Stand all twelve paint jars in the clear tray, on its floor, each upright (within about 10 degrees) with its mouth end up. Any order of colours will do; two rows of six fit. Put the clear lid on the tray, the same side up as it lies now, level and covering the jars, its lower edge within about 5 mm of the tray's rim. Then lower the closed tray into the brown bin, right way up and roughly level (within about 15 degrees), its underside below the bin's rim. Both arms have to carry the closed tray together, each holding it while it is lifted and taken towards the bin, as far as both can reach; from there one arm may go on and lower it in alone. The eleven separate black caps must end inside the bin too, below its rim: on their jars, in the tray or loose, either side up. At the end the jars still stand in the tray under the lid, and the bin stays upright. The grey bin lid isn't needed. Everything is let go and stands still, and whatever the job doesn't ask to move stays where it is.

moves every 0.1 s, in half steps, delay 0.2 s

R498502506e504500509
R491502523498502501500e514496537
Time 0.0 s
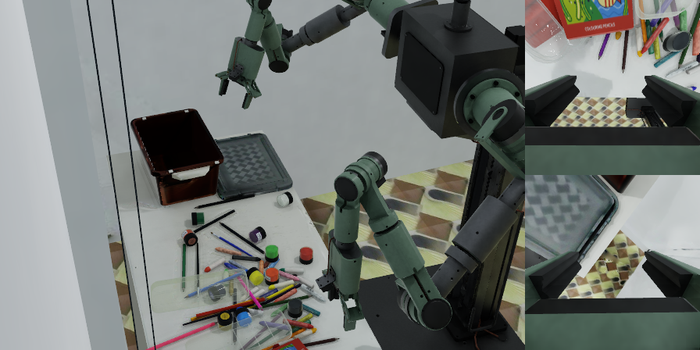C536 R476790742473596493420481556077e513774788 L539791523502600499472501596077e581766504

R485504544493504504500e533492572
R482502563490506505500e551484604
R483494574490506507500e560466623
R485478581489506509500e570446639
R486460579489504509500e574422642
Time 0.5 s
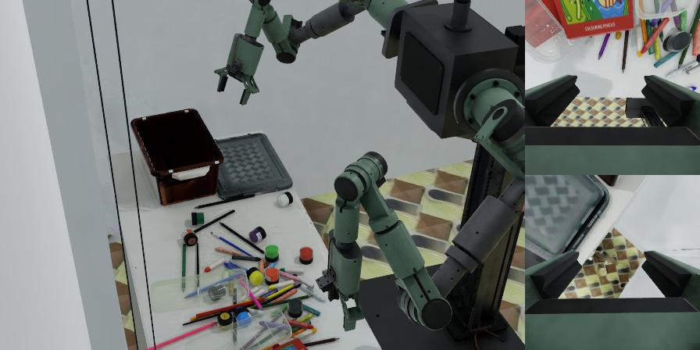C536 R473791753469594487421482559077e522768806 L540791523502600499472501596076e581766504

R485440566487500511500e573398637
R489422545486498513500e569378624
R493410519486496513500e556364603
R494406492487492509500e539358580
R498414470486488506500e523364557
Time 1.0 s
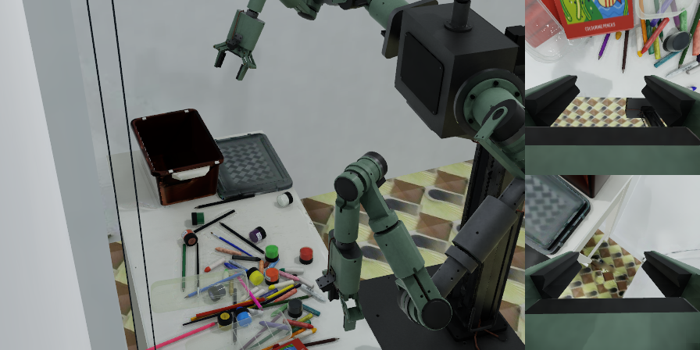C536 R470771765460587472422483560077e539741838 L540791523502600499472501596076e581766504

R500420456486488504500e512380537
R504434449489490501500e498396520
R503452455491492502500e493424509
R500472471494496500500e496454505
R498490491e496482501
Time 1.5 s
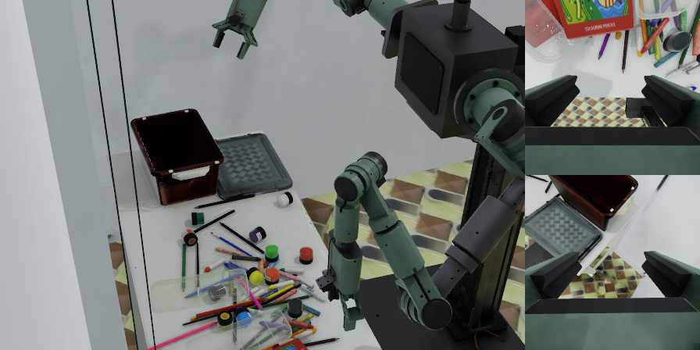C536 R471755755460583460417486554077e543717848 L540791523502600499472501596076e581766504

R496496499
R496496501
R496496501
R496496499
R496496499
R498498501
hold
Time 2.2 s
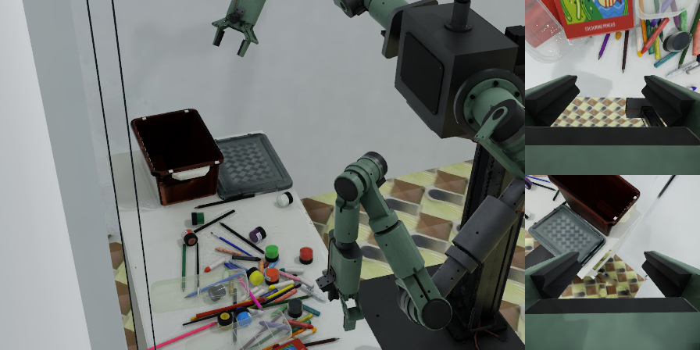C536 R471753754461582459417487554077e542712849 L540791523502600499472501596076e581766504

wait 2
R500498500e500494500
R496494499502498501500e498484501
R493488496503498503500e496472501
R490482491503496503500e494458500
R487478486503494503500e490446497
R486476477503492503500e485436494
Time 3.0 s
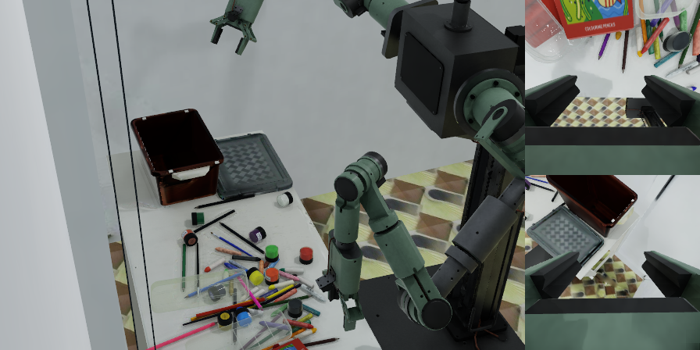C536 R469751753460582460416485552077e541706848 L540791523502600499472501596076e581766504

R485476466505490504500e477430487
R485476452503488503500e466426480
R486480433501484502500e456426471
R491490416500480500500e445430461
R498500399499478498500e433440452
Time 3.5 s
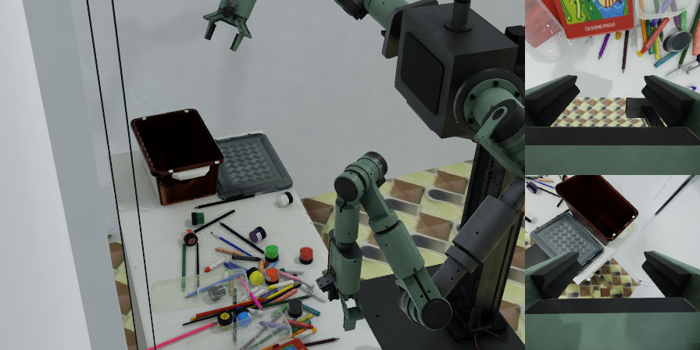C536 R465744742461582457412481543077e533690843 L540791523502600499472501596076e581766504

R506508379495476494500e422450440
R516518365492474491500e413468433
R529530354489474488500e408490428
R544538348484474485500e408510423
R555542343479476479500e410532422
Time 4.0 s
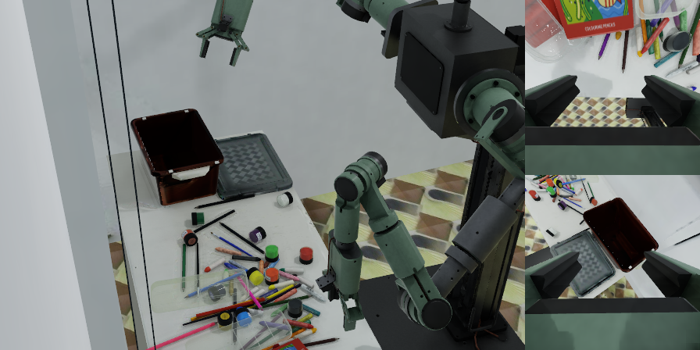C536 R467745709476580445404487524077e514680829 L540791523502600499472501596076e581766504

R563540345476478476500e412554421
R570538350472482473500e422574424
R574532359471486471500e433590429
R573524369469490470500e446604435
R565516381468496468500e462612443
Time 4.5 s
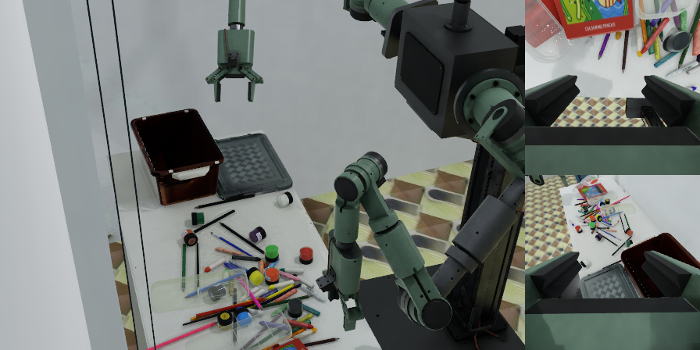C536 R483754669503566425401511506077e494694810 L540791523502600499472501596076e581766504

R555510395468500466500e475618449
R542504410470504466500e489618457
R529500427471508469500e501612467
R517498440475510472500e512604474
R507498452478510475500e517592478
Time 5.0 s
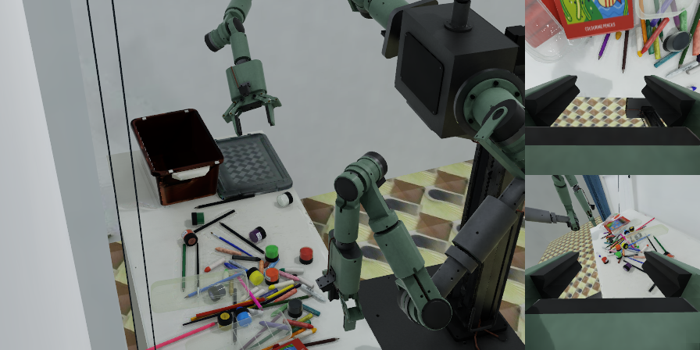C536 R496755643517539410408539500077e487721797 L540791523502600499472501596076e581766504

R500498465481510478500e519580485
R495500476487510482500e520562489
R494502484489508487500e516546494
R496500493494504492500e509524496
Re504510499
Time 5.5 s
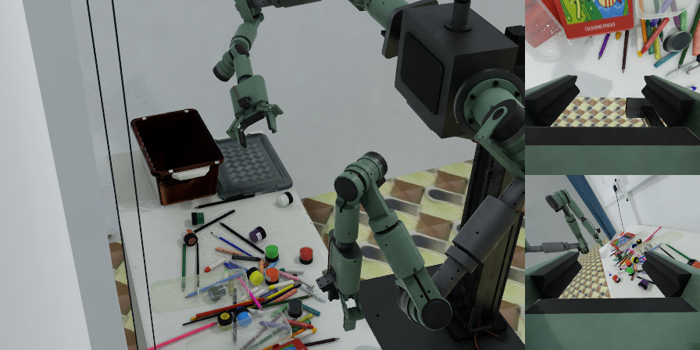C536 R496754635515522404416555500077e491739793 L540791523502600499472501596076e581766504

hold
hold
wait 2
L487510530e489506518
L459536605503498497500e460520566
L437560698506498495500e431530624
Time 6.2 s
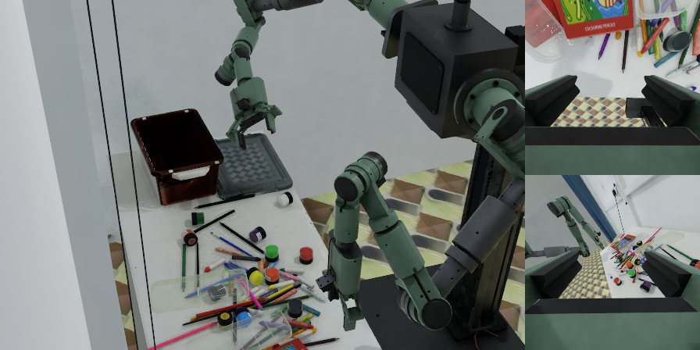C536 R495754634514521403417556500077e492742793 L539791524502600499472502596076e578767510

L436566765e423530665
L454552784501504504500e431518682
L478532750500506508500e451506663
L492514664498504508500e473498609
L498504566e489498545
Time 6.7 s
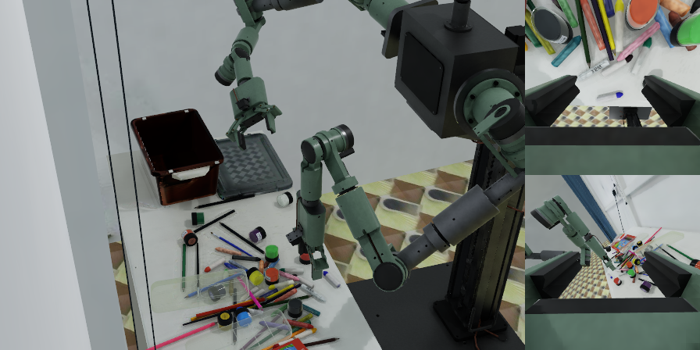C536 R495754634514521403417556500077e492742793 L526805587501600502471499596076e565772539

L499500512
hold
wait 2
L502506501500500500471
L502510501500500500471
L500510500500500500478
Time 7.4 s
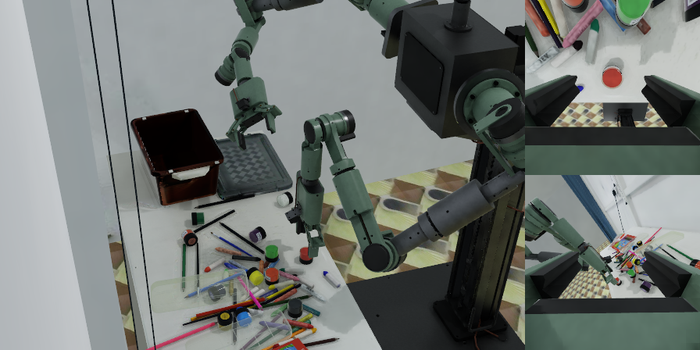C536 R495754634514521403417556500077e492742793 L526806595499600501472499596070e562772550

L500506500e496492484
L499506502500500500506e495492482
L498508499
L500508500
L500506500
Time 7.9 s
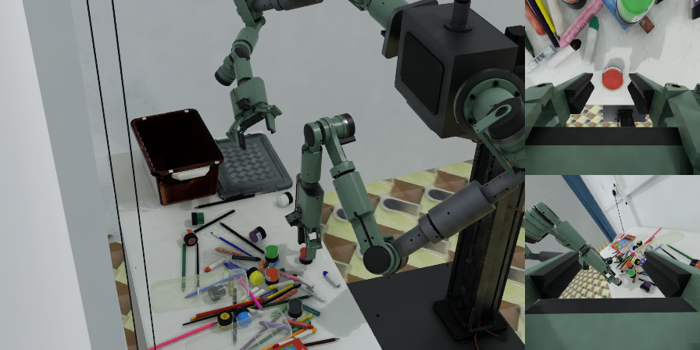C536 R495754634514521403417556500077e492742793 L526808595499600501472499596046e562772548

L500506500
L500506500
L500506500
L500506500e496494491
Le495492488
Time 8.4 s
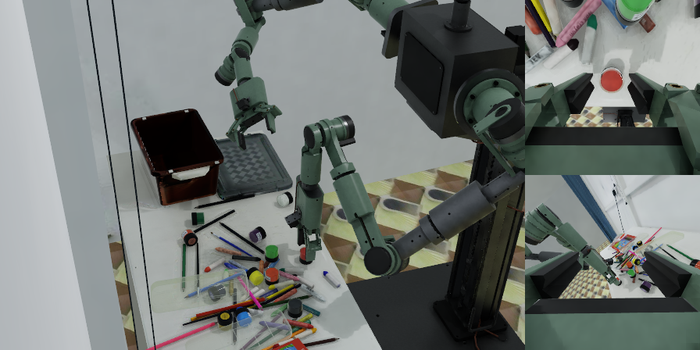C536 R495754634514521403417556500077e492742793 L526810595499600501472499596046e563772547

L500502500
L500504500
L500506500
L500504500
L500504500
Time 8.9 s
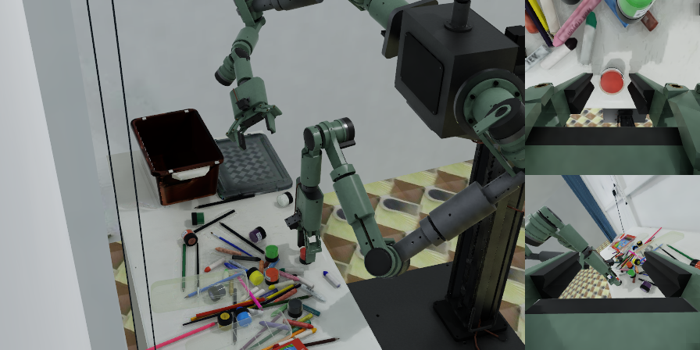C536 R495754634514521403417556500077e492742793 L526811596499600501472499596046e563772545

L500506500
L500504500
L500504500
hold
hold
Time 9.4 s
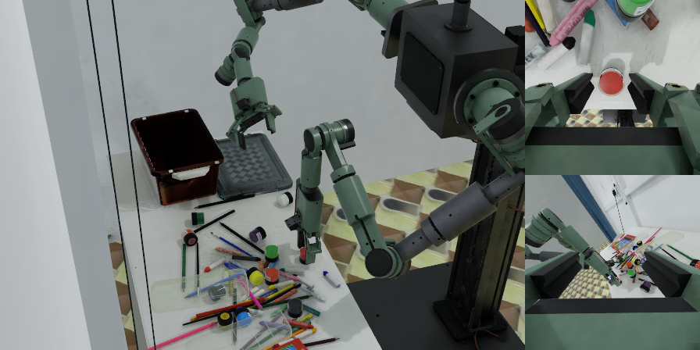C536 R495754634514521403417556500077e492742793 L526812596499600501472499596046e563772545

hold
hold
L500500500499500498460
L500500500499500498460
L499500502500500500464
L500500500500500500470
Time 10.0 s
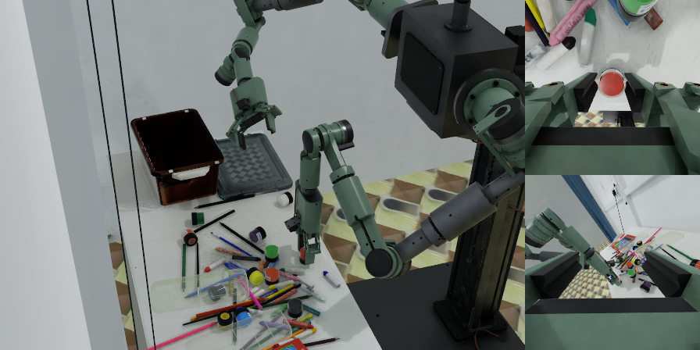C536 R495754634514521403417556500077e492742793 L525812595500600500471500596030e563772545

L500500500500500500470
L500500500500500500470
L499472502502500501490
L497446503504500501490
L489442509516500502490
L483448514526500503490
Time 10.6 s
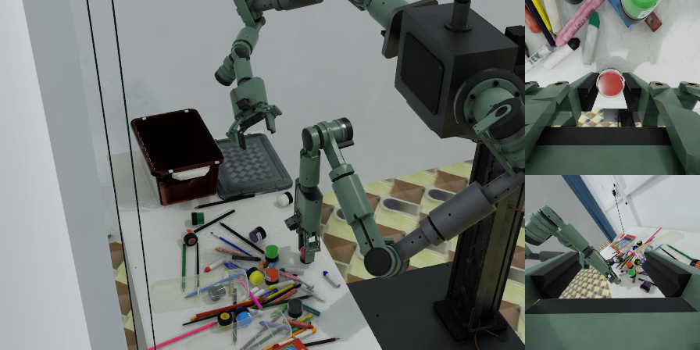C536 R495754634514521403417556500077e492742793 L525807595500600501471499596030e562771544

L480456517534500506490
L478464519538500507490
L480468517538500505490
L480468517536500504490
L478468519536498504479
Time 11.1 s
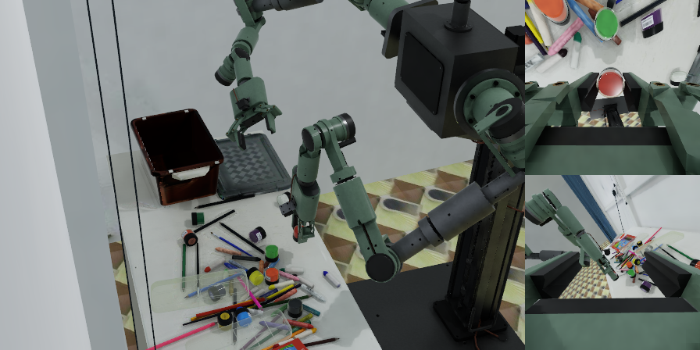C536 R495754634514521403417556500077e492742793 L520796600496595531473469591021e563772540

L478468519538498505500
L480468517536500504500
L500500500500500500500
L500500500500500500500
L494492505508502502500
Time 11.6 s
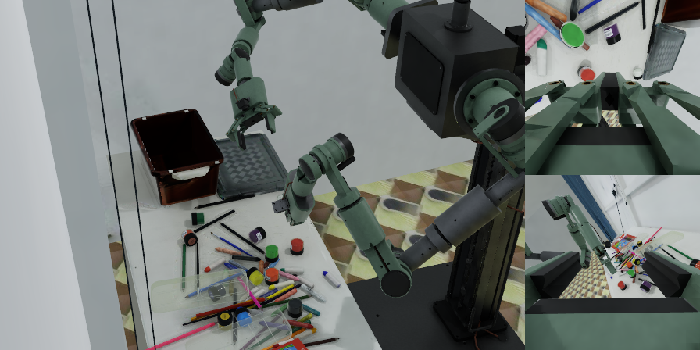C536 R495754634514521403417556500077e492742793 L517790603493585552473448581000e569776536

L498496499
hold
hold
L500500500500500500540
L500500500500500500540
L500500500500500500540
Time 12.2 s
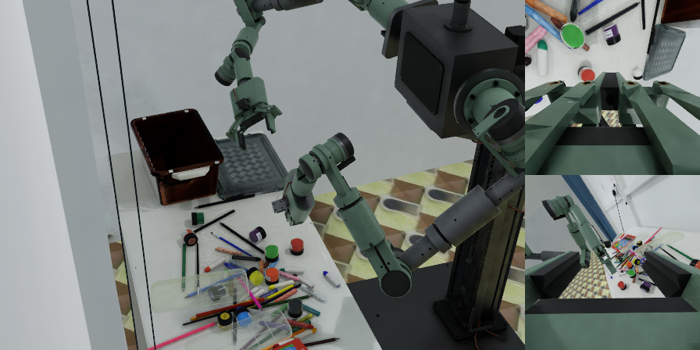C536 R495754634514521403417556500077e492742793 L516788604492583556475444579006e569775536

L500500500500500500527
L500500500500500500513
L500500500500500500506
hold
hold
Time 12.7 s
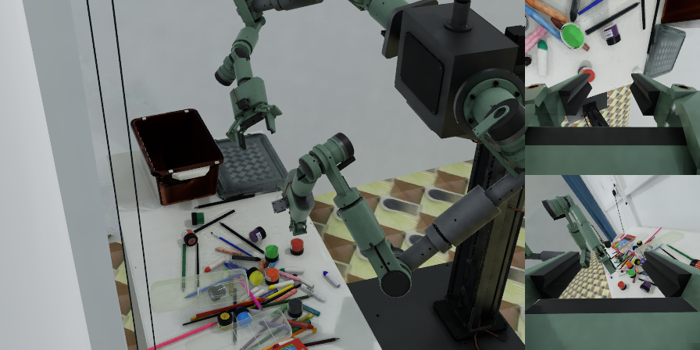C536 R495754634514521403417556500077e492742793 L516788604492583556475444579052e568775538

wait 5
L503516505493500496500e494498513
L514554510468502489500e474490547
L524582509440504485500e457480583
L523572498428502490500e452472601
L513540491432500497500e460470597
L504514493454500501500e474476568
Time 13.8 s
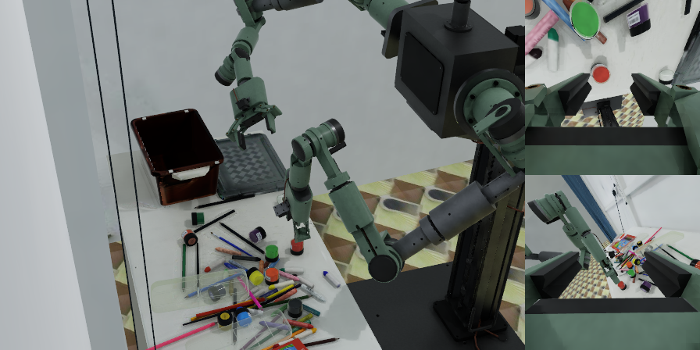C536 R495754634514521403417556500077e492742793 L520803604501598521472480594052e563773547

L499500496480500503500e490490528
L500498500
hold
hold
hold
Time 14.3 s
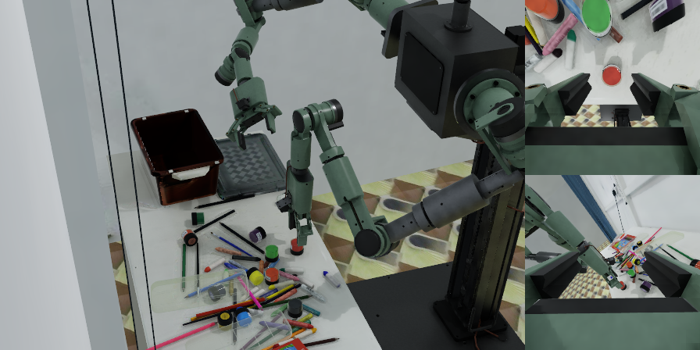C536 R495754634514521403417556500077e492742793 L520804604500600501472499596052e558769558

L500508500500500500495
L500512500500500500495
L500508500
L500508500e492490477
L500512500e491488473
L501512498
L500508500
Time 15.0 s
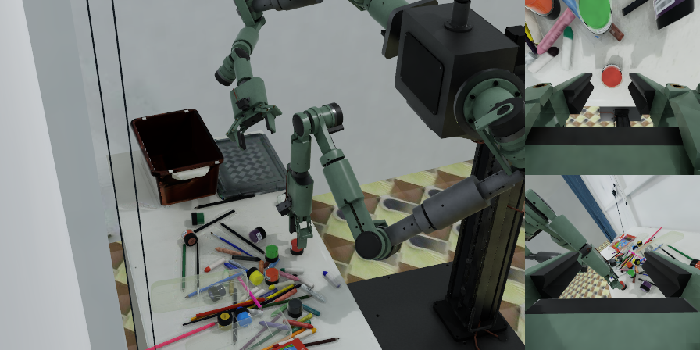C536 R495754634514521403417556500077e492742793 L521807604500600501472499596047e558769556

L500506500
L500506500e494492484
L500508500e493488481
L499508498
L500506500
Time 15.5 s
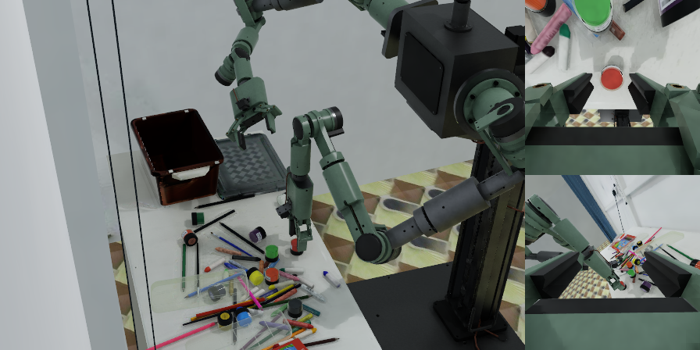C536 R495754634514521403417556500077e492742793 L520809604500600501472499596047e558768553

L500504500
L500504500
L500506500e493490488
L500506500e494490486
hold
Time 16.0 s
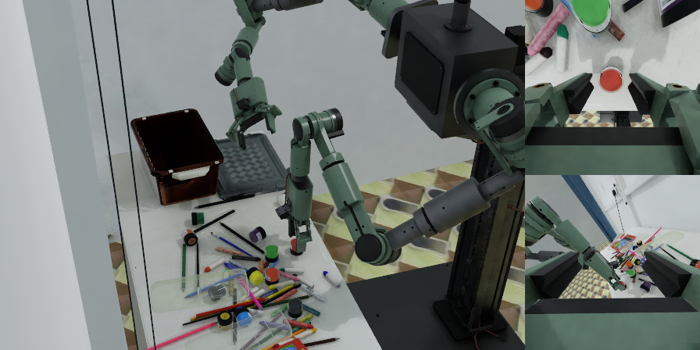C536 R495754634514521403417556500077e492742793 L521811604500600501472499596047e558768552

L500502500
L500504500
L500504500
L500504500
L500504500e495490490
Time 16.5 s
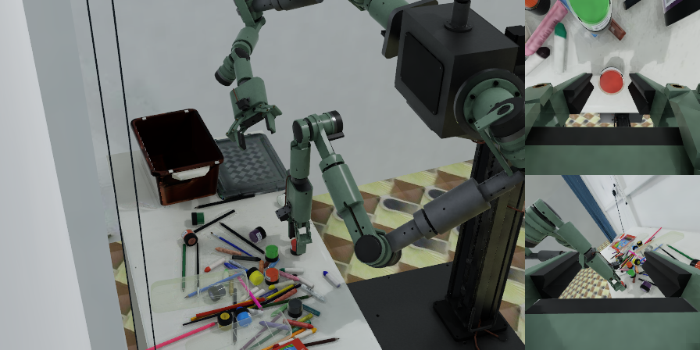C536 R495754634514521403417556500077e492742793 L520811604500600501472499596047e557767550

L500506500e493490490
hold
hold
hold
hold
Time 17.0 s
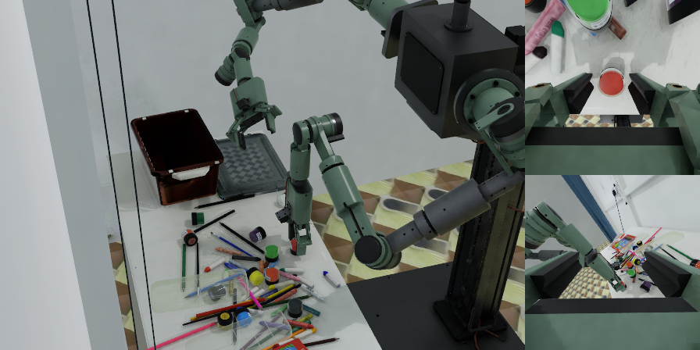C536 R495754634514521403417556500077e492742793 L520812604500600501472499596047e557766548

hold
L500500500498500499460
L500500500498500499460
L500500500500500500463
L500500500500500500471
L500500500500500500471
L500500500500500500471
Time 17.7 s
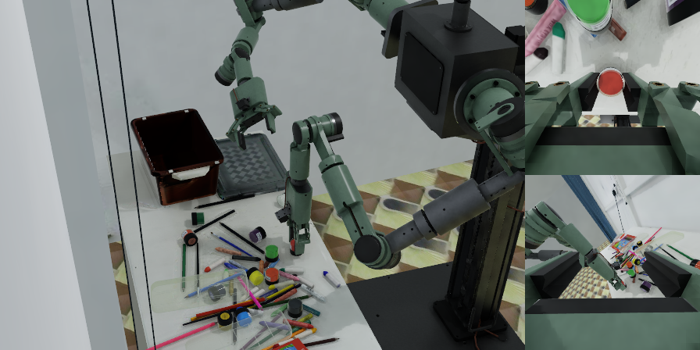C536 R495754634514521403417556500077e492742793 L520812604500600500472500596030e556766548

L500474500502500501490
L498446501504500501490
L490440505516500502490
L487446511526500503490
L485458510532500505490
L484466512536500506490
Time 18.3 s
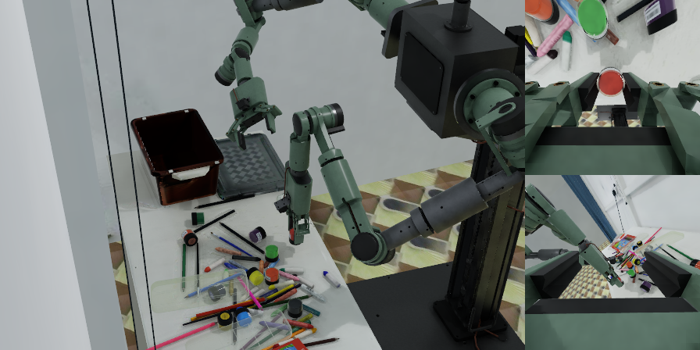C536 R495754634514521403417556500077e492742793 L519801605499599511472489595030e556764546

L484468512538500505490
L482468512538500505490
L482468512536498504490
L484468512536498504490
L484468512538500505490
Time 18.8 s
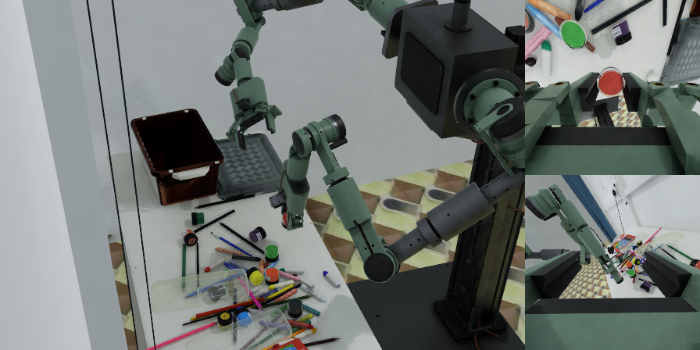C536 R495754634514521403417556500077e492742793 L514792609494590544473456586030e562769537

L485468510538500505490
L485468510536498504490
L484468512536498504490
L484466512538500505490
L484468512536500504490
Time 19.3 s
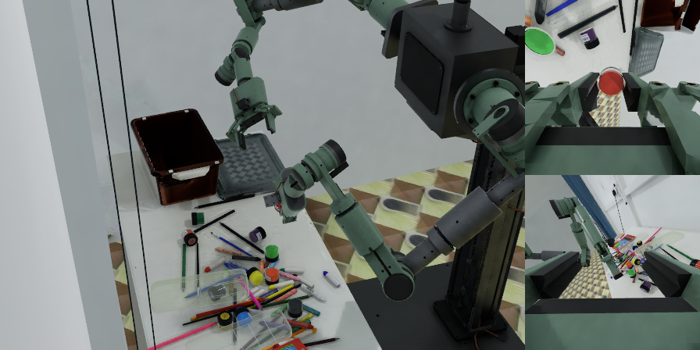C536 R495754634514521403417556500077e492742793 L509783612489569572477428566030e571776533

L484468512536498504490
L484466512538500505490
L484466512538500505490
L484466512536500504490
L484466512539500503490
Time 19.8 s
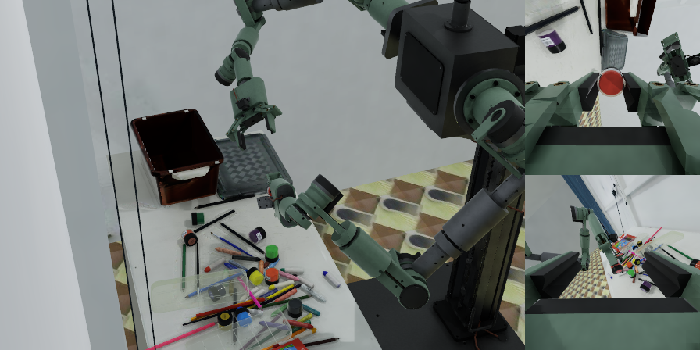C536 R495754634514521403417556500077e492742793 L505774615487540591481409537030e579783535

L485466510536500504490
L485464510538500505490
L482464512539500503490
L484466512537500502490
L485464510538500505490
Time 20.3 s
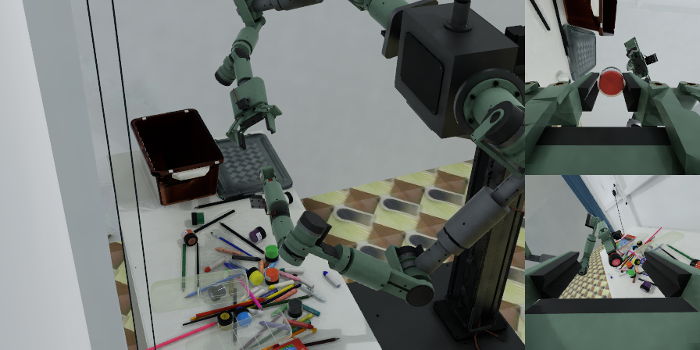C536 R495754634514521403417556500077e492742793 L500765618486506599486401504030e583787542

L485468508532500505490
L487472509529500502490e500502515
L494486505515500500490e502502501
hold
hold
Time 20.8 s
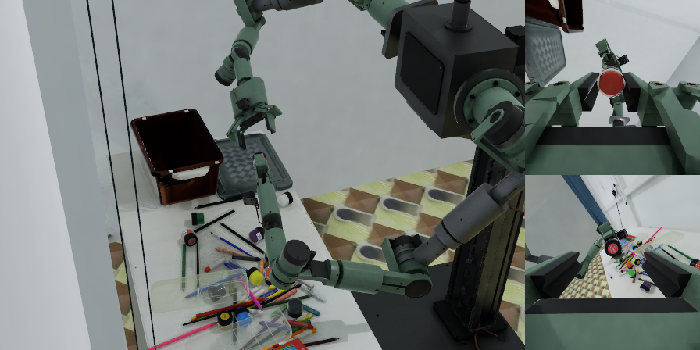C536 R495754634514521403417556500077e491742792 L497757620486479597489403478030e583789549

hold
R503506476e490498476
R506516429504500499500e472496430
R511514418506498500500e470492416
R510502457e484494454
R503500490
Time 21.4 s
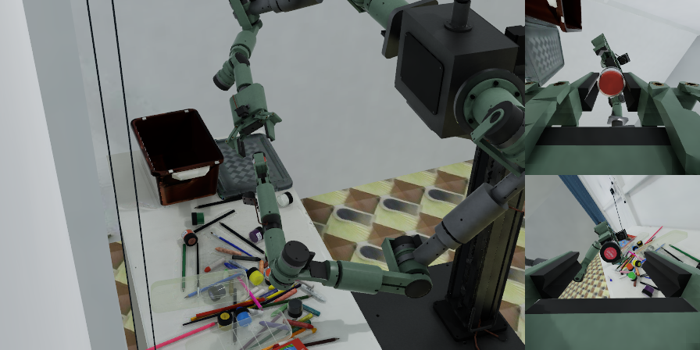C536 R496756623514523404418557501077e489741786 L497757620486479597489403478030e583789549

hold
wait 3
R500500500499500502460
R500500500499500502460
R500500500500500500460
R500500500500500500460
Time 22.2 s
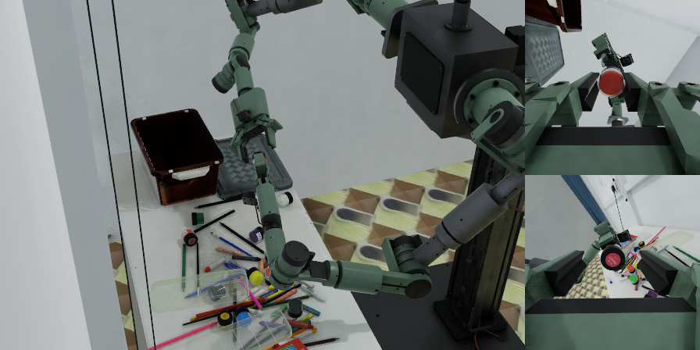C536 R496756622514523404417556501048e487741781 L497757620486480597488403478030e583789549

R500500500500500500468
R500500500500500500469
R500500500500500500469
hold
hold
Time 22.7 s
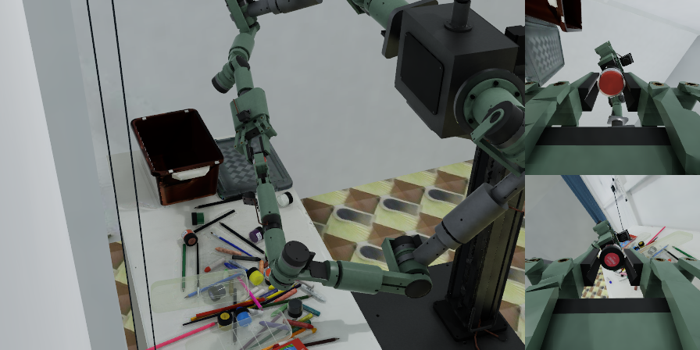C536 R496756622514523404417556501032e487741781 L497758620486480597488403478030e583789549

hold
hold
L500500500500500500519
L500500500500500500519
L500500500500500500518
L500500500500500500506
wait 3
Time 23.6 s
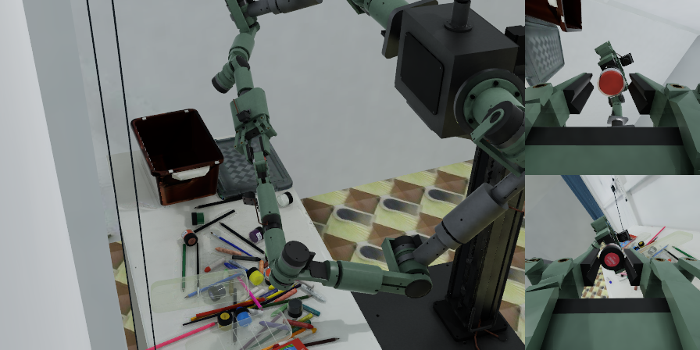C536 R496756622514523404417556501032e487741781 L497758620486480597488403478047e583789548

L501502488
L502504478
L503506476
L496480455
L490454433
L487444423e478474440
L487446421e478470440
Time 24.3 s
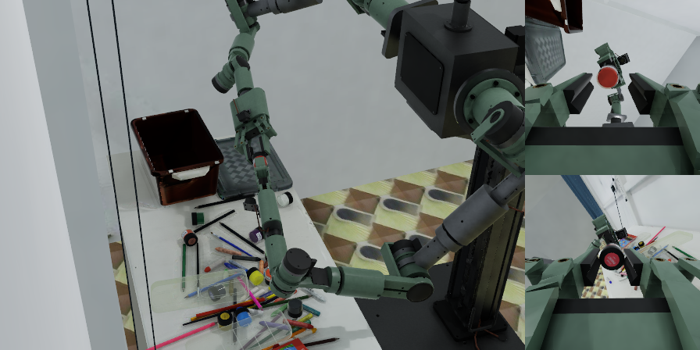C536 R496756622514523404417556501032e487741781 L497754610486480597488403478047e582787543

L487452430
L489456438
L495474467
L498492491
hold
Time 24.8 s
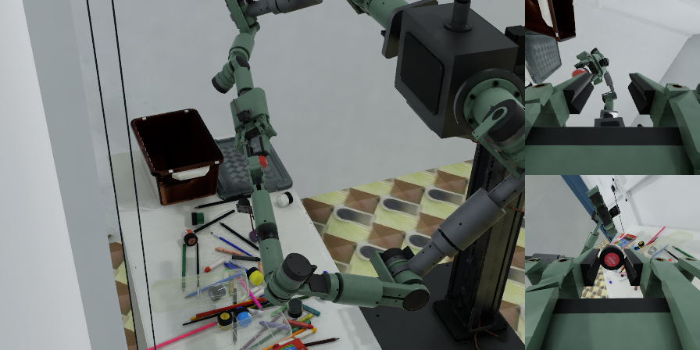C536 R496756622514523404417556501032e487741781 L494742593486480597489403478047e577781532

hold
R505504497503496503490e496492493
R513516489510488509490e486478477
R521530483520480518490e473456455
R526542482530470527490e464432436
R517548492536464535490e462410422
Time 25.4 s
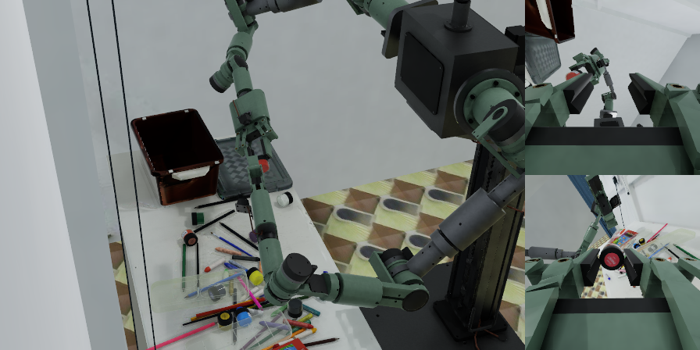C536 R499760620520532407414550498032e484734775 L494742593486480597489403478047e576781531

R504550509541464539490e467392420
R480538527546464544490e474374416
R452520544549466545490e486364419
R432498557547472545490e499364425
R424476563544478542490e511370439
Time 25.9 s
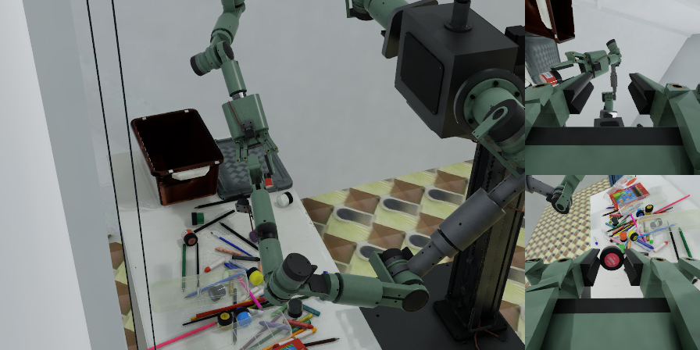C536 R494772627526577442403517480033e478705755 L494742593486480597489403478047e576781531

R424462561538484534490e518388451
R438458549528490525490e519414464
R462470531516496515490e514448479
R487486511507498506490e507480491
R498496501
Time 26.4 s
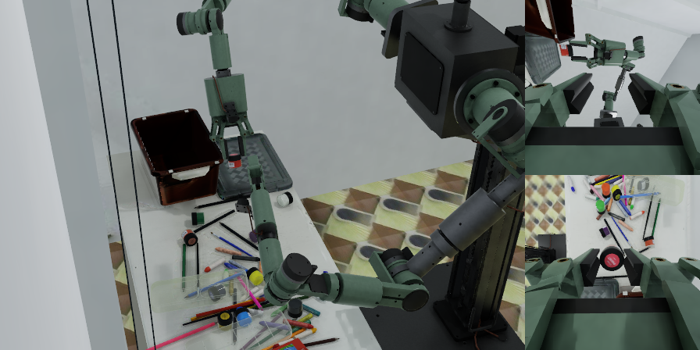C536 R479765639510593466404501473033e480684745 L494742593486480597489403478047e576781531

hold
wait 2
L503506503495500503500e499498496
L511522513482502513500e494490486
L518548524463508527500e485478473
L526574524446514536500e479464458
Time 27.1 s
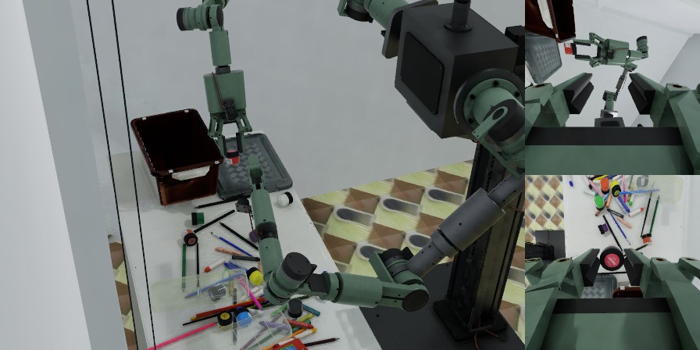C536 R479765640510594467404501472033e480682744 L495745595488484598492402483047e575779529

L530598511433518543500e477454450
L533618487424526549500e477448443
L534632456416534553500e475440441
L529634421415540550500e480436440
L526628387414546544500e484432441
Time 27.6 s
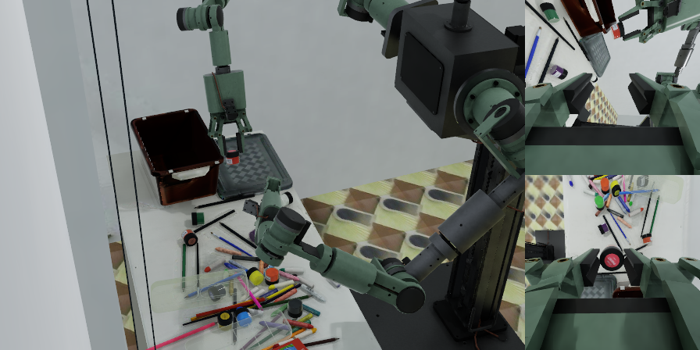C536 R479765640510594467404501472033e480682744 L503773595503545589537417541047e571768517

L522612359416550538500e487432444
L520588343423550530500e493436450
L518564337429548521500e497440453
L515542346438544513500e498446462
L512520372450534507500e500458471
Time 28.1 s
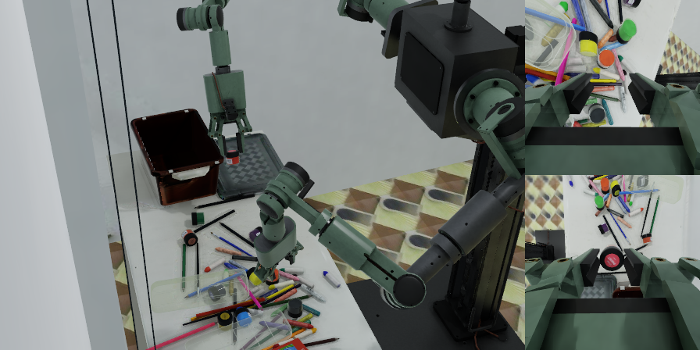C536 R479765640510594467404501472033e480682744 L510800558509594532582475552047e567752504

L510508399462526504500e500468479
L505502439479516502500e501480488
L502500478492504500500e499492496
hold
hold
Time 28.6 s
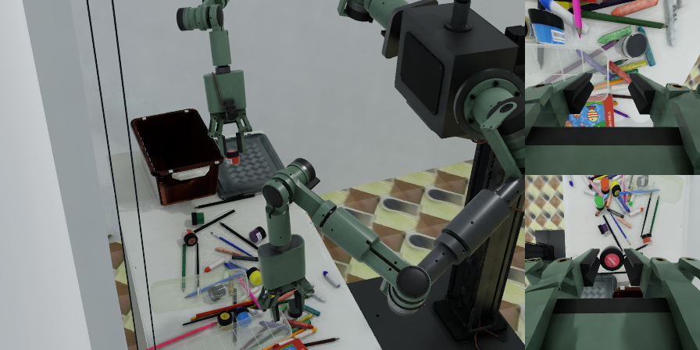C536 R479765640510594467404501472033e480682744 L512803537509600502592491538047e567744498

hold
hold
L498504499500502500479
L498508499500502500479
L500510500500502500486
L499506502
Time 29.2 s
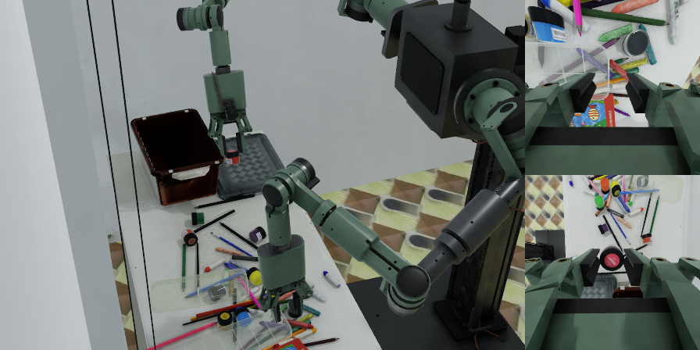C536 R479765640510594467404501472033e480682744 L512803536509600502592492538022e567744498

L500504500
L498506499
L500508500
L500506500
L500504500
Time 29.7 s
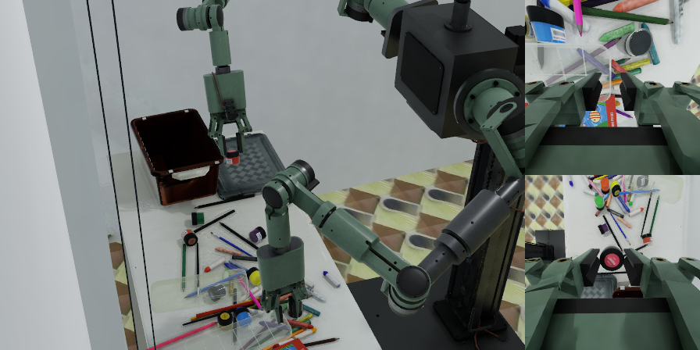C536 R479765640510594467404501472033e480682744 L512805536508600501592492537024e567744498

L500504500
L500506500
L500506500
L500504500
L500504500
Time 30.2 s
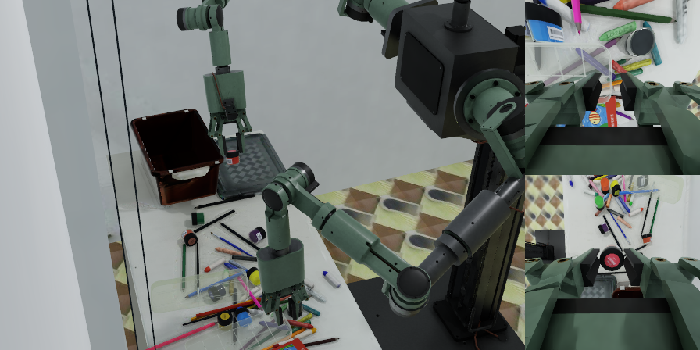C536 R479765640510594467404501472033e480682744 L511806536508600501592492537024e568745499

L500506500
L500506500
L500506500
L499504502
hold
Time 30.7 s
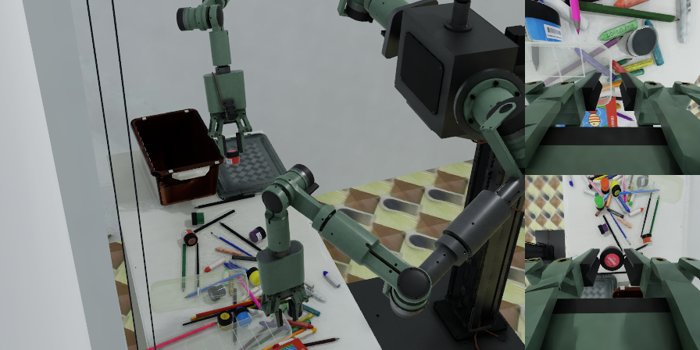C536 R479765640510594467404501472033e480682744 L511807536508600501592492537024e568745499

hold
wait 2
L500500500500502500475
L500502500500502500475
L500500500500500500485
hold
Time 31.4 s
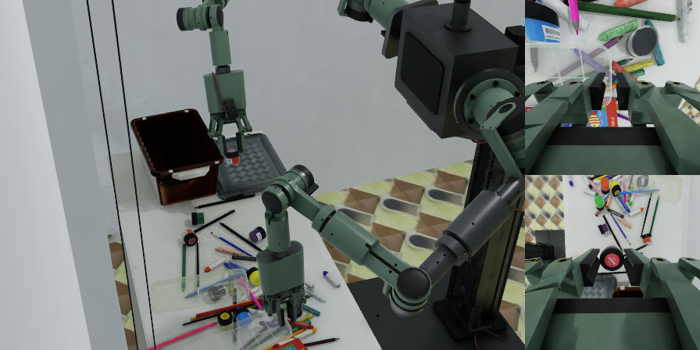C536 R479765640510594467404501472033e480682744 L511807536508600501593492537001e568745499

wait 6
L502478501500496500499
L500456500500494500499
L499458504499484502499
L500470508498474501499
L500484508498468501499
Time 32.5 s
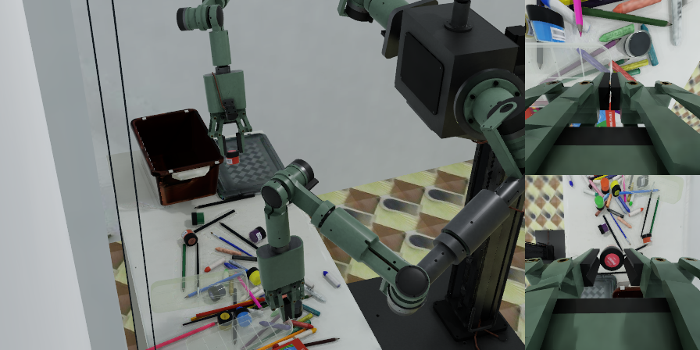C536 R479765640510594467404501472033e480682744 L511802537508600502590492543001e567744499

L500492508498466501499
L502494509499466502499
L502494509499464502499
L502494509498464501499
L500494508498466501499
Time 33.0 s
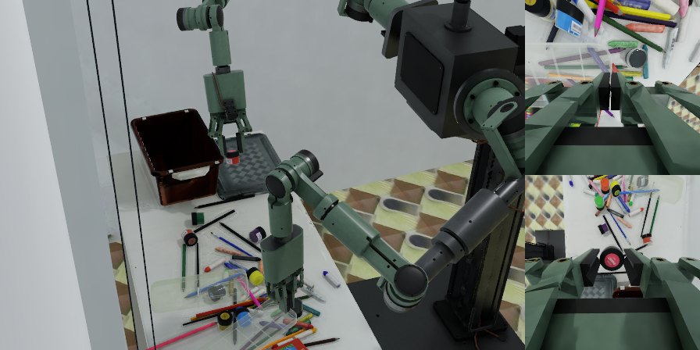C536 R479765640510594467404501472033e480682744 L512799539506600502570494571001e566744500

L500494508498466501499
L502494509498466501499
L502494509499466502499
L502494509499466502499
L500494508498466501499
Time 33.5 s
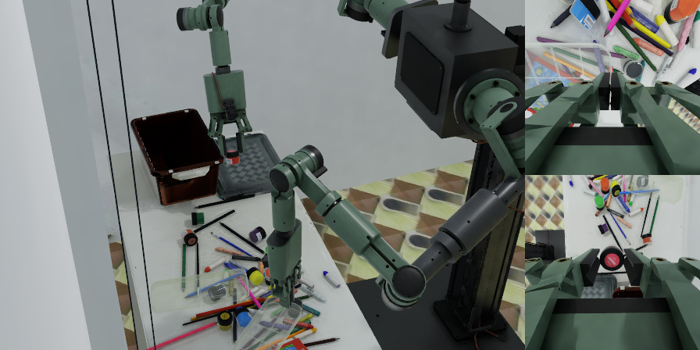C536 R479765640510594467404501472033e480682744 L512797541504600502543496590001e565746501

L499494510498464501499
L501494511499464502499
L502494509499466502499
L502494509498466501499
L500494508498466501499
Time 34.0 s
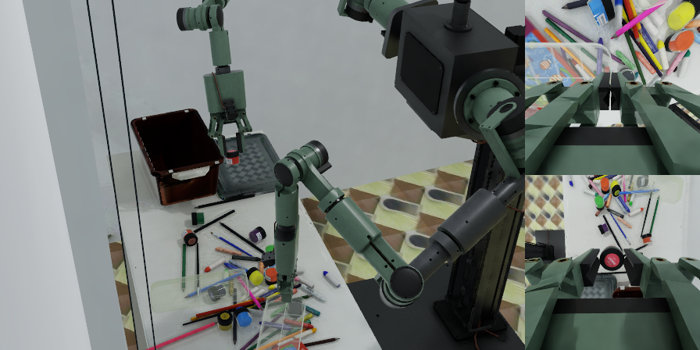C536 R479765640510594467404501472033e480682744 L512795543502600502510498599001e565748504

L500494508498466501499
L502494509498464501499
L502494509499470502499
L500494506499476502499
L499498502500486500499
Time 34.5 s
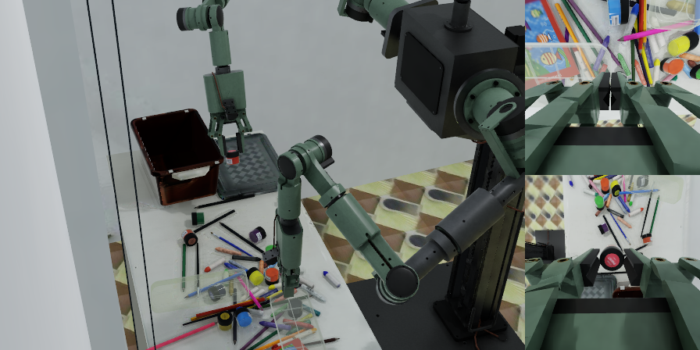C536 R479765640510594467404501472033e480682744 L512794546500600500478500597001e564750506

hold
hold
hold
L497502524e490500514
L487510590502500499499e465500548
L479520673507502498499e437498596
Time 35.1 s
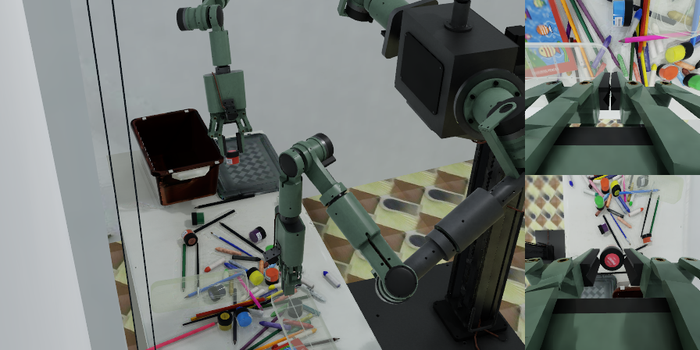C536 R479765640510594467404501472033e480682744 L513794547500600500471500596001e560750513

L486520737507504496499e423492638
L509514767503504497499e421478667
L534510780e432468686
L555506764498504501499e452460688
L568504721494502505499e472458669
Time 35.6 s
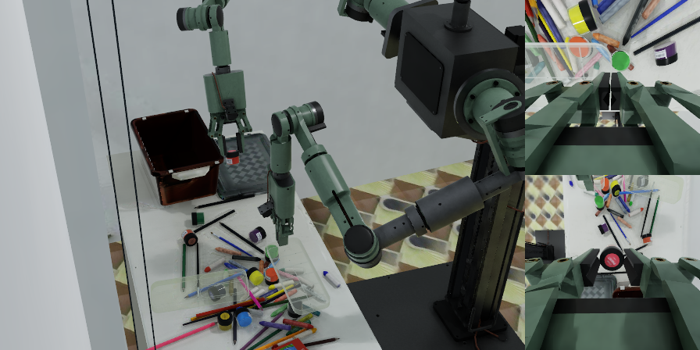C536 R479765640510594467404501472033e480682744 L513799608503600504471497596001e547747542

L563504664494502505499e489462634
L541504595495502503499e498476580
L517502536e501492532
L502500507
hold
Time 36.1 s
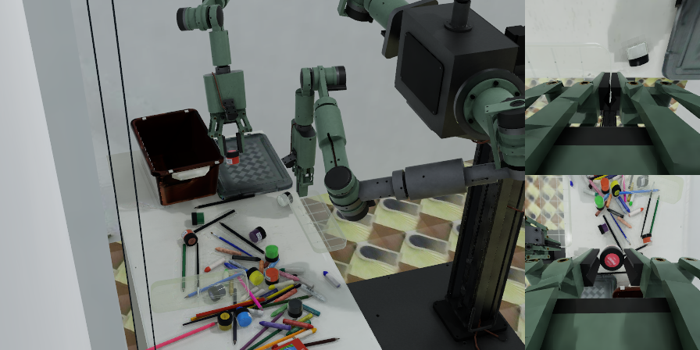C536 R479765640510594467404501472033e480682744 L526800645500600500473500596001e541740573

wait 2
L498508499
L494514498
L494512498
L496512499e492482485
L496516499e490478485
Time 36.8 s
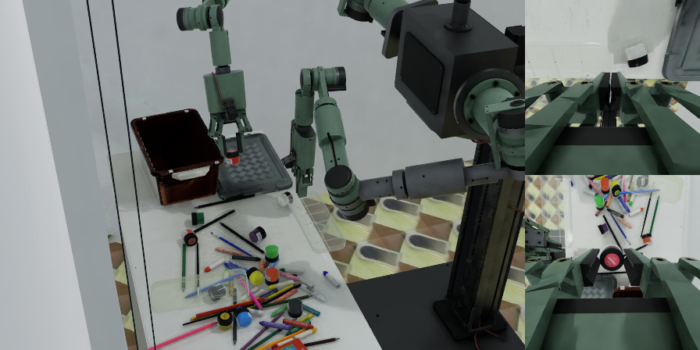C536 R479765640510594467404501472033e480682744 L524801644500600500472500596001e541740573

L495516496500502500499
L497512497
L498512499
L500514500e494488492
L500516500e493484490
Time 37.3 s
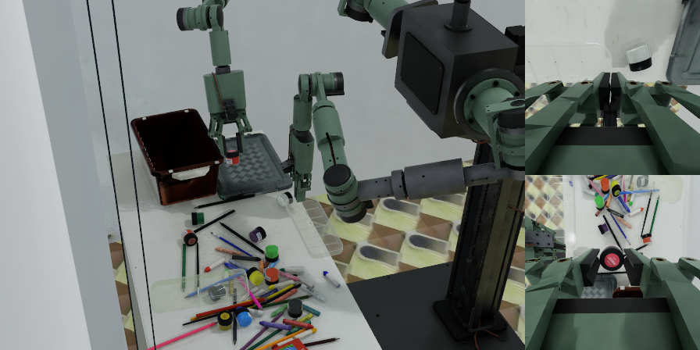C536 R479765640510594467404501472033e480682744 L524806644500600500473500596001e540738571

L499512498
L501508498
L500508500
L500510500
L500510500e493486494
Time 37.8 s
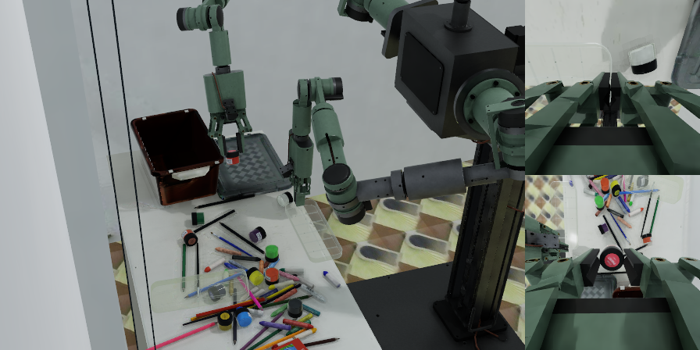C536 R479765640510594467404501472033e480682744 L524808644500600500473500596001e540736570

L500510500e493482494
L496506499
L500506500
L500506500
L500506500
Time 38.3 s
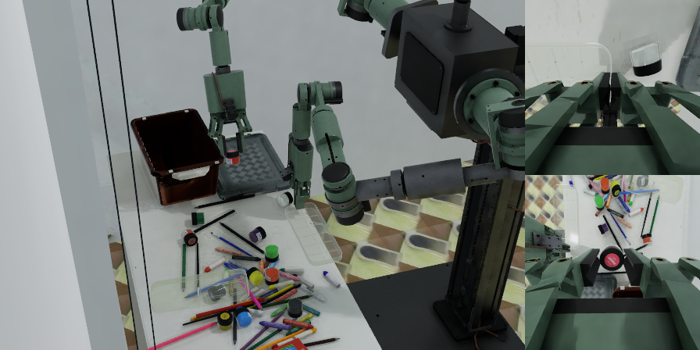C536 R479765640510594467404501472033e480682744 L523810644500600500473500596001e539735569

L500504500e495484494
L500504500e493482494
L498502499
L500504500
L500506500
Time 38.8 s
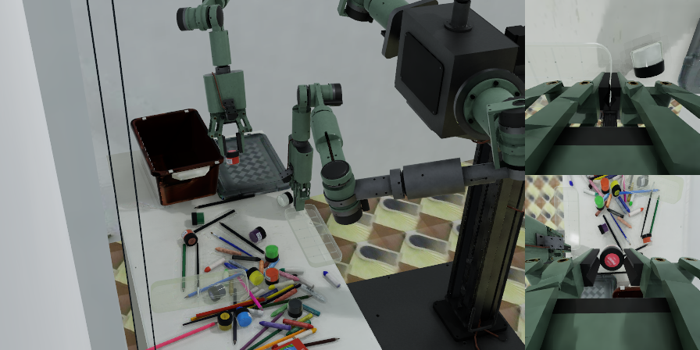C536 R479765640510594467404501472033e480682744 L523812644500600500473500596001e539733569

L500506500
L500504500e495486496
L500504500e495484496
L499506498
L501504498
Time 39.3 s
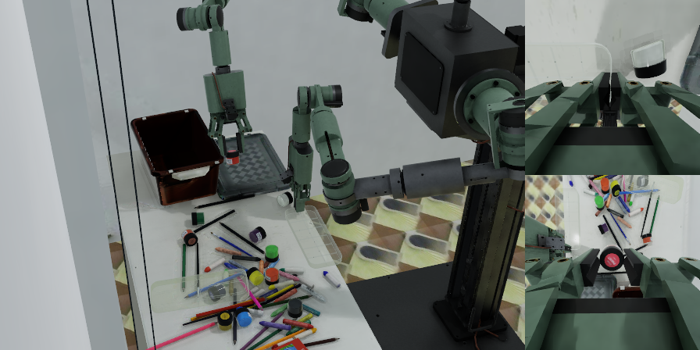C536 R479765640510594467404501472033e480682744 L523813644500600500473500596001e538732569

hold
hold
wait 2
L500502500500500500540
L500502500500500500540
L500502500500500500540
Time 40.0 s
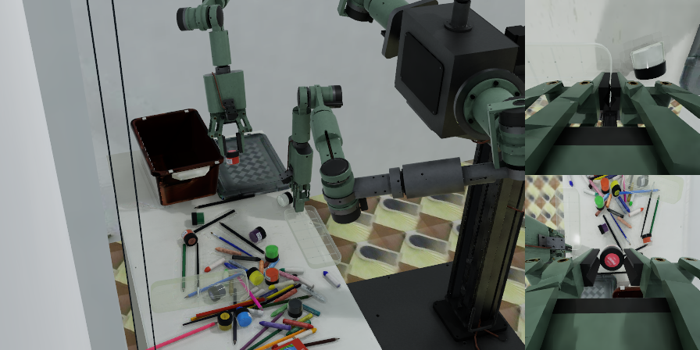C536 R479765640510594467404501472033e480682744 L523813644500600500473500596017e538732569

L500500500500500500526
L500500500500500500512
L500500500500500500505
hold
hold
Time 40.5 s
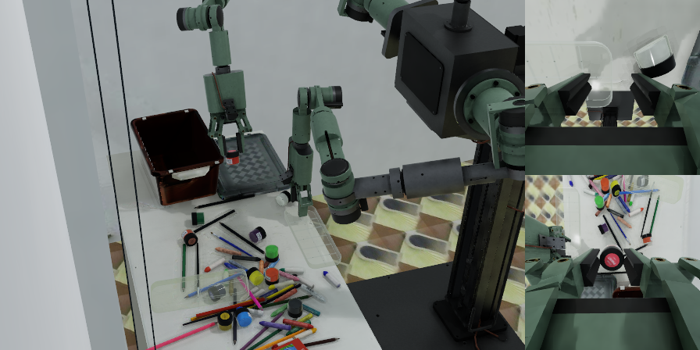C536 R479765640510594467404501472033e480682744 L523813644500600500473500596052e538732569

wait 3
L500488500
L500476500
L500470500
L499470502
L498482501
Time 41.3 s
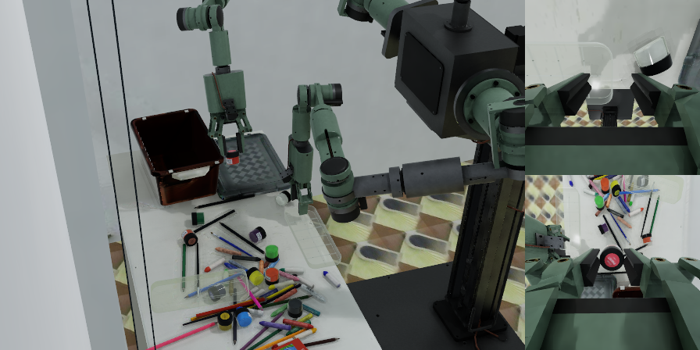C536 R479765640510594467404501472033e480682744 L523810644500600500473500596052e538730569

L500494500e497486497
Le497490497
hold
hold
hold
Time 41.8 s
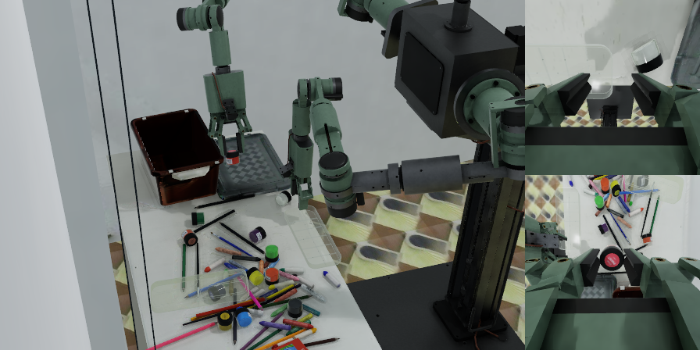C536 R479765640510594467404501472033e480682744 L523807644500600500473500596052e537728567

L486498492501498502500e500502492
L445490468503494503500e501506469
L396480428505490506500e500512444
L361476381505484506500e505520418
L350480334503478505500e511524403
L357486288501474504500e519524391
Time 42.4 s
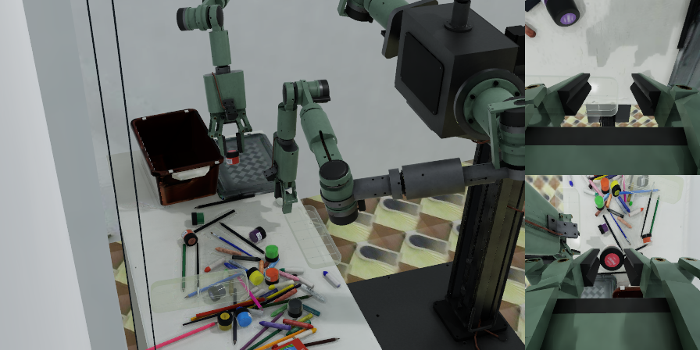C536 R479765640510594467404501472033e480682744 L504803630497600503468496595052e538730557

L379494249498472501500e527524385
L415502230494474498500e534522389
L453508237495476496500e538520398
L483512268496478493500e537516415
L503510322496482493500e528510437
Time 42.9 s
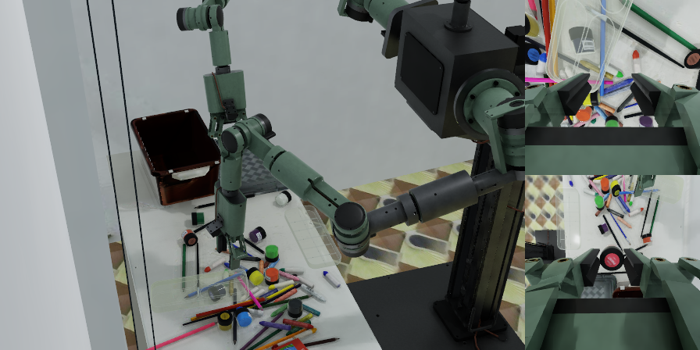C536 R479765640510594467404501472033e480682744 L476802566495600499448498585052e543735532

L509506395499490496500e519506462
L505504462e509504484
L502500494
hold
hold
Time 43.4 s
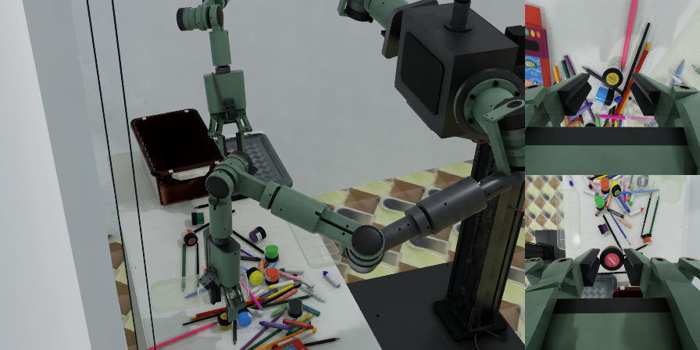C536 R479765640510594467404501472033e480682743 L477803540499600497441502580052e548737520

hold
R504508493502500501490e501504488
R519524476507498504490e504516457
R540546455513496506490e511534420
R562564437517494505490e520554387
R581576428521494506490e534568366
R597580424521498506490e551576359
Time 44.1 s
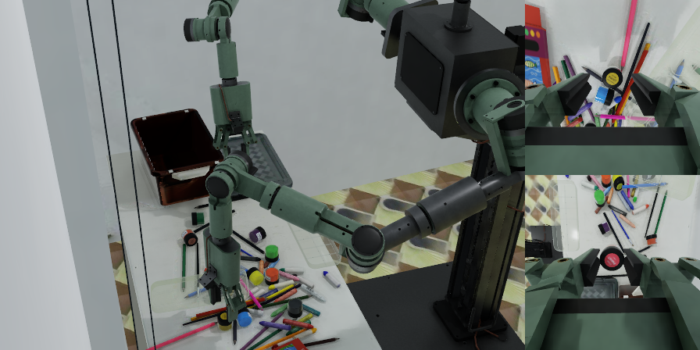C536 R486774632507597476405500470033e484689729 L477803540499600497441502581052e548737520

R617580425521498506490e569582360
R627574435521500506490e582582367
R629564448517502505490e589574386
R619552461515502504490e584562410
R595536475512502503490e571546433
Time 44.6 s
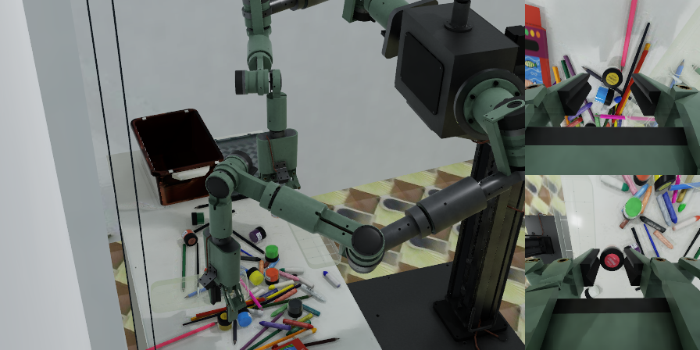C536 R515794614502600494404500471033e498707697 L477803540499600497441502581052e548737520

R558520487506500500490e542524464
R524508495e517510486
R504502499
hold
hold
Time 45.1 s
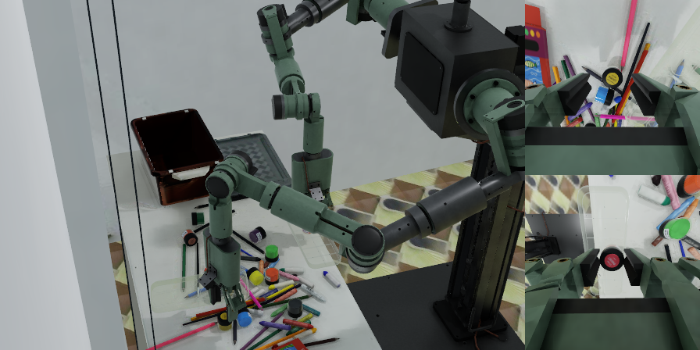C536 R528799611501600500404501472033e510715686 L477803540499600497441502581052e548737520

hold
R499502496 L500504500500500500495
R500506494 L501510502500500500495
R500510494 L501512502
R501514496 L501510502502500499500
R501516498 L501510502
R500514500 L501512502
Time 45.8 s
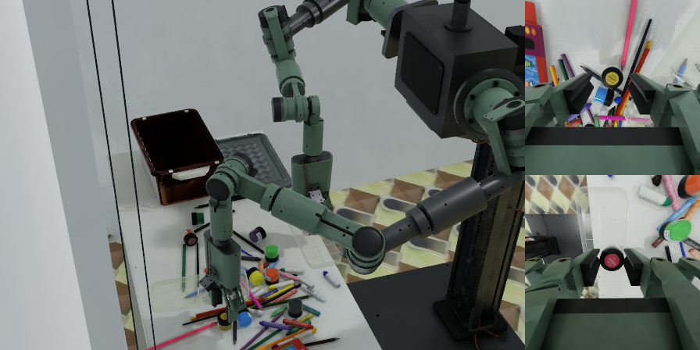C536 R528801610501600500404501472033e511716685 L477805541500600498441501581047e549738520

R500510500 L501508502
R500508500 L499506502
R500510500 L500508500
R500510500 L502508501502500501500
R500510500 L500506500
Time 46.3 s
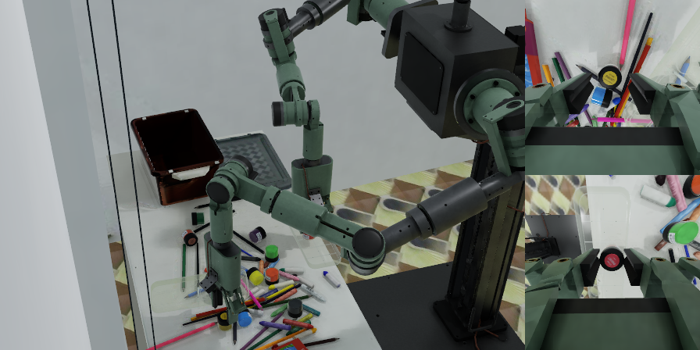C536 R528803610501600500404501472033e511717685 L477807541500600499441501581047e549739520

R500510500 L500504500
R500508500 L500504500
R500506500
R500504500
R500506500 L500502500
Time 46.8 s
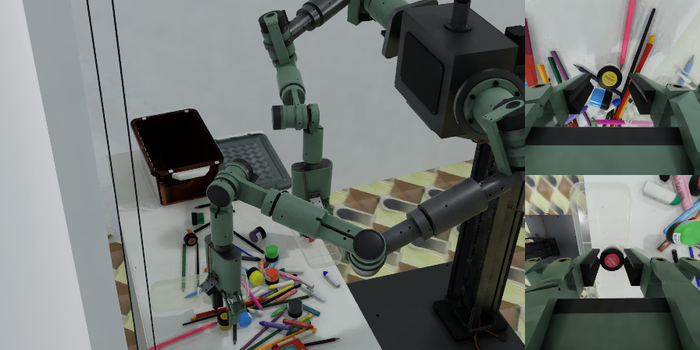C536 R528805610501600500404501472033e512719685 L477809541500600500441500581047e549740520

R500506500
R500506500 L500502500
R500504500
R500504500 L500502500
R500504500 L500504500
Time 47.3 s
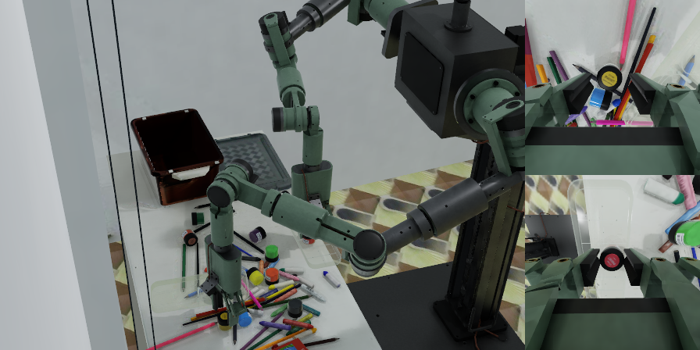C536 R528806610501600500404501472033e512719685 L477809542500600500441500581047e550740520

R500504500
R500504500
R500506500
R500506500 L500502500
R502504501 L500502500
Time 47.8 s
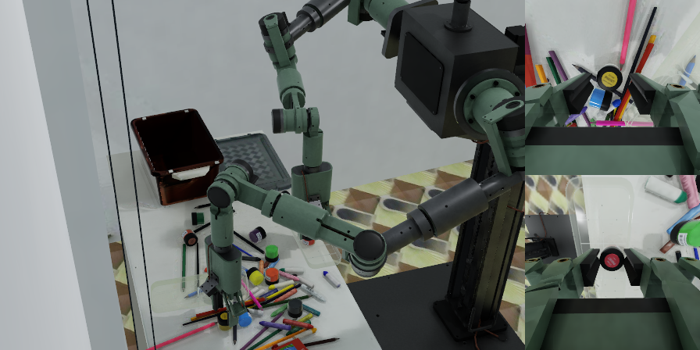C536 R528808610501600500404501472033e512720685 L477809541500600500441500581047e550740520

R502504501 L500502500
hold
hold
hold
hold
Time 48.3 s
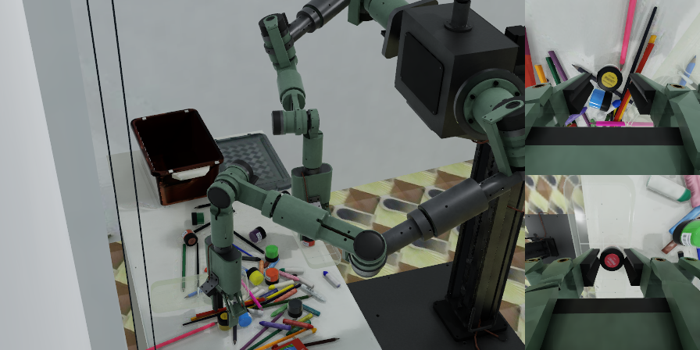C536 R529808610501600500404501472033e512720685 L477809541500600500441500581047e550740520

R498500499500500500522 L500502500500500500460
R500500500500500500522 L500502500500500500460
R500500500500500500521 L500500500500500500464
R500500500499500502507 L500500500500500500470
L500500500500500500470
L500500500500500500470
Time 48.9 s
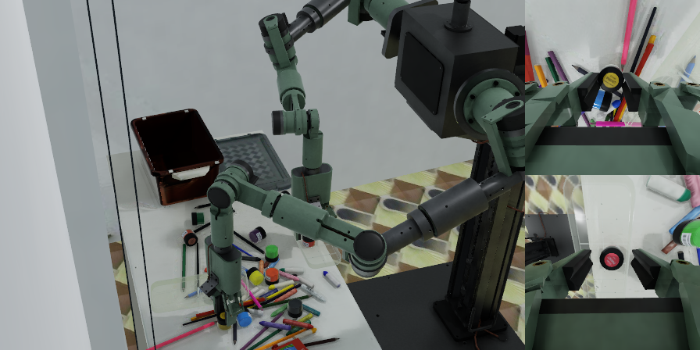C536 R528809610501600500404501472054e512720685 L477809542499600500441500581031e550740520

hold
R494478507498500499500 L501480502
R489456516494500498500 L505460506500502500490
R475444537487502496500 L515450515500510500490
R462438554483500495500 L520446524500514500490
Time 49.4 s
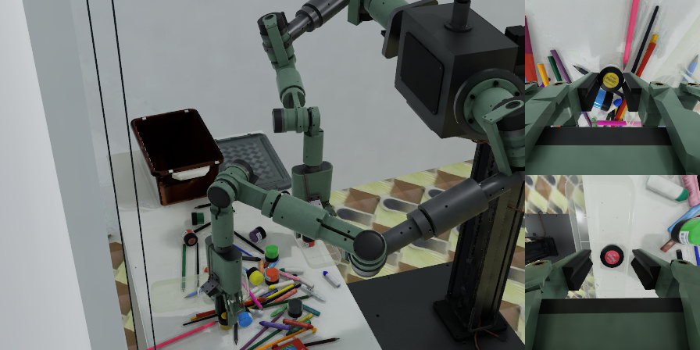C536 R527805611501600498404500472054e507719691 L478807542500600499442501581031e550740520

R451440563481500494500 L529446531500518500490
R452444565479502494500 L533448537500520500490
R452444567477502493500 L539448545500524500490
R452446565479502494500 L542450550500528500490
R455448564481502494500 L542454550500528500490
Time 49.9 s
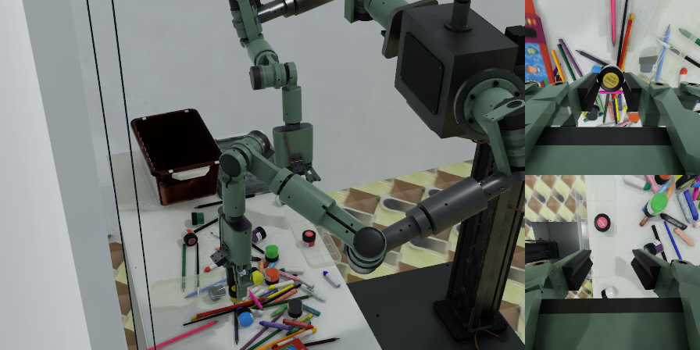C536 R517789627506598479404500471054e488716715 L486793551500600499457501590031e549737519

R461452555483500495500 L537458544500524500490
R477474531490500497500 L520476524500512500490
R491494510 L506494508
hold
hold
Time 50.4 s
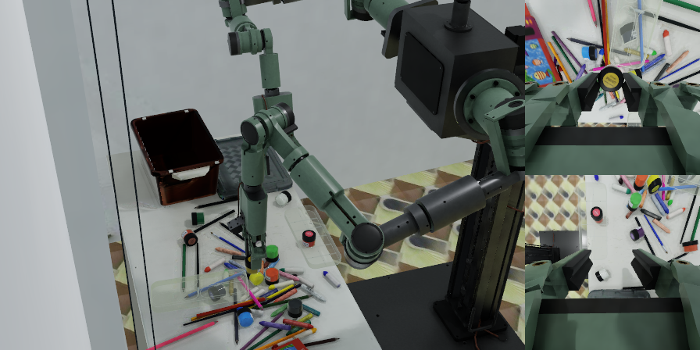C536 R509779637510594468404500472054e479714737 L493784560500600499472500596031e548735520

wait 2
L500500506500506500490e500500500
L507504525499522502490e499500504
L517508549499544504490e498502508
L528514568499564504490e496504513
L541522582497576503490e495506517
L556528593497586503490e494506519
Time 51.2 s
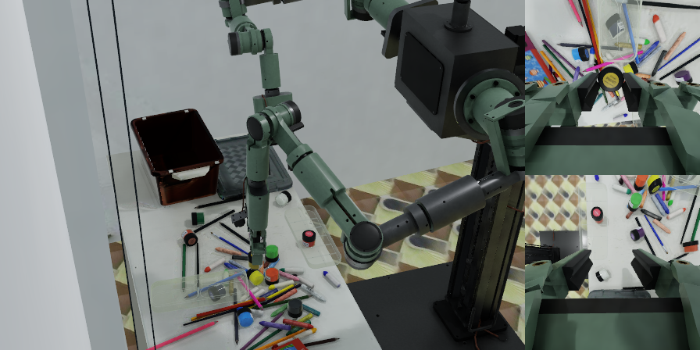C536 R509779637510594468404500472054e479714737 L496785568497600499502501600031e547735521

L572532596498592501490e494506519
L587536589497594497490e494506521
L594536579497590495490e494506521
L589532565499580496490e497506518
L585530551499570496490e498506514
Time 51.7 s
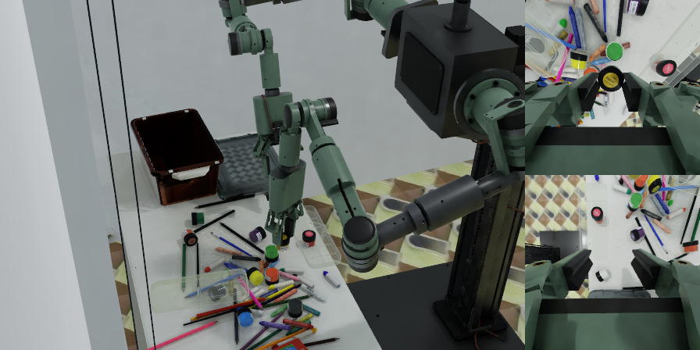C536 R509779637510594468404500472054e479714737 L516794592497600499577503564031e546737526

L569522534499552496490e499504512
L541512518501530496490e498502506
L515506506501510498490e500502500
hold
hold
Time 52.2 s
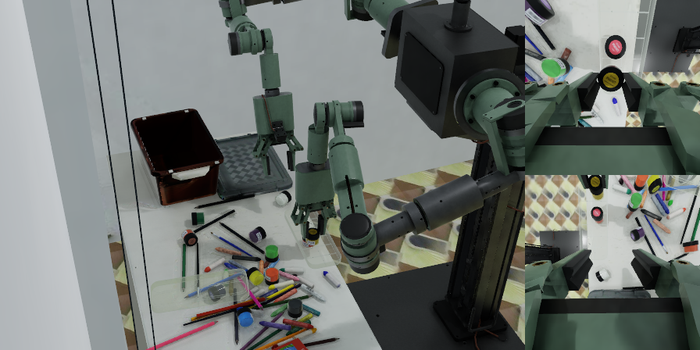C536 R509779637510594468404500472054e479714737 L530799600500600500596500528031e545738529

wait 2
Re499500502
R501502502499496502500e500500500
R501506502501488504500e501500498
R501510502502482507500e502498494
R503512505502478509500e502498494
R505514506502472509500e502500494
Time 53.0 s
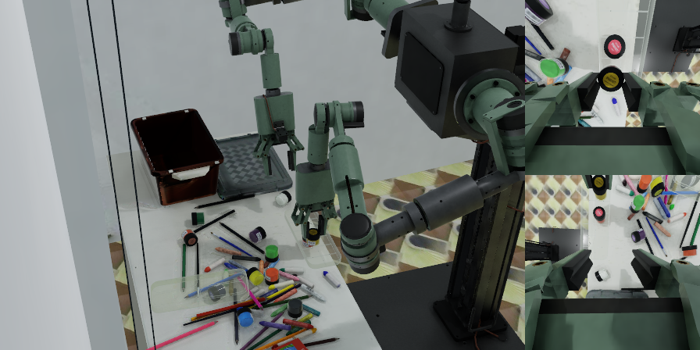C536 R510780637510594468407498464054e479714737 L530799600500600500596500528031e545738529

R504516507504468509500e502498492
R504518507503464511500e503498490
R504520509502460513500e503498490
R504522509502458513500e503498490
R505522510505456512500e503496488
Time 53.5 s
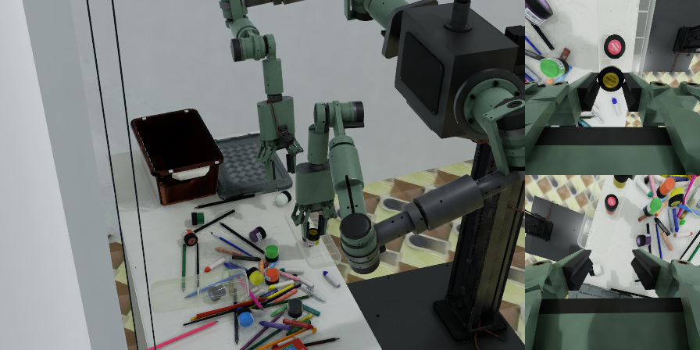C536 R511785640509596473424490436054e480714734 L530799600500600500596500528031e545738529

R505522512505452512500e504496487
R504522514504450514500e503496488
R502524513504450514500e503496488
R502522513505448512500e504496487
R502522513505450510500e504498487
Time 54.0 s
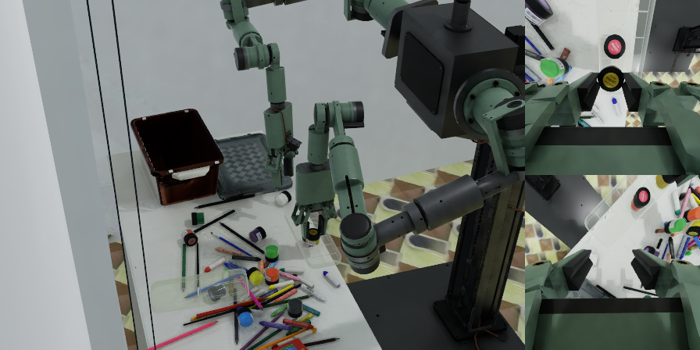C536 R513791643507598482467485407054e481713731 L530799600500600500596500528031e545738529

R502524515505448510500e504498487
R500522515505448510500e504496487
R500520515507450510500e504496485
R500520515506450508500e504496485
R498518514506452508500e503496488
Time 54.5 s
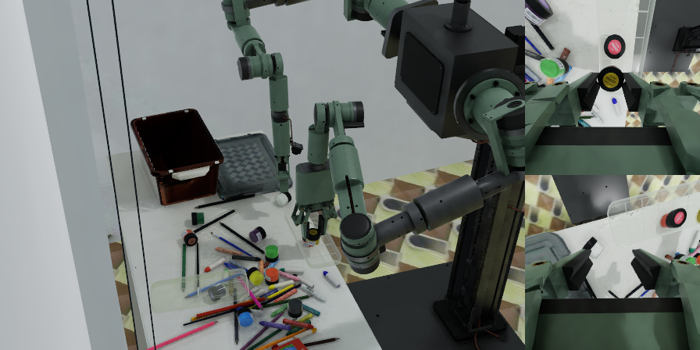C536 R513797647505599489512489401054e482712728 L530799600500600500596500528031e545738529

R496518513507456506500e503496488
R499516512507458506500e503496488
R499514512505462506500e503496490
R499512510505466504500e502498492
R498510508505472504500e502498492
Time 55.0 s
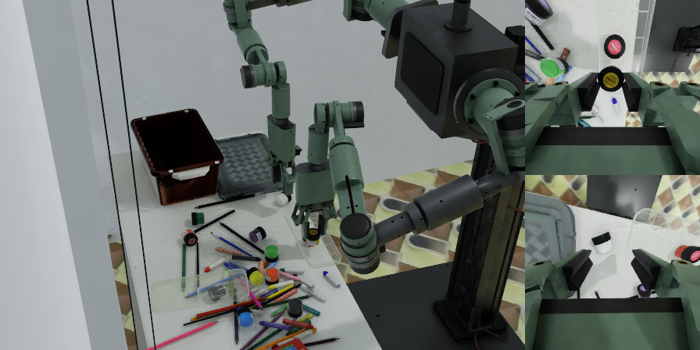C536 R512802650502600496555496417054e483711725 L530799600500600500596500528031e545738529

R498508508503476503500e502498494
R498506508502480501500e501498498
R499506504502486501500e501498496
R499504502502492501500e501500496
Re501500498
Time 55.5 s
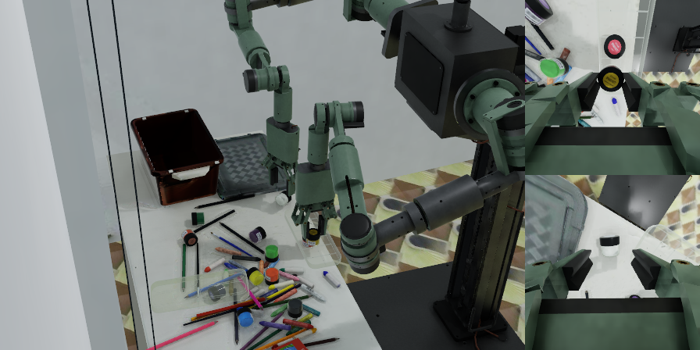C536 R511803652501600499569499428054e483711724 L530799600500600500596500528031e545738529

hold
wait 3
R500506500500500500494 L499504502
R498512499500498500494 L499508502
R498516499 L499512502
R500518500 L499514502
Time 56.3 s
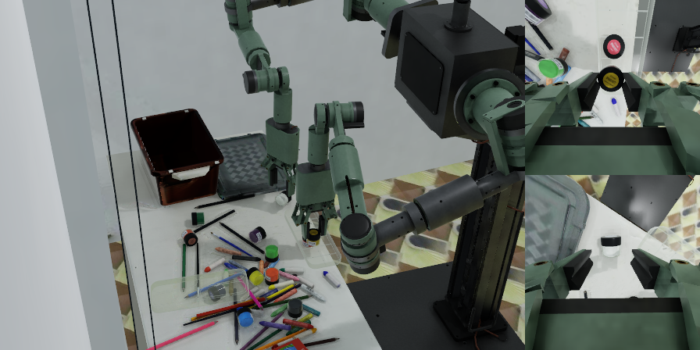C536 R512804652501600500571499430047e483711724 L530799600500600500596500528031e545738529

R500510500 L500508500
R500510500500498500500 L499508502
R500514500 L496510505
R500512500 L499510504
R500510500 L499508504
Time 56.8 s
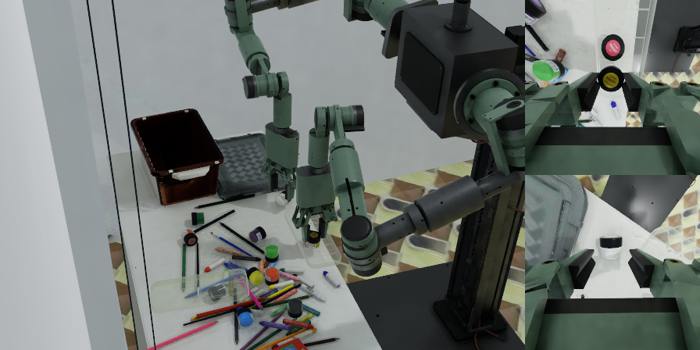C536 R511808652501600500572499430047e483713724 L530802601500600500596500528031e546740529

R500510500500498500500 L499508504
R500512500 L499508504
R500508500 L499506502
R500506500 L500506500
R500506500 L500506500
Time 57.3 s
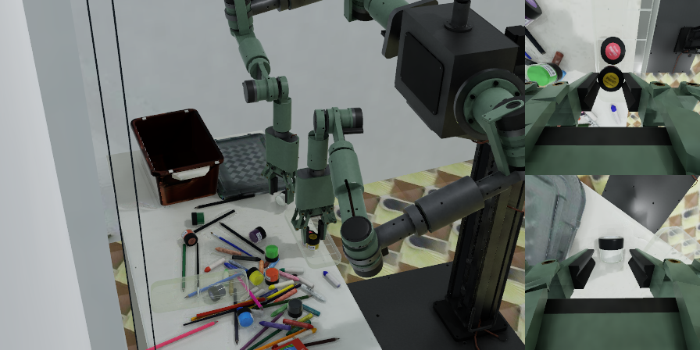C536 R511811652501600500572499431047e484715724 L530804602500600500596500528031e546741530

R499506502500498500500 L500508500
R500504500 L500508500
R500504500 L500504500
L500504500
R500502500 L498504499
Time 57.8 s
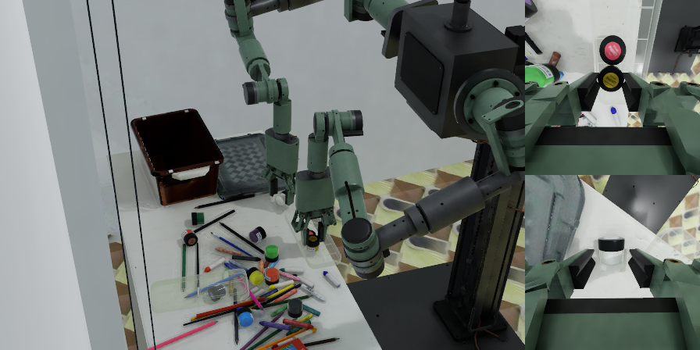C536 R511812652501600500573499432047e484716724 L530806602500600500596500528031e546742530

R498502499 L498504499
R500504500 L500506500
L500506500
R500502500 L500504500
R500502500 L500504500
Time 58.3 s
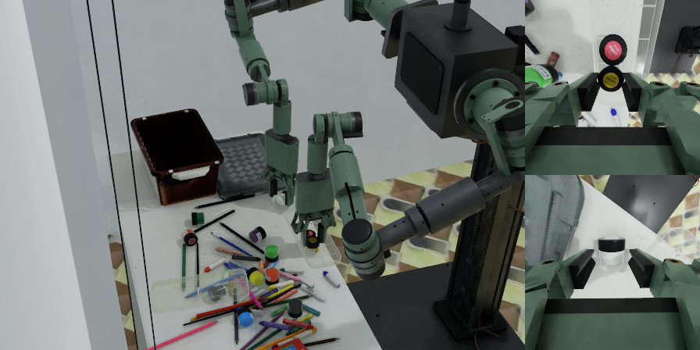C536 R511812652501600500573499432047e484716724 L530807602500600500596500528031e547742530

R500504500 L500504500
L500504500
R500502500 L500504500
R500502500 L500504500
R500502500 L500504500
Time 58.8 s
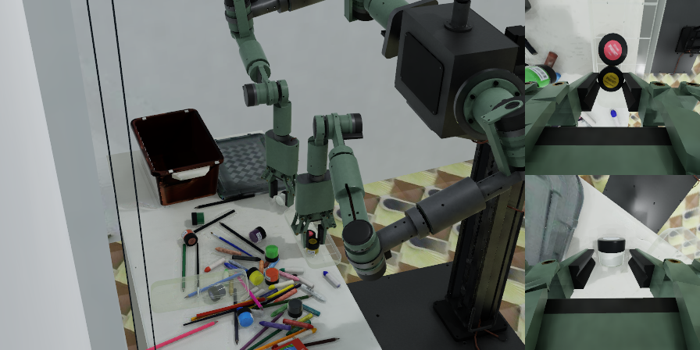C536 R512813652501600500573499432047e484716724 L530808602500600500596500528031e547743530

hold
hold
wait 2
R500500500500498500460 L500500500500502500524
R500500500500498500460 L500502500500502500524
R500502500500500500464 L500500500500500500522
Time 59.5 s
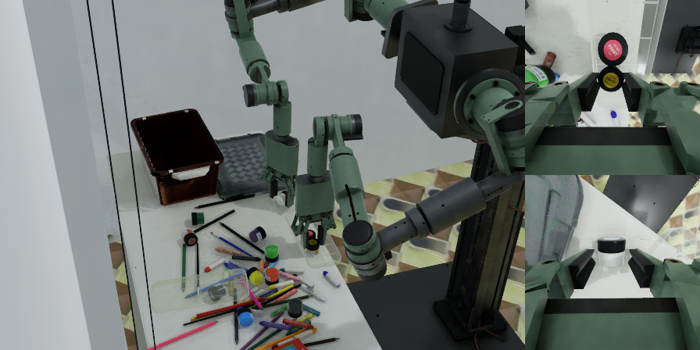C536 R511813652501600500573499432034e484717724 L530809602500600500596500527039e547743530

R500500500500500500468 L500500500500500500507
R498500499500500500468
R500500500500500500468
hold
R501482498 L493476502504500501500
R499464498501502498490 L489452503508500502500
R498456493498510493490 L479444507512500503500
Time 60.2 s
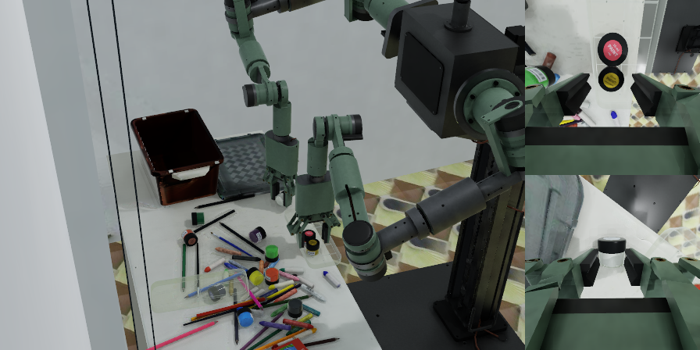C536 R511813652501600500573500432033e484716724 L530808603500600501596499527053e547742529

R499456489496516491490 L475446507513500504500
R498466487498522487490 L479458507512500503500
R496476484497528482490 L484468506510500503500
R495480482495530480490 L486474504508500502500
R497484480495530480490 L487478502507500504500
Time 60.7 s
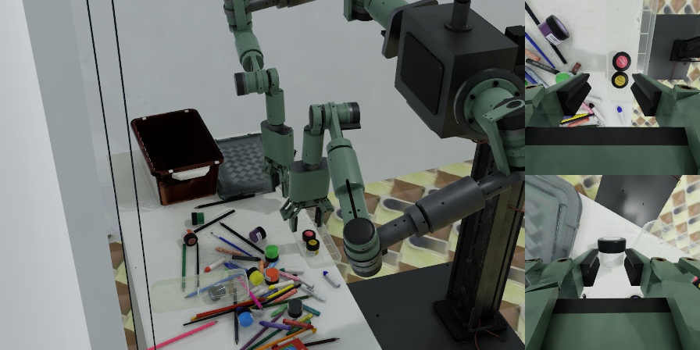C536 R511803649511599497561491421033e483713726 L525795604497599511596499527053e546738526

R497484480495532480490 L488480505508500502500
R497484482495532482490 L488480505506500502500
R497484480495532480490 L488478505506500502500
R497484480495530480490 L487478502508500502500
R495484480495530480490 L489480503508498502500
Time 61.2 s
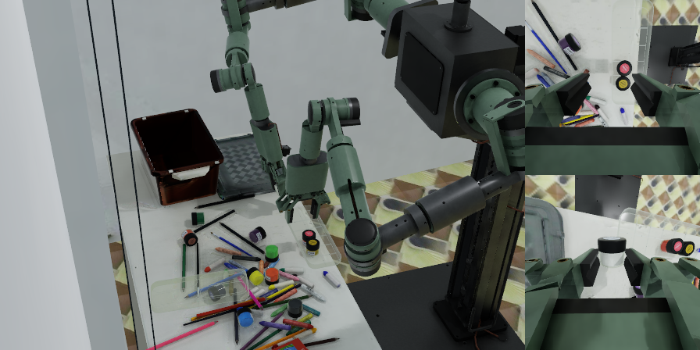C536 R510799644526596487533479408033e481717732 L522790606495598517596500527053e547736523

R497484480495530480490 L489480503508498502500
R497484482495530480490 L488480505508500502500
R497484482495532480490 L486480504508500502500
R495484480495532480490 L488480505506500502500
R495484480495530480490 L489478503506500502500
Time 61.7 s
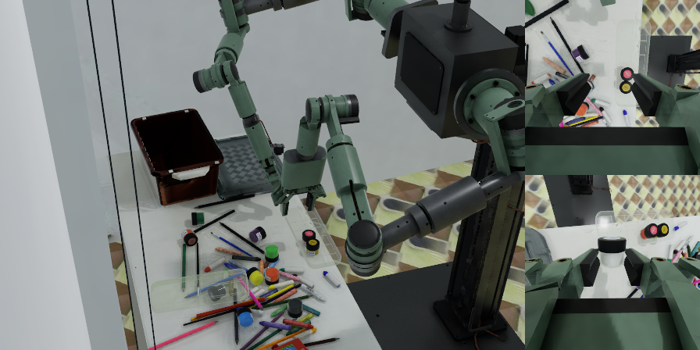C536 R509794639538589474501472404033e480721738 L519784607493597524596500527053e547735521

R495482480495530480490 L489478503508500502500
R495482480495530480490 L489480503508500502500
R495484480495530482490 L488482505508500502500
R495484482495530482490 L488480505508500502500
R495484482495530480490 L489480503506500502500
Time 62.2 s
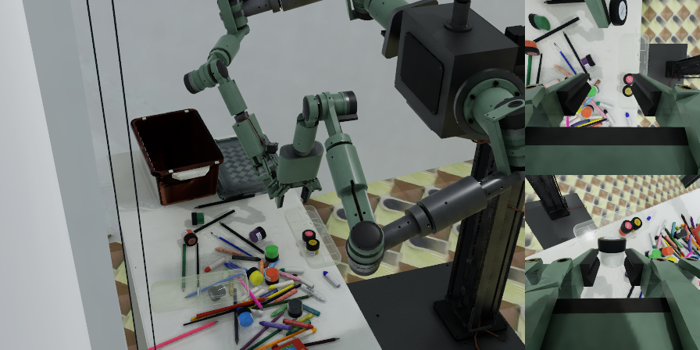C536 R508790633543580459468471410033e480726745 L515779608491595531596500527053e548734519

R495484482495530480490 L489480503506500502500
R497484480495530482490 L488480505508500502500
R495484482495530482490 L486480504508500502500
R495484482495530480490 L487480502508500502500
R495484482495530480490 L489480503506500502500
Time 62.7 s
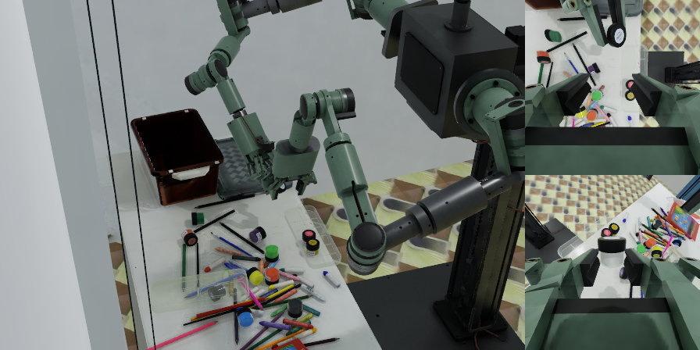C536 R507786628542570443439475425033e481731753 L512773609489592537596500527053e548733517

R495484480495532480490 L488478505506500502500
R495486482495530482490 L488478505508500502500
R493484481495530482490 L489480503508500502500
R493484481495530482490 L489480503508500502500
R495484482495528482490 L488480505508500502500
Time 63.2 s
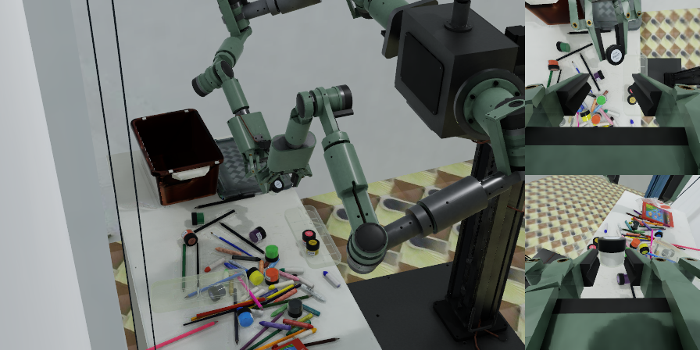C536 R505781622536560428416487448033e482734760 L509768610488590542596500527053e549732516

R495484482495530482490 L488480505506500502500
R494486484496526484490 L489482503506500502500
R496488486496522486490 L491484504506500502500
R498494493498512493490 L495492503
hold
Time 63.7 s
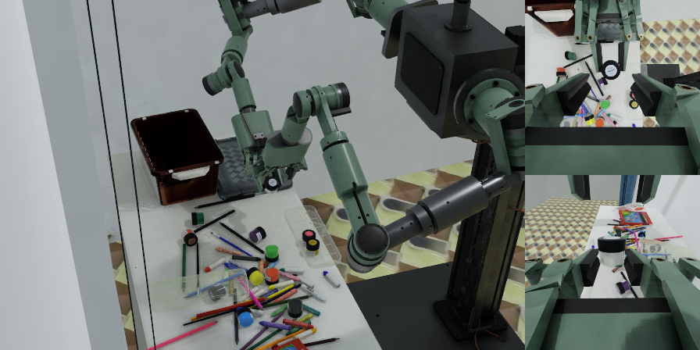C536 R503776617524551417404500472033e482735764 L506763611486587548596500527053e549732515

hold
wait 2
L497518510e498508508
L489552530499500498500e496522522
L490562535e497524526
L497532518e498514514
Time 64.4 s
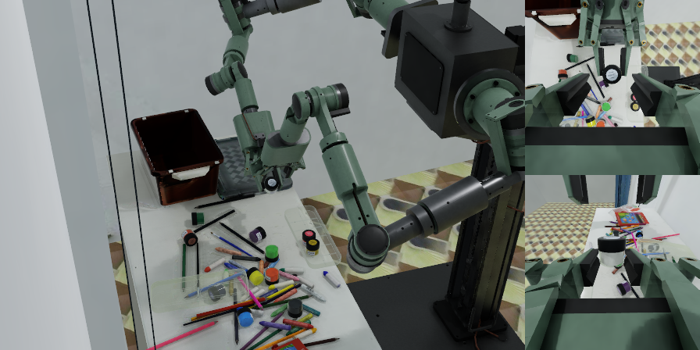C536 R504776617524551417404500473033e482735764 L504769614487587548596500528053e549733516

L499508504
hold
hold
hold
L500500500498500499460
L500500500498500499460
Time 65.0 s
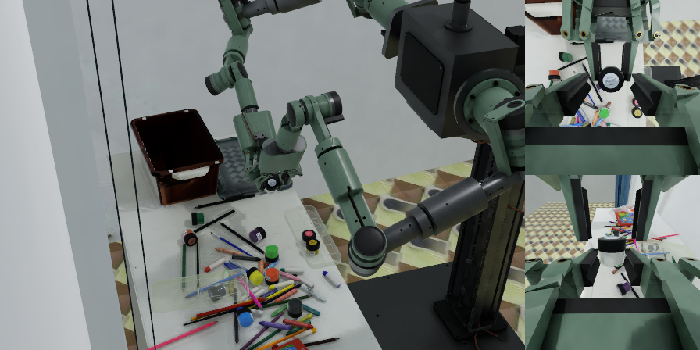C536 R504776617524551417404500473033e482735764 L504772616487587548596499528053e549736518

L500498500500500500460
L500500500500500500471
L500500500500500500471
L500500500500500500471
hold
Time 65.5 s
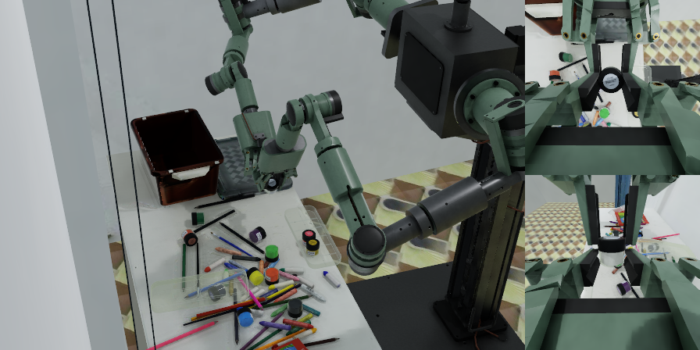C536 R504776617524551417404500473033e482735764 L504771616487587547596499527030e549735518

hold
hold
hold
R500500500500500500516
R500500500500500500516
R500500500500500500515
R500500500500500500507
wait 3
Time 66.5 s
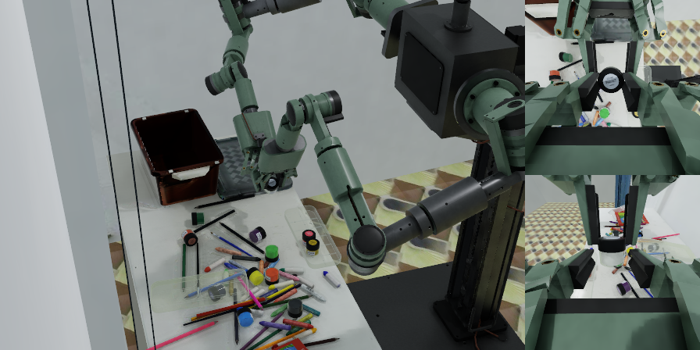C536 R504776617524551417404500473047e482734767 L504771616487587547596499527030e549735518

R493484523
R487468544
R468456555
R452448557
R446446559
R446446559
R452452553
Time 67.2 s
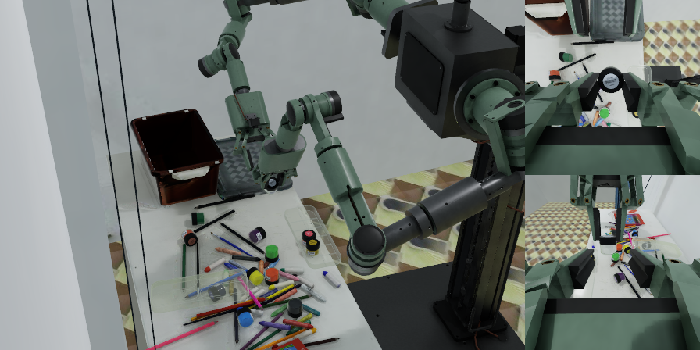C536 R496766631524551418404500472047e482728777 L504771616487587547596499527030e549735518

R460460545
R478478527
R491492508
hold
hold
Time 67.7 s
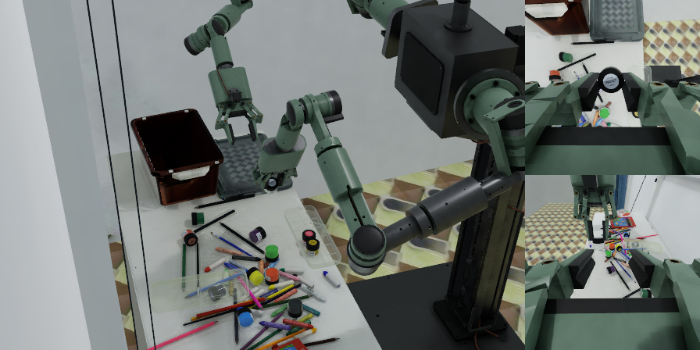C536 R487757640523551417404500473047e482723785 L504771616487587547596499527030e548735518

hold
L518512503494500498490e497496503
L562548508479502492490e487482515
L612586503463504485490e477468531
L637604479451504484490e469460541
L637604450445504488490e470458546
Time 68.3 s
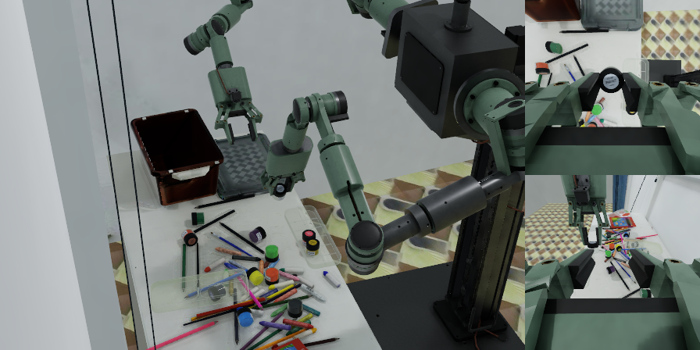C536 R487757640523551417404500473047e482723785 L516782616493594534596497528030e546732521

L608582435452502493490e476464539
L567548448468500497490e484476527
L525516478486500498490e492488512
L505502497
hold
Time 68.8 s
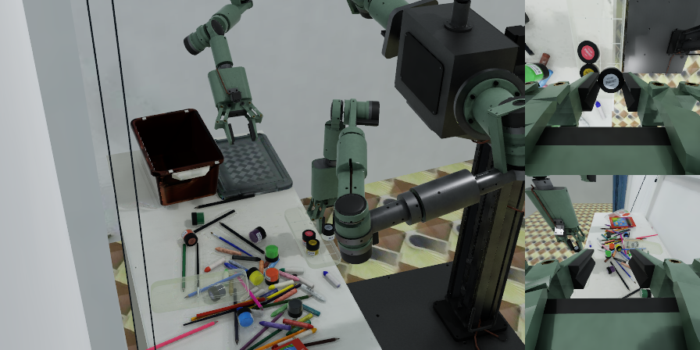C536 R487757640523551417404500473047e482723785 L540799605500600500596500528030e541725529

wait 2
R501502498499498502500e499502498
R498508491500496506500e497504489
R496514484501492511500e494506477
R494522477501486517500e493506465
R494530471502482523500e490508454
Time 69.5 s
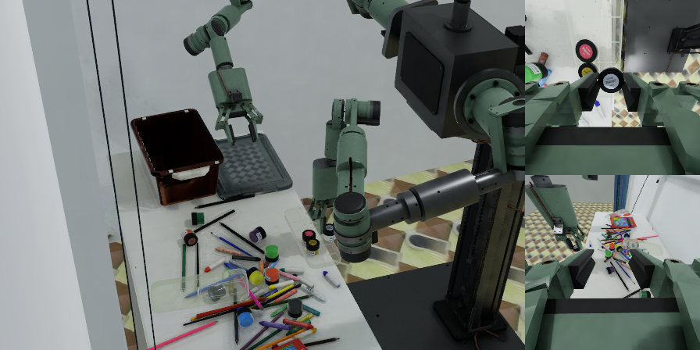C536 R487758638524552418405496469047e482723782 L540799605500600500596500528030e541725529

R493536465502480528500e491508445
R493542459505476533500e490508433
R496546455507472535500e490508424
R499550452506466537500e493506415
R501554452508464538500e498502412
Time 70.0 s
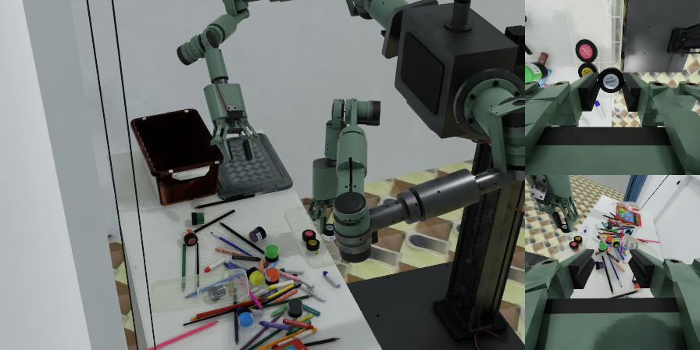C536 R484768629524562425418472450047e480725767 L540799605500600500596500528030e541725529

R506556452510462538500e501500402
R509558453511456541500e506498400
R510558457514454539500e511494395
R514556460514452539500e517490397
R516554465516450538500e523488396
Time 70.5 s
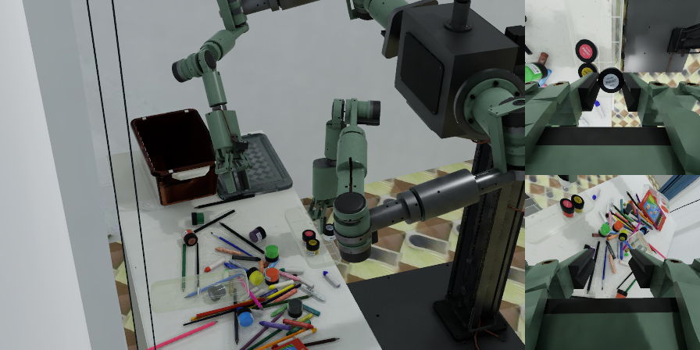C536 R485783617524577441458454422047e481725742 L540799605500600500596500528030e541725529

R518550474517450536500e529486400
R519546478519450535500e533484401
R519540485520450531500e537482407
R520534489521450529500e542480410
R518528497520454524500e542482420
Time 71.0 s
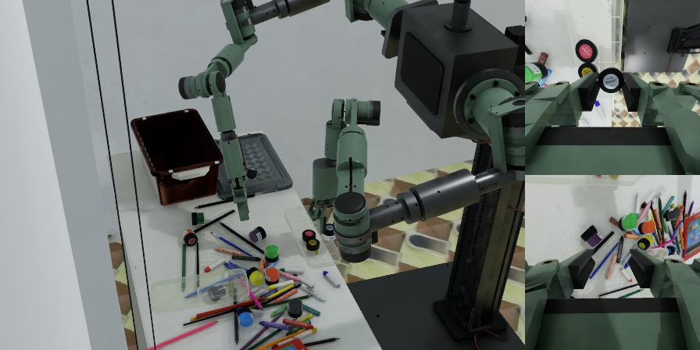C536 R489797611518592465514463408047e488721717 L540799605500600500596500528030e541725529

R516524501521456523500e544482425
R516518502519460520500e544482434
R513512506520462518500e542482439
R512506508518466516500e540486447
R510502507516472511500e535488458
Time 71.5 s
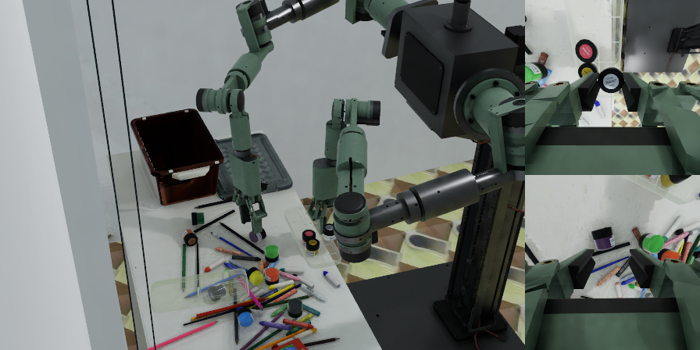C536 R492803612507599488555486418047e498717698 L540799605500600500596500528030e541725529

R509502507512478508500e528490468
R507502506509486507500e519494478
R505500504505492504500e512496487
Re506498493
hold
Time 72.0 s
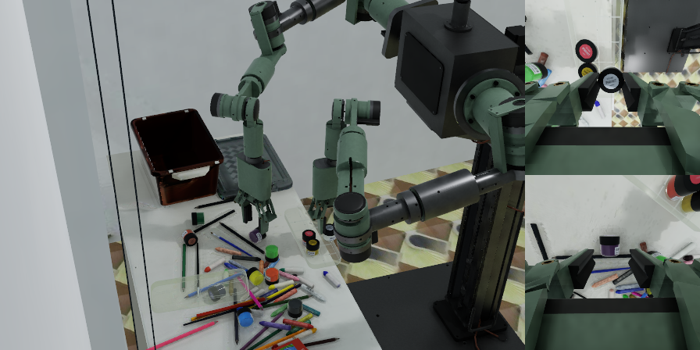C536 R494804613501600499569498428047e505715690 L540799605500600500596500528030e541725529

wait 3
R500506500 L498504499
R500512500 L498510499
R498514499 L501512498
R499518502 L500512500
R499514502 L500510500
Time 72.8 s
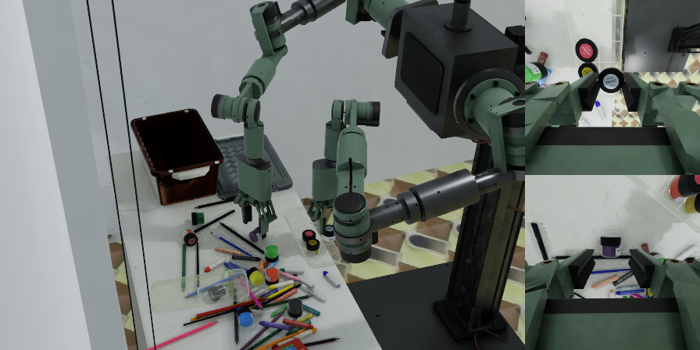C536 R494805613501600499570499428047e506715690 L540800605500600500596500528030e541726529

R500512500 L498510499
R500512500500502500500 L496510499e507520498
R500512500 L496508499e507522498
R500510500 L500506500
R500508500 L500506500
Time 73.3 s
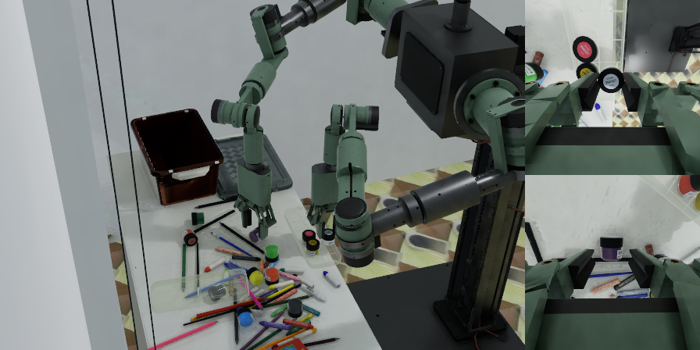C536 R494809614501600499569499428047e506717690 L540803605500600500596500528030e542728529

R499508502 L498506499
R500508500 L496506499
R500508500 L496506499
R500506500 L498506499
R500504500
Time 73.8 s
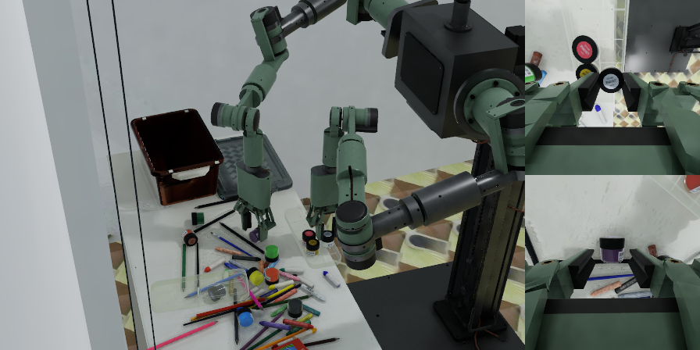C536 R494811614501600499569499428047e506718690 L539804605500600500596500528030e543730529

R500504500500502500500 L500502500e504516499
R500506500 L500504500e506518502
R499506502 L500506500
L500506500
R500504500 L500504500
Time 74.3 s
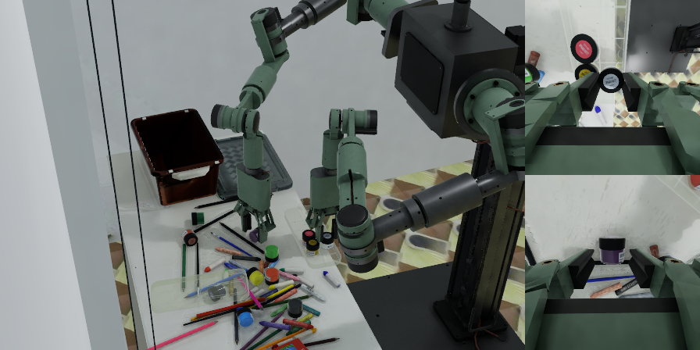C536 R493812614501600499569499427047e507719689 L539805604500600500596500528030e543732529

R500504500 L500504500
R500504500 L500504500
R500504500 L500504500
R500504500 L499504502
R500504500 L499506502e506516500
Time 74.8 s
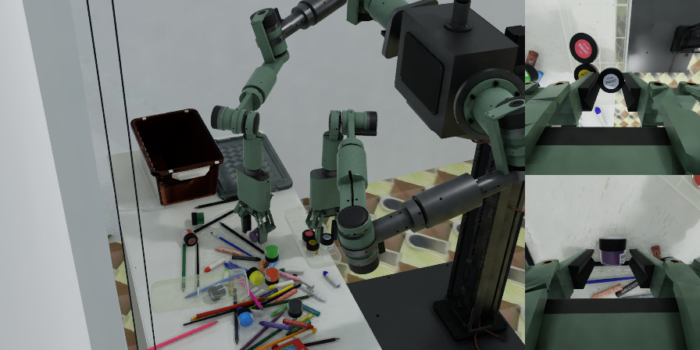C536 R493813614501600499568499427047e507719690 L539806604500600500596500528030e544733529

R500504500 L500506500e506518500
R502504501 L500504500
hold
hold
hold
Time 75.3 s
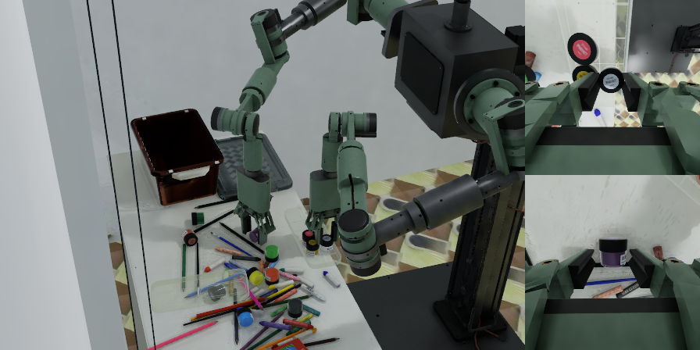C536 R493814614501600500568499427047e507719690 L539807605500600500596500528030e544735529

hold
R500500500500502500460 L500500500500500500525
R500500500500502500460 L500500500500500500525
R500500500500500500464 L500500500502500501523
R500500500500500500467 L500500500500500500507
R500500500500500500467
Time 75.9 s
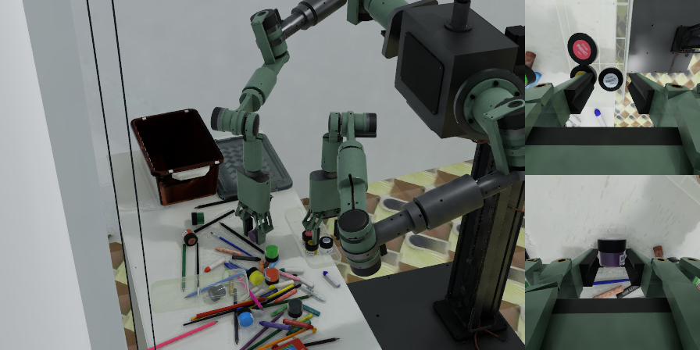C536 R493814614501600500568499427034e507719690 L539808605500600500596500528053e544735529

R500500500500500500467
hold
R500482500 L491478493504500501500
R501462498501504498490 L484456489508500502500
R502458494498510493490 L472452482512500503500
R502460492496516491490 L463454477515500504500
R503470490496522486490 L468466480511498505500
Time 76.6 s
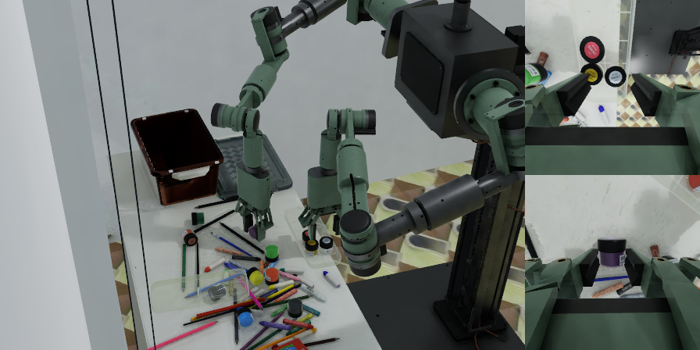C536 R494808614503600499565497424034e506717689 L534800602499600507596500527053e546733524

R506478487495526482490 L477476485508498502500
R506484487495528482490 L482482489508500502500
R508486486495528482490 L484484491508500502500e514508481
R506488487495530482490 L486488492e511510484
R506488487495530480490 L488488490506500502500
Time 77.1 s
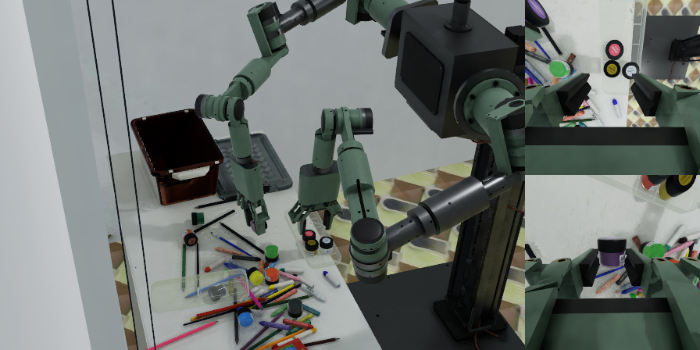C536 R495803611517598493545486412034e506715690 L530794600496599514596500527053e549730515

R506488487493530479490 L486486490508500502500
R506488485493530481490 L486488490506498502500
R504490487495528482490 L486488492506498502500
R506490487495528480490 L486488492506500502500
R506488485493530479490 L486486492506500502500
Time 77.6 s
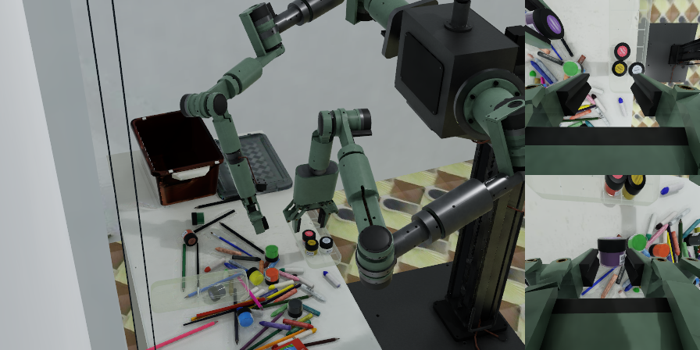C536 R497799607531593480512476404034e502718694 L525790597494598520596501527053e552731510

R504488487493530481490 L486486492506500502500
R506490487495528482490 L486488492506500502500
R505490489495528480490 L486488490506500502500
R502494494497516489490 L491494493
Le501508502
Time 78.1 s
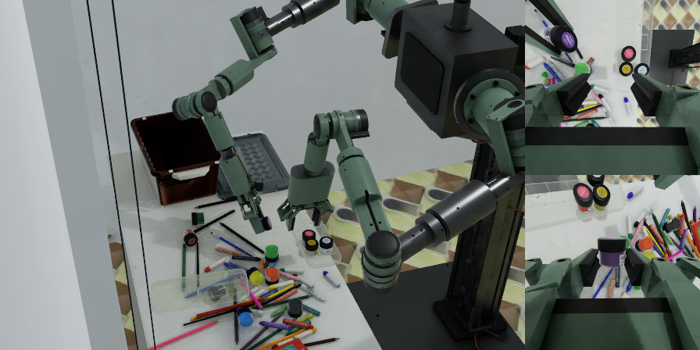C536 R498797604540586467483472406034e498722699 L522787595492597524596501527053e554731507

Le498510506
hold
hold
hold
hold
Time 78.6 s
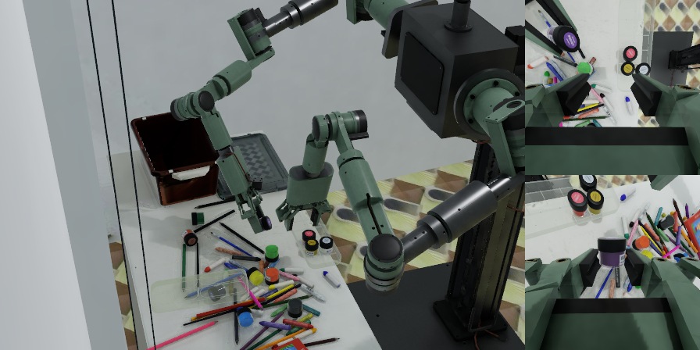C536 R498797604540585466481472406034e497724701 L522787594492597525596500527053e556731504

L491492495504500499500e504496493
L470474483515500500500e519488470
L441450466524500503500e536478446
L424432453531498507500e545474436
L425428449530496511500e548476441
L446448462520494510500e534482460
L478478483507496504500e513492483
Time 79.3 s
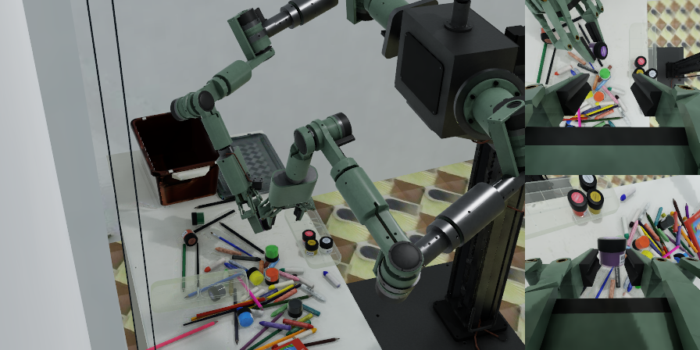C536 R498797604540585466481472406034e497724701 L507774586488589545597500526053e562727496

L497496497
hold
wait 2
R499500498500502500490e499504504
R496502493498508499490e495508509
R496506486497516497490e491516518
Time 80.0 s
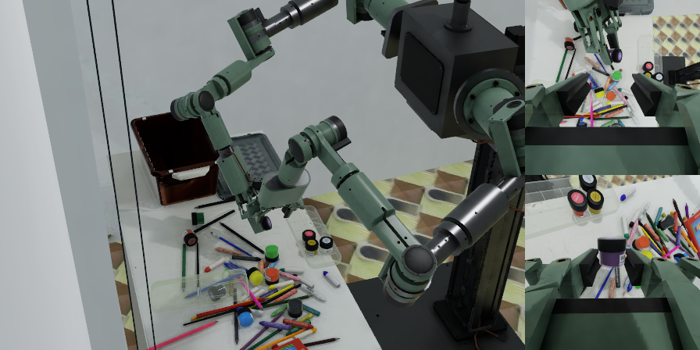C536 R498796603540585465480471407034e497725703 L504771583485587547596501529053e566726491

R493508481497524495490e491524524
R490508478496528493490e490528528
R490506476495532490490e488534534
R493504475493538488490e488540542
R495500474492540485490e486542548
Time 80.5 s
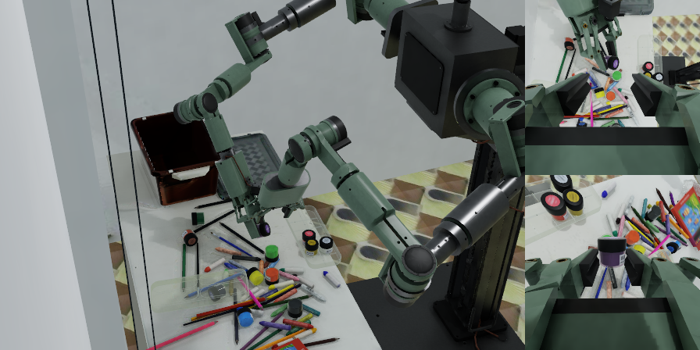C536 R496798598536582455458471414034e495730708 L504771583485587547596500529053e566726491

R498496477489542480490e489544551
R502490480490542478490e491544552
R504486485488540476490e493542552
R510480486487536473490e495540553
R510476493487534471490e498538551
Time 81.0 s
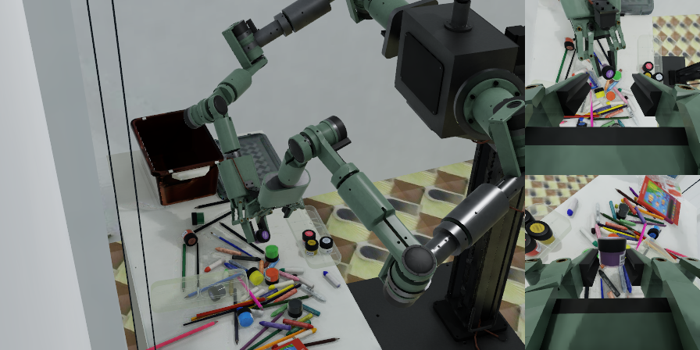C536 R497795591528570435423476441034e492741721 L504771583485587547596500529053e566726491

R514472496487532471490e500536550
R515474498489528474490e500530544
R514474502490522476490e502526538
R512476503492518479490e501520532
R509484505494512484490e502514523
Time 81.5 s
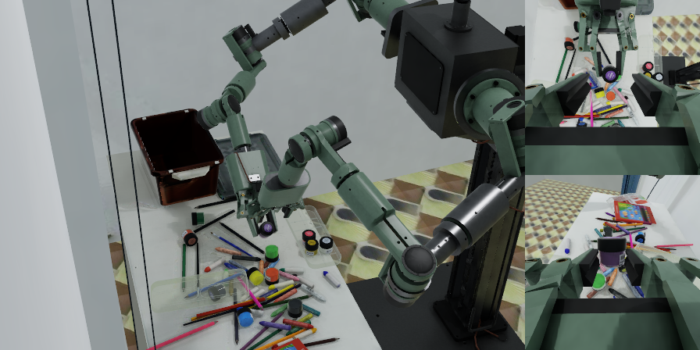C536 R501788590525556421406493466034e492749732 L504771583485587547596500529053e566726491

R505490504496506493490e502510513
Re501504504
hold
hold
hold
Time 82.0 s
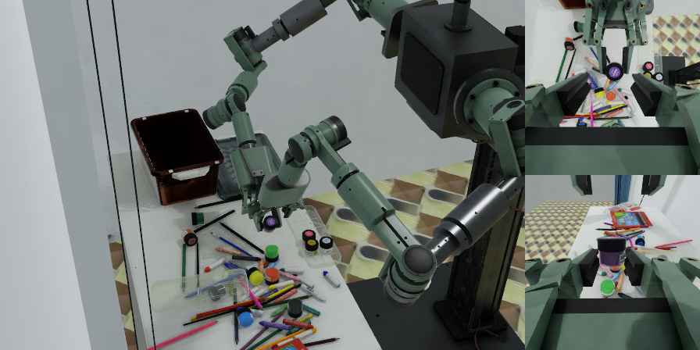C536 R503786590524551418404500472034e492752736 L504771583485587547596500529053e565726492

hold
L499520512e498512506
L496558536e496532515
L497568541e495536517
L500536523e500520508
L501508504
hold
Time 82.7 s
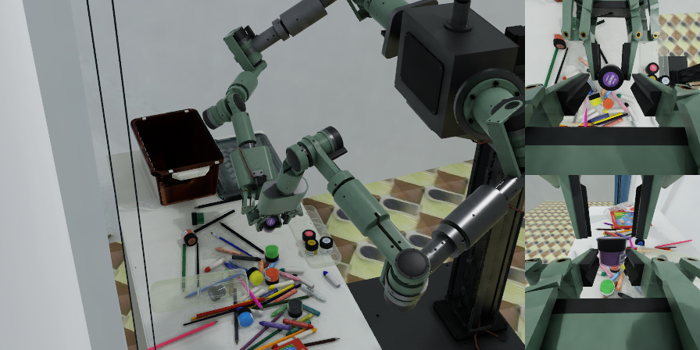C536 R503786590524551418404500472034e492752736 L504782589486587547596500528053e564730494

hold
hold
L500498500502500501460
L500500500502500501460
L500500500500500500460
L500500500500500500471
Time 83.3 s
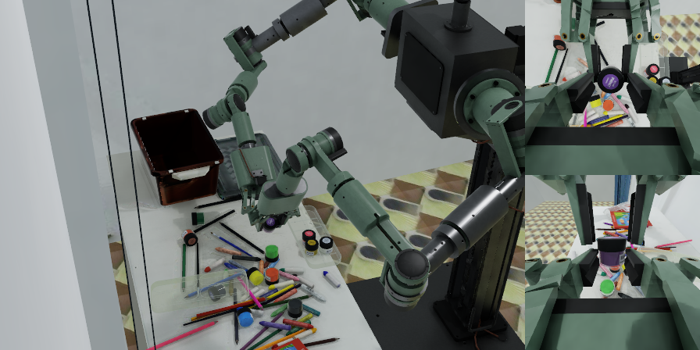C536 R503786590524552418404500472034e492752736 L503781590486587548596500528030e564731495

L500500500500500500471
L500500500500500500471
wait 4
R500500500500500500515
R500500500500500500515
R500500500500500500514
R500500500500500500506
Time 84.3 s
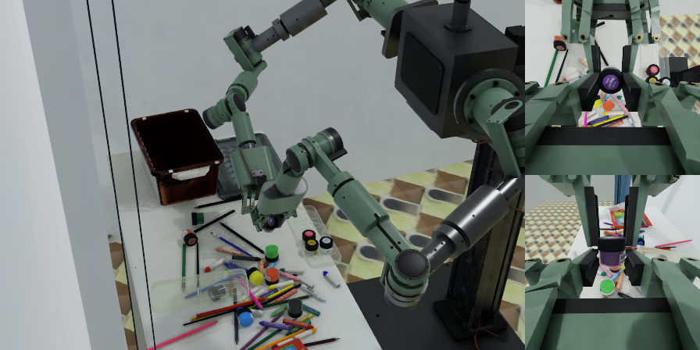C536 R503786590524551418404500472041e492752737 L503781590486587548596500528030e564731495

hold
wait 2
R494484521
R487468544
R466458555
R450450558
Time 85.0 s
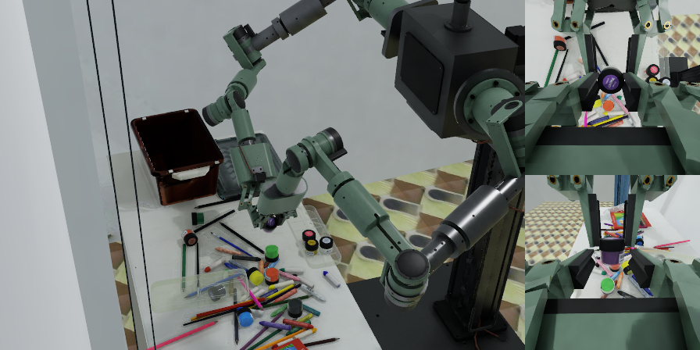C536 R501783595524551418404500472047e490750740 L503781590486587548596500528030e564731495

R446446559
R446448559
R452452551
R458456546
R478476527
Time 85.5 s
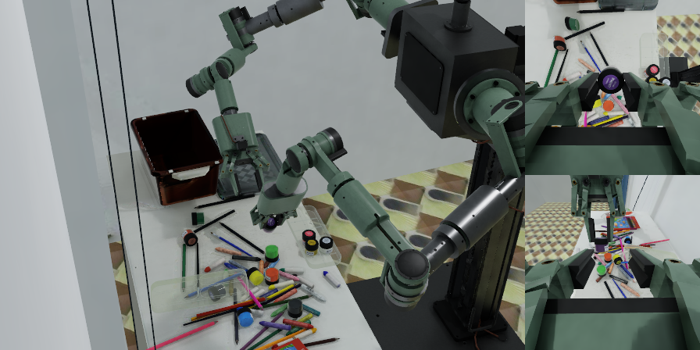C536 R489769609524551418404500472047e485743752 L503781590486587548596500528030e564731495

R493494509
hold
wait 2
L513510506497500497490e496504505
L541532516486502490490e481510524
L572554525476506483490e464516546
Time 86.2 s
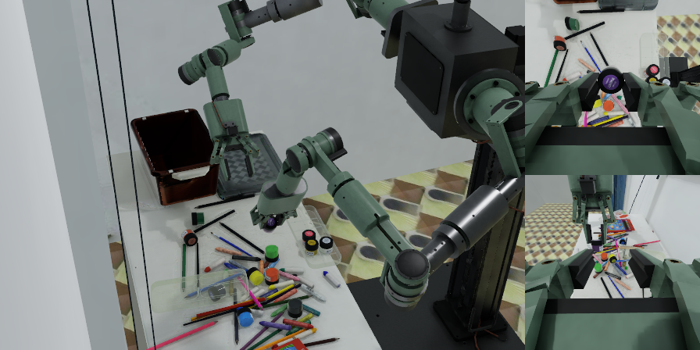C536 R485765613523551417404499473047e484740756 L504782590486587547596500529030e563732497

L593564525464506479490e452520565
L596562515457504483490e448520579
L586548506457504492490e451520584
L568534497459502497490e458516580
L545518496466502501490e466510567
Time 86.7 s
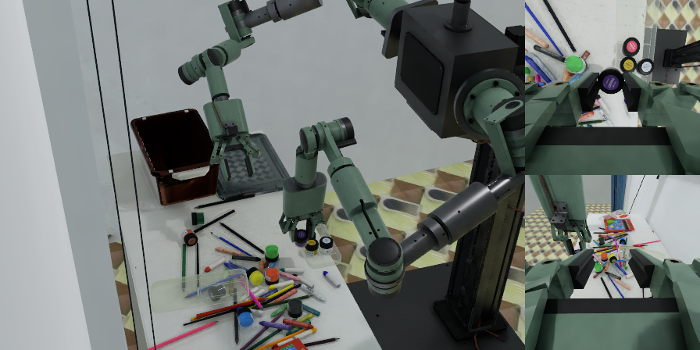C536 R485765613523551417404499473047e484740756 L526797593501599516596494528030e554736510

L524508496480502505490e480506542
L506500500493502502490e494502515
hold
hold
hold
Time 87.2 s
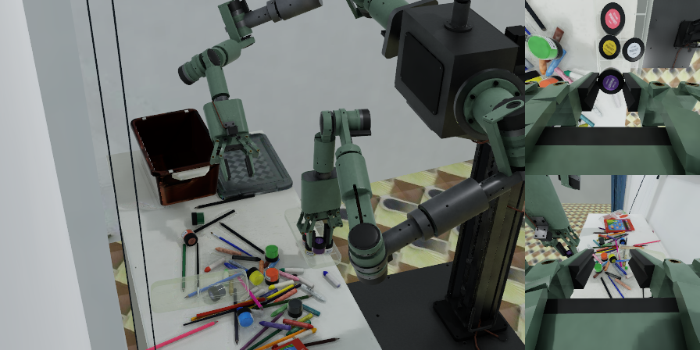C536 R485765613523551417404499473047e484740755 L533799593500600500596500528030e548738521

hold
R495510494504500501500e499498489
R485540481512500508500e500492465
R473574469524500517500e500484434
R464602465537498525500e502474405
R453616468546498530500e509464382
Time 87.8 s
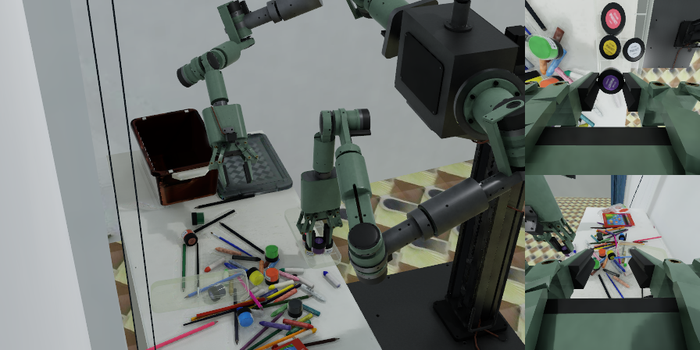C536 R482774609520560422404496472047e484738747 L533799593500600500596500528030e548738521

R443618482552498536500e518454372
R433602502557498541500e527446370
R426574520557500541500e535442377
R422542534552502542500e542442389
R426512541547504539500e541448408
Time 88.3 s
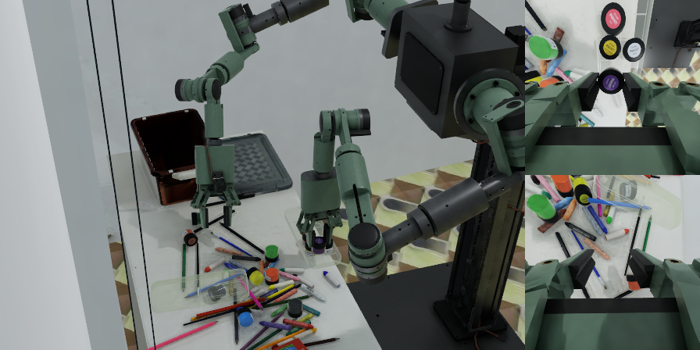C536 R465803608495592461408480466047e489728719 L533799593500600500596500528030e548738521

R440494537537504531500e537460429
R465490521519502520500e522476460
R488494507506502508500e508490488
hold
hold
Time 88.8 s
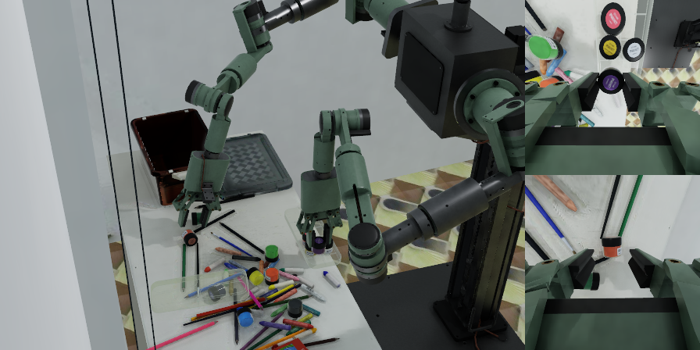C536 R453804616472595487413469462047e496719702 L533799593500600500596500528030e548738521

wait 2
R498506499 L499506502
R497512497 L499510504
R497516497500498500500 L499512504
R496518499 L499514502
R498512499 L499510502
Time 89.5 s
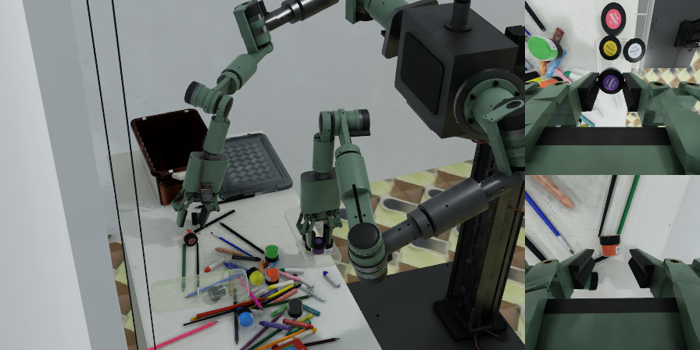C536 R452806616472595487413469462047e497719701 L533800593500600500596500527030e548738522

R498508499 L499508502
R497512497500498500500 L499510504
R496512499 L499510504
R498510499 L499510504
R498510499500498500500 L499510504
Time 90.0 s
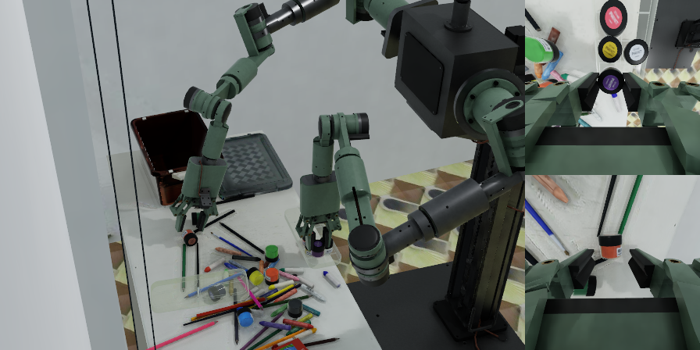C536 R451809616472595487413469461047e497720700 L532803594500600500596500527030e549740522

R499512498 L499508504e505516506
R498508499 L499504502e505516504
R501504498 L499506502
R498504499 L500508500
R498506499 L500508500
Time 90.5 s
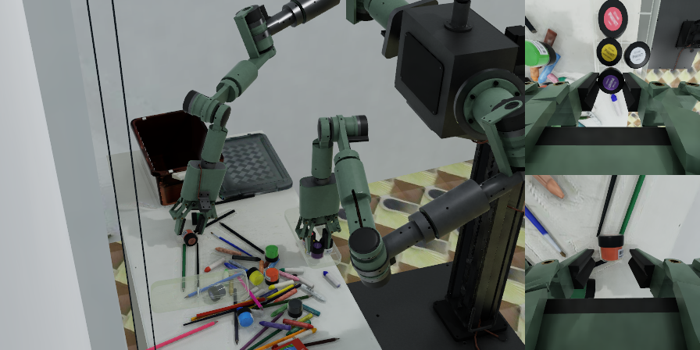C536 R451811615472595487414469460047e498721700 L532805595500600500596500527030e549742523

R498506499 L500508500
R500504500 L500506500
R500504500 L500504500
L500504500
R498502499500498500500 L500506500
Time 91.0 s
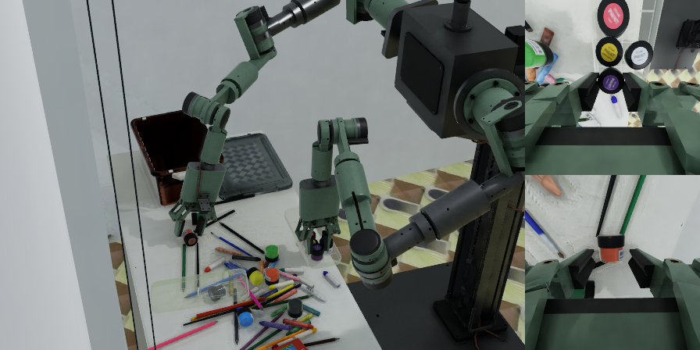C536 R450812615472595487414469460047e498722699 L532806595500600500596500527030e550743523

L500506500
R500502500 L500504500
R500504500 L500504500
L498504499
L500504500
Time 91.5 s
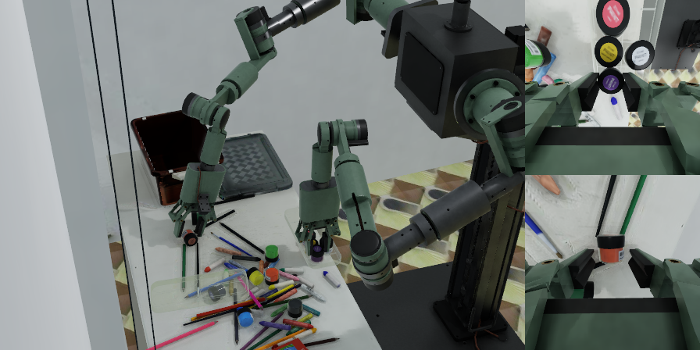C536 R450813615472595486414469459047e499722699 L532808595500600500596500527030e550744523

R501502498 L500506500e506514502
R498502499 L500506500e508516502
R500504500 L499506502
L499504502
hold
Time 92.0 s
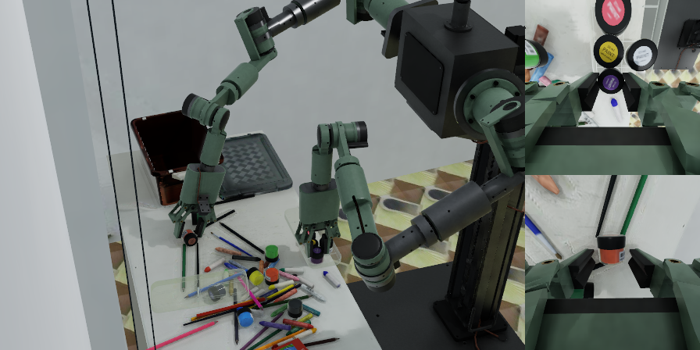C536 R450814615472595486414469459047e499722699 L532809595500600500596500527030e551746524

hold
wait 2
R500500500500500500460 L500500500500500500524
R498500499500500500460 L500500500500500500524
R498500499500500500464 L500500500500500500523
R501500498500500500467 L500500500500500500508
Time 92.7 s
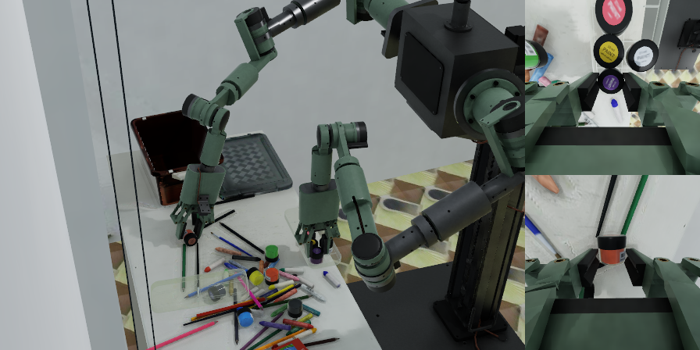C536 R450814615472595486414469459034e499722699 L532809595500600500596500527046e551746524

R500500500500500500467
R500500500500500500467
hold
R502480499 L493476496504500501500
R505462497499500498490 L487452496506500502500
R515450492491498493490 L473438492511500505500
R524446488486500490490 L463434490515500504500
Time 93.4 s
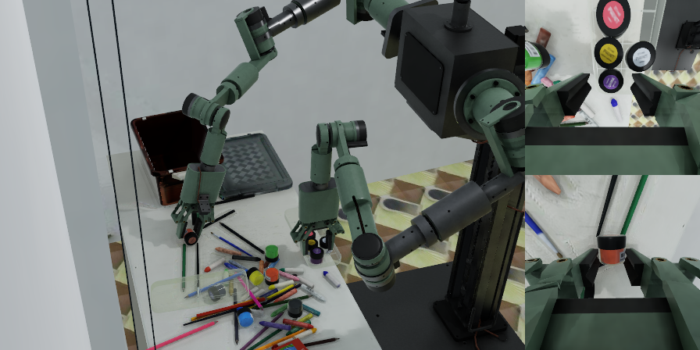C536 R451810615473595486414470459034e497722701 L531805595500600502596500528053e551744522

R532448484481500486490 L460436488515498504500
R542452479476500483490 L461438491515498504500
R545456480474500480490 L463444490515500504500
R547460480473500480490 L463448490515500504500
R548460476473500480490 L463448490515498504500
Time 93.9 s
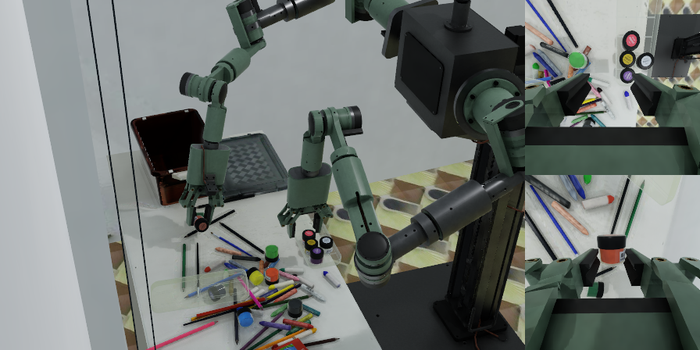C536 R461797610486594468410475464034e490721711 L521789592496599516596500527053e552737515

R548462478473500480490 L463448490513498504500
R550458477473500480490 L463448490513500504500
R548460478473500480490 L465450492513500504500
R550460477473500480490 L465448490515498504500
R548462478474500480490 L467450491515498504500
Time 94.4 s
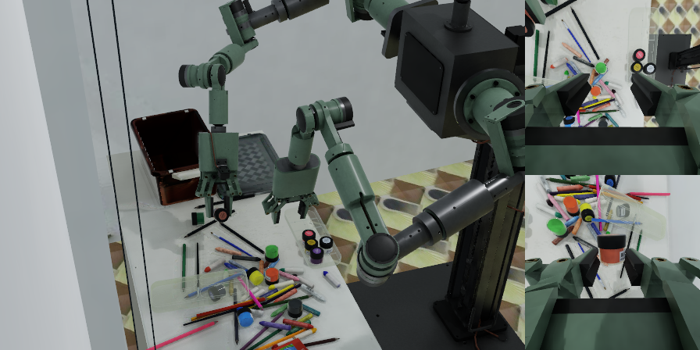C536 R474785603503583445407483469034e486729724 L512775590492595529596500527053e553732509

R550460477473500480490 L465448490513500504500
R550460477471500479490 L463448490513500504500
R548460476473500480490 L463448491515498504500
R548460476474500480490 L465448490515498504500
R543464479476500481490 L471454492512500503500
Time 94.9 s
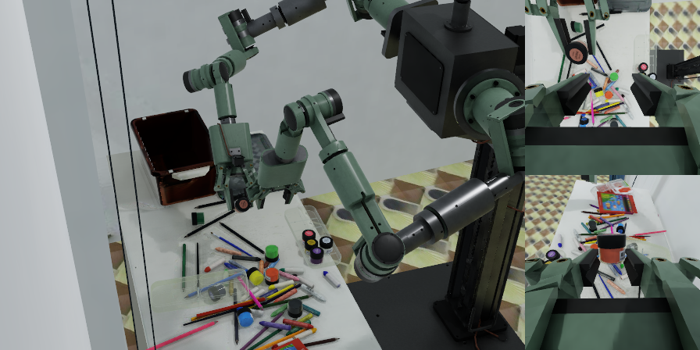C536 R488774596517565426404493472034e487739732 L502762587488590541596500528053e554729505

R535472485480500484490 L475462493510500503500
R521486492490500491490 L486480498506500502500
R507498498 L496494499
hold
hold
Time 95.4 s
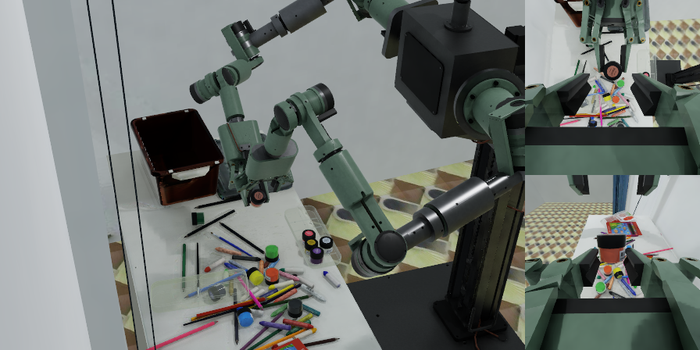C536 R495769593524552418404500472034e490748735 L497754586486587548596500528053e554727504

hold
L497518512e501512504
L493552533e500536515
L493558538502500501500e501540517
L498532522e502524507
L499508504
hold
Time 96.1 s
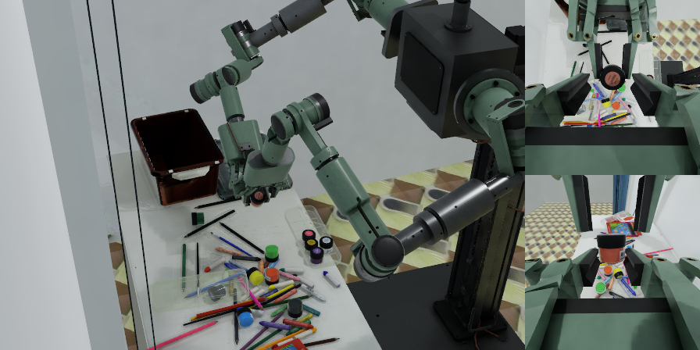C536 R495769593524552418404500472034e490747735 L496763591486586548596499528053e554731506

hold
hold
L500500500500500500460
L500500500500500500460
L500500500500500500460
L500500500500500500469
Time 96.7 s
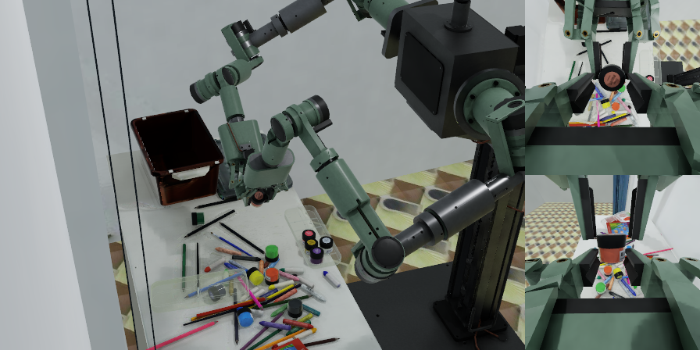C536 R495769593524552418404500472034e490747735 L496763591486586548596499528031e555732506

L500500500500500500469
L500500500500500500469
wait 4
R500500500500500500515
R500500500499500502515
R500500500500500500514
R498500499500500500507
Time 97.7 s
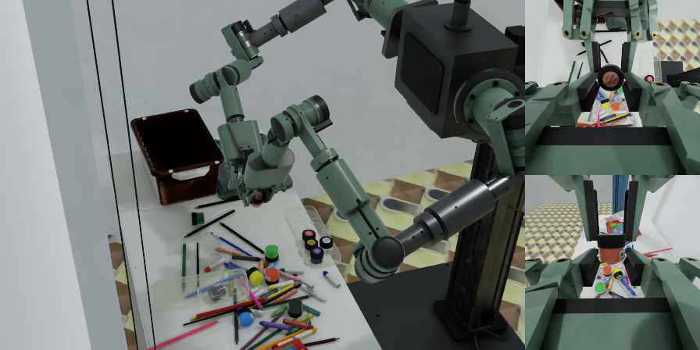C536 R495769593524552418404500472041e490747735 L496763591486586548596499528031e555732506

hold
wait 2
R493484523
R487468544
R468458555
R452450557
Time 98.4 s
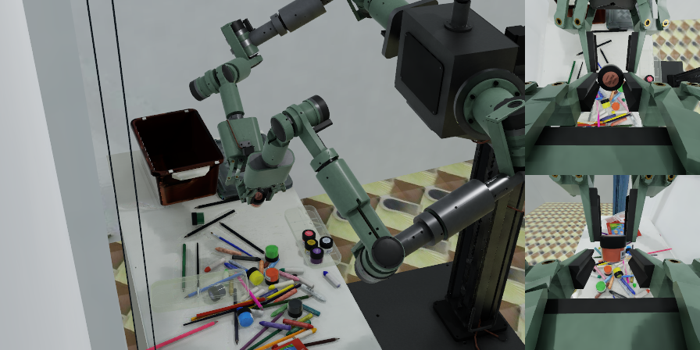C536 R493764599524552418404500472047e487745740 L496763591486586548596499528031e555732506

R446444557
R446444557
R452452553
R458456546
R476476524
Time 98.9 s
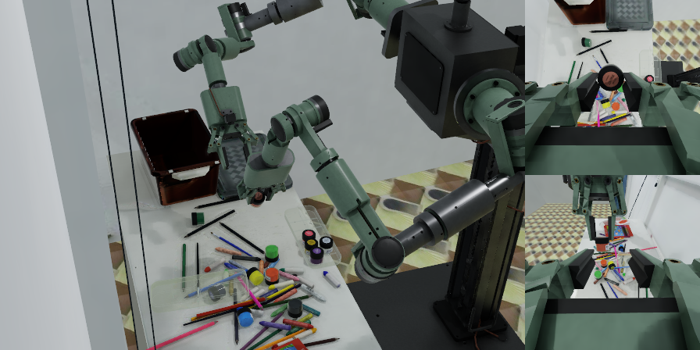C536 R482751612524551418404499472047e483739748 L496763591486586548596499528031e555732506

R494494507
hold
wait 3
L517518505495500496490e498508508
L560560515482502489490e492530527
L606604522468506480490e489554553
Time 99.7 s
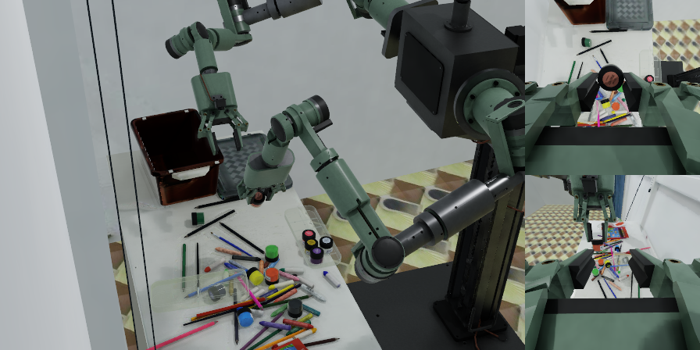C536 R478747615523551417404499473047e482736751 L499766591488588545596499529031e554736511

L641626522457508477490e489576576
L648616513455506483490e495584588
L641594507457504492490e505588593
L616566500463502498490e512578589
L585540501474500503490e514562573
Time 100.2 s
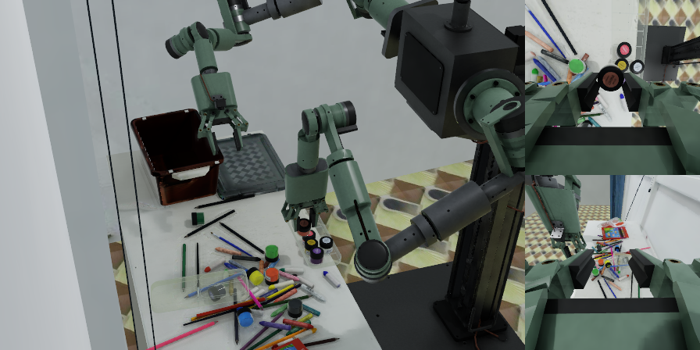C536 R478747615523551417404499473047e482736751 L531792595502599512596495528031e553749524

L549520502486500504490e512538545
L516506501e506514516
hold
hold
hold
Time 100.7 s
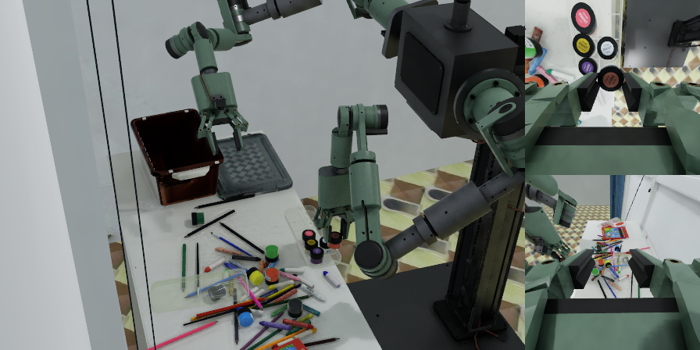C536 R478747615523551417404499473047e482736751 L543798595501600500596499527031e555760536

hold
R494502498501502498500e501500496
R483508493506506495500e501500488
R468518489510514493500e500498477
R455526483513520489500e503500468
R441536481518526487500e504498456
R435544481523532484500e507496448
R432552483526538481500e509494440
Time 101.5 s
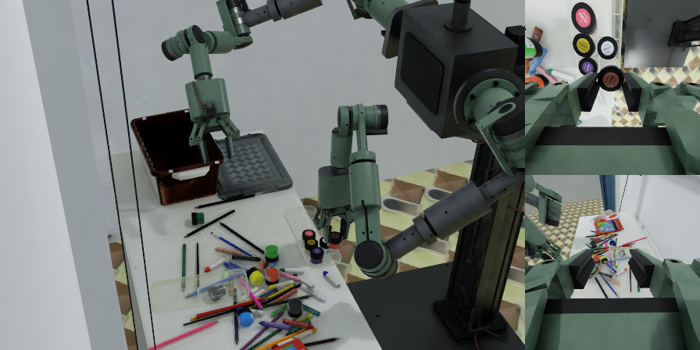C536 R467756612515560421401512491047e483736742 L543798595501600500596499527031e555760536

R431560486528542477500e512492437
R435568494531546473500e515492432
R445572503533550472500e519490428
R457576511535552473500e521488427
R472578519534552475500e524486430
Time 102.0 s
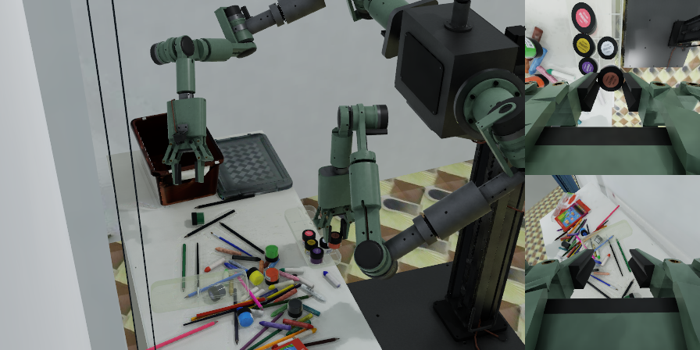C536 R451772611502577436411530534047e486733727 L543798595501600500596499527031e555760536

R488576526536552475500e527484429
R500574535538552476500e529480429
R514568539537550479500e531480434
R523562544536546483500e532482440
R529552546535542487500e531482444
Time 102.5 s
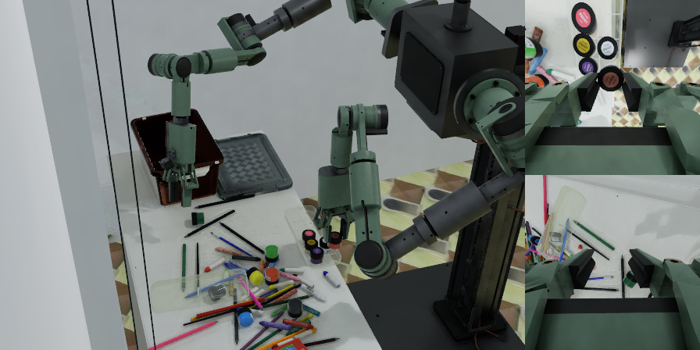C536 R447792619497594467449527582047e493729710 L543798595501600500596499527031e555760536

R533542545532538489500e529480450
R535532539529532492500e527484458
R530524534524524496500e522488467
R522514523517516499500e514494479
R512508516509510498500e510496488
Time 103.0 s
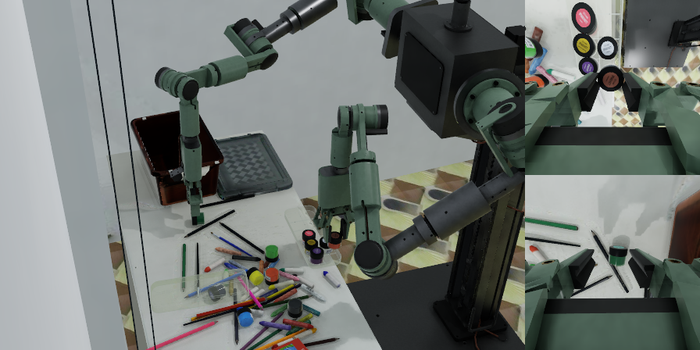C536 R456803630500600495481505598047e499726698 L543798595501600500596499527031e555760536

R504504507e503500497
hold
hold
hold
hold
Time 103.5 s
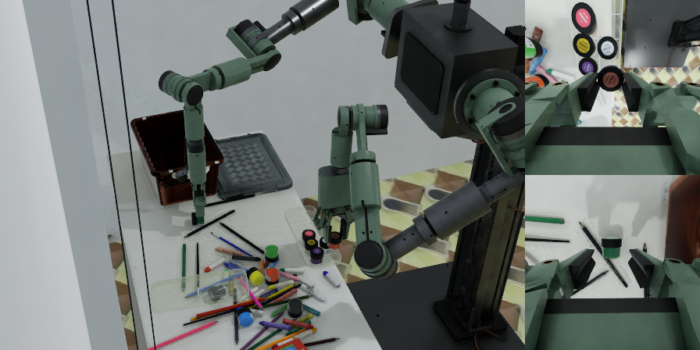C536 R457804632500600499485501599047e500728698 L543798595501600500596499527031e555760536

R502504501494500498500 L501504498
R501508502486500498500 L501508498
R501512504484500498500 L501512496
R502518507484502498500 L501514496
R503518505486502498500 L501516496
R503518505490500497500 L501516498
R499510502 L501508498
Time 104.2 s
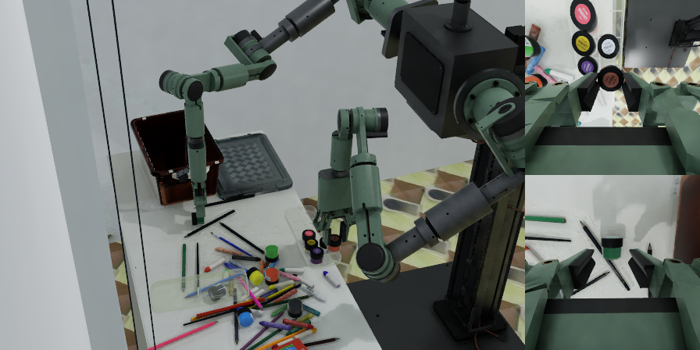C536 R458807633502599486486514598047e498738706 L543800594500600500596500528031e556762535

R500510500496500499500 L500506500e509514507
R501512498 L498510501e510516509
R502510501 L499510502
R500508500 L497508503
R501510498 L495508503
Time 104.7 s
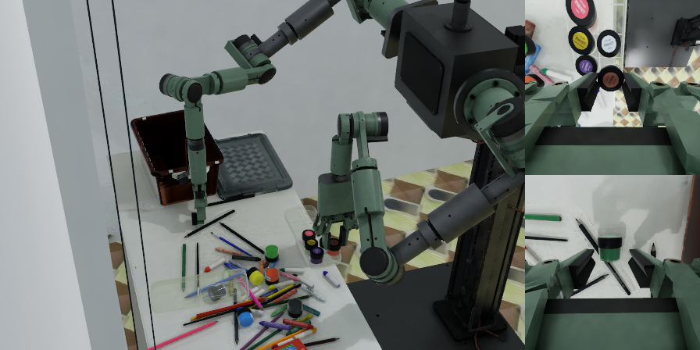C536 R458810633503599483486517598047e498743709 L543802594500600500596500527031e558764535

R501510498 L495506503
R500506500 L498504501
R500502500 L499504502
R501504498 L499506502
R501506498 L498506501
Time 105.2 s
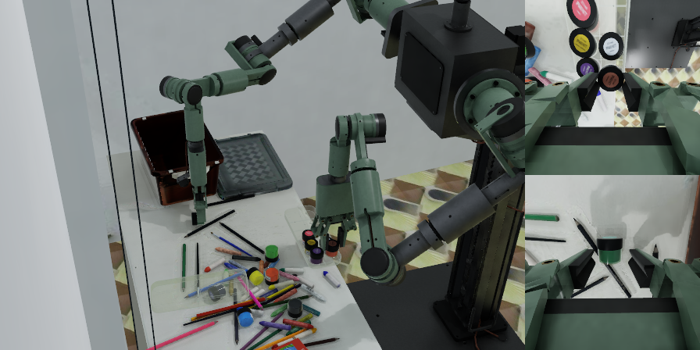C536 R458811633503598483487517598047e498743710 L542804595500600500596500527031e559764535

R500504500 L498506501e506512508
R498502499 L499504502e508512509
L501504502
R500502500 L500504500
R500502500 L500506500
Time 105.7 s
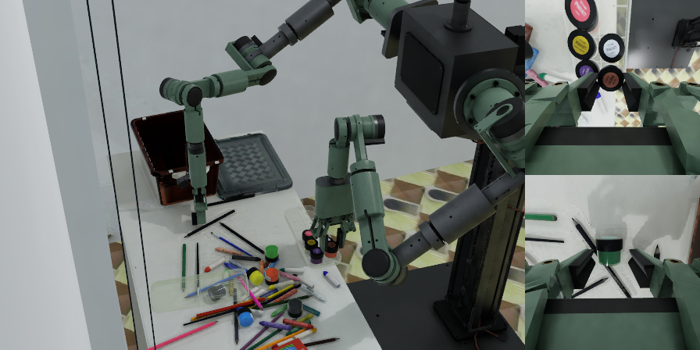C536 R458813633503598483487517598047e498744709 L541805595500600500596500527031e560766536

R501502498 L500506500
L500506500
R500502500 L500504500
hold
R500502500 L500504500
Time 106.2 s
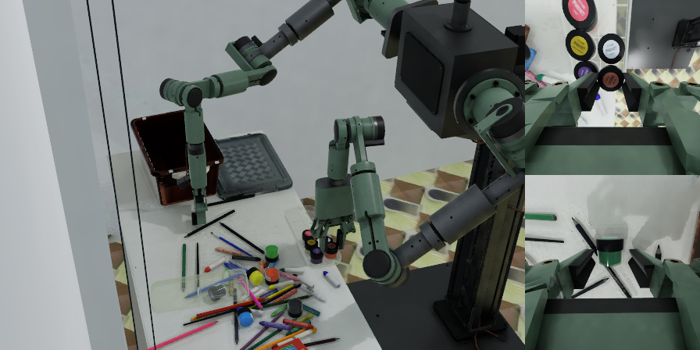C536 R458813633503598483487517598047e499744709 L541806595500600500596500527031e560767536

R500504500 L500506500e509512507
L500506500e508512509
L500504500
hold
hold
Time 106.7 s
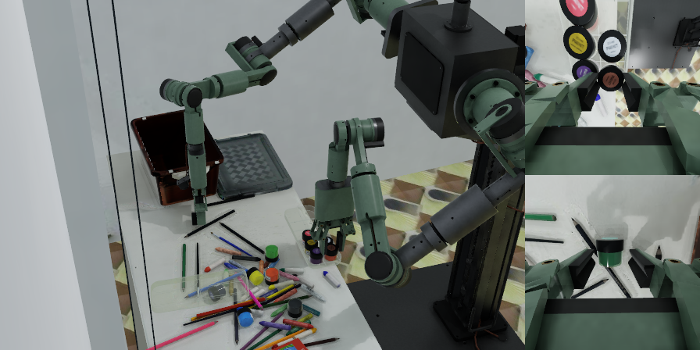C536 R458813633503598483487518598047e499744709 L541807595500600500596500527031e561768537

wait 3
R500502500500500500460 L500502500500500500524
R500500500500500500460 L500502500500500500524
R500500500500500500464 L500500500500500500522
R500500500500500500467 L500500500500500500507
R500500500500500500467
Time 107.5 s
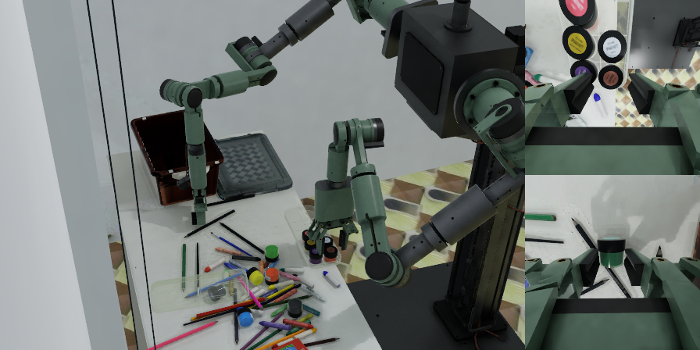C536 R458813632503598483486518598034e499744709 L541807595500600500596500527053e561768537

R500500500500500500467
hold
R501482498498500501490 L491476502504500501500
R502462499498498501490 L480452503506500502500
R506454495494490505490 L463444504510500503500
R509456492491486508490 L454446508513500504500
R515464490488482511490 L457454506513498504500
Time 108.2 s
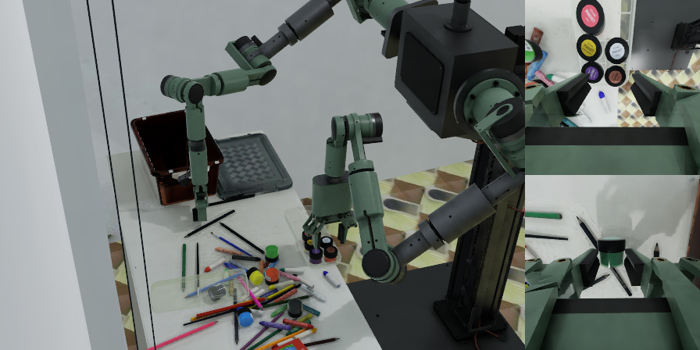C536 R458807632502598480483519597034e498745711 L537800596499600504596500527053e559765537

R518472487486476513490 L463462506512498503500
R518478487486474513490 L470470504509500505500
R520482487485474515490 L472474504507500504500
R521482485483474514490 L472474504508500502500
R521480485483474514490 L472474504508500502500
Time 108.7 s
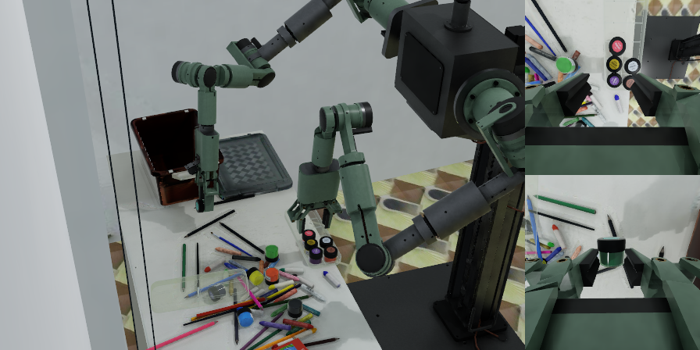C536 R463799628496595468460528587034e498751718 L528791597495599514596500528053e555759535

R520480487483474514490 L472474502508500502500
R520482487483474514490 L472476502508500502500
R521482485485474515490 L472474504508500502500
R521482485486474513490 L472474504510500503500
R521480485484474512490 L472474504510500503500
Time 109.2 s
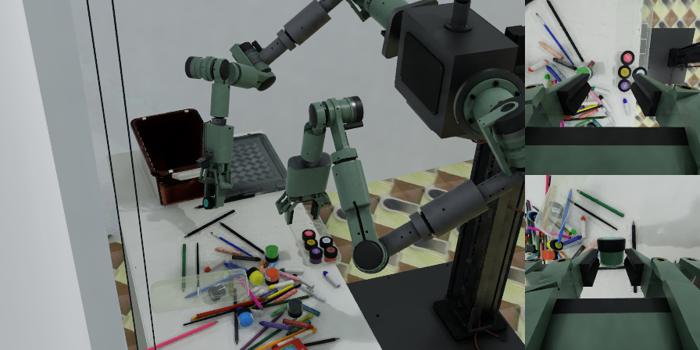C536 R468794624493588453436532569034e498758727 L520784598494598521596500527053e553756533

R520480487483474514490 L472476502508498502500
R521480485483474514490 L472474502508498502500
R521480485484474512490 L472474504508500502500
R521480485483474514490 L472474504508500502500
R521480485483474514490 L472474504508500502500
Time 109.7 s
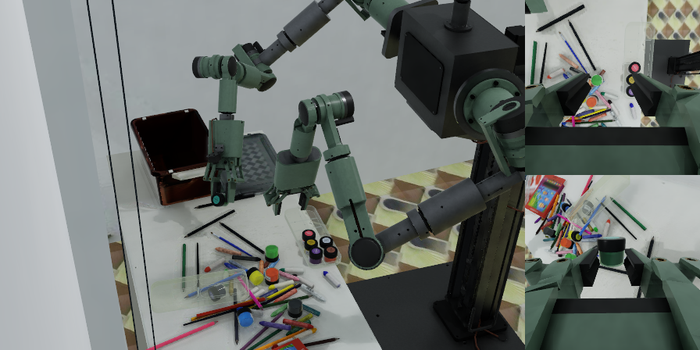C536 R474788620496579439417531545034e499762733 L513778599492595529596500528053e551752532

R520480487484474512490 L472474504508500502500
R520480487484474512490 L472474502510500503500
R521480485483474514490 L472474502510500503500
R521480485483476514490 L472476502508500502500
R523478486484476512490 L472474504508500502500
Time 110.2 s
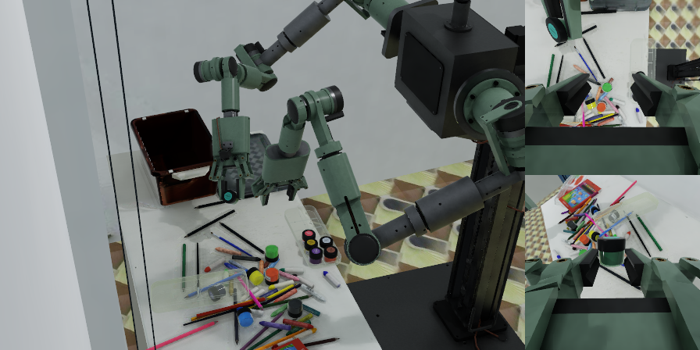C536 R480783616504569428404524518034e500765739 L506771600490593536596500528053e549749531

R523480486486474513490 L474474505508500502500
R521480485484474512490 L472474504508498502500
R521478485484474512490 L472474504508500502500
R523478486484474512490 L472474504510500503500
R521478485484474512490 L472474502510500503500
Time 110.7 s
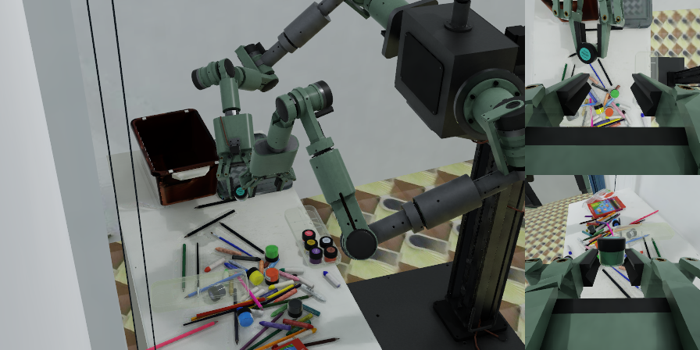C536 R487777612515559420401511490034e501766740 L498764601488590543596500528053e547745531

R518482487487478511490 L477478502508500502500
R516484488489482509490 L480482503
R508490494494492505490 L491490504
L498496501
hold
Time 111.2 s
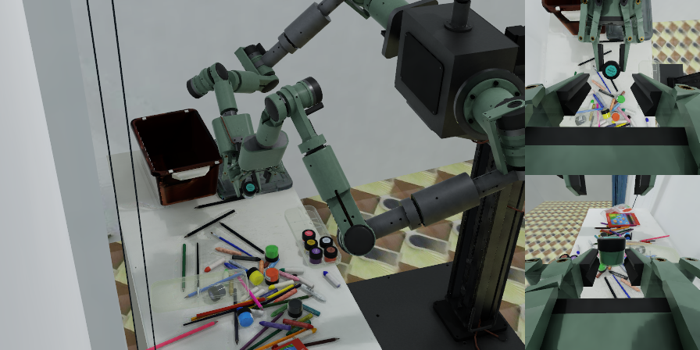C536 R491774609524552418404500472033e501767739 L493759602486587547596500528053e546743531

hold
L496520513502500501500e507516506
L492558535e515542519
L493568540e516546523
L498536522e509526511
L499510504
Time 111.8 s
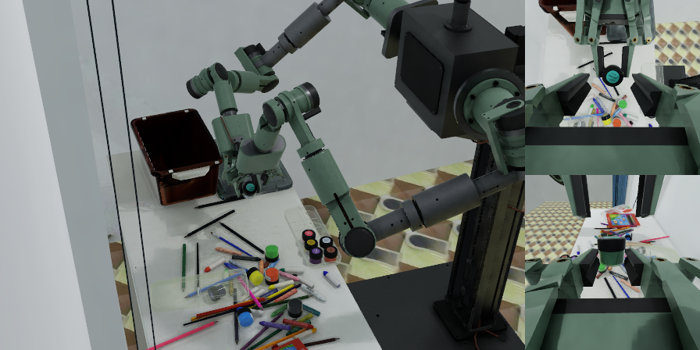C536 R490774609524552418404500473033e501766739 L491768607486587548596500528053e547746533

hold
hold
hold
L500500500502500501460
L500500500502500501460
L500500500500500500460
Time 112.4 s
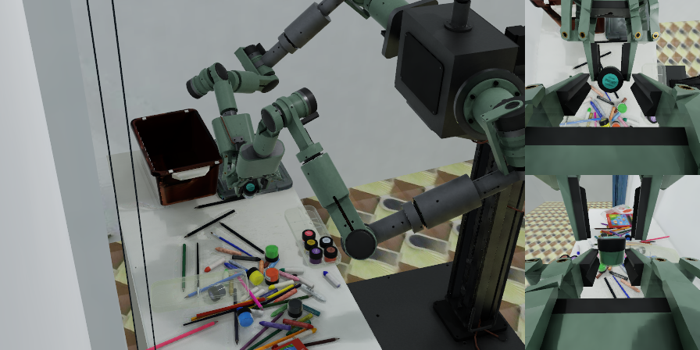C536 R490774609524552418404500473033e501766739 L491769608486586549596500528037e548749534

L500500500500500500470
L500500500500500500470
L500500500500500500470
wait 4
R500500500500500500521
R500500500500500500521
R500500500500500500520
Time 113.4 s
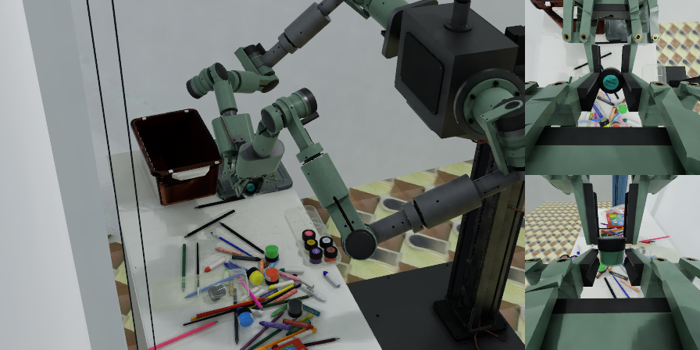C536 R490774609524552418404500473034e501766739 L491769608486586549596500528031e548749534

R500500500500498500507
hold
hold
hold
R493484523
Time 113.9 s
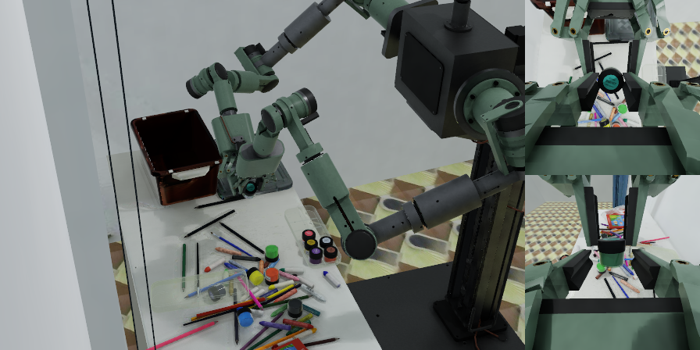C536 R490773609524552418404500472053e500766740 L491769608486586549596500528031e548749534

R487470544
R468456555
R454450558
R447446560
R446446557
R452452551
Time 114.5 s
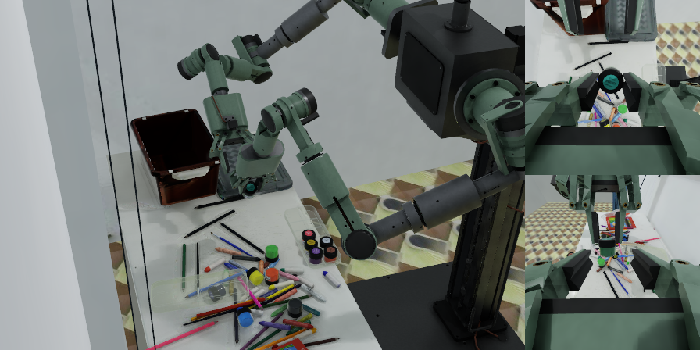C536 R482762622524551418404500472053e495761747 L491769608486586549596500528031e548749534

R458456546
R478476527
R494492507
hold
hold
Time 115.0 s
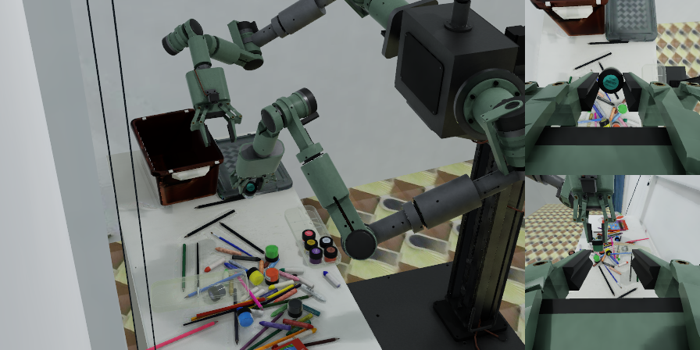C536 R473753632523551417404500473053e490755752 L491769608486586549596500528031e548749535

L515512506497500497490e501504504
L550542521486500490490e501512519
L595576531471502483490e504522537
L629596535461504483490e505528554
L644600529454504485490e508532560
L641590518455502489490e509530563
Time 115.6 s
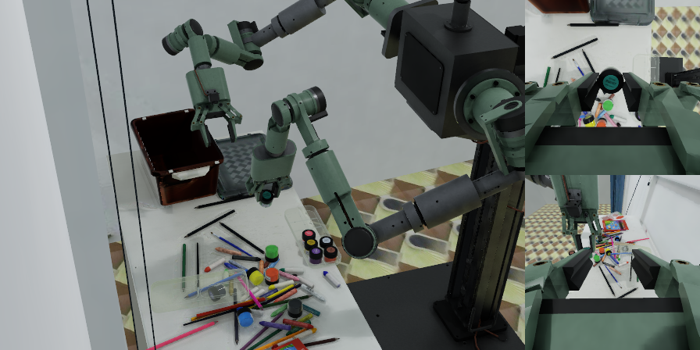C536 R473753632524551417404500472053e490755752 L509783613495595532596495529031e548752541

L627570507462504495490e512530560
L598550501469504499490e513524549
L556528500481502501490e508514531
L521510500494502500490e503506511
L504502499
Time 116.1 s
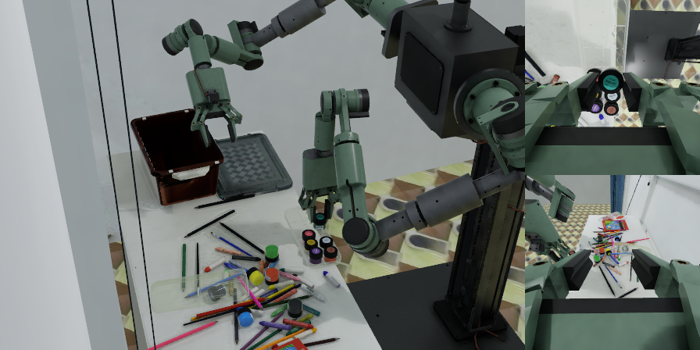C536 R473753632524551417404500472053e490755752 L537799616500600501596500528031e551759553

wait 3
L500504500
L500508500
L500510500
L501512498
L499514498e497492482
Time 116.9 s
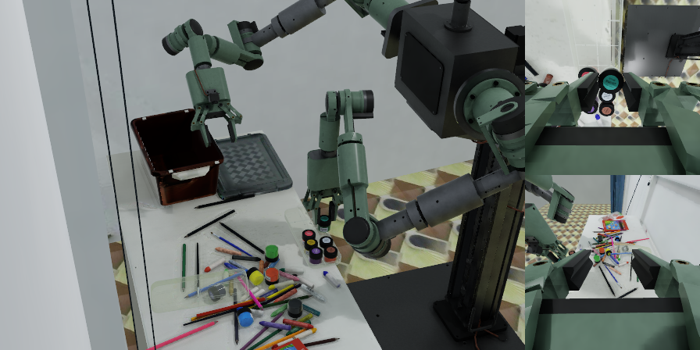C536 R473753632524551417404500472053e490755752 L538800616500600500596500528031e551760554

L497512497e495490480
L497506495
L497506495
L497508495
L497506495
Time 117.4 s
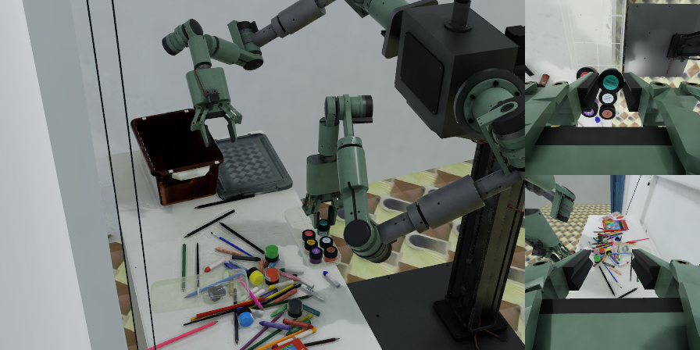C536 R473753632524551417404500472053e490755752 L537803615500600500596500528031e551759551

L499504498
L499504498
L499506498e496494491
L499506498e496492491
L499506498
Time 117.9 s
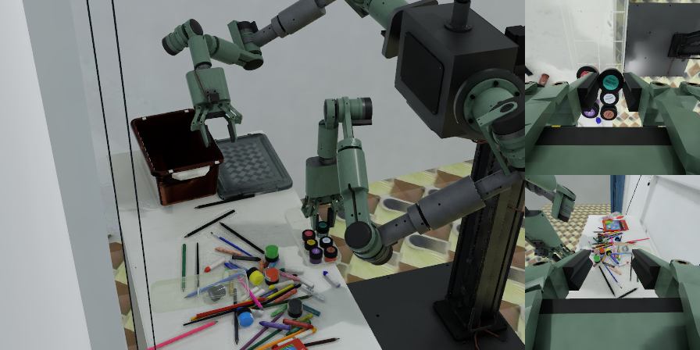C536 R473753632524551417404500472053e490755752 L537805614500600500596500528031e552759550

hold
L500502500
L500504500
L500506500
L500504500
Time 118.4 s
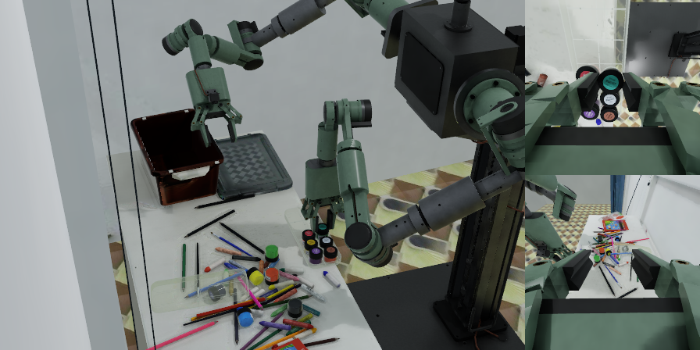C536 R473753632524551417404500472053e490755752 L537805614500600500596500528031e551759549

L501504498
L501506498
L500504500
L500504500
L500506500
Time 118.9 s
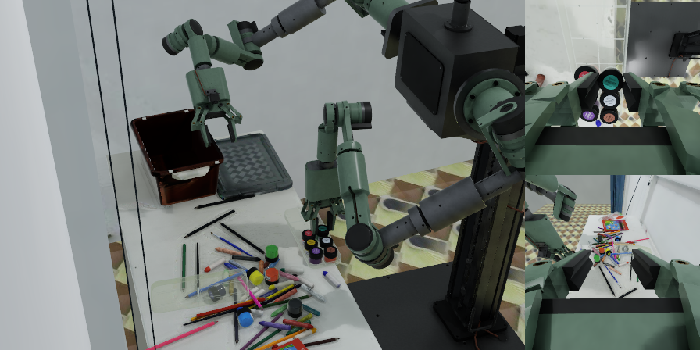C536 R473753632524551417404500472053e490755752 L537806614500600500596500528031e552760548

L500506500
hold
hold
hold
hold
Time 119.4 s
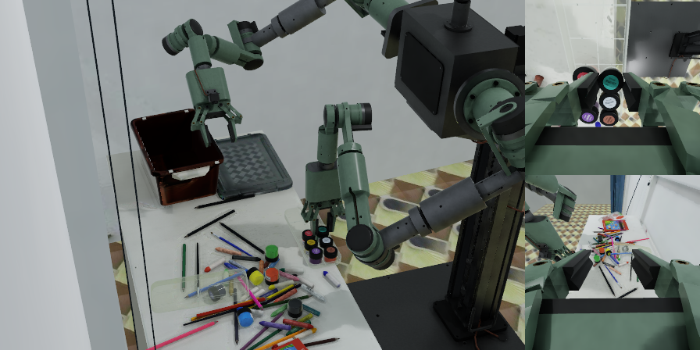C536 R473753632524551417404500472053e490755752 L537807614500600501596500527031e552760548

L500500500500500500524
L500500500500500500524
L500500500500500500522
L500500500500500500507
hold
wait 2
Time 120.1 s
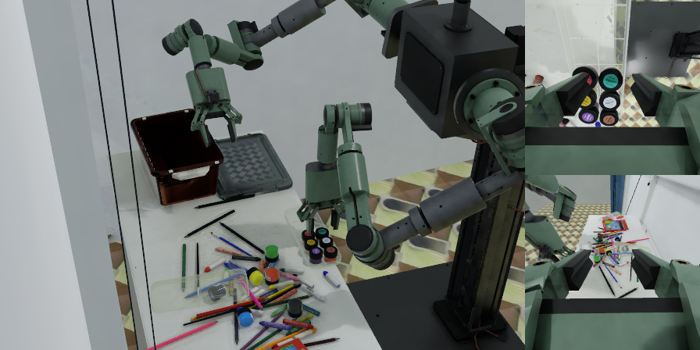C536 R473753632524551417404500472053e490755752 L537807614500600501596500527054e552759548

L496484499500504500500
L493468496500506500500
L484462491498512501500
L477462487498518501500
L477470487498518499500
L479478488498518499500
L487490494498510499500
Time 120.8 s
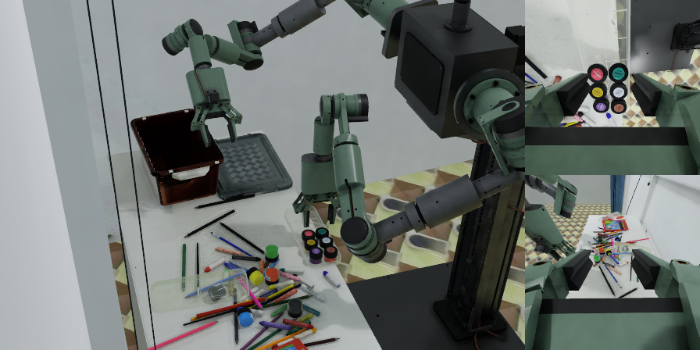C536 R473753632524551417404500472053e490755752 L532799611500600499599500513054e548754548

L496496499
hold
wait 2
R502502501499504498500e504508509
R505506504495512488500e512522531
R515512506490522478500e523536557
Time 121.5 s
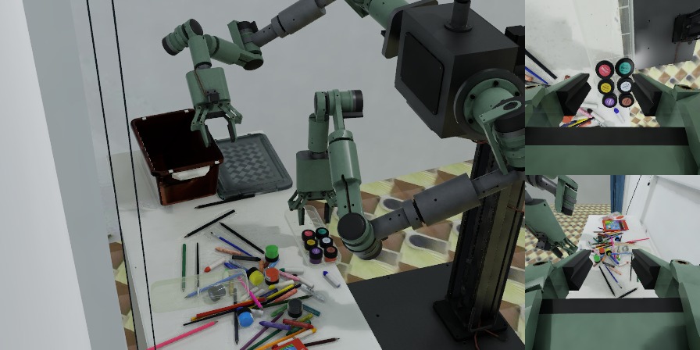C536 R474753631523550416403502475053e492757756 L531798610500600498599500510054e547751547

R526514512487528467500e533546580
R540514520485528458500e542548591
R553508526482528453500e549546597
R562504530483524451500e553538597
R564498531487518452500e549526585
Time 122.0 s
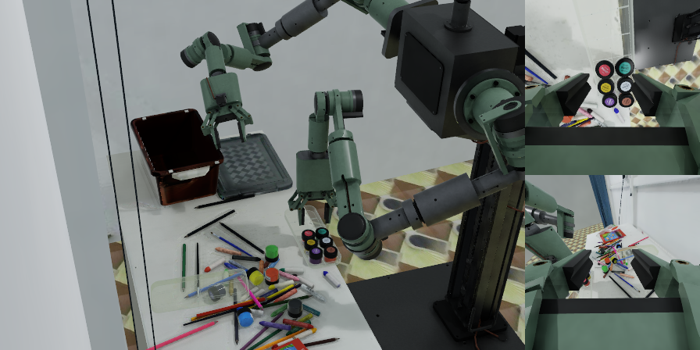C536 R482754634516533407405530494053e499765770 L531798610500600498599500510054e547751547

R553496526490514462500e539516567
R532496518493508475500e525508543
R512500508496504491500e510504517
hold
hold
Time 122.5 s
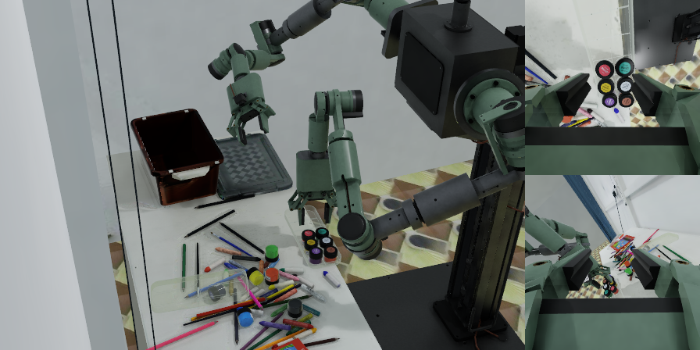C536 R493753639513520403417556500053e507770786 L531798610500600498599500510054e547751547

hold
hold
L487504496e500498494
L457512483e499492483
L420518467e496484472
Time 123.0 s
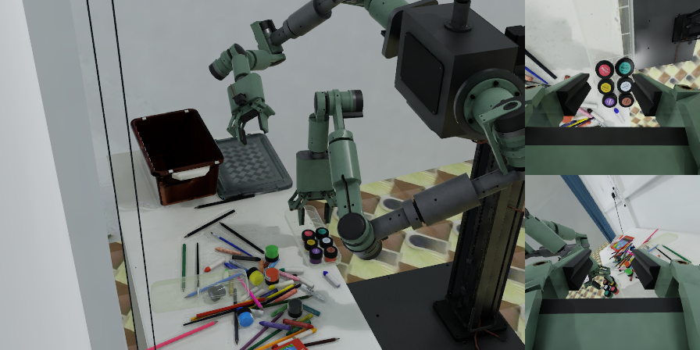C536 R493753639513520403417556500053e508770786 L530798610500600498599500510054e547751546

L395522447e496478463
L390522435e496476463
L404518435e497478468
L438512455e498486479
L474504480e501494490
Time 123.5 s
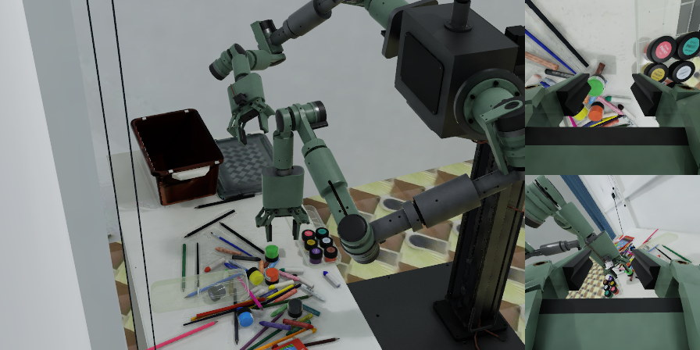C536 R493753639513520403417556500053e508770786 L506804597501600498600500509054e546747540

L495500496
hold
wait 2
L504504501499500502494
L507506504498500501494
L507506506498500501495
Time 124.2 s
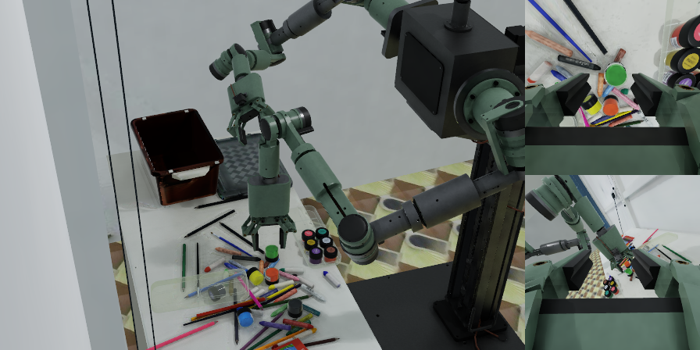C536 R493753640513520403417556500053e508770786 L503804594500600498599500511053e545745538

L504504501
L502506501
L502508501
L502508501
L502508501
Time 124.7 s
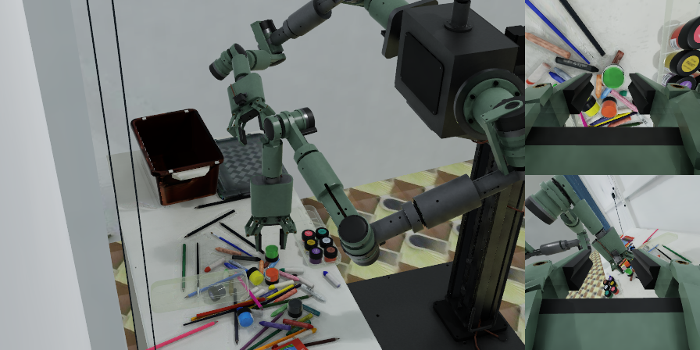C536 R493753640513520403417556500053e508770786 L504806595499600496599501511047e546746538

L502506501
L502506501
L500506500
L499504502
L502504501
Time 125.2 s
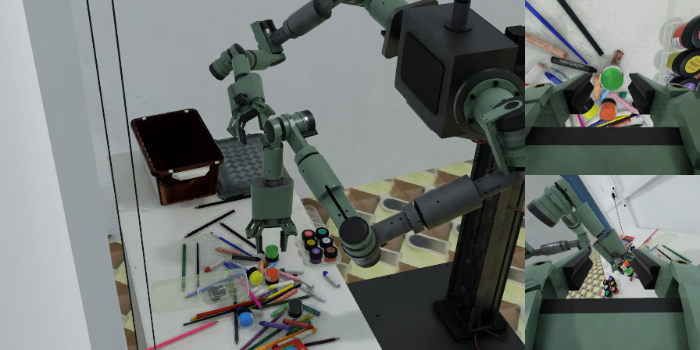C536 R493753640513520403417556500053e508770786 L504808595499600496599501511047e546747538

L500506500
L500506500
L500504500
L500504500
L500506500
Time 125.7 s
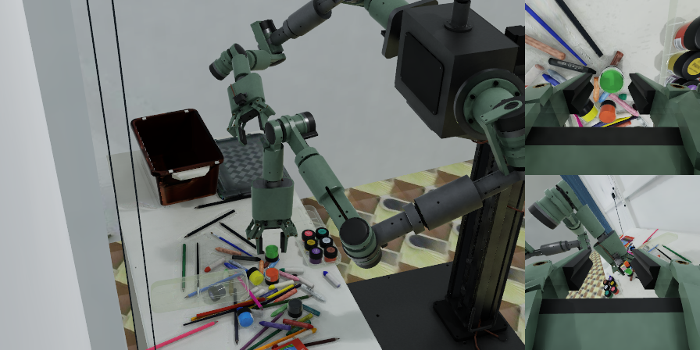C536 R493753640513520403417556500053e508770786 L504809595499600497599501511047e547748538

L500506500
L500506500
hold
hold
hold
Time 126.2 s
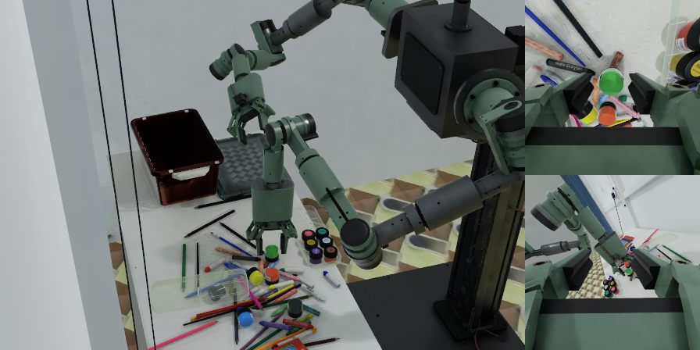C536 R493753640513520403417556500053e508770786 L504810595499600497599501511047e547748538

hold
L500500500498500501460
L500500500498500501460
L500500500500500500464
L500500500500500500471
L501500498500500500471
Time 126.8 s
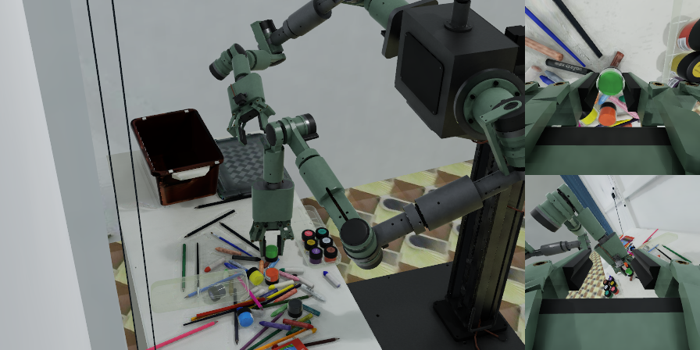C536 R493753640513520403417556500053e508770786 L504810595499600496599502511030e547748539

L500500500500500500471
L499472502502500501490
L499444502506500502490
L495440511518500503490
L494450515526500503490
L494460519532500505490
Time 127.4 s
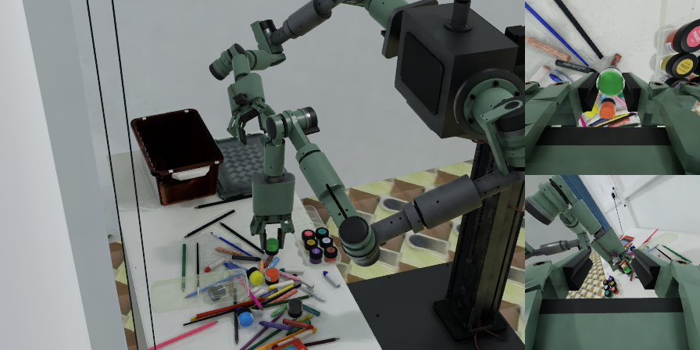C536 R493753640513520403417556500053e508770786 L504802597498600502599502511030e547747536

L494468521536500504490
L494470521538500505490
L494470521538500505490
L494470521538500505490
L494470521538500505490
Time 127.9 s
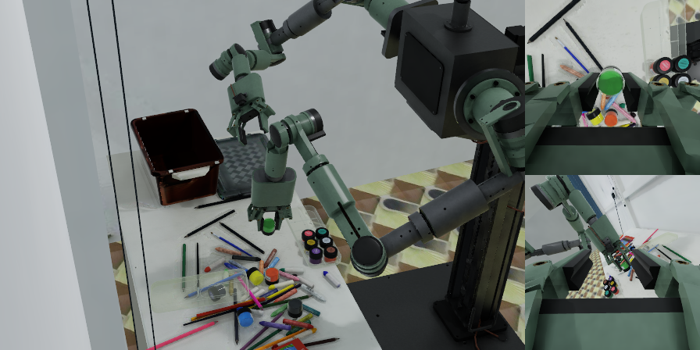C536 R493753640513520403417556500053e508770786 L502792603493594534599503511029e553751526

L494470521538500505490
L494470519538500505490
L496470520538500505490
L496470522538500505490
L494470521538500505490
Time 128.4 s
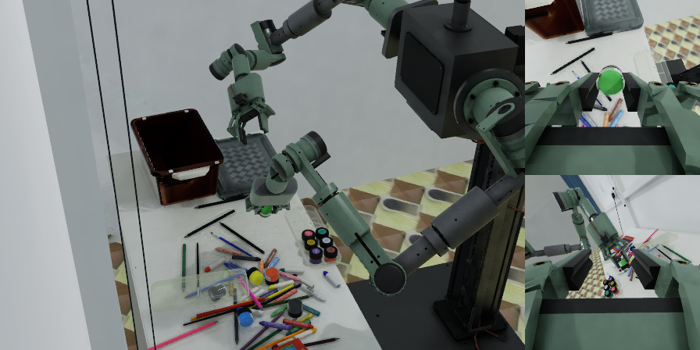C536 R493753640513520403417556500053e508770786 L500783609489575565599504511029e563761519

L496468522538500505490
L496468522538500505490
L494468521538500505490
L494470521537500502490
L496470522539500503490
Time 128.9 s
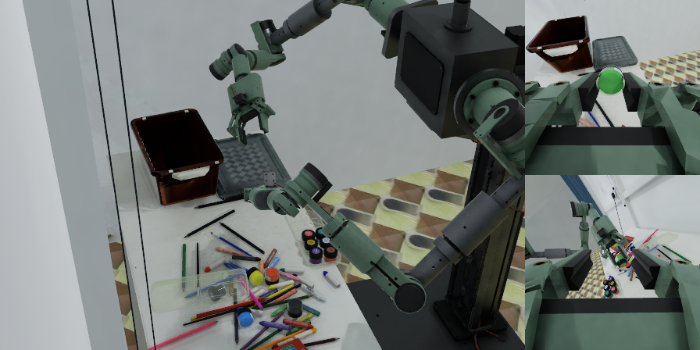C536 R493753640513520403417556500053e508770786 L499774614486548587599506512030e573772520

L496468522538500505490
L496468522538500505490
L494466521538500505490
L494468521539500503490
L494466521539500503490
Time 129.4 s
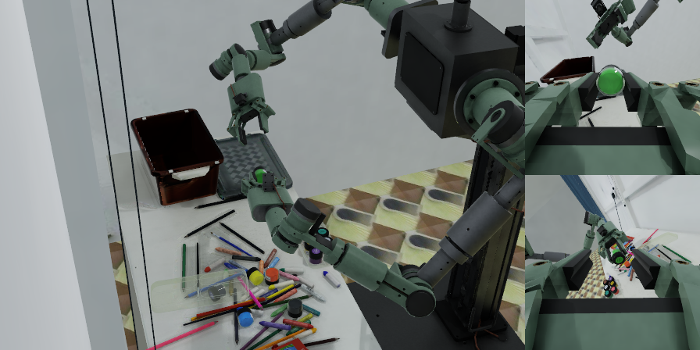C536 R493753640513520403417556500053e508770786 L497765620485510598599507514030e580782530

L494466521539502503490
L497472518532502503490
L498474516528500504490
L498486508516500502490
L499496502
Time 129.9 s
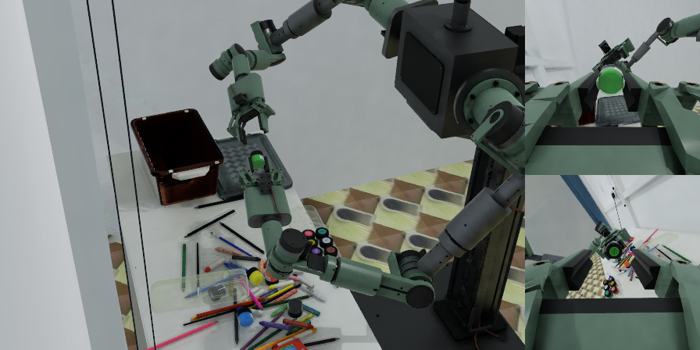C536 R493753640513520403417556500053e508770786 L495758625486482597599506515030e583787539

hold
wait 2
R503506476502498499500e491502473
R510516430506494500500e478506423
R517516418508492500500e477504412
R513504456e489500453
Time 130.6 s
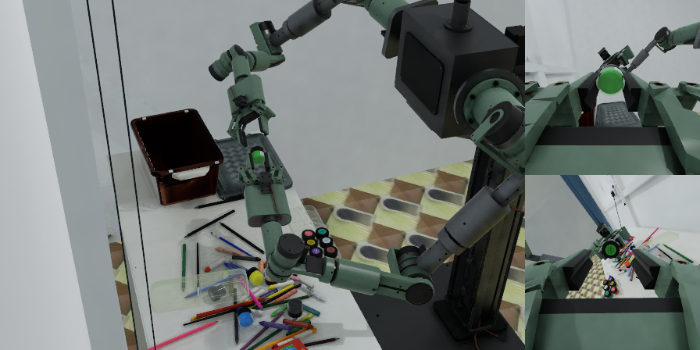C536 R493756633515523404417556500053e507770782 L496757626487479597599505515030e583788542

R505498491
hold
hold
hold
R500500500500500500460
R500500500500500500460
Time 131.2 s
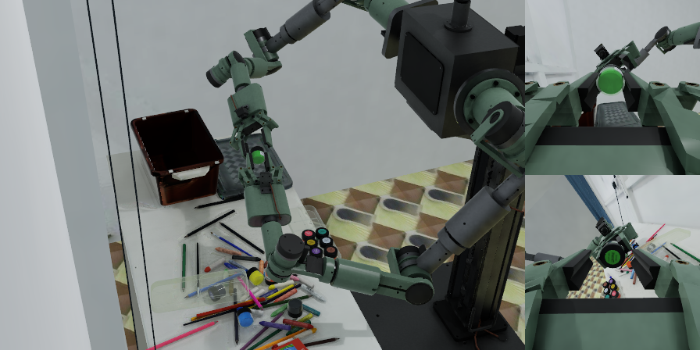C536 R495756628517524405417556500048e504771773 L496757626487479597599505515030e583788542

R500500500500500500460
R501498498500500500471
R500500500500500500471
R500500500500500500471
hold
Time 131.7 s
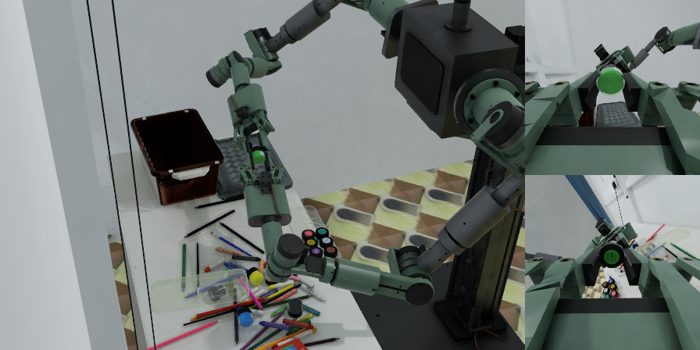C536 R495756628517524405417556500030e504771773 L496757626487479597599505515030e583788542

hold
hold
hold
L500500500500500500519
L500500500500500500519
L500500500500500500518
L500500500500500500506
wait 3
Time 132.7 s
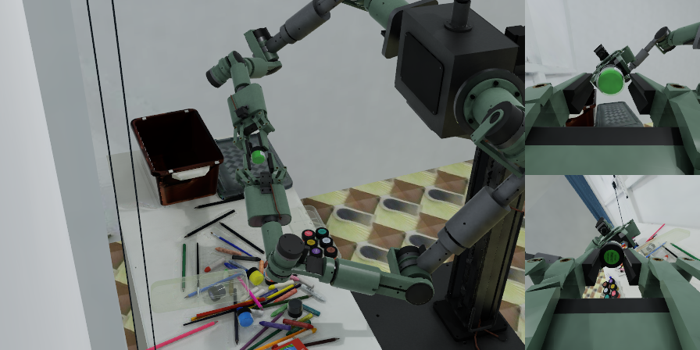C536 R495756628517525405417556500030e504771773 L496757626487479597599505515047e583787541

L504486478
L509470455
L499456437
L490448426
L487444423
L487446423
L489452430
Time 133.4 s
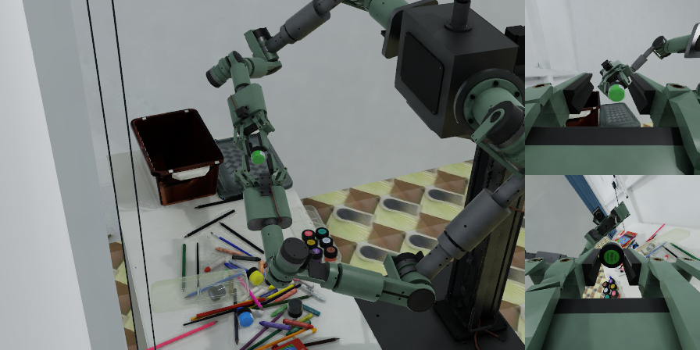C536 R495756628517525405417556500030e504771773 L495746609486479597599505515047e581783533

L490458441
L495476465
L499492489
hold
hold
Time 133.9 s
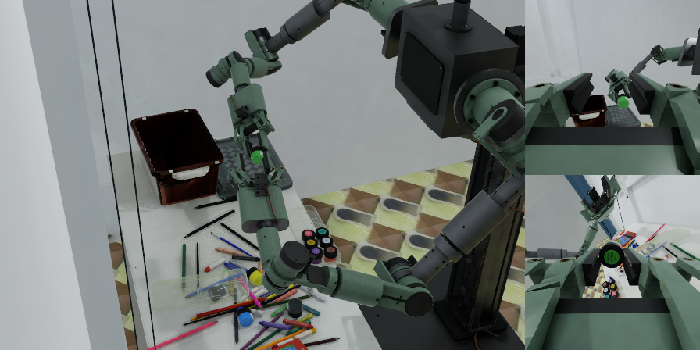C536 R495756628517525405417556500030e503770771 L493737597486479597599506515047e577778525

hold
R509508492502498501490e499500489
R532526468510488503490e487494457
R568548438523474507490e473482411
R600566420534464512490e464466371
R625584421544454519490e464446344
R632596438554450528490e469422327
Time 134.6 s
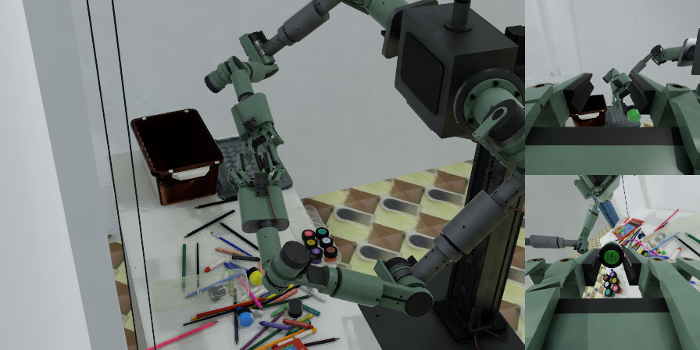C536 R508767617530540414415553495030e500765755 L493737597486479597599506515047e577778525

R617598469561448540490e481400320
R580592502565452550490e498382325
R535574531567460557490e515374338
R493546546561468561490e530378361
R466514546552478557490e536392388
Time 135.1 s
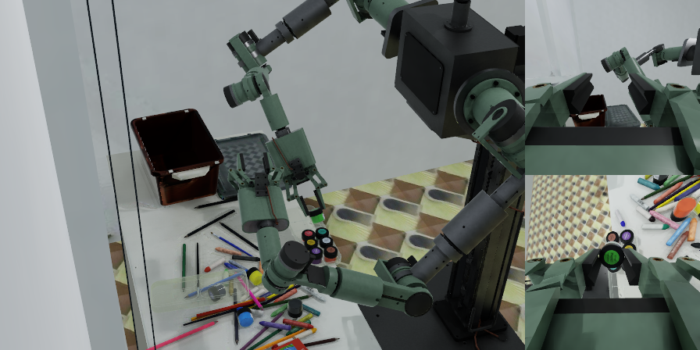C536 R532793613532590469406526480030e497743715 L493737597486479597599506515047e577778525

R455494539539486546490e535416421
R469488522521494529490e523450457
R487494509507498512490e509480484
hold
hold
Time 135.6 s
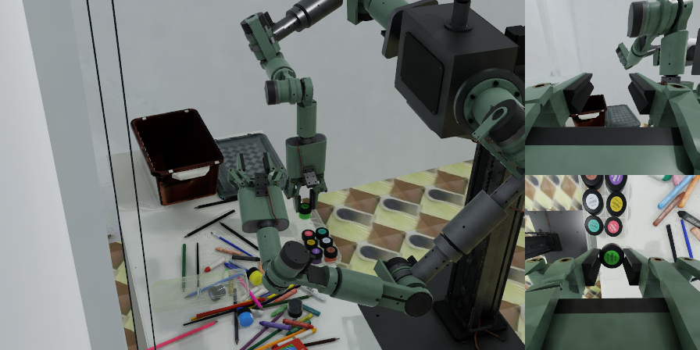C536 R525795621501600499404501473030e503724695 L493737597486479597599506515047e577778525

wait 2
L503512511491502504500e495494496
L513548535468508518500e478478490
L522594548441516533500e462458481
L525630534419524543500e449440473
L520650495410530547500e444428471
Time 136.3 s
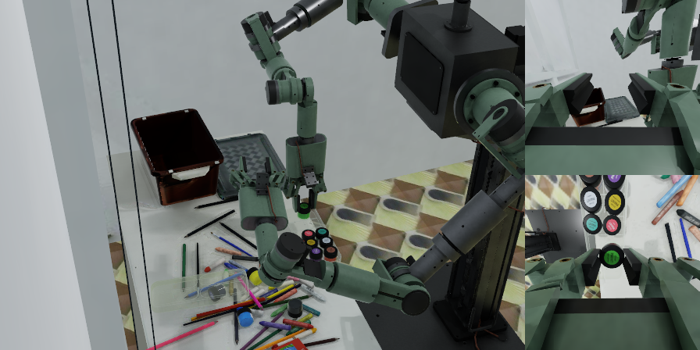C536 R525795621501600499404501473030e503723694 L496749604494501600598520506047e573773523

L508646450408534546500e446424472
L497622418416532540500e455428477
L488584411433524529500e466442482
L489544437458514515500e481462488
L495514474484506506500e491484495
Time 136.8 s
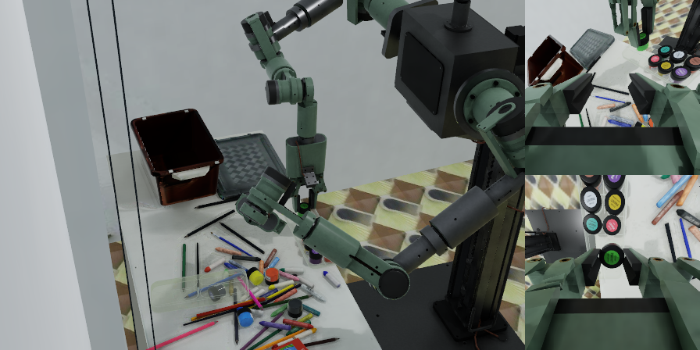C536 R525795621501600499404501473030e503723694 L498783591505571570579540454047e562758517

L500502494
hold
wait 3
L507520498488508505500e496498505
L525564484458532517500e486496521
L537596465430556528500e475492537
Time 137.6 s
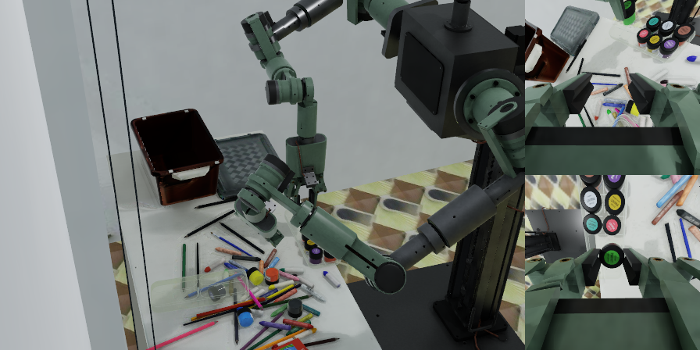C536 R525795621501600499404501473030e503723694 L499789587506581558572536441047e558754518

L530588453420566531500e473492544
L514556452430560528500e476492541
L503526468453542520500e483496530
L499506489481516509500e494498513
hold
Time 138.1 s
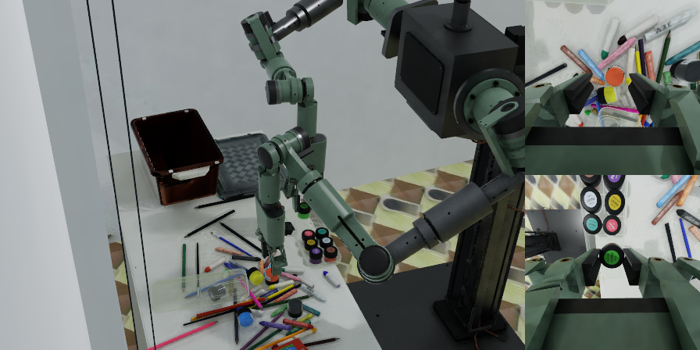C536 R525795621501600499404501473030e503723694 L504805577501600504529504404047e554753524

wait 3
R500504500 L501504498
R499508498 L500508500
R498512499 L500508500
R500514500 L500508500
R500516500 L500510500
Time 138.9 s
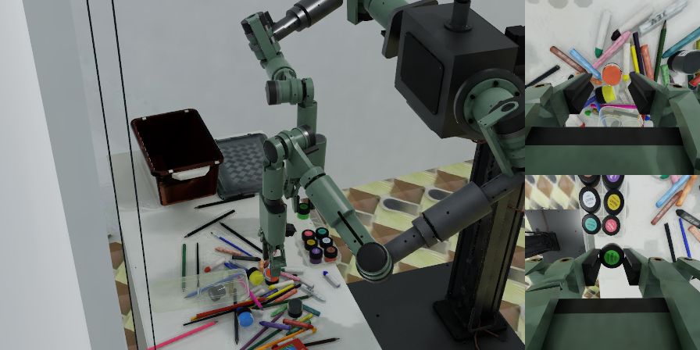C536 R525796621501600499404500473030e503724695 L504805577499600503528503404047e554753526

R498516499 L500512500498500499500
R500516500 L502512501
R500514500 L502510501
R501514498 L500510500
R501516498 L500512500498500499500
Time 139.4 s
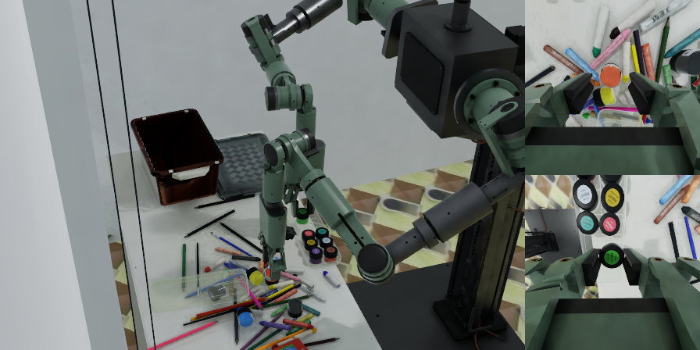C536 R524800621501600499404500473030e503726695 L504808577499600502528502404047e554754526

R501514496e501496496 L500510500
R502512494e502492494 L500508500
R502506494 L500506500
R503506497 L500504500
R502508499 L500504500
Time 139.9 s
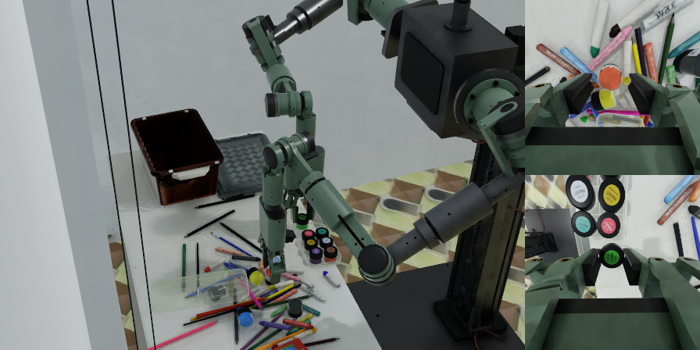C536 R524803620500600499404500473030e504726695 L504810577499600501528501404047e555754526

R501510498 L500506500
R501508498 L500504500
R502508499 L502502501
R500508500 L500502500
R500506500 L500504500
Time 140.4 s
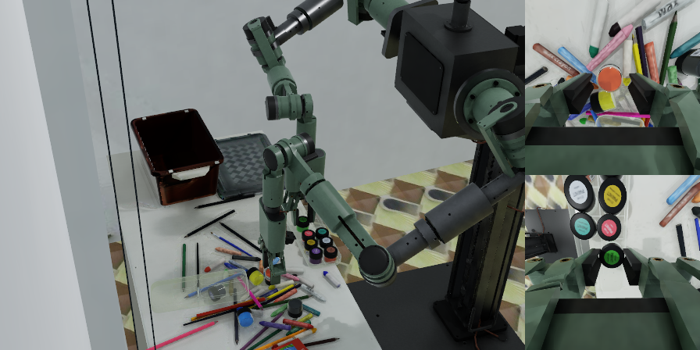C536 R525805620501600499404500473030e504727694 L504811577499600501528501404047e555755526

R500504500
R500504500
R502506501
R502506501 L499502502
R500504500
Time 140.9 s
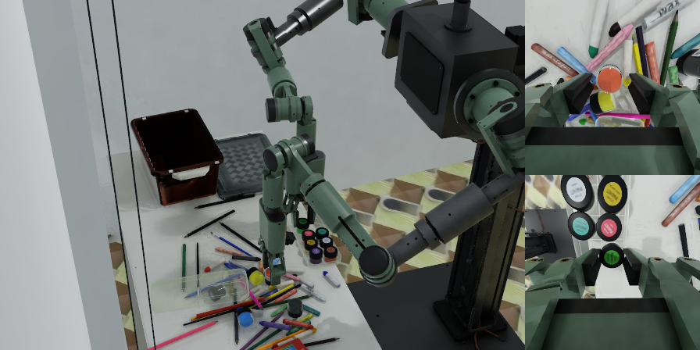C536 R525806620501600499404500473030e504727694 L504811577499600501528501404047e555755526

R500504500e499492498
R500506500e499492498 L500502500
hold
R500504500 L500502500498500499500
R500504500
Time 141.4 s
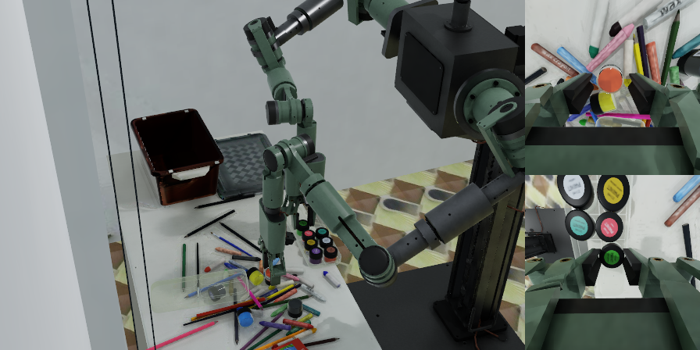C536 R525808620500600499404500473030e504727694 L504812577499600501528501404047e555755526

R502504499
R502506501
R500504500
hold
hold
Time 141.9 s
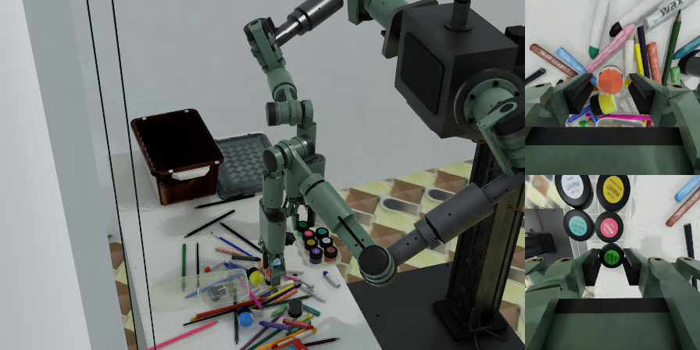C536 R525809620501600499404500473030e504727694 L504812577500600500528500404047e555755527

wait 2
R500500500500500500525 L500502500500500500460
R500500500500500500525 L500500500500500500460
R500500500500500500523 L500500500500500500464
R500500500500500500507 L500500500500500500470
L500500500500500500470
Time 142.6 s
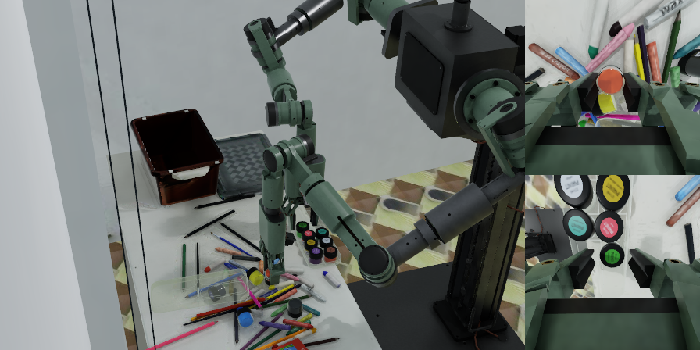C536 R525809620501600499404500473054e504727695 L504812577500600500528500404030e555755527

L500500500500500500470
hold
R498480501497502497500 L499480502502500501490
R496458501493504496500 L499458502504500501490
R487452502484508491500 L498452508510500501490
R480452503477512487500 L499454512516500502490
R476460505475514485500 L498458516524500503490
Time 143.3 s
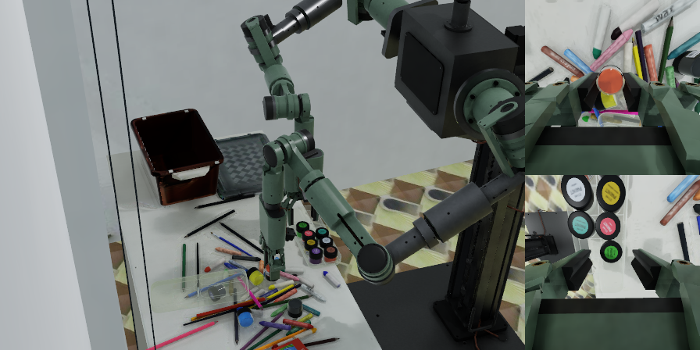C536 R524802620504600493403502475054e500727700 L504806578500600504528504404030e555754525

R476464504475514485500 L497462518530500504490
R478468504477514487500 L496466520534500506490
R480468505479512488500 L498470522534500504490
R482468505477512487500 L498470522534500504490
R480470505477512487500 L498468522536500506490
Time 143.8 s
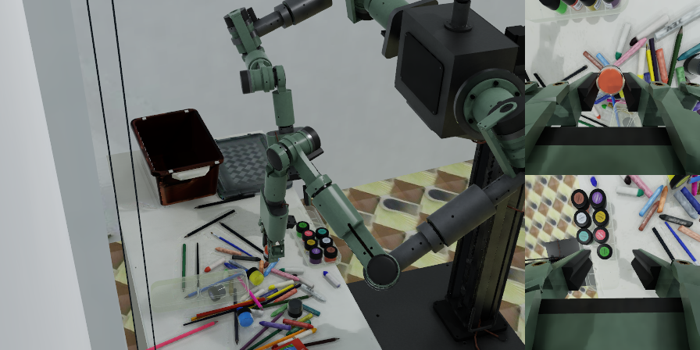C536 R518792621514595471402510486054e489731718 L503796583496595531527530409030e559756519

R480470505479512488500 L498468522536498504490
R480470505479514488500 L498468522536498504490
R480470505477512487500 L498468522536500504490
R480470505477512485500 L500470523536500504490
R482470505479512486500 L498470522536498504490
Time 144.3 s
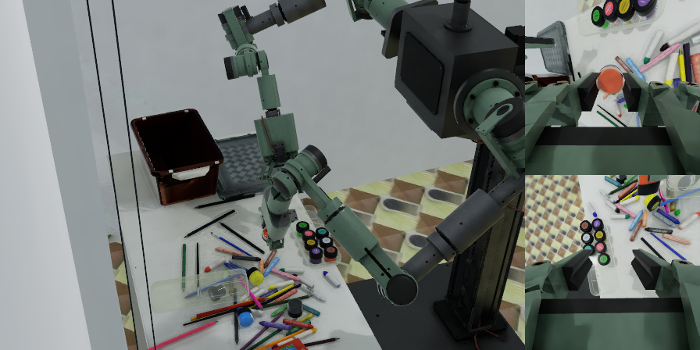C536 R514784621520584449402519493054e485737736 L502787590491579560524560424030e568763514

R482468505479512488500 L498468522536500504490
R480468505479512488500 L500468523534500504490
R480470505479512488500 L500468523536498504490
R480470505477512487500 L498468522536500504490
R482470505477512485500 L498470522534500504490
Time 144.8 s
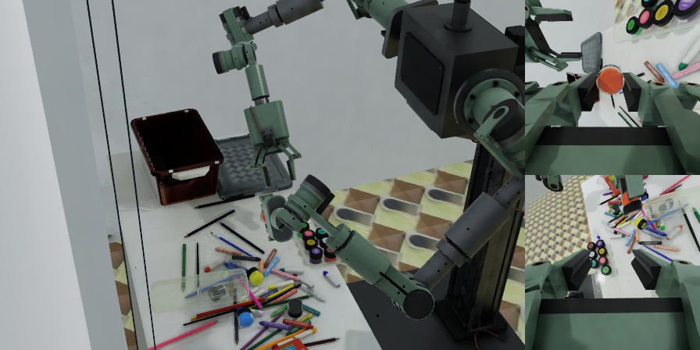C536 R509775622523569431405530499054e486745752 L502778595488555583521583448030e576771515

R482470505479514486500 L497468524536500504490
R482470505479512488500 L500468523536500504490
R480470505477512487500 L500466523536500504490
R480472505479512486500 L498468522536500504490
R482470503479512488500 L498468522536500504490
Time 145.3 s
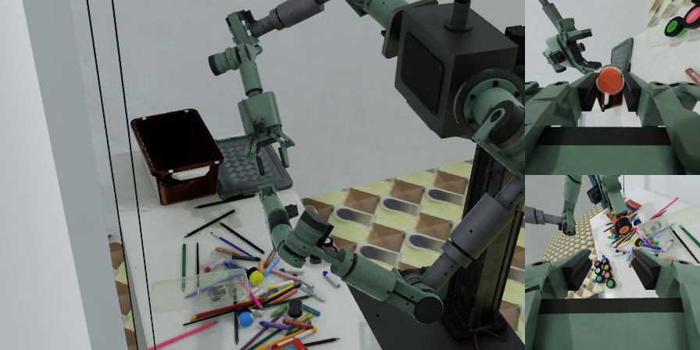C536 R504766622521549416409542501054e491754765 L501769601486525596516596478030e582780522

R482468505479512488500 L498466522537500502490
R484470506479512488500 L498466522534500504490
R482470503479512488500 L498468522534500504490
R484476504481510488500 L499472518530500503490
R486478504484508489500 L499476516526500503490
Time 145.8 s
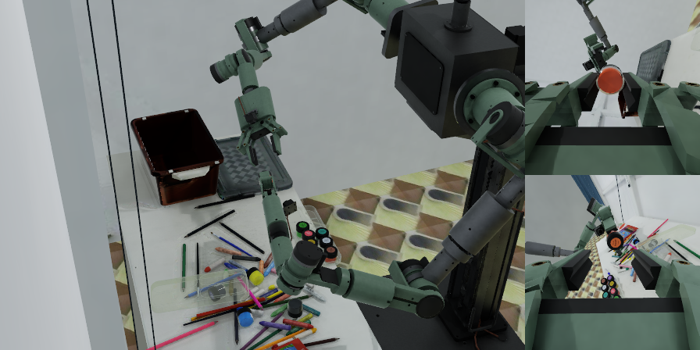C536 R500757623516529406415552501054e497762773 L500760607486491599512599510030e585786532

R493488502491504493500 L500486508514500502490e499510539
L501496502e498506522
hold
hold
hold
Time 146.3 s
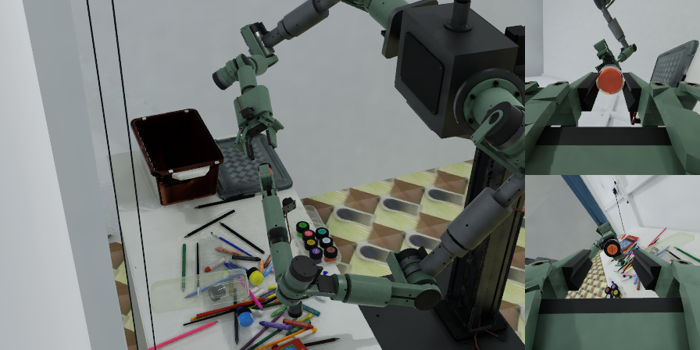C536 R498754624514521403417556500054e501767773 L500758609486480597512597521030e586789540

R503506474502500501500e492498477
R510518428504498499500e482492432
R516520417506496500500e480488424
R511506455e489492457
R505500491
hold
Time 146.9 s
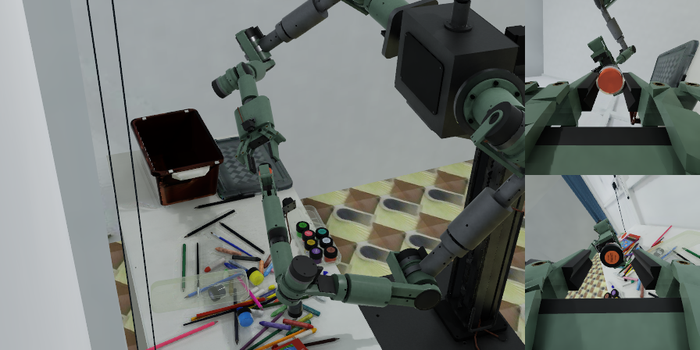C536 R500756611515523404417556500054e499766765 L500758609486480597512597521030e586789540

hold
hold
R500500500500500500460
R500500500500500500460
R500500500500500500460
R500500500500500500468
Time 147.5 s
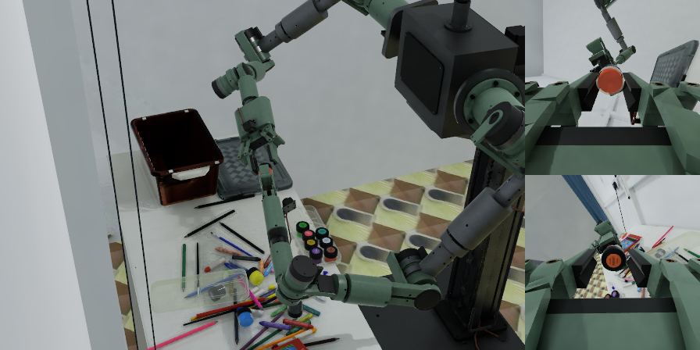C536 R499756611515524404417556501033e498765763 L500758609486480597512597522030e586789540

R500500500500500500468
R500500500500500500468
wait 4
L498500499500500500518
L500500500500500500518
L500500500500500500517
L500500500500500500507
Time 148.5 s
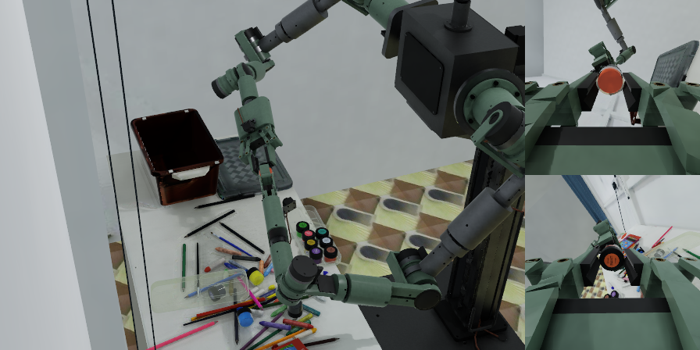C536 R499756611515524404417556501033e498765763 L500758609486480597511597522041e586789540

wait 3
L501502488
L503506476
L504506478
L496480455
L490454433e474480476
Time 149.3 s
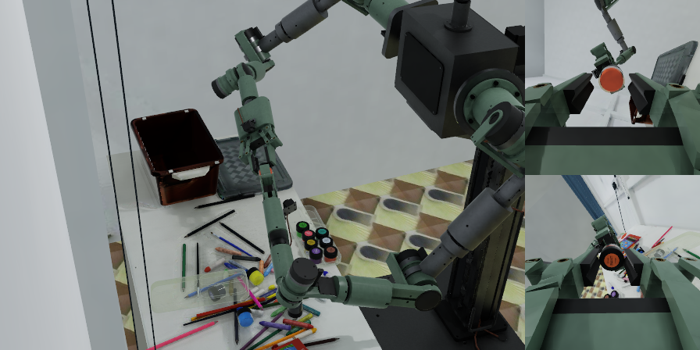C536 R499756611515524404417556501033e498765763 L501758606486480597511597522047e585788538

L487444423e468474474
L486444425
L488452434
L490456439
L495476467
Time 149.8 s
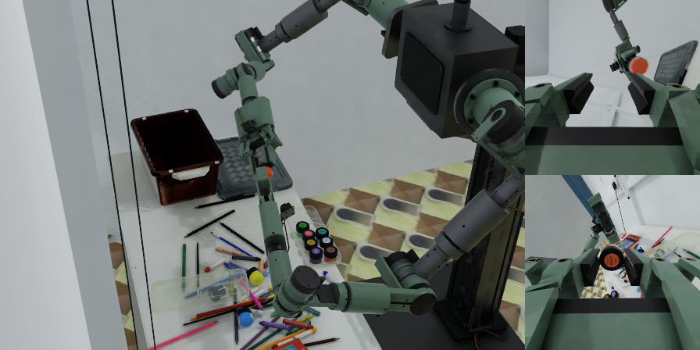C536 R499756611515524404417556501033e498765763 L497745586486480597511597522047e580783530

L498492491
hold
hold
R507500496500498500490e499500496
R534500483501490498490e493494479
R568500467505482497490e484482460
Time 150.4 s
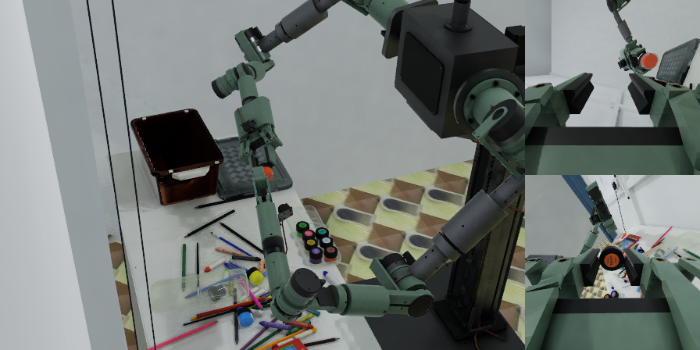C536 R499757611515524404417556501033e498764761 L497742583486480597511597522047e578780526

R603500455507474496490e478470440
R630504452511468497490e473458426
R657510454515462498490e472444411
R666522465520458504490e472430401
R674536481527454508490e476414389
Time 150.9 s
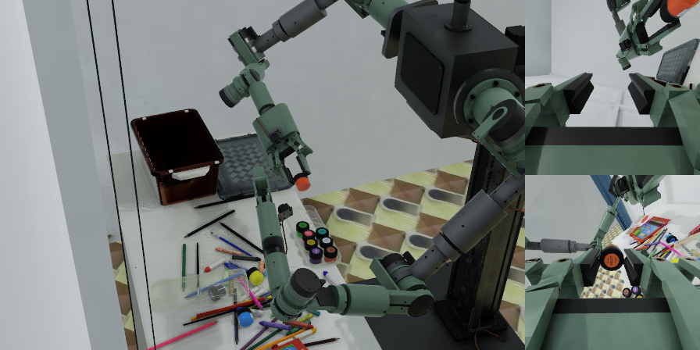C536 R529758600539531413421559485033e493755746 L497742583486480597511597522047e578780526

R668552501532454513490e483398385
R643570522534456520490e492388390
R615586541538458528490e503374388
R572592554538466534490e515368396
R528596560538470540490e528360402
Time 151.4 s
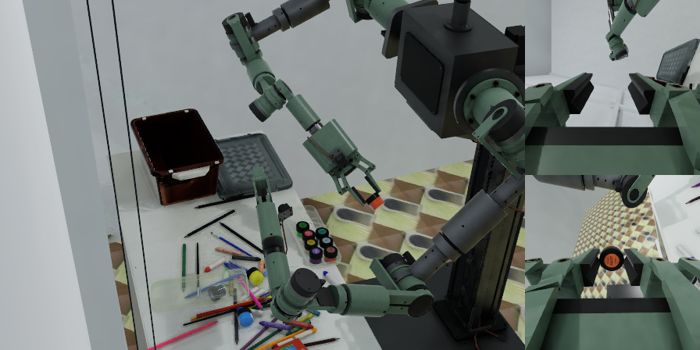C536 R569776603562560449422555471033e490729719 L497742583486480597511597522047e578780526

R482592562539476546490e541360410
R442576556536484550490e552364421
R412558552532490549490e558374436
R393532540525494549490e564382445
R390510529518498545490e564400458
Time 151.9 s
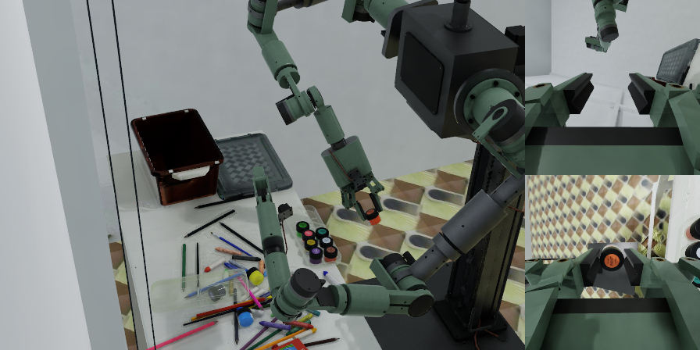C536 R563798618536592486410531471033e500696697 L497742583486480597511597522047e578780526

R391492519516500540490e562414466
R405482510511500532490e555432474
R430482505507500525490e543452481
R460486503504502516490e526472491
R485494502500500506490e509490496
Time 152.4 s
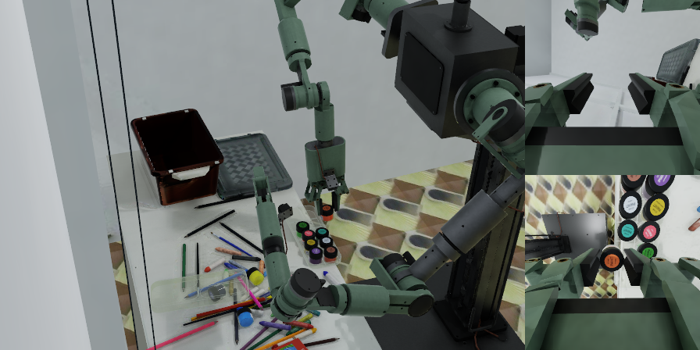C536 R537798623504600499404503472033e513675688 L497742583486480597511597522047e578780526

hold
hold
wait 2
L503508505496502499500e499498498
L513530520480506496500e495492490
L525560536459512492500e492482479
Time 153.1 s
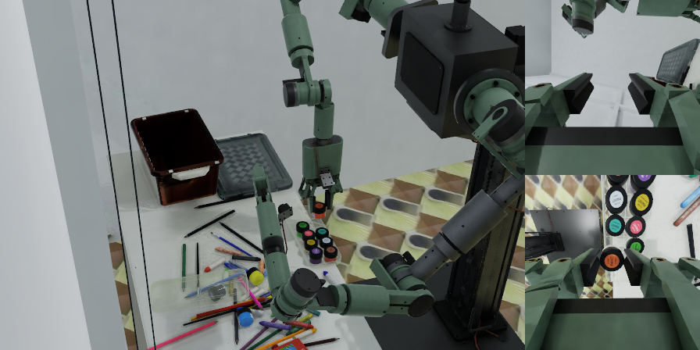C536 R535797623501600500404501473033e516672687 L497743583487481597511597521047e577779525

L535592539443516490500e486474469
L542618527426516489500e486466463
L547638503414514488500e485462458
L546648470408510488500e486456456
L542642435405504491500e486456456
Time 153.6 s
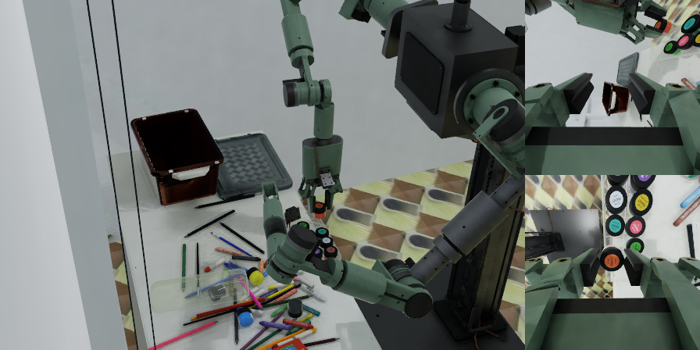C536 R535797623501600500404501473033e516672687 L507770591501538593522590463047e575773518

L533626406406500496500e487454459
L526602387411498499500e488454463
L519576383420496502500e490460468
L511548389431494507500e493464473
L507528402443494509500e496470476
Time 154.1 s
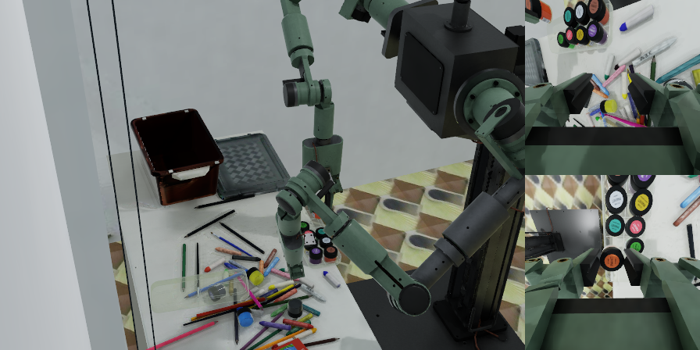C536 R535797623501600500404501473033e516672687 L516801567504594534526532409047e571762509

L503514426460496509500e497478482
L500504456476498505500e498486491
L501502484491498502500e497494497
hold
hold
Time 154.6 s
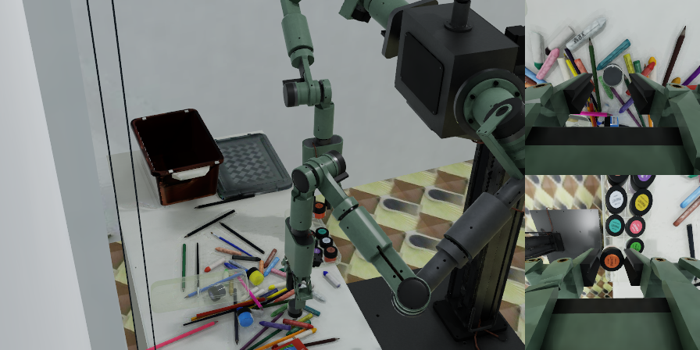C536 R535797623501600500404501473033e516672687 L517805551498600503528503404047e570756505

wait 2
R501504498 L500504500
R499508496 L500508500
R499510496 L500510500499500498500
R499512496 L500512500
R499514498e485530500 L500512500
R501516498e483534501 L502514501498502499500
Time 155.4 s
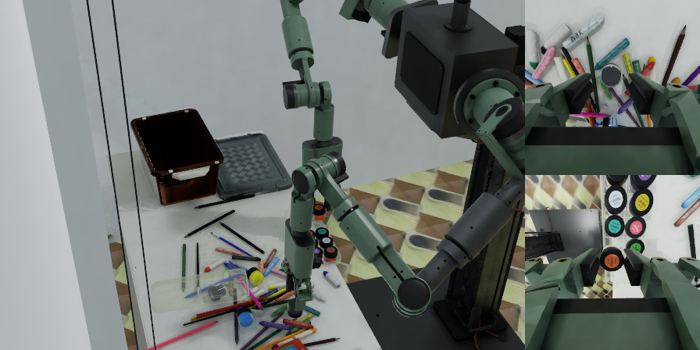C536 R535799623501600500404501473033e515674686 L517806550498600502529502404047e571757505

R501516496 L502514501
R499512498 L500512500
R498506499 L500508500
R499506498e492522500 L499508502499500498500
R498508493e489528501 L500508500
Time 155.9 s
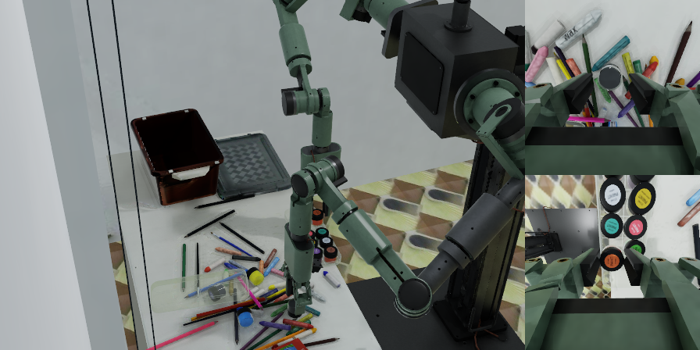C536 R534802623501600500404501473033e513679686 L517809550498600501528502404047e571757505

R500510494 L500506500
R499504498
R500504500 L500504500
R501506498 L500504500
R499506498e491524502 L500504500
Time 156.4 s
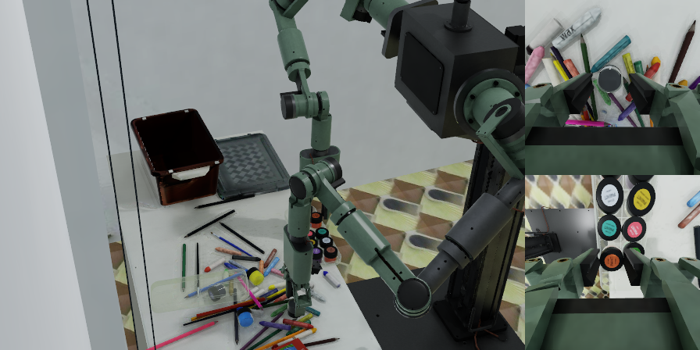C536 R533804622500600500404500473033e512683686 L517810551499600500528501404047e571758506

R499506498e489528503
R500506500
R502504501 L500502500
R500504500
R500504500 L502502501
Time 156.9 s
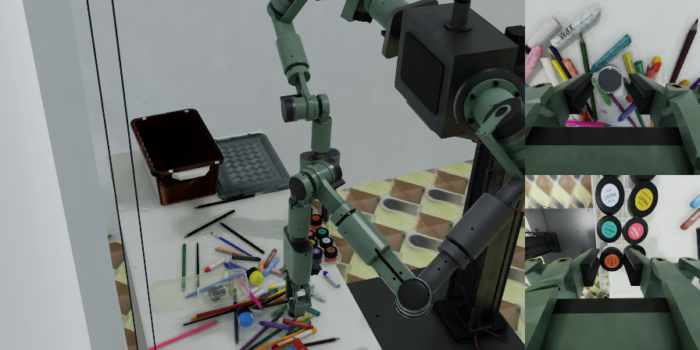C536 R533805621500600500404500472033e510687687 L517811551499600500528501404047e571758506

R500506500e493522502 L500502500
R500506500e491526504 L500502500
R500506500 L500502500
hold
R500502500 L500502500
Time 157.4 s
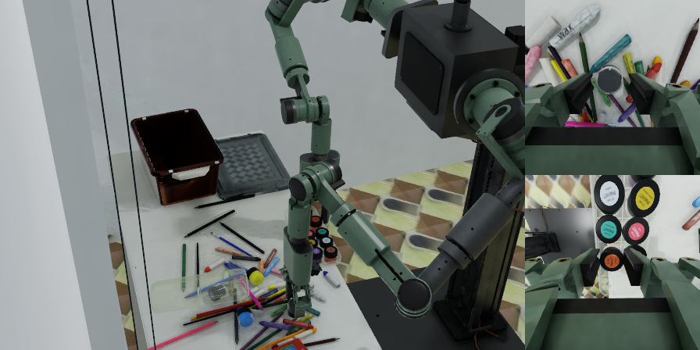C536 R533807621500600500404500472033e509690687 L517811551499600500528501404047e571758505

R502504501 L500504500
R502506501e495520503
R500506500e493522502
hold
hold
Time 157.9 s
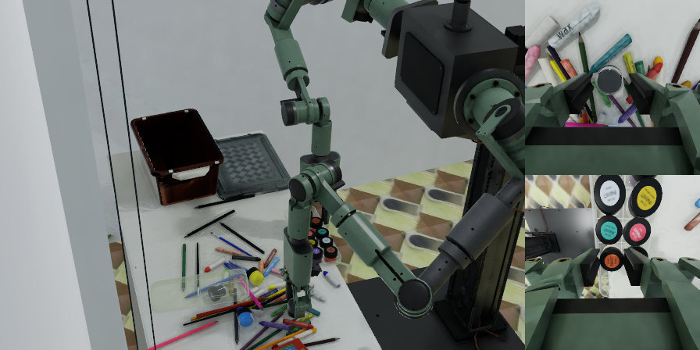C536 R534807621500600500404500472033e509692687 L517812551499600500528501404047e571758506

hold
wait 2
R500500500500502500522 L500500500498500499460
R500500500500502500522 L500500500498500499460
R500500500500500500520 L499500502500500500464
R500500500500500500507 L500500500500500500471
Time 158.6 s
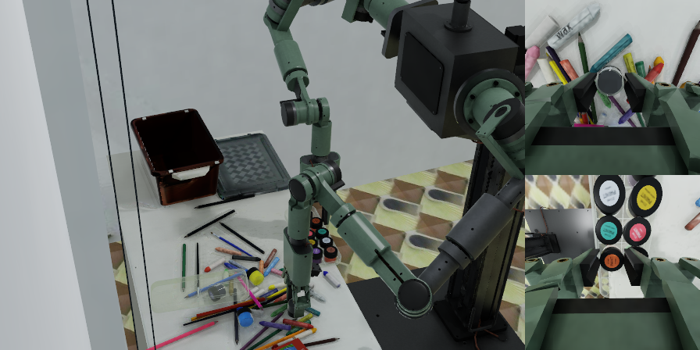C536 R534808621500600500404500473050e508692688 L517812551499600500527500404030e571758506

L500500500500500500471
L500500500500500500471
hold
R496478499497502497500 L499480502
R492458498493504496500 L499458504504500499490
R482452497484508491500 L494450513512500501490
R476454497477512487500 L494454519518500503490
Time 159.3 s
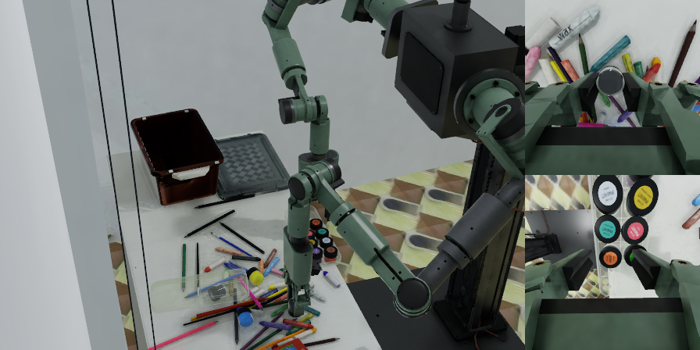C536 R532804621502600498403501474053e505691692 L517809551500600501528501404030e571757505

R470458497475514487500 L493460525524500503490
R471462498475514487500 L492462529528498504490
R476466497477512487500 L491466533532498505490
R476468497477512487500 L490468537536500506490
R476468497477512487500 L490470537536500504490
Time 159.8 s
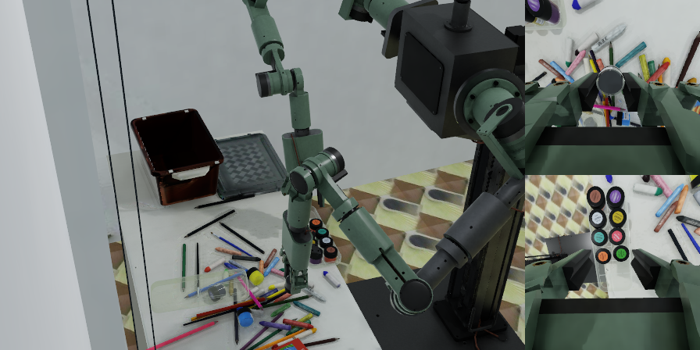C536 R526792620513595473402509485053e491686711 L514796560496596527527528408030e573757503

R475468499479512488500 L491470537534500504490
R475470499479512488500 L491470537536500504490
R476468497477512487500 L490468537536500504490
R475468499477514487500 L490468537536498504490
R475470499479512488500 L491470537536500506490
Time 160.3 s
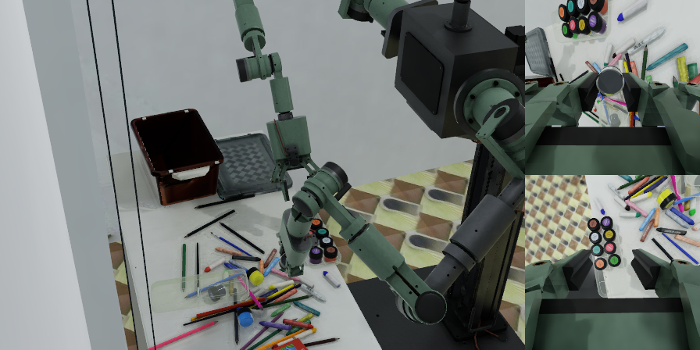C536 R521785619519586453402518492053e483688728 L512789568492584554525554420030e578762502

R475470499479512488500 L491468537536500504490
R476468497477512487500 L489468538536500504490
R478468498477512487500 L489468538536500504490
R477470500477512485500 L491468537536498504490
R475470499477512485500 L491466537536500504490
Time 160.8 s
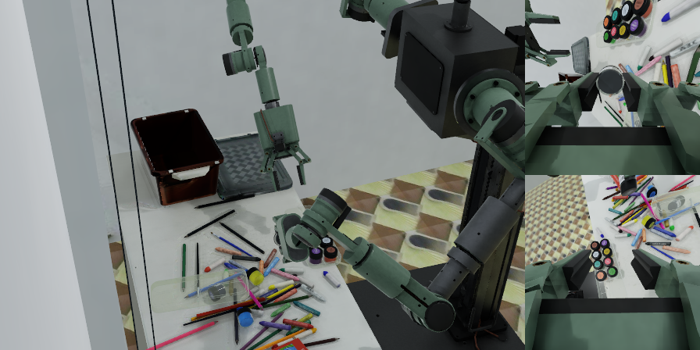C536 R515776618522572434404528498053e478695746 L509780578489561579522579442030e583769505

R475470499479514486500 L491466537536500504490
R477470500479512488500 L490468537534500504490
R477470500479512488500 L490470537534500504490
R475472501479512486500 L490466537536500504490
R475470499477512487500 L490466537536500504490
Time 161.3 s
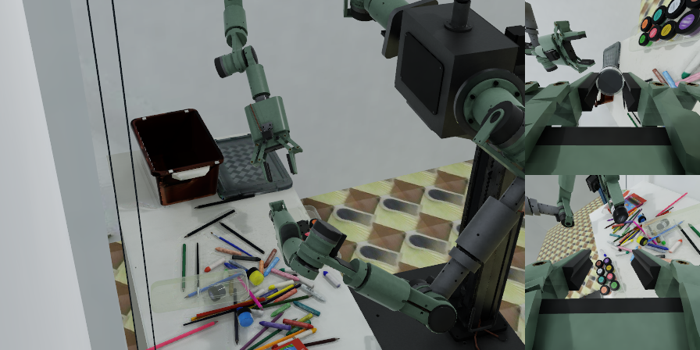C536 R509768617522554419408540501053e477706761 L506771588487531594518594471030e586778514

R477470500477514485500 L490466537538500505490
R477470500479512486500 L491466537538500505490
R477472500479512488500 L492466535536500504490
R477472500479512488500 L490466535534500504490
R481476501481510488500 L491472531530500503490
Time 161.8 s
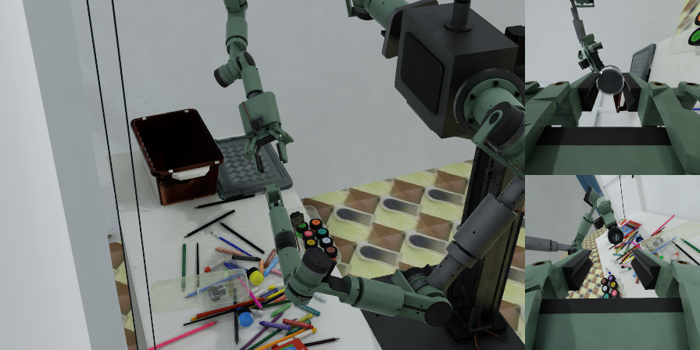C536 R503759617518533407413550501053e479721771 L504762597486498599513599504030e587785526

R483480501484510489500 L493476525526500503490e494518563
R491492502491506493500 L496486513514500502490e496512543
Re505514504 L498496506
hold
hold
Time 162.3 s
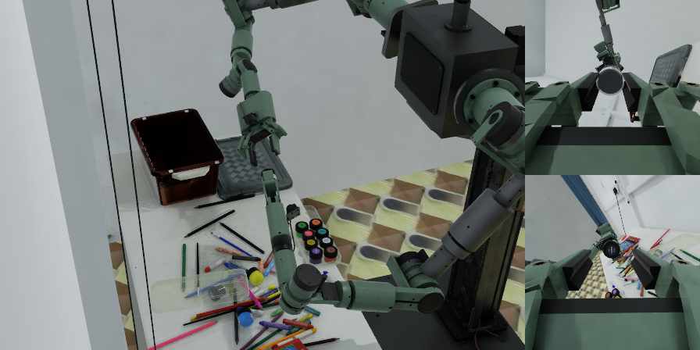C536 R500755617513521403417556501053e483733775 L502758603487480597512597522030e587789537

hold
R505504474502498499500e494496471
R514516429505496497500e483482422
R519516420504494501500e482476412
R514506458e493486452
R503500490
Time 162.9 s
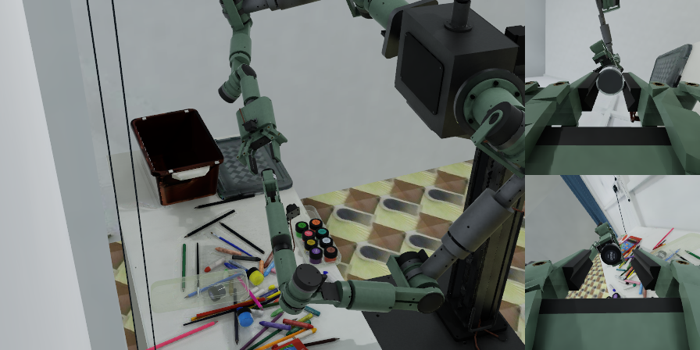C536 R502756606516523404417556500053e481732768 L502758603487480597512597522030e587789537

hold
hold
hold
R500500500500500500460
R500500500500500500460
R500500500500500500460
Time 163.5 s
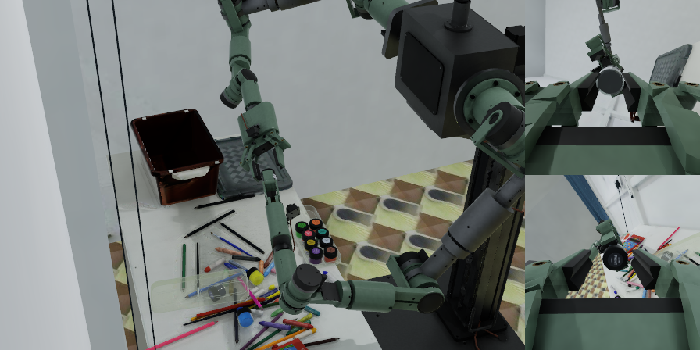C536 R502756605516523404417556499043e481731763 L502758603487480597512597522030e587789537

R500500500500500500469
R500500500500500500469
R500500500500500500469
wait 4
L500500500500500500519
L500500500500500500519
L500500500500500500518
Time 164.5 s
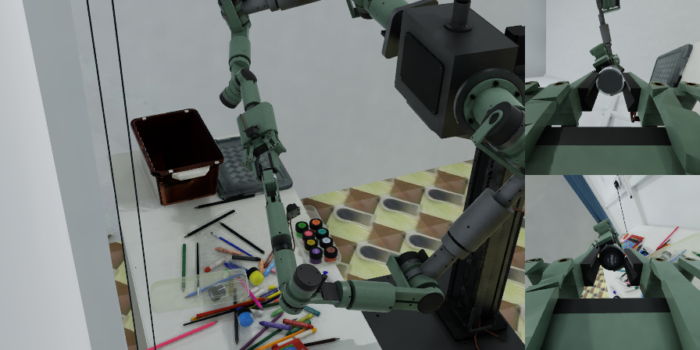C536 R501756605516523404417556500032e481731763 L502758603487480597512597522030e587789537

L500500500500500500506
hold
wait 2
L501502488
L504504478
L503504476
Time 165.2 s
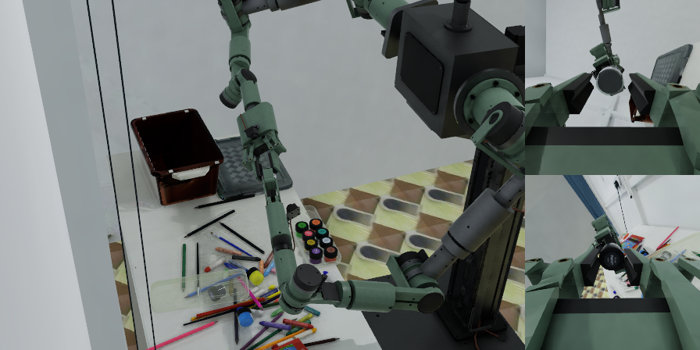C536 R502756605516523404417556500032e481731763 L502758602487480597511597522047e587788536

L496480455
L490456433e474480476
L487444421e467474472
L487444423
L487450430
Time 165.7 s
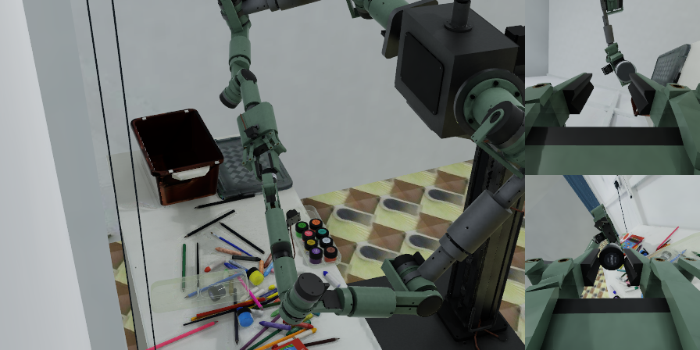C536 R502756605516523404417556500032e481731763 L501751588487480597512597522047e583785530

L489456438
L493476467
L498492491
hold
hold
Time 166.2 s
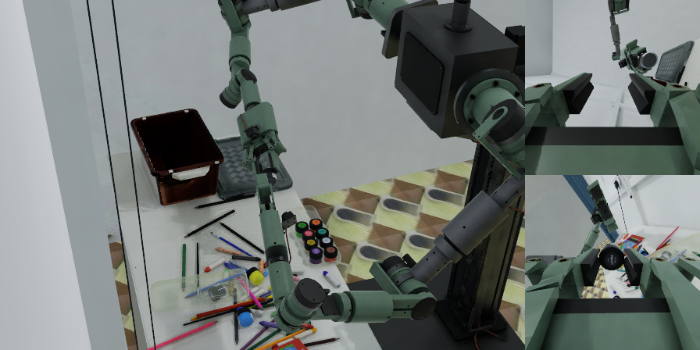C536 R502756605516523404417556500032e480729761 L499742576486480597511597522047e578779523

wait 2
R514504496502496501490e498492491
R548518485510486501490e495482467
R591536474518474503490e491466437
R624556473526462510490e491448408
R644574485535456514490e498430385
R642590505543450523490e508410371
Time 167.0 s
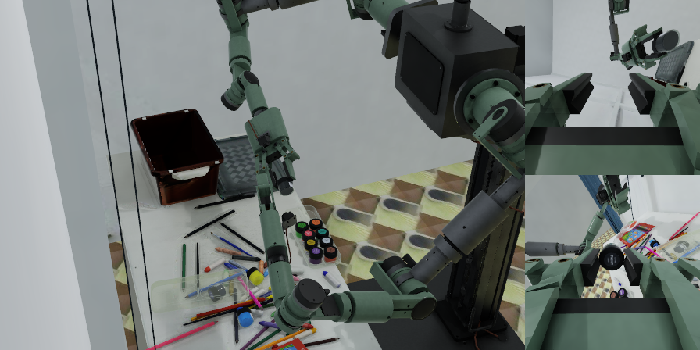C536 R519764601531535412416554492032e480722750 L499742576486480597511597522047e578779523

R618602532551450531490e521394360
R578602556557454539490e540382362
R528594575557460548490e557376367
R479572581556468551490e572376381
R438544580553476555490e584384395
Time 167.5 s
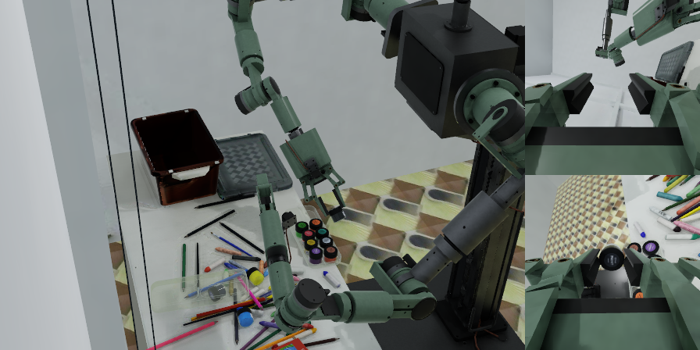C536 R544791612542580458409536478033e487697718 L499742576486480597511597522047e578779523

R416514569545484554490e587398415
R414492554536490548490e579418433
R427480537527494537490e565442454
R455482520514498523490e541464474
R486492506504500507490e515486492
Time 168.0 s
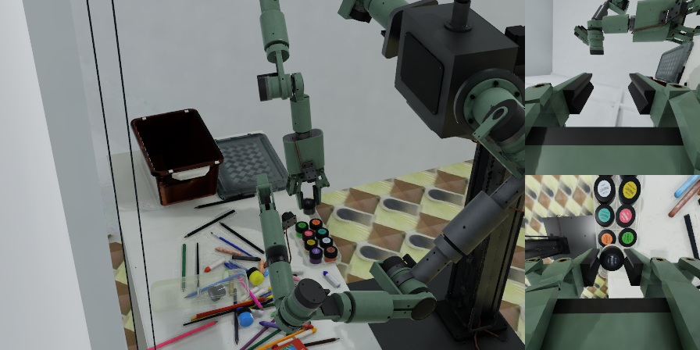C536 R525796629505600498404504473033e504674697 L499742576486480597511597522047e578779523

hold
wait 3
L499502502e500500500
L498506508495502494500e499498498
L498512514491504487500e495494494
L498520520488506482500e491490493
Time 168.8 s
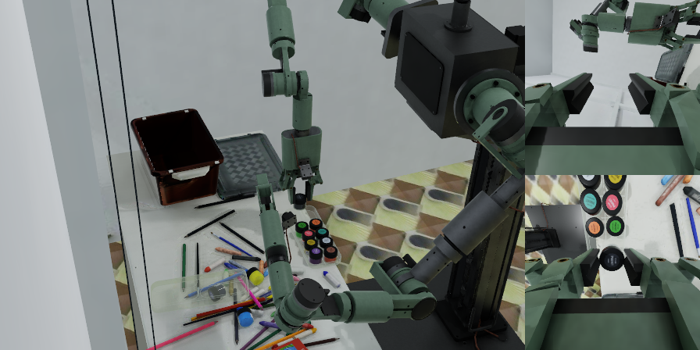C536 R523795630501600500404501473033e508671695 L499743577487481597513597521047e578778523

L497526526483508479500e486484490
L497532530479510473500e483478487
L497538530476510468500e481476486
L497546530473508465500e479474486
L497552526467506463500e480472484
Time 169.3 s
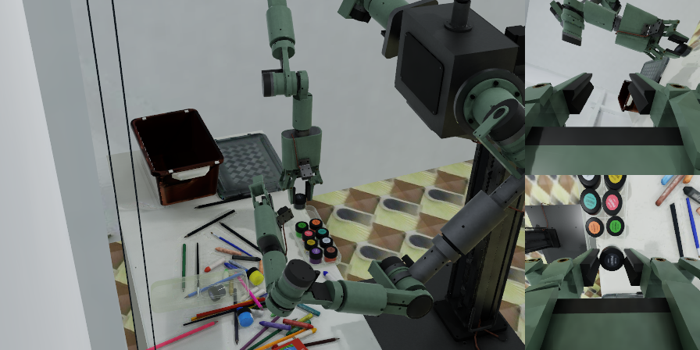C536 R523795630501600500404501473033e508671695 L498751584492499600538592504047e575774520

L498560522464502460500e478468483
L496562515462498460500e478468483
L496568507458496457500e476464483
L497570497456490456500e476460483
L495572488455486460500e478462481
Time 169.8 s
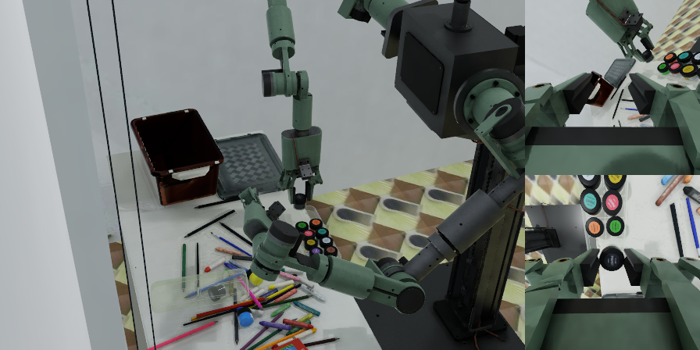C536 R523795630501600500404501473033e508671695 L498767589500534594571566476047e569766516

L494572477453482461500e478460483
L493568467453478461500e477458485
L491566458454474466500e479458486
L490562447453470470500e481460486
L489558438453468474500e483460487
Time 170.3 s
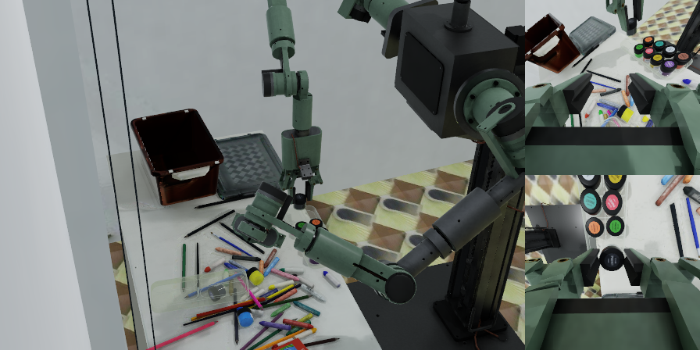C536 R523795630501600500404501473033e508671695 L496787583504570571594522473047e563755512

L488550434455466477500e482460489
L487544430456464481500e484460489
L486536427456464485500e486462490
L486530427462466489500e488466492
L487524428462468493500e490468493
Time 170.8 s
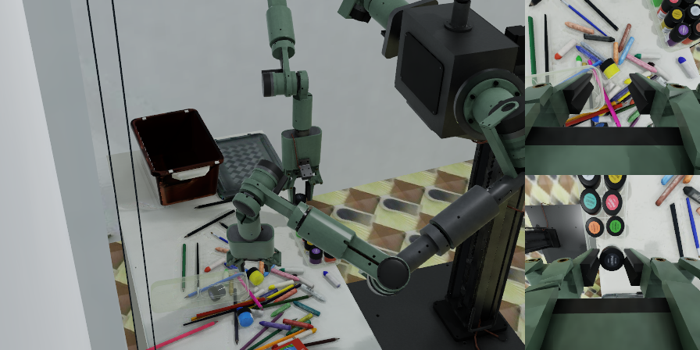C536 R523795630501600500404501473033e508671695 L493800565504593538600494503047e559745509

L489518430466468494500e491472493
L487512436471472498500e493474494
L489508443475476499500e495478494
L492504450479478500500e495482494
L493502460483482501500e497486497
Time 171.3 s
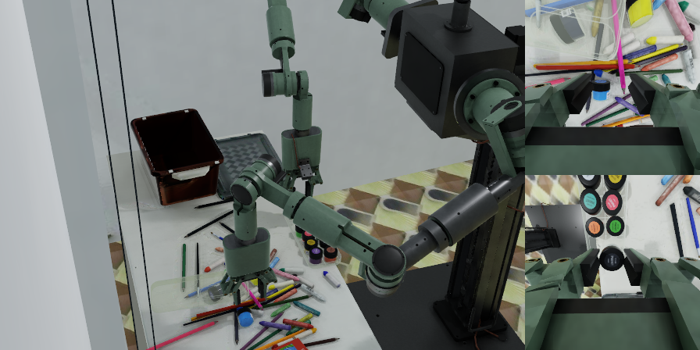C536 R523795630501600500404501473033e508671695 L490804547502600510594495533047e557738507

L496502472487488501500e497490497
L498500485494494500500e499494498
L498500493e501498498
hold
hold
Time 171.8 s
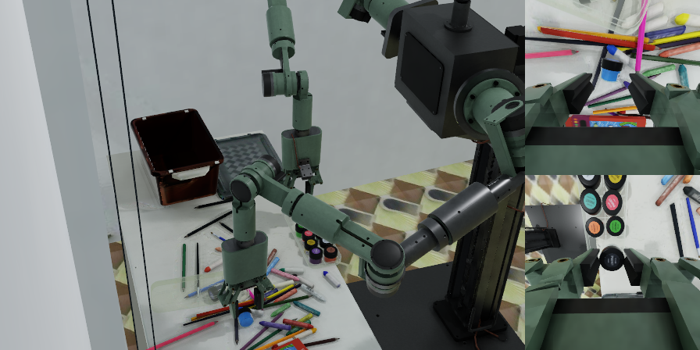C536 R523795630501600500404501473033e508671695 L489805541501600501590499543047e556736507

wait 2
R500506500 L500504500499508502500
R500510500 L500506500500514500500
R499512498 L498508499500514500500
R499514498 L498510499500514500500
R499516498 L498512499500514500500
R499516498e489524501 L498512501500514500500
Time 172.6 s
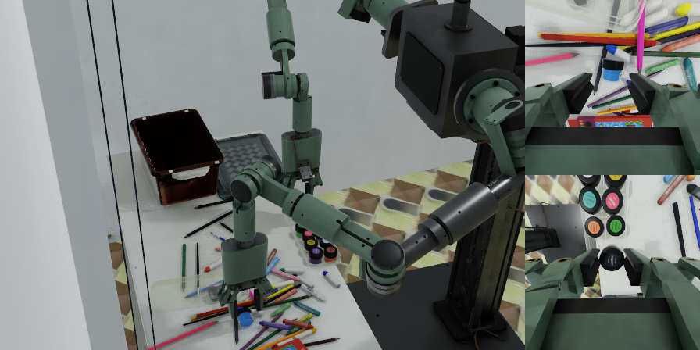C536 R523797630502600500404501473033e508672694 L489806541500600500595500532047e556736507

R499516498e487526502 L498514499500510500500
R498516499 L498514499500506500500
R501516498 L500514500
R501516498 L500512500
R501514496 L500512500
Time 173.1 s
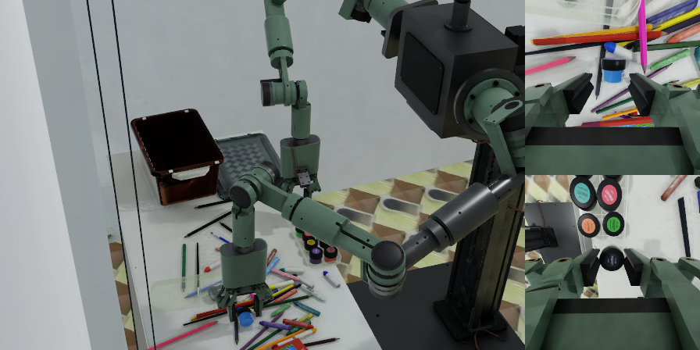C536 R522801629501600500404501473033e506677693 L488809541500600500597500525047e556736507

R502512494 L500512500
R501508496e491522502 L500508500
R501508498e489524503 L500506500
R501510498 L500508500
R501510496 L500508500
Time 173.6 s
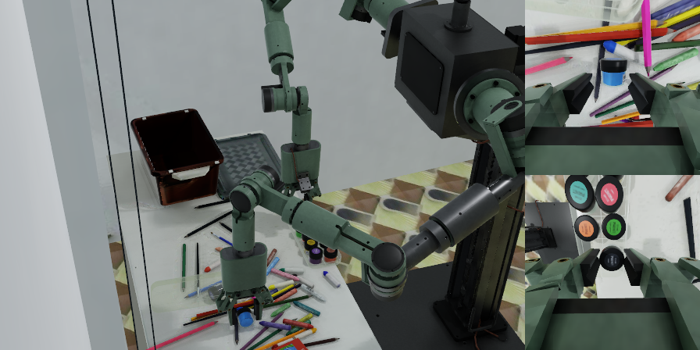C536 R522804629501600500404501473033e506681693 L488811540500600500597500525047e557738507

R501508498 L501506502
R502508501
R500508500 L500504500
R500506500e491520504
R500504500e488520505
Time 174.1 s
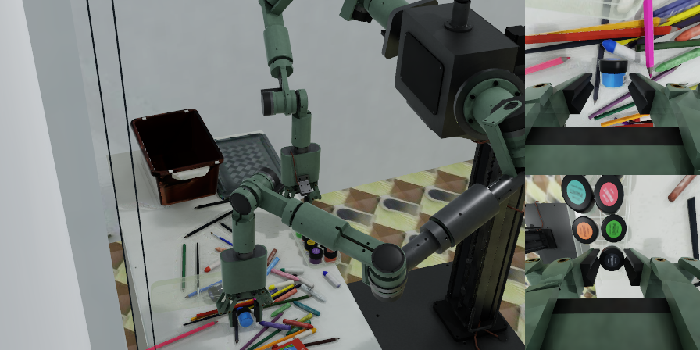C536 R523806628501600500404501473033e505683693 L488813541500600500597500525047e557738507

R500506500 L500502500
R500506500
R500504500
R500504500 L500502500
R500506500
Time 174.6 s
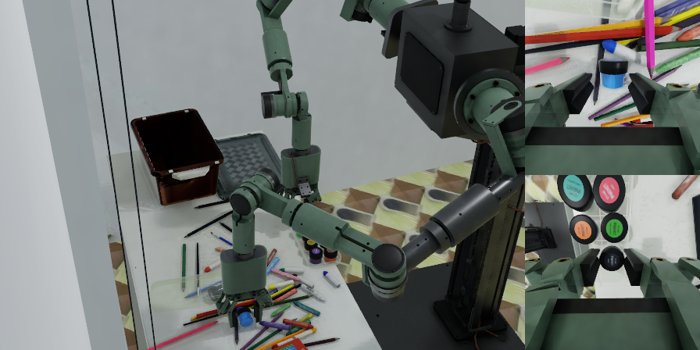C536 R523807628501600501404501473033e504686693 L488813541500600500597500525047e557738507

R500506500e493518504 L500502500
Re490520505
R500504500 L500502500
R500504500 L500502500
R500504500 L500502500
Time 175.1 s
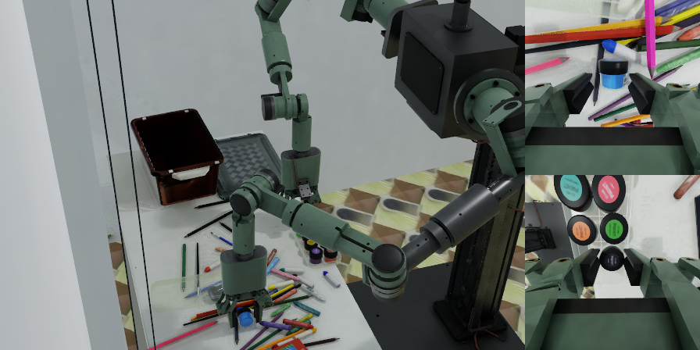C536 R523809628501600500404501473033e503689693 L488813541500600500597500525047e557738507

R500506500 L500502500
R500504500
hold
Re494512505
Re494512505
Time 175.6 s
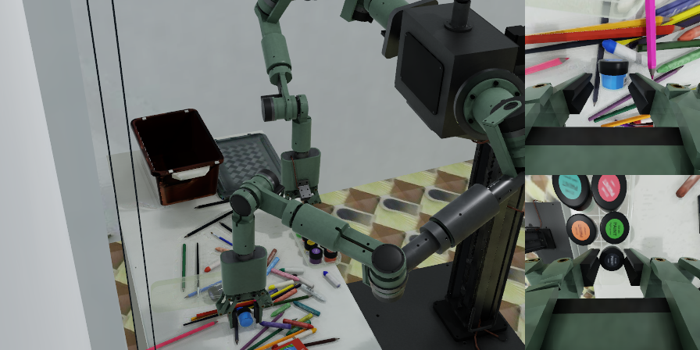C536 R523809628501600500404501473033e503690694 L488813541500600500597500525047e557739507

hold
hold
hold
hold
R498500499500500500522 L500502500500502500460
R500500500500500500522 L500500500500502500460
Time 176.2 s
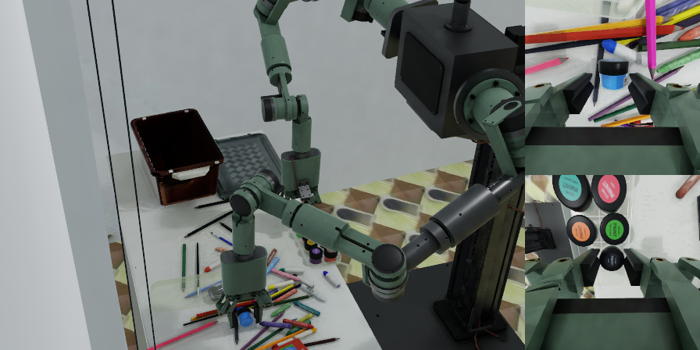C536 R523809628501600500404501473033e502691694 L488814541500600500597500525047e557739507

R500502500500500500521 L500500500500500500464
R500500500500500500507 L500500500500500500468
L500500500500500500468
L500500500500500500468
hold
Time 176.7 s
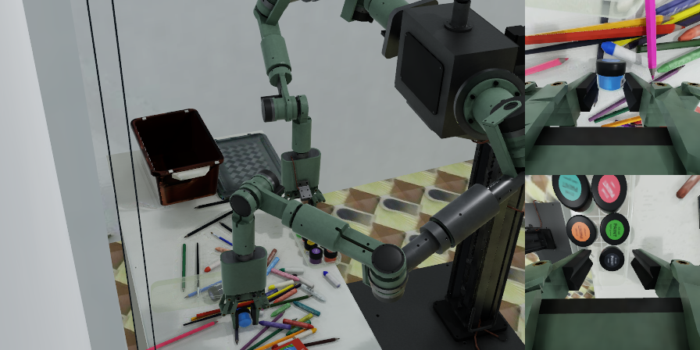C536 R523809628501600500404501473053e501689695 L488814541500600500597500524032e557738507

R493476496498500499500 L501478504
R488450492494500498500 L500456508504500501490
R475434487488500499500 L499442525512500503490
R466428482484500498500 L502436542517500505490
R460426478483500495500 L504438559525500507490
R460430478483500495500 L503442568529498508490
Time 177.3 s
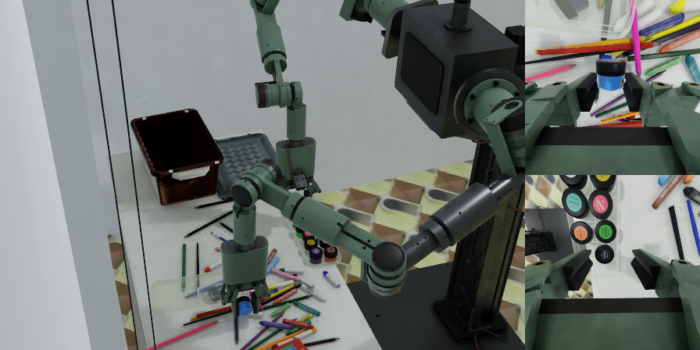C536 R517796625503600491404500473053e498684702 L489802548497599510597500524032e557737505

R459432478483500495500 L504442574531498507490
R460434478483500495500 L505442578533500507490
R462436481483502495500 L505444578533498509490
R460434480483502495500 L504442580533498509490
R462436481485500496500 L505444578533500507490
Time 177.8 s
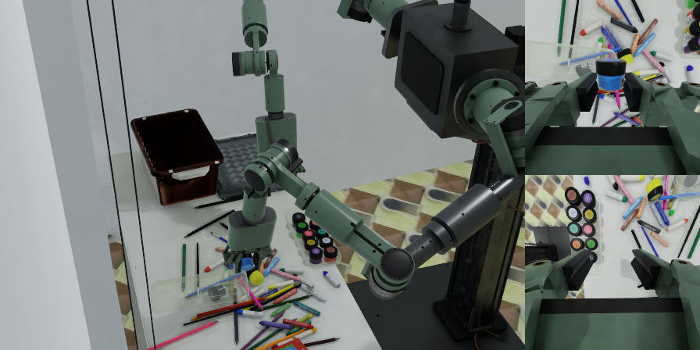C536 R508780620507597477404500473053e492678712 L489788566490593536597501526032e560738502

R462434479483500495500 L506444579533500507490
R460434478483500495500 L506444579533498509490
R460436478485500496500 L505444578533498509490
R462436479485502496500 L505446576533498507490
R464438481483502495500 L505446576531500507490
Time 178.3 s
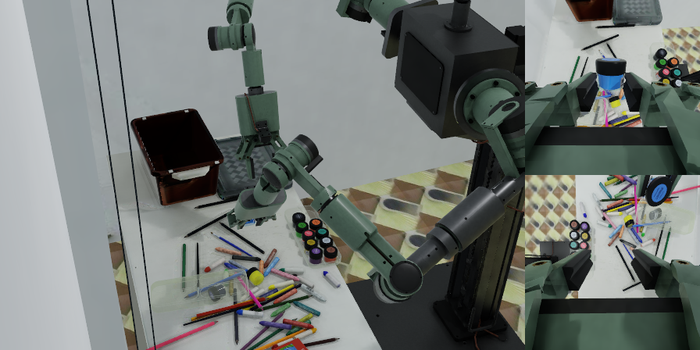C536 R498763614511592463404500472053e488676722 L490772587482577562596501527032e564744502

R467444484485500496500 L506452566527500508490
R471452485488500497500 L506458558525498507490
R486474492494500498500 L503480532514500502490
R497494497 L502496509
hold
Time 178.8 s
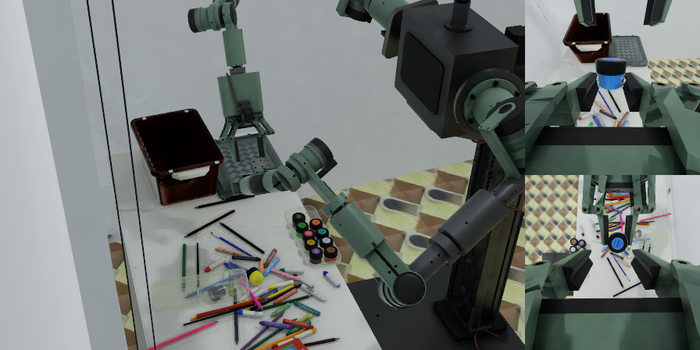C536 R490750610513587452404500472053e486676726 L492761603478560577596500527032e566751504

hold
hold
R503514488496500499500e494518500
R507540469488502499500e485548500
R508546465487502501500e485554502
R505524483e494528500
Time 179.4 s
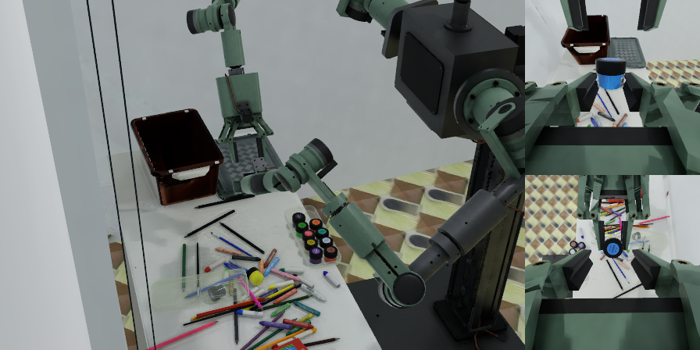C536 R491753606514585449404499473053e486678727 L492761602478560577596500527032e566752505

R501504496
hold
hold
hold
R500500500501500498460
R500500500501500498460
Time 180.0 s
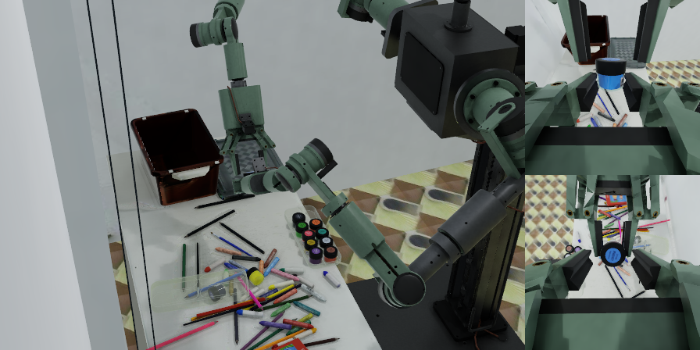C536 R492756604514583447404498473053e484684727 L492761602478560577596500527032e566752505

R500500500500500500460
R502500501500500500470
R500500500500500500470
R500500500500500500470
hold
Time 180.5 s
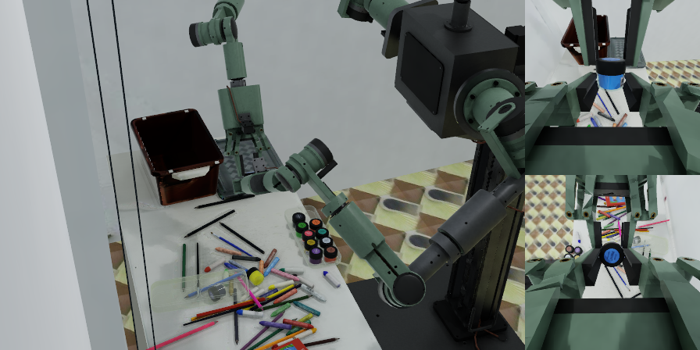C536 R491756604514583447404498473030e484684727 L492761602479560577596500527032e566752505

hold
hold
hold
L500500500500500500516
L500500500500500500516
L500500500500500500515
L500500500500500500507
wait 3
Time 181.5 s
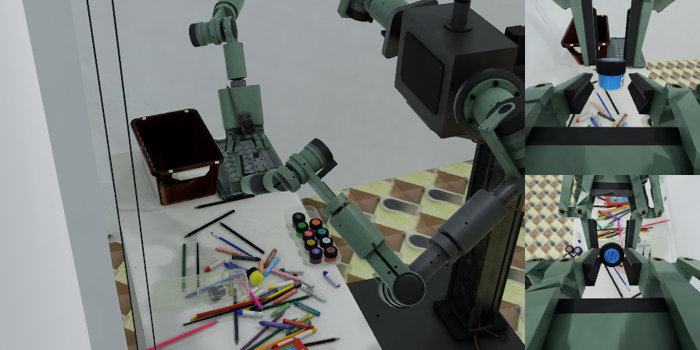C536 R491756604514583447404498473030e484684727 L492761602478560577596500527046e567751503

L506482479
L512466458
L502454436
L490448426
L486446425
L487444423
L488450432
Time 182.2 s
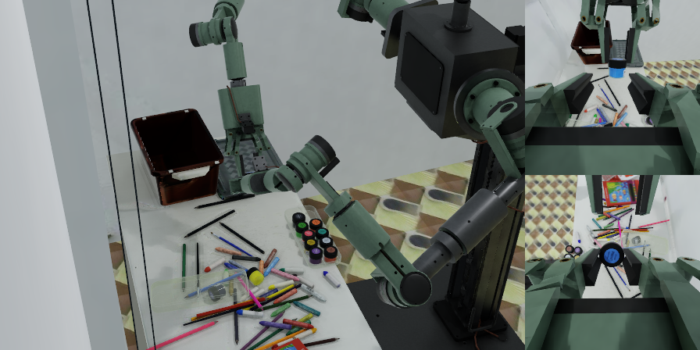C536 R491756604514583447404498473030e484684727 L492750587479560577596499527046e567744498

L490456439
L497476468
L498492491
hold
hold
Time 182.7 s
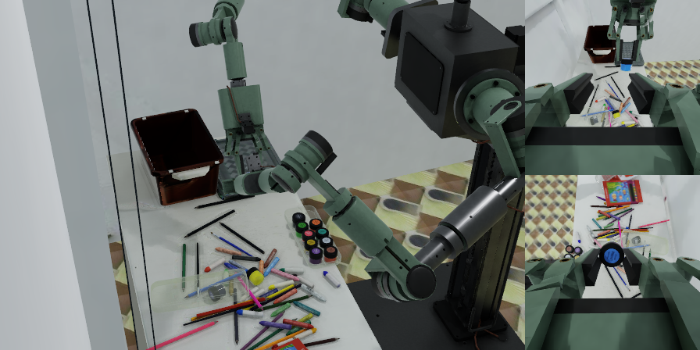C536 R491756604514583447404498473030e484685725 L489741575478560577596500528046e567737494

hold
R517520507504500499490e500508494
R562572530521496498490e504530472
R612626559542492498490e512556445
R638650583552490500490e522578425
R635644595554492509490e531590421
R613618593547496518490e539592422
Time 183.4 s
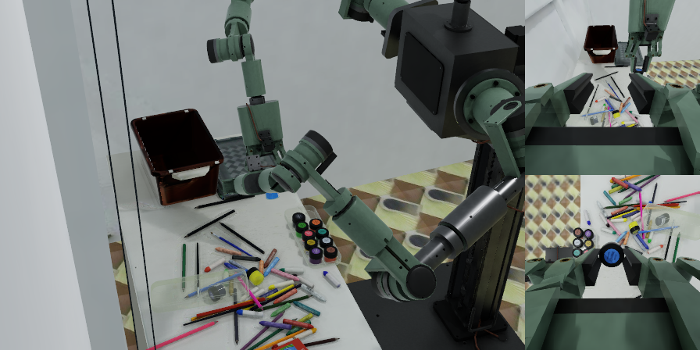C536 R511779616516594471405507471030e487694717 L489741575478560577596500528046e567737494

R591586576536500521490e543586431
R564556552524502519490e538568446
R535528529513502512490e526540468
R514510510505500506490e512516487
hold
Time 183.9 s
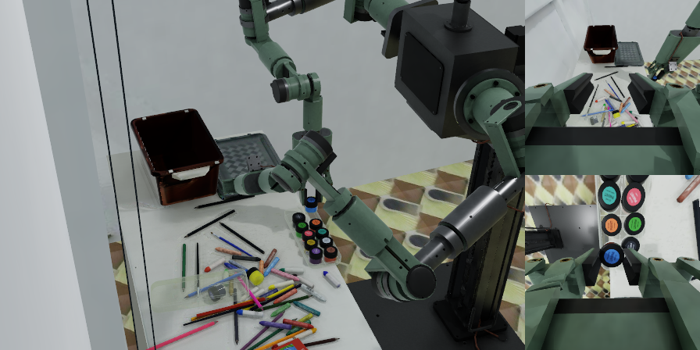C536 R532799633501600500404501472030e495712702 L489741575478560577596500528046e567737494

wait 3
R498502499
R496506499
R496510499
R498514499
R499514498
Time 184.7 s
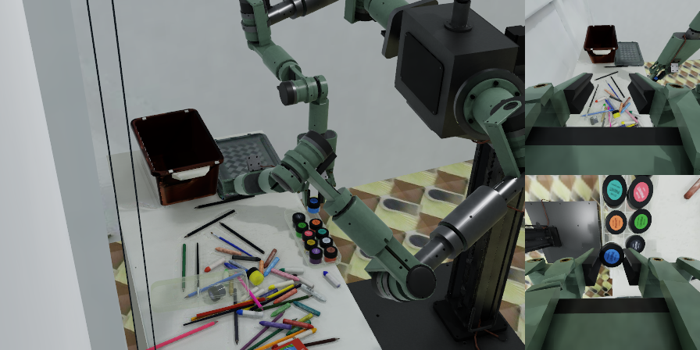C536 R532800633500600500404500473030e496714701 L489741575478560577596500528046e567737494

R497512495
R499508498
R499506498
R497506495
R498506493
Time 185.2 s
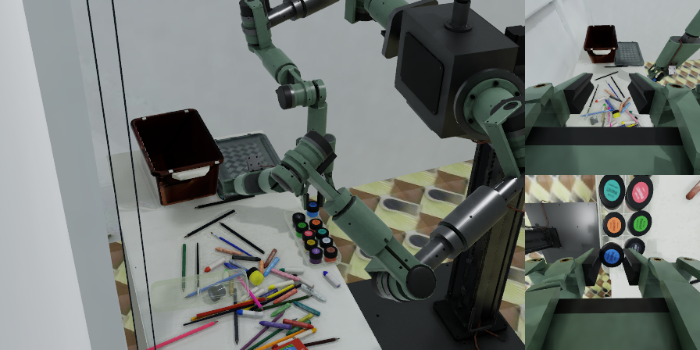C536 R531802632500600500404500473030e496715701 L489741575478560577596500528046e567737494

R499504496
R499506498
R499508498
R499506498
R498506499
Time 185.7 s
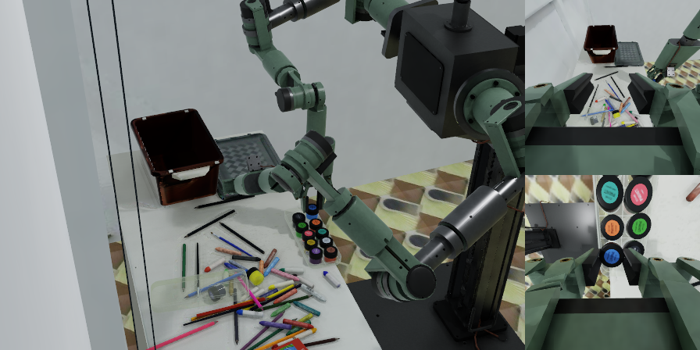C536 R531804631500600500404500473030e497716700 L489741575478560577596500528046e567737494

R498504499
R500504500
R500504500
R500506500
R500506500
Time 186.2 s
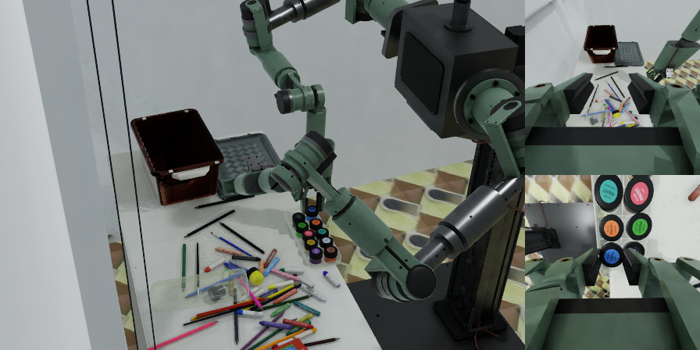C536 R531805631500600500404500473030e497717700 L489741575478560577596500528046e567737494

R500506500
R500504500
hold
R500504500
R498506499
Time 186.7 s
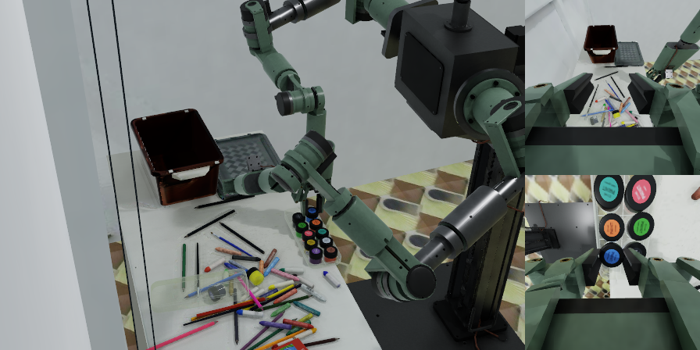C536 R531806631500600500404500473030e497717700 L489741575478560577596500528046e567737494

R500506500
R500504500
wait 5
R500500500500500500525
R500500500500500500525
R500500500500500500523
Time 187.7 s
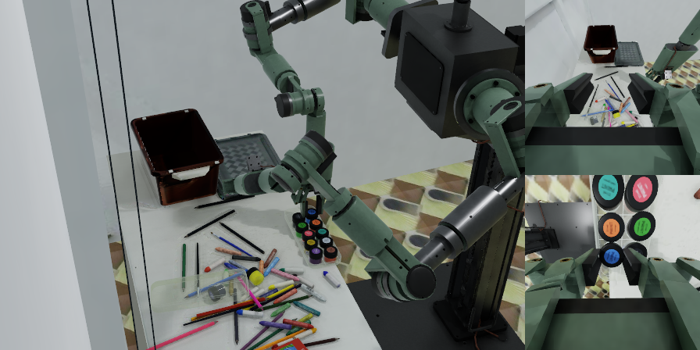C536 R531807631500600500404500473039e497718700 L489741575478560577596500528046e567737494

R500500500500500500507
hold
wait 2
R495482494498498501500
R490464491497496503500
R476454481493490510500
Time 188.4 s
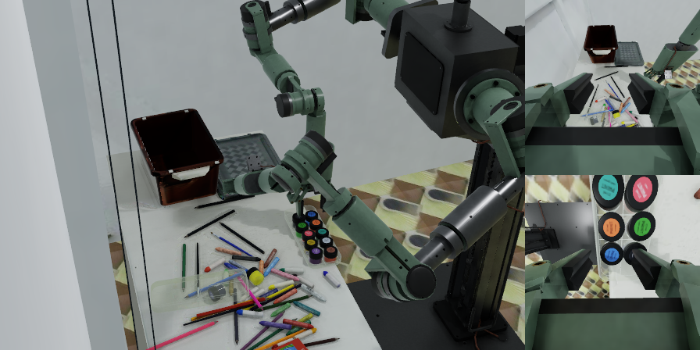C536 R530806631500600500404500472054e497716700 L489741575478560577596500528046e567737494

R467452472489486516500
R465460471489488516500
R468468474489488516500
R483482487493494509500
R497496497
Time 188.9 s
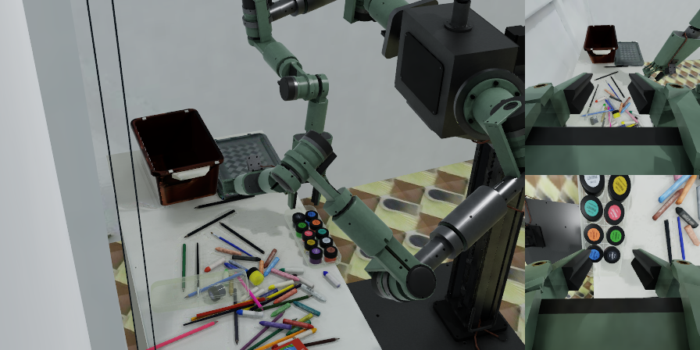C536 R523796625489599491408486463054e496710700 L489741575478560577596500528046e567737494

hold
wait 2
L491520502496500499500e494500505
L472572502483502493500e477498522
L452636501467506486500e453492547
L446684491451512482500e436484569
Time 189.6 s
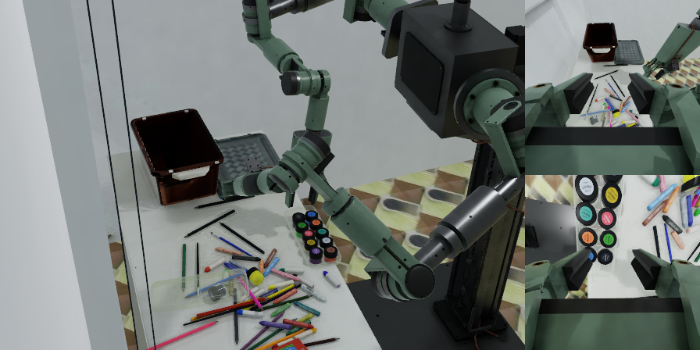C536 R523795624488599490408485463054e496708700 L487748575480564574596499527046e563736498

L457706469440516478500e428480583
L473690442433518479500e432476591
L484660416428518481500e437474596
L490612404434518485500e448474587
L494564413448516487500e463476572
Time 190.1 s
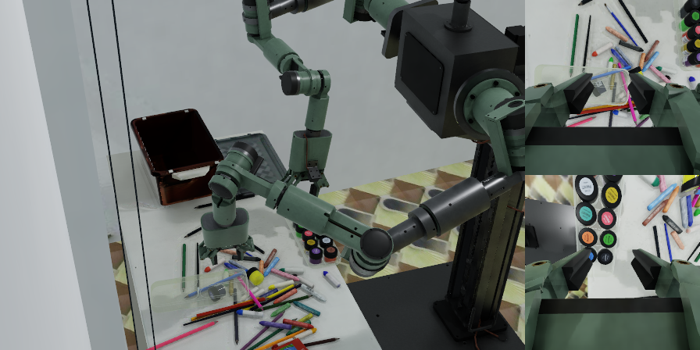C536 R523795624488599490408485463054e496708700 L477797563502596529599493515046e549732516

L496526443467508493500e477484545
L497506480488502499500e494496515
L499502496
hold
hold
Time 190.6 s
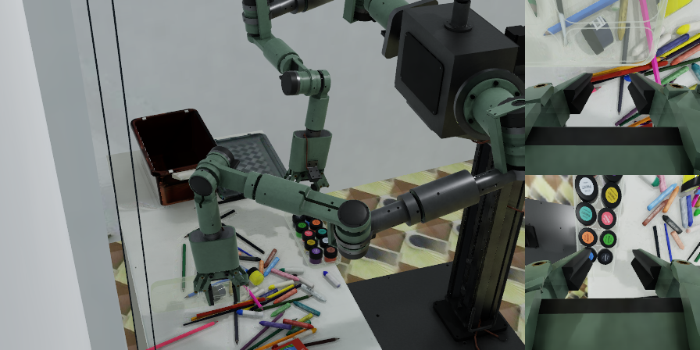C536 R523795624488599490408485463054e496708700 L476806550509600503599490509046e542728528

hold
R495502488498498501500e501502498
R477504456491494504500e503510497
R453508416482488505500e506520495
R429510386474484509500e508528494
R403510372472482517500e511532491
R382510375472480525500e513536489
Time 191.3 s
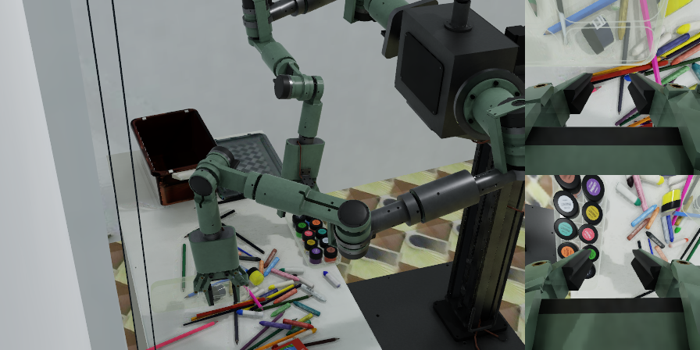C536 R510797605483595474414473456054e497713699 L476806550509600503599490509046e542728528

R373508391477478531500e513538491
R366510409482478534500e515538490
R374510433488480534500e515536492
R390510454493484531500e515530492
R417510472497488524500e510522495
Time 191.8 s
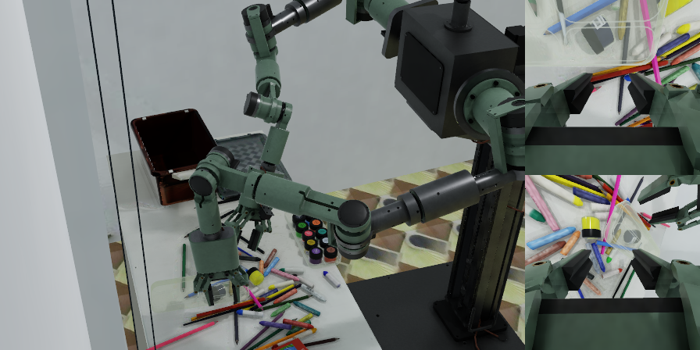C536 R479798581466582454435444448054e500720697 L476806550509600503599490509046e542728528

R452508486500492515500e507514498
R483504495e502506501
hold
hold
hold
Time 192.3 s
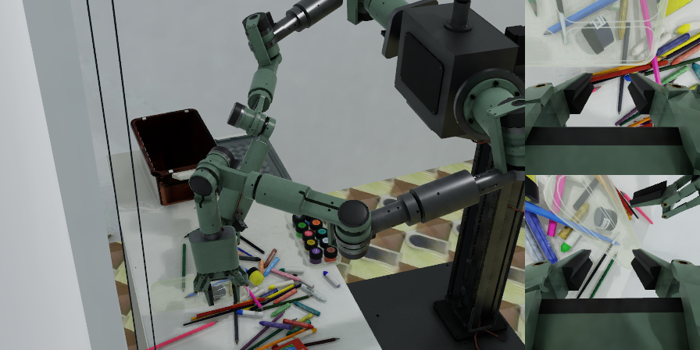C536 R467800577459577451445436446054e502724696 L476806550509600503599490509046e542729528

hold
R501502498 L500502500
R501506498 L500506500
R503510497 L500510500
R501512496498498499500 L500512500499498498500
R502512494 L501512498
R499512498 L500510500
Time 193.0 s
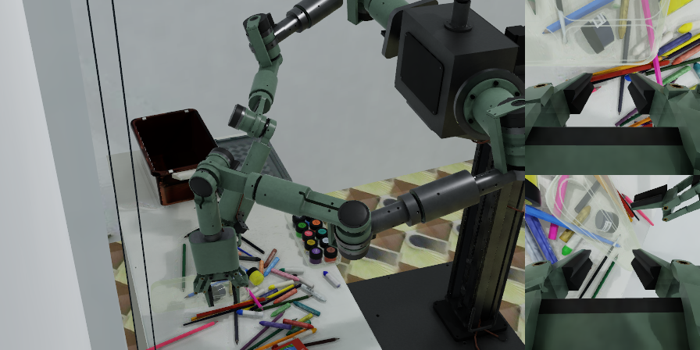C536 R468802576460577450446436446054e503725695 L477808550511599502599489510046e542729528

R499510498 L500508500
R499508496 L501508502
R501508496 L501508504
R501506496498498499500 L499506502
R499504498
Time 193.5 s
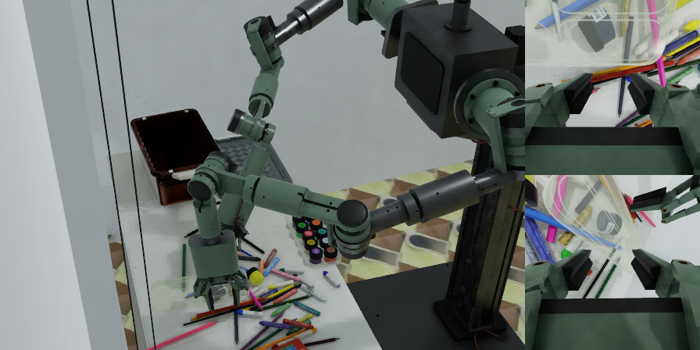C536 R467804575460577449446436446054e503727695 L477810550510599502599489510046e542730529

R499504498 L499502502
R499504496 L501504504
R502504494 L500504506500498500500
R502502494 L498502506
L499502504
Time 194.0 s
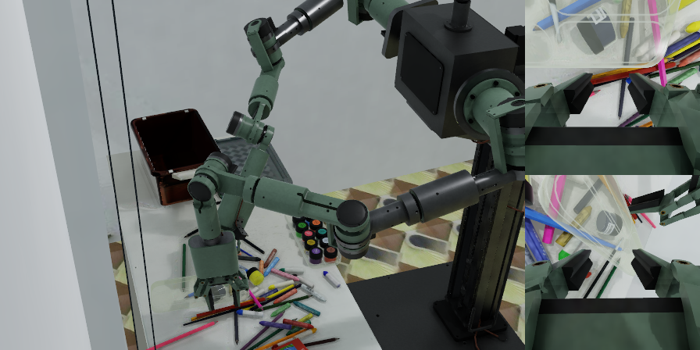C536 R467805574461576448446435446054e504727695 L477810551511599502599489511046e542730530

R499502496 L499502504
R501502496 L499500504
R501500496 L501500504
R499500496 L501502504
R500502494 L499502504
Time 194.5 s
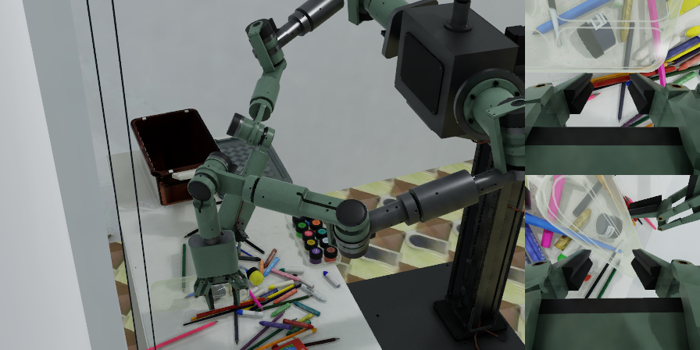C536 R467805574461576449446436446054e505728694 L477811552511599502599489511046e542730531

R501502496 L499500504
R501500496 L499500504
R502500494 L500500506
R502500494 L500500506
R501500496 L498502506
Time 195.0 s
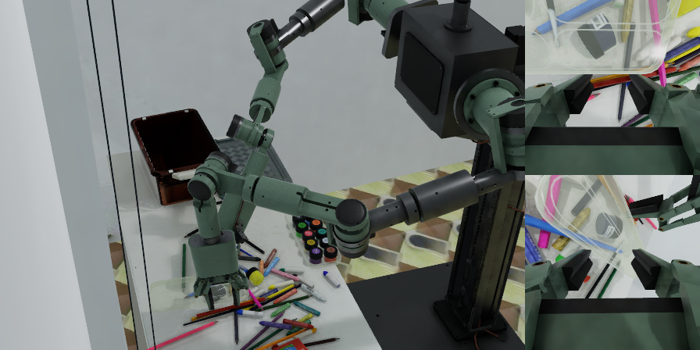C536 R467806573460577449446436445054e506728693 L476811552511599502599489512046e542730531

L499502504
hold
hold
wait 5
R501488498 L499490504
R501480498 L499480504
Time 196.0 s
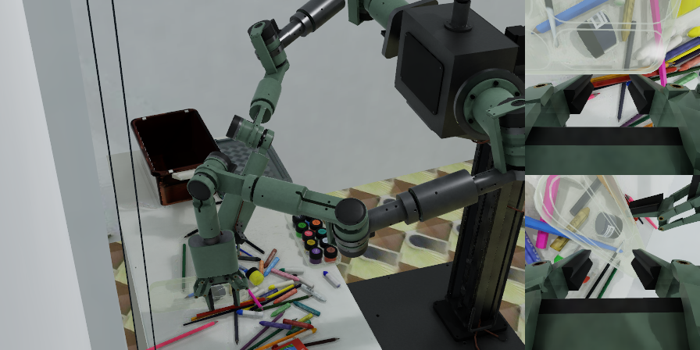C536 R467806573460577449446436445054e506727692 L476811552511599501599489512046e541730531

R503474505500498500500 L505474512500496500500
R504472514500494500500 L509472519499494502500
R505480518498492499500 L509482526499492502500
R505490520498492501500 L511492526500492500500
R505494520498490501500 L513496529501492502500
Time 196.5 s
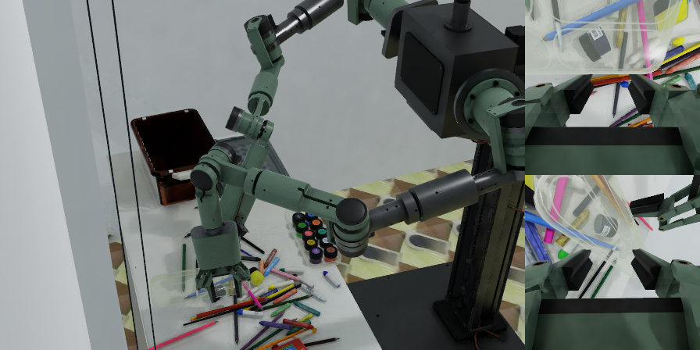C536 R468800575462577448449436443054e502726696 L478805555510599500598490516046e542729530

R507496521498490499500 L511496528501490502500
R506494516498494499500 L508496523500494500500
R504496516499494502500 L510498524500492500500
R505498518499492502500 L511500526499490502500
R507498521498490499500 L511500528499492502500
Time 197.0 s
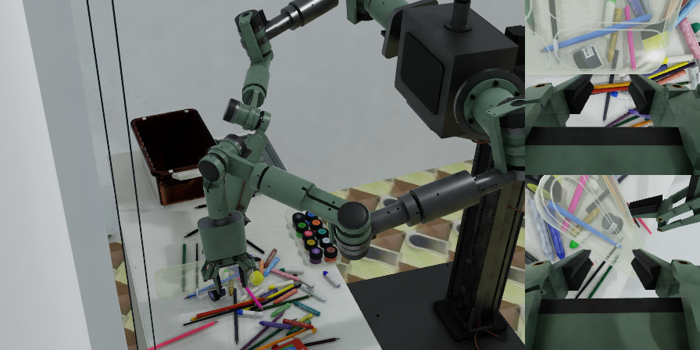C536 R469799581465576445455435439054e496726705 L481804561510600501596490525047e543731529

R507498521498490499500 L511500528499492502500
R507498521498492499500 L511498528501490502500
R507500521498492499500 L511500528501490502500
R507500521498492501500 L511502528499492502500
R507500521498492501500 L511502528499492502500
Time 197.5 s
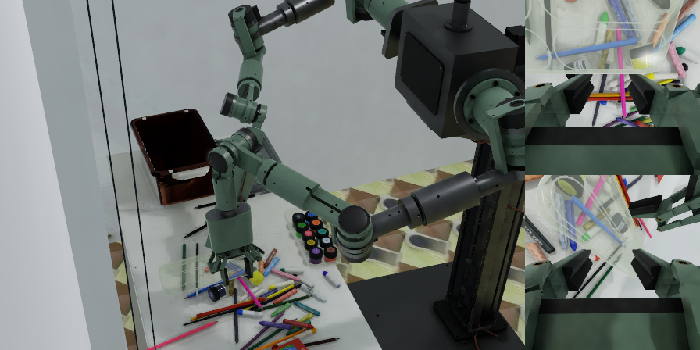C536 R471799586470575441461434436054e491726713 L484804567508600501594492533047e543733529

R507500521498490499500 L511502528499490502500
R507502521498490499500 L509502527499490502500
R507502519498492499500 L509502527500490500500
R507500519500492500500 L510502530500490500500
R507500521500492500500 L510500530501490502500
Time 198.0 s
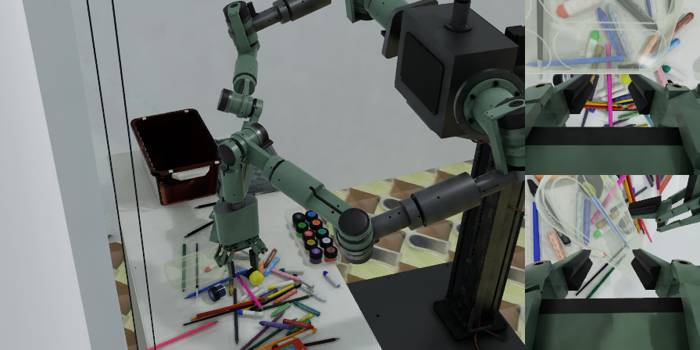C536 R472799592474574438468433433054e487726721 L488805574507600501591493541047e544736531

R507500521498490501500 L510502530501490502500
R507500519498490501500 L509502527499492502500
R507502519498492499500 L509502527499492502500
R507502519498492499500 L509502527499490502500
R508502521498492499500 L508504529499490502500
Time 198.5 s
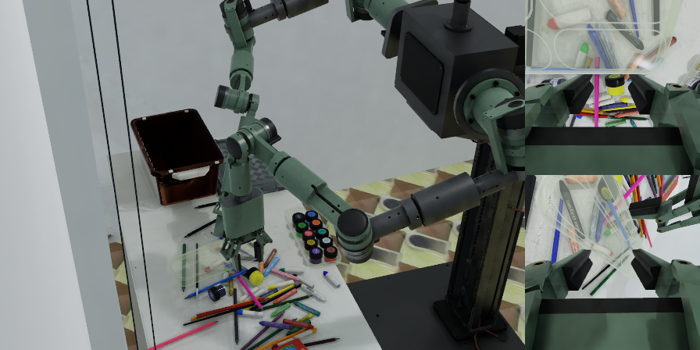C536 R474800598479573435476432431054e484726730 L491805582505600501587495549047e544738533

R508502521498492499500 L508504529499490502500
R507502519498492499500 L509504527499490502500
R507502519498492499500 L509504527499490502500
R507504519500492500500 L506506529499490502500
R507506519500490500500 L508506529501490502500
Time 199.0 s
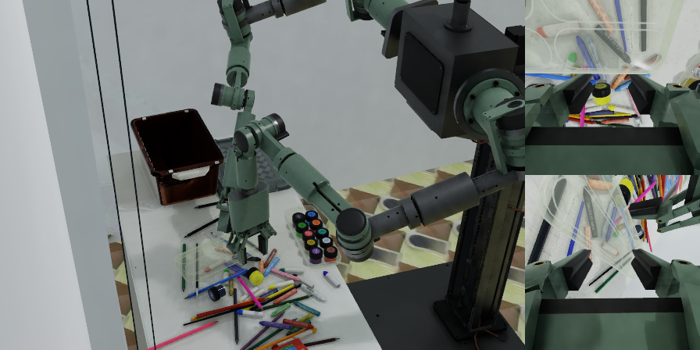C536 R475800603484573433482431430054e482727736 L493806588504600500583496556047e543740536

R507504519498490499500 L509506527501490502500
R508504517498492499500 L507506527499490502500
R508506517498492499500 L507508527499490502500
R508506517498492499500 L505508526499490502500
R506506516498494499500 L504506524499492502500
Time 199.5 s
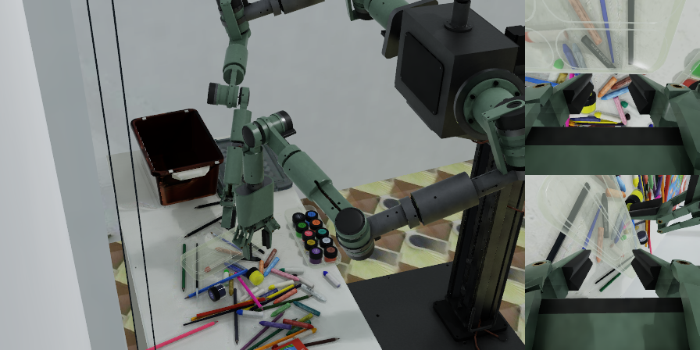C536 R477802608489572432489431429054e481727742 L496808595503600500578498563047e544742540

R506504514498494499500 L504504522499492502500
R507504512499494498500 L505506520499492502500
R505504510 L503506518501494502500
R504502507501498498500 L502504515502494501500
R505504506500496500500 L501504513
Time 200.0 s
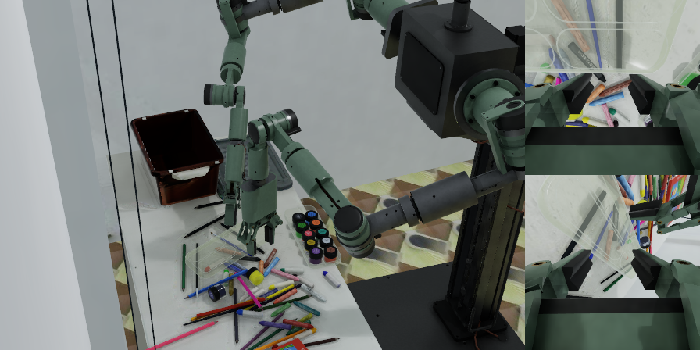C536 R478803612493572431494430429054e480728747 L498809600502600499574499567047e544744543

R505506506 L501504513499496502500
R505504506498498499500 L501504513
R505504506 L501506513499496502500
R505504506499498498500 L499506510502494501500
R505504504 L500504508
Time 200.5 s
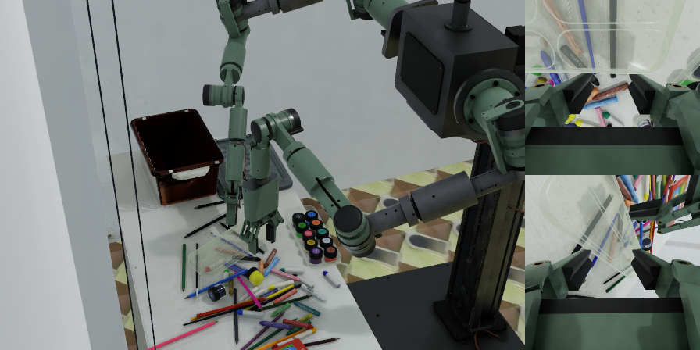C536 R479805614494571430496430429054e480728749 L499811602502600499572500569047e544745545

R503502503 L500504508
R503502503500498500500 L499504510499496502500
R504502501 L500502508
R504502501 L498502506
R504502501 L498502506
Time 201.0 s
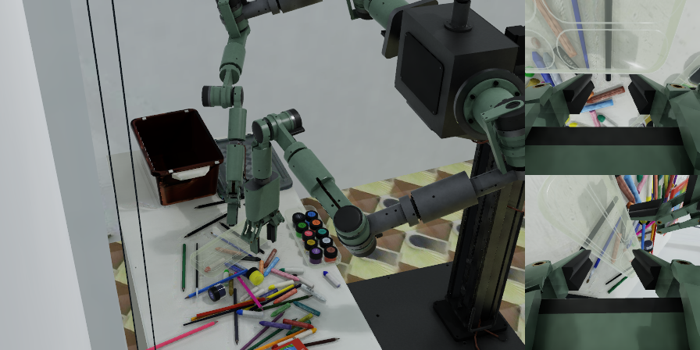C536 R479806615496571430498430429054e480729751 L499812604502600499570500571047e544746546

R504502501 L498502506
R504504501 L498504506
R504504501 L498504506
R504504501 L497504503
L497504503
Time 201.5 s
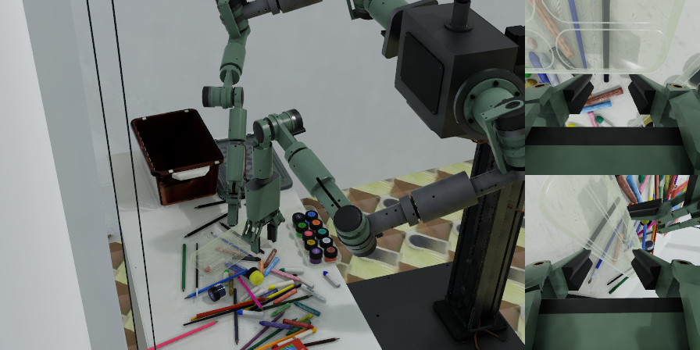C536 R479807616496571430498430429054e480730751 L500812605501600499570500571047e544746547

R502502499499498498500 L498504506
R502504499 L498504506
R504504501 L498504506
R504504501 L499504504
L497502503
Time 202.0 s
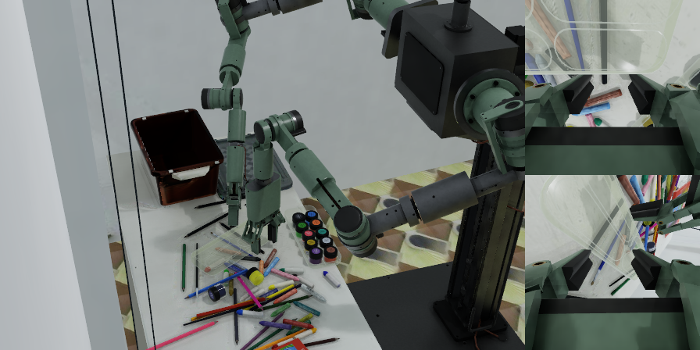C536 R480808617497571430499430429054e481730752 L500813605501600499570500571047e544747547

L497502503
L497500503
L497500503
L497500503
L497500503
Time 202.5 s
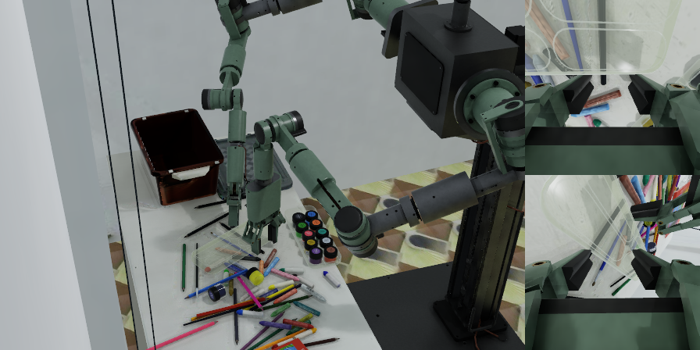C536 R480808617497571430499430429054e481731752 L500814605501600499570500571047e545747547

L497500503
hold
R491498504 L507500496
R481498509 L517500490
R487478509501502498500 L514490494
R492460506 L508478494
R499446504501506496500 L504472495500504500500
R503442503502508492500 L504470495500508500500
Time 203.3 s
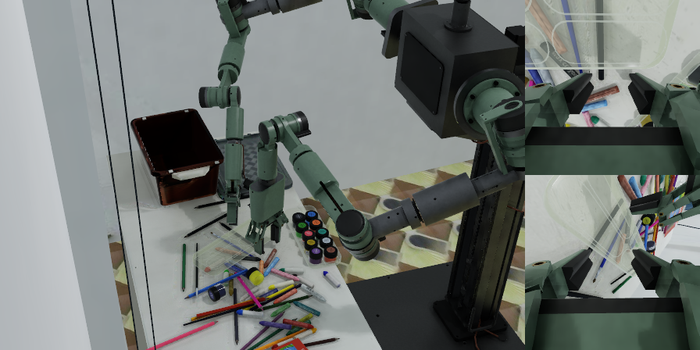C536 R479804618498571430497430429054e480728753 L502812605500600500570500572047e545747545

R504446501502506494500 L502472492500514500500
R504452501502508494500 L500474492500516500500
R502468501503506497500 L498482491500516500500
R500482500 L498490493500516500500
R500492500 L499496496500508500500
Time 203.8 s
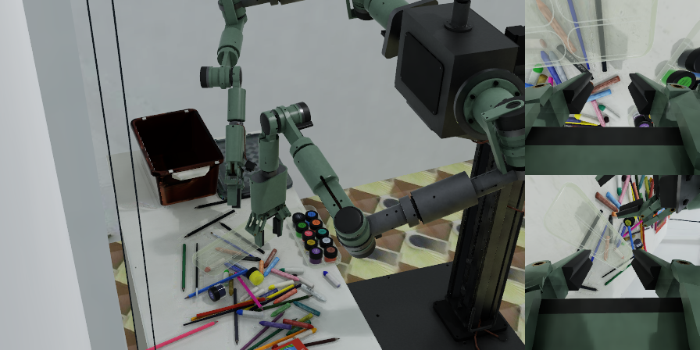C536 R481791618498572431488431428054e478721754 L502805603500600500578500562047e544744543

hold
hold
hold
L490502470e504500478
L470504396e518498430
L457502340e530494396
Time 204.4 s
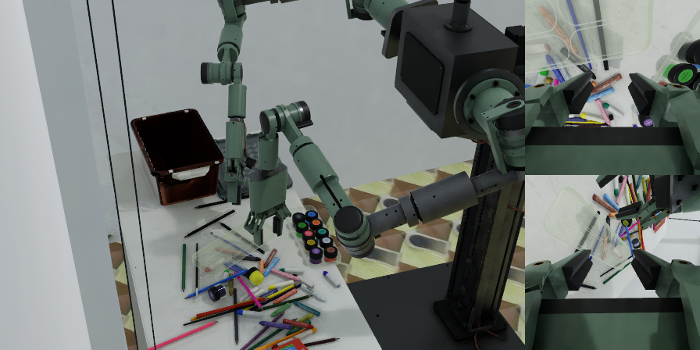C536 R481790618498573431488432428054e478719753 L501804600500600500581500559047e544743539

L467502361e527492412
L489500437e514496460
L498500485
hold
hold
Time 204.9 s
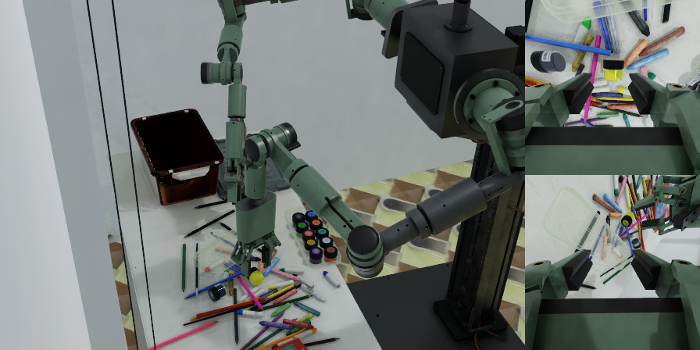C536 R481790618498573431488432428054e478719753 L495804575500600499580500560047e548742525

hold
R500500500501502498500e500500500
R499494498503508490500e500496494
R495486496505518483500e499492487
R495478496507526475500e499486483
R497474497509530469500e500482479
R499466496510536465500e499478475
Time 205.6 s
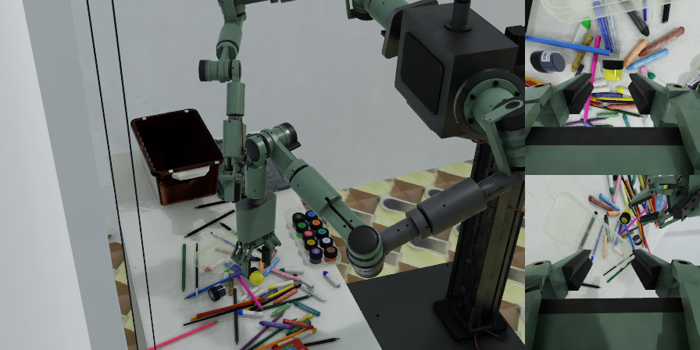C536 R479788618498576435471437428054e478717751 L495804575500600499580500560047e548742525

R503462497511540462500e500476471
R509456496512542460500e501474469
R513452498514542460500e503474468
R518452501514540460500e503474468
R522452502513538462500e504472470
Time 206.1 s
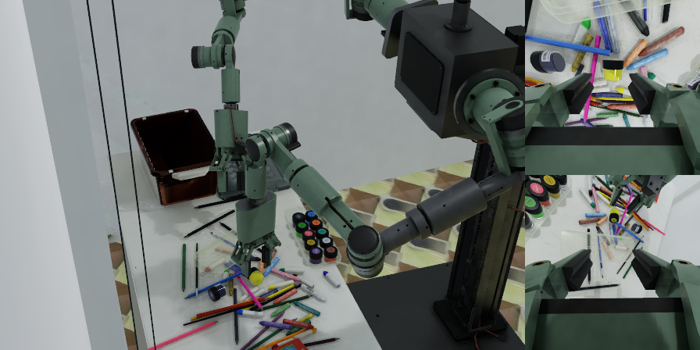C536 R481778618503582443426464443054e478711744 L495804575500600499580500560047e548742525

R524454503514534467500e504474472
R524456503513532470500e504478472
R522464504511526476500e504482480
R518472503509518482500e502486484
R512484501505510489500e503492490
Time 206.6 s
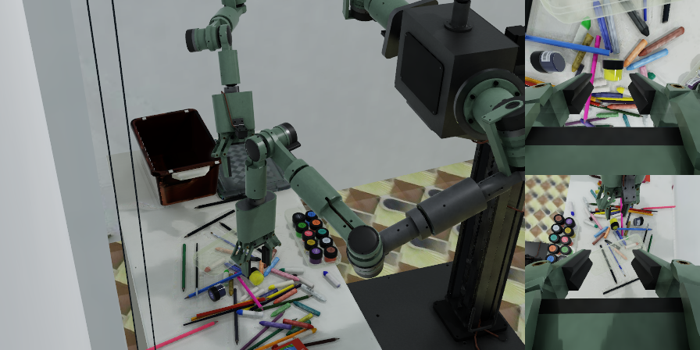C536 R487766619513586451405497470054e479705737 L495804575500600499580500560047e548742525

R504494499e501496498
hold
hold
hold
hold
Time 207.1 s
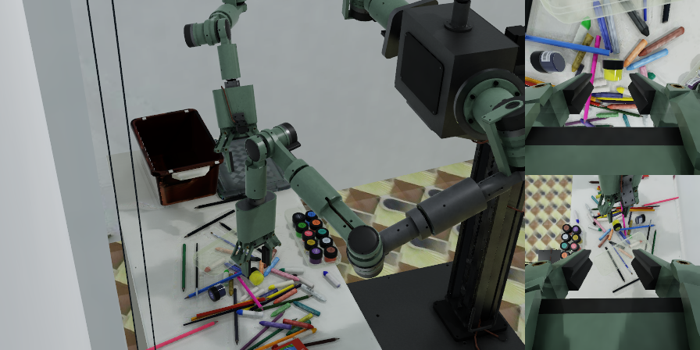C536 R487764619514587452404500472054e479704736 L495804575500600499580500560047e548742525

L500508500500502500495
L502516501500502500495
L502512501
L500510500
L499512502
L499512502
L500512500500502500500
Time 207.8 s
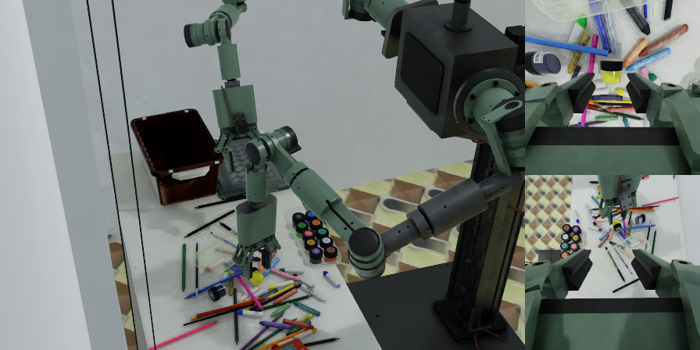C536 R488764619514587452404500472054e479704736 L495807575500600500581500559042e549743525

L500508500
L500508500
L500508500
L502508501
L500508500
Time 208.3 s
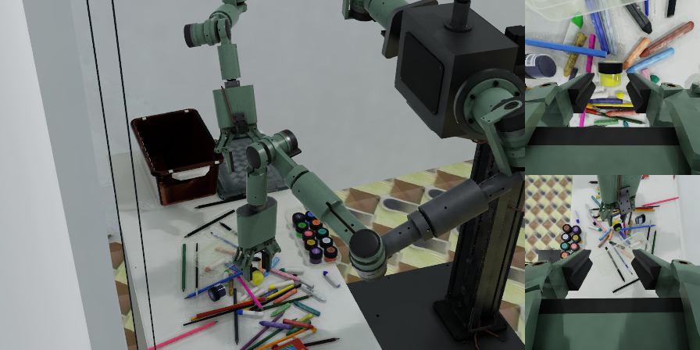C536 R488764619514587452404500472054e479704736 L495809576500600500581500558042e550744525

L500506500
L500506500500502500500
L500506500
L500506500
hold
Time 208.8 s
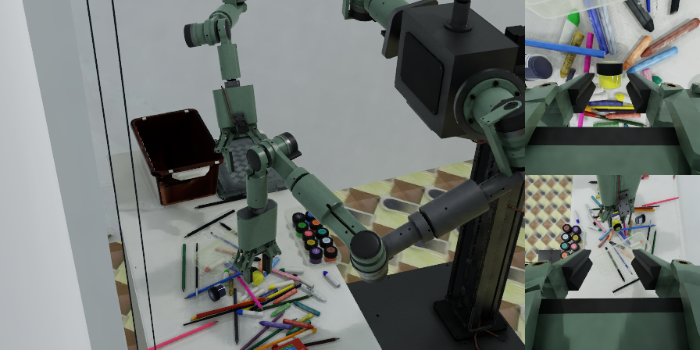C536 R488764619514587452404500472054e479704736 L495811576500600500582500557042e550745525

L500502500
L500504500
L500506500
L500504500
L499504502
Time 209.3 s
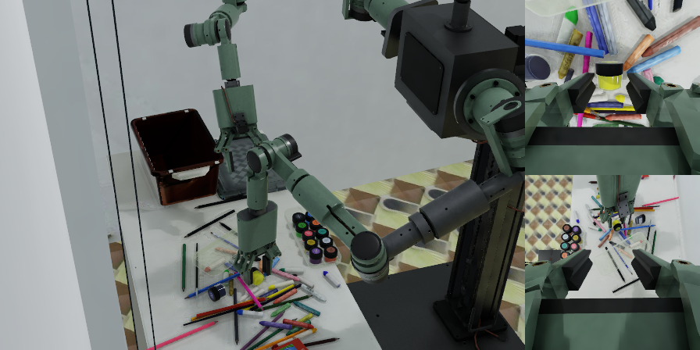C536 R488764619514587452404500472054e479704736 L496812576500600500582500557042e550746525

L500504500
L500506500500502500500
L500504500
hold
hold
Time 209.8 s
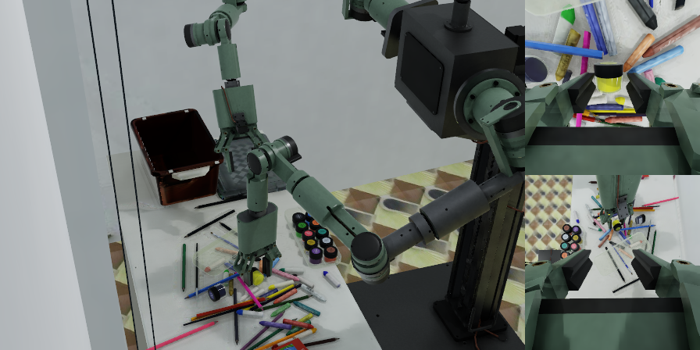C536 R488764619514587452404500472054e479704736 L496813576500600500582500557042e550746525

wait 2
L500500500500500500460
L500502500500500500460
L500500500500500500467
L500500500500500500467
L500500500500500500467
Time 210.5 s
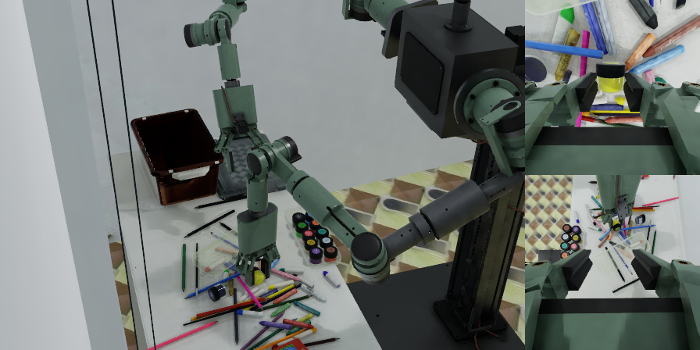C536 R488764619514587452404500472054e479704736 L496813576500600500582500557033e550746525

L499474502502500501490
L498446506504502501490
L494442519514504508490
L493448531523508513490
L493460538530508513490
L492466543532508513490
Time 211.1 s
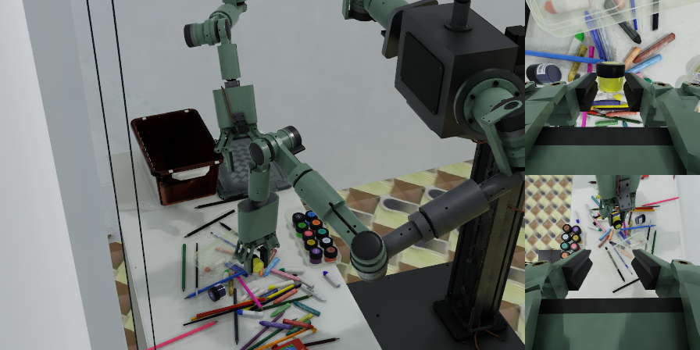C536 R488764619514587452404500472054e479704736 L494802581494599513585498553033e552745521

L494470542531510515490
L494468542533510516490
L494468542533510514490
L494470544533510514490
L494470544533508516490
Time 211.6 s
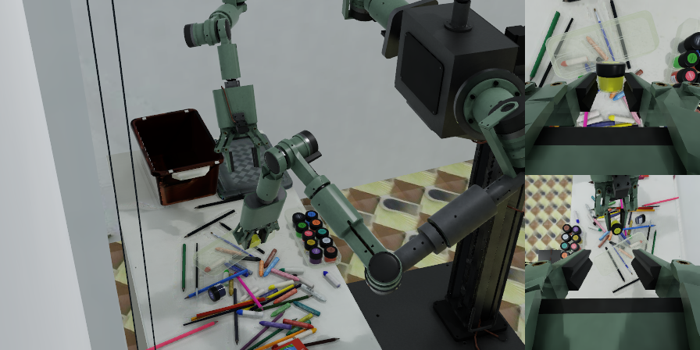C536 R488764619514587452404500472054e479704736 L492793593484589543590496543033e560752514

L494470542531508515490
L495470540532510513490
L494468542533510514490
L496470544533508514490
L496470544533508514490
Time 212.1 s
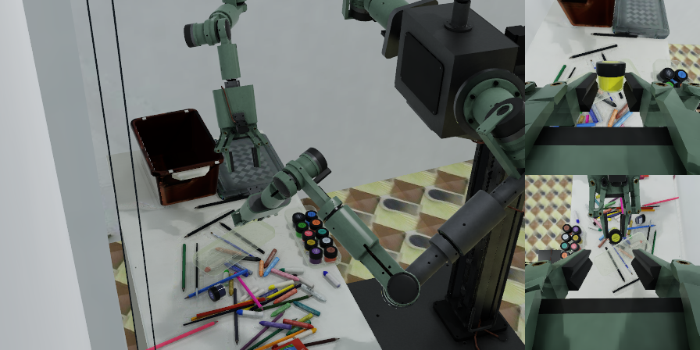C536 R488764619514587452404500472054e479704736 L491785603477571566594498534033e568760511

L495474538528508512490
L497476532524508509490
L499486518513504504490
L501498504
hold
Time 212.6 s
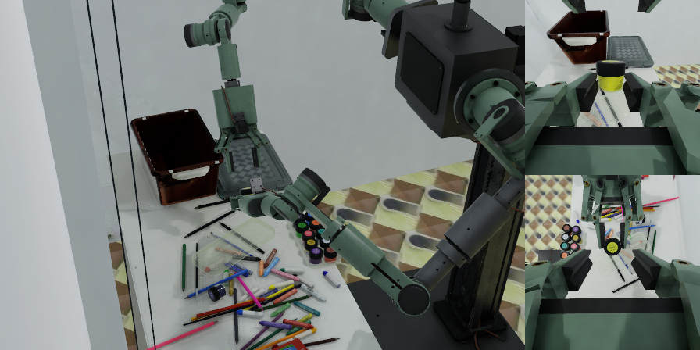C536 R488764619514587452404500472054e479705735 L490779612476552582596500527033e573767514

hold
R503520488e503512490
R508560465499500502500e508534471
R514570460e509538467
R510540480e505520483
R503510497
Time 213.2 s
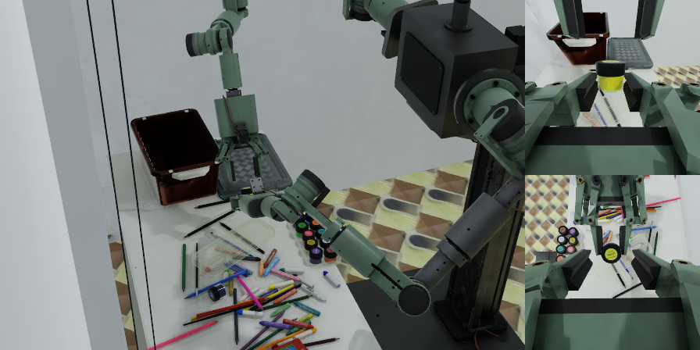C536 R490774613514587452404500472054e480708732 L490779612476552582596500528033e573768514

hold
hold
hold
R500500500500500500460
R500500500500500500460
R500500500500500500460
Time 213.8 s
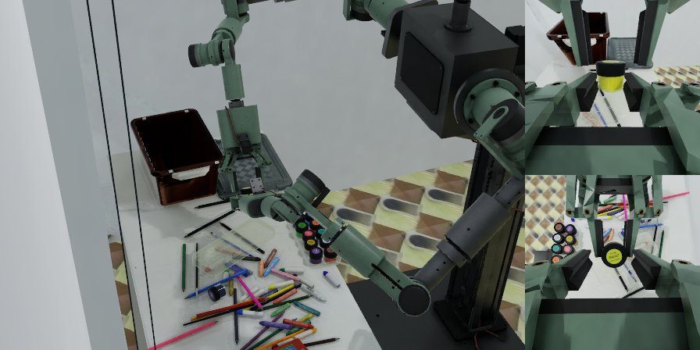C536 R490775613514587452404500472043e481710730 L490779612476552582596500528033e573768514

R500500500500500500470
R500500500500500500470
R502500501500500500470
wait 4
L500500500500500500516
L500500500500500500516
L500500500500500500515
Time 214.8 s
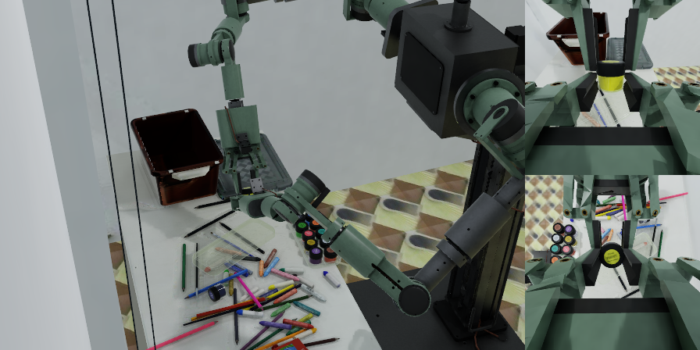C536 R489775613513587452404500472030e481710730 L490779612477552582596500528033e573768514

L500500500500500500507
hold
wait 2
L506484479
L513468456
L502456436
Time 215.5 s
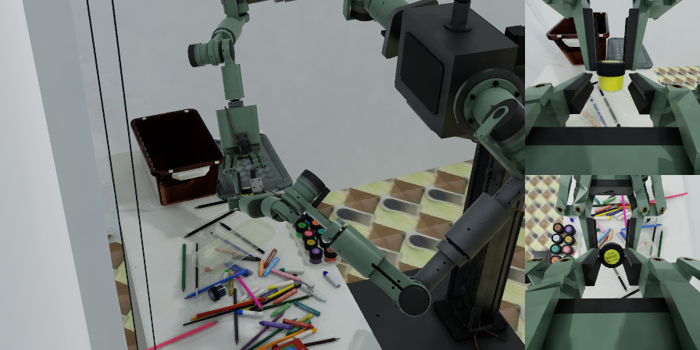C536 R489775613513587452404500473030e481710730 L490778611477552582596499528047e573766512

L490448426
L485444423
L487444423
L490450435
L490456441
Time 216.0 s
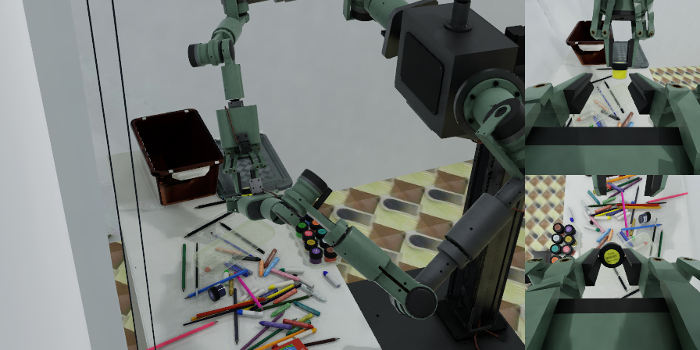C536 R489775613513587452404500473030e481710730 L489765593477552582596499527047e573760504

L493476465
L498492491
hold
hold
R521516508506498500490e503504490
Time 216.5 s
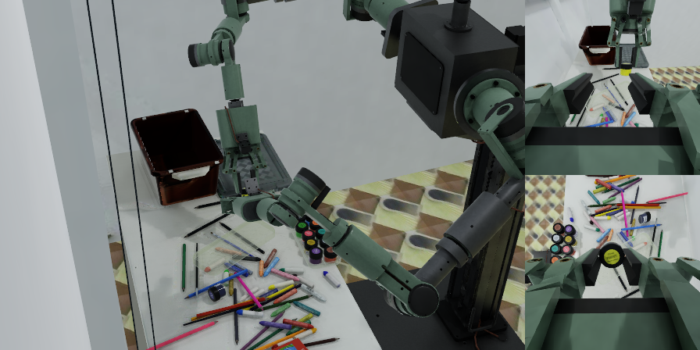C536 R489775613513587452404500473030e482710728 L487759584476552582596500528047e572754500

R569554534525496499490e512512466
R616586569547496503490e524524438
R631594596557496510490e535532421
R611578600553496517490e539532422
R577552587541498522490e537526436
R543526554524500517490e525518457
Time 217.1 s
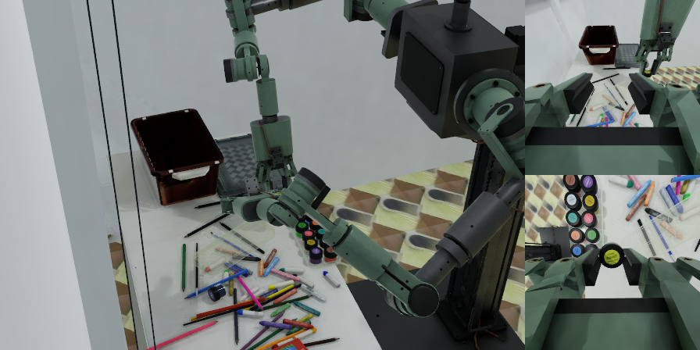C536 R514793632508599489404505473030e486714717 L487759584476552582596500528047e572754500

R515510519509500507490e511506482
R503502503
hold
hold
hold
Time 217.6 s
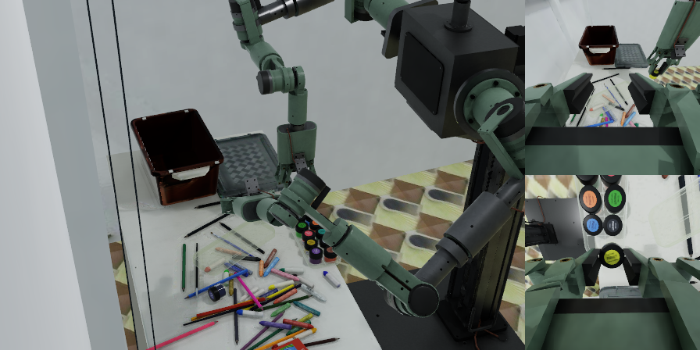C536 R520797639501600499404501473030e490717710 L487759584476552582596500528047e572754501

L496502499e499502502
L485506494499494496500e493504509
L472514488496486491500e487504515
L461522483494482486500e481506524
L450528479493478481500e474506534
L443532475493472479500e469506541
L439538472493466475500e467508549
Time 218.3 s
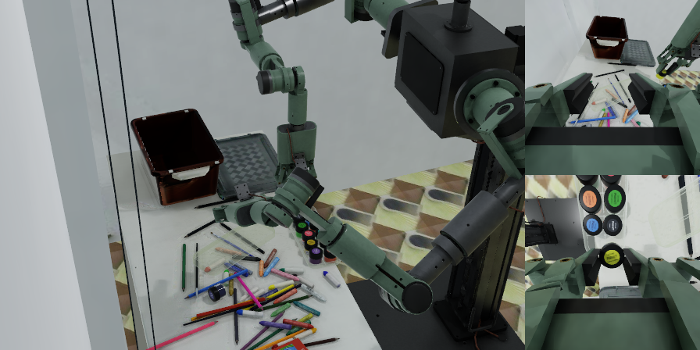C536 R520797639501600499404501473030e490717710 L479764581472558577591491541047e568756506

L440544470492462469500e461506555
L442548469493458467500e460502561
L447554468492454464500e460502566
L456558471490452462500e459498571
L468558474491452460500e461496572
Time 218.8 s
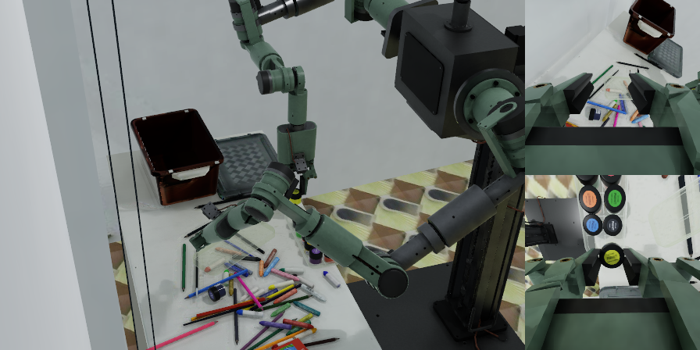C536 R520797639501600499404501473030e490717710 L464777571465572560563471572047e559757521

L479560479491450460500e463494577
L490556483488448461500e468494576
L503556488487448459500e469490579
L513552491486450461500e474488578
L522544496485452465500e478490577
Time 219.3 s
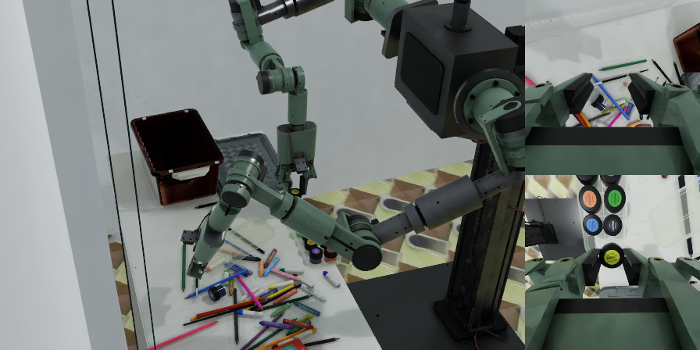C536 R520797639501600499404501473030e490717710 L460793565473590535507465593047e550756540

L529536500482454468500e483490574
L532530503481458472500e486488569
L534522504480462476500e489488561
L532516503481468480500e493488554
L530510504484474483500e495490546
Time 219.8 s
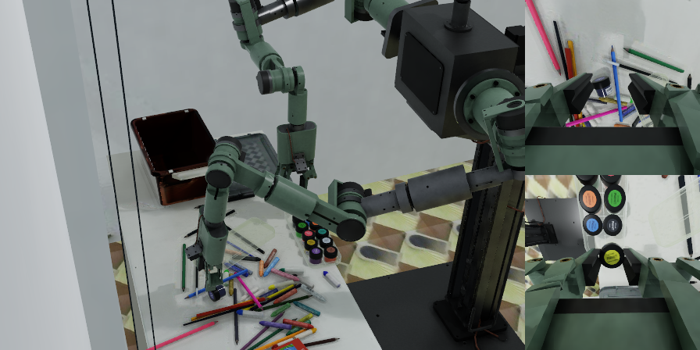C536 R520797639501600499404501473030e490717710 L467803564490599512459485590047e545753558

L526506505487478488500e496490536
L518502503490484491500e499494527
L510500503493492494500e498496516
Le500500506
hold
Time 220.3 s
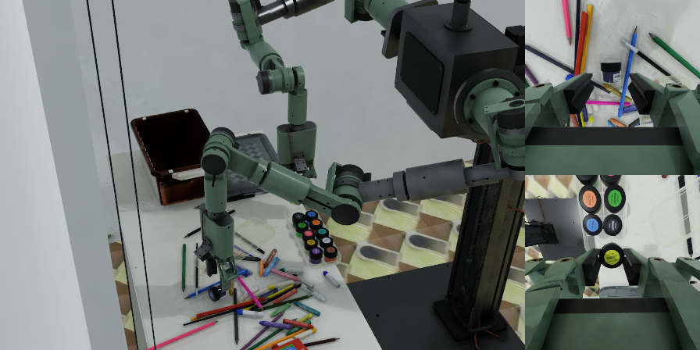C536 R520797639501600499404501473030e490717710 L473804565500600500442500582047e544751566

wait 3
R500504500 L500506500
R498508499 L500510500
R498512499 L500512500
R498514499 L502512501
R498516499 L502514501e506510485
R498516499 L499516502500498500500e505510483
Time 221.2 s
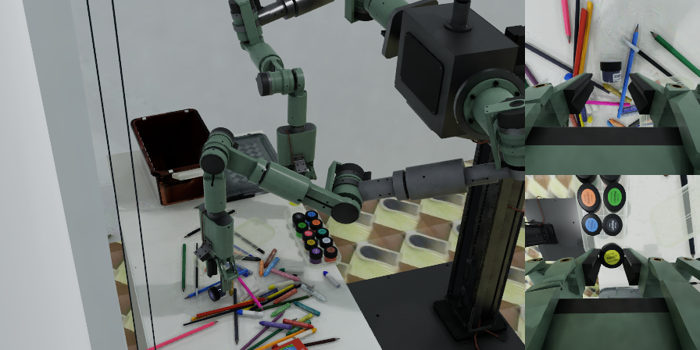C536 R520798639501600499404501473030e490718710 L473806565500600500442500582047e544751567

R501514498 L500516500
R501514496 L500514500
R502514494 L500514500
R502512494 L500512500
R503508497 L500508500
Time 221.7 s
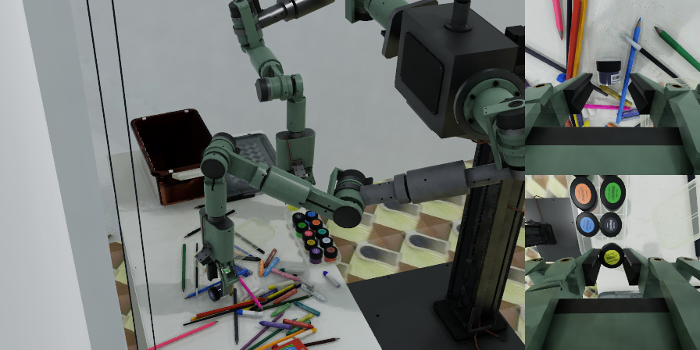C536 R519802638501600499404501474030e491720710 L473810566500600500442500581047e545752565

R502508499 L502508501e502506484
R501508496 L499508502e504506480
R501510498 L501508498
R501508498 L500504500
R500508500 L500504500
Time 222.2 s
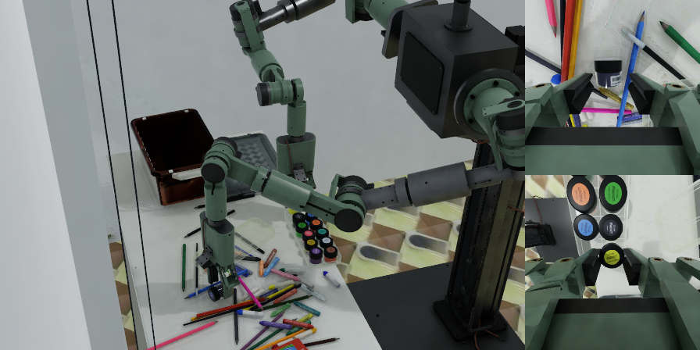C536 R520804637501600499404501474030e492722709 L473812566500600500442500581047e545753563

R500508500 L500504500
R500506500
R500504500 L500502500e502504484
R502504501 Le503504482
R500506500 L502504501
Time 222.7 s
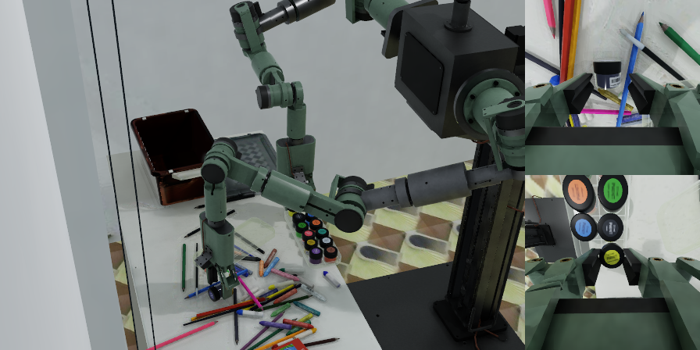C536 R520806637501600499404501474030e492723710 L473812566500600500442500581047e545753563

R500506500
R500504500
R501504498 L500502500
R501506498
R500504500 Le502500480
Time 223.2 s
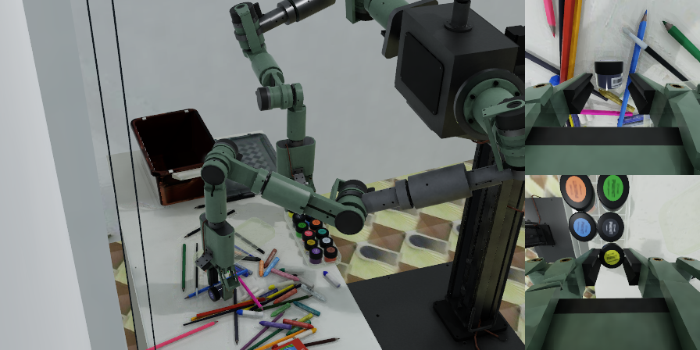C536 R520807637501600499404501474030e492723710 L473813566500600499442501581047e546753561

R500504500 L500502500e502500480
R502504501 L501504498
R500506500
R500506500 L500502500500498500500
hold
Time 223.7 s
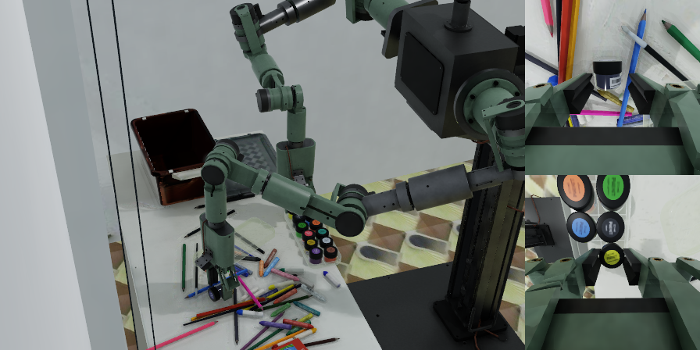C536 R520808637501600499404501474030e492724710 L473813566500600500442500581047e546753559

hold
Le501500488
Le501500490
hold
hold
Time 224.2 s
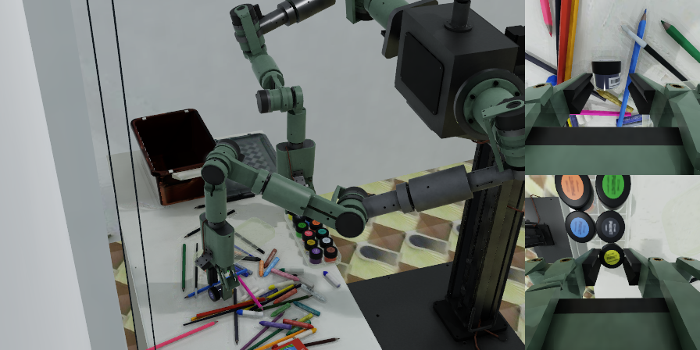C536 R520809637501600499404501474030e492724710 L473813566500600500441500581047e546753558

hold
hold
hold
hold
R500500500500500500525 L500500500500500500460
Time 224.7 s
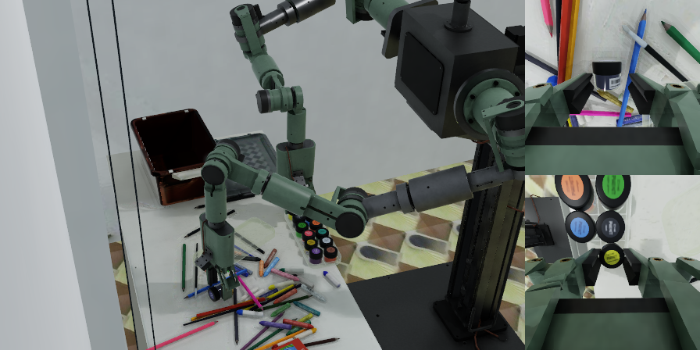C536 R520809637501600499404501474030e492724710 L473813566500600500441500581047e546753558

R500500500500500500525 L500500500500500500460
R500500500500500500523 L500500500500500500463
R500500500500500500507 L502504494500500500468
L501500498500500500468
L502502499500500500468
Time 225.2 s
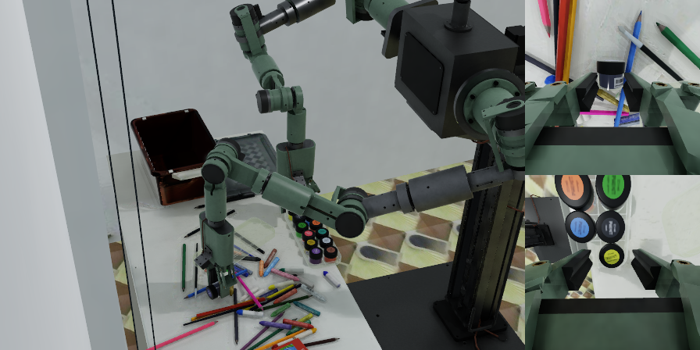C536 R520809637501600499404501474054e492724710 L472813567499600500441499581033e546753558

hold
R495476494498500499500 L502482501
R488452490494500498500 L501462502499502502490
R478442483490500497500 L502456507502510507490
R471442479487500496500 L502454513503516511490
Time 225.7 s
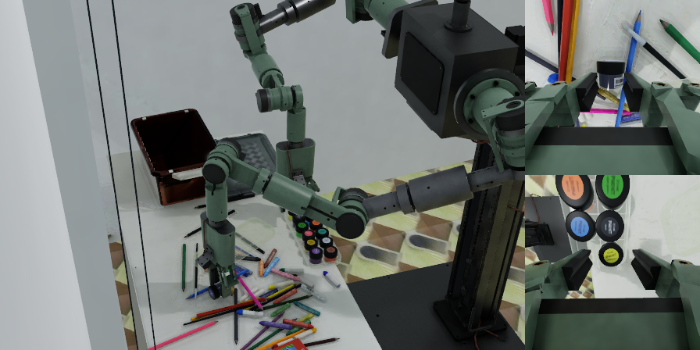C536 R519805636501600498404500473054e491722710 L474811566500600500442500581033e546754557

R473452480488500497500 L508462517504522514490
R478462483490500497500 L508470521506526516490e522530473
R482468484492500498500 L510480522507528519490e526534468
R483472487492500498500 L512482522507530519490
R485474487492500498500 L512480522507528519490
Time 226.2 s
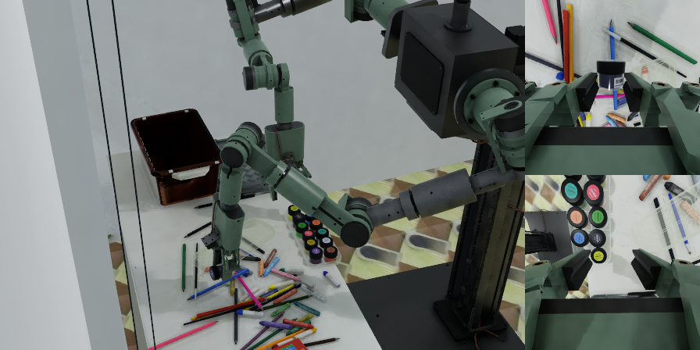C536 R513794632504599489404501472054e488717715 L475800571486599507461488591033e550759554

R482474489492500498500 L512480524507530521490
R483474487492500498500 L512482524507530521490
R481472486492502498500 L512482524507528519490
R483472487492502498500 L510482522507528519490e523520469
R483474487492500498500 L510480524507530519490e524518465
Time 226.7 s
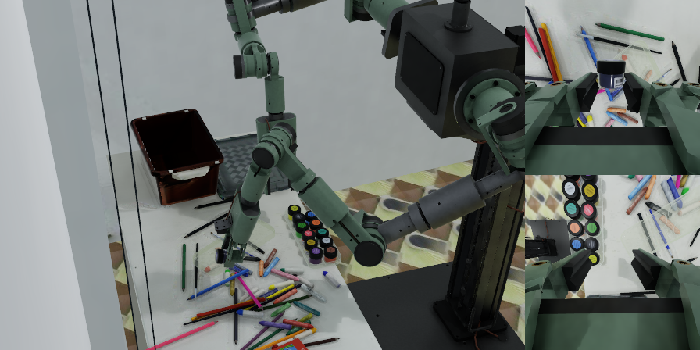C536 R509787628506598482404501472054e486715718 L478795578472594518491478597033e557767548

R483474487492500498500 L512480522505528518490
R484474489492500498500 L512480524507528519490
R482472489492500498500 L512480524507530519490
R483474487492500498500 L510480522507528519490
R483474487492500498500 L512478524507528521490
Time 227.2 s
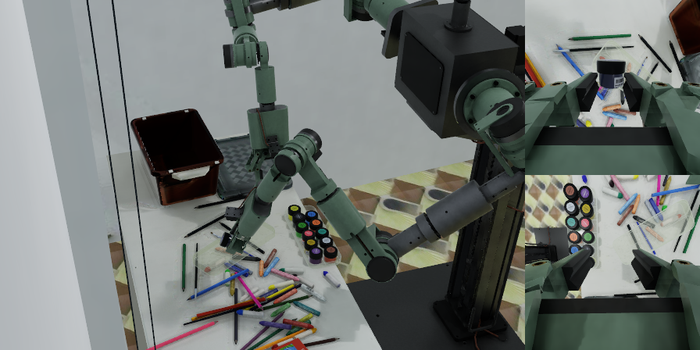C536 R504780625508596475404501472054e485713720 L481790584463587534523473594033e563772542

R483474487492500498500 L512480524507528519490
R483472487492502498500 L512480524507530519490
R485474487492502498500 L512480524507530519490
R483472487492500498500 L512478524507528519490
R483472487492500498500 L512478524507528519490
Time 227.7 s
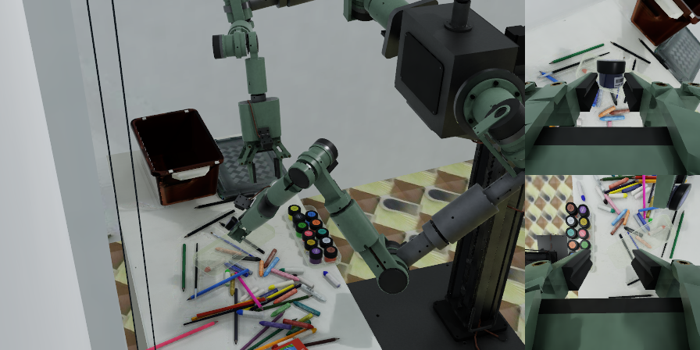C536 R500773621510594468404500472054e483711723 L484784591460577550553475581033e568776538

R483472487490500497500 L512480524507530519490
R483474487492500498500 L512480524509530519490
R483474487492500498500 L512478524509528519490
R483474487492500498500 L514478525507528519490
R483474487492500498500 L512478524507528519490
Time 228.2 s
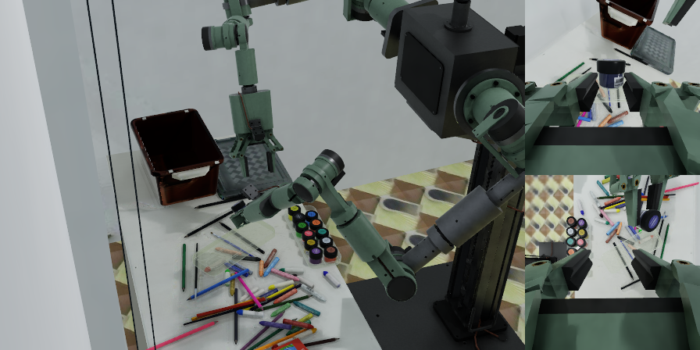C536 R496766618512591461404500472054e483710724 L487778598463565566577482561033e571778535

R483472487492500498500 L512478524507528519490
R485474487492500498500 L512478524507530519490
R483474487492502498500 L512478524507530519490
R484476489492502498500 L510480522506524516490
R488480490494500498500 L510482517505520512490
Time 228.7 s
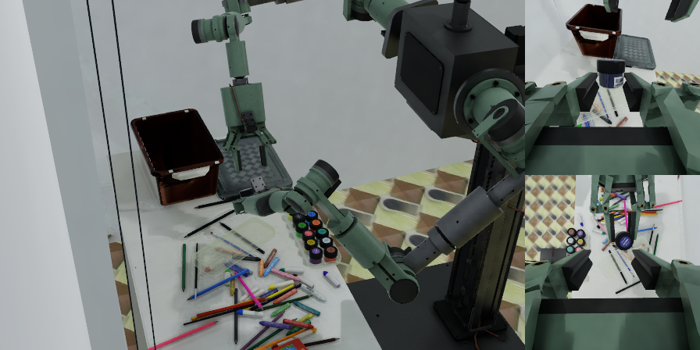C536 R491759614513588454404500472054e482709725 L491772605473554580594496534033e572778534

R493488496 L505490510504512507490
R498496499 L501496502
hold
hold
hold
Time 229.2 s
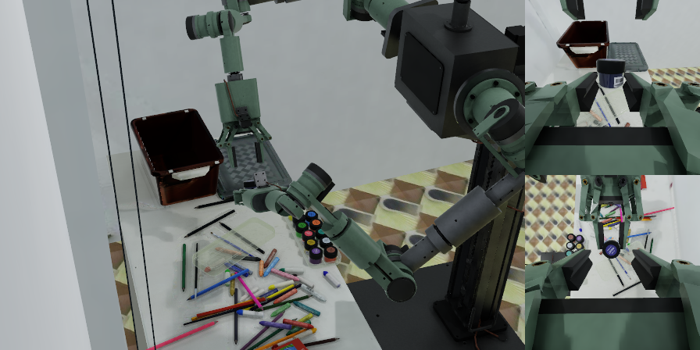C536 R490757612514587452404500472054e482710725 L492770606476551583596500528033e570777534

R503520490e504512495
R510558472499502502500e509536484
R513564470e511540482
R508536486e507522491
R501508496
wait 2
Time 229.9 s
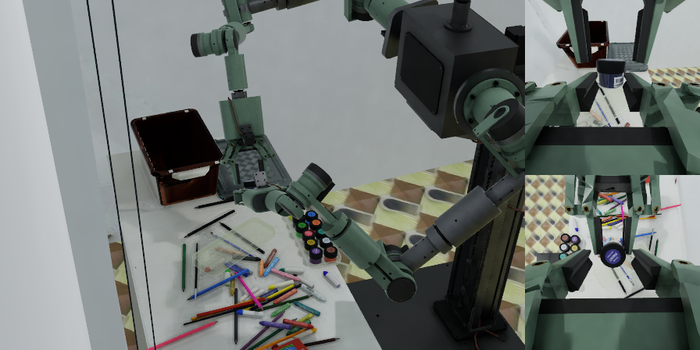C536 R491766609513587452404500473054e484715723 L492770606476551583596500528033e570777534

hold
R500500500500500500460
R500500500500500500460
R500500500500500500460
R500500500500500500471
R500500500500500500471
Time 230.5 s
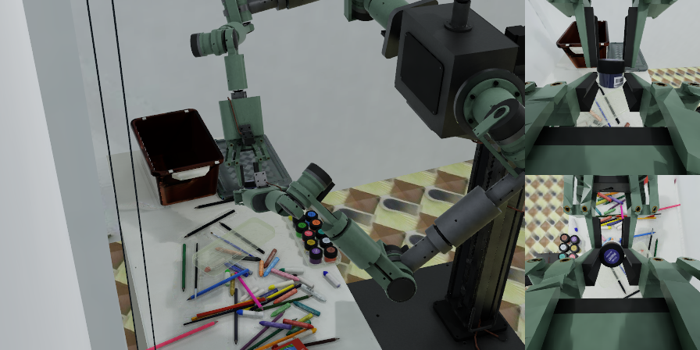C536 R491766609513587452404499473030e484715723 L492770606476551583596500527033e570777534

R500500500500500500471
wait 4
L499500502500500500516
L500500500500500500516
L500500500500500500515
L500500500500500500506
hold
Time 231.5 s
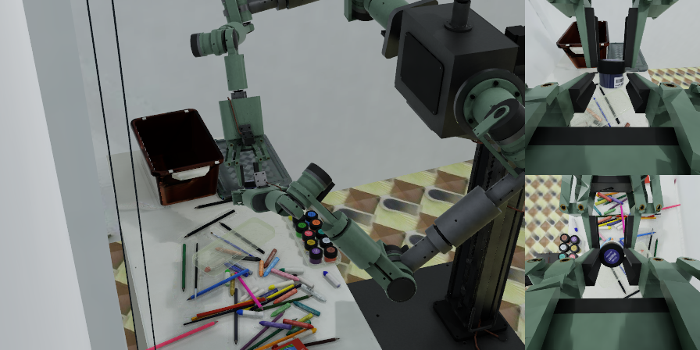C536 R491766608513587452404499473030e484715723 L492770606476551583596500528046e570777533

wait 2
L506486479
L513468456
L502454436
L489448428
L488446426
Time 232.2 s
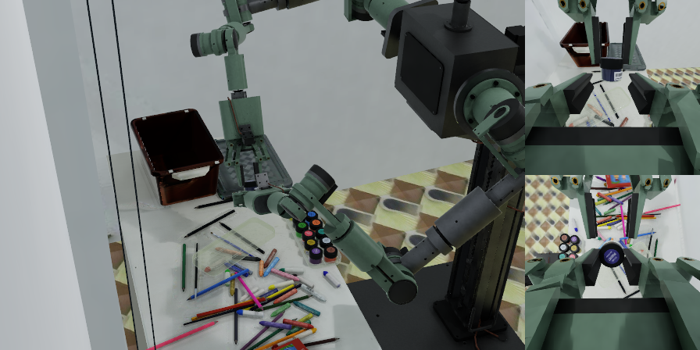C536 R491766608513587452404499473030e484715723 L493765599477551583596500527047e569773529

L489446424
L489450430
L489454438
L493474467
L498492491
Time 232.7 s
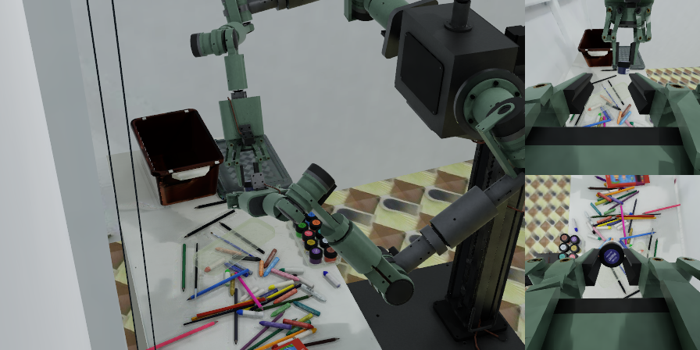C536 R491766608513587452404499473030e484715723 L490752580476551583596500528047e564764519

hold
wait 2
R525522513506498500490e504510495
R586576548527496499490e515532475
R640624592549494502490e531556451
R660634625557494510490e545574438
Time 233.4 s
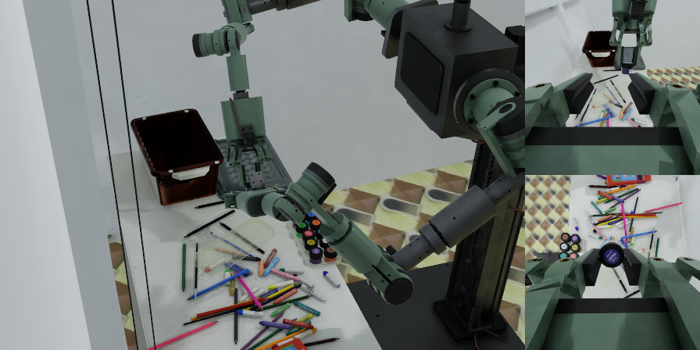C536 R498772612513590459404502473030e486718720 L489750578476551582596500528047e563761517

R640608630553498517490e553576440
R604570609540498520490e550562448
R558538567522500517490e534540468
R522514525509500507490e514516487
R505502506
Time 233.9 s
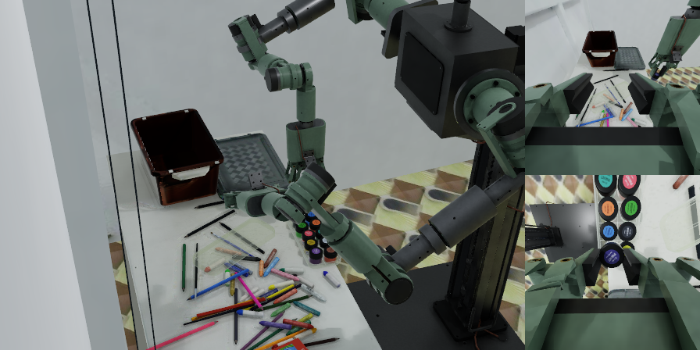C536 R529797641501600499404501472030e495732709 L489750578476551582596500528047e563761517

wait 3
R498504499
R498508499
R498512501
R498514501
R498514501
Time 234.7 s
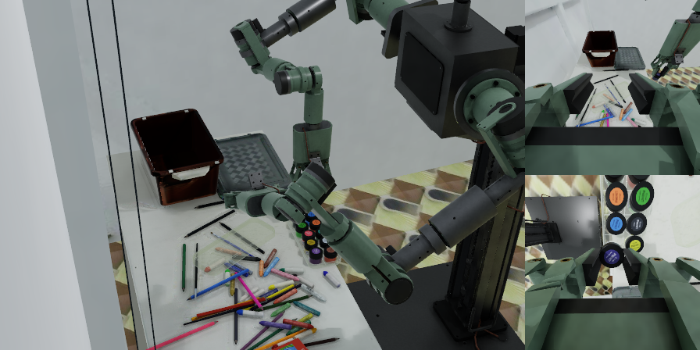C536 R530798642501600500404501473030e496734708 L489750578476551582596500528047e563761517

R499514502
R498514499
R499514498
R499508498
R499506498
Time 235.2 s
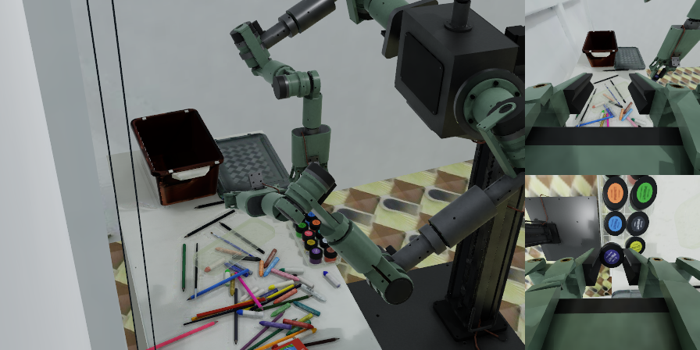C536 R529801641501600500404501473030e497736708 L489750578476551582596500528047e563761517

R497508495
R497508495
R499504498
R501504498
R499506498
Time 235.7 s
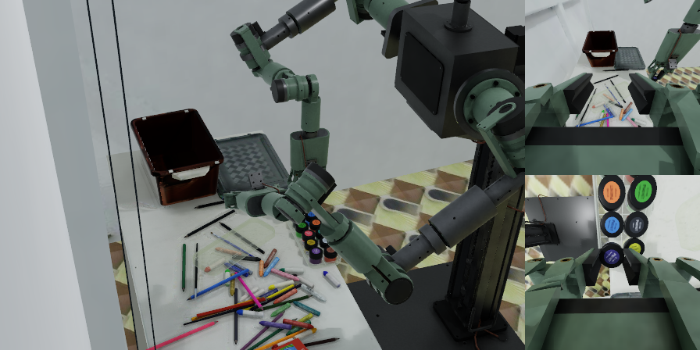C536 R528803641501600500404501473030e497737708 L489750578476551582596500528047e563761517

R499506498
R499506498
hold
R500504500
R500504500
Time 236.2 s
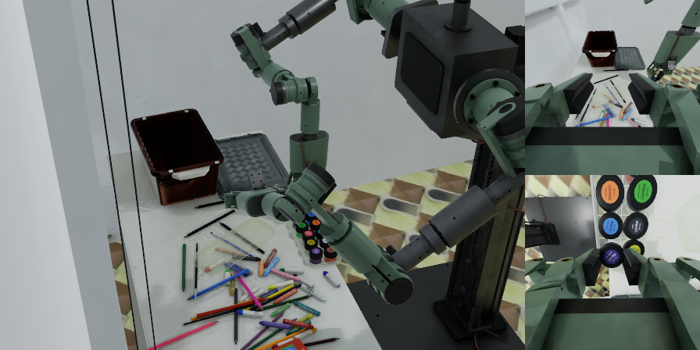C536 R528804640501600500404501473030e497737708 L489750578476551582596500528047e563761517

R500504500
R501504498
R501506498
R500506500
hold
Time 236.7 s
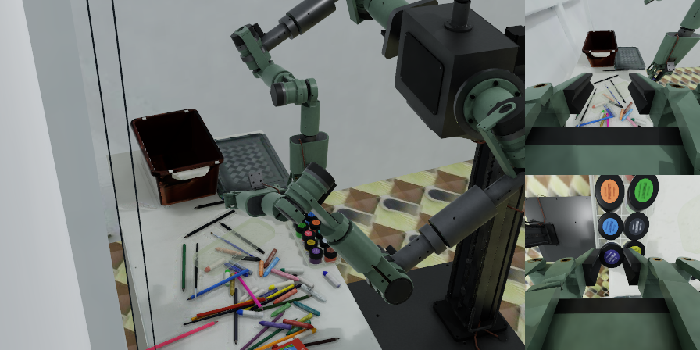C536 R528805640501600500404501473030e497738708 L489750578476551582596500528047e563761517

R500502500
R500504500
R500506500
R500506500
hold
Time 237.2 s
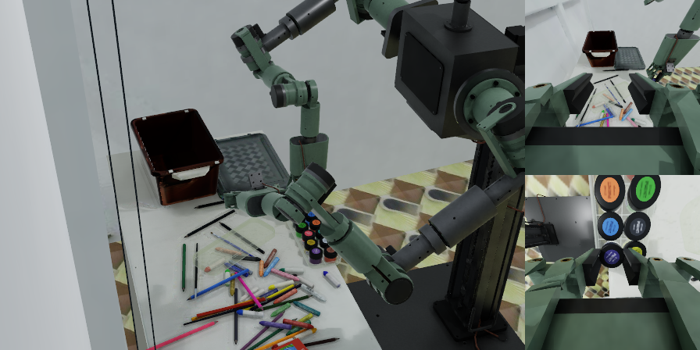C536 R528806640501600500404501473030e498738709 L489750578476551582596500528047e563761517

hold
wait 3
R500500500500500500525
R500500500500500500525
R500500500500500500524
R500500500500500500507
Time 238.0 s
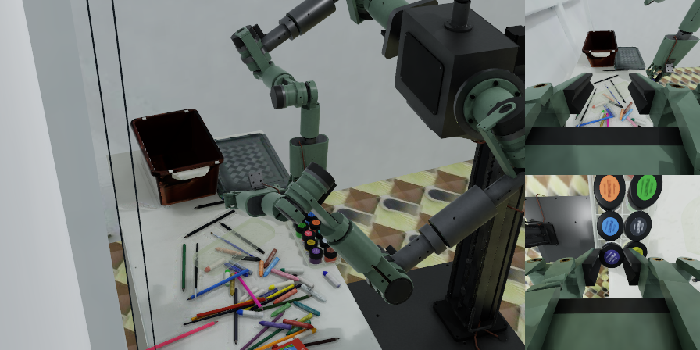C536 R528807640501600500404501473046e498738709 L489750578476551582596500528047e563761517

hold
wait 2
R500484500500504500500
R498470499500508500500
R494472498500516500500
R495478496500522500500
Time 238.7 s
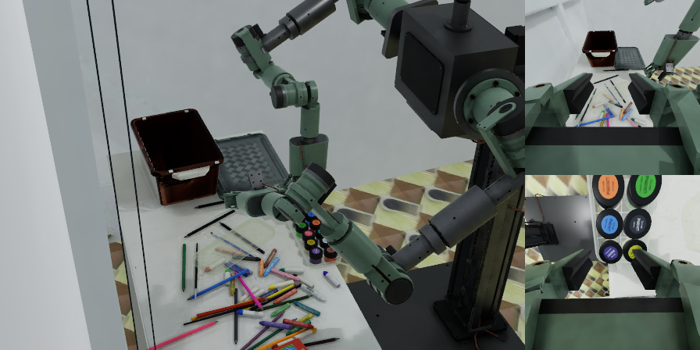C536 R528805640500600501403500476054e497738708 L489750578476551582596500528047e563761517

R495486496500522500500
R492494498500520500500
R496498499500510500500
hold
hold
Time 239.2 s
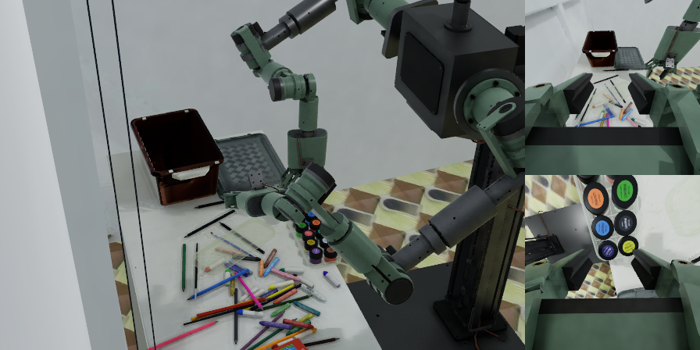C536 R526801639500600500400500492054e497736708 L489750578476551582596500528047e563761517

hold
L495504503498500499500e497498503
L483518510493502502500e488496511
L465534519490506505500e481492522
L452552528486508506500e472488532
L444568534479512508500e465484542
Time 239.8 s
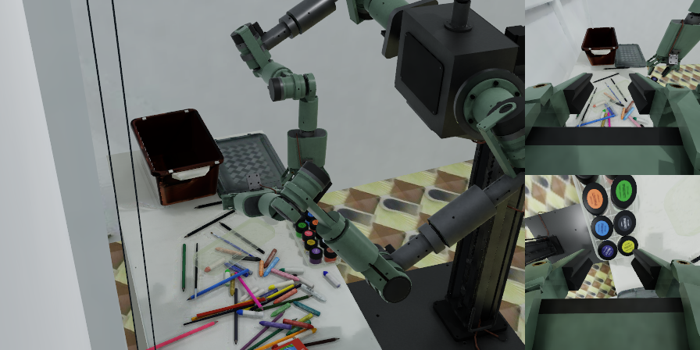C536 R526801640500600500400500492054e497736707 L486755580477554581597503526047e561760520

L441580539473516509500e458478552
L438592541466520511500e456472560
L443600538461524514500e457470564
L451604532455528512500e457466569
L458602521451534511500e459462571
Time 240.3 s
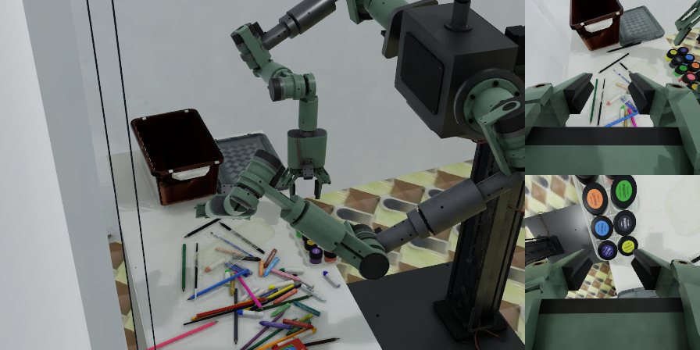C536 R526801640500600500400500492054e497736707 L471778589483573566598518506047e551755533

L464594508449538512500e462460574
L470580496449538512500e469462570
L475568485449540510500e474462569
L478552475450540508500e477462566
L480536469452538507500e482464562
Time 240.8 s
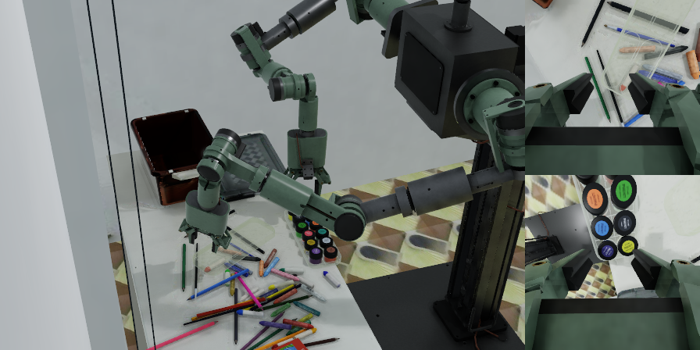C536 R526801640500600500400500492054e497736707 L462802589491595530590521461047e542745551

L483520466459534505500e486468554
L487510467466528503500e492474543
L488502476475520501500e493480533
L494500486485512500500e496488520
L497498495494504500500e498496506
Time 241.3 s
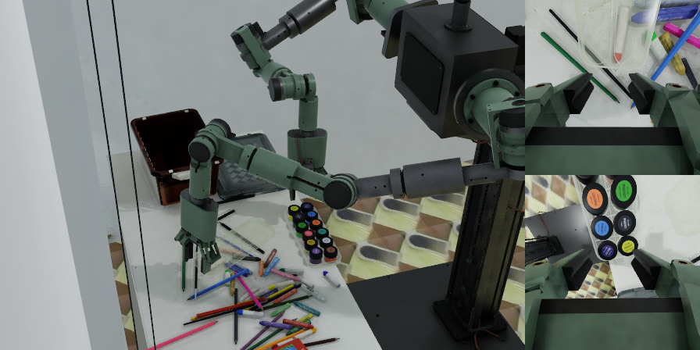C536 R526801640500600500400500492054e497736707 L458808581492600498574505432047e539738563

hold
hold
hold
hold
R497498495498502501500e502504499
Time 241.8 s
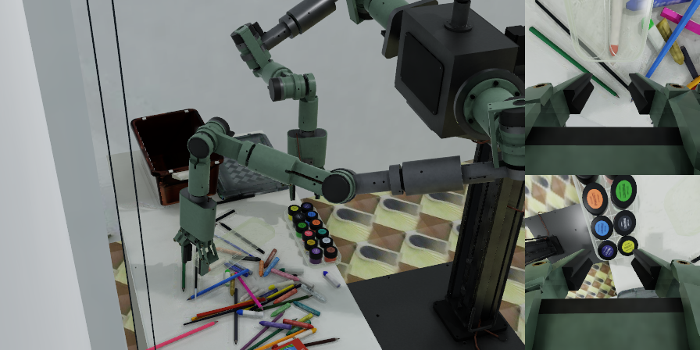C536 R526801640500600500400500492054e498737707 L458808580492600495572503431047e538737565

R492496479495508503500e510512495
R484494462493514502500e518522487
R475490449489522503500e528532481
R468490445489530503500e535540479
R461492447489536503500e543544475
R456498456491540502500e549546475
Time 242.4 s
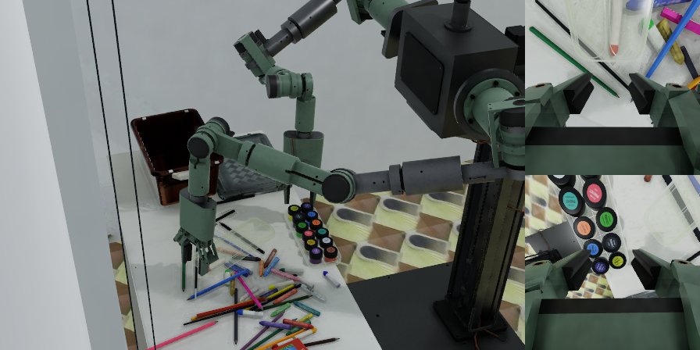C536 R520799629497600493400497509054e503743704 L458808580492600495572503431047e538737565

R454504472496542499500e553546476
R455512489499546496500e553542476
R462522504502546492500e552540478
R470528518507542491500e549534481
R480532527509538490500e545528482
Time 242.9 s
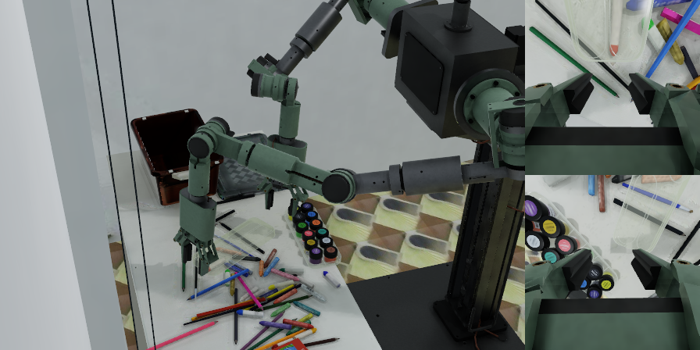C536 R508801623494599491412499548054e516753697 L458808580492600496572503431047e538737565

R488532528511532491500e537522486
R493526523508524494500e528514489
R498516516506514495500e518510495
R500506506e507504498
hold
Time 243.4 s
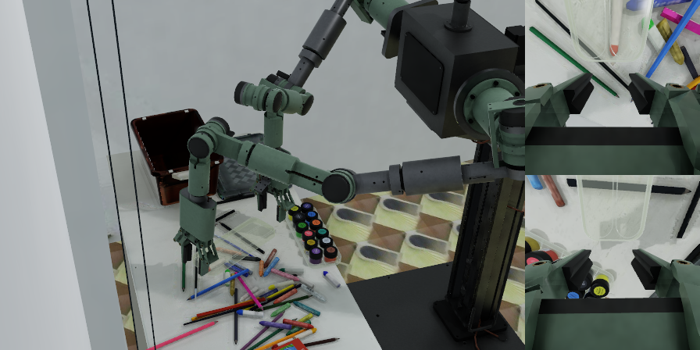C536 R504808629500600500428500569054e524759694 L458808580492600496572503431047e538737565

hold
hold
hold
R500504500499500502512 L500504500500500500519
R500508500499500502512 L499508502499500502519
R500514500498500499510 L499512502499500502514
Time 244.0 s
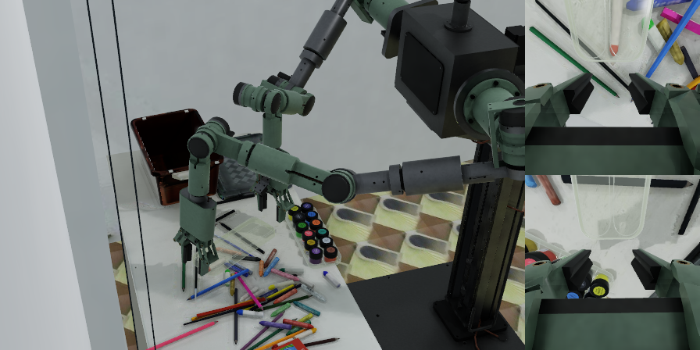C536 R504808629500600500428500570056e525759694 L458808580491600496572503431051e539737565

R500516500e478500519 L500516500
R500510500e470494518 L500508500
R496508501 L499508502
R498512501 L499512502
R500512500 L500510500
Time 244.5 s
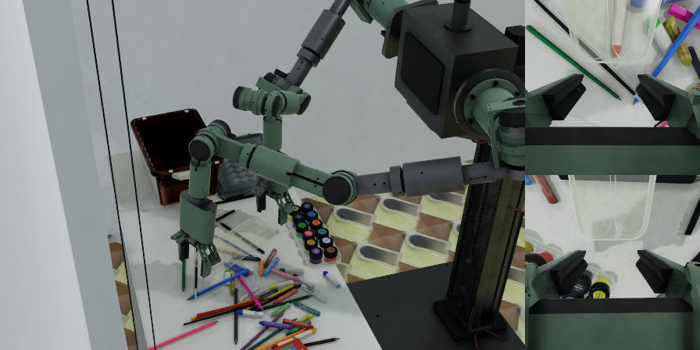C536 R504810629500600499428501570065e522759697 L457810581490599496572504431065e539738565

R500510500e482496513 L500508500499502502500
R500510500499500502500e477494516 L499508502e501502488
R498510501 L502512501e499496489
R498506499 L501506498
R498506499 L502504501
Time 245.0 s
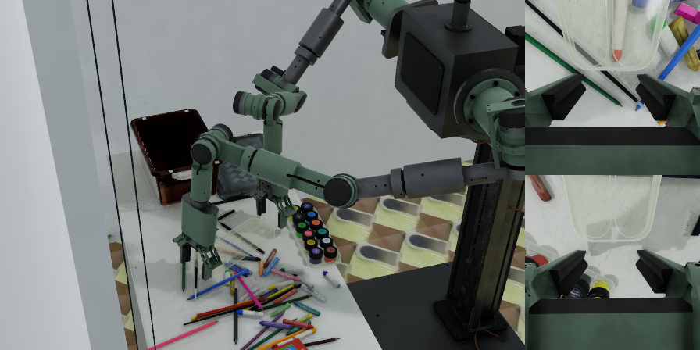C536 R504813629500600499428501570065e519759699 L458813581490599495571504430065e540739565

R499506498 L503504503
R497506497e481490509 L503504503
R497506497e478488510 L503504503
R496502501 L501504502
R498500499 L504502501
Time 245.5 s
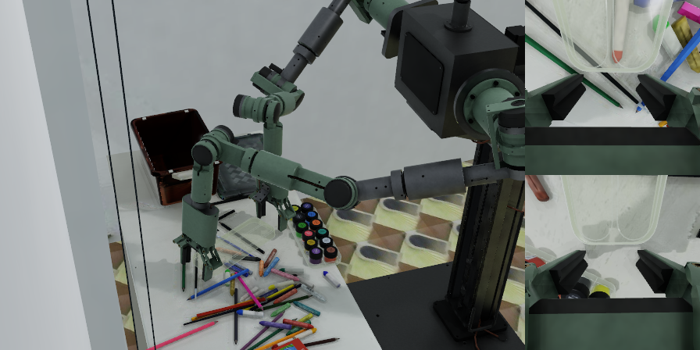C536 R504815628500600499428501570065e518758700 L458814582490599496571504430065e540740564

R497500497 L503500503
R495500496 Le498492491
R497502497e482486505 L503502503e496492491
R497502497e481486507
R494500498 L504502501
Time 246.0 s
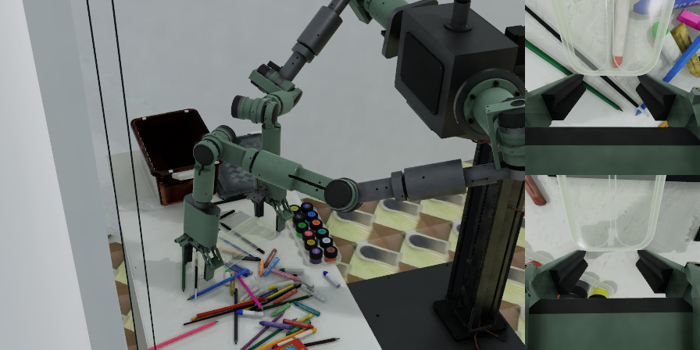C536 R504815628500600499428501570065e516757700 L459814583490599495571504430065e540740563

R497500497
R497500497 L503500503
R495500496 L503500503
R495500496e486486504 L503502503
R495500494e484484504 L505502504
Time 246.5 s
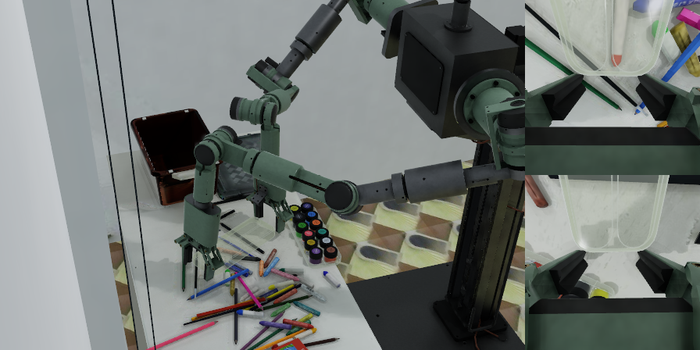C536 R503815627500600499428501569065e514755700 L459814582489599495572504431065e540740562

R495498496 L505500504
R497500497 L503502503e498492493
R497500497 Le498490493
hold
hold
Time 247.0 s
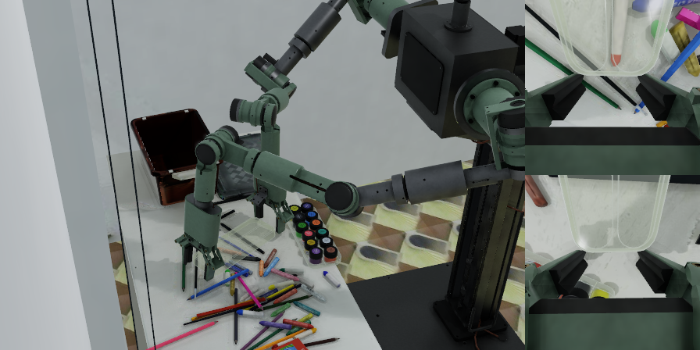C536 R503815627500600500428500569065e512753700 L459814582489599494572504431065e540740561

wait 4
R499490498 L503490503
R497480497 L503482503
R501476504499496502500 L515476500501496498500
R507474510499490502500 L528474498501490498500
R507482510500490500500 L532484497500488500500
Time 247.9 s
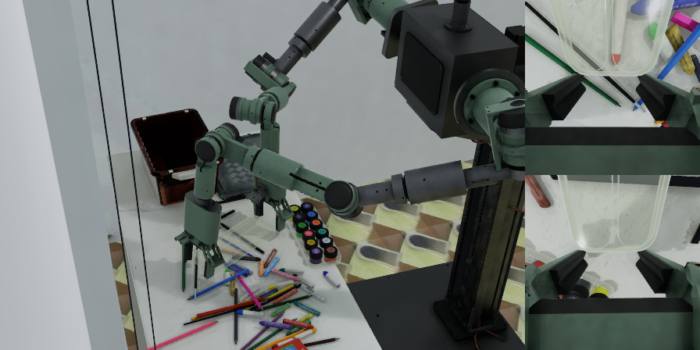C536 R503813628500600500427500568065e511752701 L460811582489599494573504432065e540740560

R505490510498490499500e482492513 L530494496500490500500
R505494510498490501500e480492517 L530498498501490498500
R505494510499490502500 L532498499501490498500
R507494510500490500500 L532498499500490500500e507514475
R506494508500490500500 L527498499500490500500e507510475
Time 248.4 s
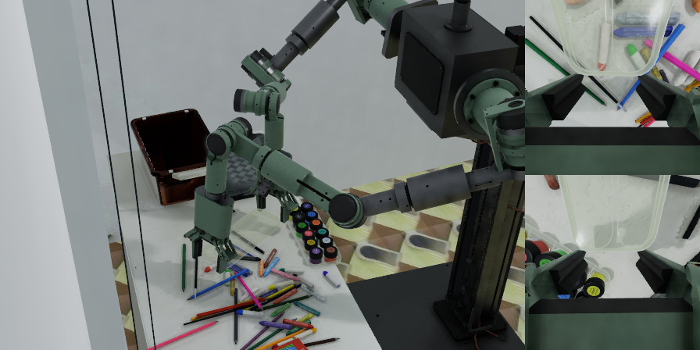C536 R506810631500600500420500560065e509751703 L468808581490599493580504440065e542745555

R504494507500490500500 L527496499501490498500
R506496508500490500500 L529496500502490499500
R506496508499490502500 L531498501502490501500
R507494506498490501500 L531500501500490500500
R506494508498490499500e486494513 L529498500501490498500
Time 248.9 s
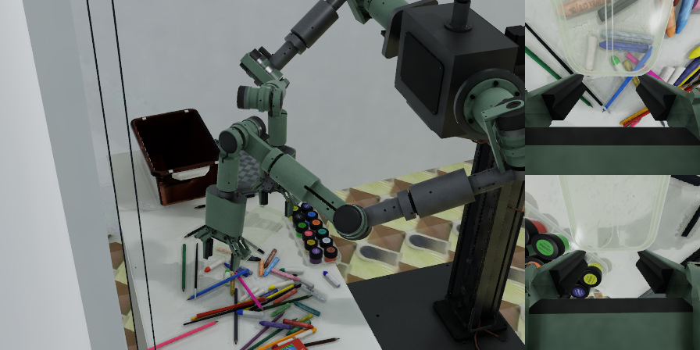C536 R508808634500600501414500552065e507751705 L475806580491599492586504448065e544748550

R506496508500490500500e487490511 L529498500502490499500
R503496505500492500500 L522498502502492501500
R503496503500492500500 L523498500500492500500
R505496506499490502500 L527498501501490498500
R505496506498490501500 L529498502501490498500
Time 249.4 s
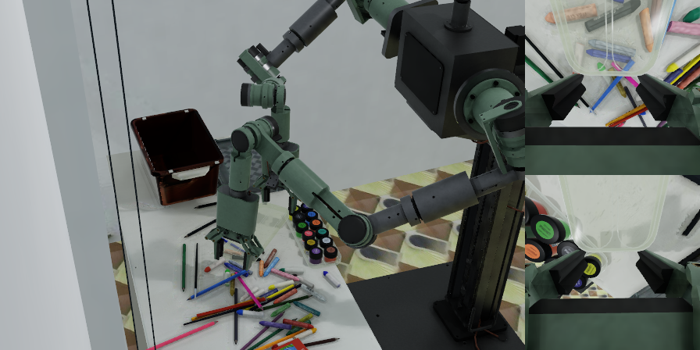C536 R510807637500600501410500544065e505751707 L482805580491599491590504456065e547753549

R507496506498490499500 L530496503500490500500
R507496506500490500500 L530498503502490501500
R505494506500490500500 L529498502502490501500e508510488
R505496504498492499500 L524498503501492498500e505506491
R505498504498492499500 L524500503501492498500
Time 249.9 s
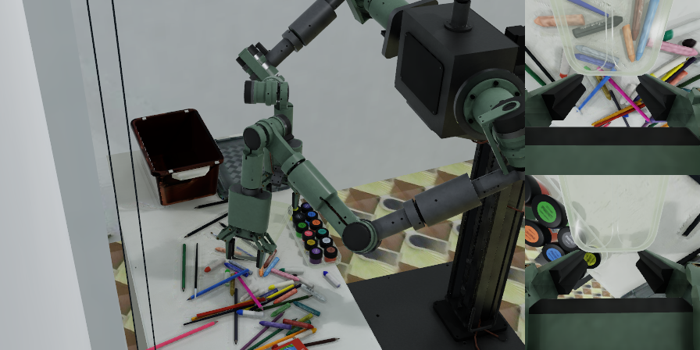C536 R511806639500600501406500534065e504751709 L489804580492599491594504466065e550757548

R505498504500492500500 L528500504500490500500
R505498504500492500500 L528500504502490501500
R505498504499490502500 L528500504502490501500
R505498504499490502500 L528500504500490500500
R507498506498490499500 L530500504500490500500
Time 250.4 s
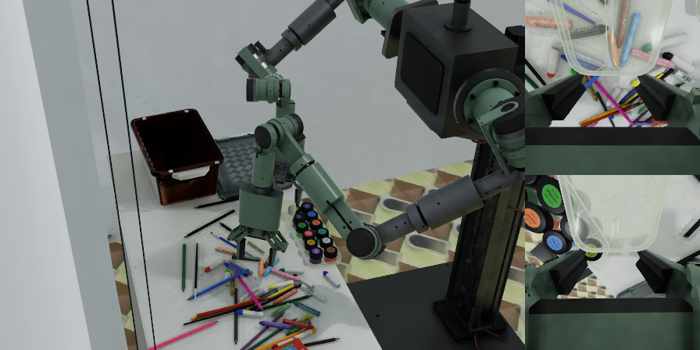C536 R513805641500600501403500526065e503750710 L496804580493599490597504474065e552760547

R505498504498492499500 L526500505502490499500
R506500502500492500500e493492504 L526502505502492499500
R505500504500492500500e493492504 L527502506500490500500
R505498504498490499500 L527502506500490500500e510510495
R506500502498490499500 L527502506502490501500e508508494
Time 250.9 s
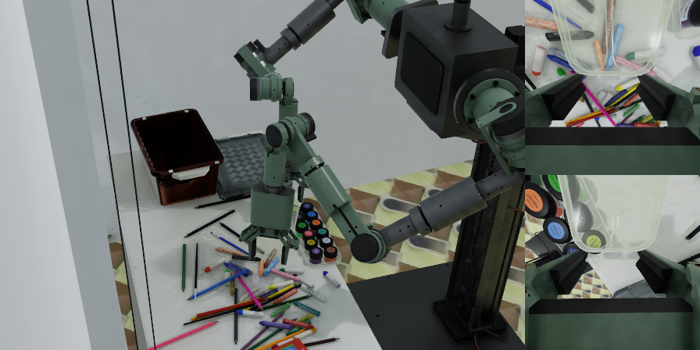C536 R515805643500600501401500516065e502750711 L504804581495599490599503484065e555764548

R506502502500492500500 L528502504502490501500
R506500502500490500500 L530502504500490500500
R506500502500492500500 L527500506500490500500
R506500502498492499500 L527500508502490501500
R506500502498490499500 L527502508502490501500
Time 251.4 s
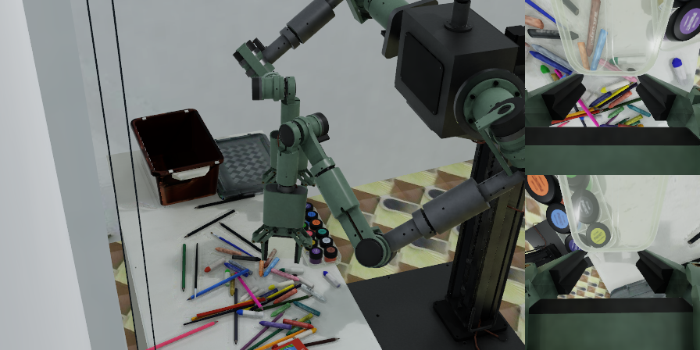C536 R516805644500600502400500508065e501750712 L511804581495599489600504492065e558767548

R506500502500490500500 L527502506501490498500e506506493
R508500500499492502500 L527502506501490498500e505502489
R508500500498492501500 L527502506502490501500
R506500500498490499500 L527502508502490501500
R506500500500490500500 L527502508500490500500
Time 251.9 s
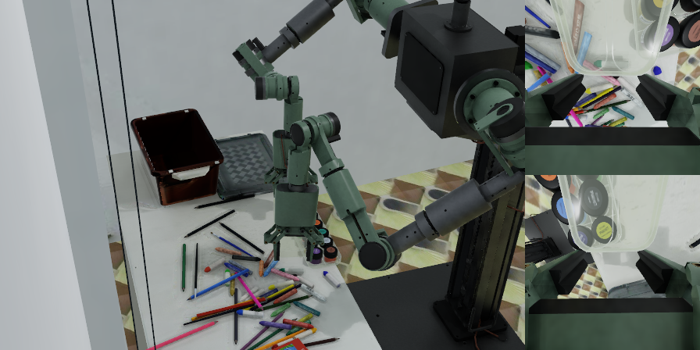C536 R518805645500600501400500499065e501750713 L518804582497599489600503501065e560770548

R506500500500492500500 L527500508500490500500e504504493
R506500500498492499500 L527500508502490501500e504502487
R506500500498492499500 L525500507502490501500
R506500500500490500500 L525502507502490501500
R507500498500492500500 L524502509502492501500
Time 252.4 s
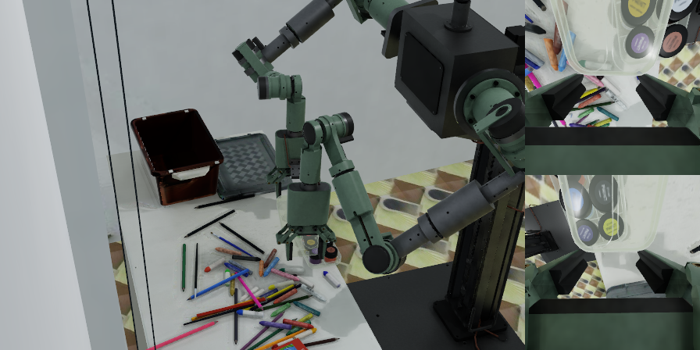C536 R519805646500600501401500490065e500749713 L525804583498599489599503511065e562772548

R505498497498494499500 L521502508500492500500e500496485
R505500497498494499500 L519500507500492500500e493490479
R505500497498494499500 L515500504502494501500
R504500499 L513500506502494501500
R505500497500496500500 L513500506
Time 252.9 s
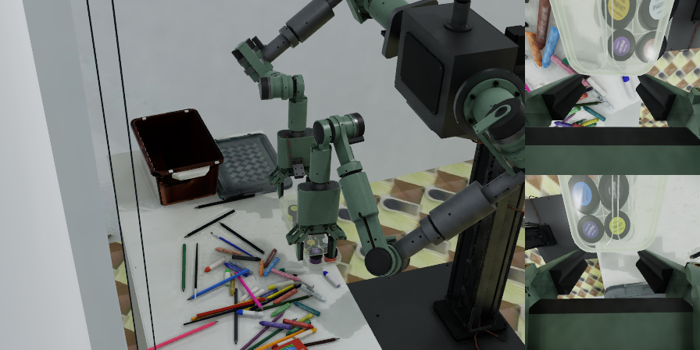C536 R520805647500600502402500482065e500749714 L531805584499599489598503518065e563772546

R503500497 L513500506500496500500e494492484
R503498497498496499500 L511502505500496500500e492486477
R503500497 L507500504502496501500
R503500497500498500500 L507500506
R503500497 L509500507500496500500
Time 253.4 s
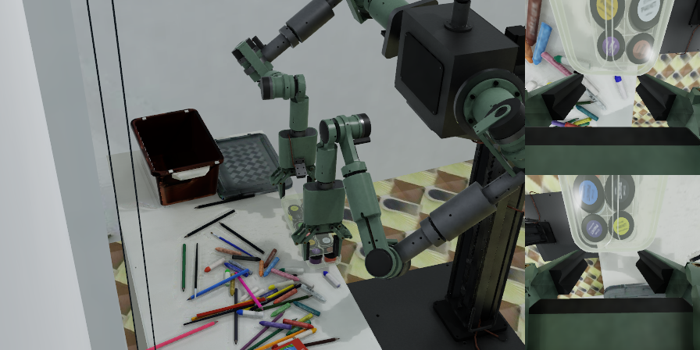C536 R521805647500600502402500478065e500749714 L534805585499599489598503521065e563771544

R503500497498498499500 L507500506e494490486
L505500506e492486479
R503500497498498499500 L503500503502498501500
R503500497 L505500504
L505500506502496501500
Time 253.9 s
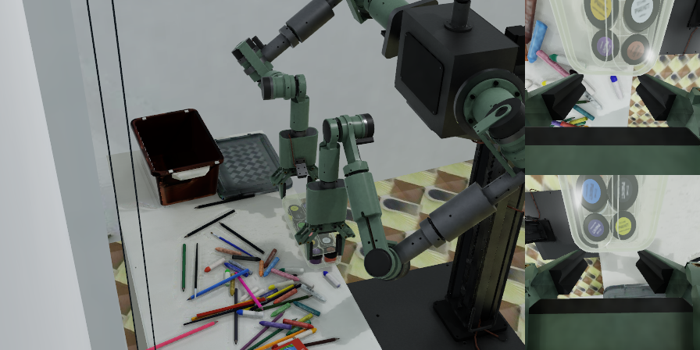C536 R521805647500600502403500476065e500749714 L536805585500599489597503523065e562770543

R503500497500498500500 L505502506
R503500497 L505502506e492488483
R501498496 L505500504e491484481
R501500496 L503498503502498501500
R503500497498498499500 L503500505
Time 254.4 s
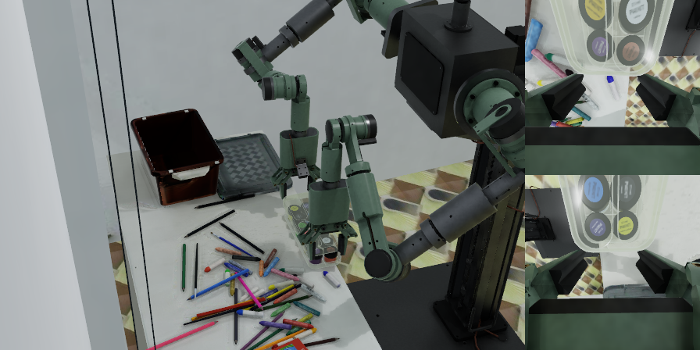C536 R522805647500600502403500475065e500749713 L537805586500599489597503525065e562770542

R503500497 L503500503500496500500
R501500496 L505500504
R503500497 L505500506e493490488
R503500497500498500500 L503500505e492486483
hold
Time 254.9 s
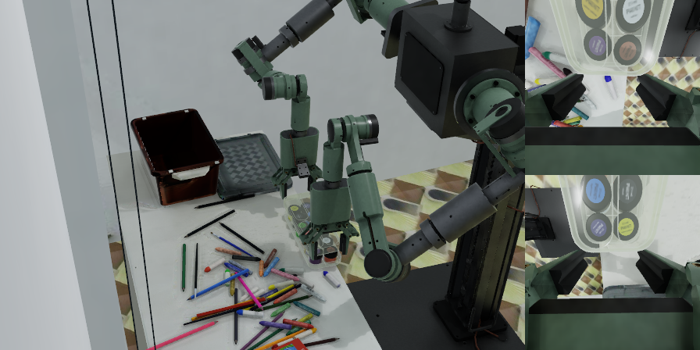C536 R522805647500600502404500473065e500749713 L539805586500599489596503527065e561769541

R501498496
R501498496 L499500504
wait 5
R503504497 L501506502
R504508495 L501510502
R504510495 L501510502
R504510495 L501510502
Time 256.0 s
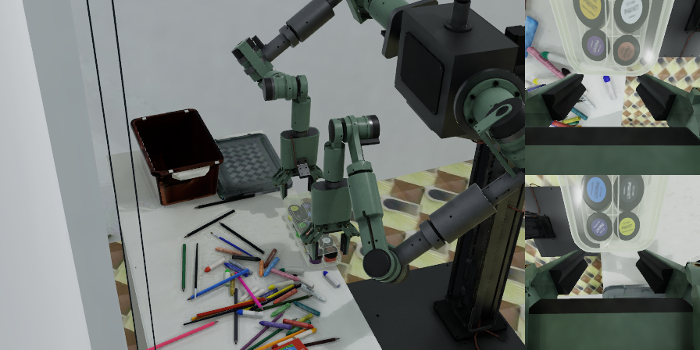C536 R522806647500600502404501473065e500749713 L539806586500599489596503527065e561768539

R504510495 L499510502
R503504497 L499506504
R503504497 L499506504
R501508496 L499508504e501498488
R501508496 L499508504e501498488
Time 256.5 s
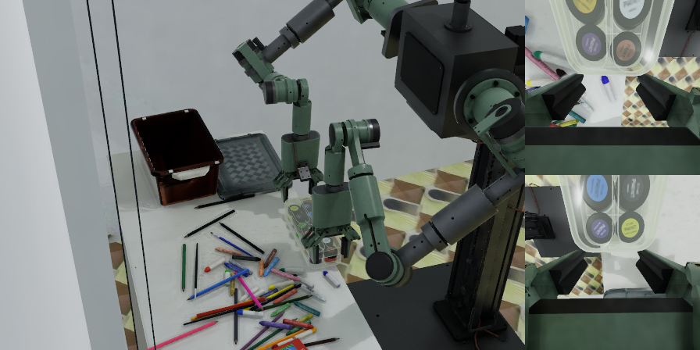C536 R522808647500600502404500473065e501750714 L539808586500599489596503527065e562769538

R501506496 L499506502
R501504496 L499504504
R501504496 L499504504
R501504496 L499504504
R501504496 L499504504
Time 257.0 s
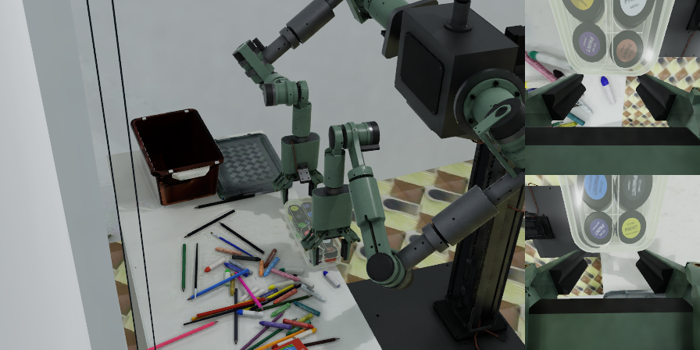C536 R523810647500600502404500473065e501751714 L539810586500599489596503527065e562769537

R501504496 L499506504
R501504496 L499506504
R501506496 L499504504
R501504496 L499504504
R501504496 L499504504
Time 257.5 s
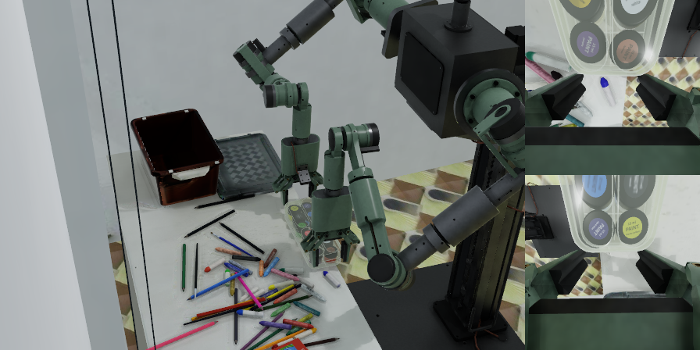C536 R523811647500600502404500473065e501751714 L539811586500599489596503527065e563769536

R501504496 L501504504
R501504496 L499504504
R501504496 L499506504
R501504496 L499504504e509512505
R501502496 Le509510505
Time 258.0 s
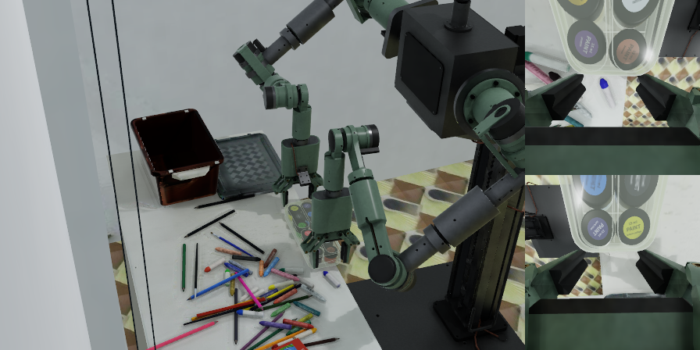C536 R522812647500600502404500473065e501752714 L539812586500599489596503527065e563770536

R501500496 L501502504
R502500494
R502500494
L499500504
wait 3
R498498506 L504498495
R496498515 L507498483
R503500520498502499500 L516498488501500502500
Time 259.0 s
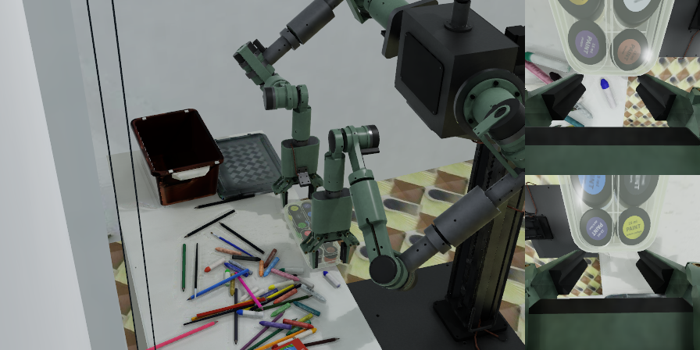C536 R522812647500600502404500473065e501752715 L539812586499599489596504527065e565771536

R509500519498502501500 L525500493
R512500518 L528502498
R510500515498500499500 L523500498499500502500
R516500511496500501500 L525500501
R522502510496500501500 L526502505501502502500
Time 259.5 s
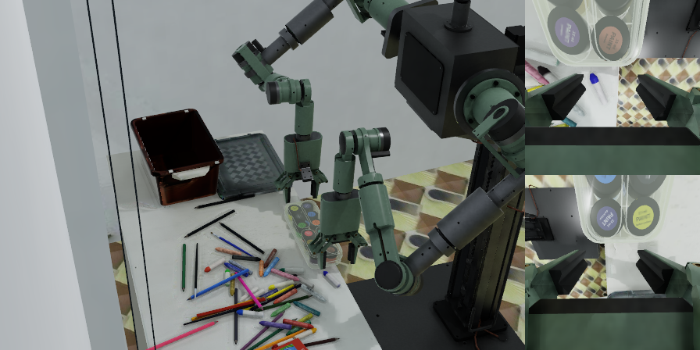C536 R525811651500600499404499473065e500754719 L545812585498600491596505527065e568773535

R524502509496500501500 L527504508
R524502509496500501500 L527504506499500502500
R524502509494498500500 L527502506
R521502508 L524502505499502502500
R518508509496500501500 L521510506501502504500
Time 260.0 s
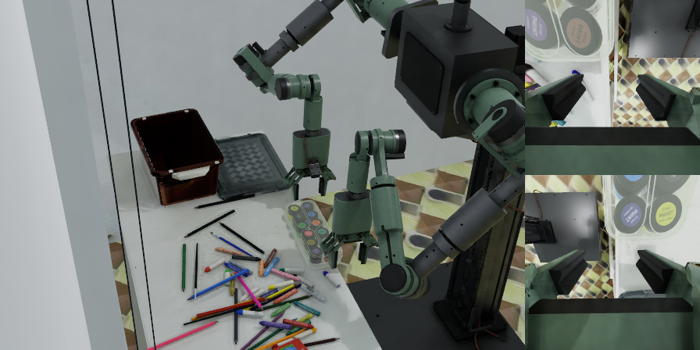C536 R531811653499600494404498473065e501757721 L552812586496599490596506527065e571776536

R521512508493500502500 L521516506
R521514506493500502500 L522518504499500504500
R521514506493500502500 L522518504498500506500
R521514508493500502500 L521518506
R521514508493500502500 L528520510501498502500
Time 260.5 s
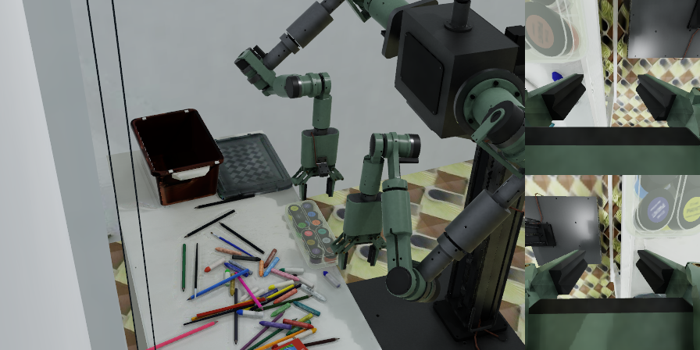C536 R536814655498599488404494473065e503761725 L556816587491599489596512525065e578782540

R515510504 L515512504e578548562
R513514504494500500500 L521516508501498502500
R515520504491502502500 L515518506501502504500
R517524507491502502500 L519522506501500504500
R517524505491500504500 L515522504500500506500
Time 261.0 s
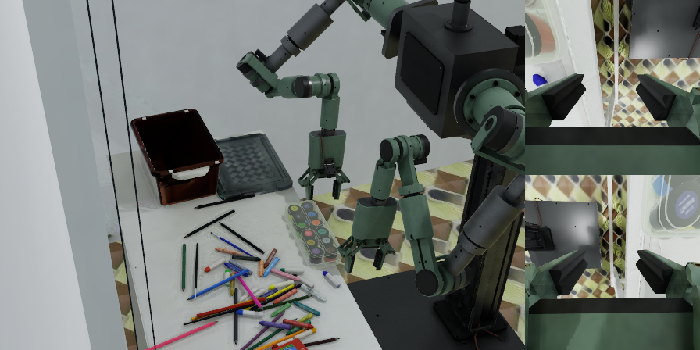C536 R541818656496598482404491475065e504765729 L561820588488599490596514524065e598794554

R515524504491500504500e497508524 L517520505500498506500
R516522502491500502500e495504524 L517520505500500506500
R515522504491500502500 L515520506
R515522500488502507500 L512520508499502510500e578508518
R514522494483502510500 L508518509499504518500
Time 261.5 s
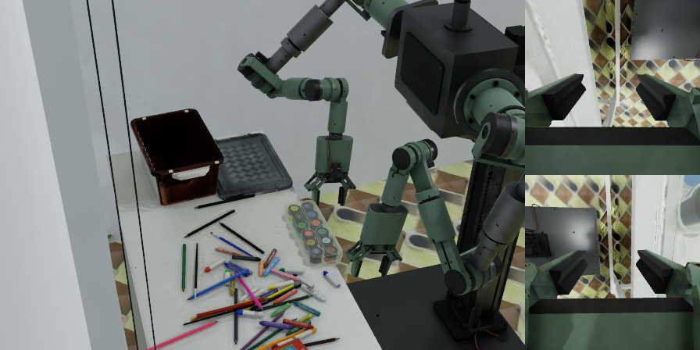C536 R545823657493596473404487476065e506769735 L566825590483598490595519523065e618799561

R517522490482502512500 L514518508499502518500
R512516495487502509500e502504509 L511514505501500513500
R512510487485504510500e504502501 L507512506499502516500
R507508477479504517500 L501512511499506525500
R509508482483504514500 L506512508498504520500
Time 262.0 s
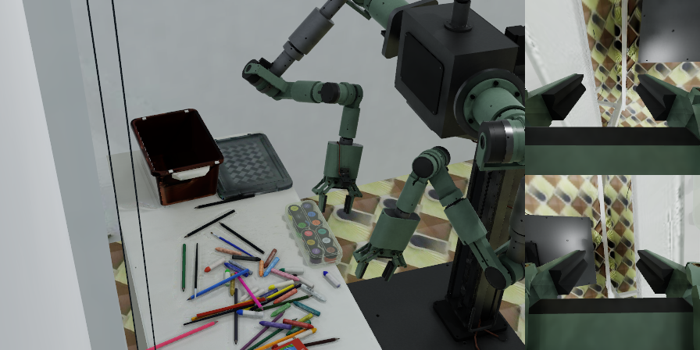C536 R547828654482590460405474482065e510774740 L566829592465593491591536520065e642799563

R509508482483504514500 L503510505498506520500
R511508476479506517500e526520497 L498506508499508527500
R511506482482504513500e516512494 L503506505498506520500
R508504479483502516500 L499500504498506522500
R507506475480504519500 L490494505498506529500
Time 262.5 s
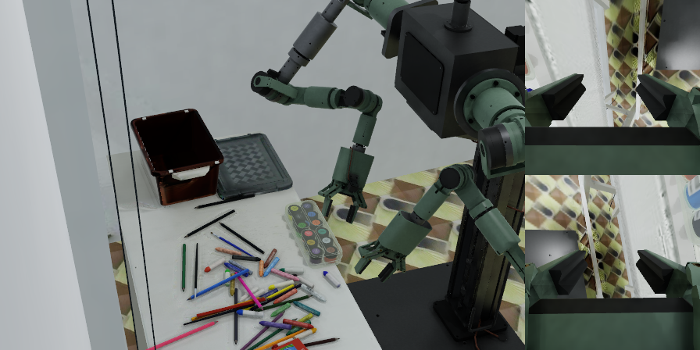C536 R550830648467577445410457493065e517780739 L565830595444582493581556515065e659794550

R507502481485504515500 L494494500496506520500
R503496482493504517500 L492490500496506520500
R496488476495504526500e534510456 L485484502499506527500
R501490482496502520500e525504463 L491488502499506518500e523484469
R497484480500502523500 L487486501498506520500e522484473
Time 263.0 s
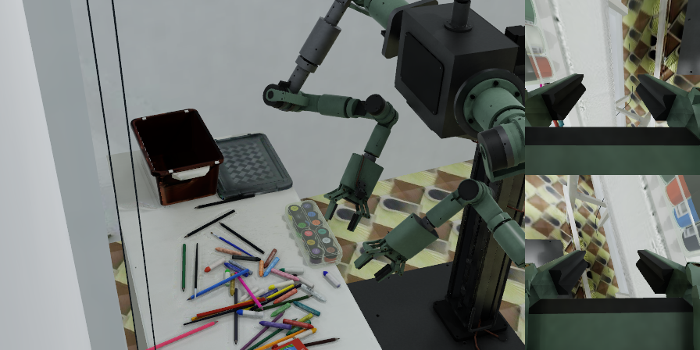C536 R550830643454565440418442501065e524783735 L562827596428569495568572511065e665790539

R488480476501504532500 L483480501497506530500
R492476471500504535500 L483478501497508532500
R492476471502504536500 L480478503497510532500
R494474471502504536500e559514469 L480478503495508532500
R492474471502504536500e559516482 L480476503495508532500
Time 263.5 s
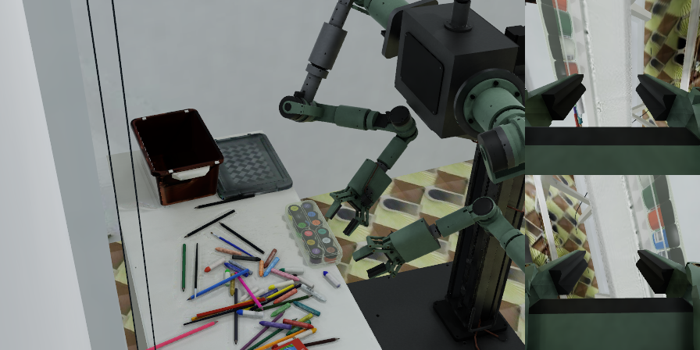C536 R548825637435550442438422502065e535785723 L558822596413549499548587507065e666787529

R493478473503506534500 L480476503497508532500
R492476471502504536500 L480478503497508530500
R492474471502504536500 L482478503497508530500
R492474471502504536500e581538536 L482478503497508530500
R497486482501502525500 L487484502496506520500
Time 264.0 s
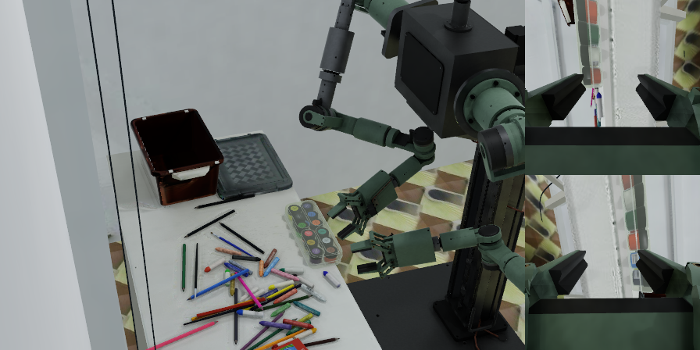C536 R545819630420526446469405501065e548787717 L554817598403522504522597504065e660786522

R498494493502502515500 L491490502497502512500
R496494493501502511500e536514521 L496494501500502508500
R498494493500502508500e537514523 L498494501500502506500
R499496496502502509500 L498494501
R499496496502502507500 L496496499499500504500
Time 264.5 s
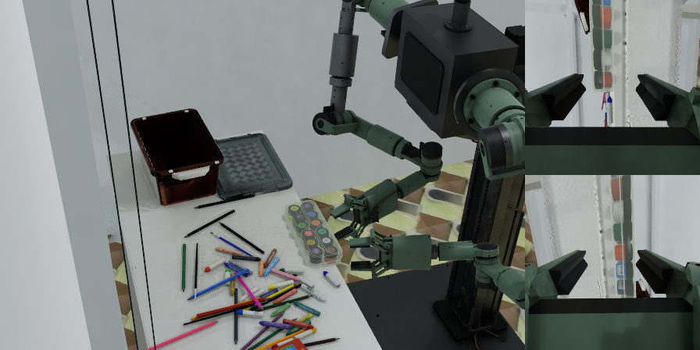C536 R544815626416513447484401501065e560792723 L552814598401510507510599502065e655787520

R499496496500500506500 L496496499500500506500
R499496496500500506500 L498496501
R499498498 L498498501499502504500
R499500498501500504500 L498498499
R499498496500500506500e527506514
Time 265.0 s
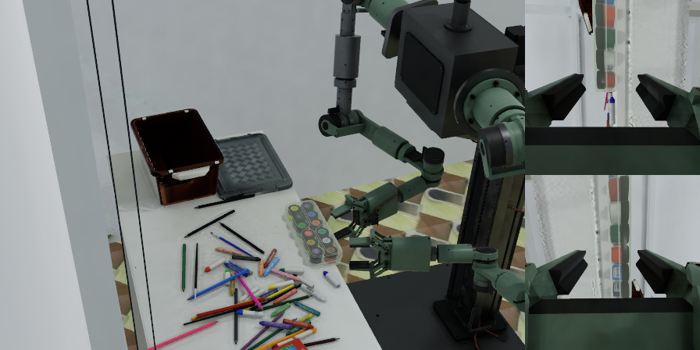C536 R543814625415509448490401500065e567794726 L551813598401506508506600502065e654787520

R499498498e530506517 L500498500499500504500
R498498499501502504500 L498496501
R499498498 L498496501501502504500
R499498496501500504500
R499498498501500504500 L498498499
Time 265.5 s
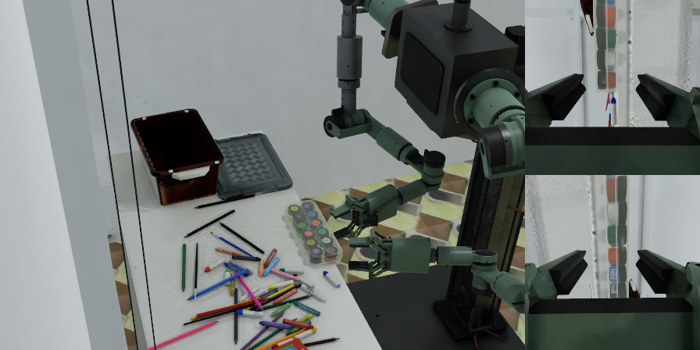C536 R543814624414505449495400499065e573795730 L551812598400504509504600502065e653787519

R501498498501500504500e542504520 L498498499499500504500
R501498496501502504500e553504526 L498496499
R501500498501502504500 L498496501499500504500
R498500499e528500512
hold
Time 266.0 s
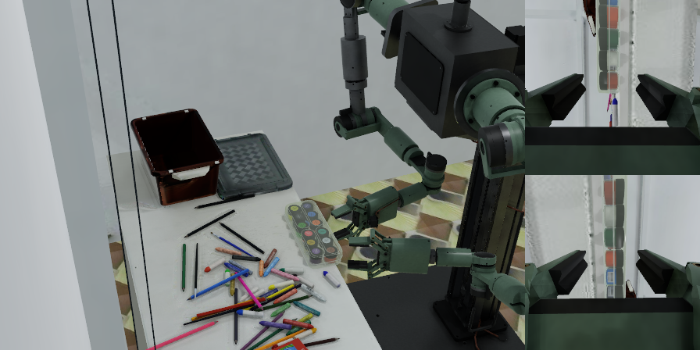C536 R543813623414501449499400499065e581796733 L550812598400502509502600500065e652788519

hold
hold
hold
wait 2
R497498497500500500489 L494498500501502502488
R493496494500500500489 L492498500499502502488
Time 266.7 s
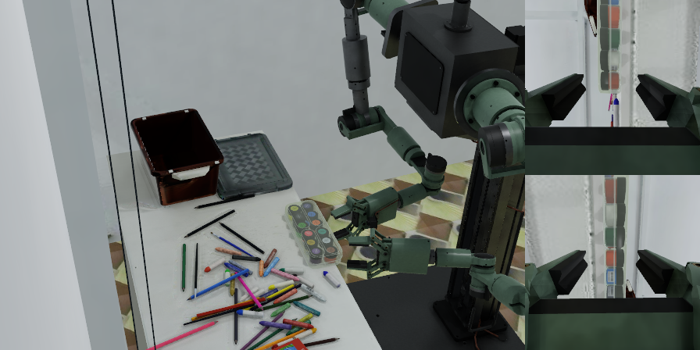C536 R542813623414501449499400499065e584796734 L550812598400501509501600500065e651788519

R491498493500500500491 L489500501500500500491
R495498496 L494500500
R495498496 L496500501
R495500496 L494500500
R493500496 L492500500
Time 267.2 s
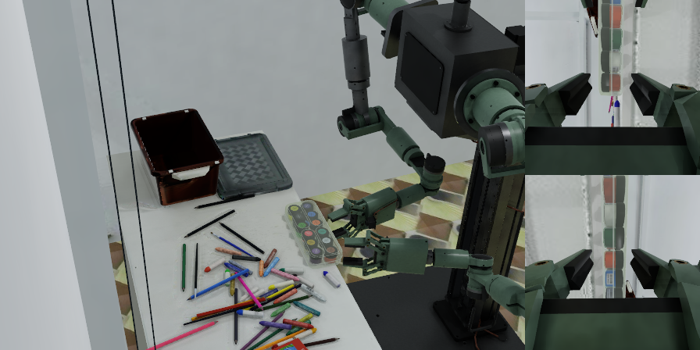C536 R541812622414501449499400499052e583796734 L549812598400500510500600501051e650788519

R495498496 L494500500
R495498496 L494500500
R495500496 L494500500
R497500497 L496500501
R497500497 L496500501
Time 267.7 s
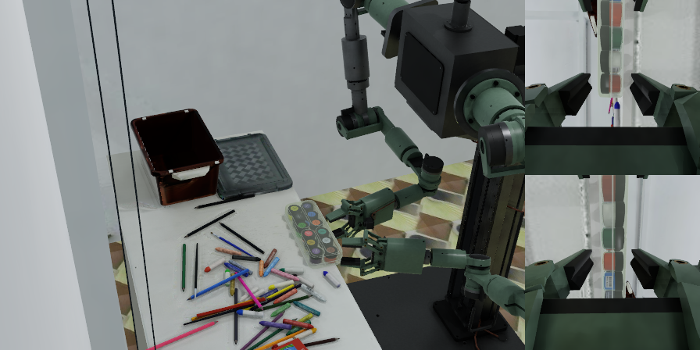C536 R540812621414501449499400499052e583796733 L547812598400500510500600501051e649788519

hold
R496500499 L496500501
R497500497 L496500501
R495500496 L496500501
R495500496 L496500501
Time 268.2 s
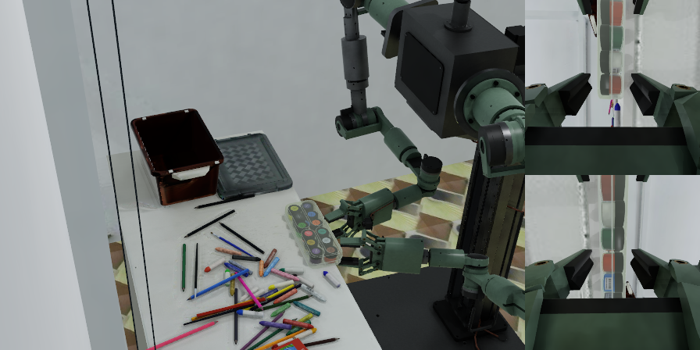C536 R539812620414501449499400499052e582796733 L546812599400500510500600501051e648789519

R496500499 L496500501
R496500499 L496502501
R497500497 L494500500
hold
hold
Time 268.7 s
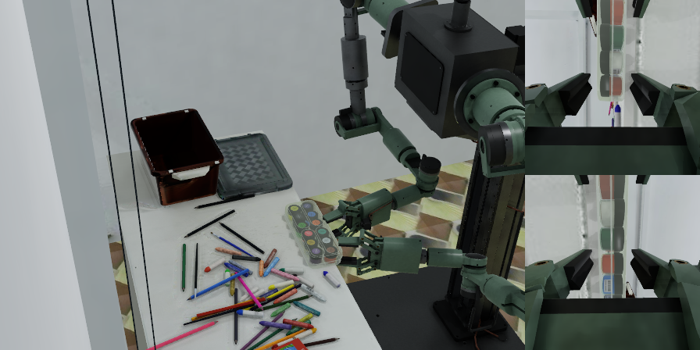C536 R538812620414501449499400500052e581796732 L545812599400500510500600501051e648789520

hold
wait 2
R498500499500500500460 L500500500500500500460
R498500499500500500460 L500500500500500500460
R500500500500500500460 L500500500500500500460
R500500500500500500464 L500500500500500500464
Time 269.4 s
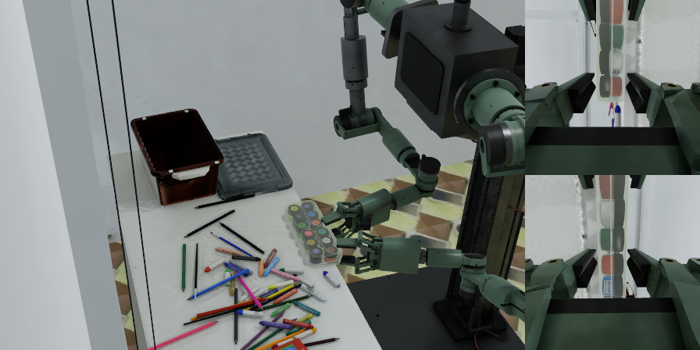C536 R537812620414501449499400499037e581796732 L544812599400500510500600501036e647789520

R500500500500500500464 L500500500500500500464
R500500500500500500464 L500500500500500500464
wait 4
R499482510 L499484510
R500466521 L500468521
R490458549 L493458548
R479452573 L481450572
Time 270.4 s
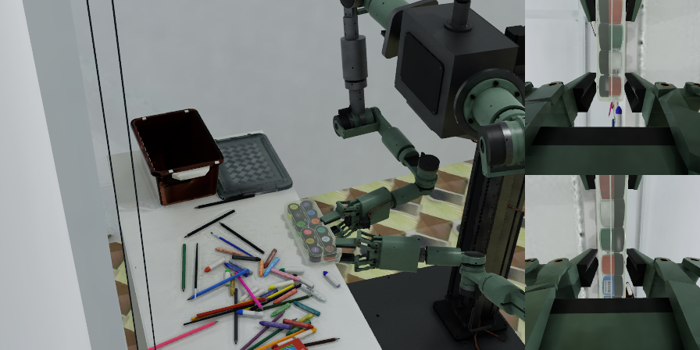C536 R537809621414502449499400499037e579797736 L544809601400500510500600501036e647790522

R456452566 L457452564
R438454551500502500490 L436452548500502500490
R432456543e439502532 L432452543
R432452543499504502490e433500529 L430450542499502502490
R432450543 L430448542e438516541
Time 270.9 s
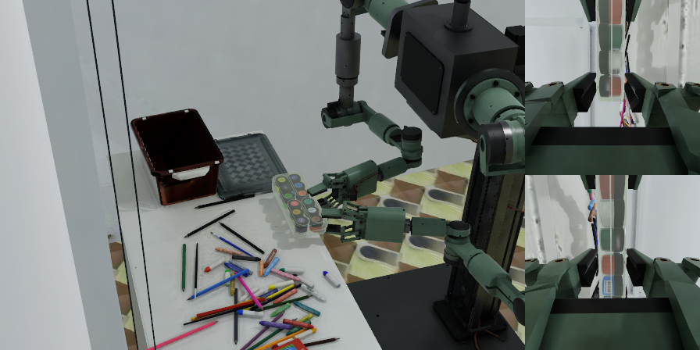C536 R525796637413502450498400499037e569799750 L532797616401501511501600501036e641795534

R432454541 L432452543500504500490e436512540
R432452541500502500490 L430450542
R432450543 L430450542
R432450543500504500490 L429450544500502500490
R432450543e427482523 L429448544
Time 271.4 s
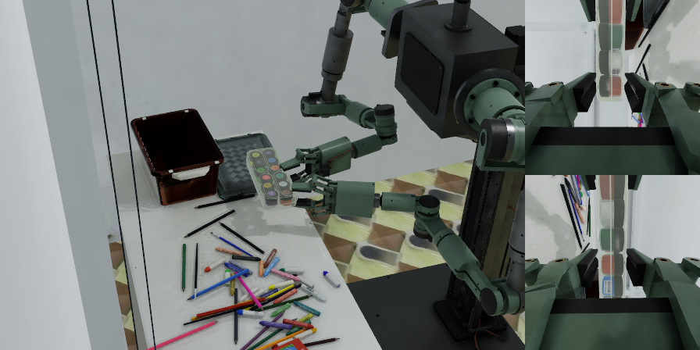C536 R508784648412502452498400499037e552797758 L514784627401501513501600500036e626798545

R432454543e416476524 L432450543502504501490
R429450544501502502490 L429448544e410488537
R430450542 L430448542e403482534
R428446542499504502490 L429446544499502502490
R421434542502504507490 L430446542499504502490
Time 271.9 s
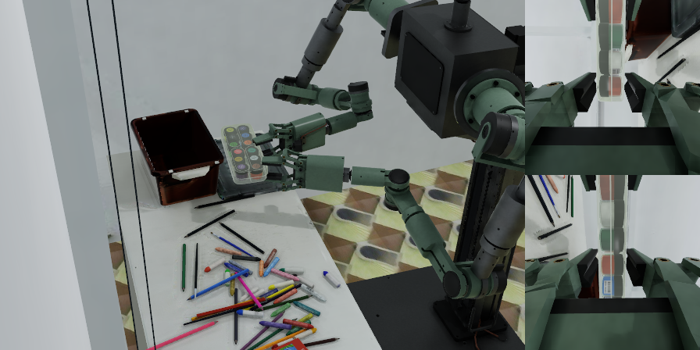C536 R490772659411503455497400500037e524779755 L495772638401501515501600500036e607796558

R424432541502502507490e371220348 L430444542
R426434539502502507490e437252380 L430448542500502500490e404458529
R427434537503504505490 L432448543e396448520
R430442542503504505490 L429444544501504502490
R432448543 L432448543
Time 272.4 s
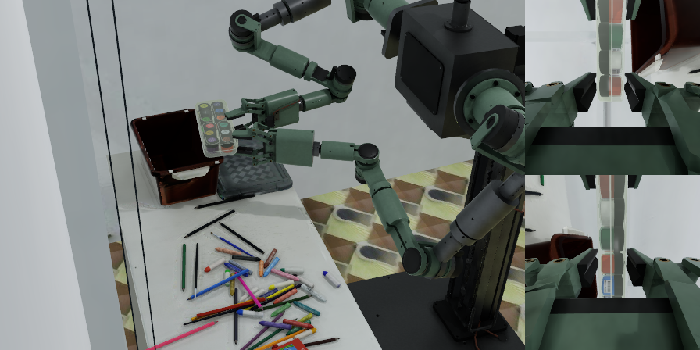C536 R471759671410503457497400500037e485718724 L477759649402501517501600500036e585788568

R430446540e526344462 L430446542
R430444540503502503490 L431446545502502501490e412426523
R430444540 L431446545502504501490e407416513
R432448543501504502490 L430446540
R460466524 L459466526
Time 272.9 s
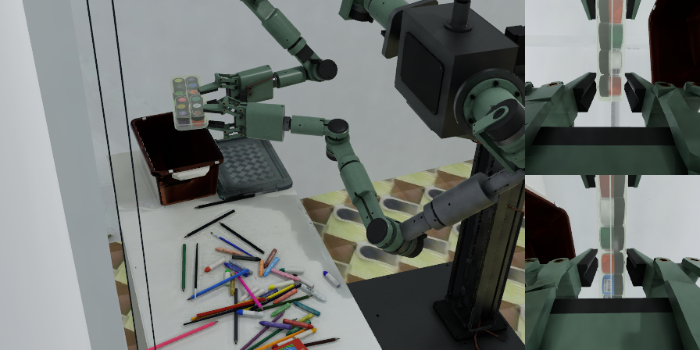C536 R453746682409502458497400500037e489683716 L458746661402500520500600501036e566774575

R490488505e506482502 L491486508e485482502
Re507494491 Le491492493
hold
hold
hold
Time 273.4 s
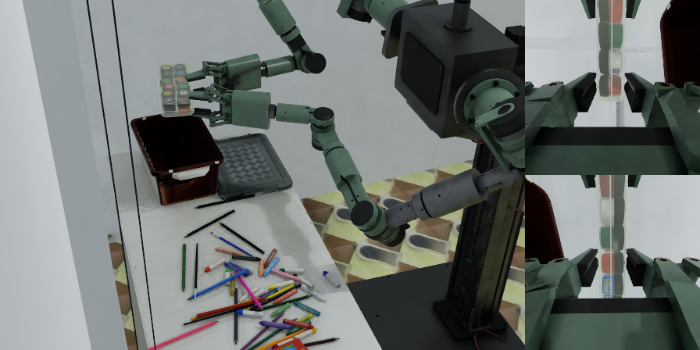C536 R448742685408502460498400500037e491672716 L453742664402500520500600501036e558766576

R504496501 L499500502500502500535
R506492502 L499500502500502500535
R504494499 L511500497500500500532e482482484
R502496499 L523500494500500500514e481482478
L525498493
L516500496
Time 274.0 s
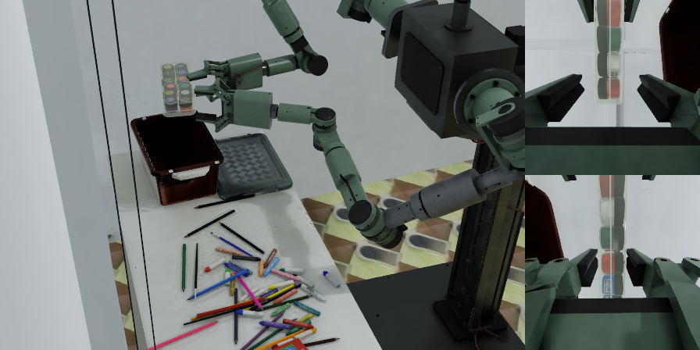C536 R449742685409502460498400499037e495671711 L455741664402499521500600501070e556765574

R498510501499498498490 L516502494e487488486
R493518502499496496490 L524502490e485484479
R493522504502494494490 L525498486
R494520505502494494490e504496495 L522500490
R493522504502496492490e506494495 L516500488
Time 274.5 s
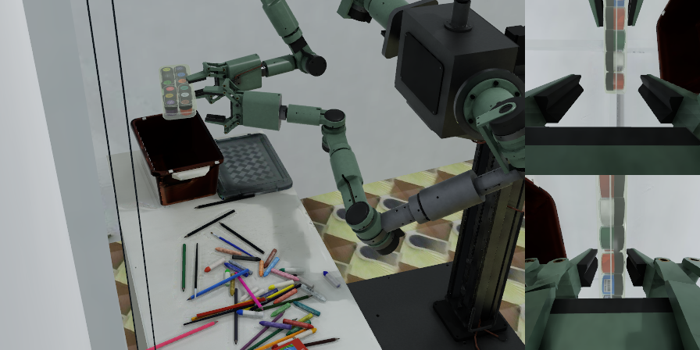C536 R448745685410504457496400498037e495671711 L461741662402499521499600501070e554763570

R493524504502494492490 L511502484e487486480
R493526504503494490490 L511500482e484482477
R493526504503494490490 L511498484
R493518502500496494490 L506500487
R493518504502496494490 L506502487
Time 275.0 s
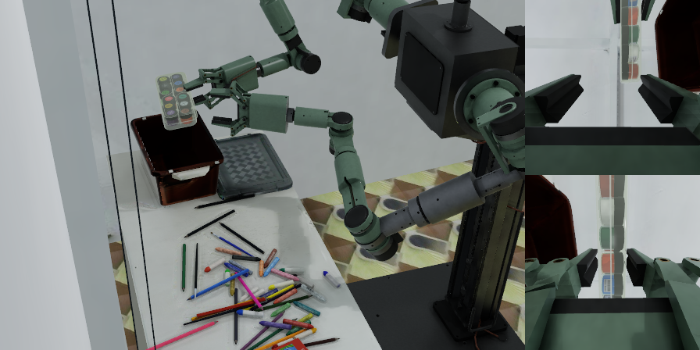C536 R447751686413513452488401496037e494670713 L465741658402499521500600501070e553762566

R493524504502496492490e500500500 L506500485e490490483
R490528505502494492490e500500500 L509500484e489486480
R490526505502494492490 L507498481
R494520505502496492490 L506500487
R493520504502496492490 L506500487
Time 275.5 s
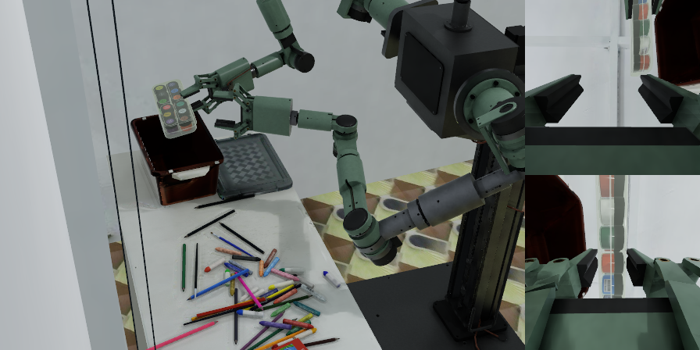C536 R445758687417519448482402493037e493670715 L467741654402499521499600501070e552761562

R491524504500496492490 L509500484
R491526504501496490490 L507500481
R491526504503494488490 L507500481e495492482
R493516504502496494490 L505500489e491488487
R493516502503498488490 L506498485
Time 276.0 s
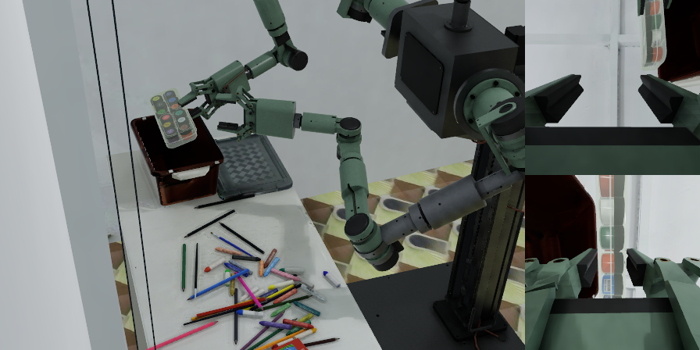C536 R443764688421527445474404490037e492667717 L469741650402500521500600501070e553761558

R492524500506498481490 L510498478
R490522499507498481490 L512500474
R490522499508500479490 L512500474
R488522499509500476490 L513500475
R488518497509500477490 L511500476
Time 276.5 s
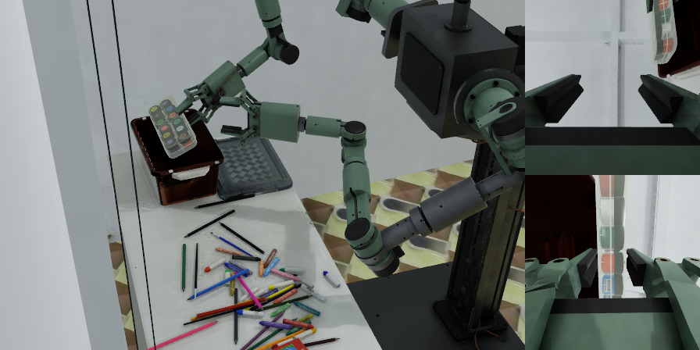C536 R441772687429545446457411484037e496658720 L472740644402500521500600501070e553761552

R490520497508502479490 L510500478
R490524497509502477490 L511500476
R490522497509500477490 L511500476
R490522499507500481490 L510500480
R490524499505500483490 L509500484
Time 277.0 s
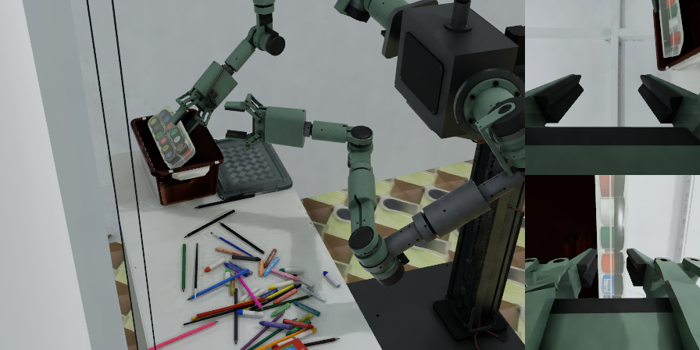C536 R439778686440562450440424477037e500649723 L475740638402500521500600501070e554762547

R492526498505502483490e493496523 L507500483
R492524500506502485490 L507498483
R494514500503500490490 L505500489
R494514498502500492490 L504500493
R494518500502502492490 L504500493
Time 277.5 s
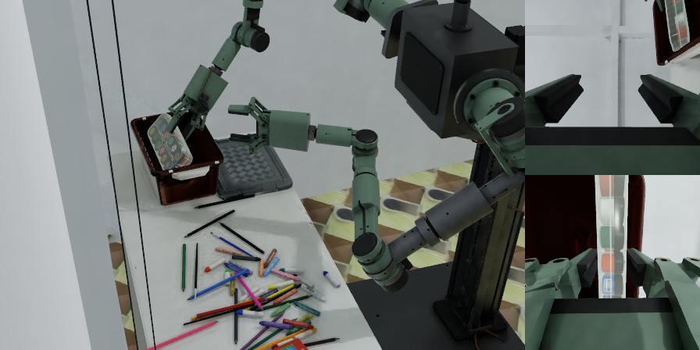C536 R437784687448572453431433474037e500647727 L476739635402500521500600501070e556763543

R496518501502502492490 L505500491
R496518501502502492490 L505500491e509512496
R496516499502500492490 L502500492e511512499
R496514499502500494490 L502502494
R496512501502502494490 L504500495
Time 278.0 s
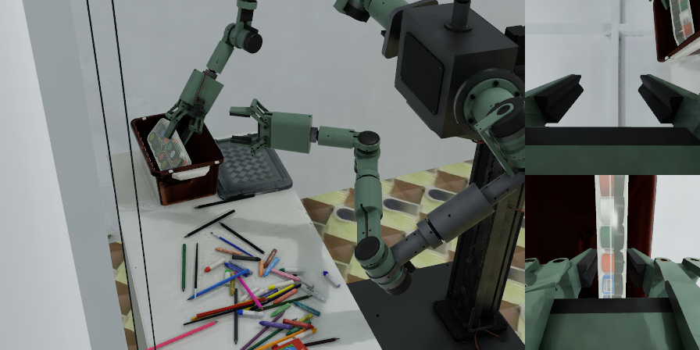C536 R436788687453576455427438472037e498649729 L477739632402500521500600501070e557764541

R496510499 L503500497
R498508499501500496490 L503500497
R498508501
R498508501 L501502496
R498508499501502496490 L501500496
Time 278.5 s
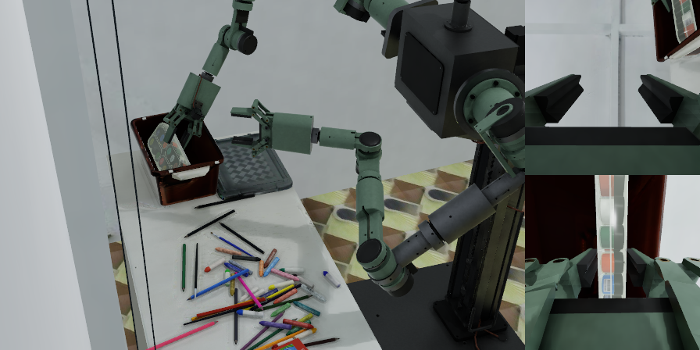C536 R436790686455578456425441471037e497650730 L478739632402500521500600501070e558765541

R498508499 L501500496e508510502
R498506499 Le510512503
R498506501 L502502499
R498504501501502498490 L502500499
R498504499
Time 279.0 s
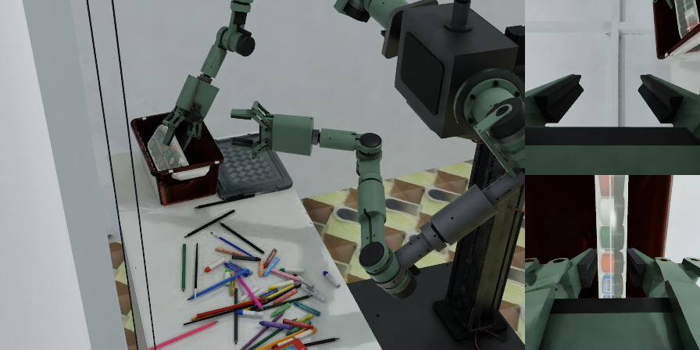C536 R435792686456579457424442471037e496651730 L478739630402500520500600500070e559766540

R500504500 L501500498
R500506500501500498490 L502500499
R498506499 L503500497
R498504499
R498504501501502498490
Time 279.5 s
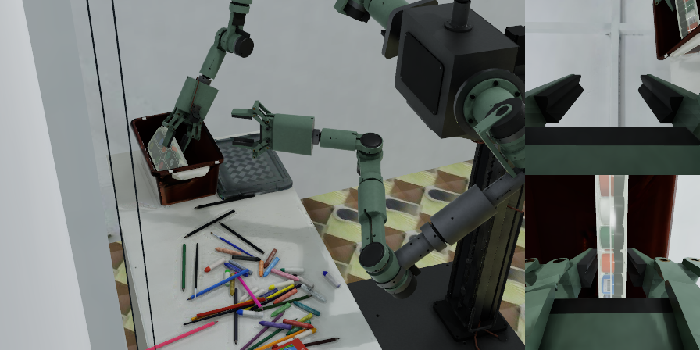C536 R435793686457580457423443471037e495652730 L479739630402500521500600501070e559766540

R499504502 L501500498e509512505
R500504500501502496490 L501500496e512512503
R498506499e495504509 L502502494
hold
hold
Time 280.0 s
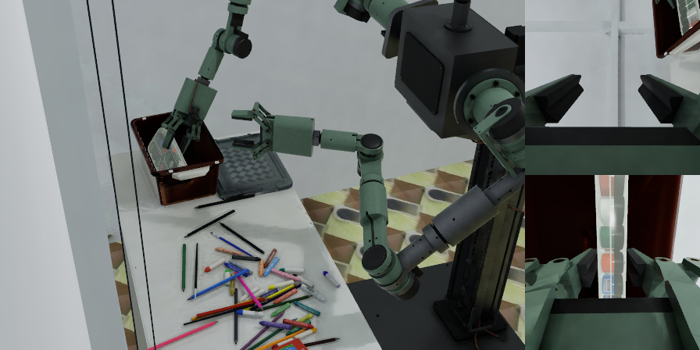C536 R435794686459581458422445470037e495653731 L479739629402500521500600500070e561767539

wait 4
R500502500
hold
R500504500
R500504500
R500506500
R500506500
R500504500
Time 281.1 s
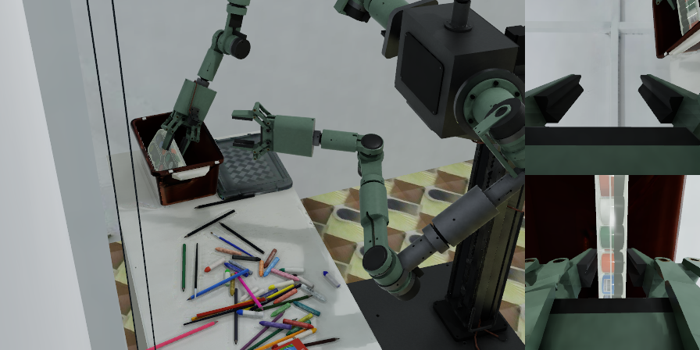C536 R435796686459581458422445471037e494653732 L479739629402500521500600500070e561768539

R500504500
R500506500
R500506500
R500506500
R500506500
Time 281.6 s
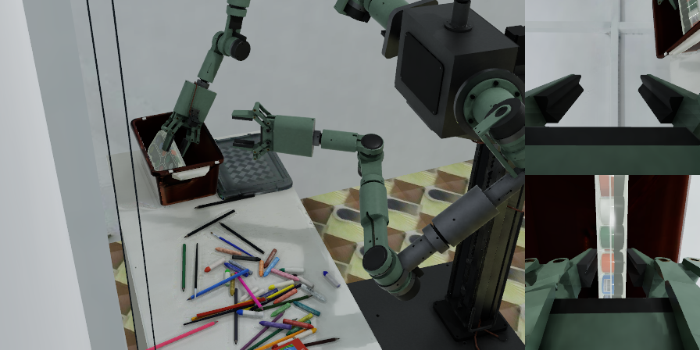C536 R435797686459581458422445471037e493654731 L479739629402500521500600500070e561768539

R500504500
R500504500
R500506500
R500506500
R500506500
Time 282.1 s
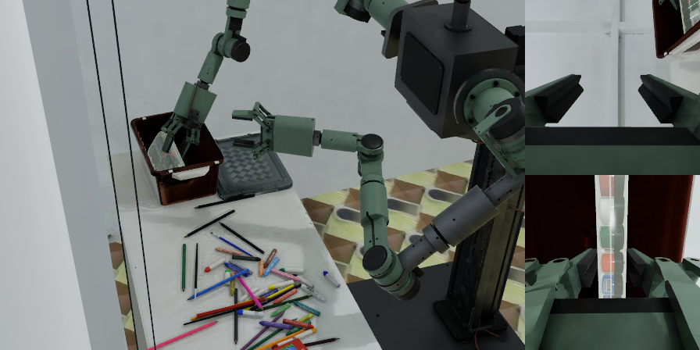C536 R434798686458581458422445472037e493655731 L479739629402500521500600500070e561768539

R502506501
R502504501
hold
hold
hold
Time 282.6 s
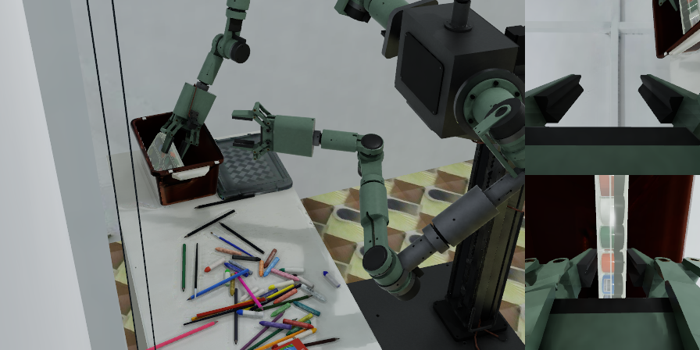C536 R434798686458580458422444472037e493656731 L479739629402500521500600500070e561768539

R502504501501498498516
R500508500502498494516
R500510500502500494515
R500504500501500496506
R500504500
R500506500501502496500
R500506500502502494500
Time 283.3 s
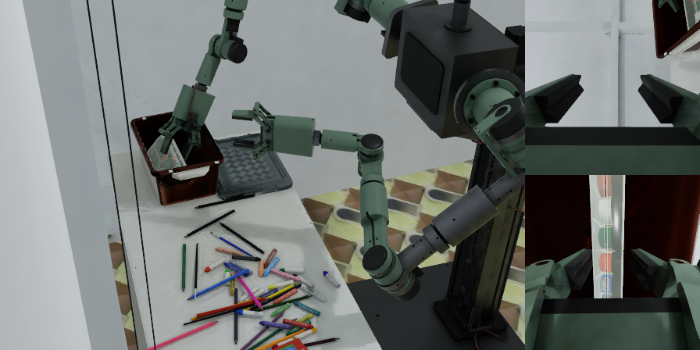C536 R435800686461582458420448470051e492657732 L479739629402500521500600500070e561768539

R500504500
R498504499501500496500
R498506499
R500504500501500496500
R500504500
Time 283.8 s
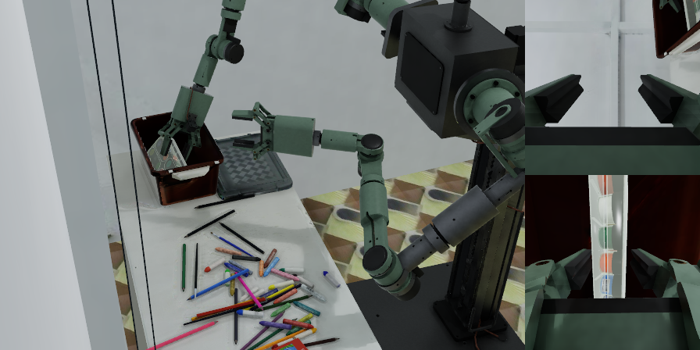C536 R434801686464584460419451469051e491657733 L479739629402500521500600500070e561768539

R498504499501500496500
R500506500502500494500
R500506500
R500504500501502496500
hold
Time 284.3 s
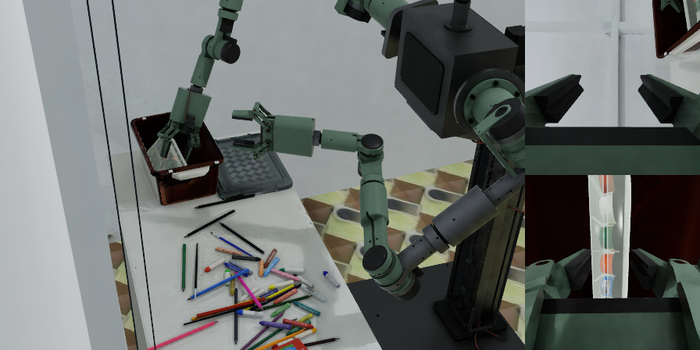C536 R435802685467586461417454468051e490658735 L479739629402500521500600500070e561768539

hold
hold
hold
R496506499498500499524
R493512496500500500524
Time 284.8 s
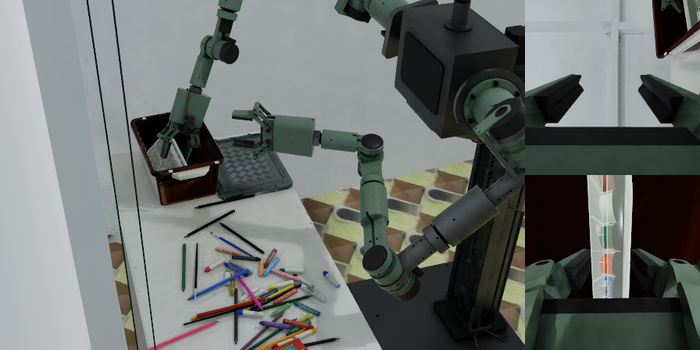C536 R435803686468586461416455469051e490659735 L479739629402500521500600500070e561768539

R491514495500500500518
R491514495
R495514496
R497514497
R497514497
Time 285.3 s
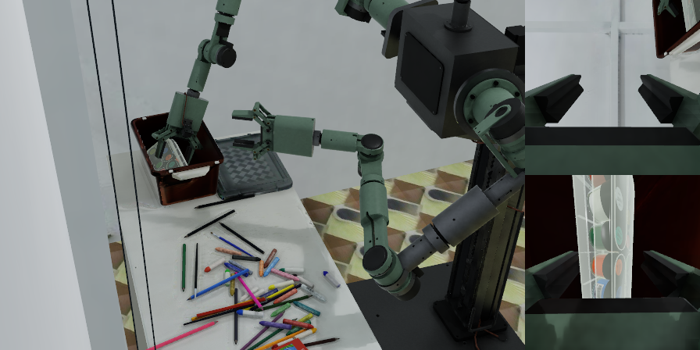C536 R432806684468586461416455469075e488662735 L479739629402500521500600500070e561768539

R496512499
R496508499
R498508499501500498500
R500510500
R500510500
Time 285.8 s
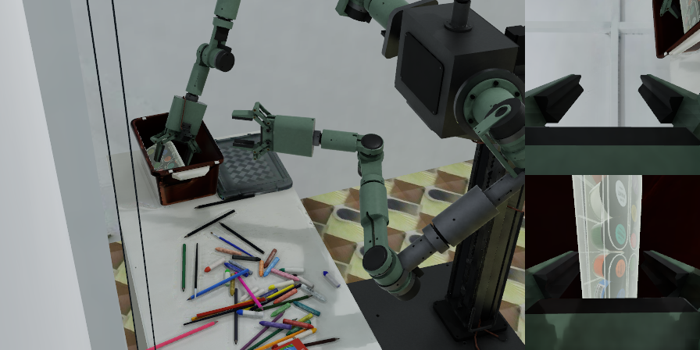C536 R432809684469586461416455469075e487665735 L479739629402500521500600500070e561768539

R500508500501500498500
R500508500
R502504501501500498500
R505502504503500497500
R505502504
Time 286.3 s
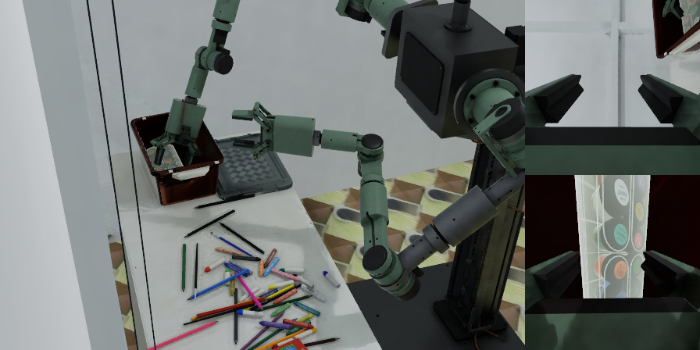C536 R432811684470587461415457469075e486666735 L479739629402500521500600500070e561768539

R504502501501500496500
R504502501
R505502504501500496500
R504502501
R504500501501500496500
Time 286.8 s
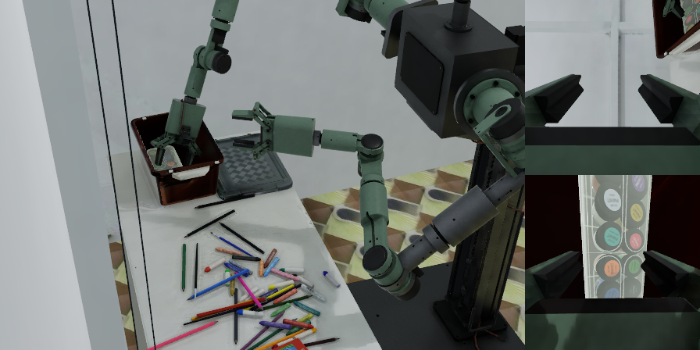C536 R433811684472588462414459468075e486666736 L479739629402500521500600500070e561768539

R504500501502500494500
R503498503
R505498504502500494500
R504498501504500495500
R506498502504500495500
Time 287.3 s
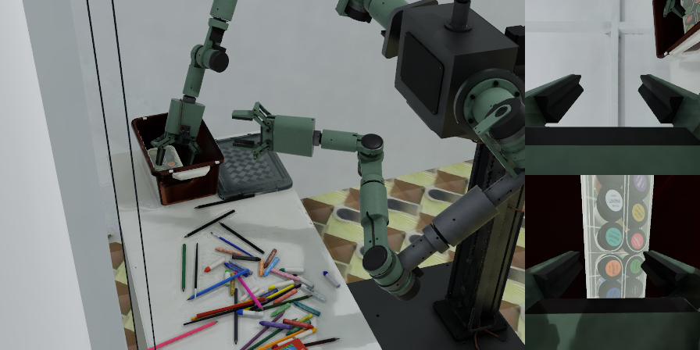C536 R434811685476590463413463468075e486666737 L479739629402500521500600500070e561768539

R503498503
hold
hold
hold
hold
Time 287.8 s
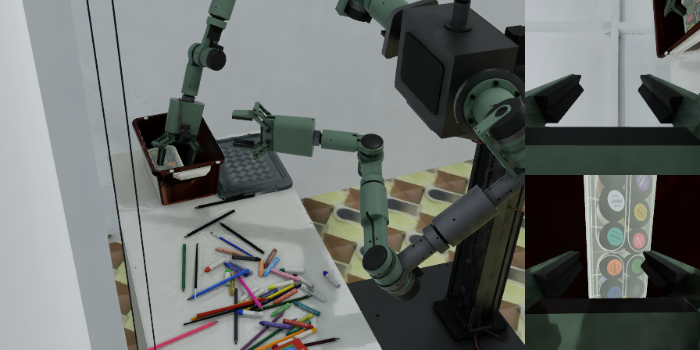C536 R435811685478591465412466467075e486664739 L479739629402500521500600500070e561768539

R496472499501500498500
R493442496501500496500
R491414495
R490400497501500498500
R492398498
R495398496501500498500
R493410496
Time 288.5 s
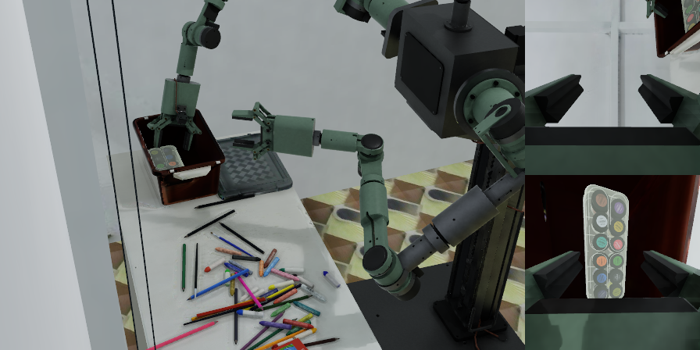C536 R433790684481592466411469466075e491654744 L479739629402500521500600500070e561768539

R495424496
R498458499
R498488499
hold
hold
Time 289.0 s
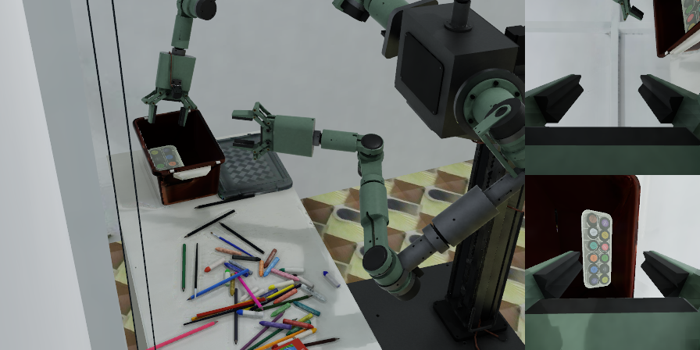C536 R432774684480592465411468466075e496646748 L479739629402500521500600500070e561768539

hold
hold
hold
hold
hold
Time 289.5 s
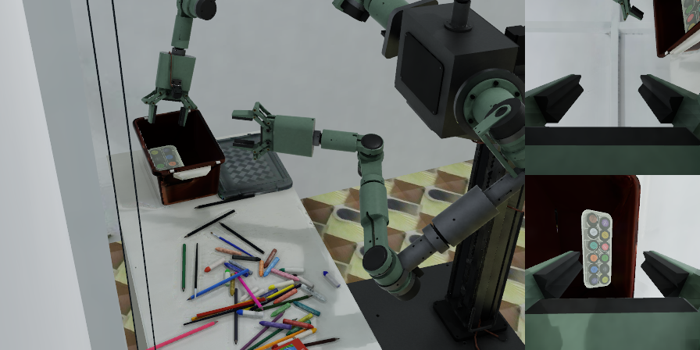C536 R432774684480592466411468466075e496646748 L479739629402500521500600500070e561768539

hold
hold
hold
hold
hold
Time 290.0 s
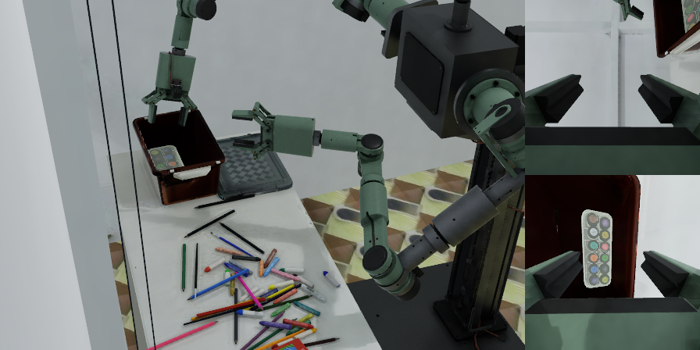C536 R432774684481592466411468466075e496646748 L479739629402500521500600500070e561768539

done
